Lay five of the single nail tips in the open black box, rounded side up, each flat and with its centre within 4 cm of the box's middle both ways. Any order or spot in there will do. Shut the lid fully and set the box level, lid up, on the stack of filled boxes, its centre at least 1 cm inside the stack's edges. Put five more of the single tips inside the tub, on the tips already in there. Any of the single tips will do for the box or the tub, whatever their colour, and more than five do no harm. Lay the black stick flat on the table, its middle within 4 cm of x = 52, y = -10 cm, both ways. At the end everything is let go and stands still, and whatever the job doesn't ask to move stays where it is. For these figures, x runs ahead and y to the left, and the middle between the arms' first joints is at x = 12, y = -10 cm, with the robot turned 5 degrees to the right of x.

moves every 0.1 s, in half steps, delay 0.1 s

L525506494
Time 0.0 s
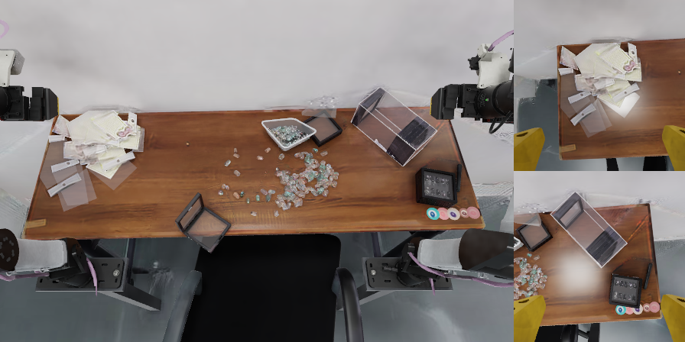C564 R611655355502585552600502494095 L389657362506589545600495497094

L553514488
L598526480500504500500
L622524477502504502500
L638526478504504501500
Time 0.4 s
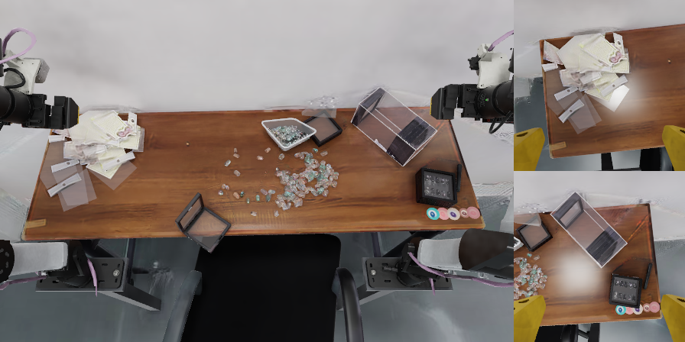C564 R611655355502585552600502494095 L405662357510591540599495487094

L642530483504502501500
L642536485504500501500
L643536489504500499500
L646540494502500500500
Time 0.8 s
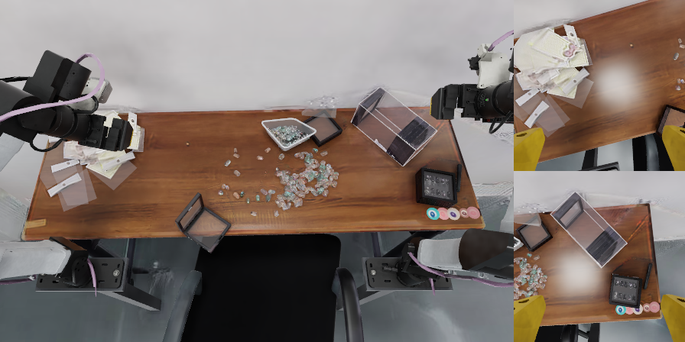C564 R611655355502585552600502494095 L432669350514592536596496473094

L651542495502502498500
L654542493503504497500
L660536491505506495500
L665528494506508490500
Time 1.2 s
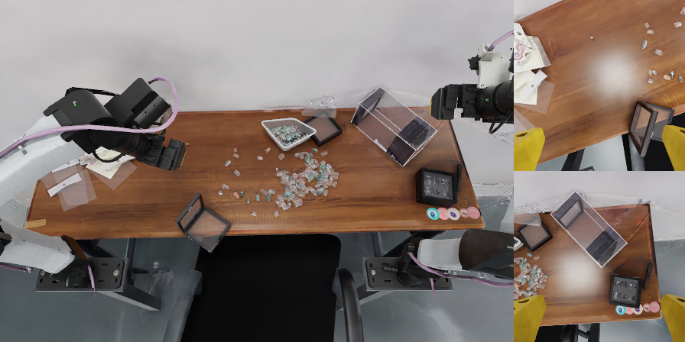C564 R611655355502585552600502494095 L457679345513594530593498464094

L667526496508508488500
L655524497508504490500
L644522495508500490500
L609512501507496492500
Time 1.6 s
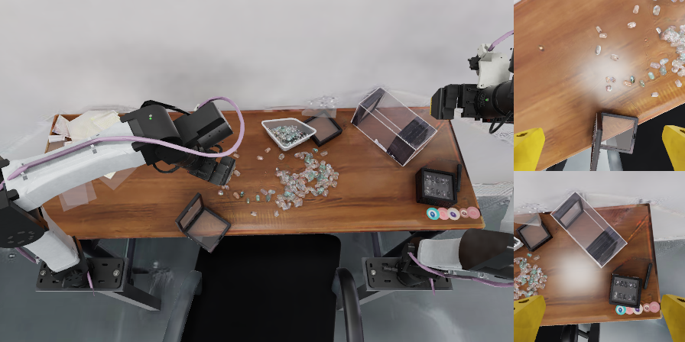C564 R611655355502585552600502494095 L483686341517594529590497456094

L575504506507494492500
L537494510507492494500
L516490515507492496500
L509488514507494496500
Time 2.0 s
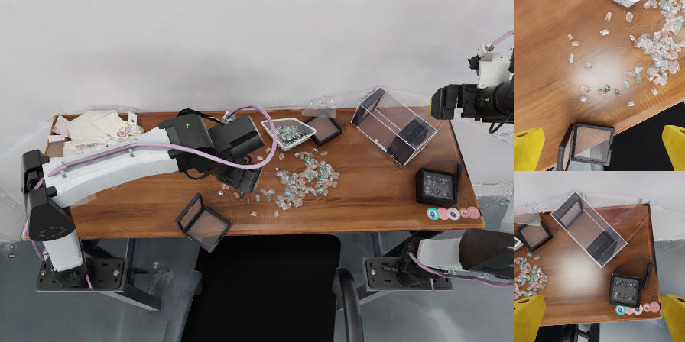C564 R611655355502585552600502494095 L492688340519594529590495456094

L507492513506494499500
L506494511506496499500
L505494511506496499500
L502496510
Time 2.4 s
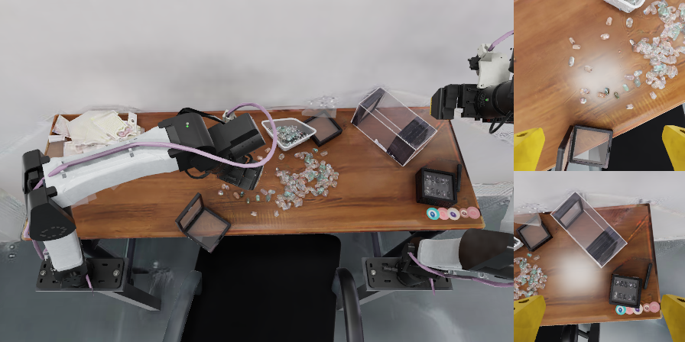C564 R611655355502585552600502494095 L492687341519593531590495457094

L504498507
L503498505
hold
hold
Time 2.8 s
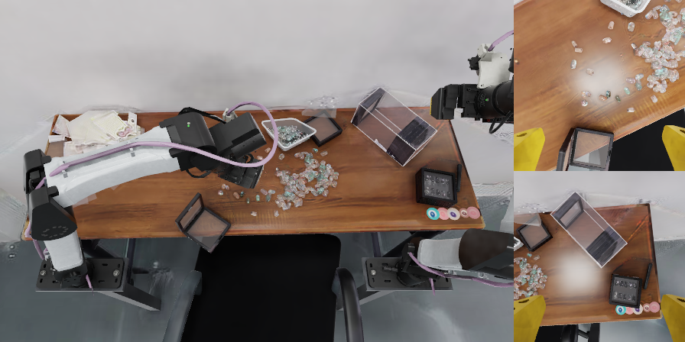C564 R611655355502585552600502494095 L492687342519593532591496458094

hold
L479508486497502503462
L453516471491504506462
L408534446479510517479
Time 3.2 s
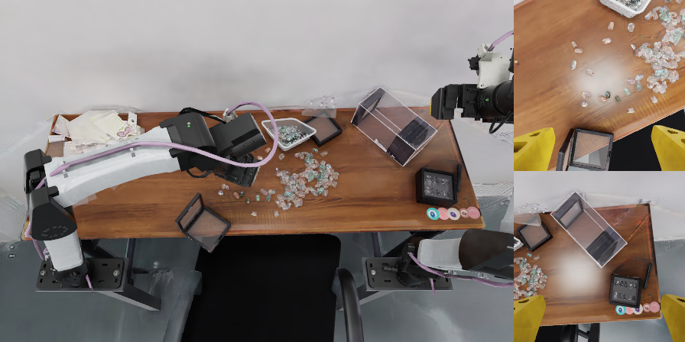C564 R611655355502585552600502494095 L491689341517593532591497458057

L375538425466518524500
L374556421460522523500
L381580426458522524500
L418592444467518518500
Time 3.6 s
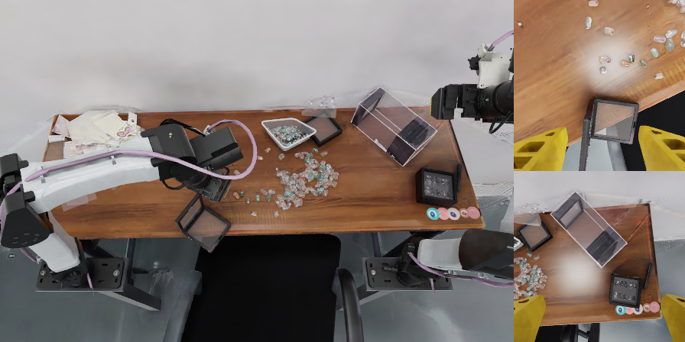C564 R611655355502585552600502494095 L475696333509598519588501453057

L455588461475514510500
L487558480487510499500
L500538490492506493500
L501528494495504495500
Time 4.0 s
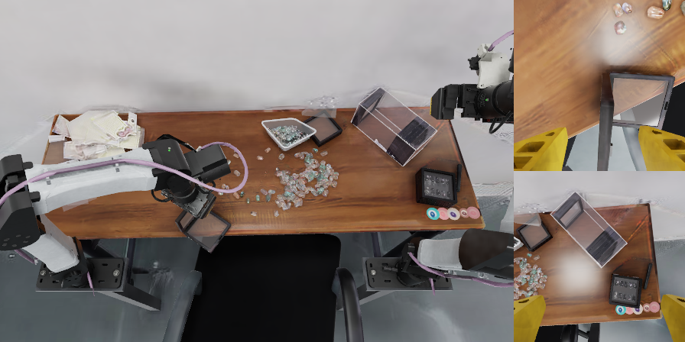C564 R611655355502585552600502494095 L467709328501600509586503449057

L496526491493504497500
L492520490494504499500
L490516490492502502500
L487512488492502502500
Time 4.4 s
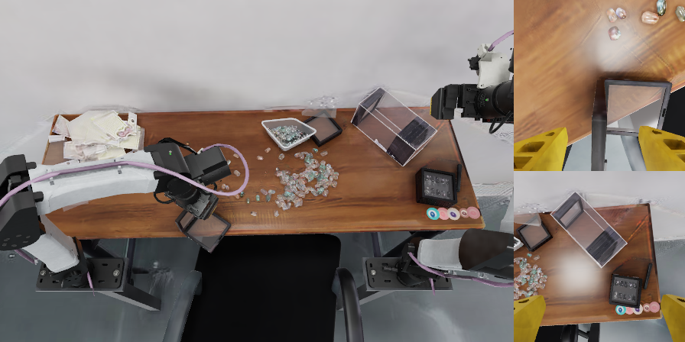C564 R611655355502585552600502494095 L469711328504599510585501448057

L487510488493502504500
L485510487493502504500
L485510487493502504500
L485510489493502504500
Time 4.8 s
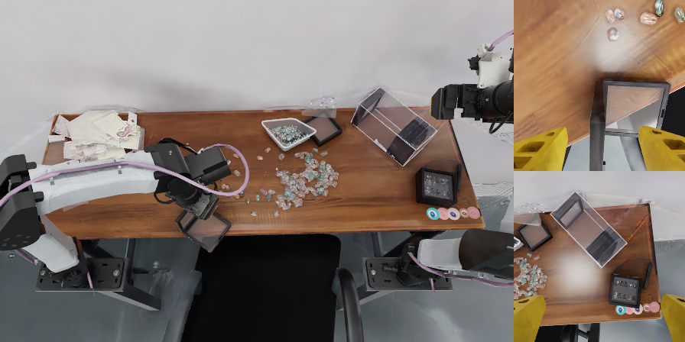C564 R611655355502585552600502494095 L468712327504600508585501448057

L490504492
L493500495
L495498497
L495498497
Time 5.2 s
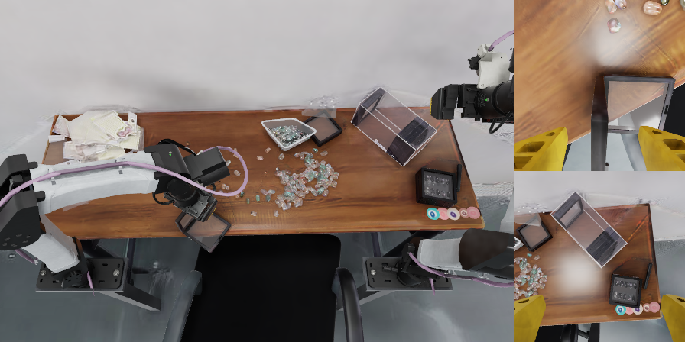C564 R611655355502585552600502494094 L467713327504600506585500447057

L496498499
hold
hold
hold
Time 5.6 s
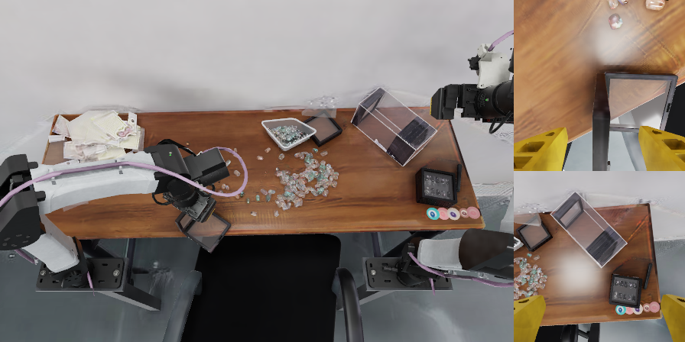C564 R611655355502585552600502494094 L467713326503600506585501447057

L500496502
L500496502
hold
hold
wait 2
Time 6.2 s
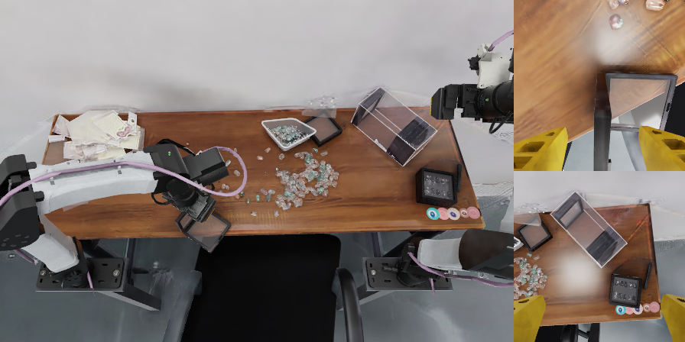C564 R611655355502585552600502494094 L467713326503600506585500447057

hold
L500500500500500500460
L500500500500500500460
L500500500500500500469
L500500500500500500490
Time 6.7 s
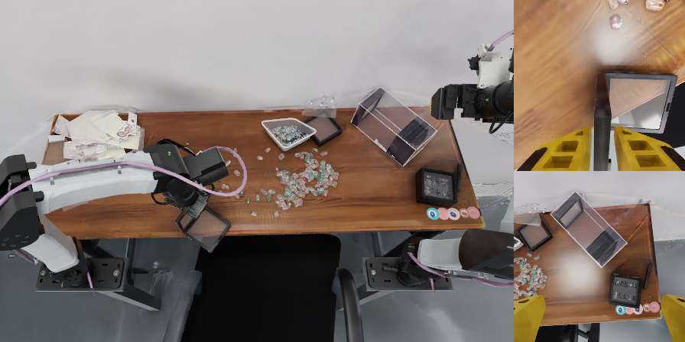C564 R611655355502585552600502494094 L467713326503600506585500447011

hold
hold
hold
hold
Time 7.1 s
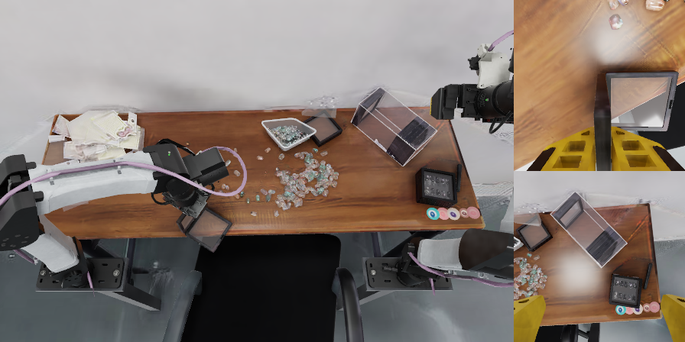C564 R611655355502585552600502494094 L467713326503600506585500447009

L496498511
L492498520
L488496531
L487496534
L489496533
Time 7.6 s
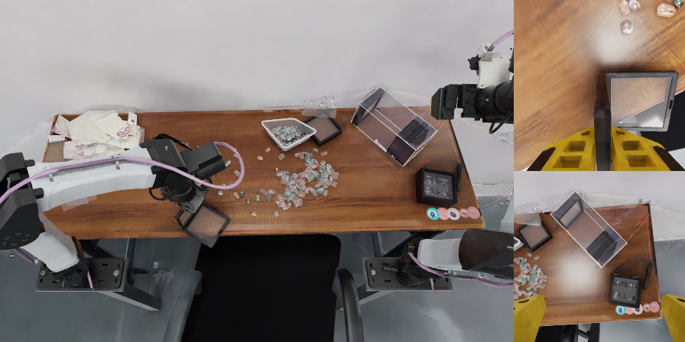C564 R611655355502585552600502494094 L464713331502600506586501449009

L491496533
L494498530
L498498527
L504498520
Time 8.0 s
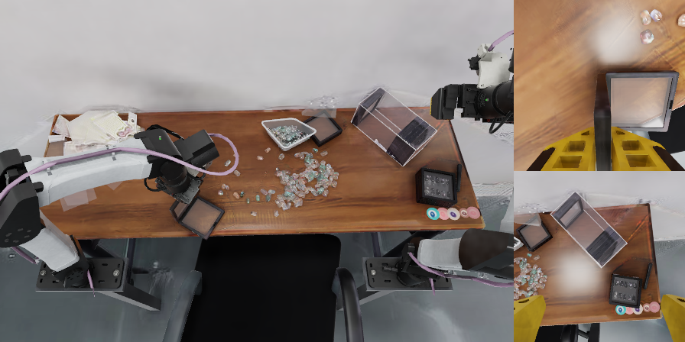C564 R611655355502585552600502494094 L461713335502600506586501449009

L508498517
L509500514
L510500516
L511500514
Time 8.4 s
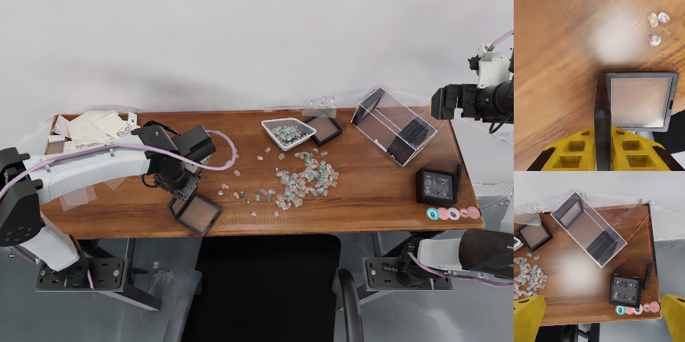C564 R611655355502585552600502494094 L460713337502600505585501448009

L512500510
L516500507
L516500507
L516500507
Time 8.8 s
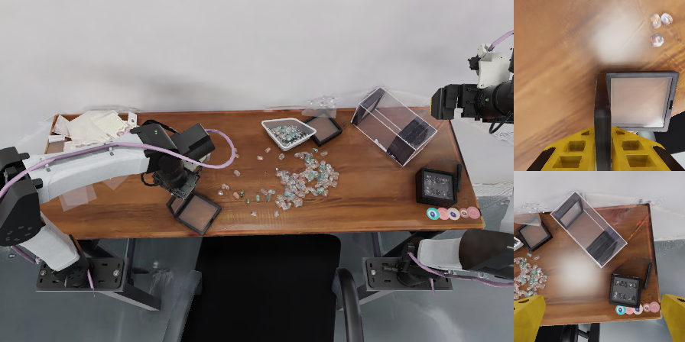C564 R611655355502585552600502494094 L460713337502600505585501447009

L516500507
L514500507
L511502506
L507502503
hold
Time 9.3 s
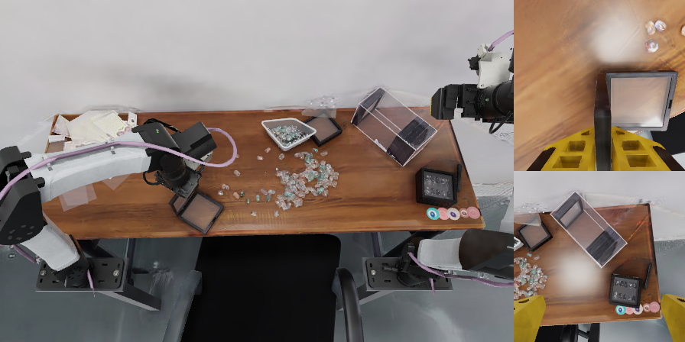C564 R611655355502585552600502494094 L461713338503600506585500447009

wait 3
L500502500
hold
L500504500502500500504
hold
hold
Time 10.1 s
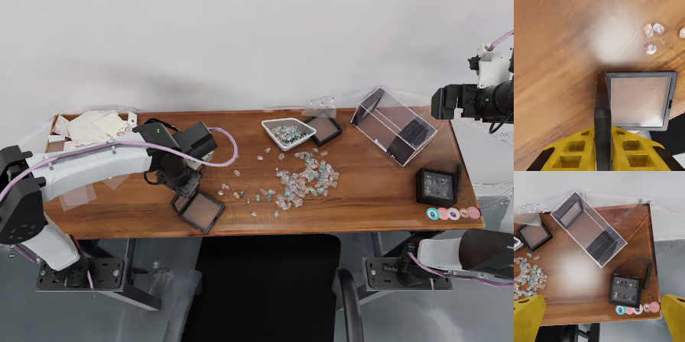C564 R611655355502585552600502494094 L462713339504600506585500447012

L495504497
L495504497
L495504495
L493504495498498502520
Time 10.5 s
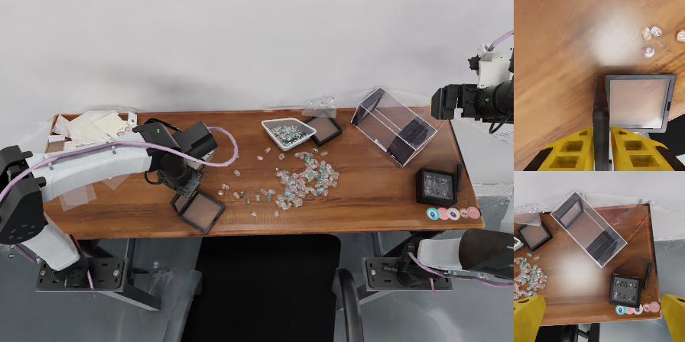C564 R611655355502585552600502494094 L462713339505600507585500447012

L493504497498498502520
L493502497500498502511
L495500497
hold
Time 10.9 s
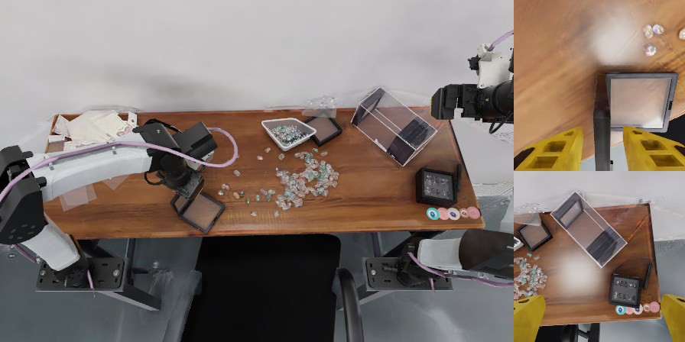C564 R611655355502585552600502494094 L462713338504600506585500447032

L498496502
L498472502
L500446500500500500500
L510410500498524502500
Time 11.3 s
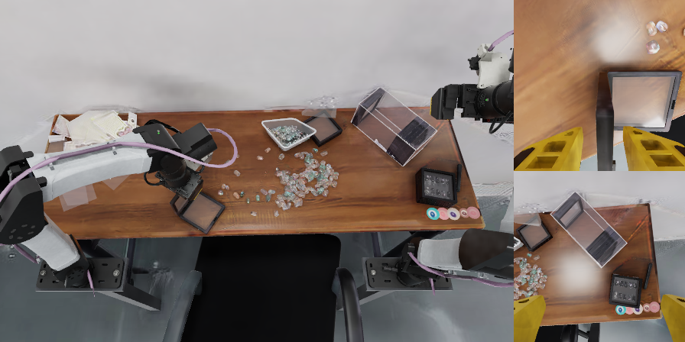C564 R611655355502585552600502494094 L461713338503600506585501448032

L522382499499546504500
L546400486496568509500
L563434470491584516500
L580502456487602523500
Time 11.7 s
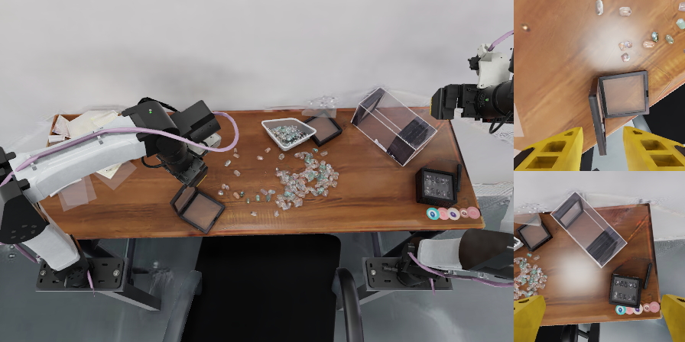C564 R611655355502585552600502494094 L470693339507599508570501428032

L592546455485616524500
L603574457486630519500
L616584460487638513500
L619590466487628507500
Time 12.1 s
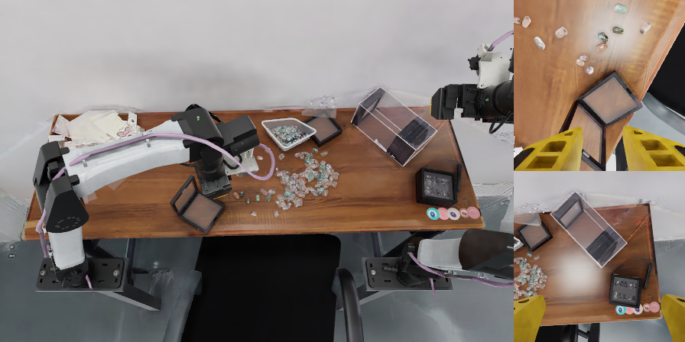C564 R611655355502585552600502494094 L485704333496600501518502402032

L622594469488616501500
L596584479491580496500
L573572486492548493500
L545548490494524493500
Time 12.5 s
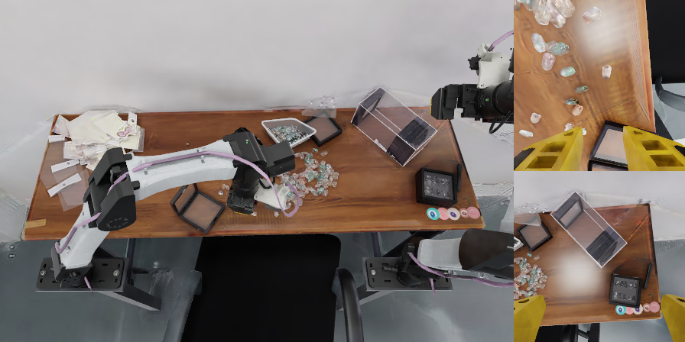C564 R611655355502585552600502494094 L500719329492600499473497404032

L536534494496514493500
L528526496496508493500
L520528496495506495500
L513528495493504497500
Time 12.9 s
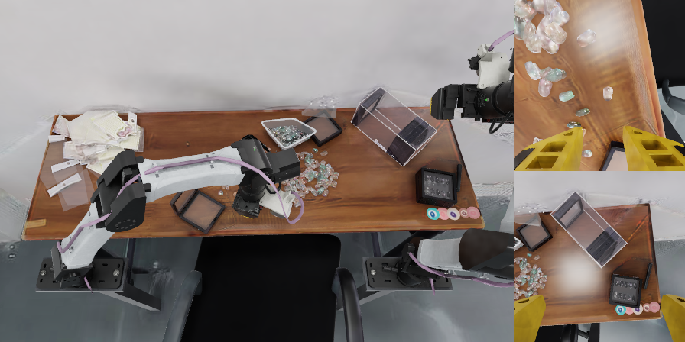C564 R611655355502585552600502494094 L503721329495600500470499405032

L508526492494504499500
L504524491492504502500
L504522489492504502500
L502520491492504502500
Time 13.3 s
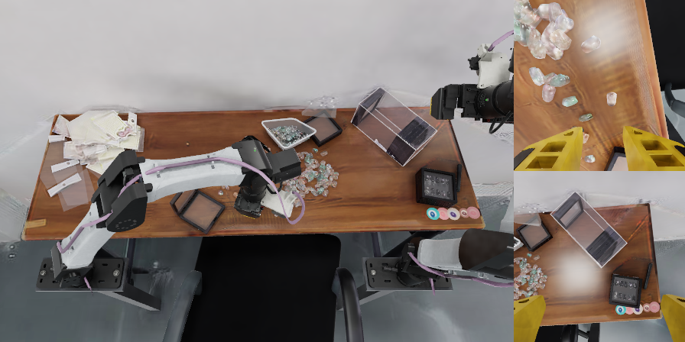C564 R611655355502585552600502494094 L504722330496600501469499405032

L504520489492504502500
L502516491494504501500
L503510493
L503502497
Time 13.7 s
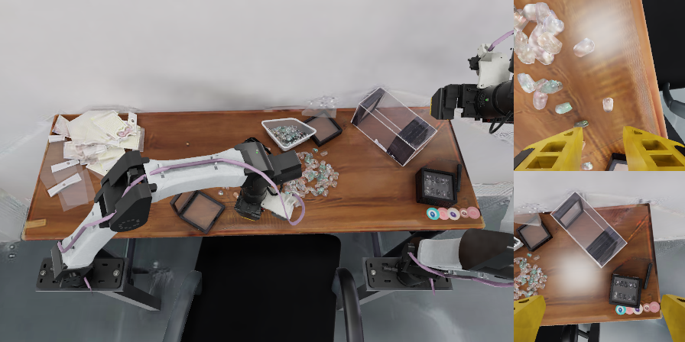C564 R611655355502585552600502494094 L504725329495600498468496405032

hold
hold
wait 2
L499514496
L496530491
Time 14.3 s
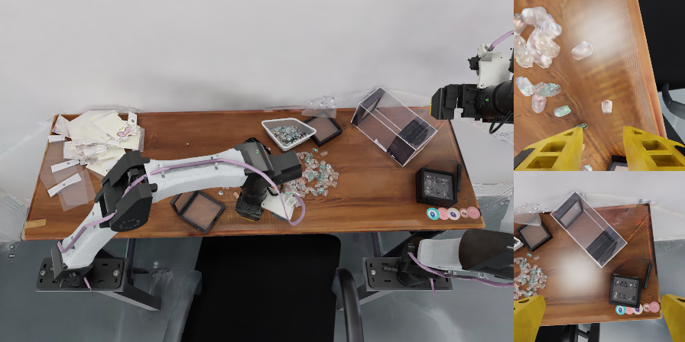C564 R611655355502585552600502494094 L504725328495600498468496405032

L496540491
L501536494
L508522500
L509518502
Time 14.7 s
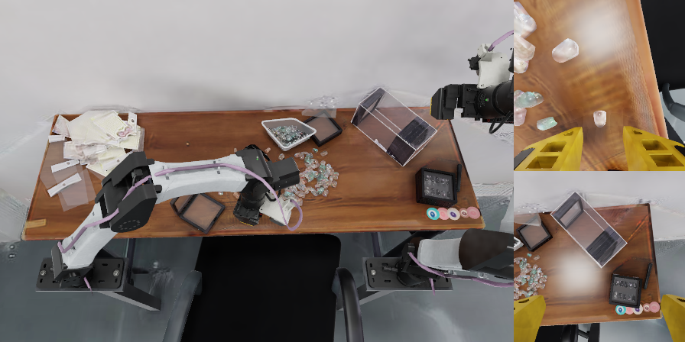C564 R611655355502585552600502494094 L503731327494600497467496406032

L504514501
L500512500
L498512500
L498510498
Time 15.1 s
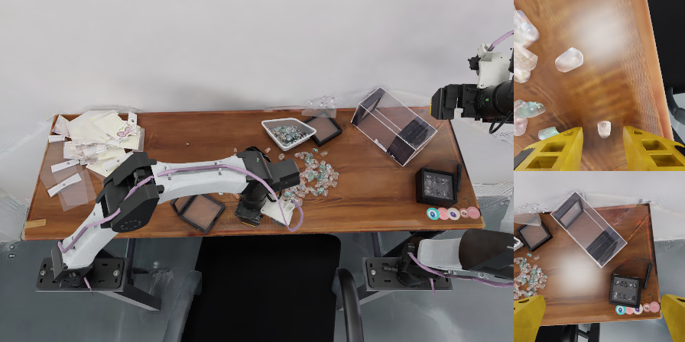C564 R611655355502585552600502494094 L504732327495600498467496406032

L498508498
L498508498
L498510498
L498510498
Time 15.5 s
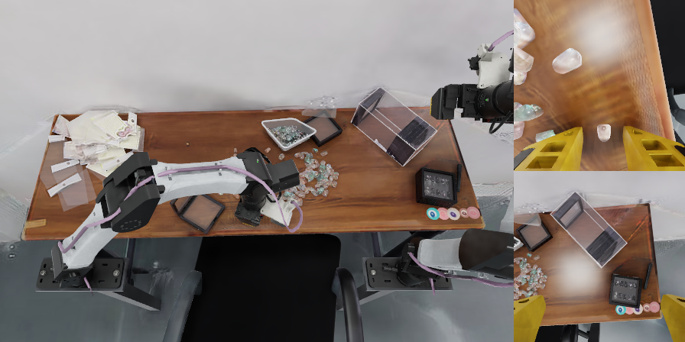C564 R611655355502585552600502494094 L504733327496600498467496406032

L498508498
L498508498
L498508498
L498508498
L498508500
L498508500
L498508498
L498508498
L498508498
L498508500
L498508500
L498508498
L500508498
L500508498500498500468
L498508498500498500468
L500508502500500500487
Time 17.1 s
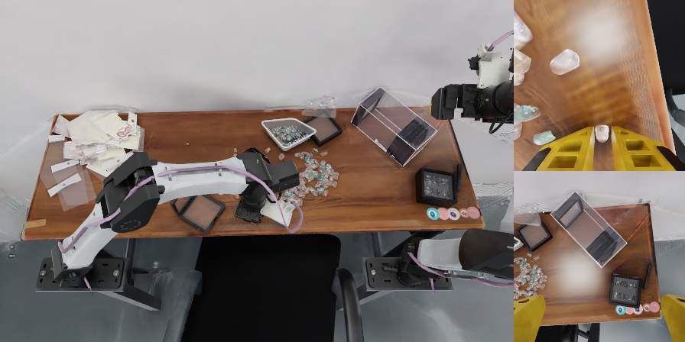C564 R611655355502585552600502494094 L504733327496600498467496406008

L498508500500500502493
L498508500500500502493
L498508502500500502493
L497484503
L497460503500502502493
L480430502501508504493
L466400503503516505493
L422394509508524507493
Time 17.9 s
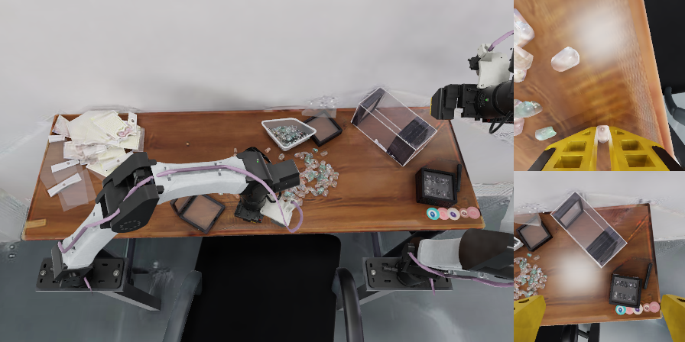C564 R611655355502585552600502494094 L502731326493600497466494406008

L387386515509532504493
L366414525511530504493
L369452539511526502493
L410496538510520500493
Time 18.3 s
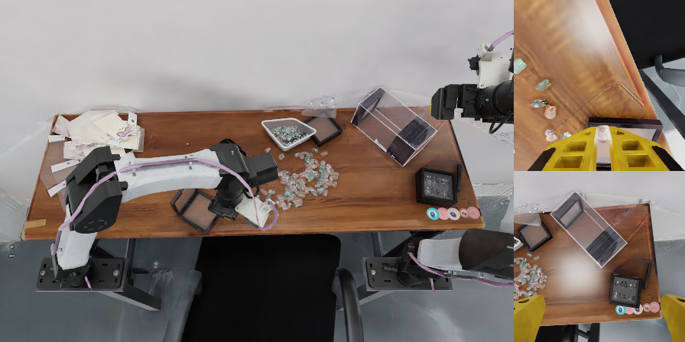C564 R611655355502585552600502494094 L482721327488599499455493411008

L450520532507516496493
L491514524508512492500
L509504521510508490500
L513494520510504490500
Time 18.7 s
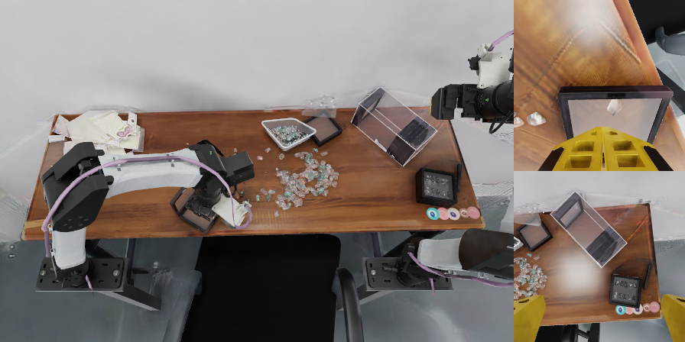C564 R611655355502585552600502494094 L475728329486599500450493414000

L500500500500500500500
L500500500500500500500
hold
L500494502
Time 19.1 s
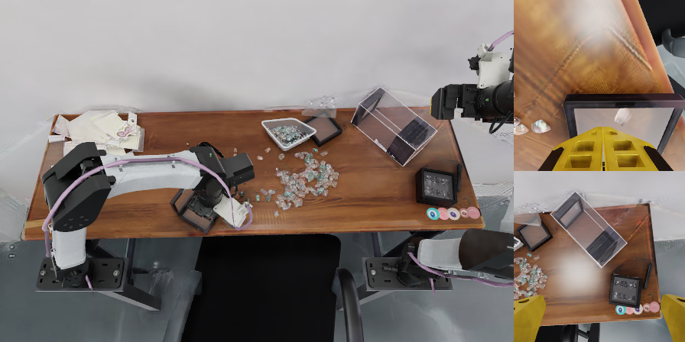C564 R611655355502585552600502494094 L475730330487599501450494414000

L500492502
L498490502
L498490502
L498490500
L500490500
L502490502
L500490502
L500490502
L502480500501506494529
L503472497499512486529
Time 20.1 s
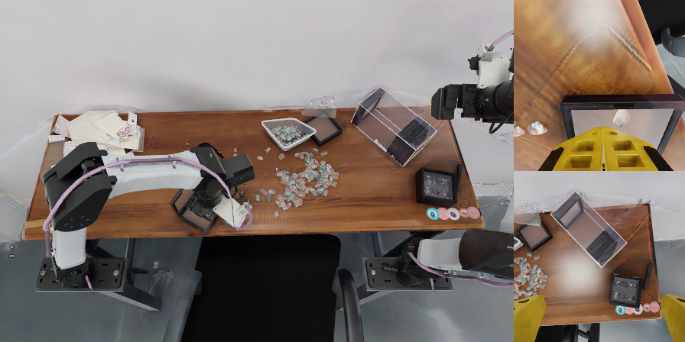C564 R611655355502585552600502494094 L475730329487599500450494414009

L504472489498516482520
L500478484500518480500
L502490481499514486500
L504500481500508490500
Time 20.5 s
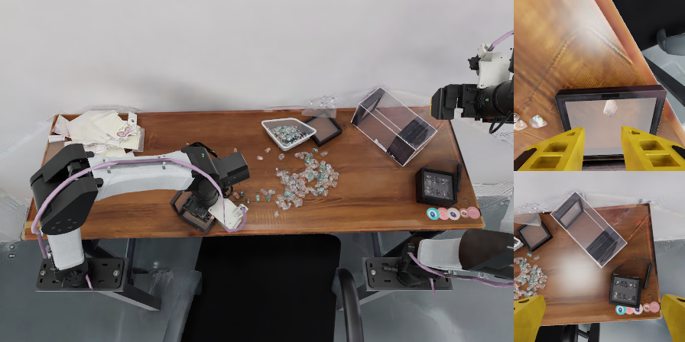C564 R611655355502585552600502494094 L474727327492600500444495417029

L508500488500504492500
L507498492500504492500
L507494496501502494500
L508492498501502494500
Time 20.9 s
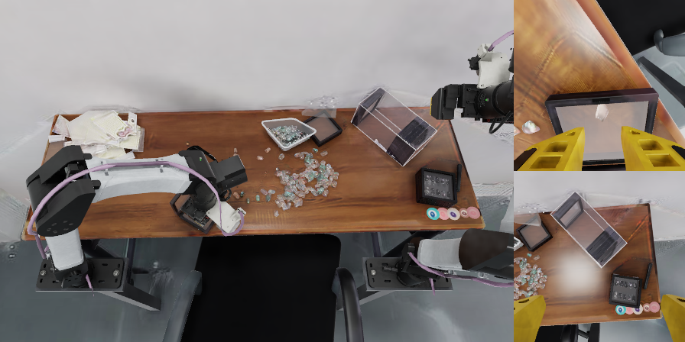C564 R611655355502585552600502494094 L474728326492600500443495418029

L506492499501502494500
L506492499501502494500
L506494499501502494500
L502496498
hold
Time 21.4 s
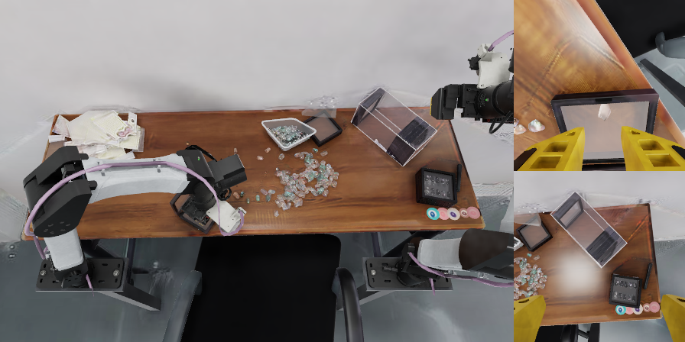C564 R611655355502585552600502494094 L475727326495600500443497418029

hold
hold
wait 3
L502512498
L503522495
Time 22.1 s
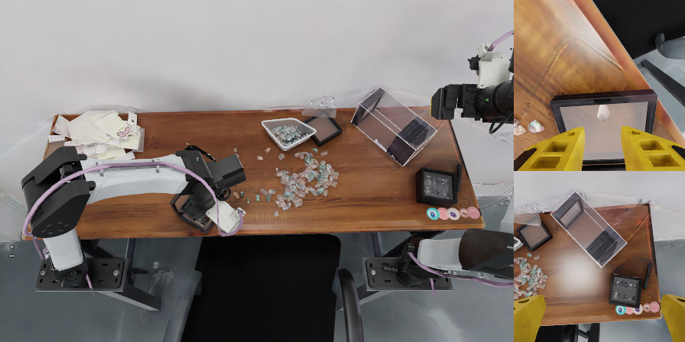C564 R611655355502585552600502494094 L475727326496600500442497419029

L503526495
L503528497
L504524501
L502524502
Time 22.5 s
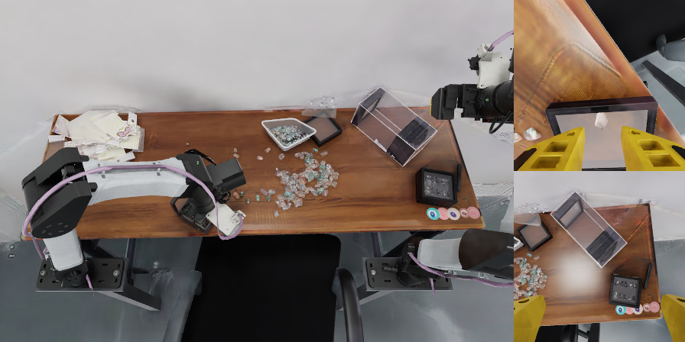C564 R611655355502585552600502494094 L475729325497600501441499419029

L500524500
L498524498
L496526499499498506500
L496526499497498507500
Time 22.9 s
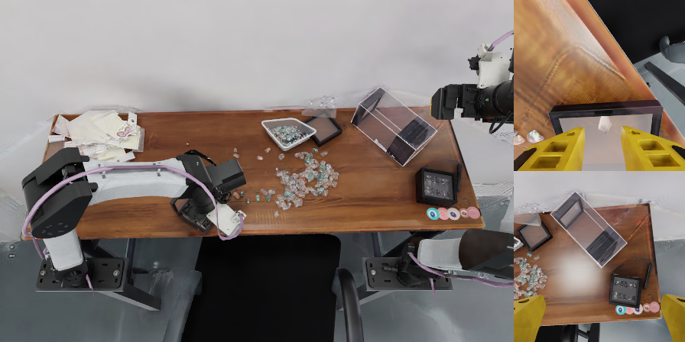C564 R611655355502585552600502494094 L476729325498600501441500419029

L496526499497498507500
L494524499497498507500
L494520499499496506500
L494520499499496506500
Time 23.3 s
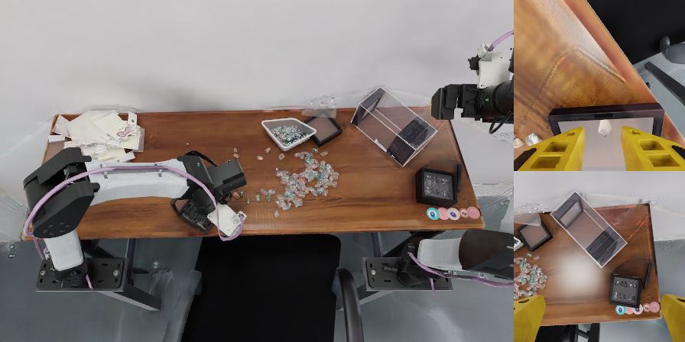C564 R611655355502585552600502494094 L476730325498600501441500419029

L494520501497496507500
L494516501
L496510501
L498506500
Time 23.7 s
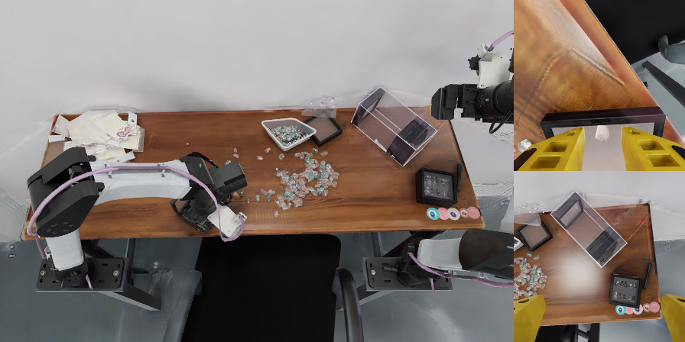C564 R611655355502585552600502494094 L475731325496600500442498419029

L498506500
L498506502
L498506500
L498506500
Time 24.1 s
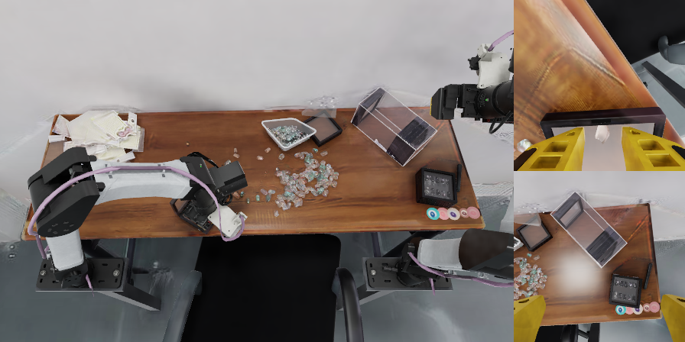C564 R611655355502585552600502494094 L475731325496600500442498418029

L500506500
L498506500
L498506500
L500506500
L500506500
L500506500500502500471
L498506500500502500471
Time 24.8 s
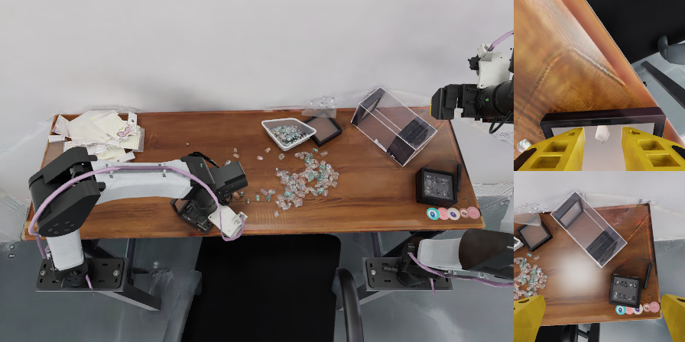C564 R611655355502585552600502494094 L475731324495600499442496418012

L503506503502502498489
L503504503504502499494
L503504503504502499494
L503504503504502499494
L501504504
L501504504
L501504504
L503504503
L503504503
L503504503
L503504503
L501504504
L501504504
L503504503
L503504503
L503504503
L501504504
L503478503502500498494
L503452505
L528424523508482490494
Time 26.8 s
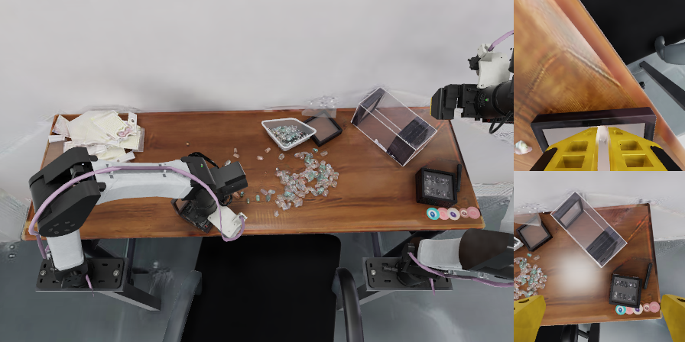C564 R611655355502585552600502494094 L475731325495600499442497418007

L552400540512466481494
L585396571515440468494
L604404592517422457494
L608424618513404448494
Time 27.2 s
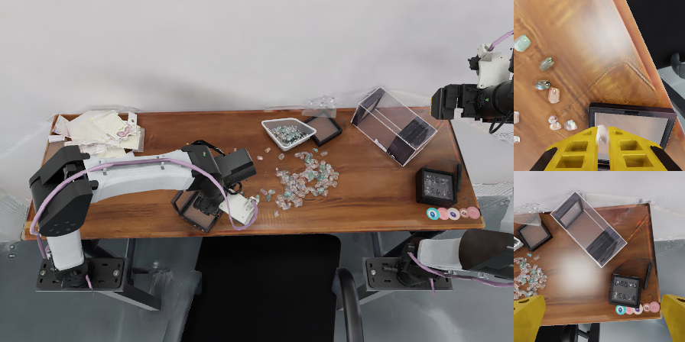C564 R611655355502585552600502494094 L488719333508599507461509408000

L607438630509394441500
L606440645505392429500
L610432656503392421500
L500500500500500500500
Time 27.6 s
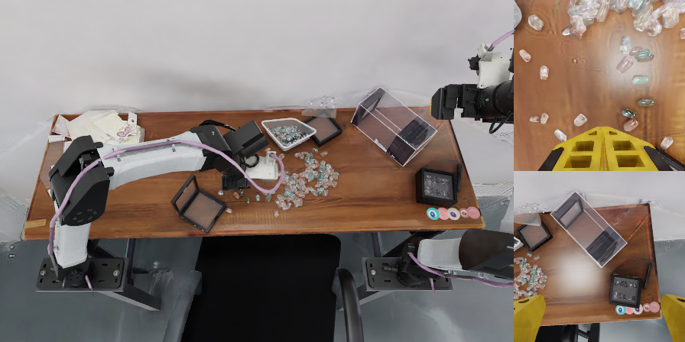C564 R611655355502585552600502494094 L503717353526595518515514402000

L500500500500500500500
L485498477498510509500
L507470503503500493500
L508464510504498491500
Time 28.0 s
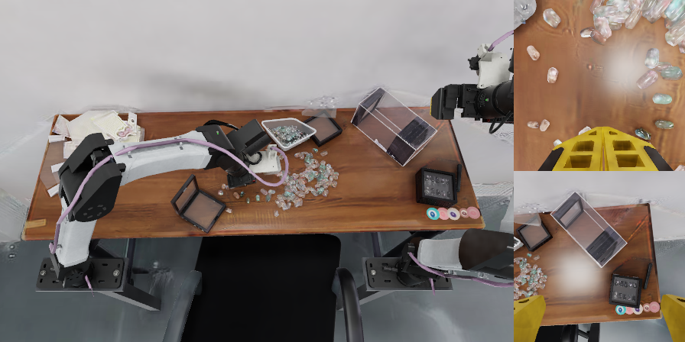C564 R611655355502585552600502494094 L502722352523596517514514402000

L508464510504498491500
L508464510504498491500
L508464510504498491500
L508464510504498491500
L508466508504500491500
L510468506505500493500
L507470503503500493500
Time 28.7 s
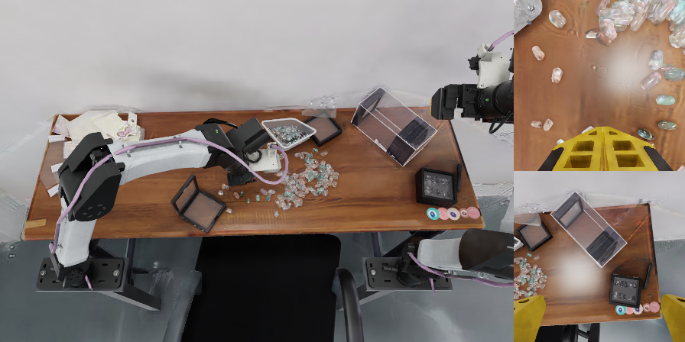C564 R611655355502585552600502494094 L502720353524596518515514402000

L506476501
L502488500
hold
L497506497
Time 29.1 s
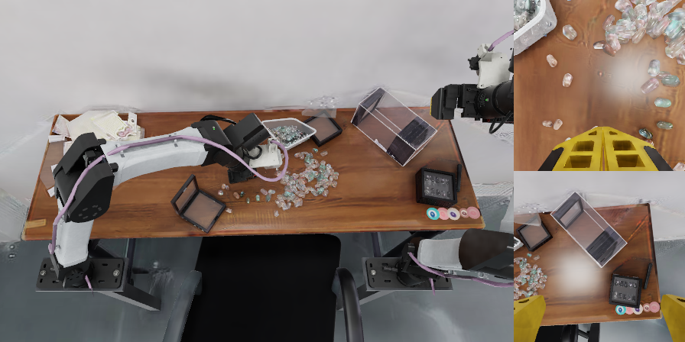C564 R611655355502585552600502494094 L503717354527594519515515402000

L497508497
L498508498
L498484498497496503534
L498458498495494503534
L489432506485476507523
L478424511474460512500
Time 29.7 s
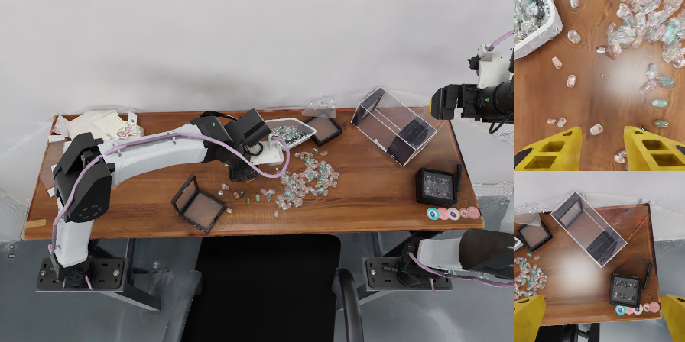C564 R611655355502585552600502494094 L505709354528594519519514403034

L450458523465446518500
L420512528455440528500
L400580522447434538500
L401610518445428541500
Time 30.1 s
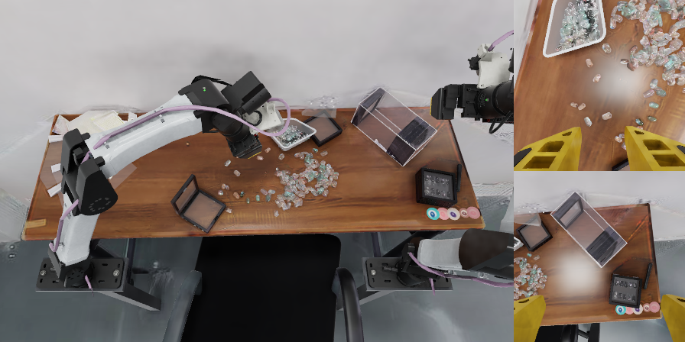C564 R611655355502585552600502494094 L500697363523596514546502411034

L416636508451426539500
L429646503457424538500
L451632499470446529500
L465612500482466520500
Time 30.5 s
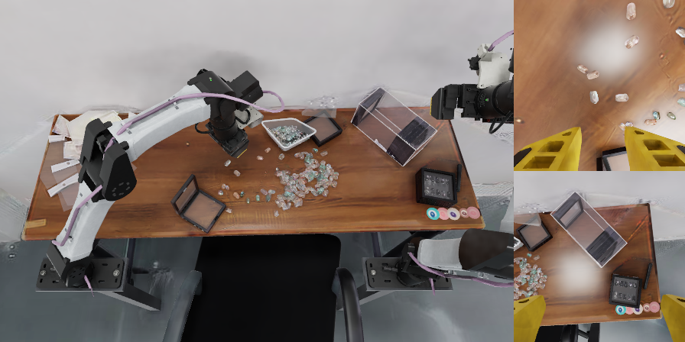C564 R611655355502585552600502494094 L489713366507600501571496430034

L476582495488484513500
L487568495493492508500
L491560498495496505500
L491558496495498507500
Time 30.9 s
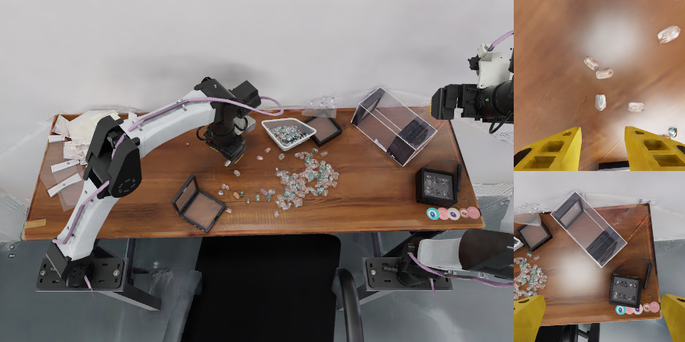C564 R611655355502585552600502494094 L487722366503600496579495438034

L489548496495500507500
L489542494495500507500
L486540493494500510500
L486536493494500510500
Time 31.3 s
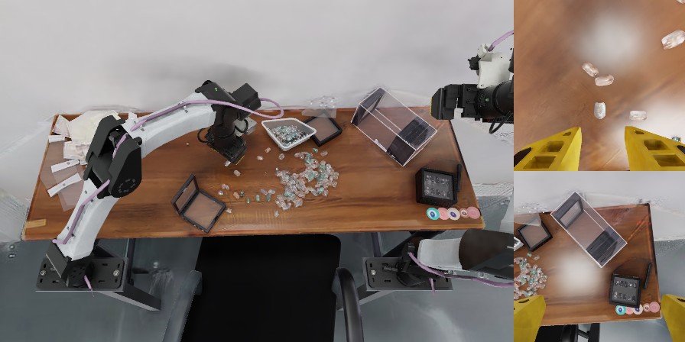C564 R611655355502585552600502494094 L487724366504600497579495438034

L486534493494500510500
L486534493494500510500
L486534493494500510500
L488528492495500507500
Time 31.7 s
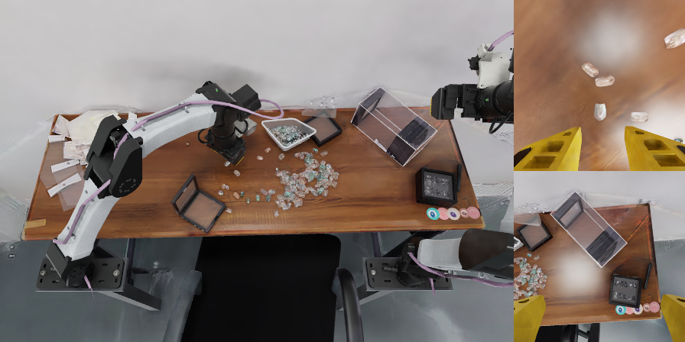C564 R611655355502585552600502494094 L487726366502600496579495439034

L490516494497500505500
L496504499
L502496502
L502496502
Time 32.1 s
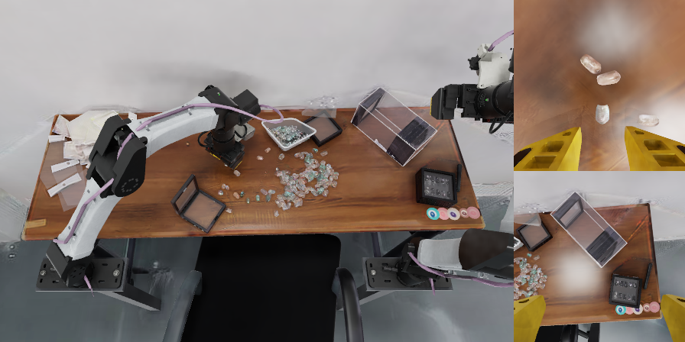C564 R611655355502585552600502494094 L485729365500600494579496439034

L502496502
L502496502
L502496502
L502496502
L502496502
L502496502
hold
L503506503
L505516505
L505520505
L503526503
L500524502
L498522498
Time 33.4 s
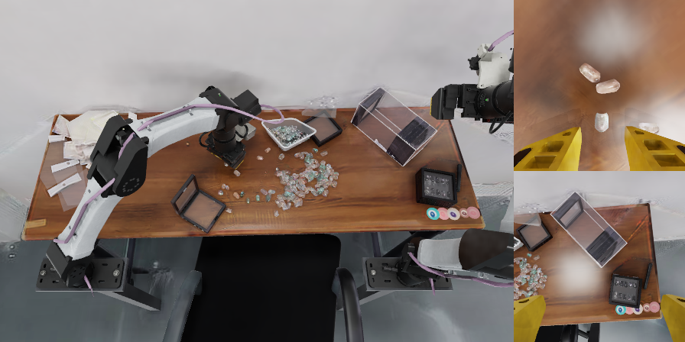C564 R611655355502585552600502494094 L486730366502600495579496439034

L495520497
L495520495
L493520495
L493520495
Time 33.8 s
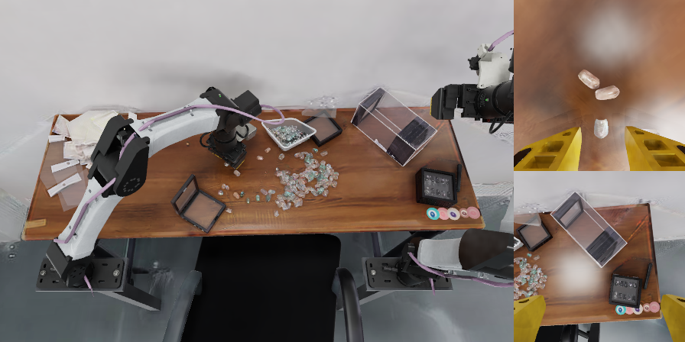C564 R611655355502585552600502494094 L487731366502600496579496439034

L492522493
L492522493
L490522494
L492520493
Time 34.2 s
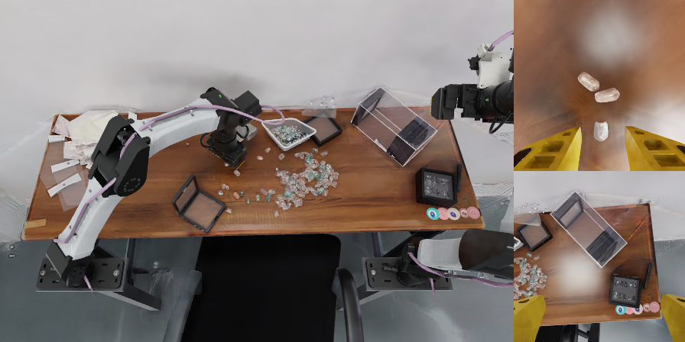C564 R611655355502585552600502494094 L487731367502600496579496439034

L492518493
L492516493
L492516493
L492514493
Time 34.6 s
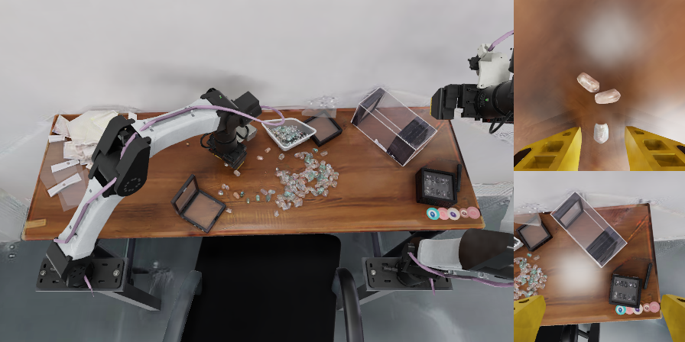C564 R611655355502585552600502494094 L487732366502600495579496439034

L495510495
L498504498
L498504498
L498504498
L498504498
L498504498
L498504498
L498504498
L498504498
L498504498
L498504498
L498504498498500500466
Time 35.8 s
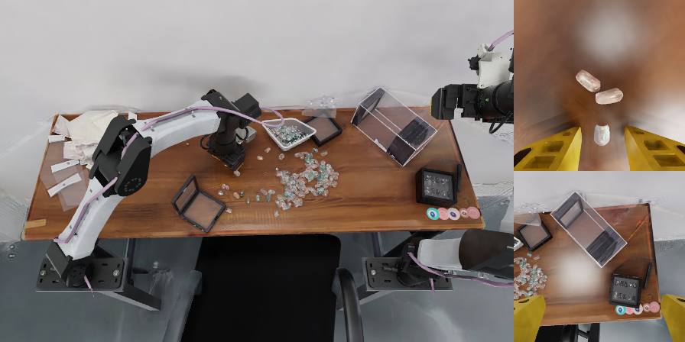C564 R611655355502585552600502494094 L486733366501600495579496439034

L498504498498500500466
L498504498498500502486
L498504498498500502491
L498502498498500502491
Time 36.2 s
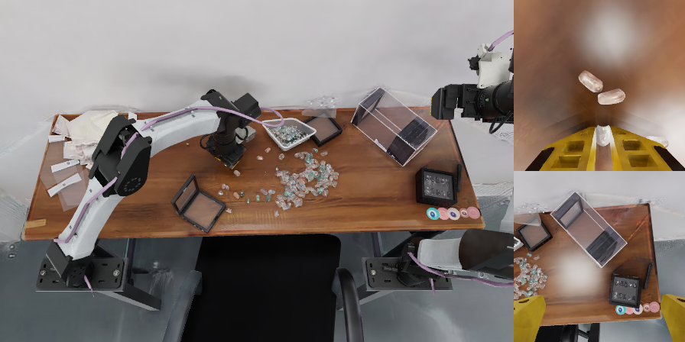C564 R611655355502585552600502494094 L486733366501600495579496439011

L499504496498500500491
L499504496
L499504496
L498504498
L498504498
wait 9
L500474498500510502491
L499446496500520502491
L508400482503556503491
L517356467504590501491
L521344438506616499491
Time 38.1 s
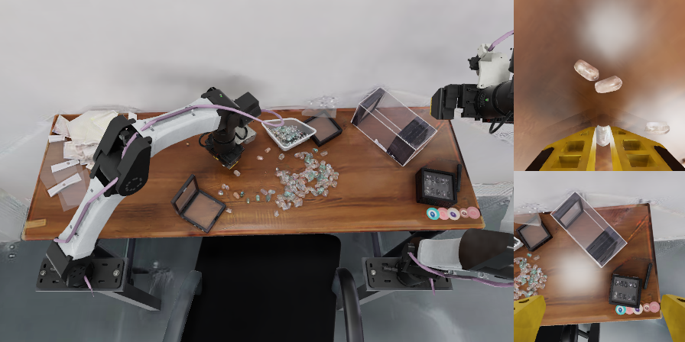C564 R611655355502585552600502494094 L485727365497600492567496426011

L514354407506632501491
L491386377506640501491
L478408372508642498491
L462454385507638494491
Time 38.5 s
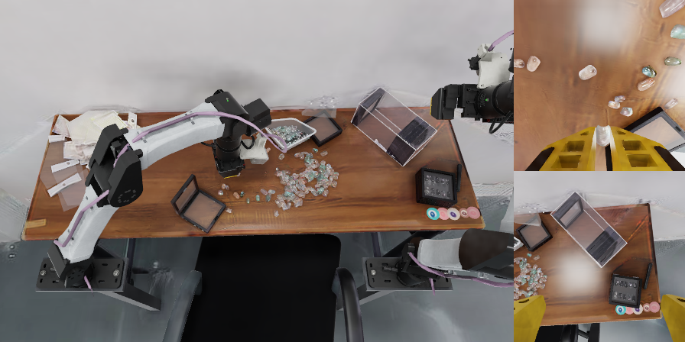C564 R611655355502585552600502494094 L483717345486599491508492401011

L468494409510634488491
L482522445511600483491
L499530476512568479491
L528512506514538472491
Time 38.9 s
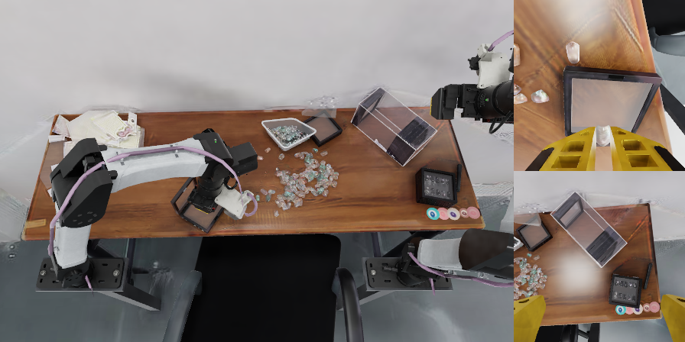C564 R611655355502585552600502494094 L471726329478597494457485411011

L541496518514522472491
L547478520514514472491
L543476517513508477491
L534472513512506481491
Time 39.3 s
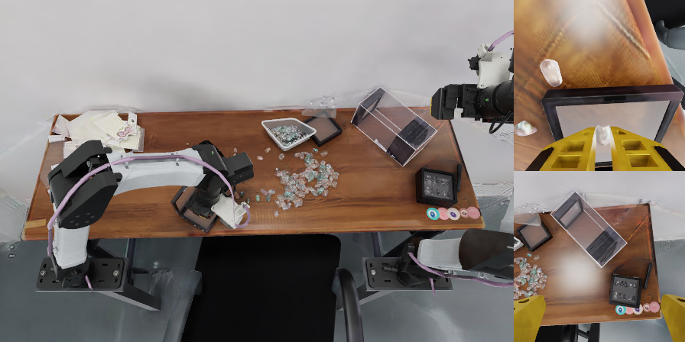C564 R611655355502585552600502494094 L473731330482598498450489414011

L529468510511506483491
L526468509509504484491
L526468509509504484491
L527468510509504484491
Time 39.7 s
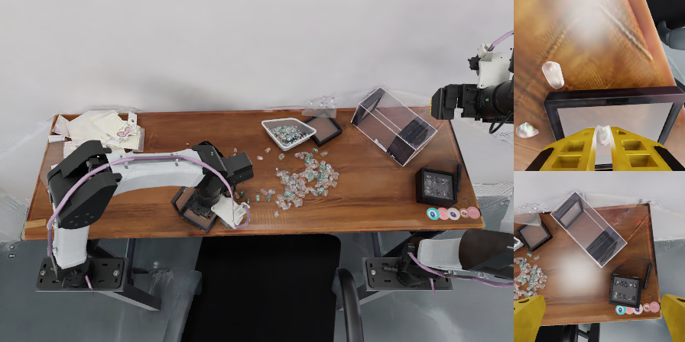C564 R611655355502585552600502494094 L473731330483599498449490414011

L526468509509504486491
L524468509509504486491
L518470508506502489491
L511476504505502493491
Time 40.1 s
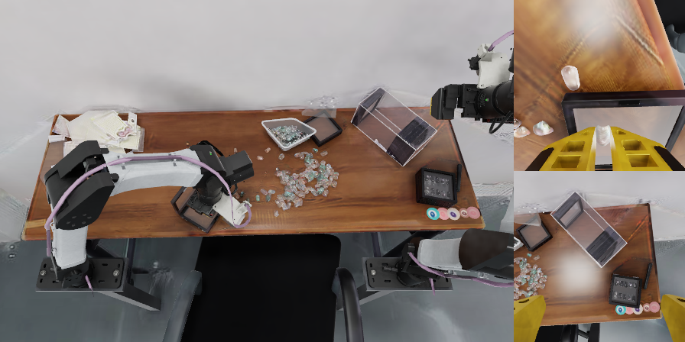C564 R611655355502585552600502494094 L476729332489599502448496415011

L506486501
L502494500
hold
hold
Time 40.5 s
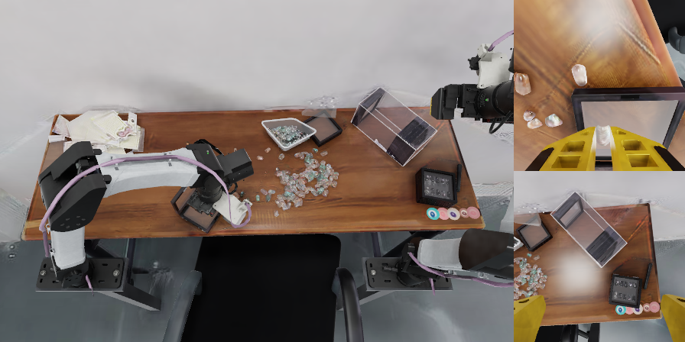C564 R611655355502585552600502494094 L476728332490599503447498415011

hold
hold
hold
hold
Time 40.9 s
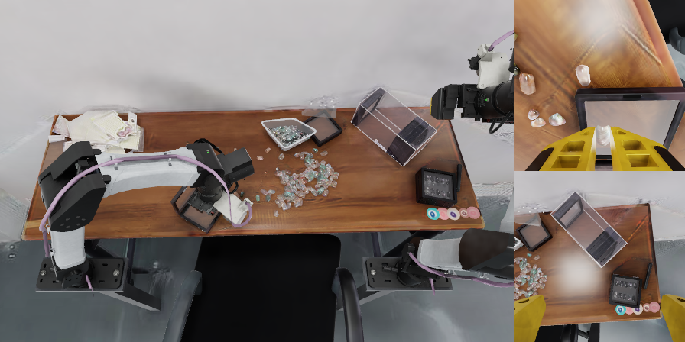C564 R611655355502585552600502494094 L477727332491600503447498415011

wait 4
L500510498
L499518496
L499522496
L497524495
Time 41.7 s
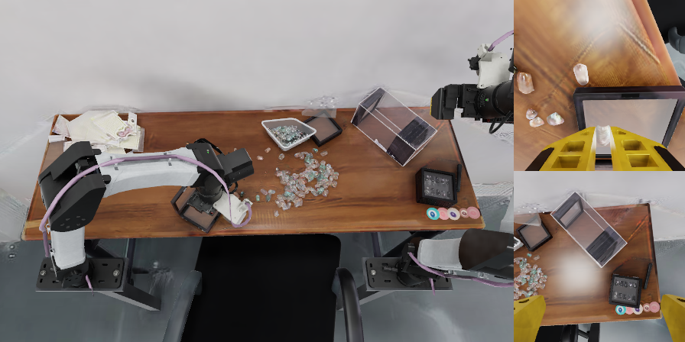C564 R611655355502585552600502494094 L477727332490599503447498415011

L495524495498500502514
L493522495498498502510
L493522495498498502508
L492522493
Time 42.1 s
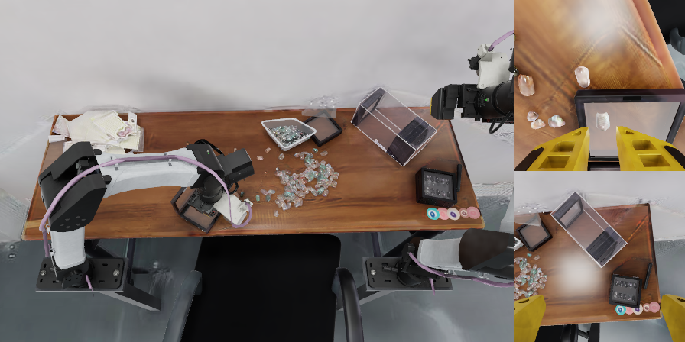C564 R611655355502585552600502494094 L477728332491600504447498415021

L492520493
L495516495
L497486497498500502518
L498458498498500502518
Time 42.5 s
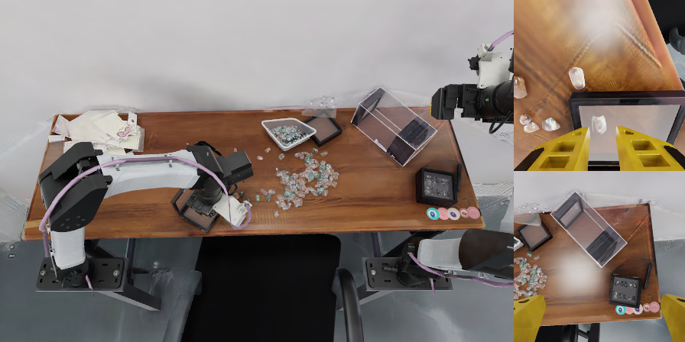C564 R611655355502585552600502494094 L476729331491600503447498415028

L517432504498492500510
L538412512497482497500
L571434523496462493500
L586474526489444494500
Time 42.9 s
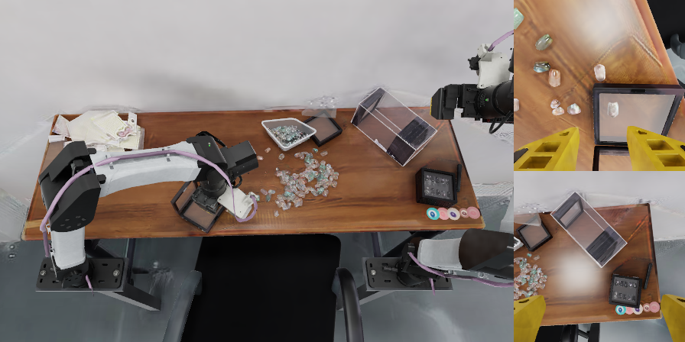C564 R611655355502585552600502494094 L484717335496600505453503412038

L585532514485446499500
L582564502484454501500
L556564494488470501500
L541554491492482500500
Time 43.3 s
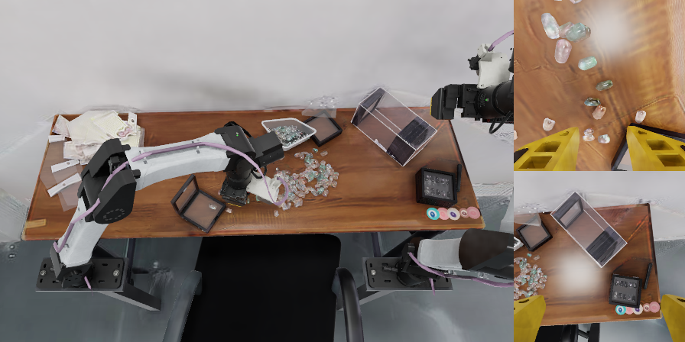C564 R611655355502585552600502494094 L498726338495600499474498403038

L521534493495490497500
L516524499497494495500
L515516501499496494500
L508518498
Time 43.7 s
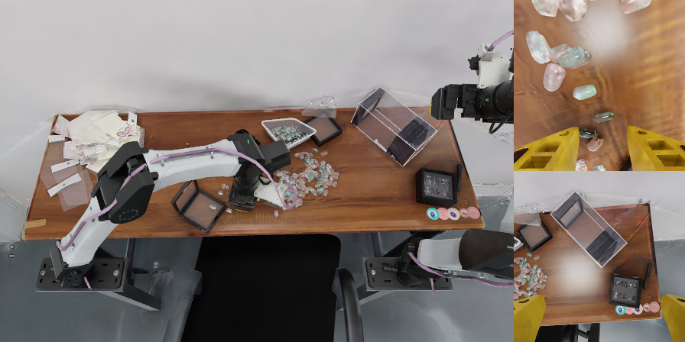C564 R611655355502585552600502494094 L499730337495600498478497402038

L503518497
L501518496
L501518496
L501518496
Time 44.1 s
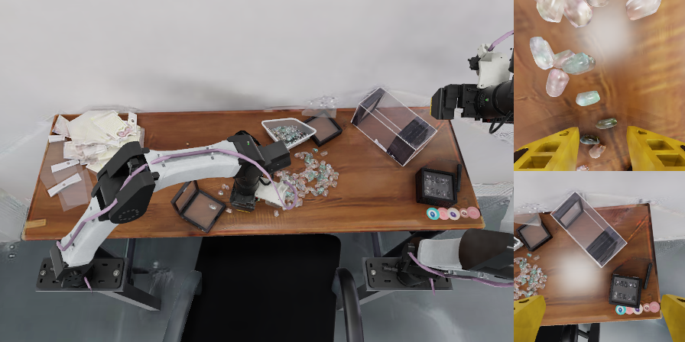C564 R611655355502585552600502494094 L500731337496600499479498402038

L501518496
L501518496
L501516496
L501514496
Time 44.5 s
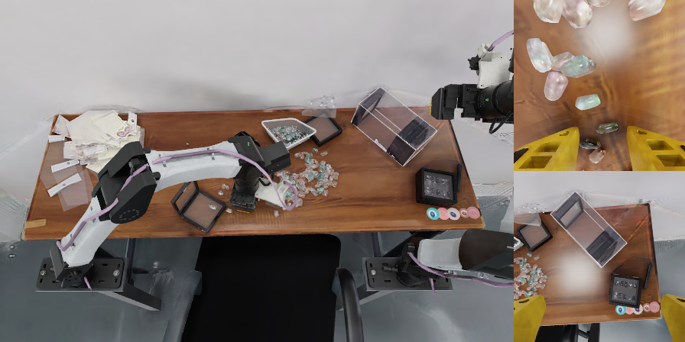C564 R611655355502585552600502494094 L500732337496600499479498402038

L499512496
L499510496
L499510496
L499508496
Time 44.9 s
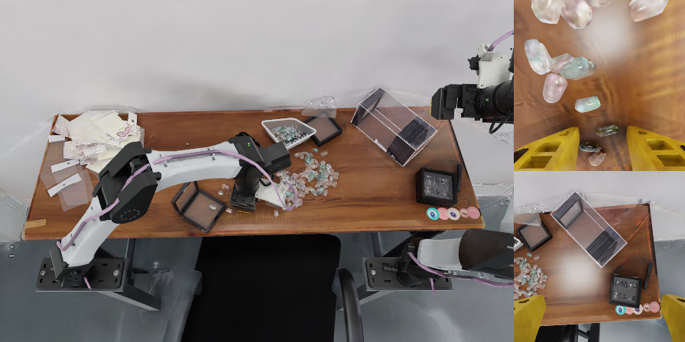C564 R611655355502585552600502494094 L500733337496600498479497402038

L499506496
L499506496
L499506496
L500506498
L499506496
L499504496
L499504496
L500504498
L500504498
L500504498
L500504498
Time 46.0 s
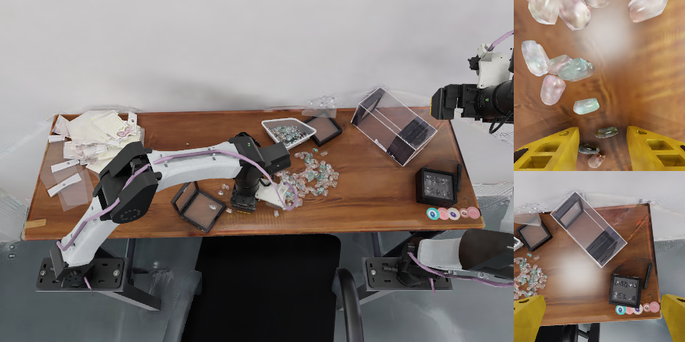C564 R611655355502585552600502494094 L500733337496600498479497402038

L500504498498500500462
L500504498498500500462
L498504502500500502484
L498504502502500502486
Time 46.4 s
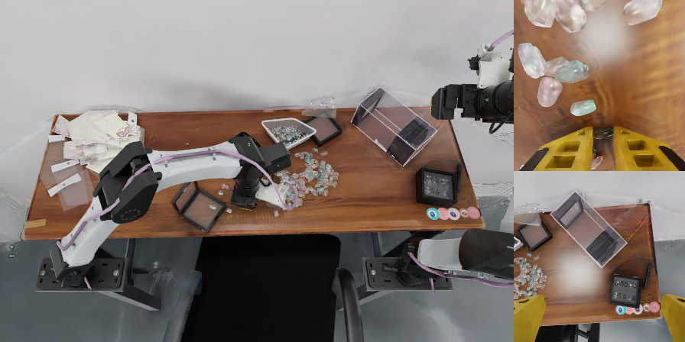C564 R611655355502585552600502494094 L500733336496600496479496402016

L498504502502500502486
L498504502502500502486
L498480502
L498454502
L480426494503512503490
L464396487505522503490
L424388463507544503490
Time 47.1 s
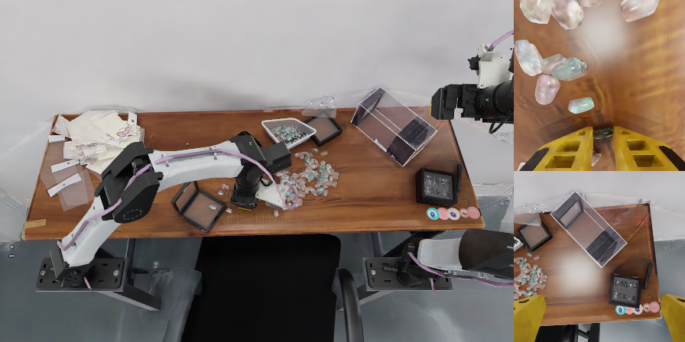C564 R611655355502585552600502494094 L498732335492599494477492403016

L394378446511564502490
L374404438512568499490
L384438448513564495490
L417480469513544493490
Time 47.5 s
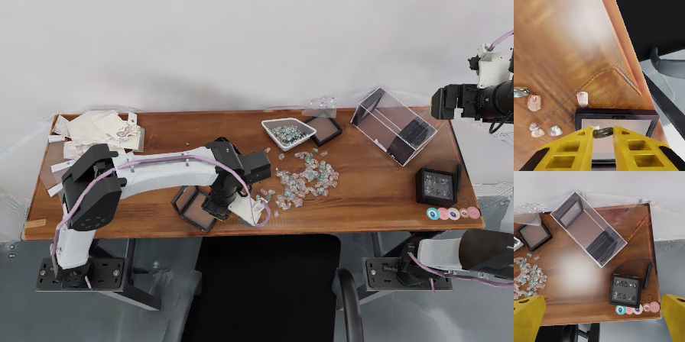C564 R611655355502585552600502494094 L478723323485599496452489413016

L452502488514528489490
L491502506513516485490
L512494516515510482490
L522482518514508481490
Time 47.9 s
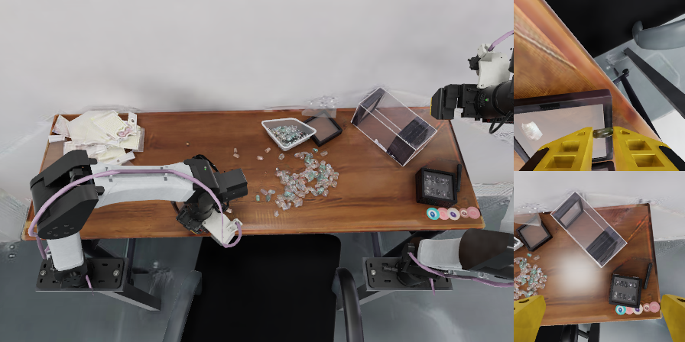C564 R611655355502585552600502494094 L469729320482598497444487418016

L520482518513506483490
L513478513512506487490
L511474514510506490490
L509472512510504490490
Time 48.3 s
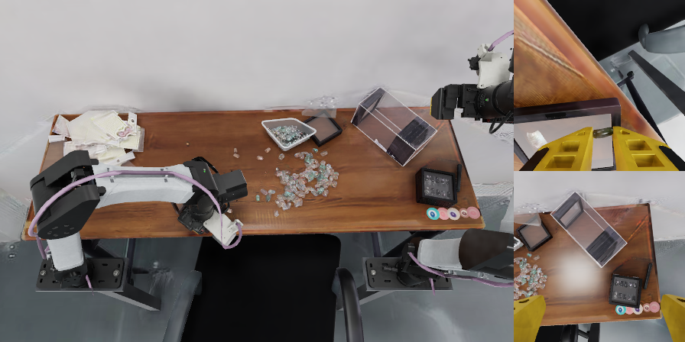C564 R611655355502585552600502494094 L470731320484599498443489418016

L509472512510504490490
L509472512510504490490
L509472512510504490490
L508474510508504492490
L508476508507504492490
L503482503
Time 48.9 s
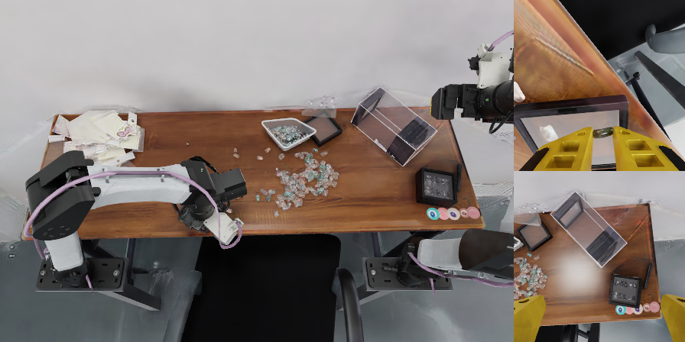C564 R611655355502585552600502494094 L471729322488599502441495419016

L500490502
L498496498
hold
hold
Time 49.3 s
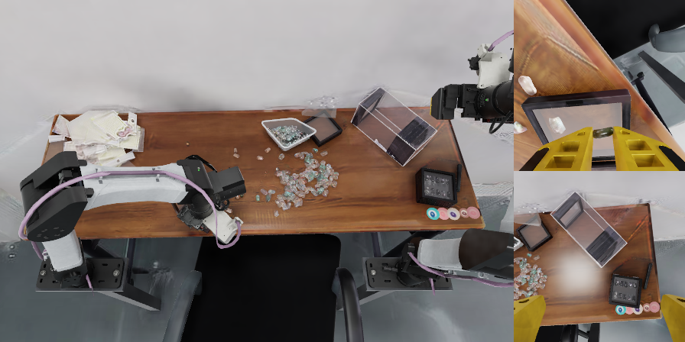C564 R611655355502585552600502494094 L472727322490599503441497420016

L496508499
L494516501
L496520501
L498520500
L502516502500498500514
L500514500500498500510
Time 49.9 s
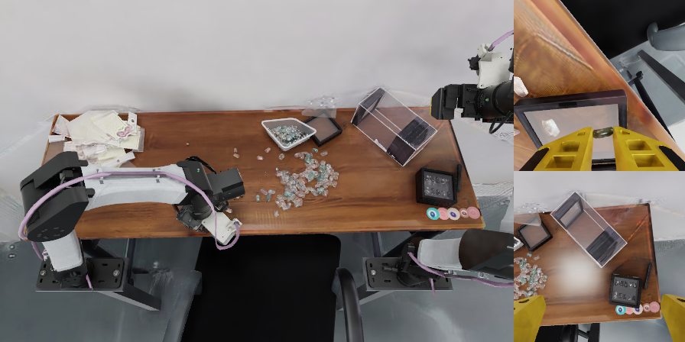C564 R611655355502585552600502494094 L471728322489599503440496420016

L498514500498498502508
L496512501
L498512500
L498512500
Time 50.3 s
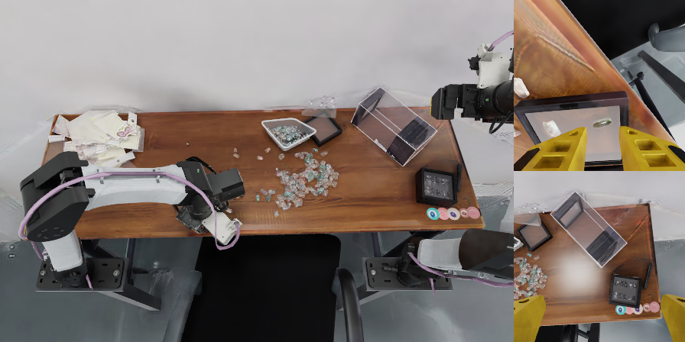C564 R611655355502585552600502494094 L471729322490599503440497420025

L498486500500492502506
L498462500500484502506
L523426501502456498500
L548392504505430495500
L573386517507404492500
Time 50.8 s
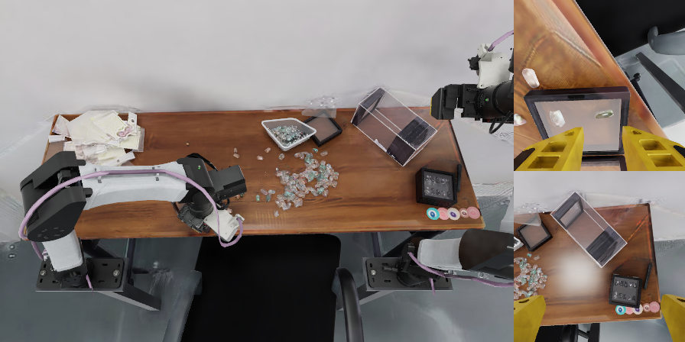C564 R611655355502585552600502494094 L475720323492600504453499412031

L577404522505386497500
L560438548500370502500
L546454568498360502500
L528466592498356500500
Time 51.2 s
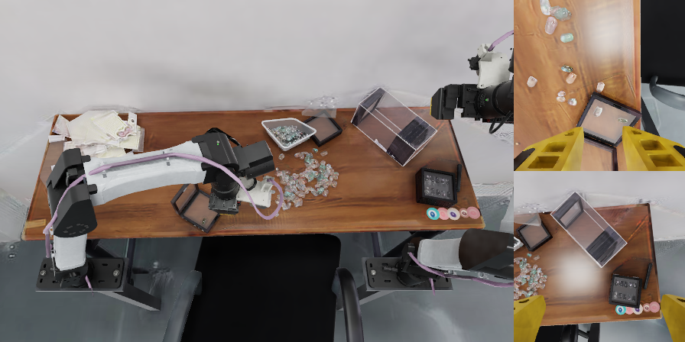C564 R611655355502585552600502494094 L492706330498600503506503400031

L514472612502352498500
L496496622502350498500
L486518622501352496500
L472544623499354496500
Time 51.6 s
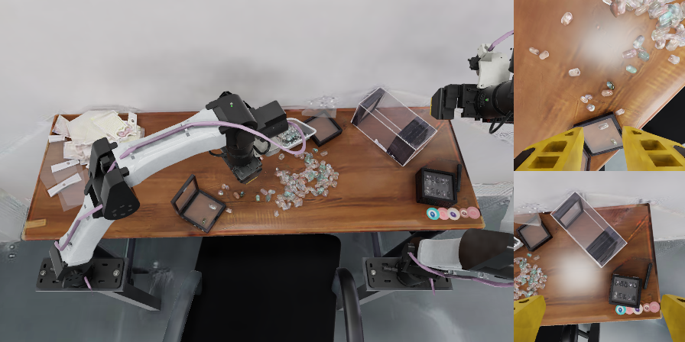C564 R611655355502585552600502494094 L497703350502600504571501429031

L465560629501354494500
L466574622502366491500
L472582617504378491500
L488576585507412492500
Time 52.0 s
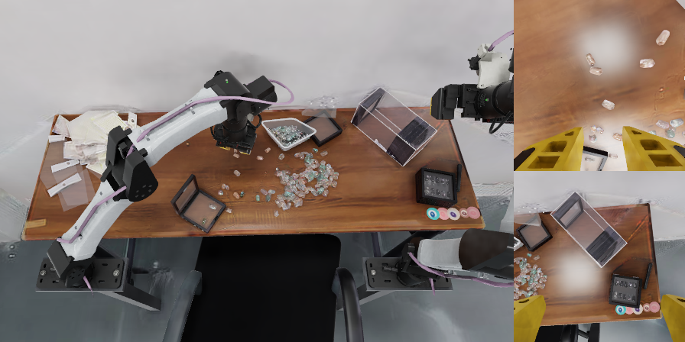C564 R611655355502585552600502494094 L491714369501600503599499489031

L503570559507442492500
L505552532507468494500
L506540519505482497500
L505532515506490499500
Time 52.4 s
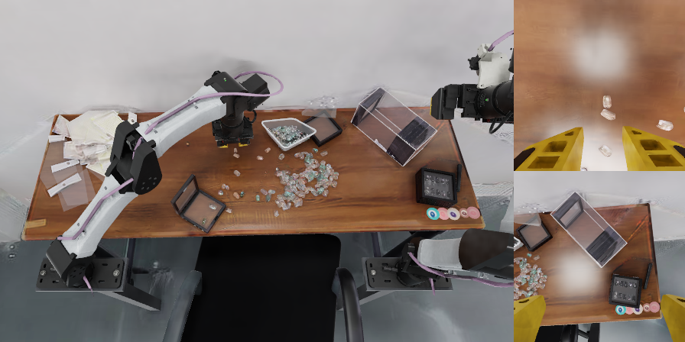C564 R611655355502585552600502494094 L490725375501600504599498512031

L507520515505494497500
L502518510504496499500
L499512506
L501504506
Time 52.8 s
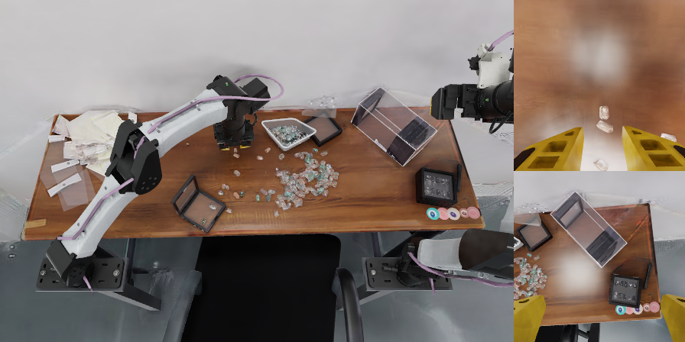C564 R611655355502585552600502494094 L491727376503600505599497513031

L501502506
L499500506
L499500506
L499500504
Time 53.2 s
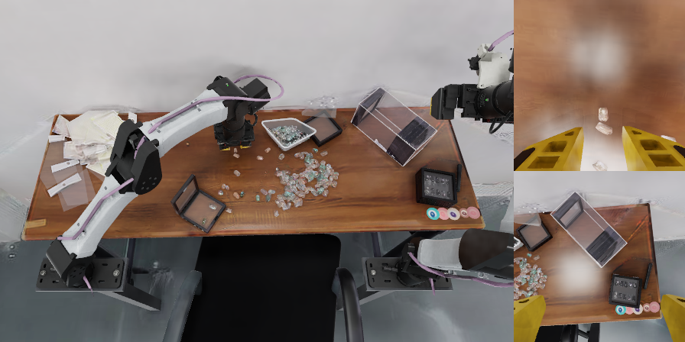C564 R611655355502585552600502494094 L491727376503600506599496514031

L499500504
hold
hold
hold
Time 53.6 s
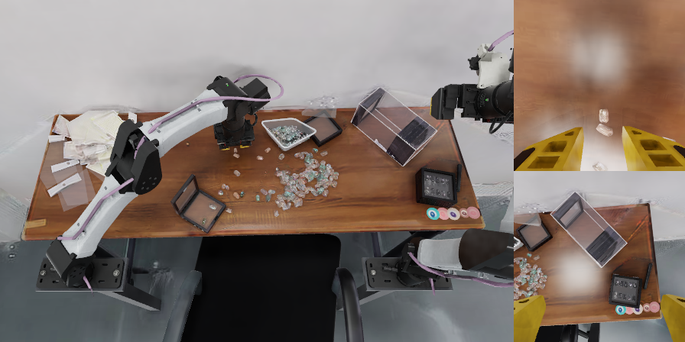C564 R611655355502585552600502494094 L491727376502600507599497514031

hold
L502514500
L502526500
L502532498
L497534497
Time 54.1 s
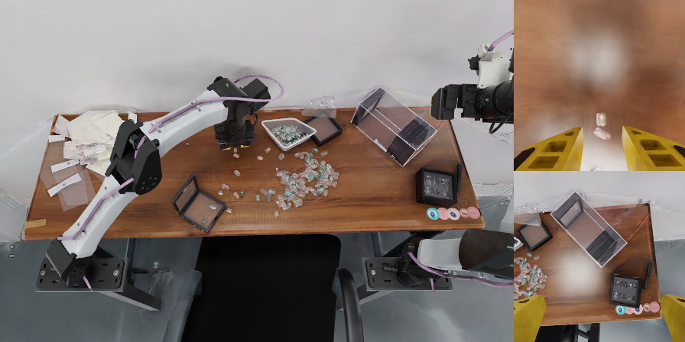C564 R611655355502585552600502494094 L492729377503600507599496514031

L498524498
L498520498
L497518497
L495518495
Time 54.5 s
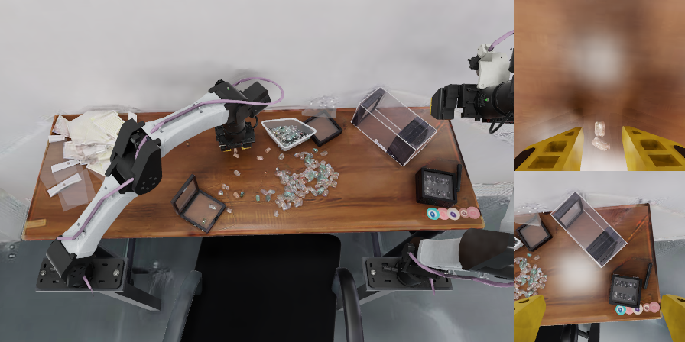C564 R611655355502585552600502494094 L492731377504600508599495514031

L494518493
L492520492
L492520492
L492518493
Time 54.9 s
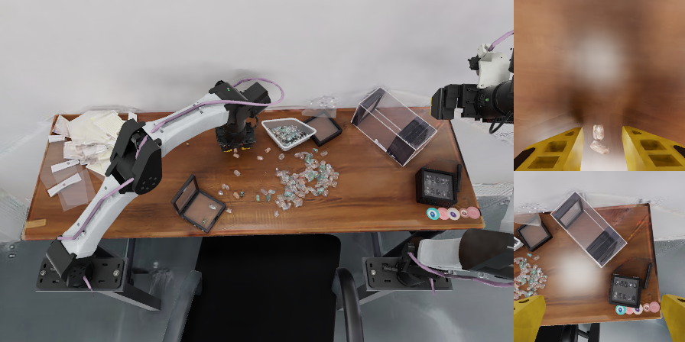C564 R611655355502585552600502494094 L492732377504600508599495514031

L493514495
L494512493
L494512493
L492514493
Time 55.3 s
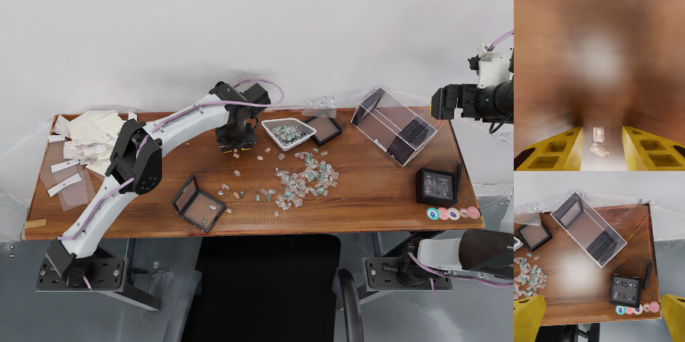C564 R611655355502585552600502494094 L492732377504600508599495514031

L492512493
L492512493
L497508495
L497506495
L497506495
L495506497
L495506497
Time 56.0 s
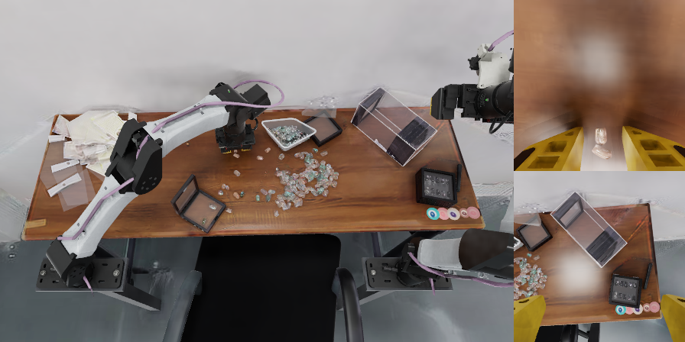C564 R611655355502585552600502494094 L492733377503600508599496514031

L497506497
L497506495
L497506495
L497506495
L497506497
L497506495498500502470
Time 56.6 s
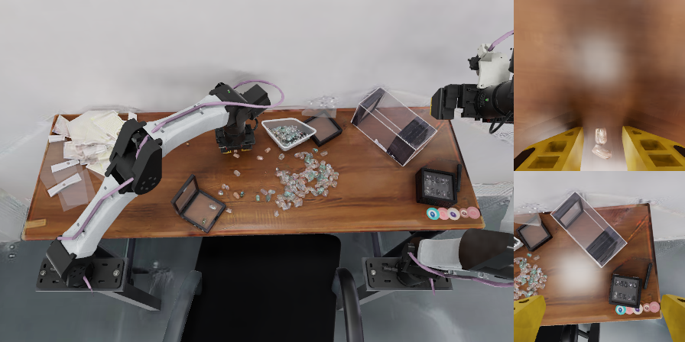C564 R611655355502585552600502494094 L492733377503600508599495514031

L497506495498500502470
L497506497498500502487
L497506497498500502494
L497506497498500502494
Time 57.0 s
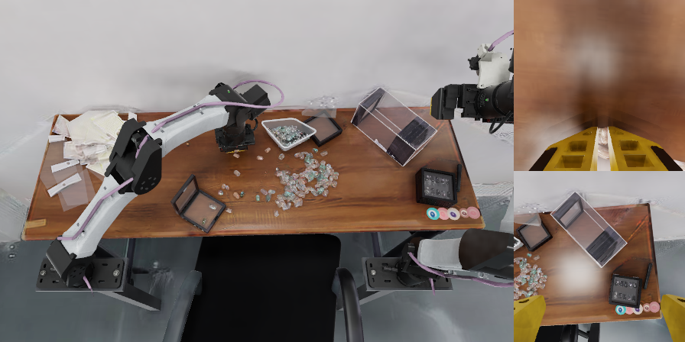C564 R611655355502585552600502494094 L492733377503600508599496514007

L497506497498500500494
L497478497
L497450497
L500424463499506504494
L504400436502514508494
L501398385505528515494
L504388350508540519494
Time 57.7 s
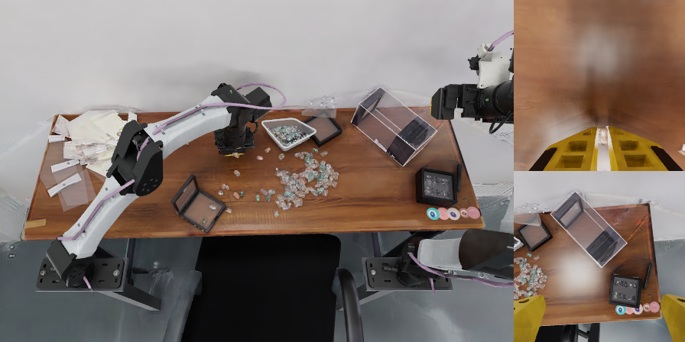C564 R611655355502585552600502494094 L490730368494600503599505509007

L496396333508548519494
L495414339508550519494
L462446367508542517494
L437468393505534513494
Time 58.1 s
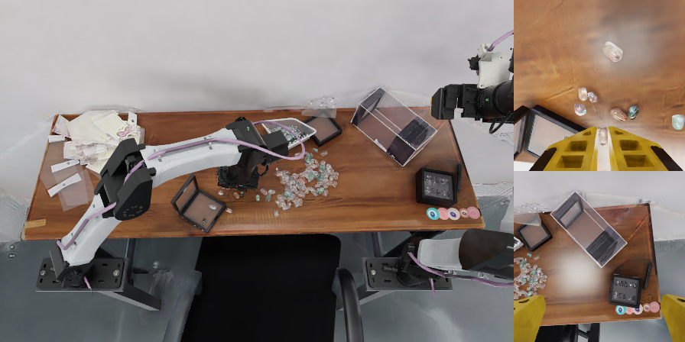C564 R611655355502585552600502494094 L488723337480598506596520481007

L427482436507518503494
L445484471510510490494
L483488498512504481494
L510494508512504479494
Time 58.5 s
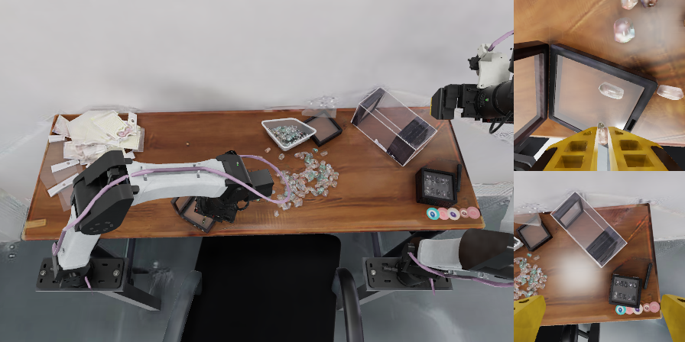C564 R611655355502585552600502494094 L471726326471595506592530474007

L530494514510504479494
L530492514508504482494
L528482514509502484494
L523478511507502486494
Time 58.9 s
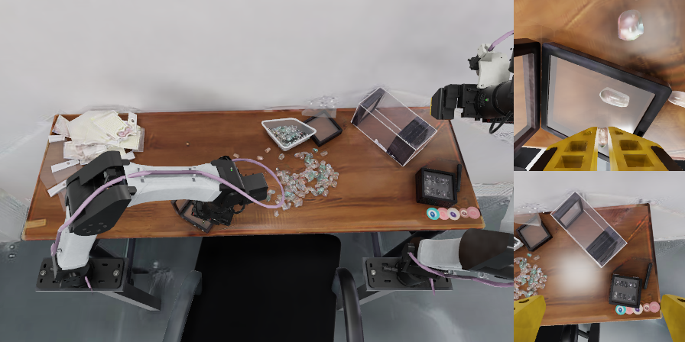C564 R611655355502585552600502494094 L473730326475596508593526475007

L521474510506502489494
L517472511506502489494
L516472509506502490494
L516472509506502490494
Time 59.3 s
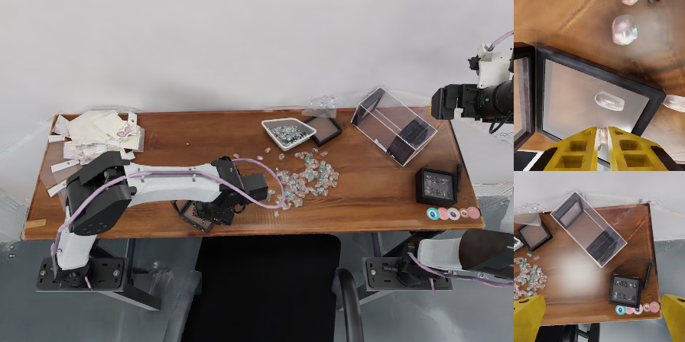C564 R611655355502585552600502494094 L473730327476597508593526475007

L516472509504502491494
L514474509504502491494
L514476507504502491494
L509484504503502495494
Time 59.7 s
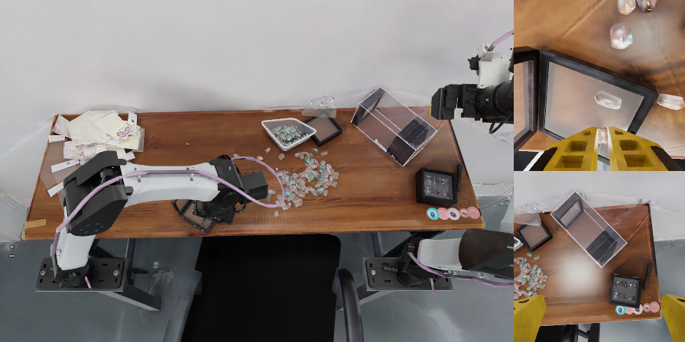C564 R611655355502585552600502494094 L474727327479597510594523475007

L506494501
hold
L498504498
L496506499
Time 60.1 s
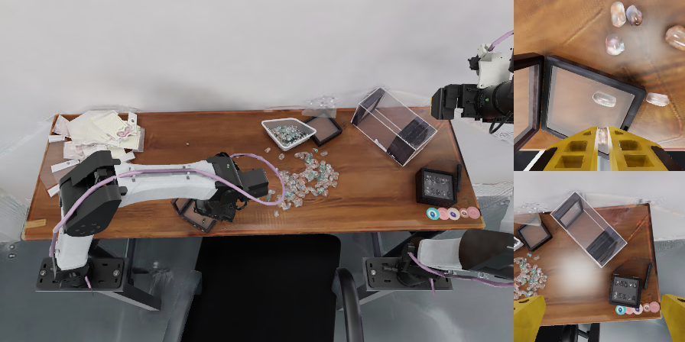C564 R611655355502585552600502494094 L476726328481597511594522475007

L496506499
L498506498
L498506498
L496506499
L496506499
L498504498
L498504498
L493514497
L489522498
L489526498
L494524499
L500518500500500498514
L500514500500500498510
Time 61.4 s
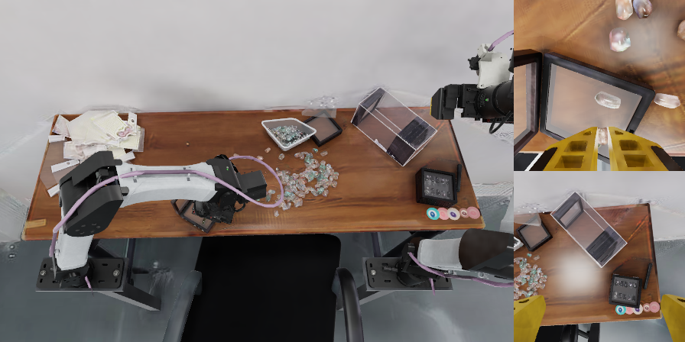C564 R611655355502585552600502494094 L475728328480597511594522475009

L498514500500500500507
L498510498
L498510498
L498508498
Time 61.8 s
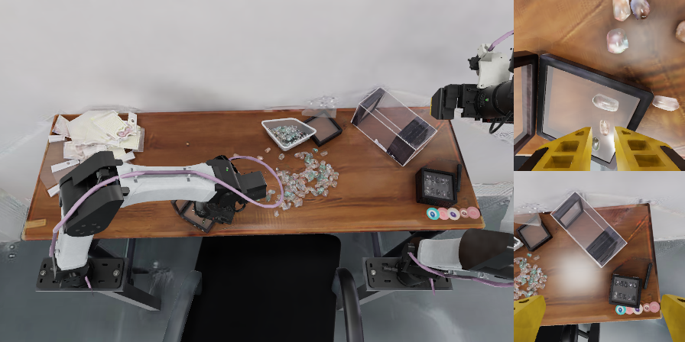C564 R611655355502585552600502494094 L474729328480597511594522475017

L498478500498500500518
L500448500498500500518
L523428501499488496510
L548416502502478489500
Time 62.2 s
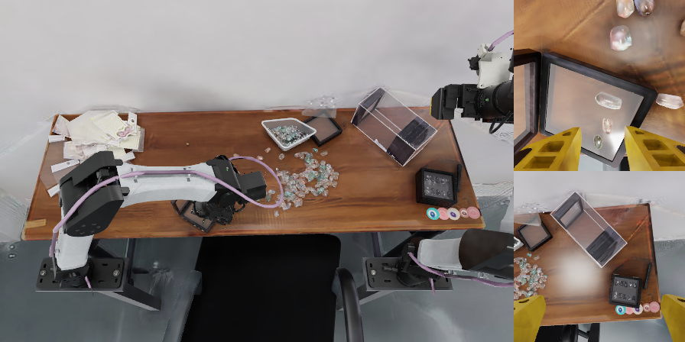C564 R611655355502585552600502494094 L475726328480597511594522475034

L566432520502452481500
L565462535498432480500
L554494568492402475500
L539504604489378468500
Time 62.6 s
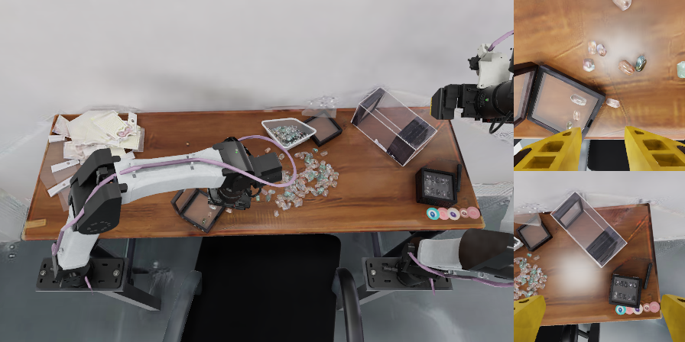C564 R611655355502585552600502494094 L489718334490599510600510500034

L523522622486372466500
L519536625484376467500
L519550584486414474500
L523558550490448482500
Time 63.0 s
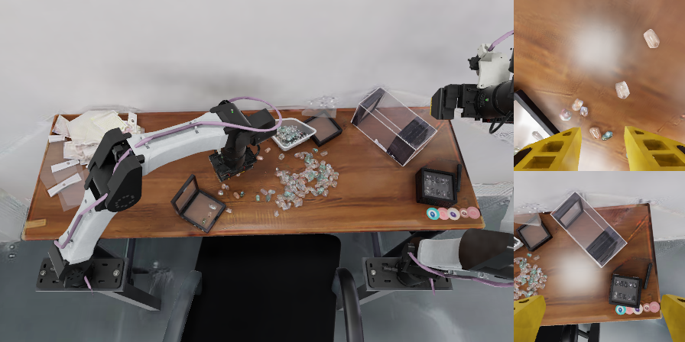C564 R611655355502585552600502494094 L489724356500600503582498557034

L522544518493476487500
L527532500495488489500
L520520498498494490500
L511518495496494493500
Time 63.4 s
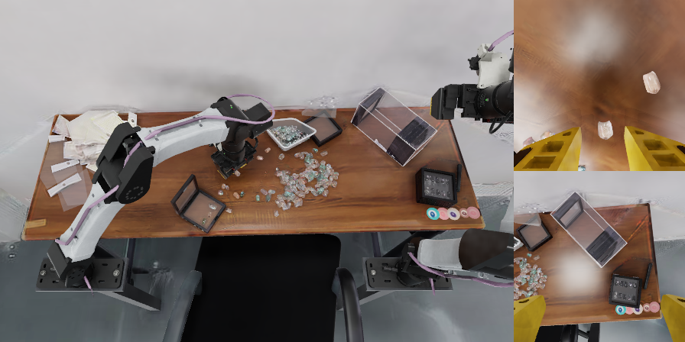C564 R611655355502585552600502494094 L491731359503600502576496564034

L509516496497496495500
L509512496497496495500
L509510496497496497500
L507510494
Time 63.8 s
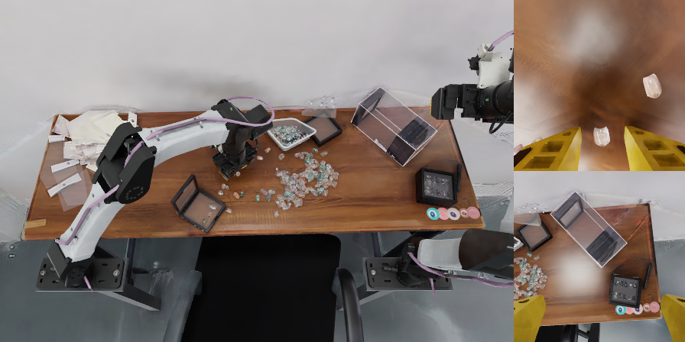C564 R611655355502585552600502494094 L492732359504600502576495565034

L505510493
L505510493
L505508493
L505508493
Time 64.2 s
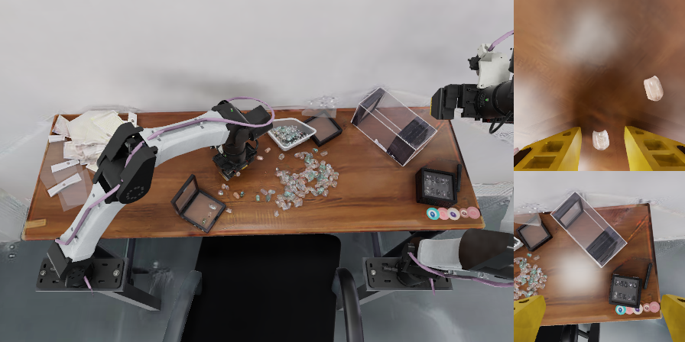C564 R611655355502585552600502494094 L492733359504600502576495565034

L505508493
L502508491
L502508491
L502508491
L502508491
L500508492
L500506492
L500506492
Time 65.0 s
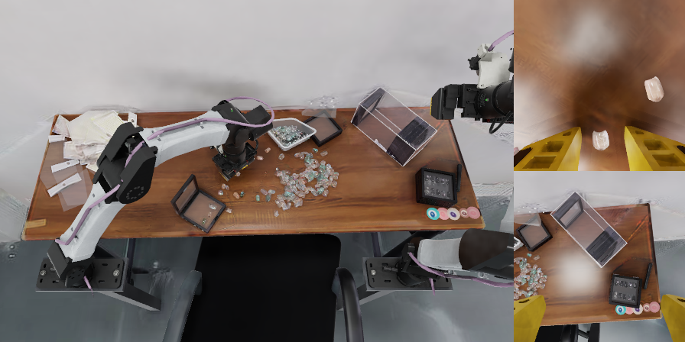C564 R611655355502585552600502494094 L492733359504600502575495566034

L501506494
L500508492
L501506494
L501506494496502499466
L501506494496502499466
L501506496498502498486
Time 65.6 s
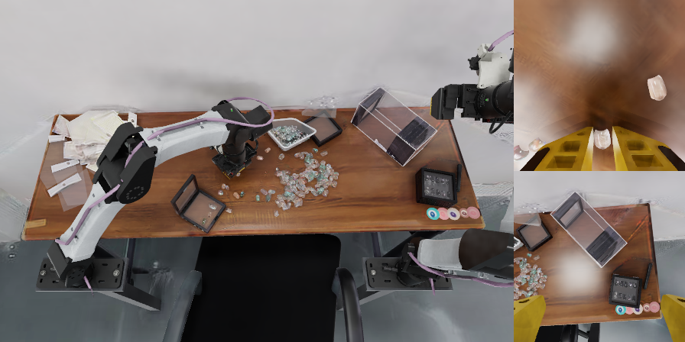C564 R611655355502585552600502494094 L492733359504600501575496566013

L502506498498502500491
L502506498498502500491
L502506498498502500491
L500506498
L500506498
L500506498
L500506498
L502506498
L500506498
L500506498
L500506498
L500506498
L502506498
L500506498
L502506498
L502506498
L502480498500512502491
L502454498500522502491
L508410490503560505491
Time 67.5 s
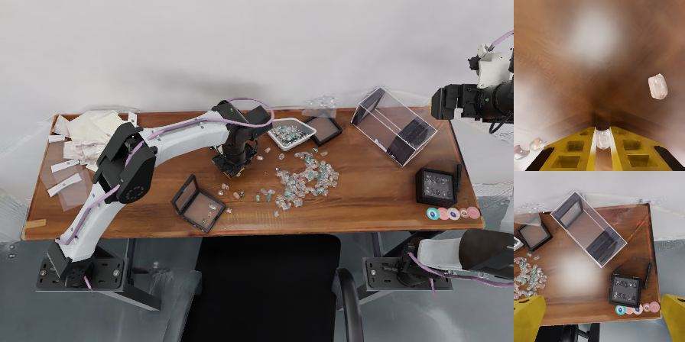C564 R611655355502585552600502494094 L492733358505600500577497564011

L512368481506592509491
L512352461507618513491
L497362441506632519491
L476396419505640530491
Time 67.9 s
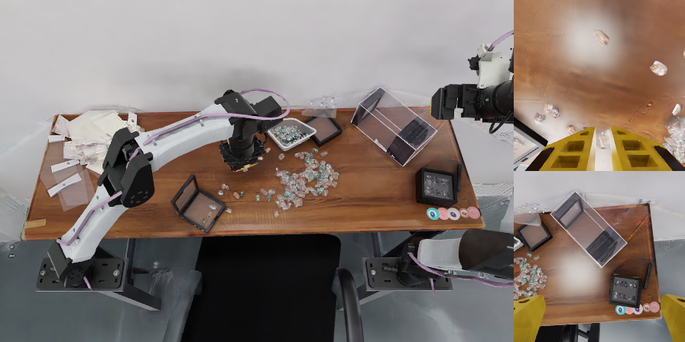C564 R611655355502585552600502494094 L499715353505600500598495520011

L466414409503646534491
L455428409501644533491
L453426416501640524491
L439434425500636518491
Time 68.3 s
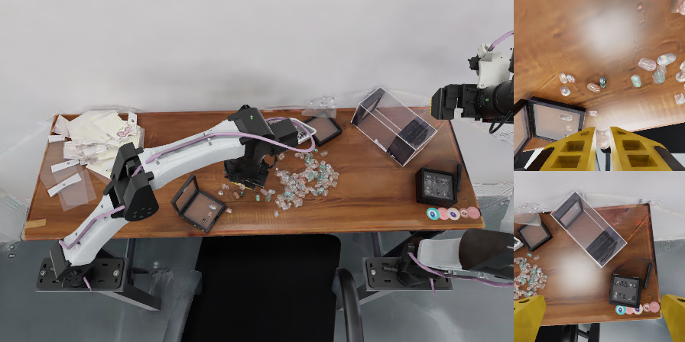C564 R611655355502585552600502494094 L495712335487599497587510451011

L432440433499634515491
L430464450498634511491
L431488464495634507491
L428520491492632508491
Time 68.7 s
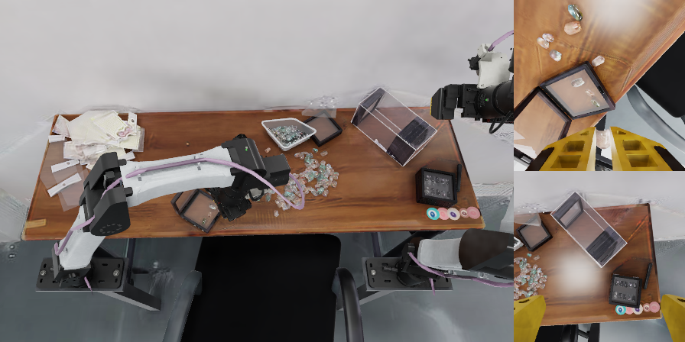C564 R611655355502585552600502494094 L480712321472596500537511408011

L432542515489630506491
L455542530495598497491
L478536538502566489491
L507514539508538480491
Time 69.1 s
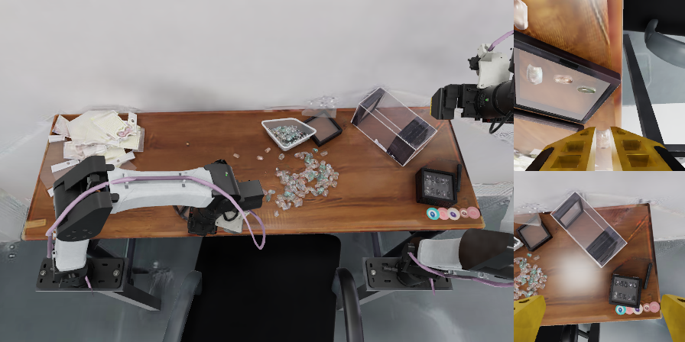C564 R611655355502585552600502494094 L465725319463593504486499401011

L522500534510522479491
L527490529512512479491
L526486525512506481491
L517480523511504485491
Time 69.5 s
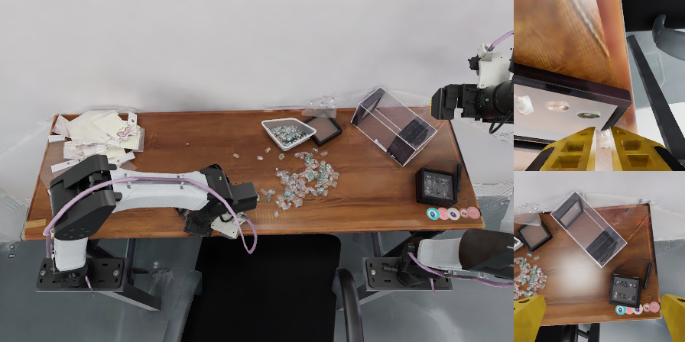C564 R611655355502585552600502494094 L466730321468594507478500402011

L515474521510502488491
L515474521510502490491
L515474519510500490491
L515474521510500490491
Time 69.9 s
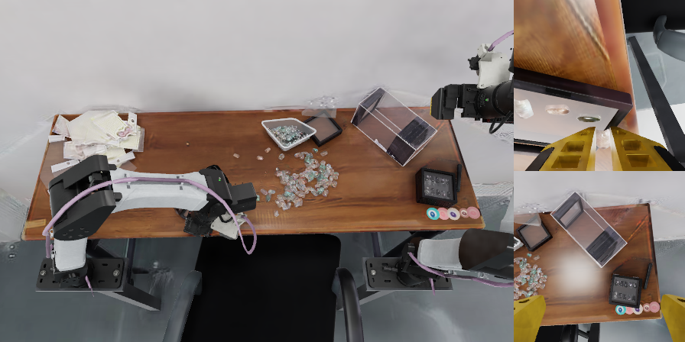C564 R611655355502585552600502494094 L466730321468594507477500403011

L515474521510500488491
L515476519510500488491
L511476514508500490491
L503482505
L500492500
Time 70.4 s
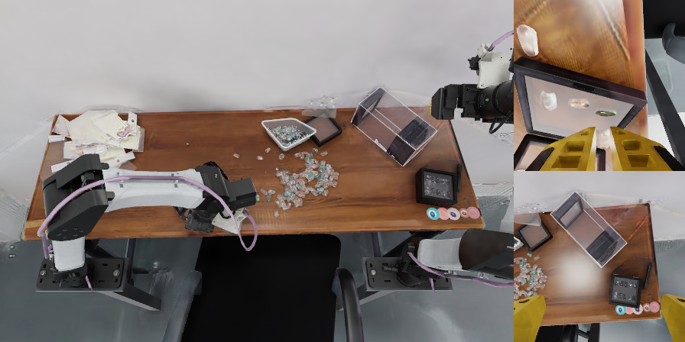C564 R611655355502585552600502494094 L469727324474596512478506403010

hold
hold
hold
hold
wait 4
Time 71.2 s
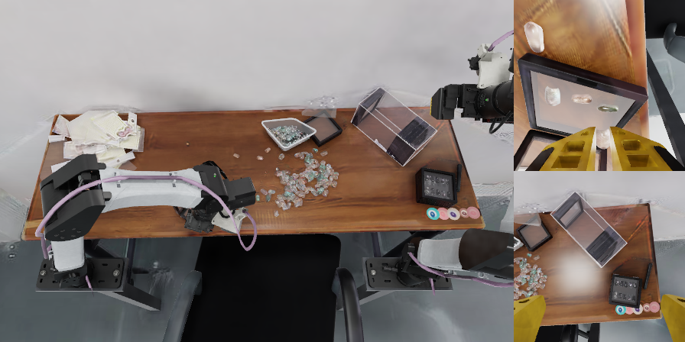C564 R611655355502585552600502494094 L468727324473596512478506403010

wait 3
L495508503
L490516508
L491520506
L491522506
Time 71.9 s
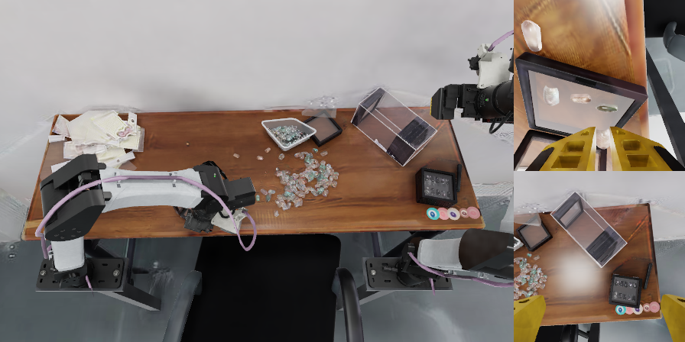C564 R611655355502585552600502494094 L468728324473596512477505403010

L495516505500500500514
L497514503500500500510
L495512503500500500508
L495512503
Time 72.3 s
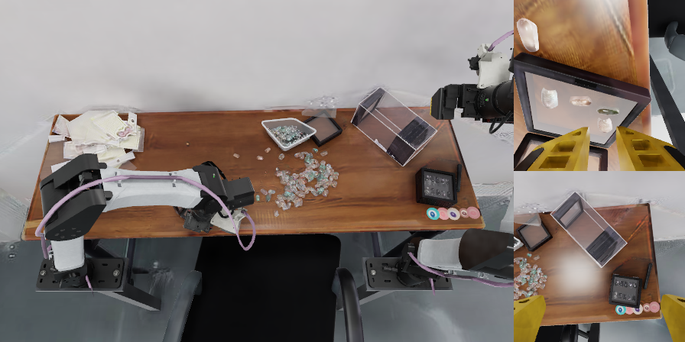C564 R611655355502585552600502494094 L468728324473596512477506403020

L492512502
L492512502
L495484503500498502512
L499454504500500500512
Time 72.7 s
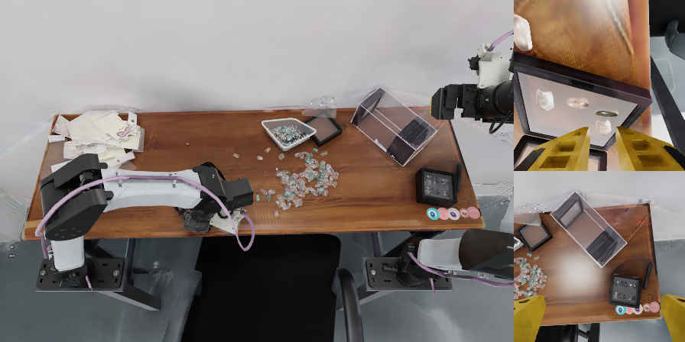C564 R611655355502585552600502494094 L467729324473596511477505403025

L523432513500500500507
L546416523
L581432550494506489500
L591466570483514487500
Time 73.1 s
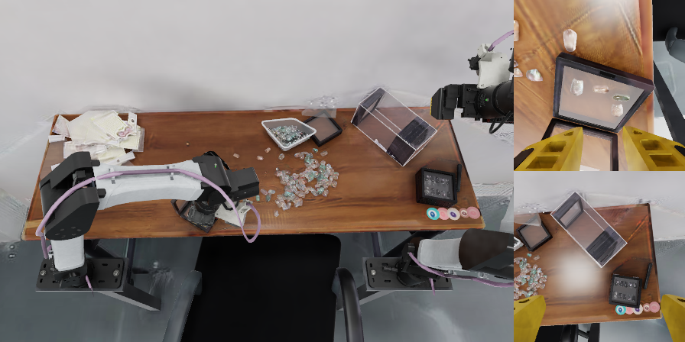C564 R611655355502585552600502494094 L476717329480597514477509403031

L579510599474522485500
L569530618469528478500
L551534630469534472500
L549534637472536465500
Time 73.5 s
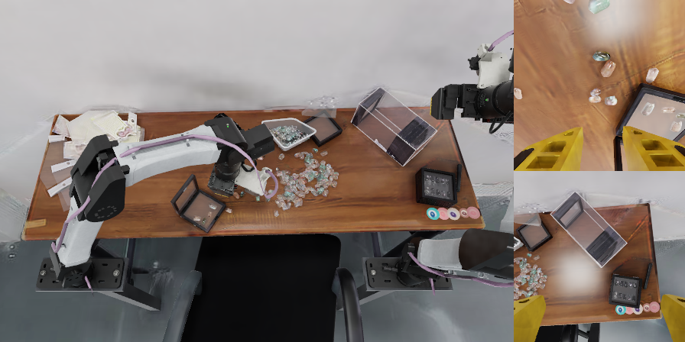C564 R611655355502585552600502494094 L487719350490599504471501404031

L537538621477534470500
L531542604483530477500
L523548558487524487500
L516550525488518492500
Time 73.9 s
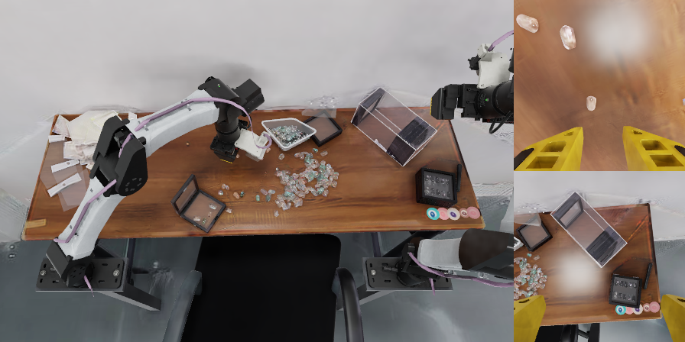C564 R611655355502585552600502494094 L491725373503600499462500407031

L510544498489512496500
L515534493493508495500
L516526490495506495500
L516526490495504497500
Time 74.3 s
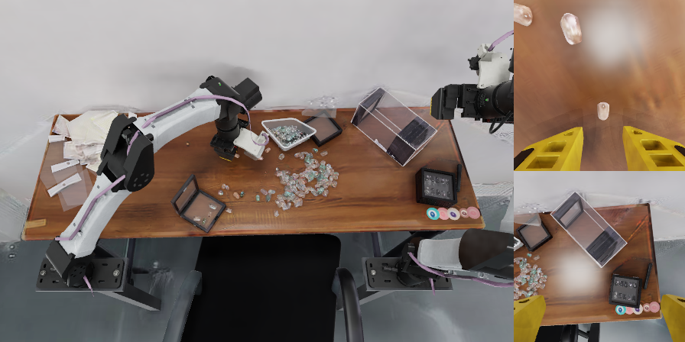C564 R611655355502585552600502494094 L491729373502600496458497409031

L514528489493504497500
L512528489493502497500
L512528489493502497500
L512528489493502497500
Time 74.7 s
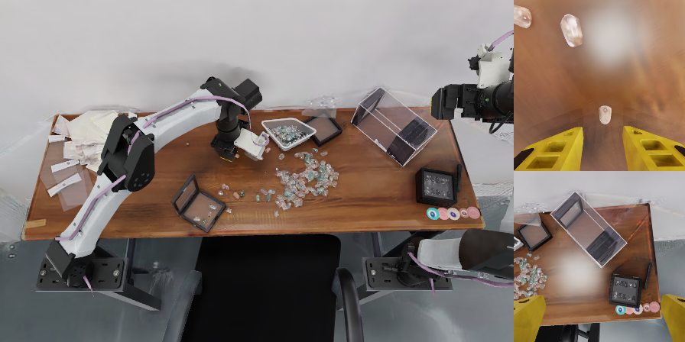C564 R611655355502585552600502494094 L491730373503600496458497409031

L512528487493502497500
L512530487493502497500
L510528488494502499500
L512524487493502497500
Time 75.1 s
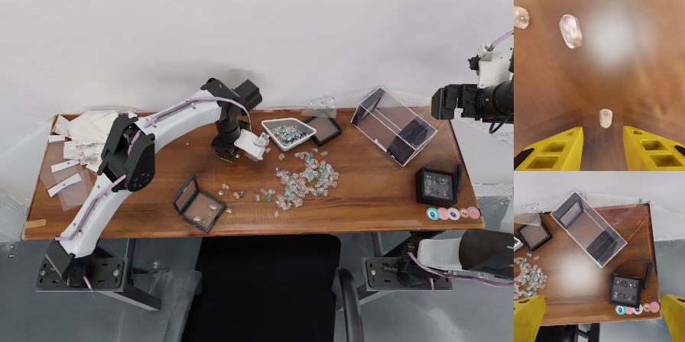C564 R611655355502585552600502494094 L491731373503600496458497409031

L512522487493502497500
L512522487493502497500
L510522488494502499500
L508520490
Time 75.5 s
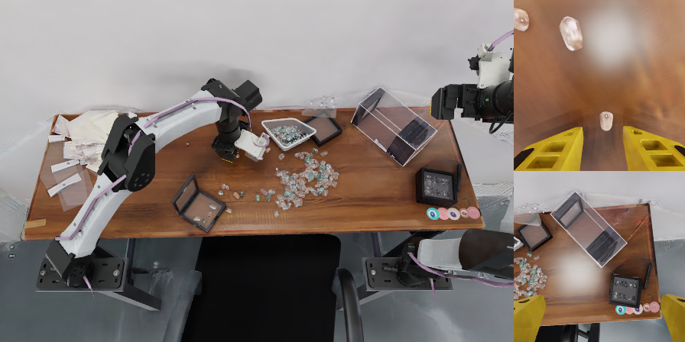C564 R611655355502585552600502494094 L491732373503600495458497409031

L505512493
L503506495
L503506495
L503506495
L503506495
L503506495
L503506497
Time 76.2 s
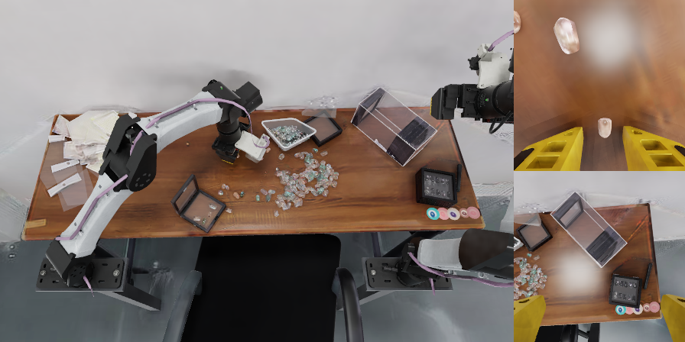C564 R611655355502585552600502494094 L491733372503600494458496409031

L503506497
L502506498
L502506498
L502506498
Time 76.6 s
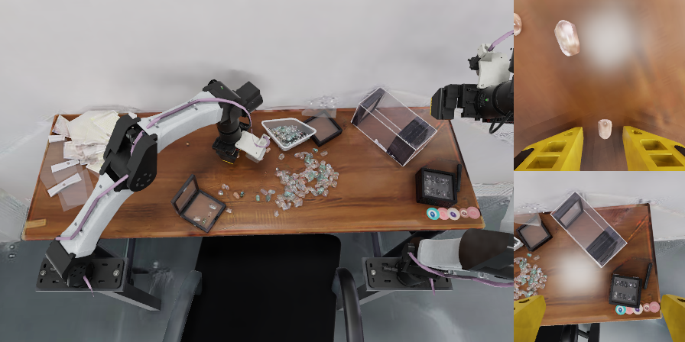C564 R611655355502585552600502494094 L492733372504600494458496409031

L502506498
L500506498
L500506498
L500506498
L500506498
L500506498500500500469
L502506498500502500469
L496506499500500502487
L492500500501500504493
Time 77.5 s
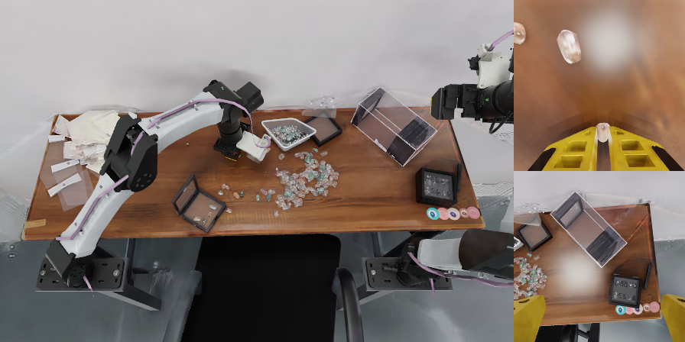C564 R611655355502585552600502494094 L493733372505600493457496410008

L492500500501500504493
L492500500501500504493
L492500500
L492500500
L492500500
L492500500
L492500500
L492500500
L492500500
L492500500
L492500500
L492500500
L492500500
L492500500
L492500500
L492474500
L492446500
L490420474
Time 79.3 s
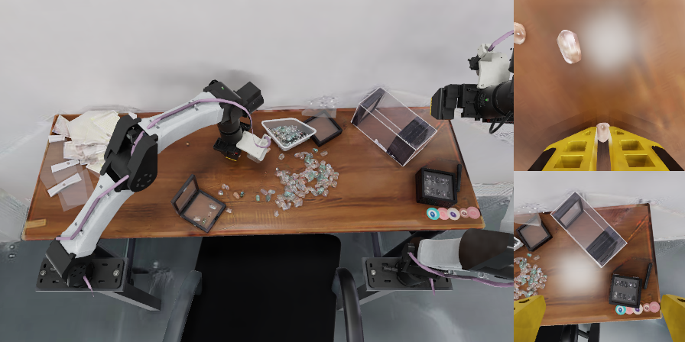C564 R611655355502585552600502494094 L493733372505600493457495410008

L487396450
L473390404511498512493
L466376374523496520493
L451384361541496536493
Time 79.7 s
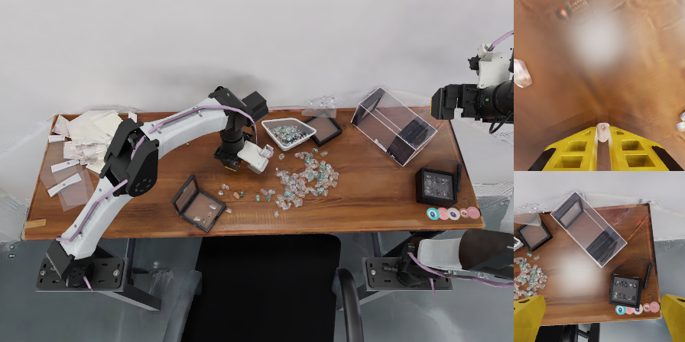C564 R611655355502585552600502494094 L491729355495599488455487412008

L443406369553496548493
L409440401552492548493
L379462434546486543493
L379472482538484524493
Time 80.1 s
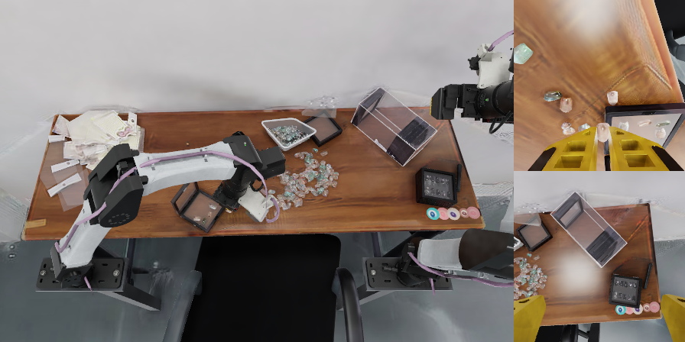C564 R611655355502585552600502494094 L482726328470595504451488413008

L403468513534486507493
L451470529529490492493
L483474533524494487493
L501476534521494485493
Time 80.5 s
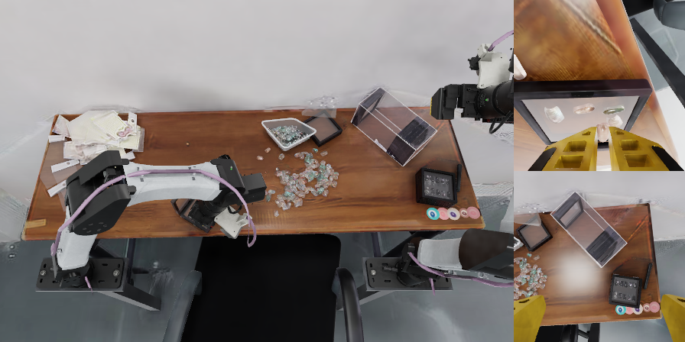C564 R611655355502585552600502494094 L469729326462592509456490411008

L501476533518496488493
L499470531518496490493
L496464529517496492493
L496464529517496492493
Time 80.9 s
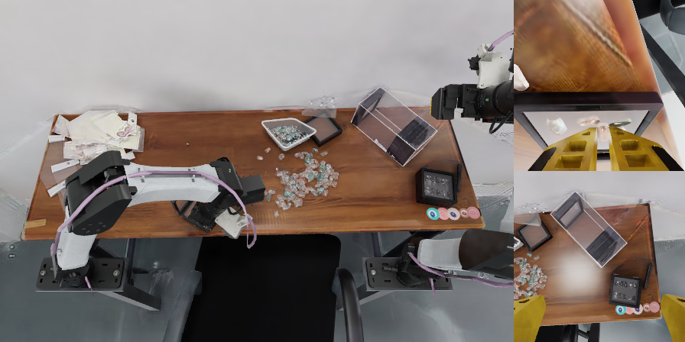C564 R611655355502585552600502494094 L469730326464593510456492411008

L496464529517496492493
L496464529517496492493
L496462529517496492493
L496464528515496495493
L496468521511498495493
L496478509
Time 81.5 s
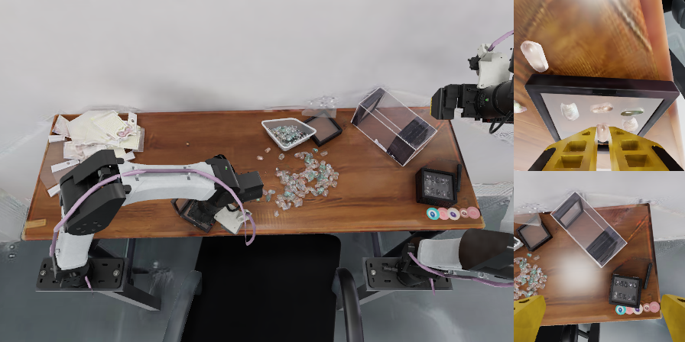C564 R611655355502585552600502494094 L469727330467593515457500410008

L496488501
L495498497
L495500497
L497500497
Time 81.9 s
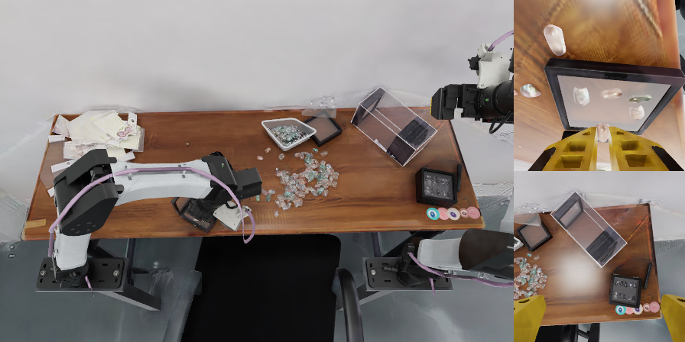C564 R611655355502585552600502494094 L469726331468593517457502410008

L497500497
hold
hold
hold
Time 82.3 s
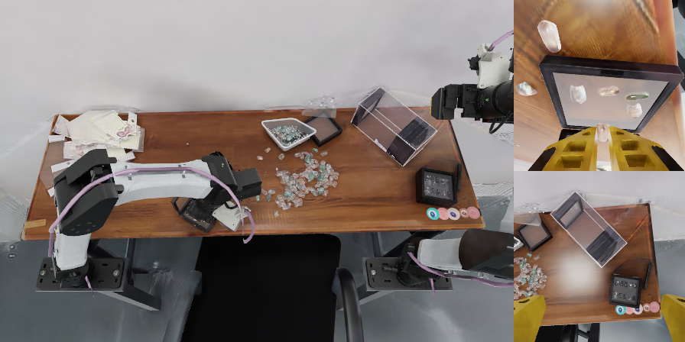C564 R611655355502585552600502494094 L469726331466593517457501410008

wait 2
L502510500
L500520502
L500522502
L500526502
L500522502498500500514
L500520502498500500510
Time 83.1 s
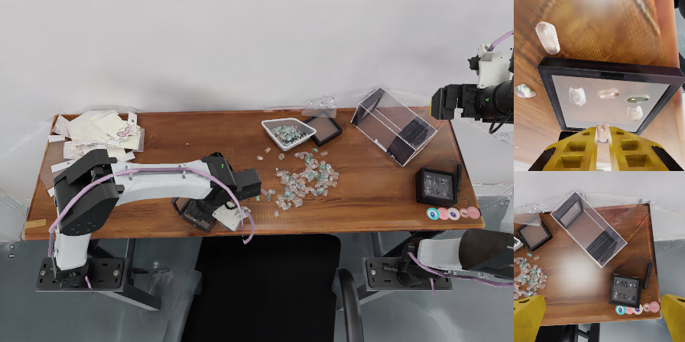C564 R611655355502585552600502494094 L469727331467593517457501410010

L498520500498500500508
L498520500
L498520500
L498518500
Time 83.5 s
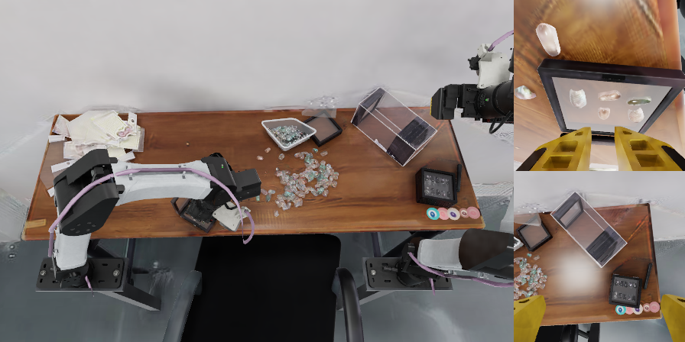C564 R611655355502585552600502494094 L469727331467593517457502410018

L500486500498500502508
L498454500498500502508
L521428491493504495505
L544412486487506487500
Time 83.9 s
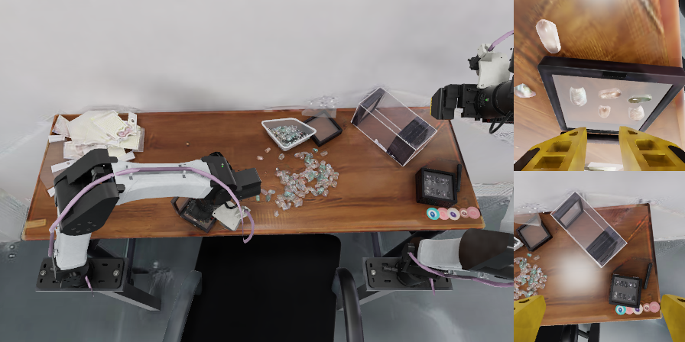C564 R611655355502585552600502494094 L470724331467593517457501410025

L547400481477510472500
L538394475471516461500
L496382480469516462500
L467368491471516459500
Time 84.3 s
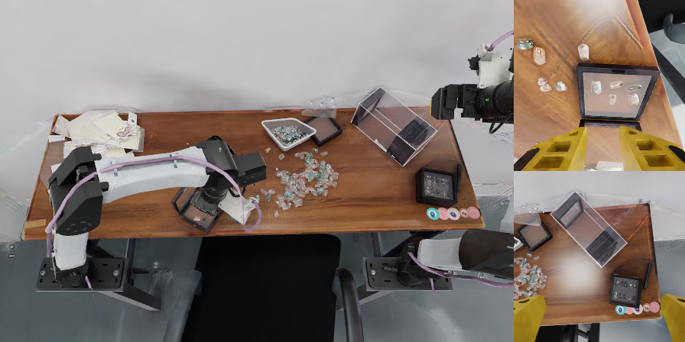C564 R611655355502585552600502494094 L476712330482598507453497412026

L460384496481514471500
L463410492488512482500
L482450485492510492500
L495474485493508495500
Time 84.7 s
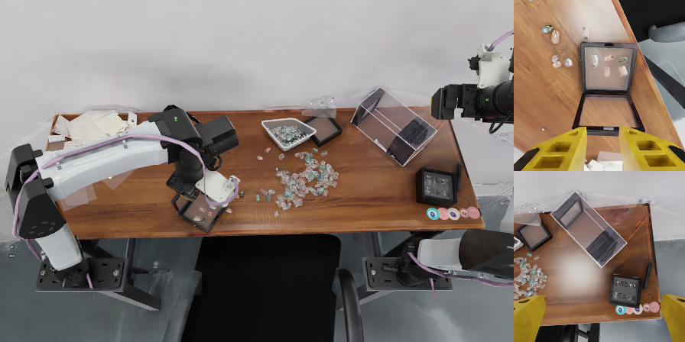C564 R611655355502585552600502494094 L470699331493600500451496413026

L501478487497506495500
L504478491499504494500
L505478493501504494500
L507478494501502494500
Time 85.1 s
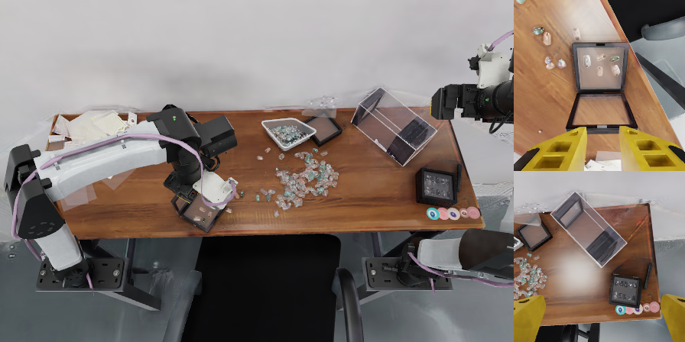C564 R611655355502585552600502494094 L469698330492600498449495414026

L507480494501502494500
L503484497
L502490498
L500496498
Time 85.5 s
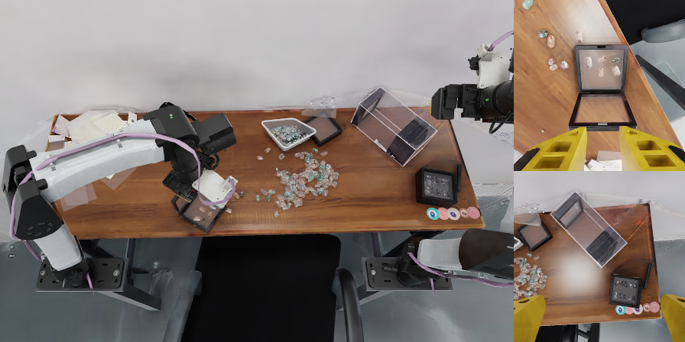C564 R611655355502585552600502494094 L470696330494600499449496414026

hold
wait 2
L479498515500500500505
L457494530500500500505
L419496553
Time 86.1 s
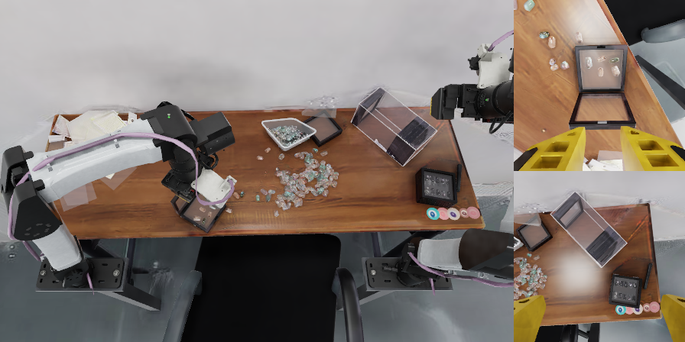C564 R611655355502585552600502494094 L469695331496600499448497414030

L388506568
L394538560
L418566547499508504500
L462596525500510502500
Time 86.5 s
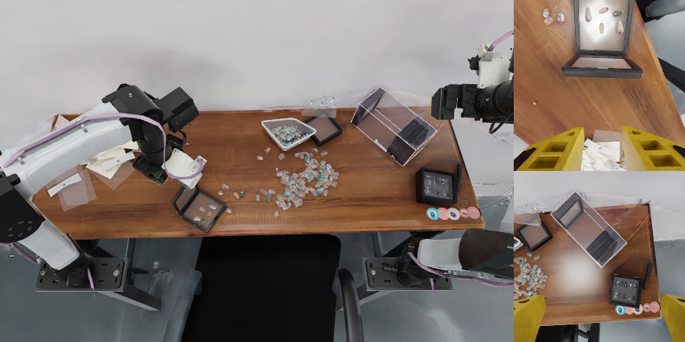C564 R611655355502585552600502494094 L450697341494600497453495412030

L493612514502510500500
L525590503505508497500
L544566496507504494500
L554540492505502495500
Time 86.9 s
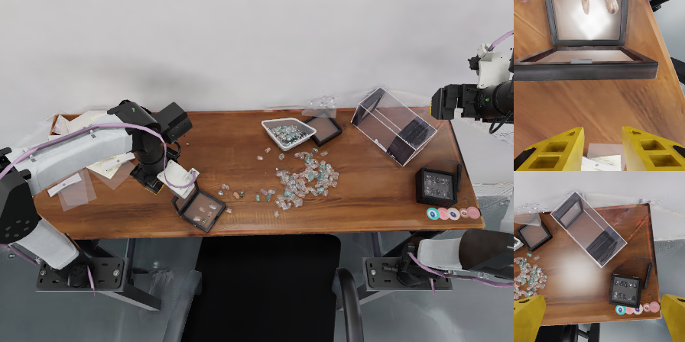C564 R611655355502585552600502494094 L450709340494600498448495415030

L548532485
L537528482498494502500
L535522482499492504500
L539516481498492502500
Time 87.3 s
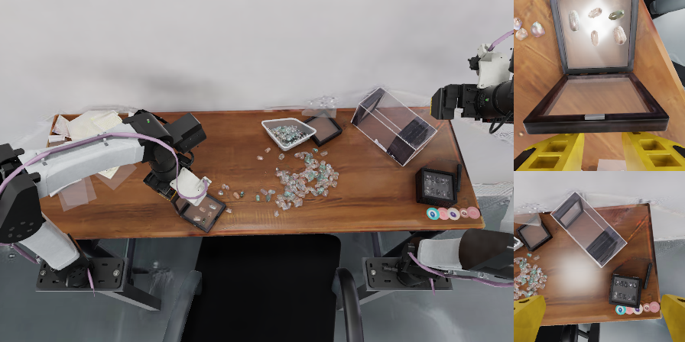C564 R611655355502585552600502494094 L456712337495600499446496416030

L539514483498492502500
R477510499500498500500 L541518483498492502500
R454520498498496500500 L542522478499492504500
R415536494496486499500 L553534470499494504500
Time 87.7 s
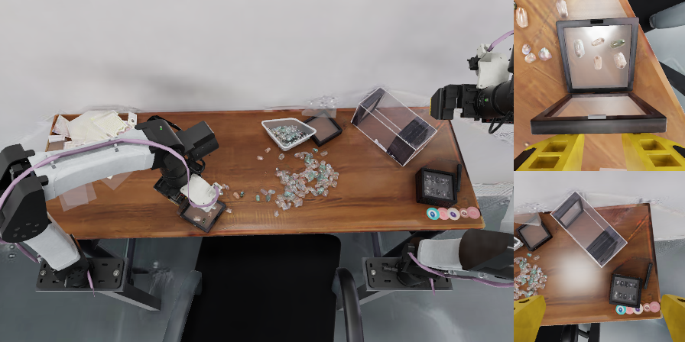C564 R609656355501586552600502495094 L463712333496600499446497416030

R390544492495478497500 L562546466499494504500
R374552493497470497500 L555530470500492502500
R368556496497466497500 L542512478500490502500
R367558499499462496500 L497476497502476498500
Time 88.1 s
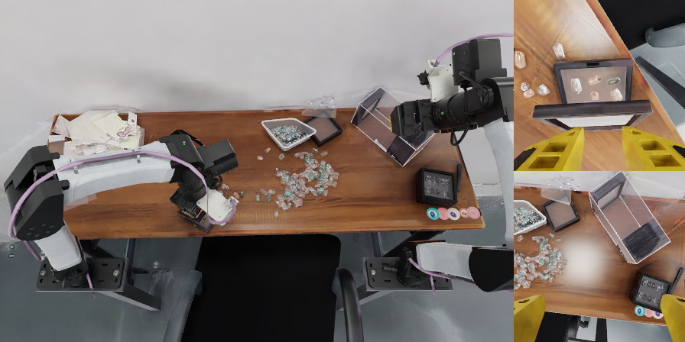C564 R586665352490589545598502518094 L472715326495600499445496417030

R365558503500460498500 L457456509502466498500
R362560506502458500500 L399450524501446496540
R359564509502456500500 L358446533501432494540
R356566507502456502500 L334458539498418492540
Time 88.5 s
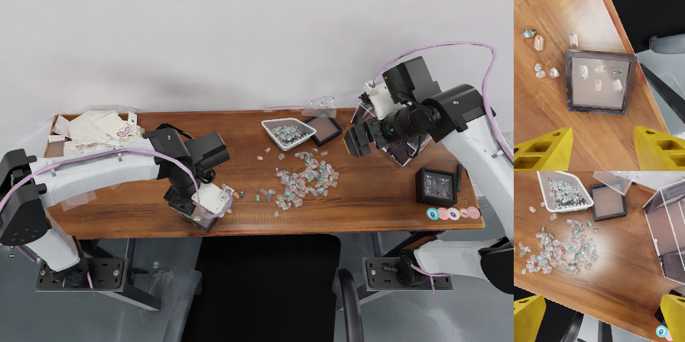C564 R563676349479590538589501545094 L462706330502600501464501407069

R354564508505458503500 L334468539496414491526
R352564506507466505500 L340478537492414490517
R347566505508472507500 L344482536489418488500
R360558504508486507500 L361486531487432488500
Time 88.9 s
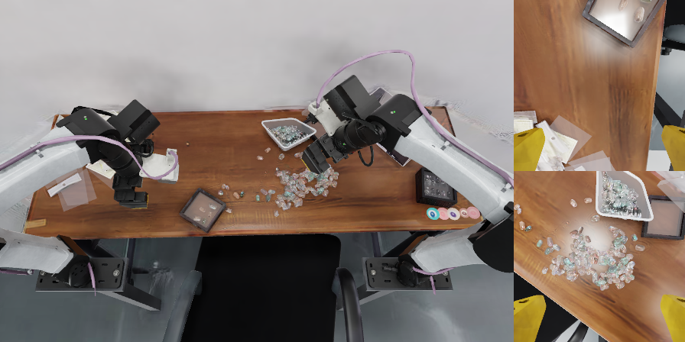C564 R539687348471590532576502565094 L435697339509600504511503401094

R377552509507498505500 L376490523488446490500
R410534512507506505500 L414498509488468492500
R434514515508508507500 L444500504490484494500
R459494519508508508500 L477502499493496495500
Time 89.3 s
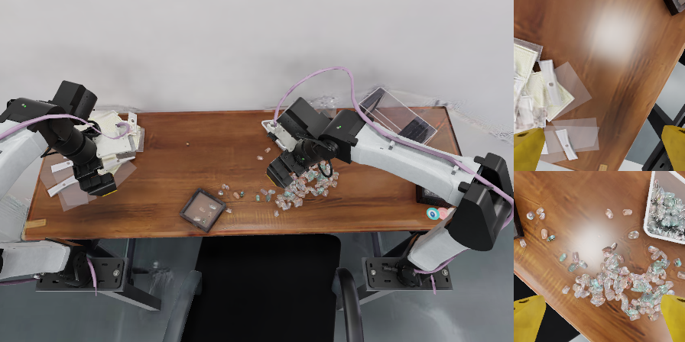C564 R524696346470591530573502568094 L417695343512599503539498408094

R475486518508508507500 L494502499
R485490516507506503500
R490494510504504501500 L501502504
R492496508 L499502504
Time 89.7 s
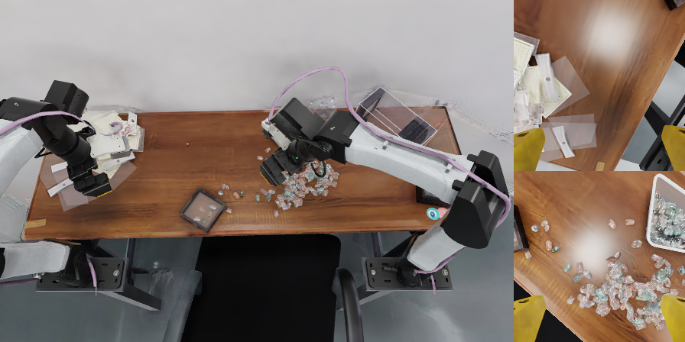C564 R522695347469589532574502567094 L416695342513599501538496407094

R492496508 L499502506
R491496506 L499502504
R495498505 L501504504
L500504502
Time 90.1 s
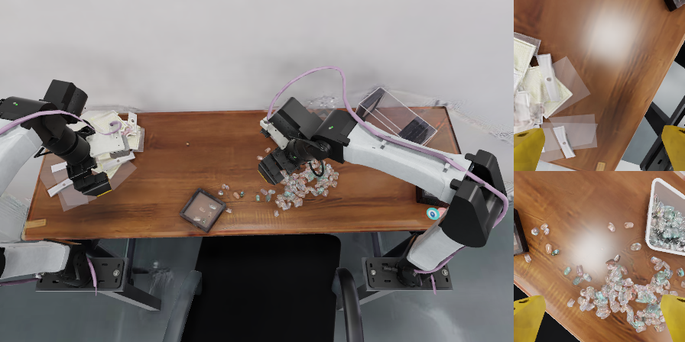C564 R521695348469589533575501566094 L416695343514599501538496408094

hold
hold
hold
hold
R495506524494512501460
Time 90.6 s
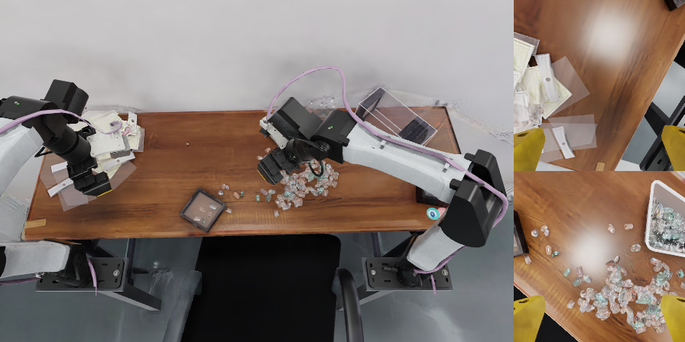C564 R521695348469589534575501566094 L416695343514599501538495408094

R488514548490524500460
R476530567477558499464
R479544574465588498484
R481558564460614496492
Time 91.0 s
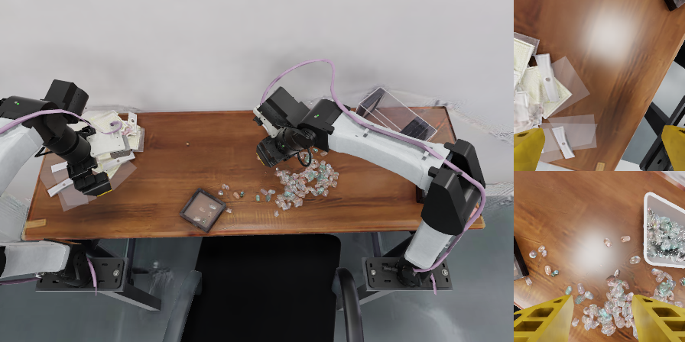C564 R514697359474590534587507549040 L416695343514599501538495408094

R488568550457628493500
R501582531463638490500
R507594523466642485500
R524596505474616483500
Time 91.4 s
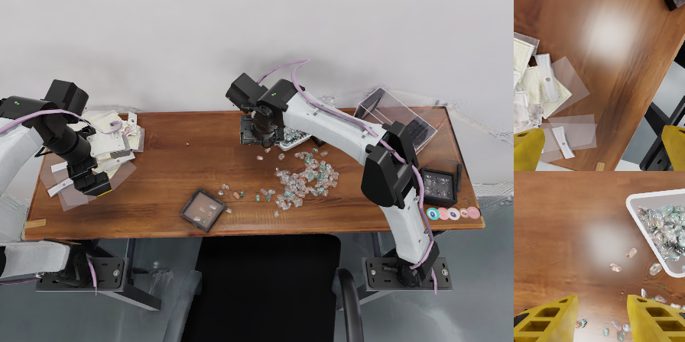C564 R505708370492596528599512488040 L416695343514599501538495408094

R530592497482588482500
R540568485486554483500
R531546491493532487500
R523530495496516491500
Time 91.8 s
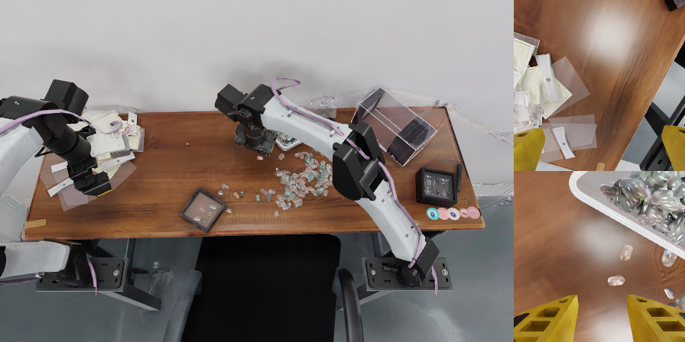C564 R506720371505598521589505454040 L416695343514599501538496408094

R523530493498508490500
R525530492496506491500
R525528490495504489500
R523516493496502491500
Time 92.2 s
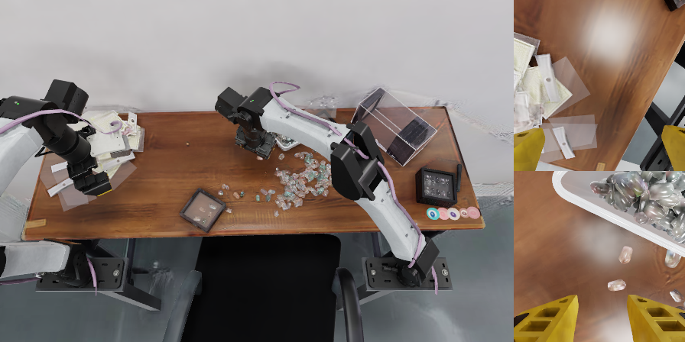C564 R506722371505597522587506451040 L416695343514599501538496408094

R521514491496502491500
R523514493496502491500
R525514490495500489500
R523512491496500491500
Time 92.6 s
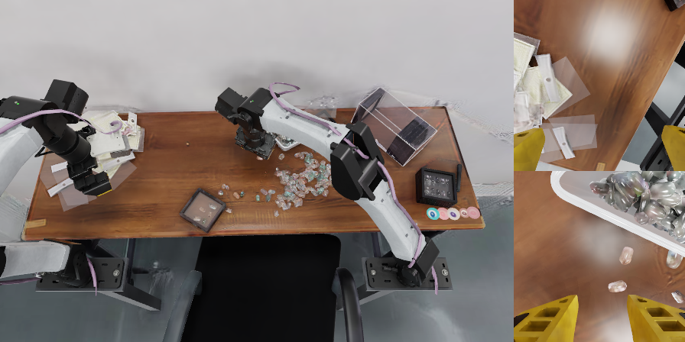C564 R506723371506597522587505451040 L416695343514599501538496408094

R517508492496500493500
R511504494
R505500497
R503500497
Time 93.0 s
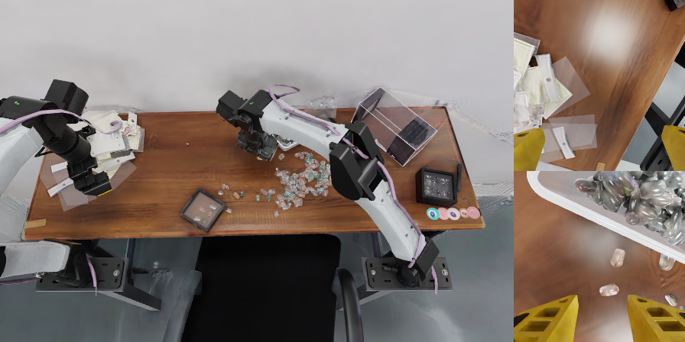C564 R507724370509597521587503451040 L416695343514599501538496408094

hold
hold
hold
hold
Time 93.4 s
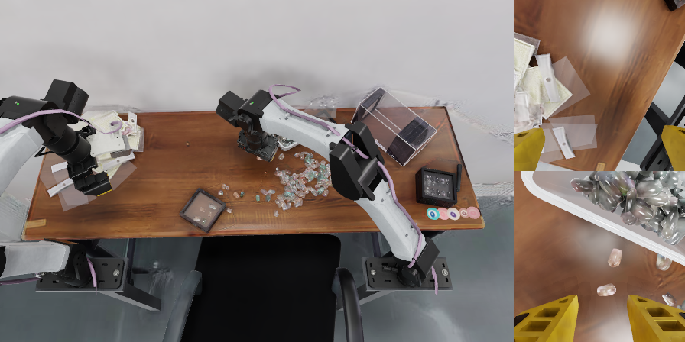C564 R508724370509597520587502451040 L416695343514599501538496408094

R501510496
R505522493
R503526493
R493514504503500505500
R484498512508500508500
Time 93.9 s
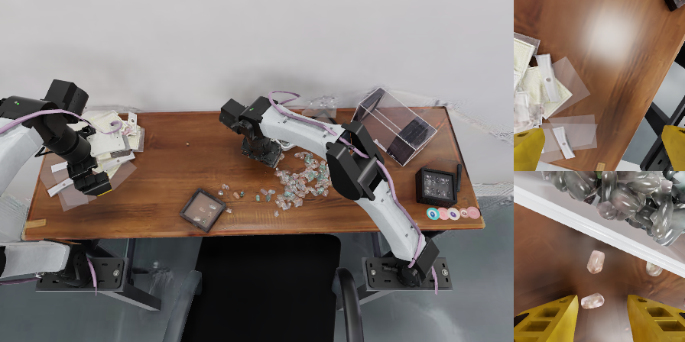C564 R511730367513598517587497451040 L416695343514599501538496408094

R482500512506500509500
R486500509506500507500
R488502509506500507500
R486504509506500507500
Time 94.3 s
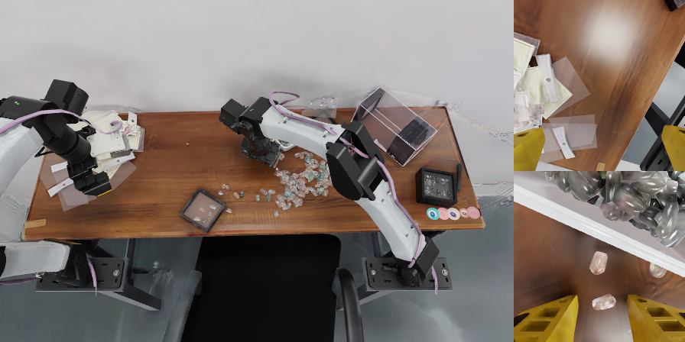C564 R511730368513598518587498451040 L416695343514599501538496408094

R488504509506500507500
R488506509506500507500
R488508509506500507500
R486508509503500505500
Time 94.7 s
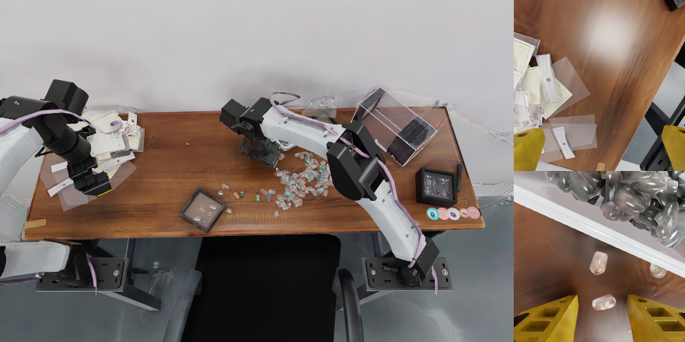C564 R511730368512598518587499451040 L416695343514599501538496408094

R486510509503500505500
R488510509503500505500
R488510509503500505500
R486510509503500505500
R486510509503500505500
R485510507503500505500
R495508503
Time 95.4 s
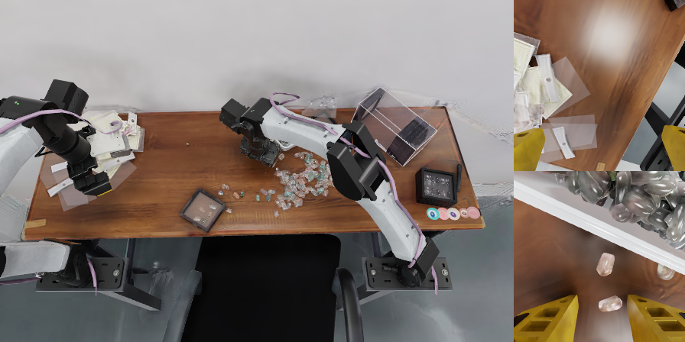C564 R509730369510598520587501451040 L416695343514599501538496408094

R496508501
R496508501
R496508501
R496508501
R497508503
R496508501
R496508501
R496508501
R496508501
R496508501
R496508501500500500460
R497508503500500502460
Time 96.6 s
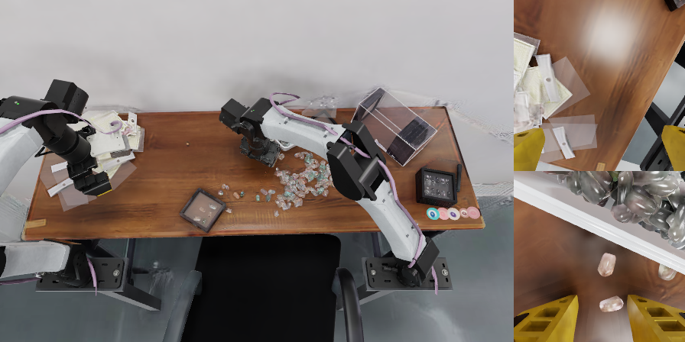C564 R510730369510597520587501451017 L416695343514599501538496408094

R496508501500500502483
R496508501500500502484
R496508501500500502484
R498508500500500502484
R498480500
R496454501
R487418495
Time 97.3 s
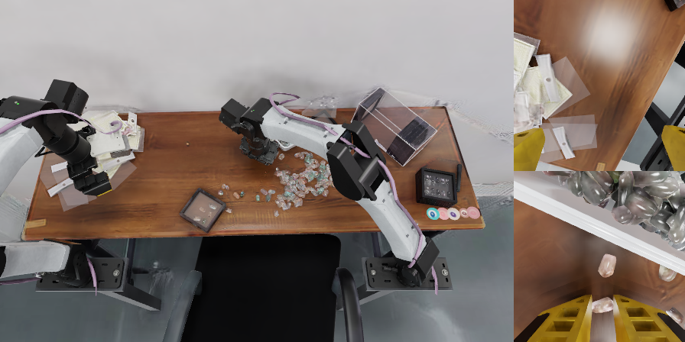C564 R509730369510597520587501451017 L416695343514599501538496408094

R477382487
R502366489
R534374488492500493490
R592400510497472484490
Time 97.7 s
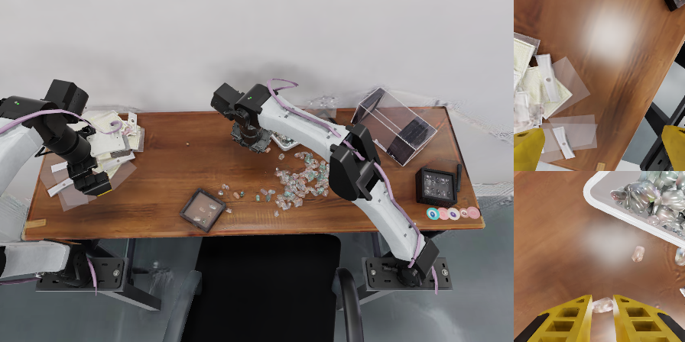C564 R502715373503597526587511451017 L416695343514599501538496408094

R628414533504442479490
R650440557512424479490
R635436581524414489490
R583454572529432500490
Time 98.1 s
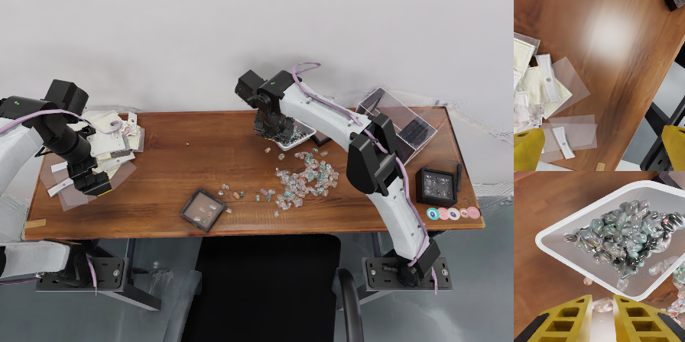C564 R525714379508597523596499474017 L416695343514599501538496408094

R541478556525450503490
R507488531519468502490
R493486516513478503490
R494476510511488504490
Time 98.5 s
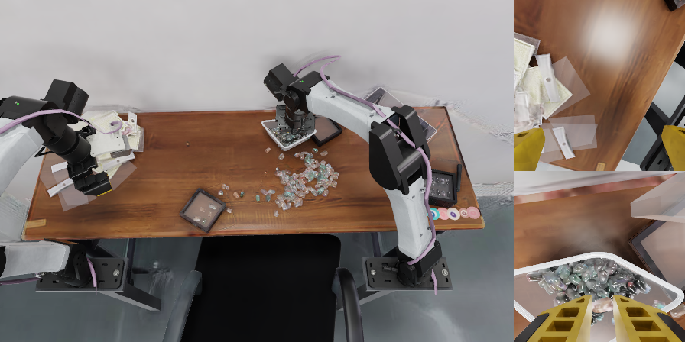C564 R532719385503595531600500491017 L416695343514599501538496408094

R497476505509492502490
R502472500506494501490
R503468497504496501490
R505464495
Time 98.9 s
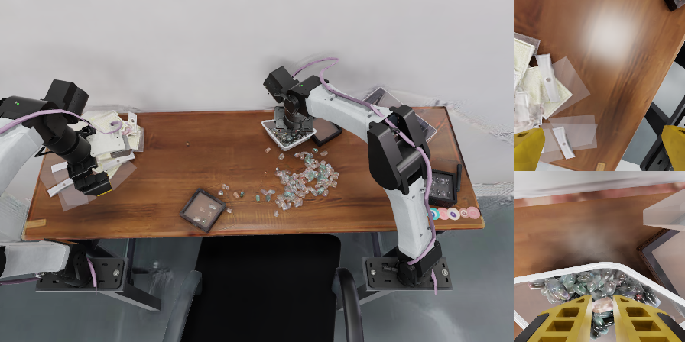C564 R531721386501594533600501493017 L416695343514599501538496408094

R505462495
R507462492
R507462492
R507462492
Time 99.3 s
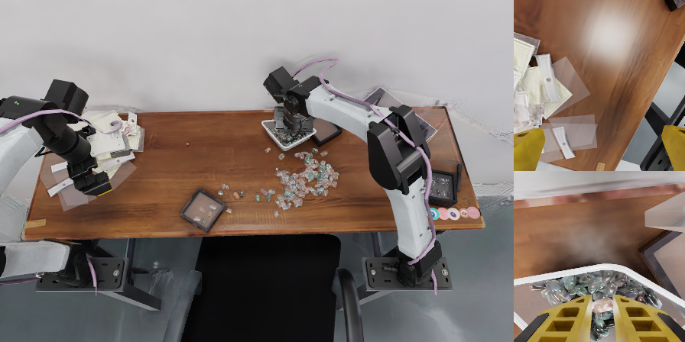C564 R531721387501594533600501494017 L416695343514599501538496408094

R505464495
R503472497
R502484500
R500496500
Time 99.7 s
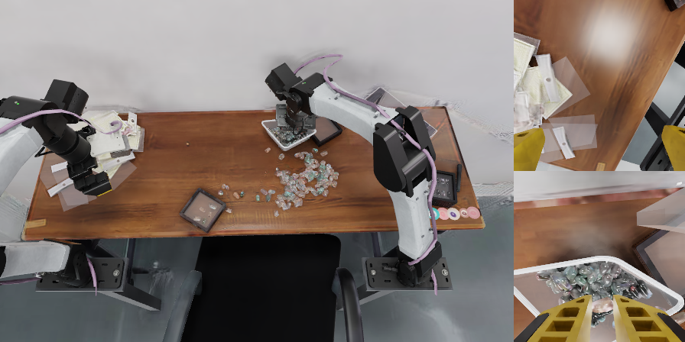C564 R531716385500594534600502495017 L416695343514599501538496408094

hold
R497498505
R497498505
R497498505
R497498505
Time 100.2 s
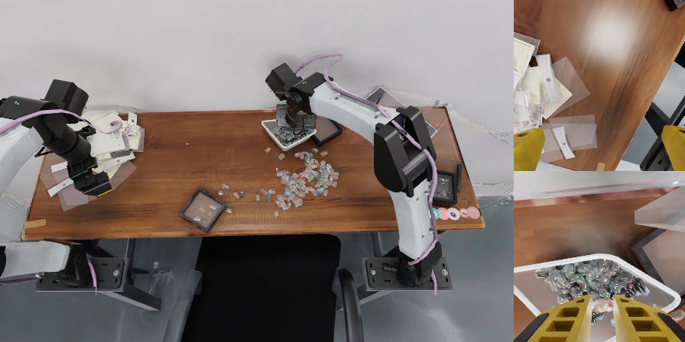C564 R532716385501594534600501495017 L416695343514599501538496408094

hold
hold
hold
R500504500
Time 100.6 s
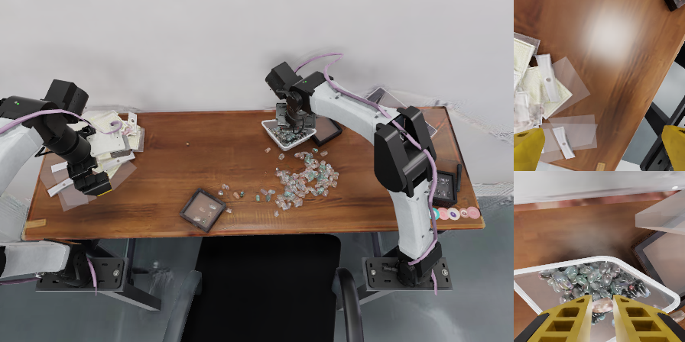C564 R531716386500594535600502495017 L416695343514599501538496408094

R500504500
R500516500
R500528500
R500532500
R502538498
R503536495497500497514
R503530495497500497510
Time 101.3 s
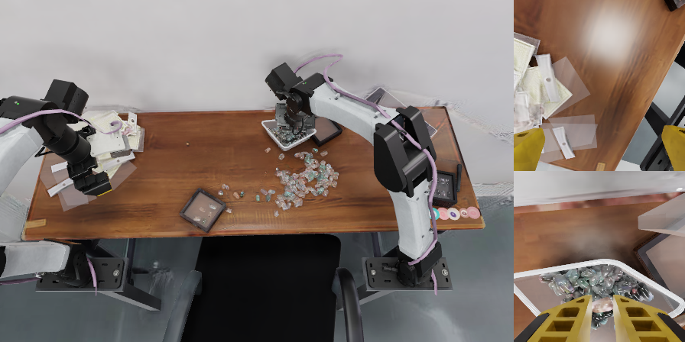C564 R531717387499593536600503495018 L416695343514599501538496408094

R503528493495500497508
R505530493
R505530493
R505530493
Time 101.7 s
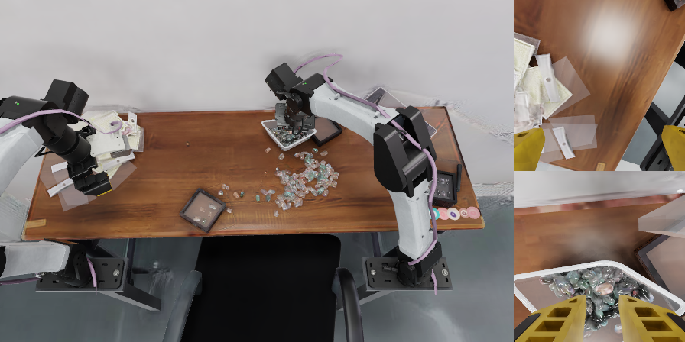C564 R531717387499593536600503494027 L416695343514599501538496408094

R505504493
R503474493
R498438480
R489410468
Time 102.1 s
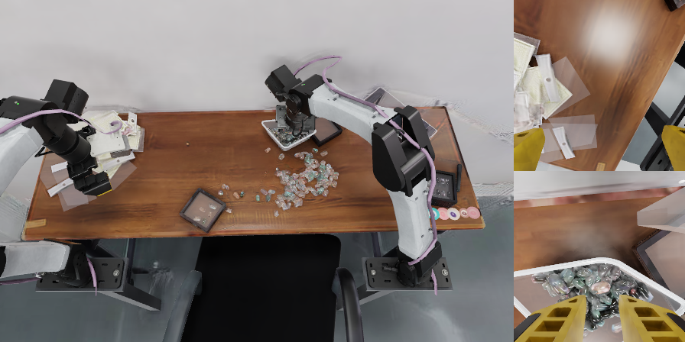C564 R531716386501594534600501494027 L416695343514599501538496408094

R478418421498498500500
R471424377496496501500
R472452346490492502500
R476484335484492501500
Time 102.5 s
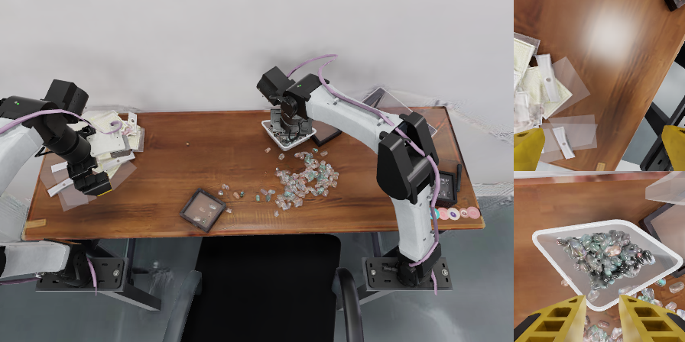C564 R525708371500595532600500501027 L416695343514599501538496408094

R485518339478492501500
R484538342476492501500
R479546347477492505500
R470546353479492509500
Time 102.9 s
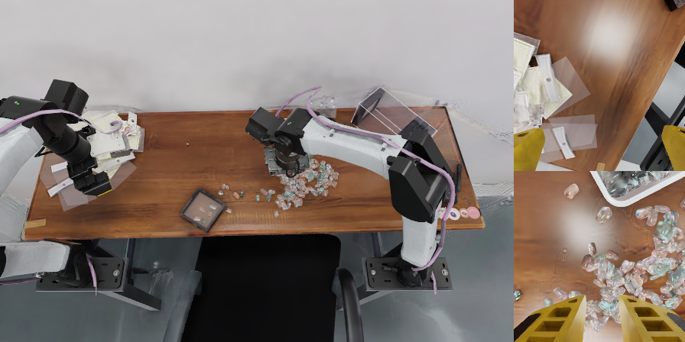C564 R524716344503598520599495510027 L416695343514599501538496408094

R468540384487498513500
R470538410491502514500
R476530448497506515500
R480524474499508515500
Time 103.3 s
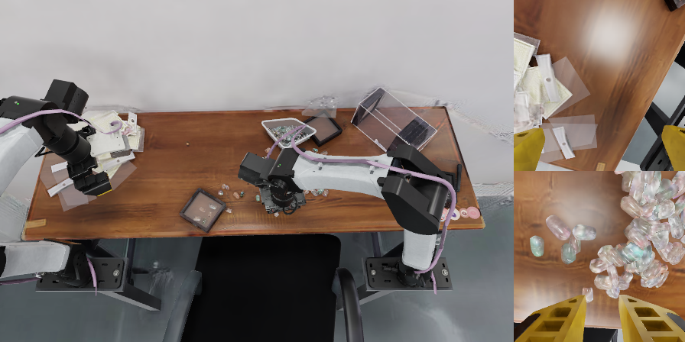C564 R521727327502599514599496515027 L416695343514599501538496408094

R483514489501508512500
R485510495500506510500
R489506494497504507500
R494508493497504505500
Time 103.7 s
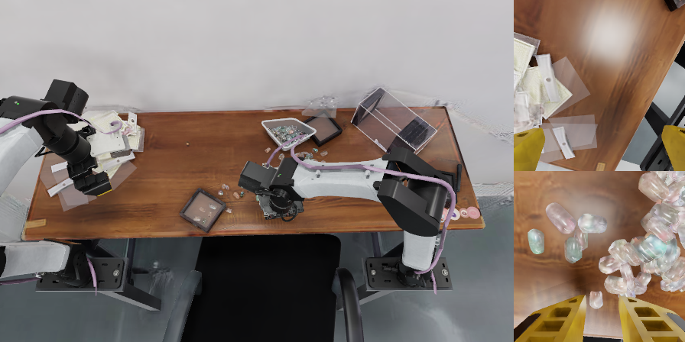C564 R519729327498599515599500513027 L416695343514599501538496408094

R498508492
R502510491
R502510491
R504510491
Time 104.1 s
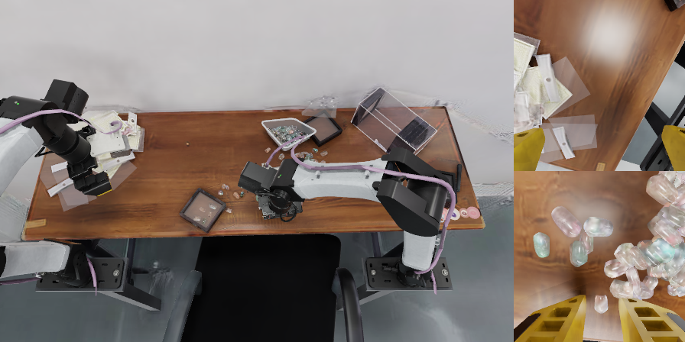C564 R519730327496599516599502512027 L416695343514599501538496408094

R504510491
R504510489
R504508491
R504508491
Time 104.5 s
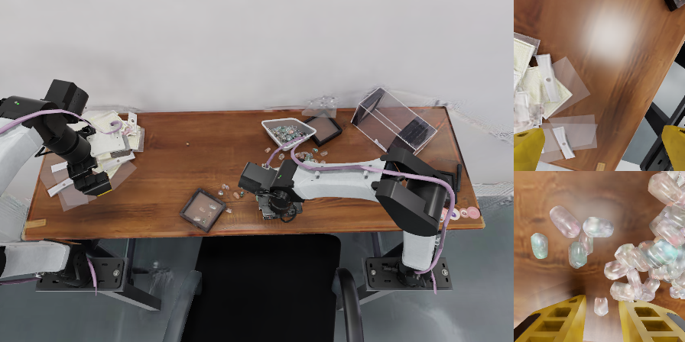C564 R519730327496599516599502512027 L416695343514599501538496408094

R504508491
R504508489
R504508491
R504508491
R504508491
R504508491
R505508493
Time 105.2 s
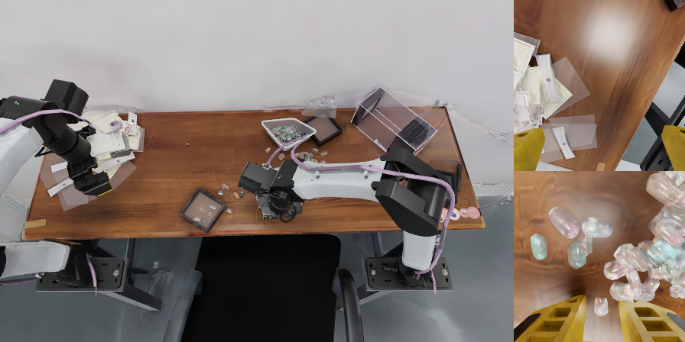C564 R519730327496599516599502511027 L416695343514599501538496408094

R505508493
R505506493
R504508491
R504508491
R505508493496500499473
R505508493495498497473
R498506492496498501490
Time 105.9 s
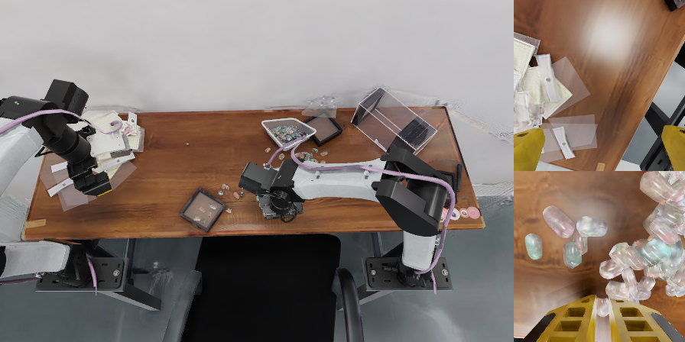C564 R519730327497599516599501511009 L416695343514599501538496408094

R501506494498498498491
R501506494498498498491
R501482494
R501458494
R502428518498488500491
R501398543500476502491
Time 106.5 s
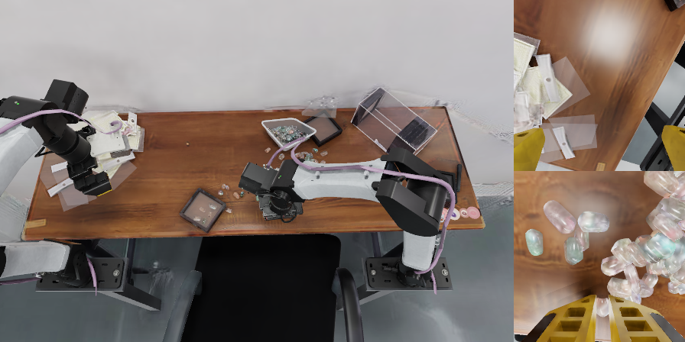C564 R520729326498599513599500511009 L416695343514599501538496408094

R503384596508456507491
R511380633512440508491
R523390653516424507491
R525402652517414504491
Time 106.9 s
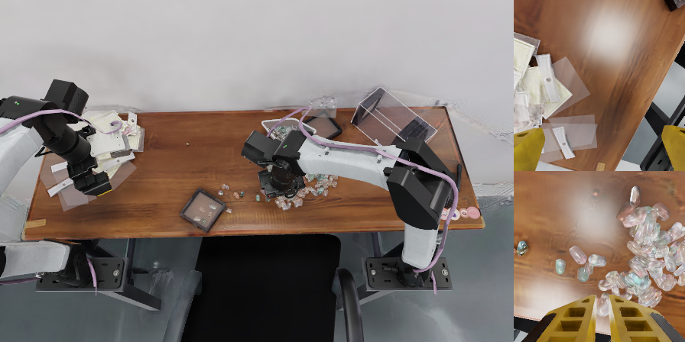C564 R520716344491599514595505529009 L416695343514599501538496408094

R531424649518412500491
R536442646516414497491
R539472639511432495491
R537492631509450496491
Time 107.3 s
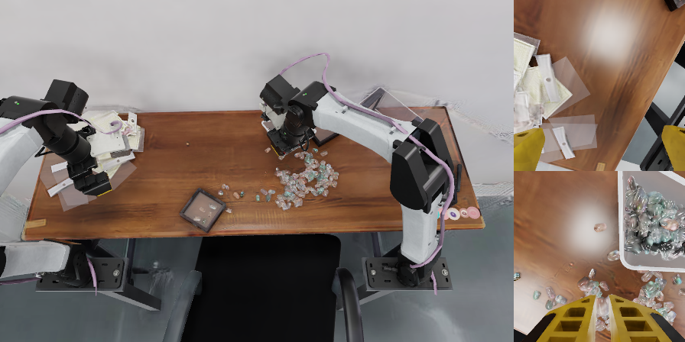C564 R525708367484597518582504557009 L416695343514599501538496408094

R527514592505466497491
R517524560503476497491
R506516529504482499491
R494504520507486503491
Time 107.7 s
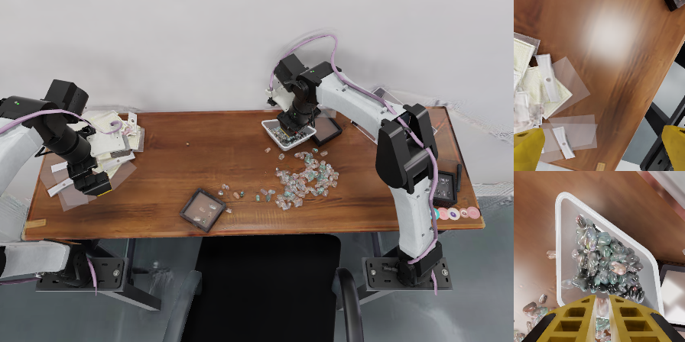C564 R531716381485598514574502567009 L416695343514599501538496408094

R492496518509490504491
R495500515507494503491
R498498511506496501491
R500494510504496501491
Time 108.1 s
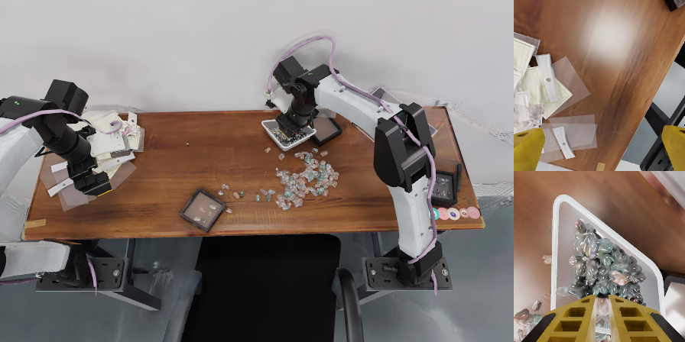C564 R530717382483597515572501569009 L416695343514599501538496408094

R500488508504496501491
R500486510504496501491
R500486510504496501491
R500486508504496501491
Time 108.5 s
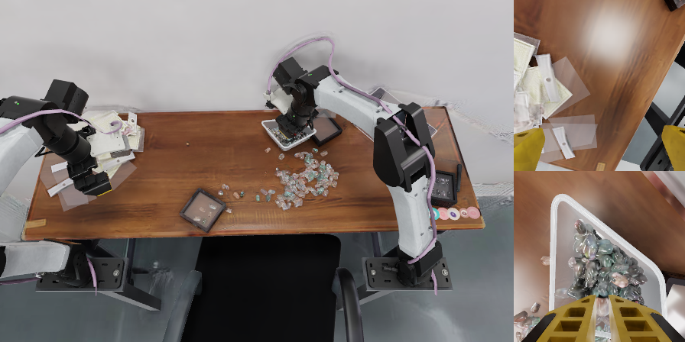C564 R530718382483597515572501569009 L416695343514599501538496408094

R500486508504496501491
R500486508
R497486507
R497486507
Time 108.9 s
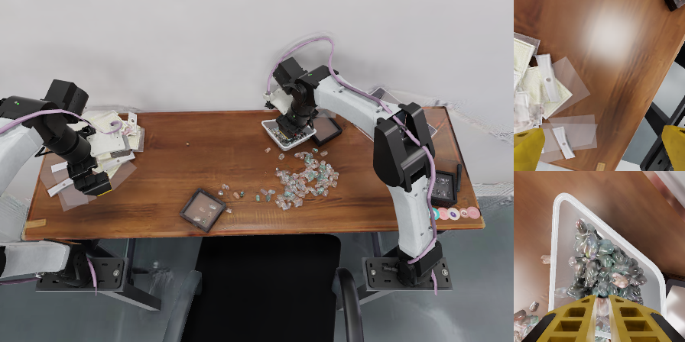C564 R530718382483597516570501571009 L416695343514599501538496408094

R497488505
R500492502
R500496500
hold
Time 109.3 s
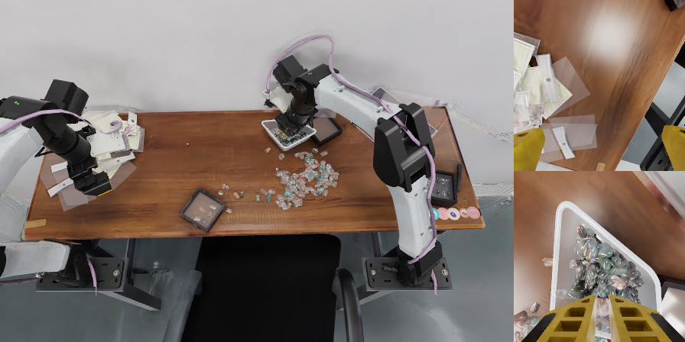C564 R529717383482597517570501571009 L416695343514599501538496408094

hold
R502496500
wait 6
R500508500
R500518500
R500522500
R502526500
R502524498500502500514
R502520500500502500510
R500514500500500500508
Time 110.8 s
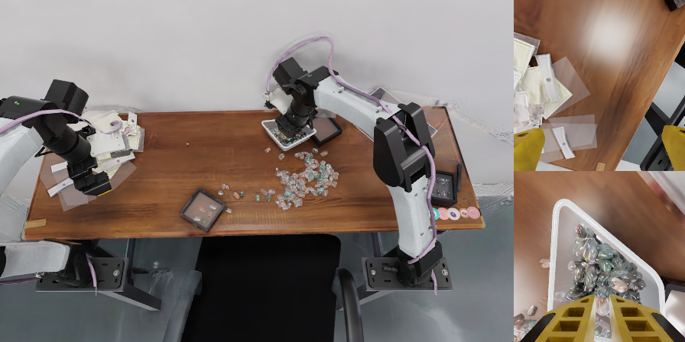C564 R529718383482597517570501571020 L416695343514599501538496408094

R500512500
R500512498
R502514498
R502486498
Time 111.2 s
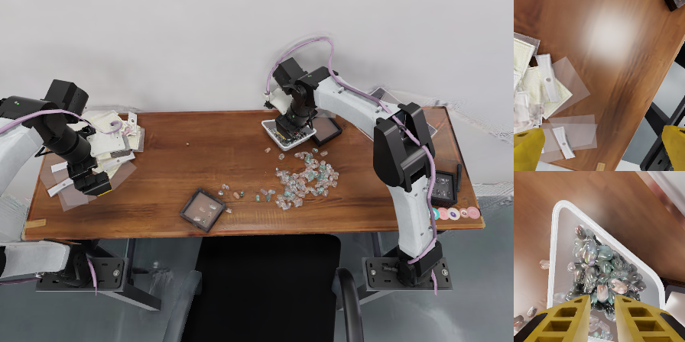C564 R529719383482597517570501571019 L416695343514599501538496408094

R502454498
R484424483500498500500
R466404468502496502500
R433420429500492502540
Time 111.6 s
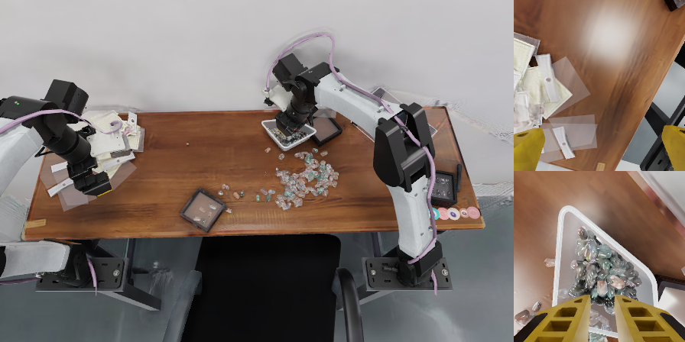C564 R528712383482597518570500571019 L416695343514599501538496408094

R402438390498490500540
R379464371498488500540
R375482370498490500536
R379494379500494502526
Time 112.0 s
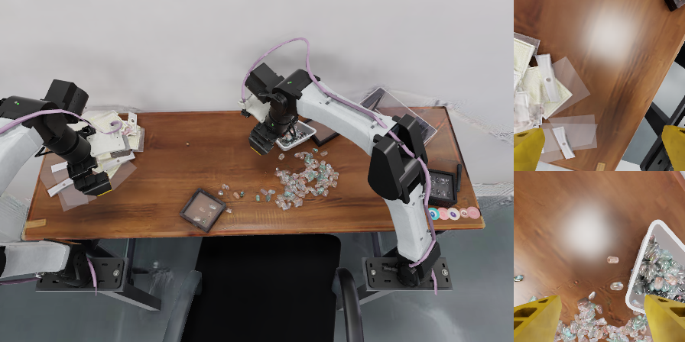C564 R509707364479597515561501579085 L416695343514599501538496408094

R381504389501496504509
R383520395500498502500
R378540394500498500500
R383560399500498498500
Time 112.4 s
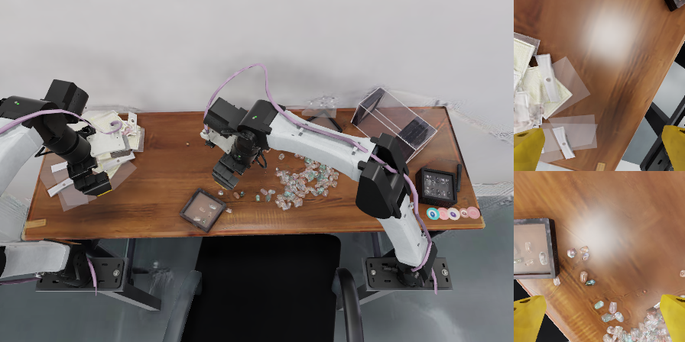C564 R488706344475596514555502583093 L416695343514599501538496408094

R389568404499500496500
R416568435
R442564460502506498500
R476554483501508496500
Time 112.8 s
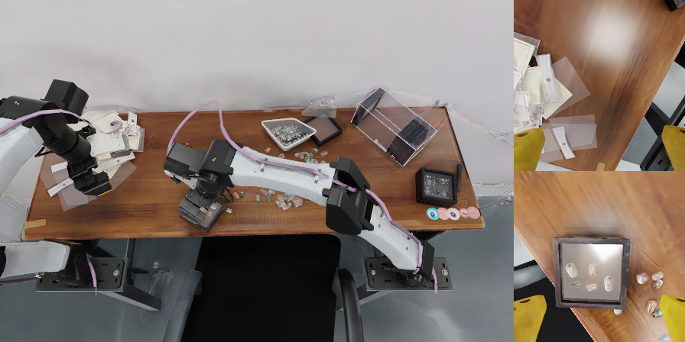C564 R472716328475596512551503586093 L416695343514599501538496408094

R485542499502508498500
R489538506502506500500
R493540506
R497536505
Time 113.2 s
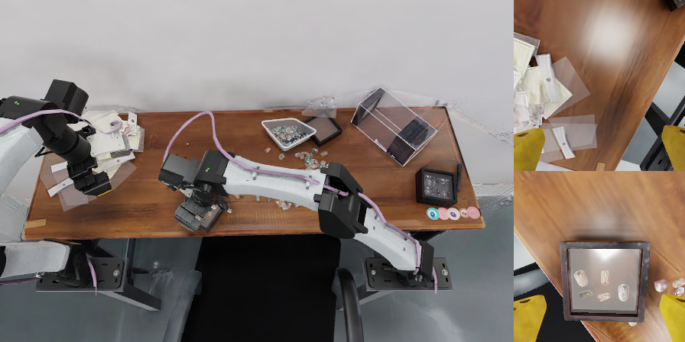C564 R470719328474596513553503585093 L416695343514599501538496408094

R501534504
R499526504
R501526504
R503526503501502494500
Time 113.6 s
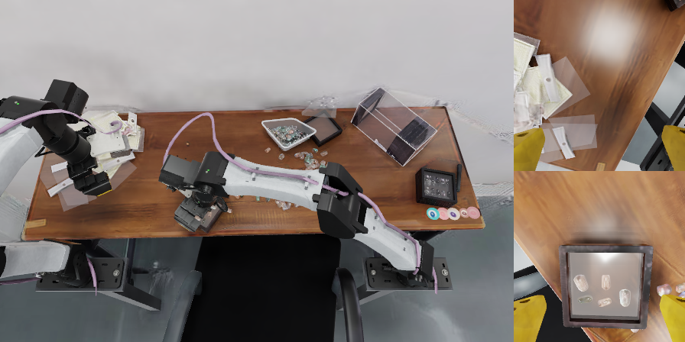C564 R470719328473595514553503584093 L416695343514599501538496408094

R503526503501502494500
R503524503501502494500
R500514502
hold
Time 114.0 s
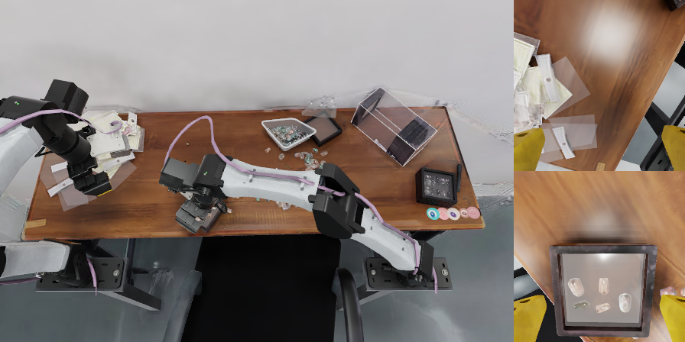C564 R471724329477596514554501584093 L416695343514599501538496408094

R497490503
R498488500
R500494500
R503498497
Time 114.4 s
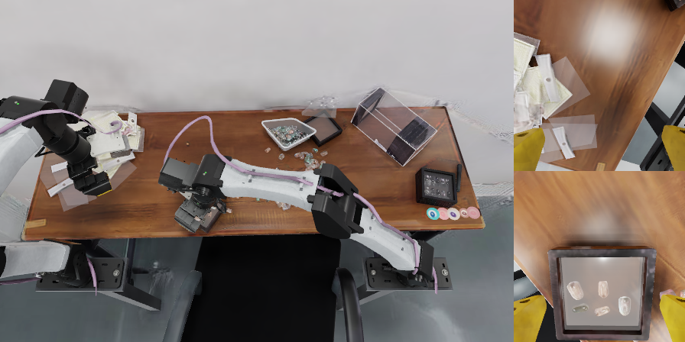C564 R470723329476596514554501584093 L416695343514599501538496408094

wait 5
R500500500
R500502498
R500506500
R500510500
R500516500
R498520500
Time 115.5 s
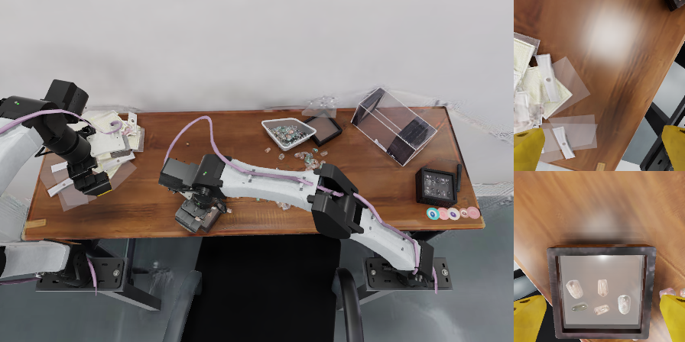C564 R471724329477596514555501584093 L416695343514599501538496408094

R498526500
R496528501
R496530501
R496526501
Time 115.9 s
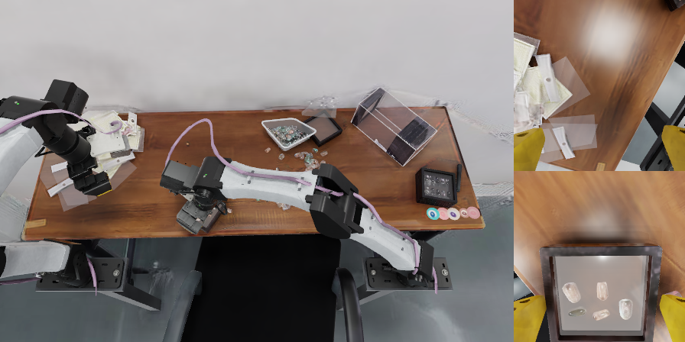C564 R471727329477596514555501584093 L416695343514599501538496408094

R494522501
R496524501
R496520501
R496518501
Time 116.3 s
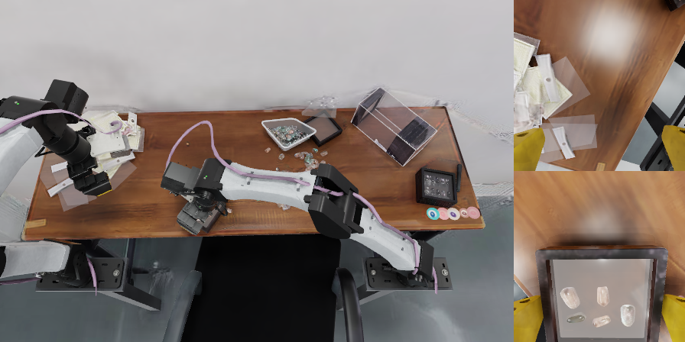C564 R470727329476596514555501584093 L416695343514599501538496408094

R500518500
R500518500
R500518500
R500514500
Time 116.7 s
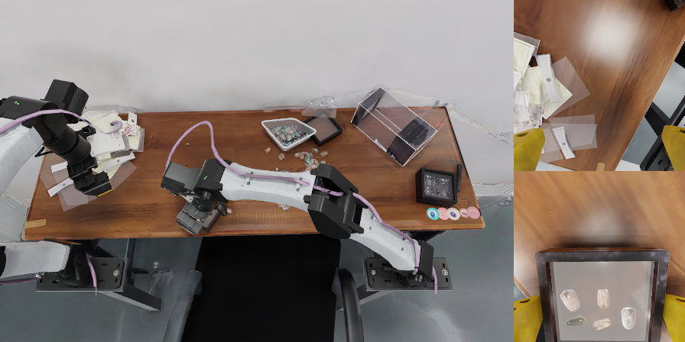C564 R470728329476596514555501584093 L416695343514599501538496408094

R500512500
R502512500
R502510498
R502504500
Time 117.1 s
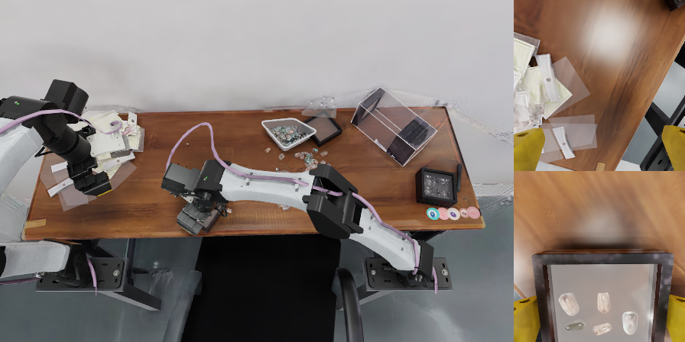C564 R470730329476596514555501584093 L416695343514599501538496408094

hold
hold
hold
R500498498500500500485
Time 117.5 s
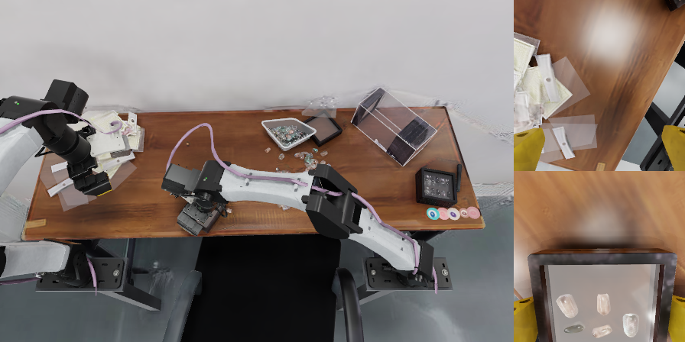C564 R470730329476596514555501584093 L416695343514599501538496408094

R500498498500500500485
R500498500500500500490
R500498500500500500490
R500498500500500500490
R500472500
R502448500
R537430502500504500490
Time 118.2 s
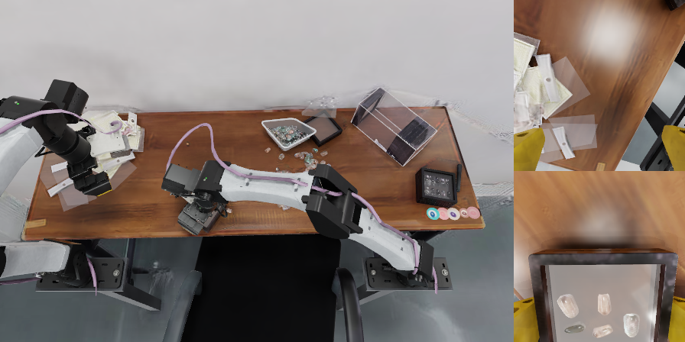C564 R471729329477596514555501584090 L416695343514599501538496408094

R571420505500508502490
R622420506498518500490
R639408517502526508490
R642410524503536514490
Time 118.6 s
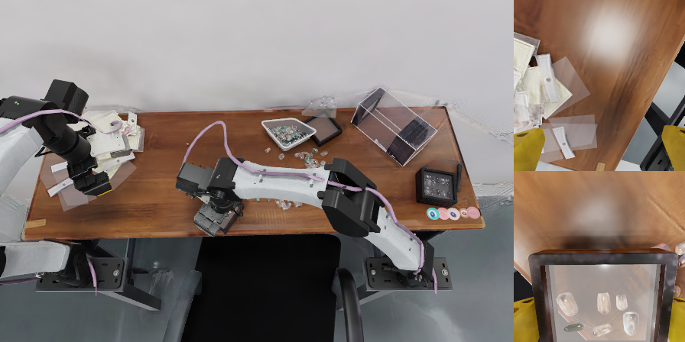C564 R489724327486598512560499580090 L416695343514599501538496408094

R642424524505540515490
R642440522505544513490
R646448519504546509490
R648450521506550509490
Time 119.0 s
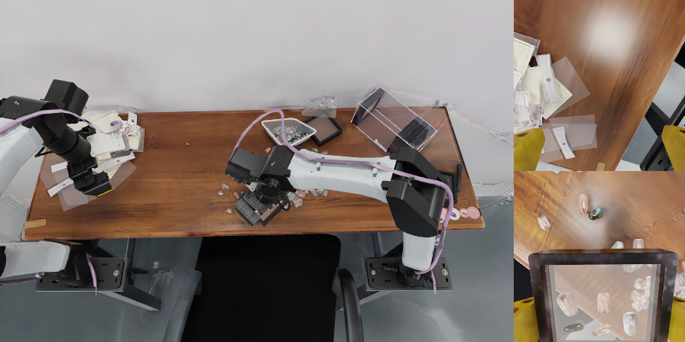C564 R513717329487598514574500568090 L416695343514599501538496408094

R650450522508552507490
R656454521508552507490
R660458518507554503490
R669470512504552501490
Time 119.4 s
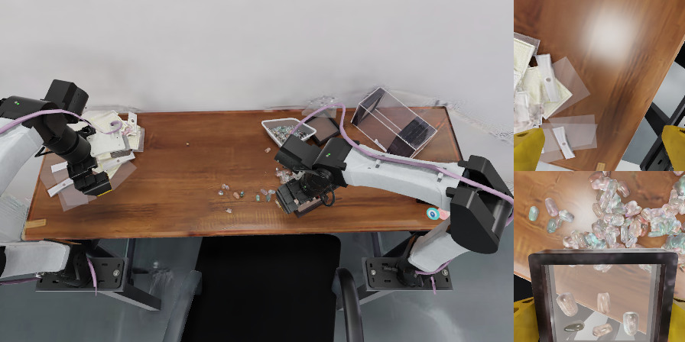C564 R541710333490597520591501541090 L416695343514599501538496408094

R672478509504552499490
R675486504503548497490
R673488503503546497490
R670492501505540497490
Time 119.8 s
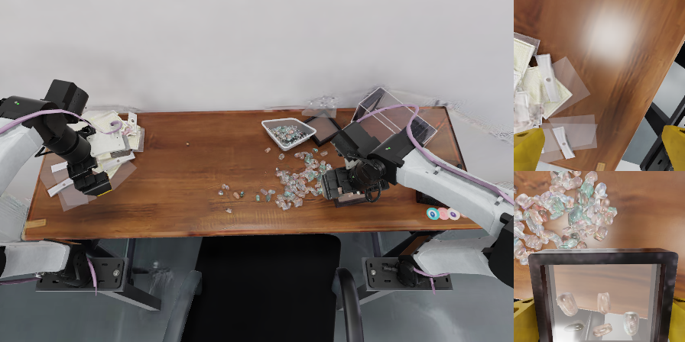C564 R570708335497597524600501509090 L416695343514599501538496408094

R668494502505534497490
R664500501503526497490
R659502504504518499490
R648508510504508499490
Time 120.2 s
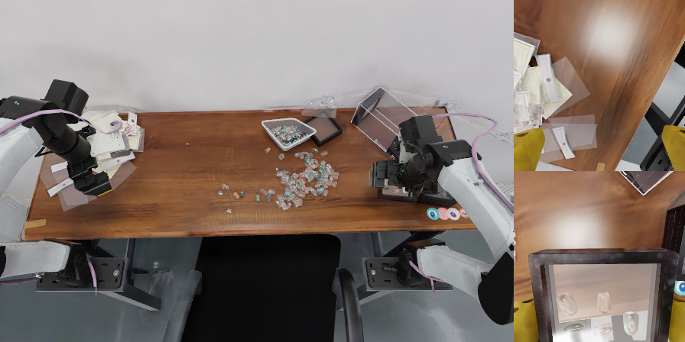C564 R600709336506597525598499479090 L416695343514599501538496408094

R640512522506500501490
R610520533508488500490
R585522541510480500490
R546516543516476499490
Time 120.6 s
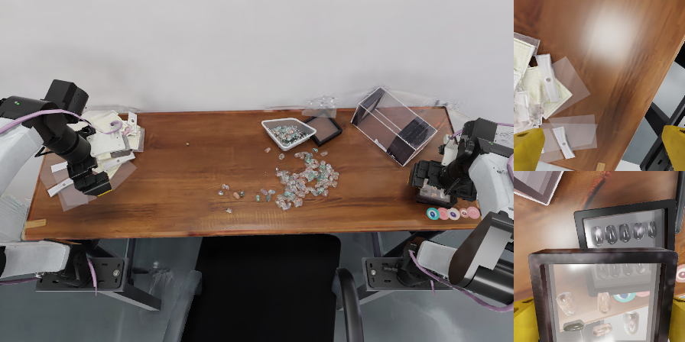C564 R621715336507598520595499469090 L416695343514599501538496408094

R525514540516480497490
R511508532516484497490
R502510520512488497490
R499508513508492500490
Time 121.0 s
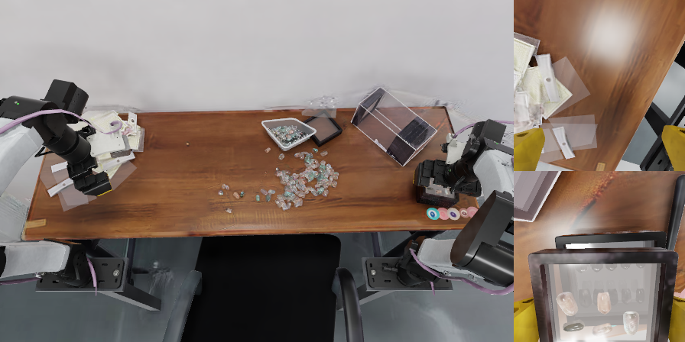C564 R624718340507597524597499476090 L416695343514599501538496408094

R499506513508494500490
R500504510508496500490
R498502509506496501490
R497500507506496501490
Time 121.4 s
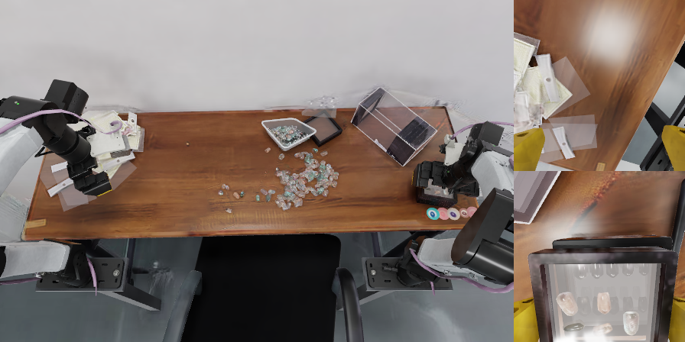C564 R625720340507596526597499477090 L416695343514599501538496408094

R497498505504496501490
R497498505504496501490
R497498503
R497498503
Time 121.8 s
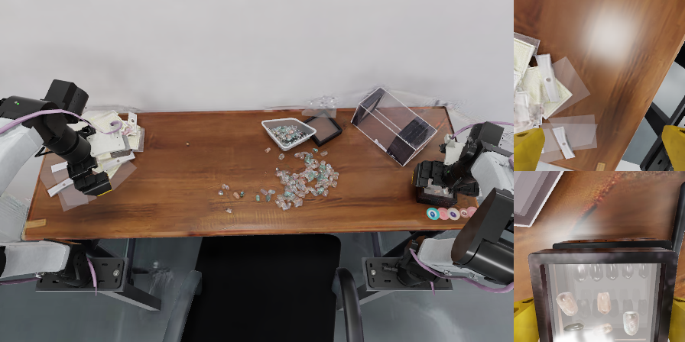C564 R625720341507596527597499477090 L416695343514599501538496408094

R497498503
hold
hold
hold
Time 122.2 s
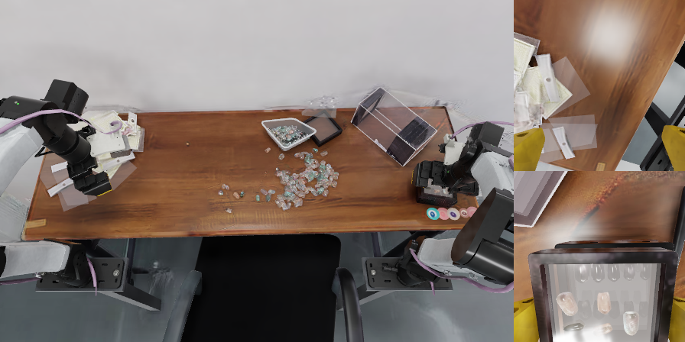C564 R624720341506596527598500478090 L416695343514599501538496408094

R498498500500500502514
R500498500500500500505
hold
hold
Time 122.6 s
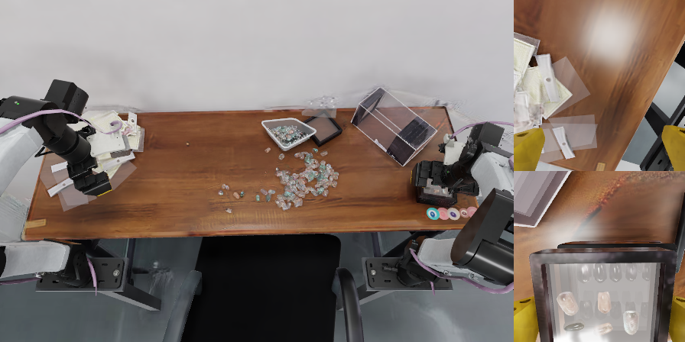C564 R624720341506596528598500479093 L416695343514599501538496408094

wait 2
R502478500
R502456500
R507418505499502506500
R513388513499504513500
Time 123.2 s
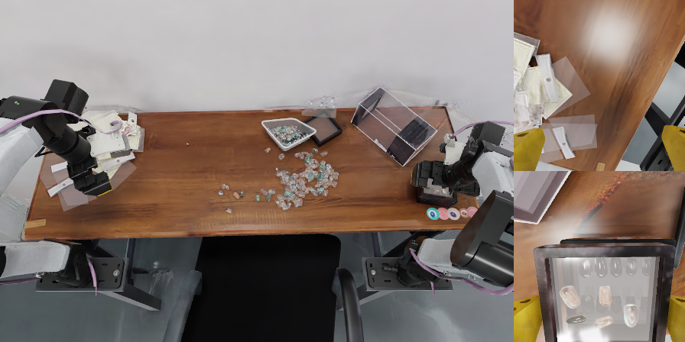C564 R624715341505596527598501478093 L416695343514599501538496408094

R533404528496506519460
R542438534489506525460
R560506540483506534460
R574544549483504536473
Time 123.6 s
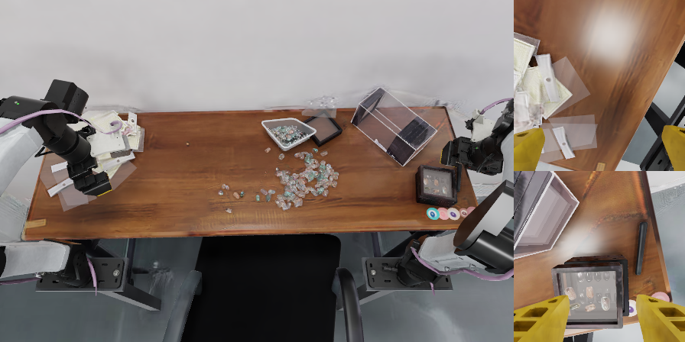C564 R634702349499596527596508473045 L416695343514599501538496408094

R581578554487504536483
R580596558493502532500
R557592547498500521500
R541584538504498509500
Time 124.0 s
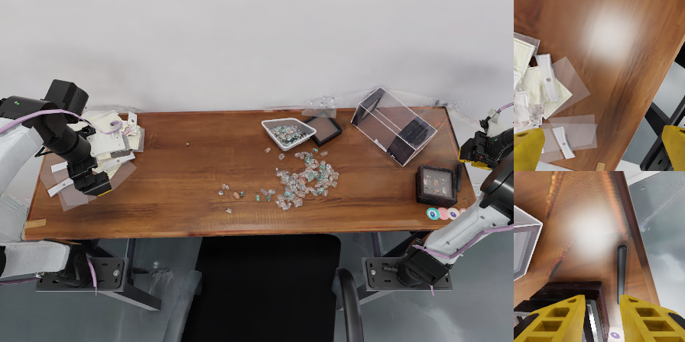C564 R648718356483597519592522467028 L416695343514599501538496408094

R517558521507496503500
R505546511506496501500
R496538501
R493536497
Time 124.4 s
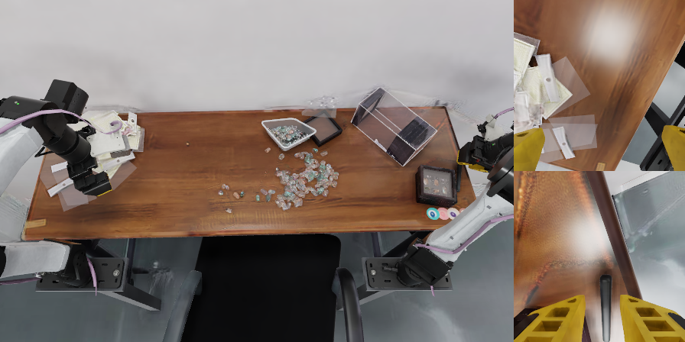C564 R650725357483596521592523469028 L416695343514599501538496408094

R496528499
R496524499
R493524497
R493524495
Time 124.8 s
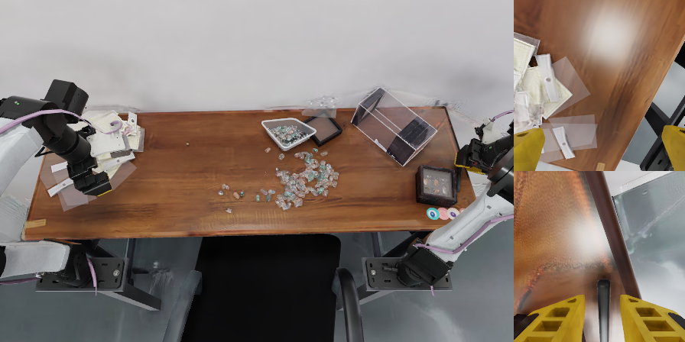C564 R650727357484596522592522469028 L416695343514599501538496408094

R493520495497500507500
R493518495497500507500
R493516497497500507500
R493516497497500505500
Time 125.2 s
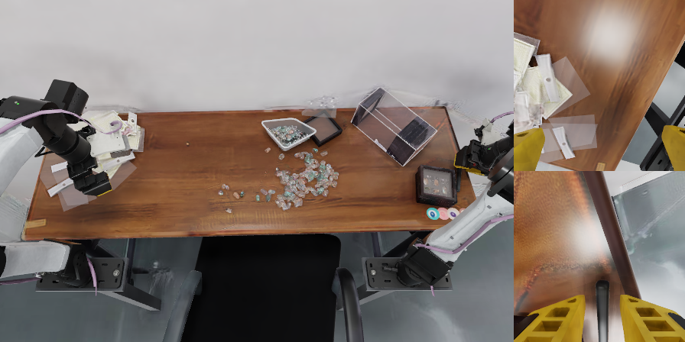C564 R650727357484596522592522469028 L416695343514599501538496408094

R491516498497500505500
R493514497
R493508497
R496502499
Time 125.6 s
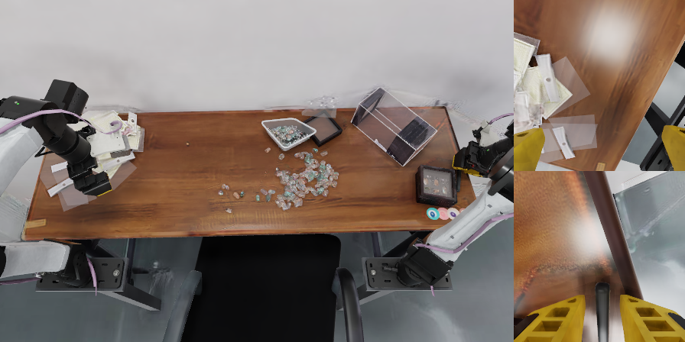C564 R649729357483596521592524469028 L416695343514599501538496408094

hold
hold
hold
R500500500500500500471
R500500500500500500471
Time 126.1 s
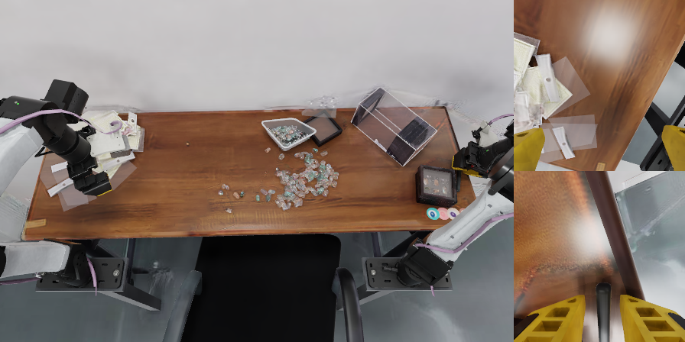C564 R649729357482596521592524469011 L416695343514599501538496408094

R500500500500500500489
R500500500500500500490
R500500500500500500490
R508476507
R518452515
R520404516
R519366510
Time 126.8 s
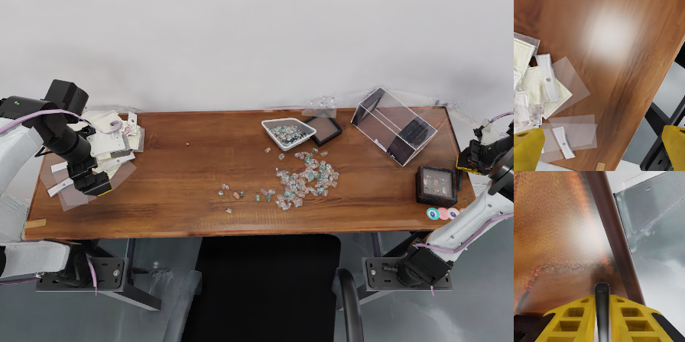C564 R651724359483596522592523469011 L416695343514599501538496408094

R491352486
R465344463
R418364461
R383386472499502504490
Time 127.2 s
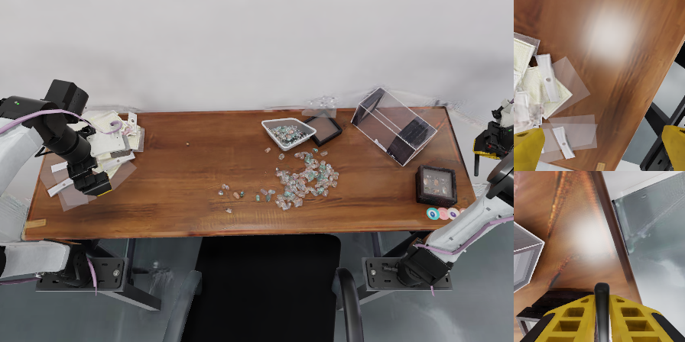C564 R651707359484596523592523469011 L416695343514599501538496408094

R346424491499504506490
R327454503500508508490
R326476512502516508490
R335484522505522505490
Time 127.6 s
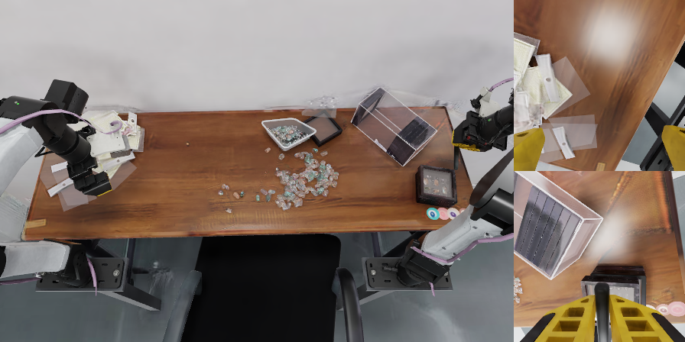C564 R623696358480596521593525472011 L416695343514599501538496408094

R343490532509526504490
R349492541513530503490
R355496548515532503490
R356498552517534502490
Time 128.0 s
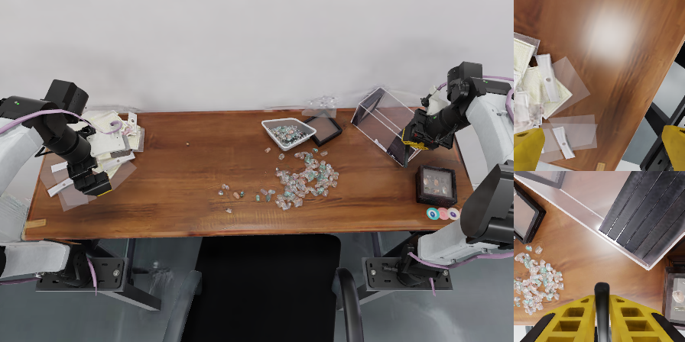C564 R593697360477595522591529469011 L416695343514599501538496408094

R357498556519534502490
R357498558519536504490
R356500560519536504490
R354508563517536504490
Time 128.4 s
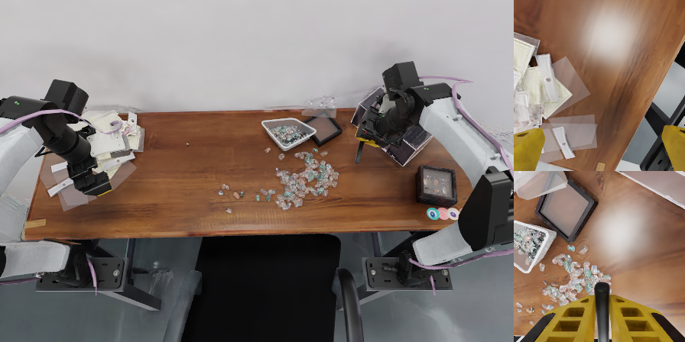C564 R567700364477594526588532465011 L416695343514599501538496408094

R351504568520536506490
R346492575526536509490
R345488577529534510490
R342490574527532510490
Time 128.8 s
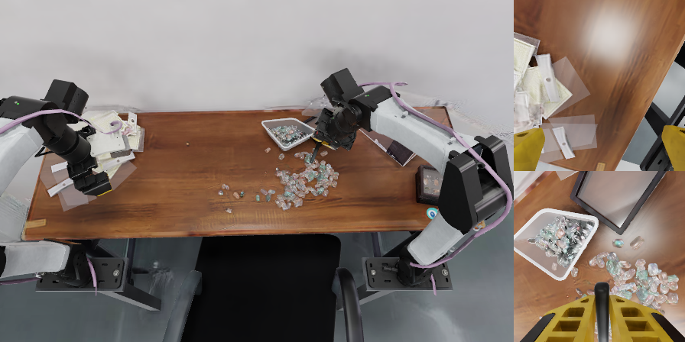C564 R541705369478593530585533458011 L416695343514599501538496408094

R341498570524532509490
R340502566523530509490
R343510567523528509490
R347516568521526510490
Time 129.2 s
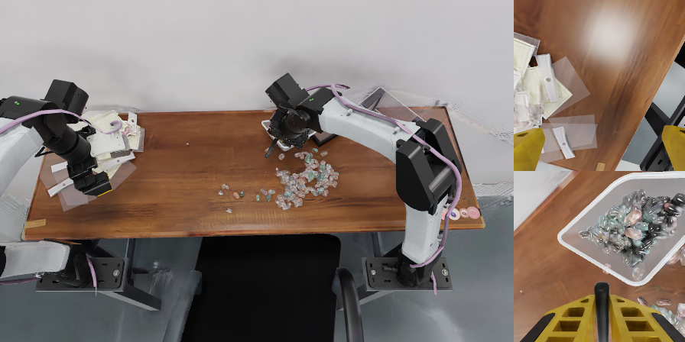C564 R513711375478591536580538454011 L416695343514599501538496408094

R371530574520524508490
R394542577518520506490
R437544565515516503490
R461540554513514501490
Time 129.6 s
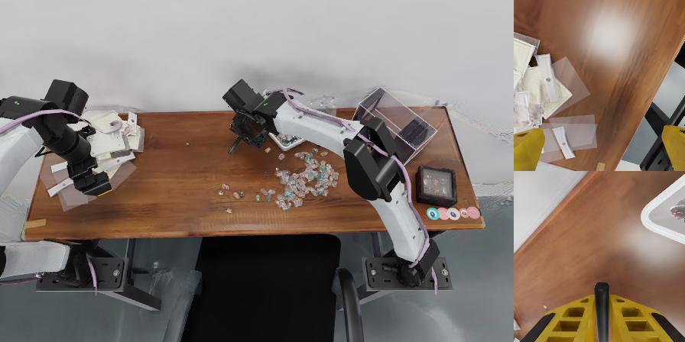C564 R493721384478589541576542451011 L416695343514599501538496408094

R484524538513512501490
R487508534515510503490
R490496529515508505490
R491496526515506503490
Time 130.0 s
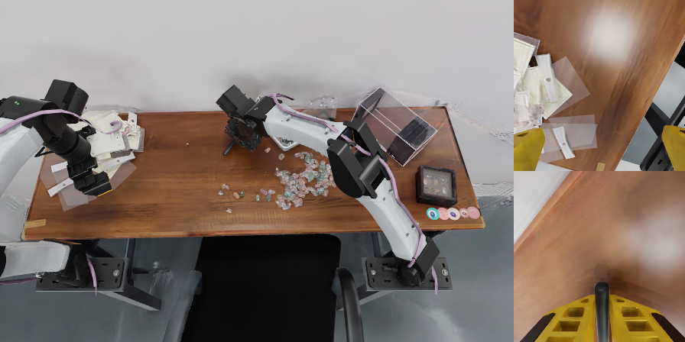C564 R492726386479589541575542449011 L416695343514599501538496408094

R496500521513506501490
R498504519510506500490
R500504518510506498490
R500504518510506500490
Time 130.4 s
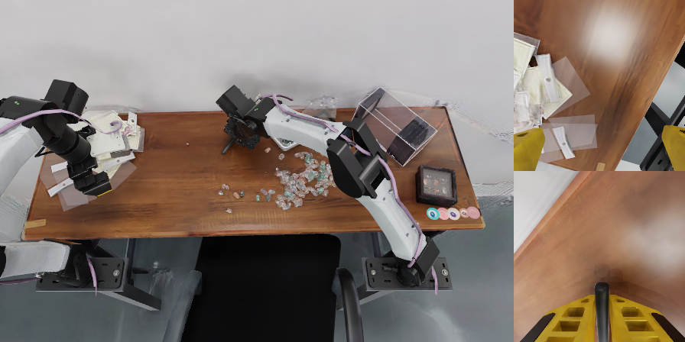C564 R491727386478588542575543449011 L416695343514599501538496408094

R500502518510506500490
R500500518510506500490
R500496518510506498490
R500496516510506498490
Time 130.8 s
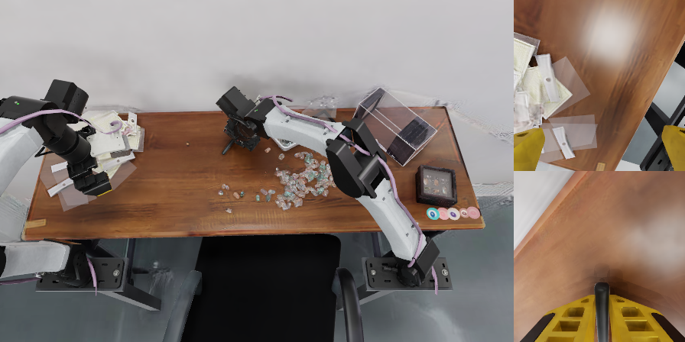C564 R491728387478588543575543450011 L416695343514599501538496408094

R499496515508506498490
R499496513506504501490
R498498509
R499498504
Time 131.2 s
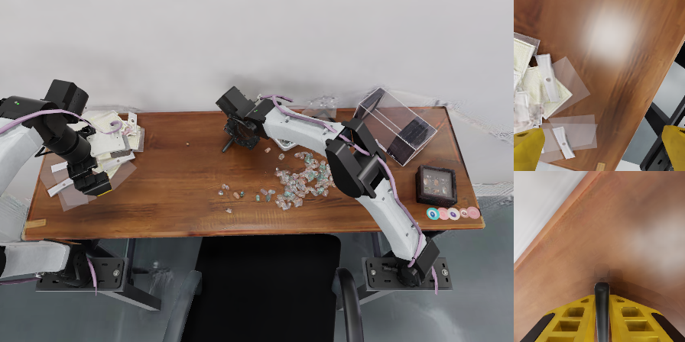C564 R492727388479586546573545449011 L416695343514599501538496408094

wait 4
R500504498
R500508498
R500508498500500500514
R500508498500500498514
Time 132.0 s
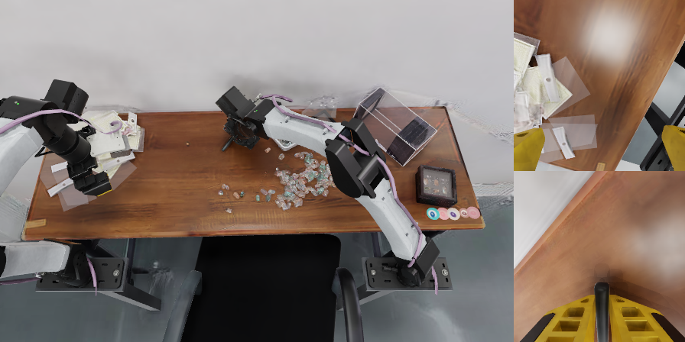C564 R491727389479586547573545449012 L416695343514599501538496408094

R500508498500498498511
R499504496
R497498497
R497498497
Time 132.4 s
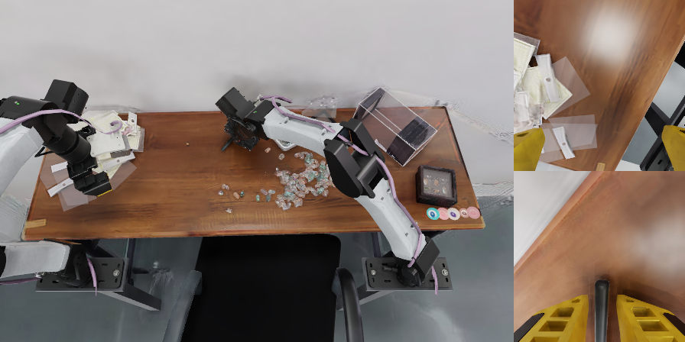C564 R492728389480586547573545449023 L416695343514599501538496408094

R499472496498498500513
R499444494498498500513
R495426460498498500508
R493414424
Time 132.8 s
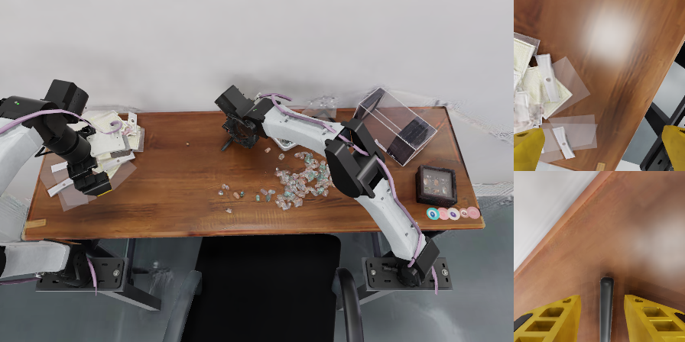C564 R491725389480586547574545449035 L416695343514599501538496408094

R492420369488494492500
R488418335478490484500
R493438319459482474500
R506464312442478462500
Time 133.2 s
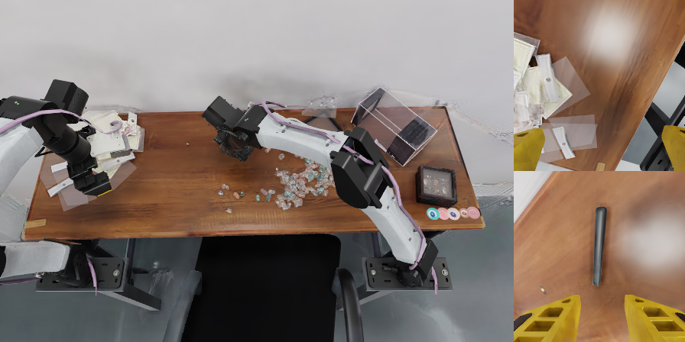C564 R485717366482591538581536453036 L416695343514599501538496408094

R518488312436476459500
R533528304430476452500
R550562327443486455500
R546564357460494468500
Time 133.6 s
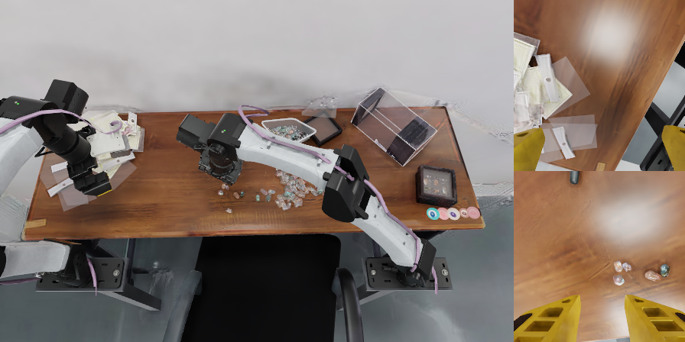C564 R481716341493599513591512460036 L416695343514599501538496408094

R539546409478502482500
R524522452489506494500
R501488485496508509500
R493474497499508513500
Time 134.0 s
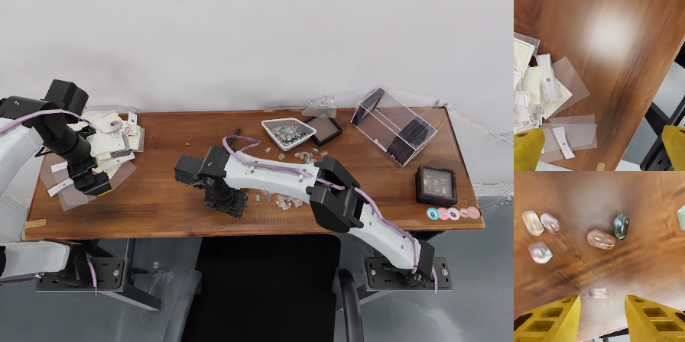C564 R486729328504600504592498461036 L416695343514599501538496408094

R500468498498506511500
R503468497497506507500
R507466496497506505500
R507466494497504505500
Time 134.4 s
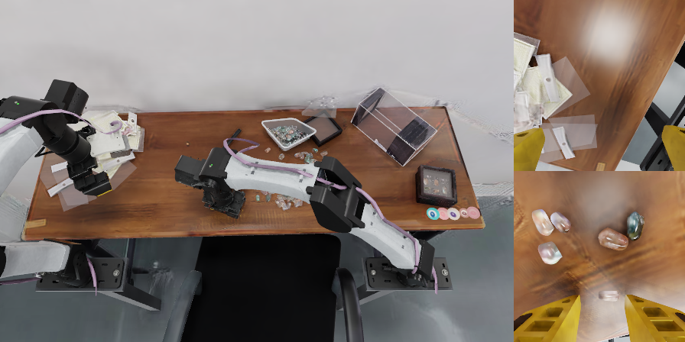C564 R485729329502600505592500461036 L416695343514599501538496408094

R509466494495504505500
R509466496495504503500
R507468496497504503500
R508478498
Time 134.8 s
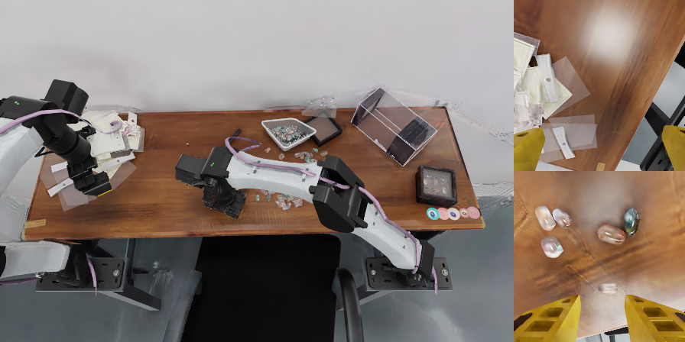C564 R485726328500600504592502460036 L416695343514599501538496408094

R508490498
R506500499
R504502499
hold
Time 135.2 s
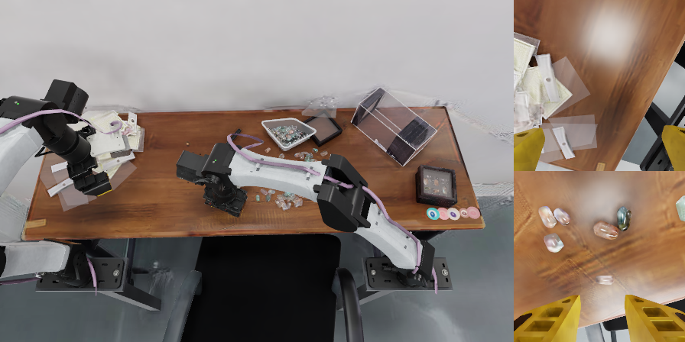C564 R486724328500600503591502459036 L416695343514599501538496408094

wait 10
R500504500
R500504502
R503516503
R506528507
R506534507
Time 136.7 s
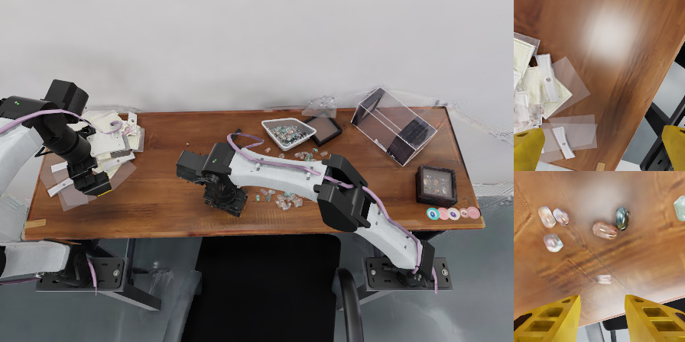C564 R486725328499600504591502459036 L416695343514599501538496408094

R507536505
R502530502
R502526500
R504526499
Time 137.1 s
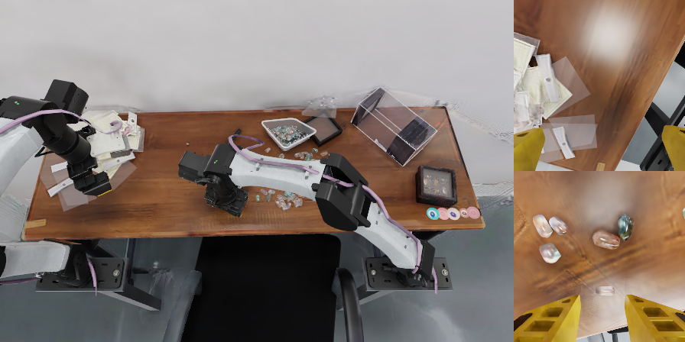C564 R486727329499600504591503458036 L416695343514599501538496408094

R506524499
R506524499
R508524498
R509526496
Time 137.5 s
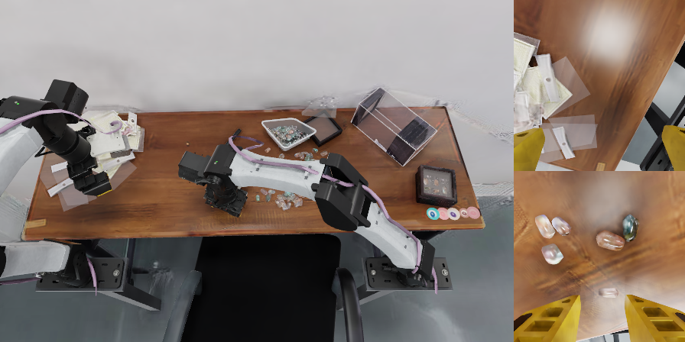C564 R485728329498600504591503458036 L416695343514599501538496408094

R510528498
R509526496
R508522498
R510522498
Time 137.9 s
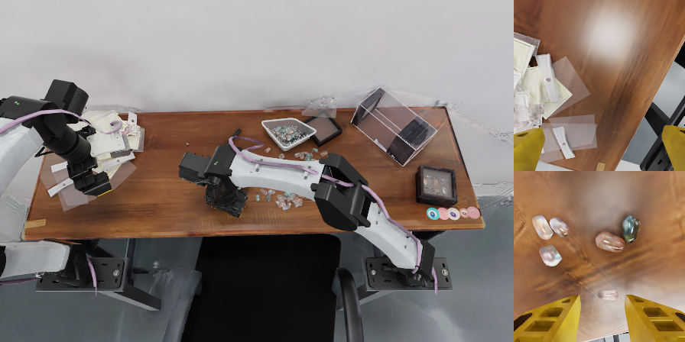C564 R485728329498600504591503458036 L416695343514599501538496408094

R509522496
R510522498
R508518498
R504512499
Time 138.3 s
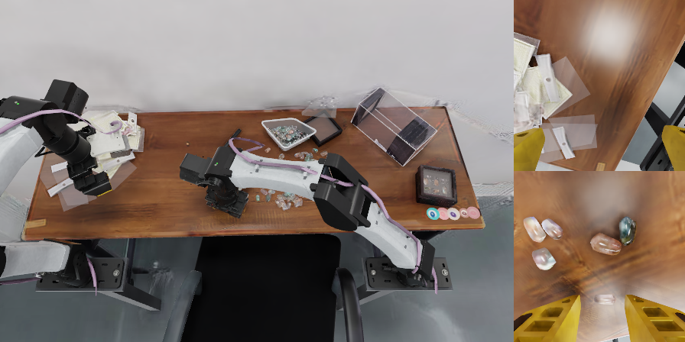C564 R486730329499600504591502458036 L416695343514599501538496408094

R502510500
R502510500
R502508500
R502506500
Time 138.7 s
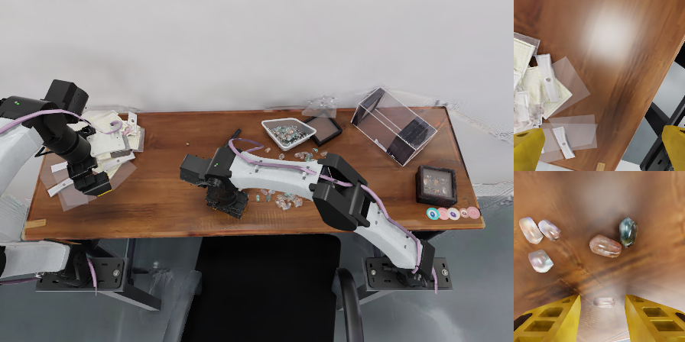C564 R486730329499600504591502459036 L416695343514599501538496408094

R502506500
R502506500
R502506500
R502506500
R502506500
R502506500
R502506500
R502506500
R502506500500500498464
R502504500500500500464
R498504500500500502484
R497504503500502502484
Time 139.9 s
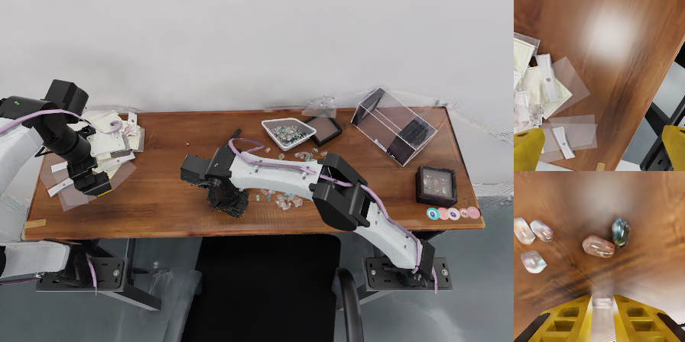C564 R487730329501600503591500459016 L416695343514599501538496408094

R497504503500502502484
R496504501
R496504501
R497504503
R497504503
R497504503
R496504501
R497504503
R496504501
R496504501
R497504503
R497504503
R496504501
R497504503
R497480503
R497456503
R513428522506498501490
R528400543512496499490
R560388579520494498490
R583376607526492498490
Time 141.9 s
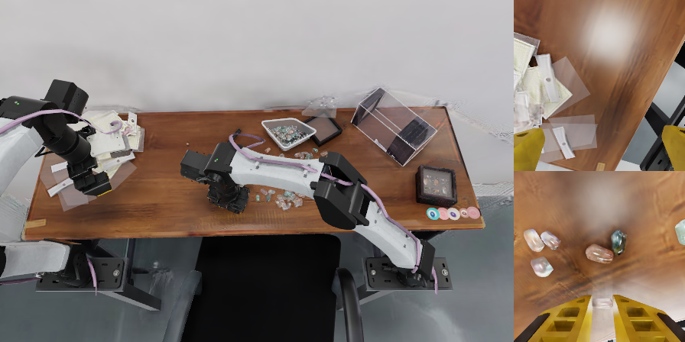C564 R490727333504600505592498460016 L416695343514599501538496408094

R595374626534488499490
R605384631538484496490
R602400629539480491490
R594412629539478491490
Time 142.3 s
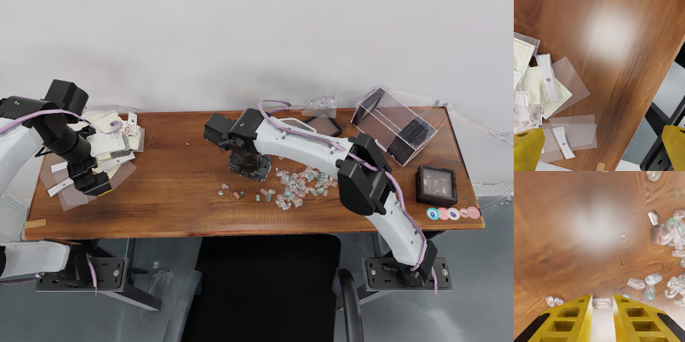C564 R507716354508598518593499463016 L416695343514599501538496408094

R587416634539480493490
R584414639540480495490
R574432633536482498490
R566452625534482499490
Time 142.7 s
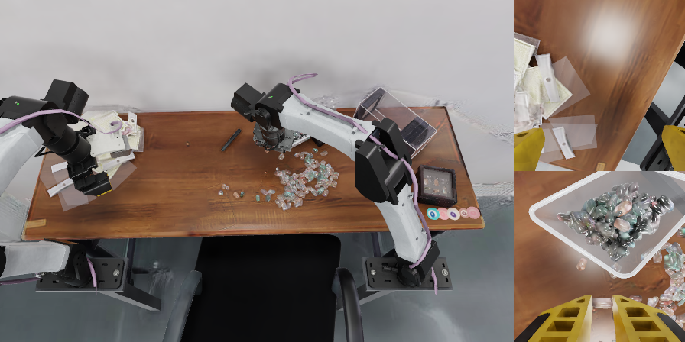C564 R523713375513594531595497469016 L416695343514599501538496408094

R542476589527486500490
R518488562521488504490
R498484539518492508490
R485484524516494509490
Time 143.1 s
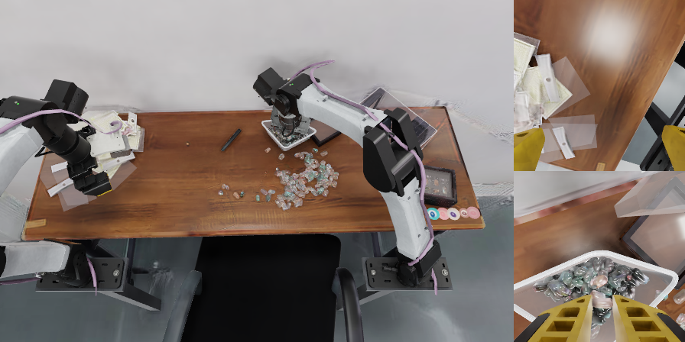C564 R531717385514592537596496473016 L416695343514599501538496408094

R485482516514496507490
R487482513512498508490
R488476513512500508490
R490472510510500506490
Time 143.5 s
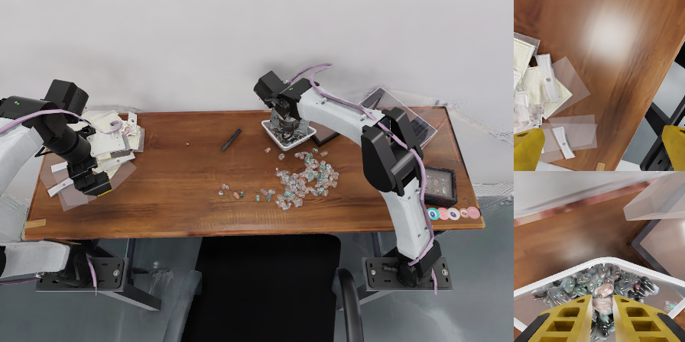C564 R530720386513591539597498474016 L416695343514599501538496408094

R490468510510500506490
R492468510510500506490
R490468508510500506490
R492468508510500506490
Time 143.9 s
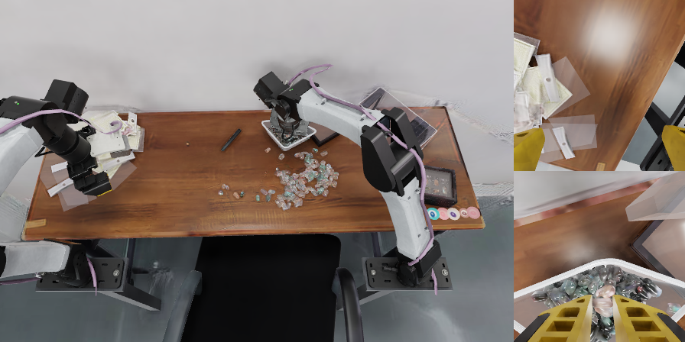C564 R530720387512591539597498474016 L416695343514599501538496408094

R493468508507500505490
R495470505507500505490
R495470503505500505490
R495472503505500505490
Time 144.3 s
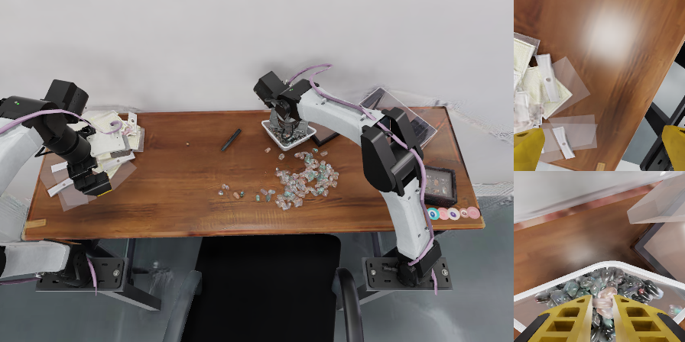C564 R530719387511591541597499474016 L416695343514599501538496408094

R497480503
R497490503
hold
hold
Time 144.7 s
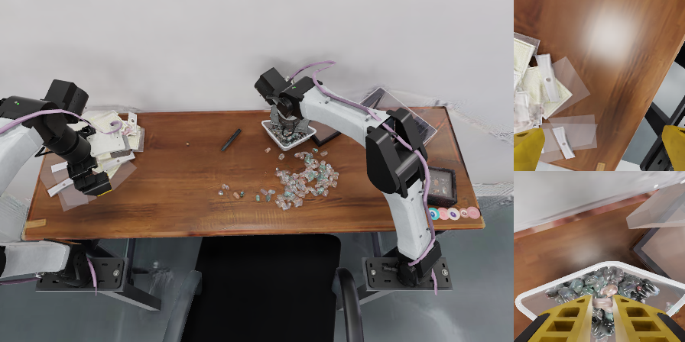C564 R529716388510590542597501474016 L416695343514599501538496408094

hold
R498512500
R498524500
R498528500
R502534498
R503534493497500497514
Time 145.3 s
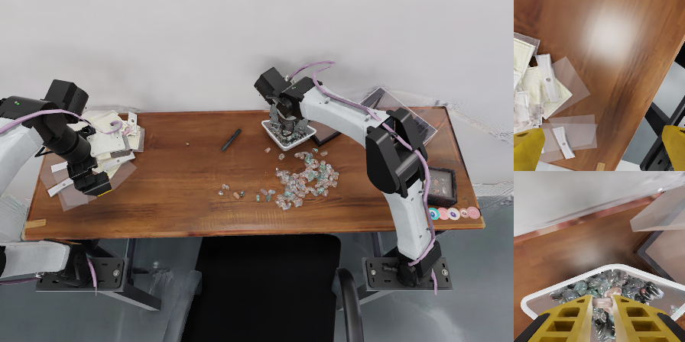C564 R529716388509589544597503474016 L416695343514599501538496408094

R505530493497500497510
R505526493495500497508
R505526493495500497500
R505526493495500495500
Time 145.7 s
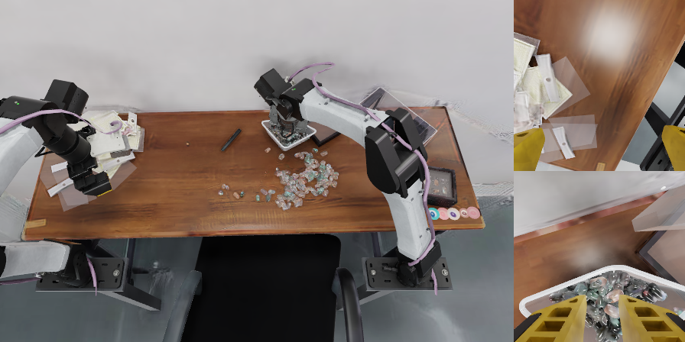C564 R528717389509589544597504474026 L416695343514599501538496408094

R505526493495500495500
R505498493495500495508
R505470493495500497508
R491442477490482490500
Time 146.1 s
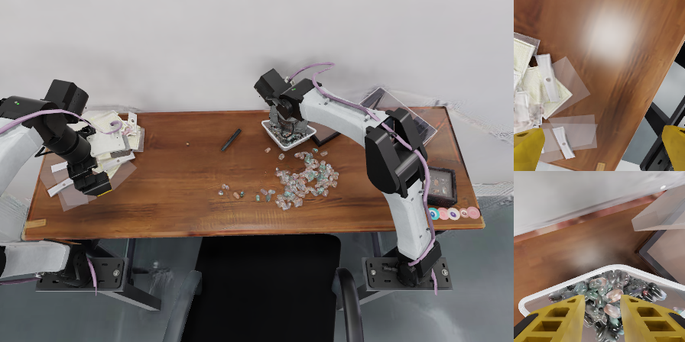C564 R529717388509590543597502474033 L416695343514599501538496408094

R476418466485464487500
R445432426472430477500
R426460385460404468500
R420508358451382462500
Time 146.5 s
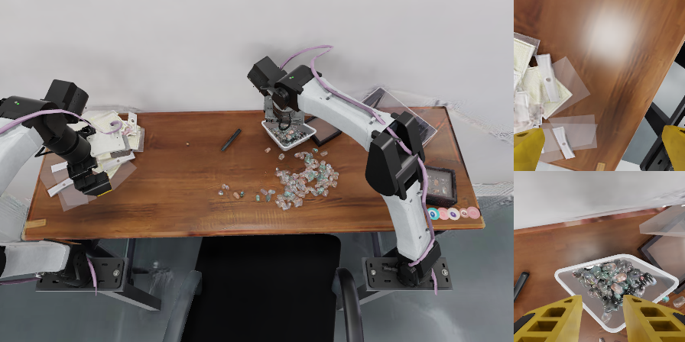C564 R520702383504591542600496499033 L416695343514599501538496408094

R422540349446370461500
R431560353447364465500
R431562364449362474500
R424564367454366486500
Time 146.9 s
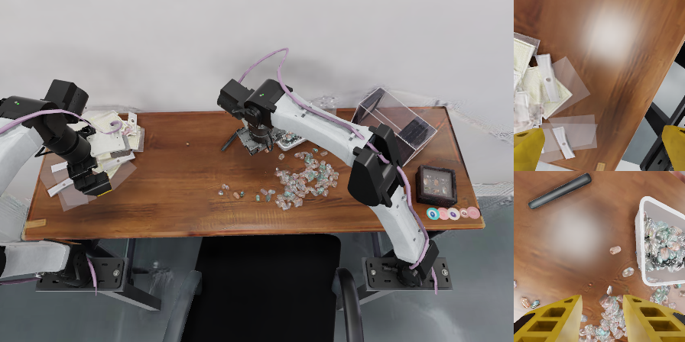C564 R507708361500598522577486562033 L416695343514599501538496408094

R413566368457372493500
R426562389467406497500
R442558412476438501500
R470546445484468501500
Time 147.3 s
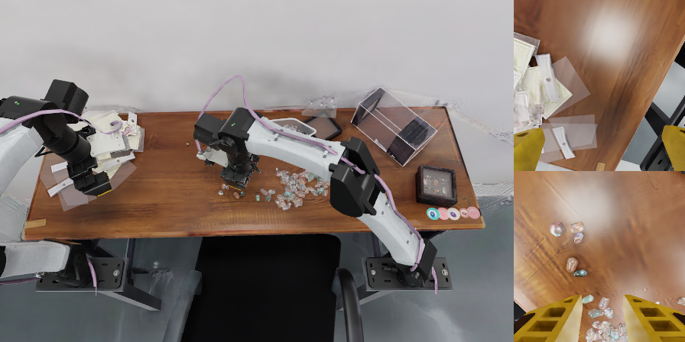C564 R495718343498600506534496594033 L416695343514599501538496408094

R483540469488486503500
R495538487490494500500
R498536492492498500500
R498530492492498500500
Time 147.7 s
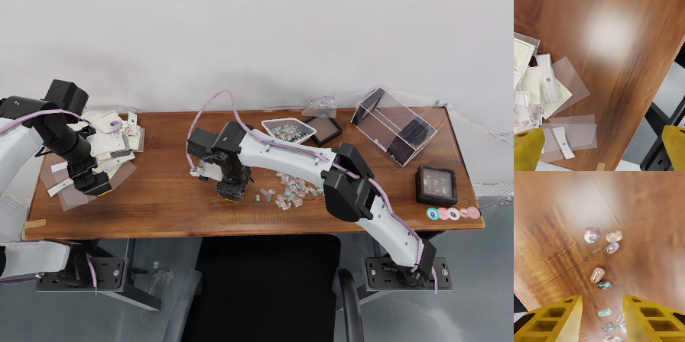C564 R493721341496600505529496596033 L416695343514599501538496408094

R502526491491500498500
R502520491491500498500
R505518493489500498500
R505520493489500498500
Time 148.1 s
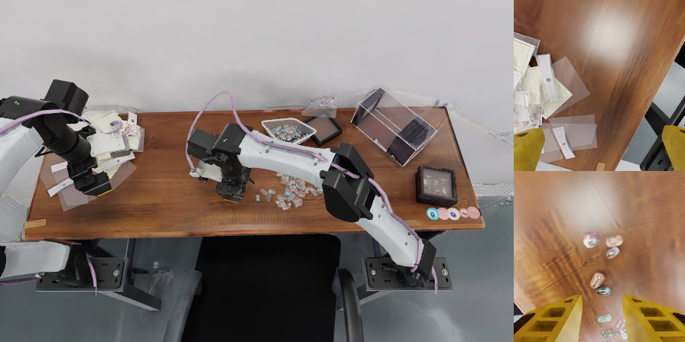C564 R493722341495600505529496596033 L416695343514599501538496408094

R505518493489500498500
R504516491491498498500
R505510493
R503502497
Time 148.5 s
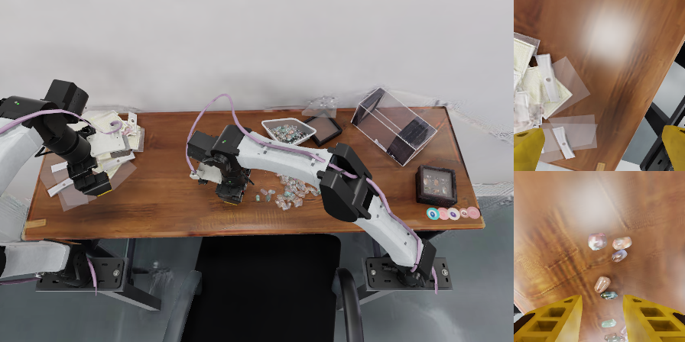C564 R493725340496600502528500596033 L416695343514599501538496408094

R504500499
R504500501
hold
hold
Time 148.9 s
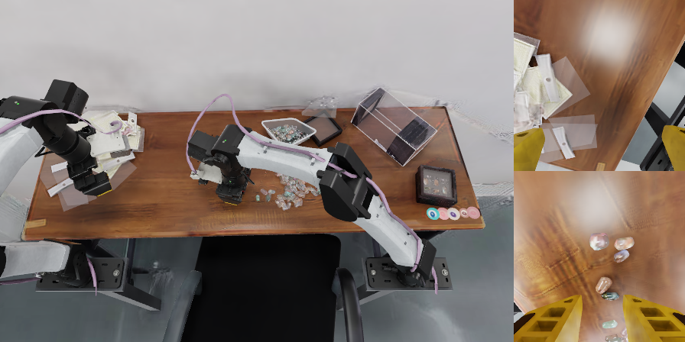C564 R493725340496600501528501596033 L416695343514599501538496408094

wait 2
R502512500
R502524500
R502528500
R495522503
R489516506
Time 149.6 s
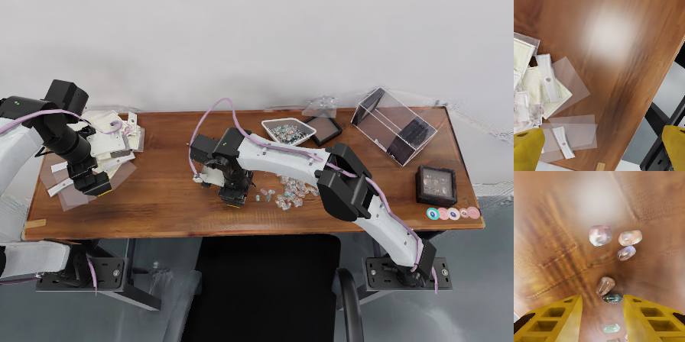C564 R495728339498600499528501596033 L416695343514599501538496408094

R489512506
R493510504
R495508503
R495508503
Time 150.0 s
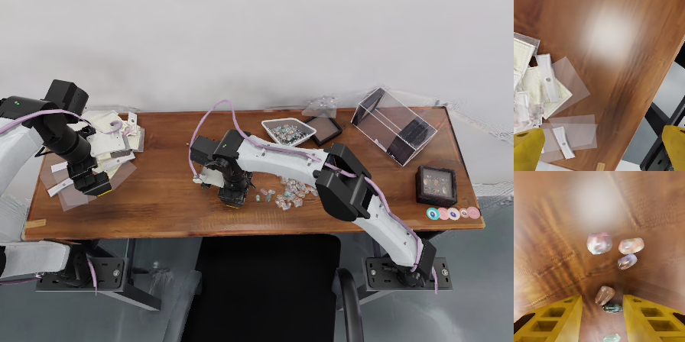C564 R494730339497600500528501596033 L416695343514599501538496408094

R495506503
R495508503
R497508503
R495506503
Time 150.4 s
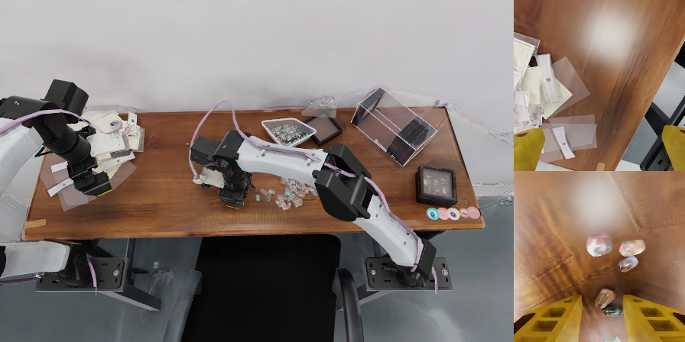C564 R494730339497600500528501596033 L416695343514599501538496408094

R495506503
R495506503
R497506503
R497506503
R495506503
R497506503
R497506503
R497506503
R497506503
R497506503
R497506503
R497506503
R497506503502500502466
R497506503502500502466
R498506498500500500486
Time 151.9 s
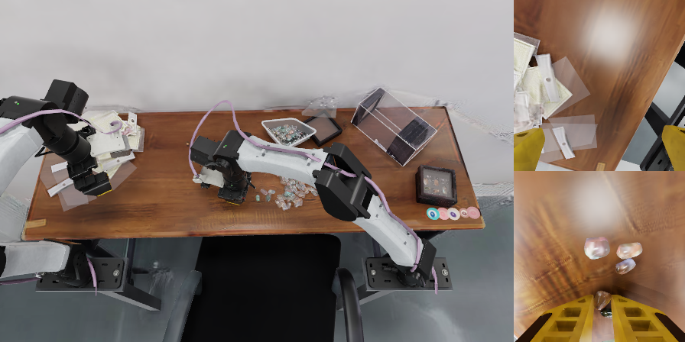C564 R493730340496600501528501596012 L416695343514599501538496408094

R500506498500500500488
R500506498500500500488
R500506498500500500488
R500506498
R500506500
R500506500
R500506500
R502506500
R500506500
R500506500
R500506500
R500506500
R502506500
R502506500
R502506500
R502506500
R502482500
R502458500
R515428519502504500490
R529400539505508503489
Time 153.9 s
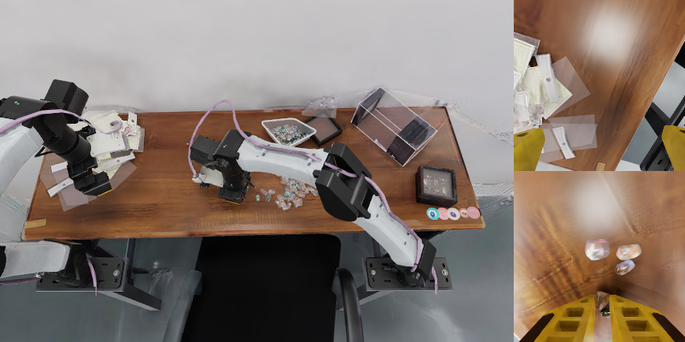C564 R493728340495600501528501596000 L416695343514599501538496408094

R561390573510526510500
R584380600516542517500
R594370619523554530500
R500500500500500500500
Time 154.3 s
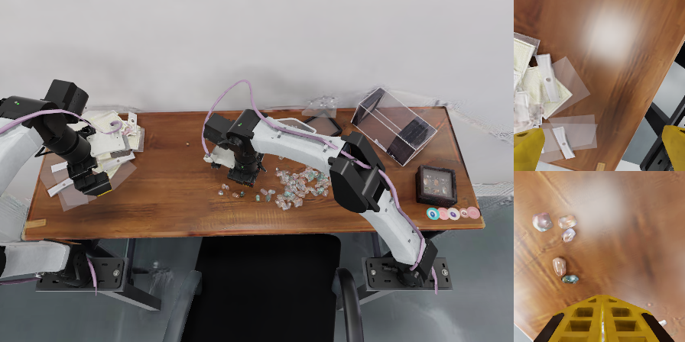C564 R505719353492600505544499590000 L416695343514599501538496408094

R500500500500500500500
R482518473495490495500
R509490484
R510464508
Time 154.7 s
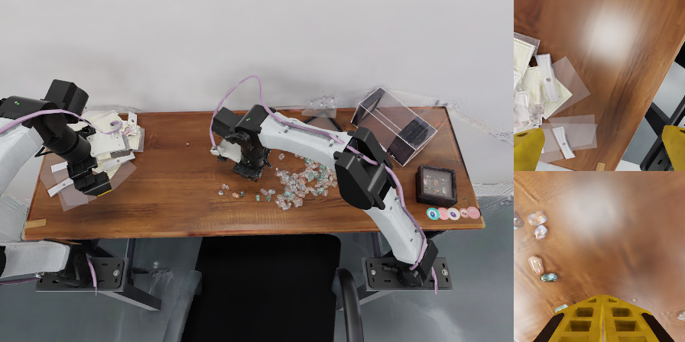C564 R504723352494600503543500590000 L416695343514599501538496408094

R506464507
R502462502
R500464498
R498464500
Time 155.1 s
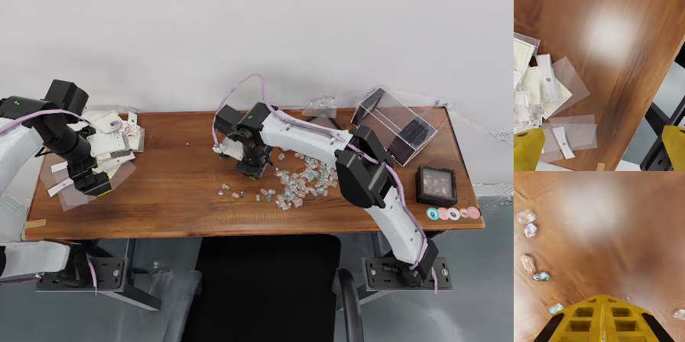C564 R505723353494600503544500590000 L416695343514599501538496408094

R496468501
R497480503
R498494500
hold
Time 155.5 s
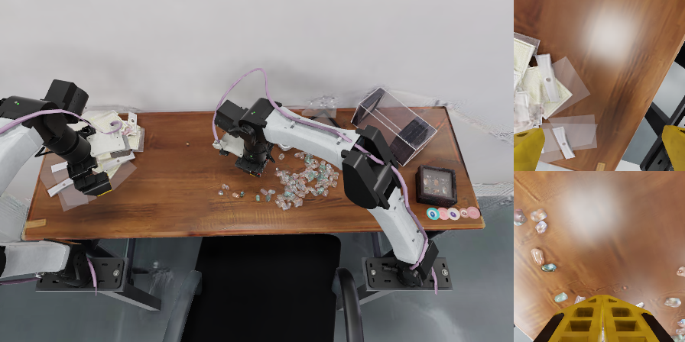C564 R505718353492600505544499590000 L416695343514599501538496408094

R500506500
R500506500
R500504500
R500504500
R500504500
R500504500
R500504500
R498478500500500500531
R498452500500500500531
R490428490500500498520
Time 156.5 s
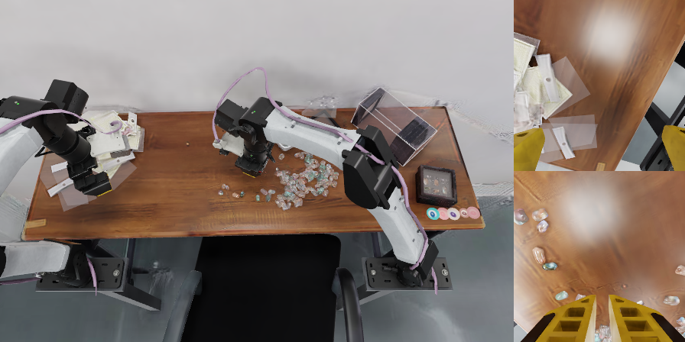C564 R504715354491599505544499590029 L416695343514599501538496408094

R487420478
R476460454492498490500
R466508428488496482500
R465582418482496475500
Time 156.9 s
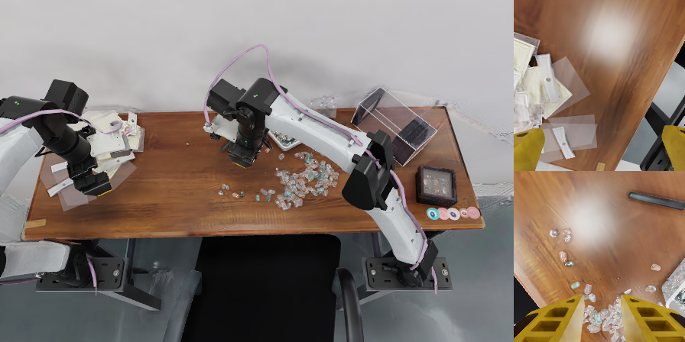C564 R497700352485599509541498591030 L416695343514599501538496408094

R470624421482498475500
R482626447487502480500
R489614468494506489500
R489588488497506497500
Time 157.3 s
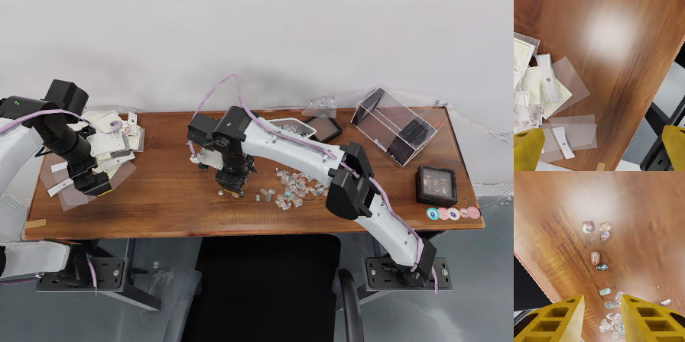C564 R494715340496600501537500593030 L416695343514599501538496408094

R489568496500506500500
R486548501501506504500
R490546500
R495538497
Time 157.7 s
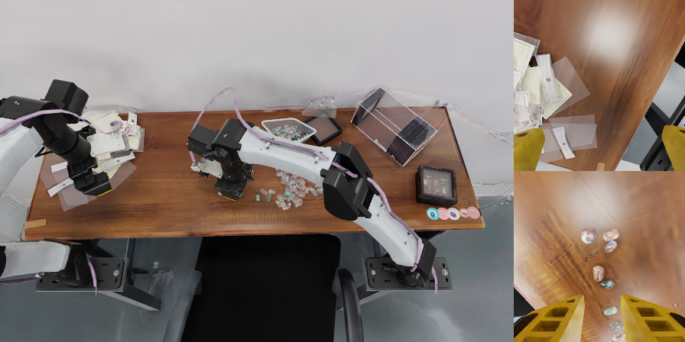C564 R493722341496600502539500592030 L416695343514599501538496408094

R497528497
R499522496
R501522494
R503522493
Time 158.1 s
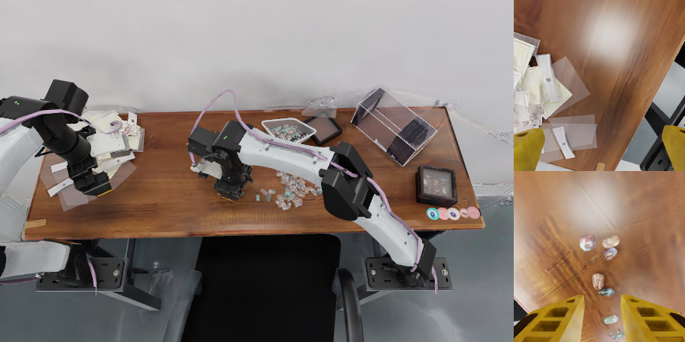C564 R492723341495600502539500592030 L416695343514599501538496408094

R503518493
R501516496
R501514496
R502512498
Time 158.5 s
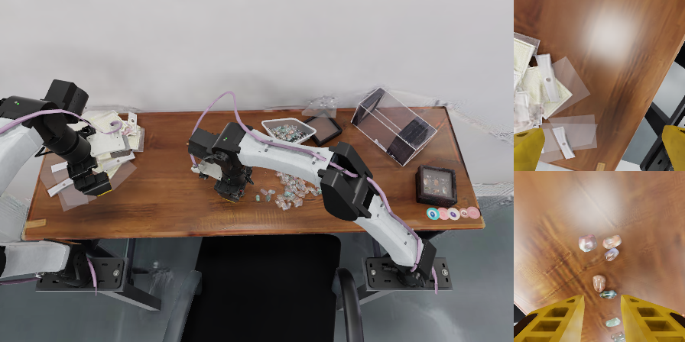C564 R492724340495600502541500591030 L416695343514599501538496408094

R503510497
R502506498
hold
hold
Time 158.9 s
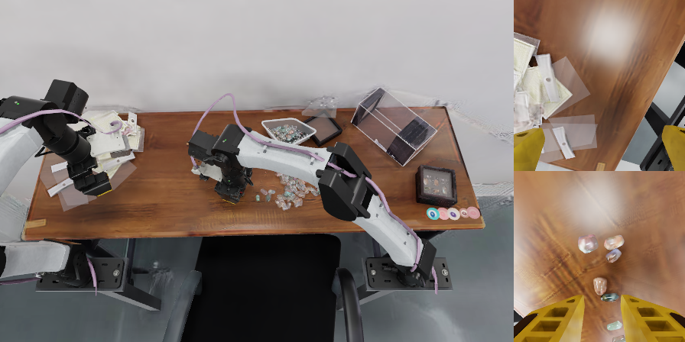C564 R493726340496600501541500591030 L416695343514599501538496408094

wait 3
R498508500
R494518499
R494522499
R496524499
R498518498
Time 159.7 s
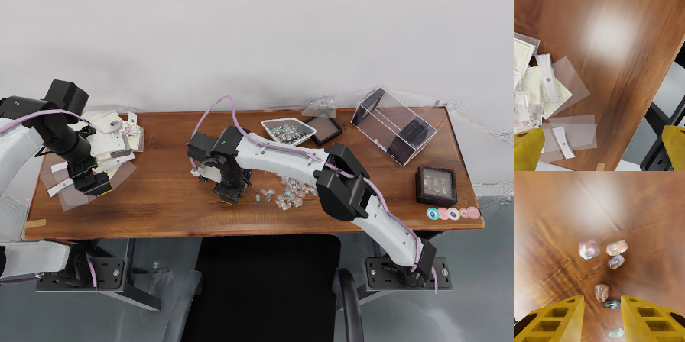C564 R492728340496600501540500592030 L416695343514599501538496408094

R498512500
R498508500
R500508500
R502508500
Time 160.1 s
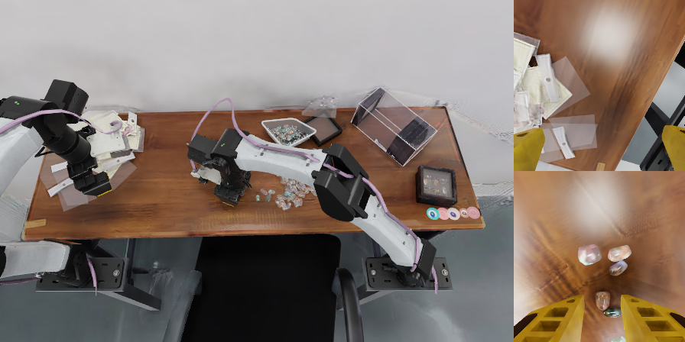C564 R492729340496600501540500591030 L416695343514599501538496408094

R502508500
R500506500
R498506500
R500506500
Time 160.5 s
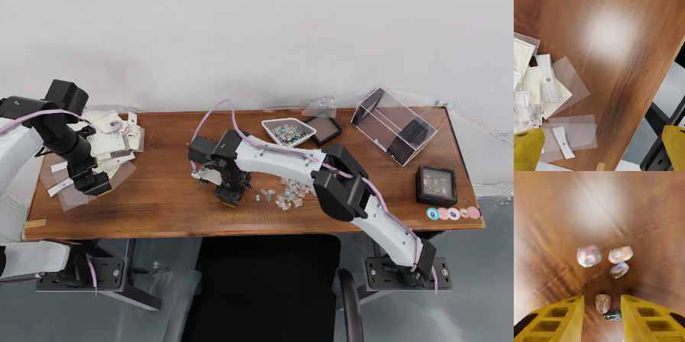C564 R492730340496600501540500591030 L416695343514599501538496408094

R500506500
R500504500
hold
R500504500
R502504500
hold
R502504500
hold
R502504500
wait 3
R502504500
R500506500
R500506500500500498470
R500506500500500498470
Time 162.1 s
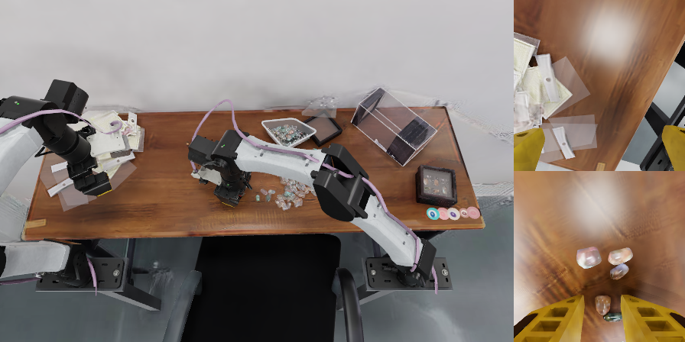C564 R492730340496600502541500591012 L416695343514599501538496408094

R502506500500500498488
R502506500500500498490
R502506500500500498490
R502506500500500498490
R502506500
R502504500
R502506500
R502504500
R502504500
R502504500
R502504500
R502504500
R502504498
R502504500
R502504500
R502504500
R502504498
R502480500
R502454500
R516424519505504503490
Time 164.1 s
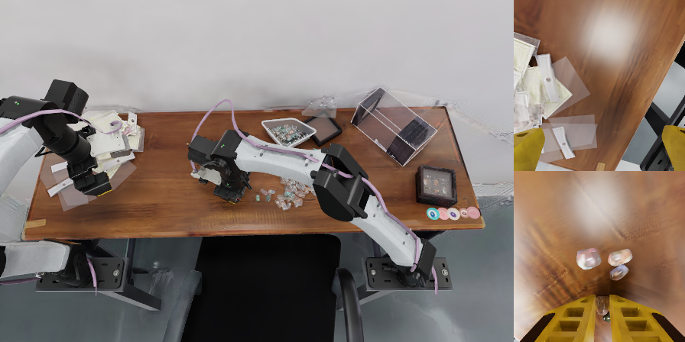C564 R492730340496600501541500591011 L416695343514599501538496408094

R529392541508508510490
R554370578522518526490
R576348612534530542490
R588346638543538556490
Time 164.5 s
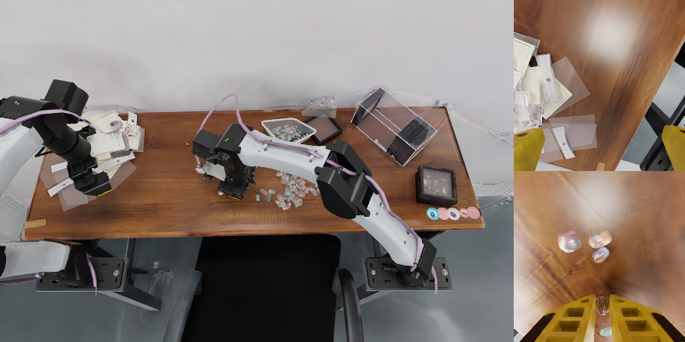C564 R501725344497600502547500588011 L416695343514599501538496408094

R575354655554540568490
R562376660554538570490
R556392662550534567490
R545414658541520555490
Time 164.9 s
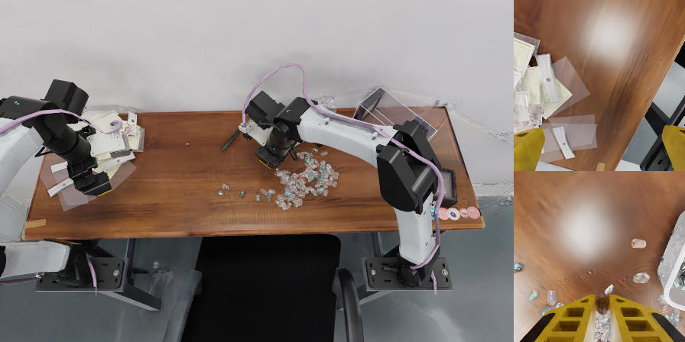C564 R519715365477595523567498574011 L416695343514599501538496408094

R541432651534508542490
R523452612529498530490
R509476576523492522490
R491488543518490515490
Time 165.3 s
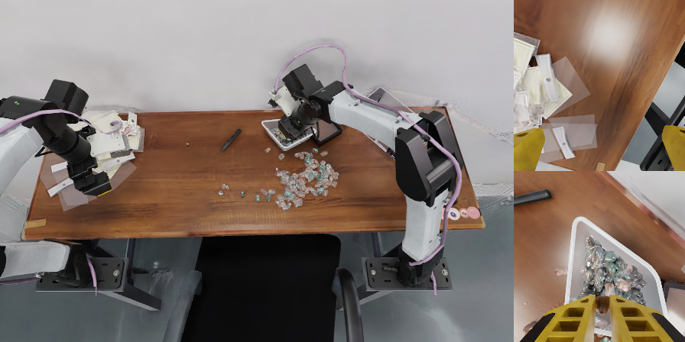C564 R528714384468589533574501567011 L416695343514599501538496408094

R484490522515490511490
R485482518515492511490
R488474519517494511490
R488466521517496511490
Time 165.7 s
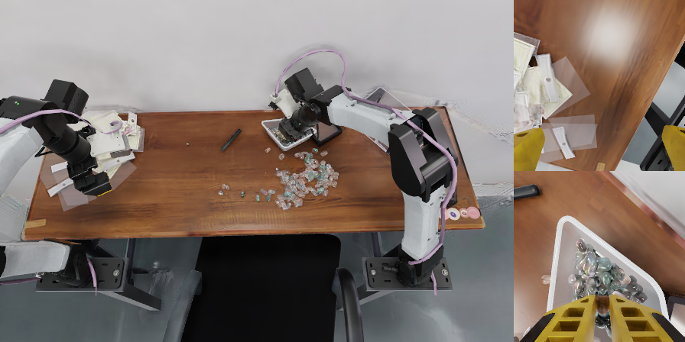C564 R528720384467589532572502570011 L416695343514599501538496408094

R488460521515496511490
R490458519514496509490
R492456518514496509490
R491456516514496509490
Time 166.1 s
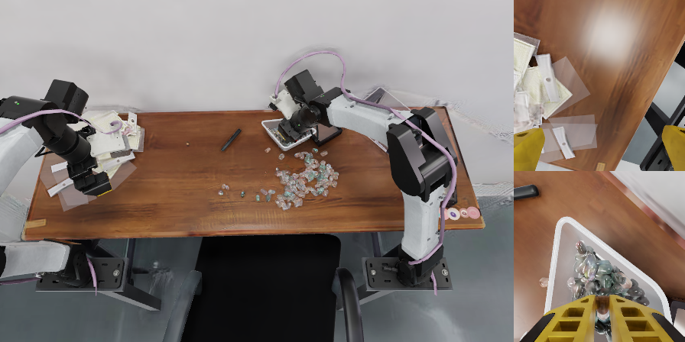C564 R528720385466588533572502570011 L416695343514599501538496408094

R491456516514496509490
R493458514512498508490
R494460510510498508490
R495464507508498507490
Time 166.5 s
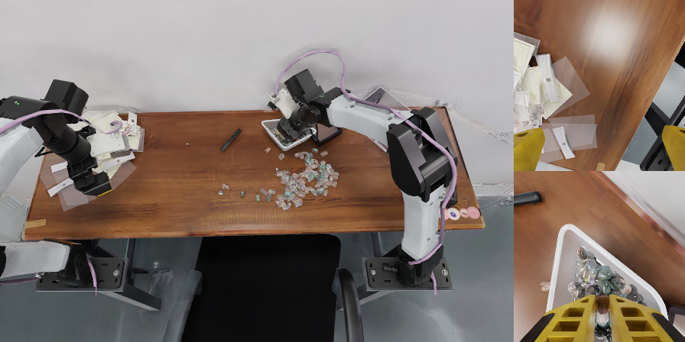C564 R527719386464587535570501571011 L416695343514599501538496408094

R495470505507500505490
R498484502
hold
R502504502
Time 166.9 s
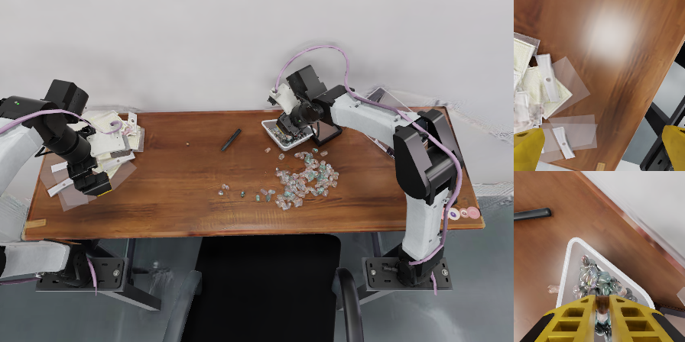C564 R526715387461584537570500572011 L416695343514599501538496408094

R502504500
R502504500
R502504500
R502504502
R502504500
R502504500
R502504500
R502504500
R502516500
R502528500
R502534500
R500536500
R498530500498500500514
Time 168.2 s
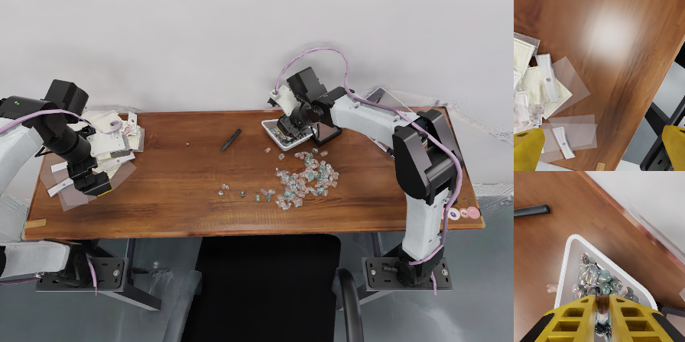C564 R526716386462584537570500571011 L416695343514599501538496408094

R497524503498500500510
R498524500498500500508
R500524500
R500524500
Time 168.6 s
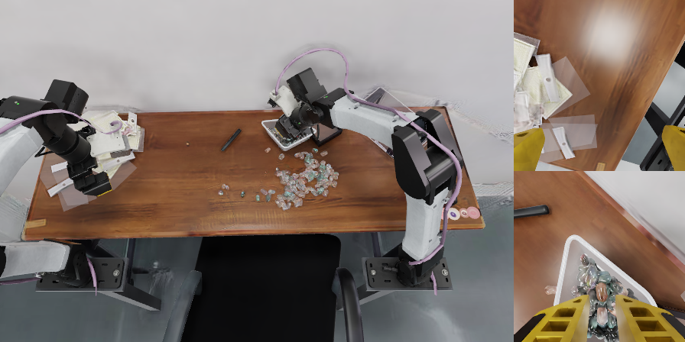C564 R526717387461584538570500571021 L416695343514599501538496408094

R500522500
R500494500493504497510
R502464500491508498510
R493430485482524500506
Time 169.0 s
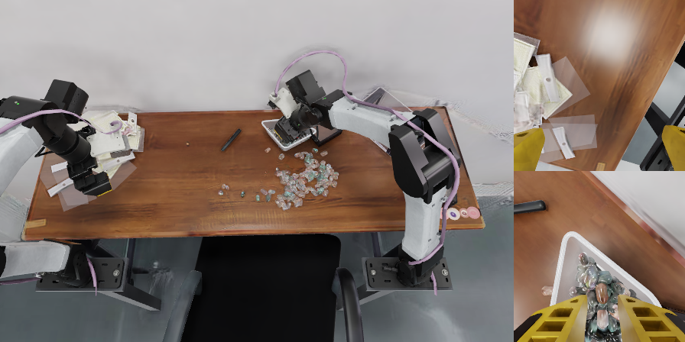C564 R526718386463585536571501571030 L416695343514599501538496408094

R482406473473538500500
R464424430456562497500
R446450385441578493500
R441504351429596485500
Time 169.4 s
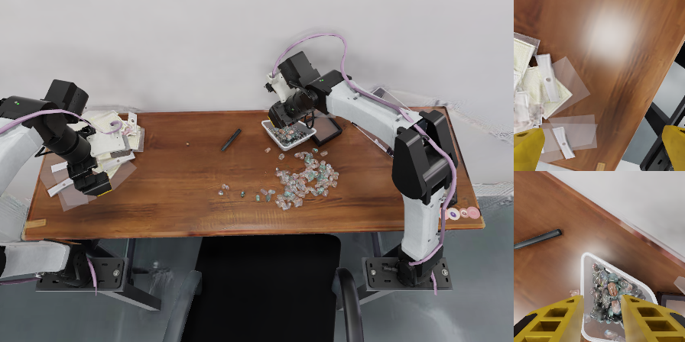C564 R518702383466588534584512552030 L416695343514599501538496408094

R451540341423610476500
R462564345430620468500
R467568350439622464500
R469570359458596468500
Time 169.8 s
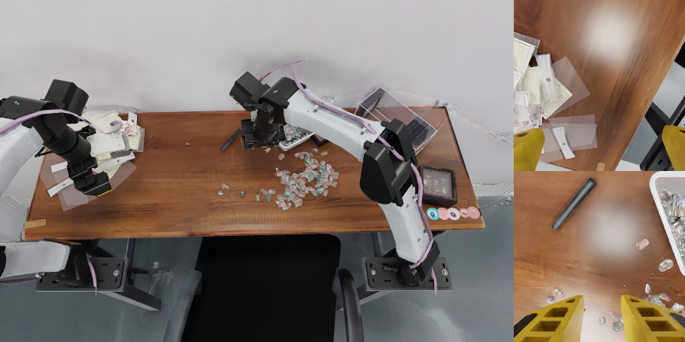C564 R502711360486598512599513502030 L416695343514599501538496408094

R469572370474572475500
R480564402486546483500
R487564433493528487500
R497556466496518493500
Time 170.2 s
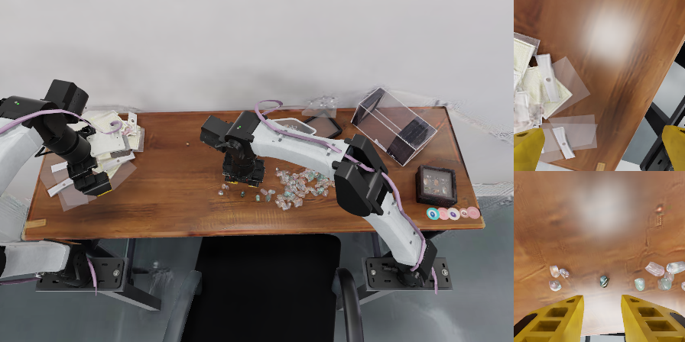C564 R496722341498600504597503477030 L416695343514599501538496408094

R501550487499512494500
R505534497499508496500
R506524499
R510518498
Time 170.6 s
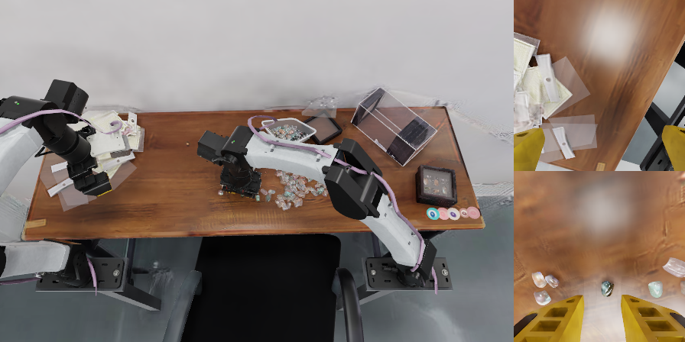C564 R495728340498600504596503472030 L416695343514599501538496408094

R511514495
R511512495499500494500
R513512495498500492500
R515512493498500492500
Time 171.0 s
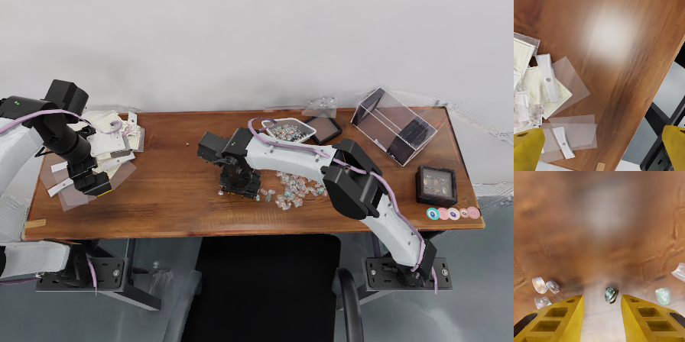C564 R494729340497600504596504471030 L416695343514599501538496408094

R515512493498500492500
R515512495498500492500
R515512495498500492500
R515510495498500492500
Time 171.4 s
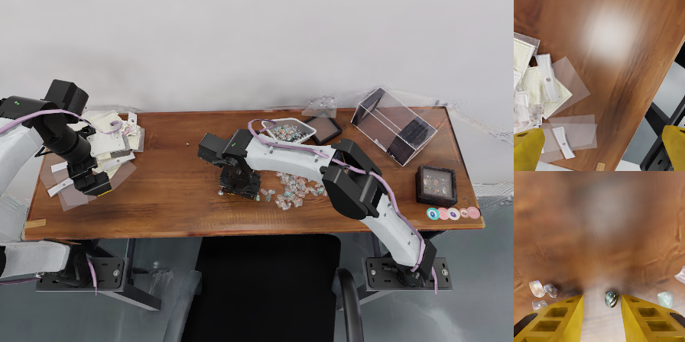C564 R494730340496600504596505471030 L416695343514599501538496408094

R517510494498500490500
R517508494498500490500
R517508494498500490500
R517508494498500490500
R518508496498500490500
R516508497498500492500
R516508497498500492500
R514508497498500492500
R514508497498500492500
R514508497498500492500
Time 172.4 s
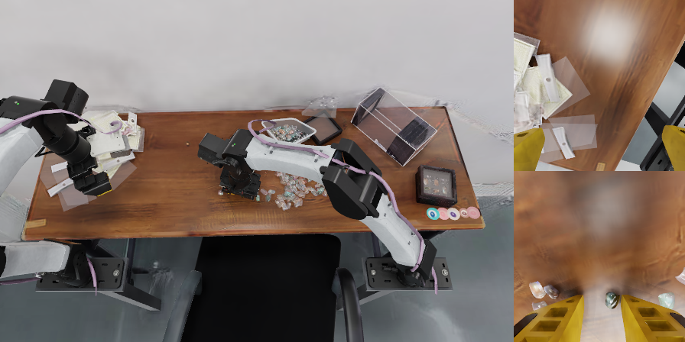C564 R494730340497600504596504471030 L416695343514599501538496408094

R511506495499500494500
R509506496
R507506496
R507506496
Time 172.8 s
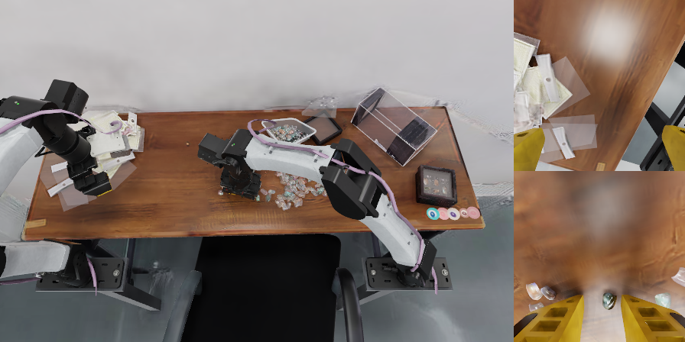C564 R495730340498600504596503471030 L416695343514599501538496408094

R507506496
R507506496
R507506496
R507506496
R507506496
R507506496
R507506496
R507506496
R508506500
R509506502
R509506502497500497469
R506506501497500497469
R496506501498498502488
R494506501498498502494
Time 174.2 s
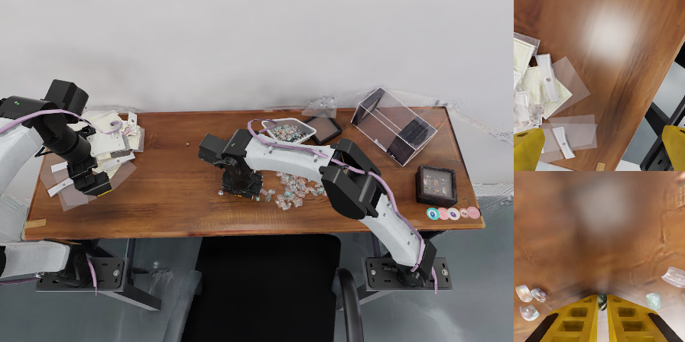C564 R496730340501600504596500471007 L416695343514599501538496408094

R494506501498498502494
R494506501499500504494
R494506501
R494506501
R494506501
R494506501
R494506501
R494506501
R494506501
R494506501
R494506501
R494506501
R494506501
R494506501
R494506501
R495478503501496504494
R497448503501494504494
R517414529506464509494
R529378557512434518494
R548360596523398530494
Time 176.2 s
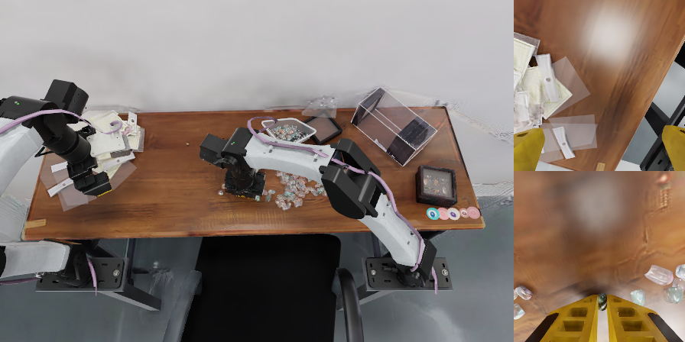C564 R501729341506600501598494482007 L416695343514599501538496408094

R557344620531372540494
R561354636542354540494
R549376647548344541494
R539412651550350534494
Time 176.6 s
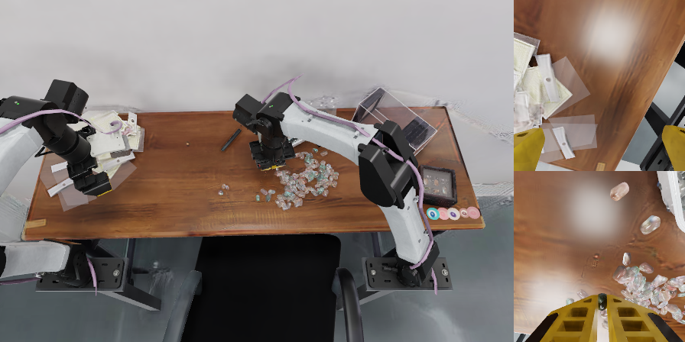C564 R519714359494600508593503536007 L416695343514599501538496408094

R540432653552356532494
R525456632543394529494
R507474605537428529494
R477486564528454525494
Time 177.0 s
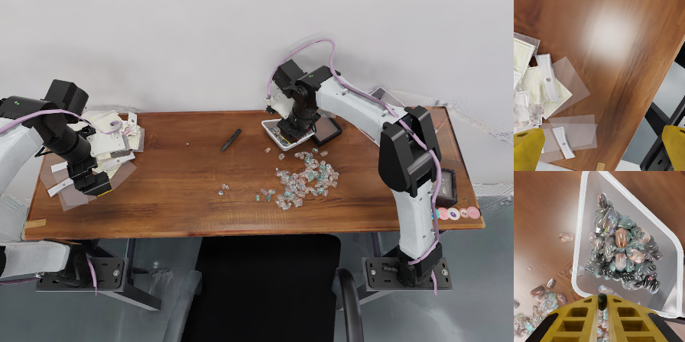C564 R533714379483598513566502575007 L416695343514599501538496408094

R456496534521468522494
R454492524519480522494
R457482526519486522494
R455468526520490524494
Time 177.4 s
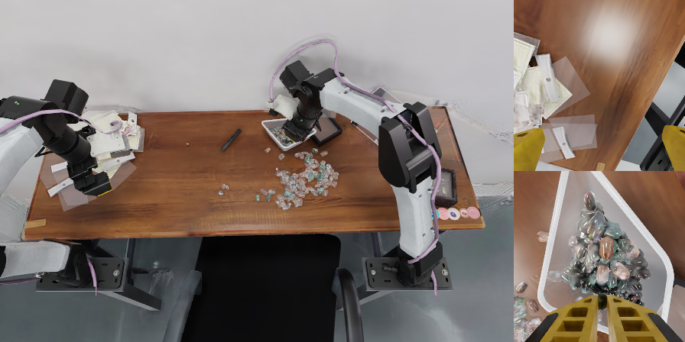C564 R534721380482598511558501582007 L416695343514599501538496408094

R455460528520490524494
R457456526517492523494
R458454524517492523494
R458454524515492521494
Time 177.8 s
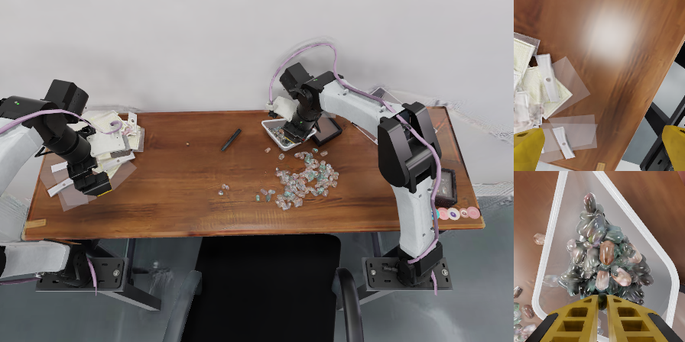C564 R533721380481597513557501582007 L416695343514599501538496408094

R458454524515492521494
R464456522515494519494
R470458521514496515494
R478460519513498512494
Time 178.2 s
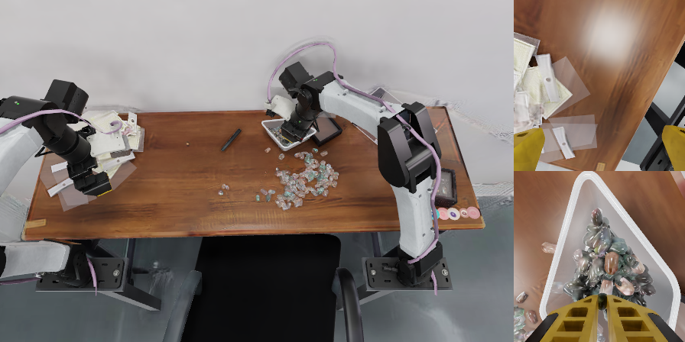C564 R530721382475596514555502584007 L416695343514599501538496408094

R487464513510500508494
R494472510507500505494
R499484504
hold
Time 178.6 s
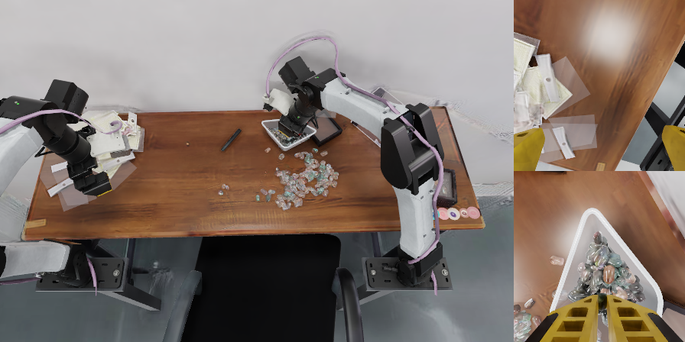C564 R527716384471594519554500584007 L416695343514599501538496408094

R505506497
R505508497
R505506497
R505506497
R505506497
R505506497
R505506497
R503506497
R503506497
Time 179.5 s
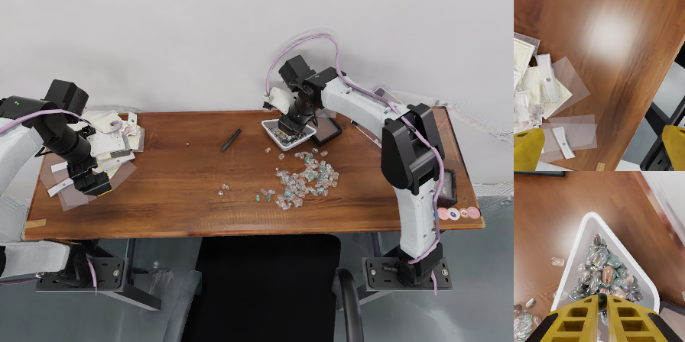C564 R528715384471594518554500584007 L416695343514599501538496408094

R504506499
R502506500
R502516500
R502528500
R502534500
R500534500
R499526504502500502514
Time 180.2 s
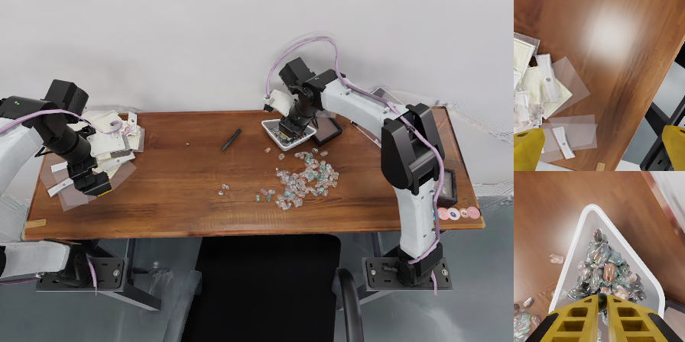C564 R528718383472594517554501584007 L416695343514599501538496408094

R497520505502500502510
R497516505500500502507
R497510507
R497510505
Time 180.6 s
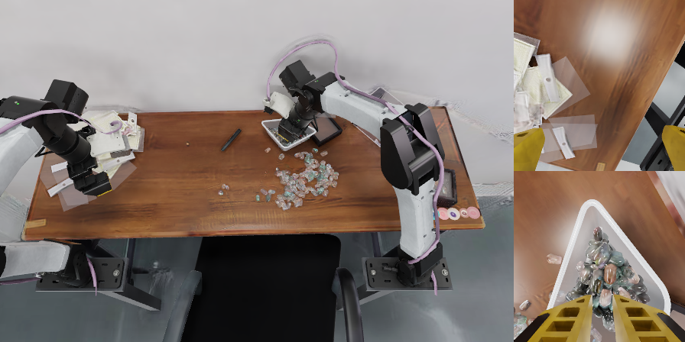C564 R528719383472594518554501584016 L416695343514599501538496408094

R497510505
R497488503500504500500
R498464500500508500500
R496428491500532500500
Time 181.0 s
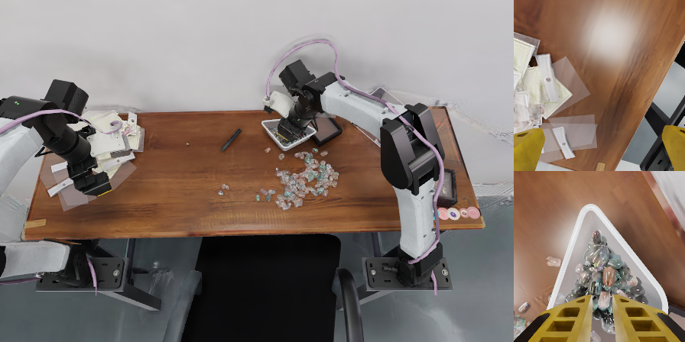C564 R528718383471594518555500584016 L416695343514599501538496408094

R494396483502554502500
R479382441505582505540
R468376409508602508540
R460400394508598510540
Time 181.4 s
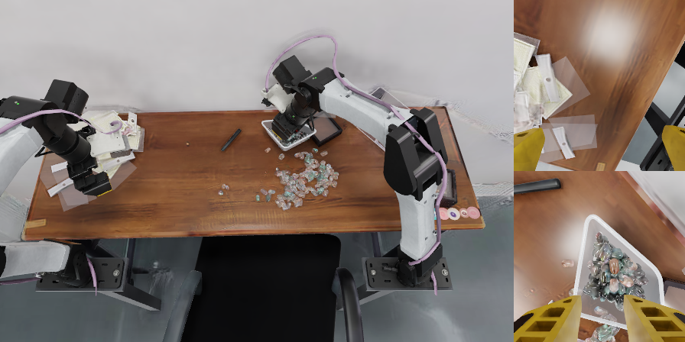C564 R523705377477593528576499565055 L416695343514599501538496408094

R465436397506588509539
R488474427501566504530
R502490452500546498511
R517488482502532498500
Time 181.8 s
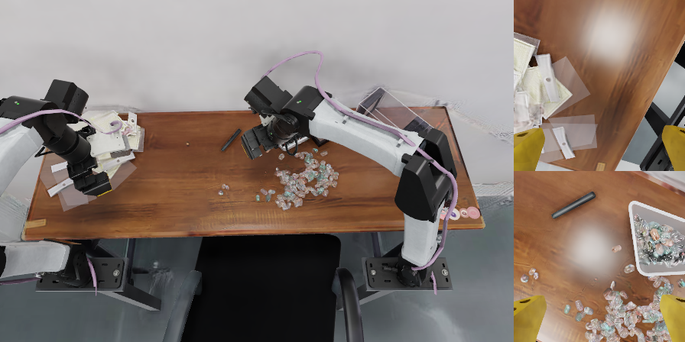C564 R514698361482592535591502541093 L416695343514599501538496408094

R518484496504520499500
R516482500504514499500
R514482499504510499500
R512484499504508499500
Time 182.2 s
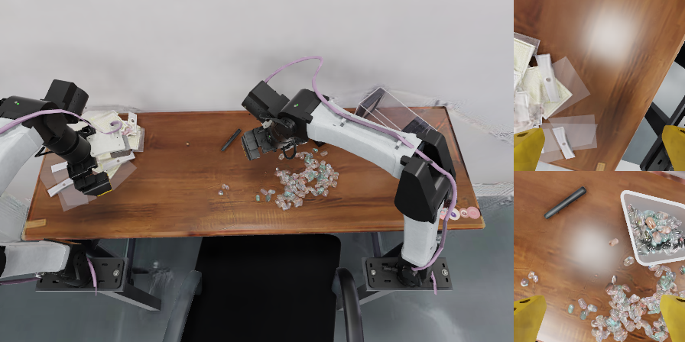C564 R515698361485592536594502535093 L416695343514599501538496408094

R512482499504506499500
R510484500504504499500
R506486499
R502494500
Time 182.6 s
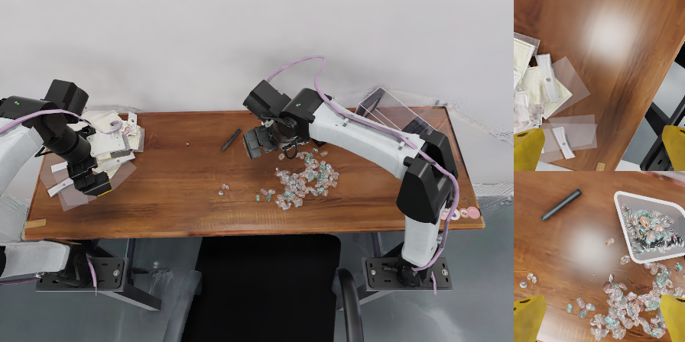C564 R516696361486592538595501532093 L416695343514599501538496408094

hold
hold
hold
hold
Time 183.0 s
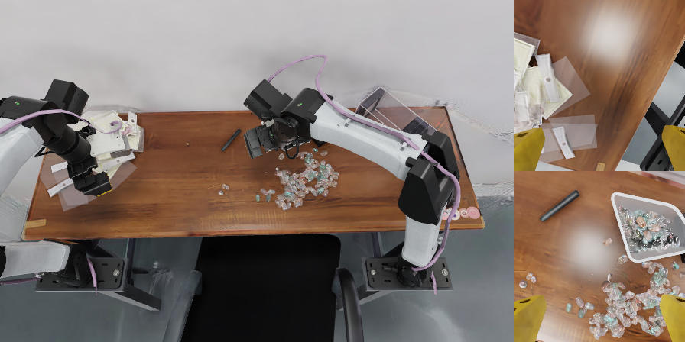C564 R516696361486591538595501532093 L416695343514599501538496408094

hold
hold
hold
hold
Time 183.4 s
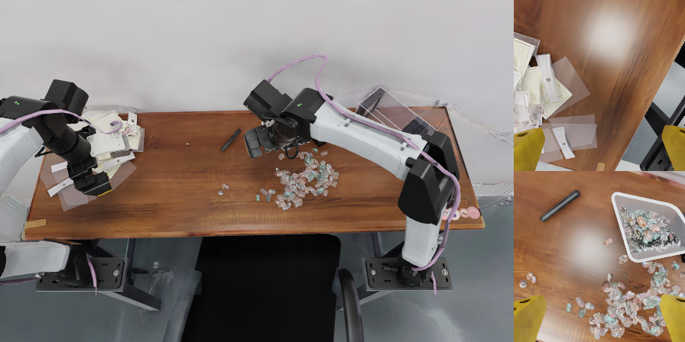C564 R516696361486591538595501532093 L416695343514599501538496408094

hold
hold
hold
hold
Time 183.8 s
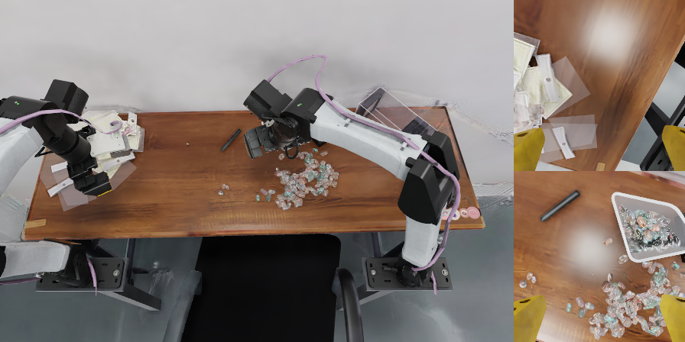C564 R516696361486591538595501532093 L416695343514599501538496408094

hold
hold
hold
hold
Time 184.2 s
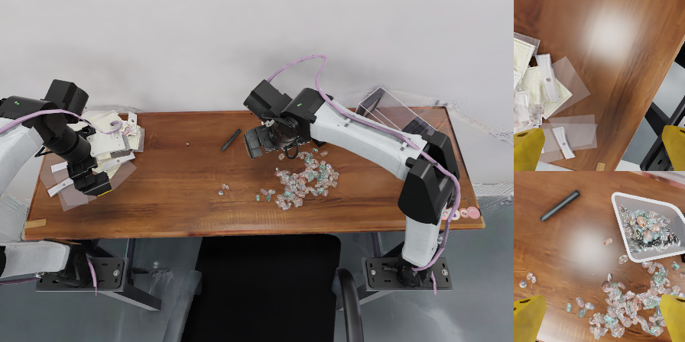C564 R516696361486591538595501532093 L416695343514599501538496408094

done
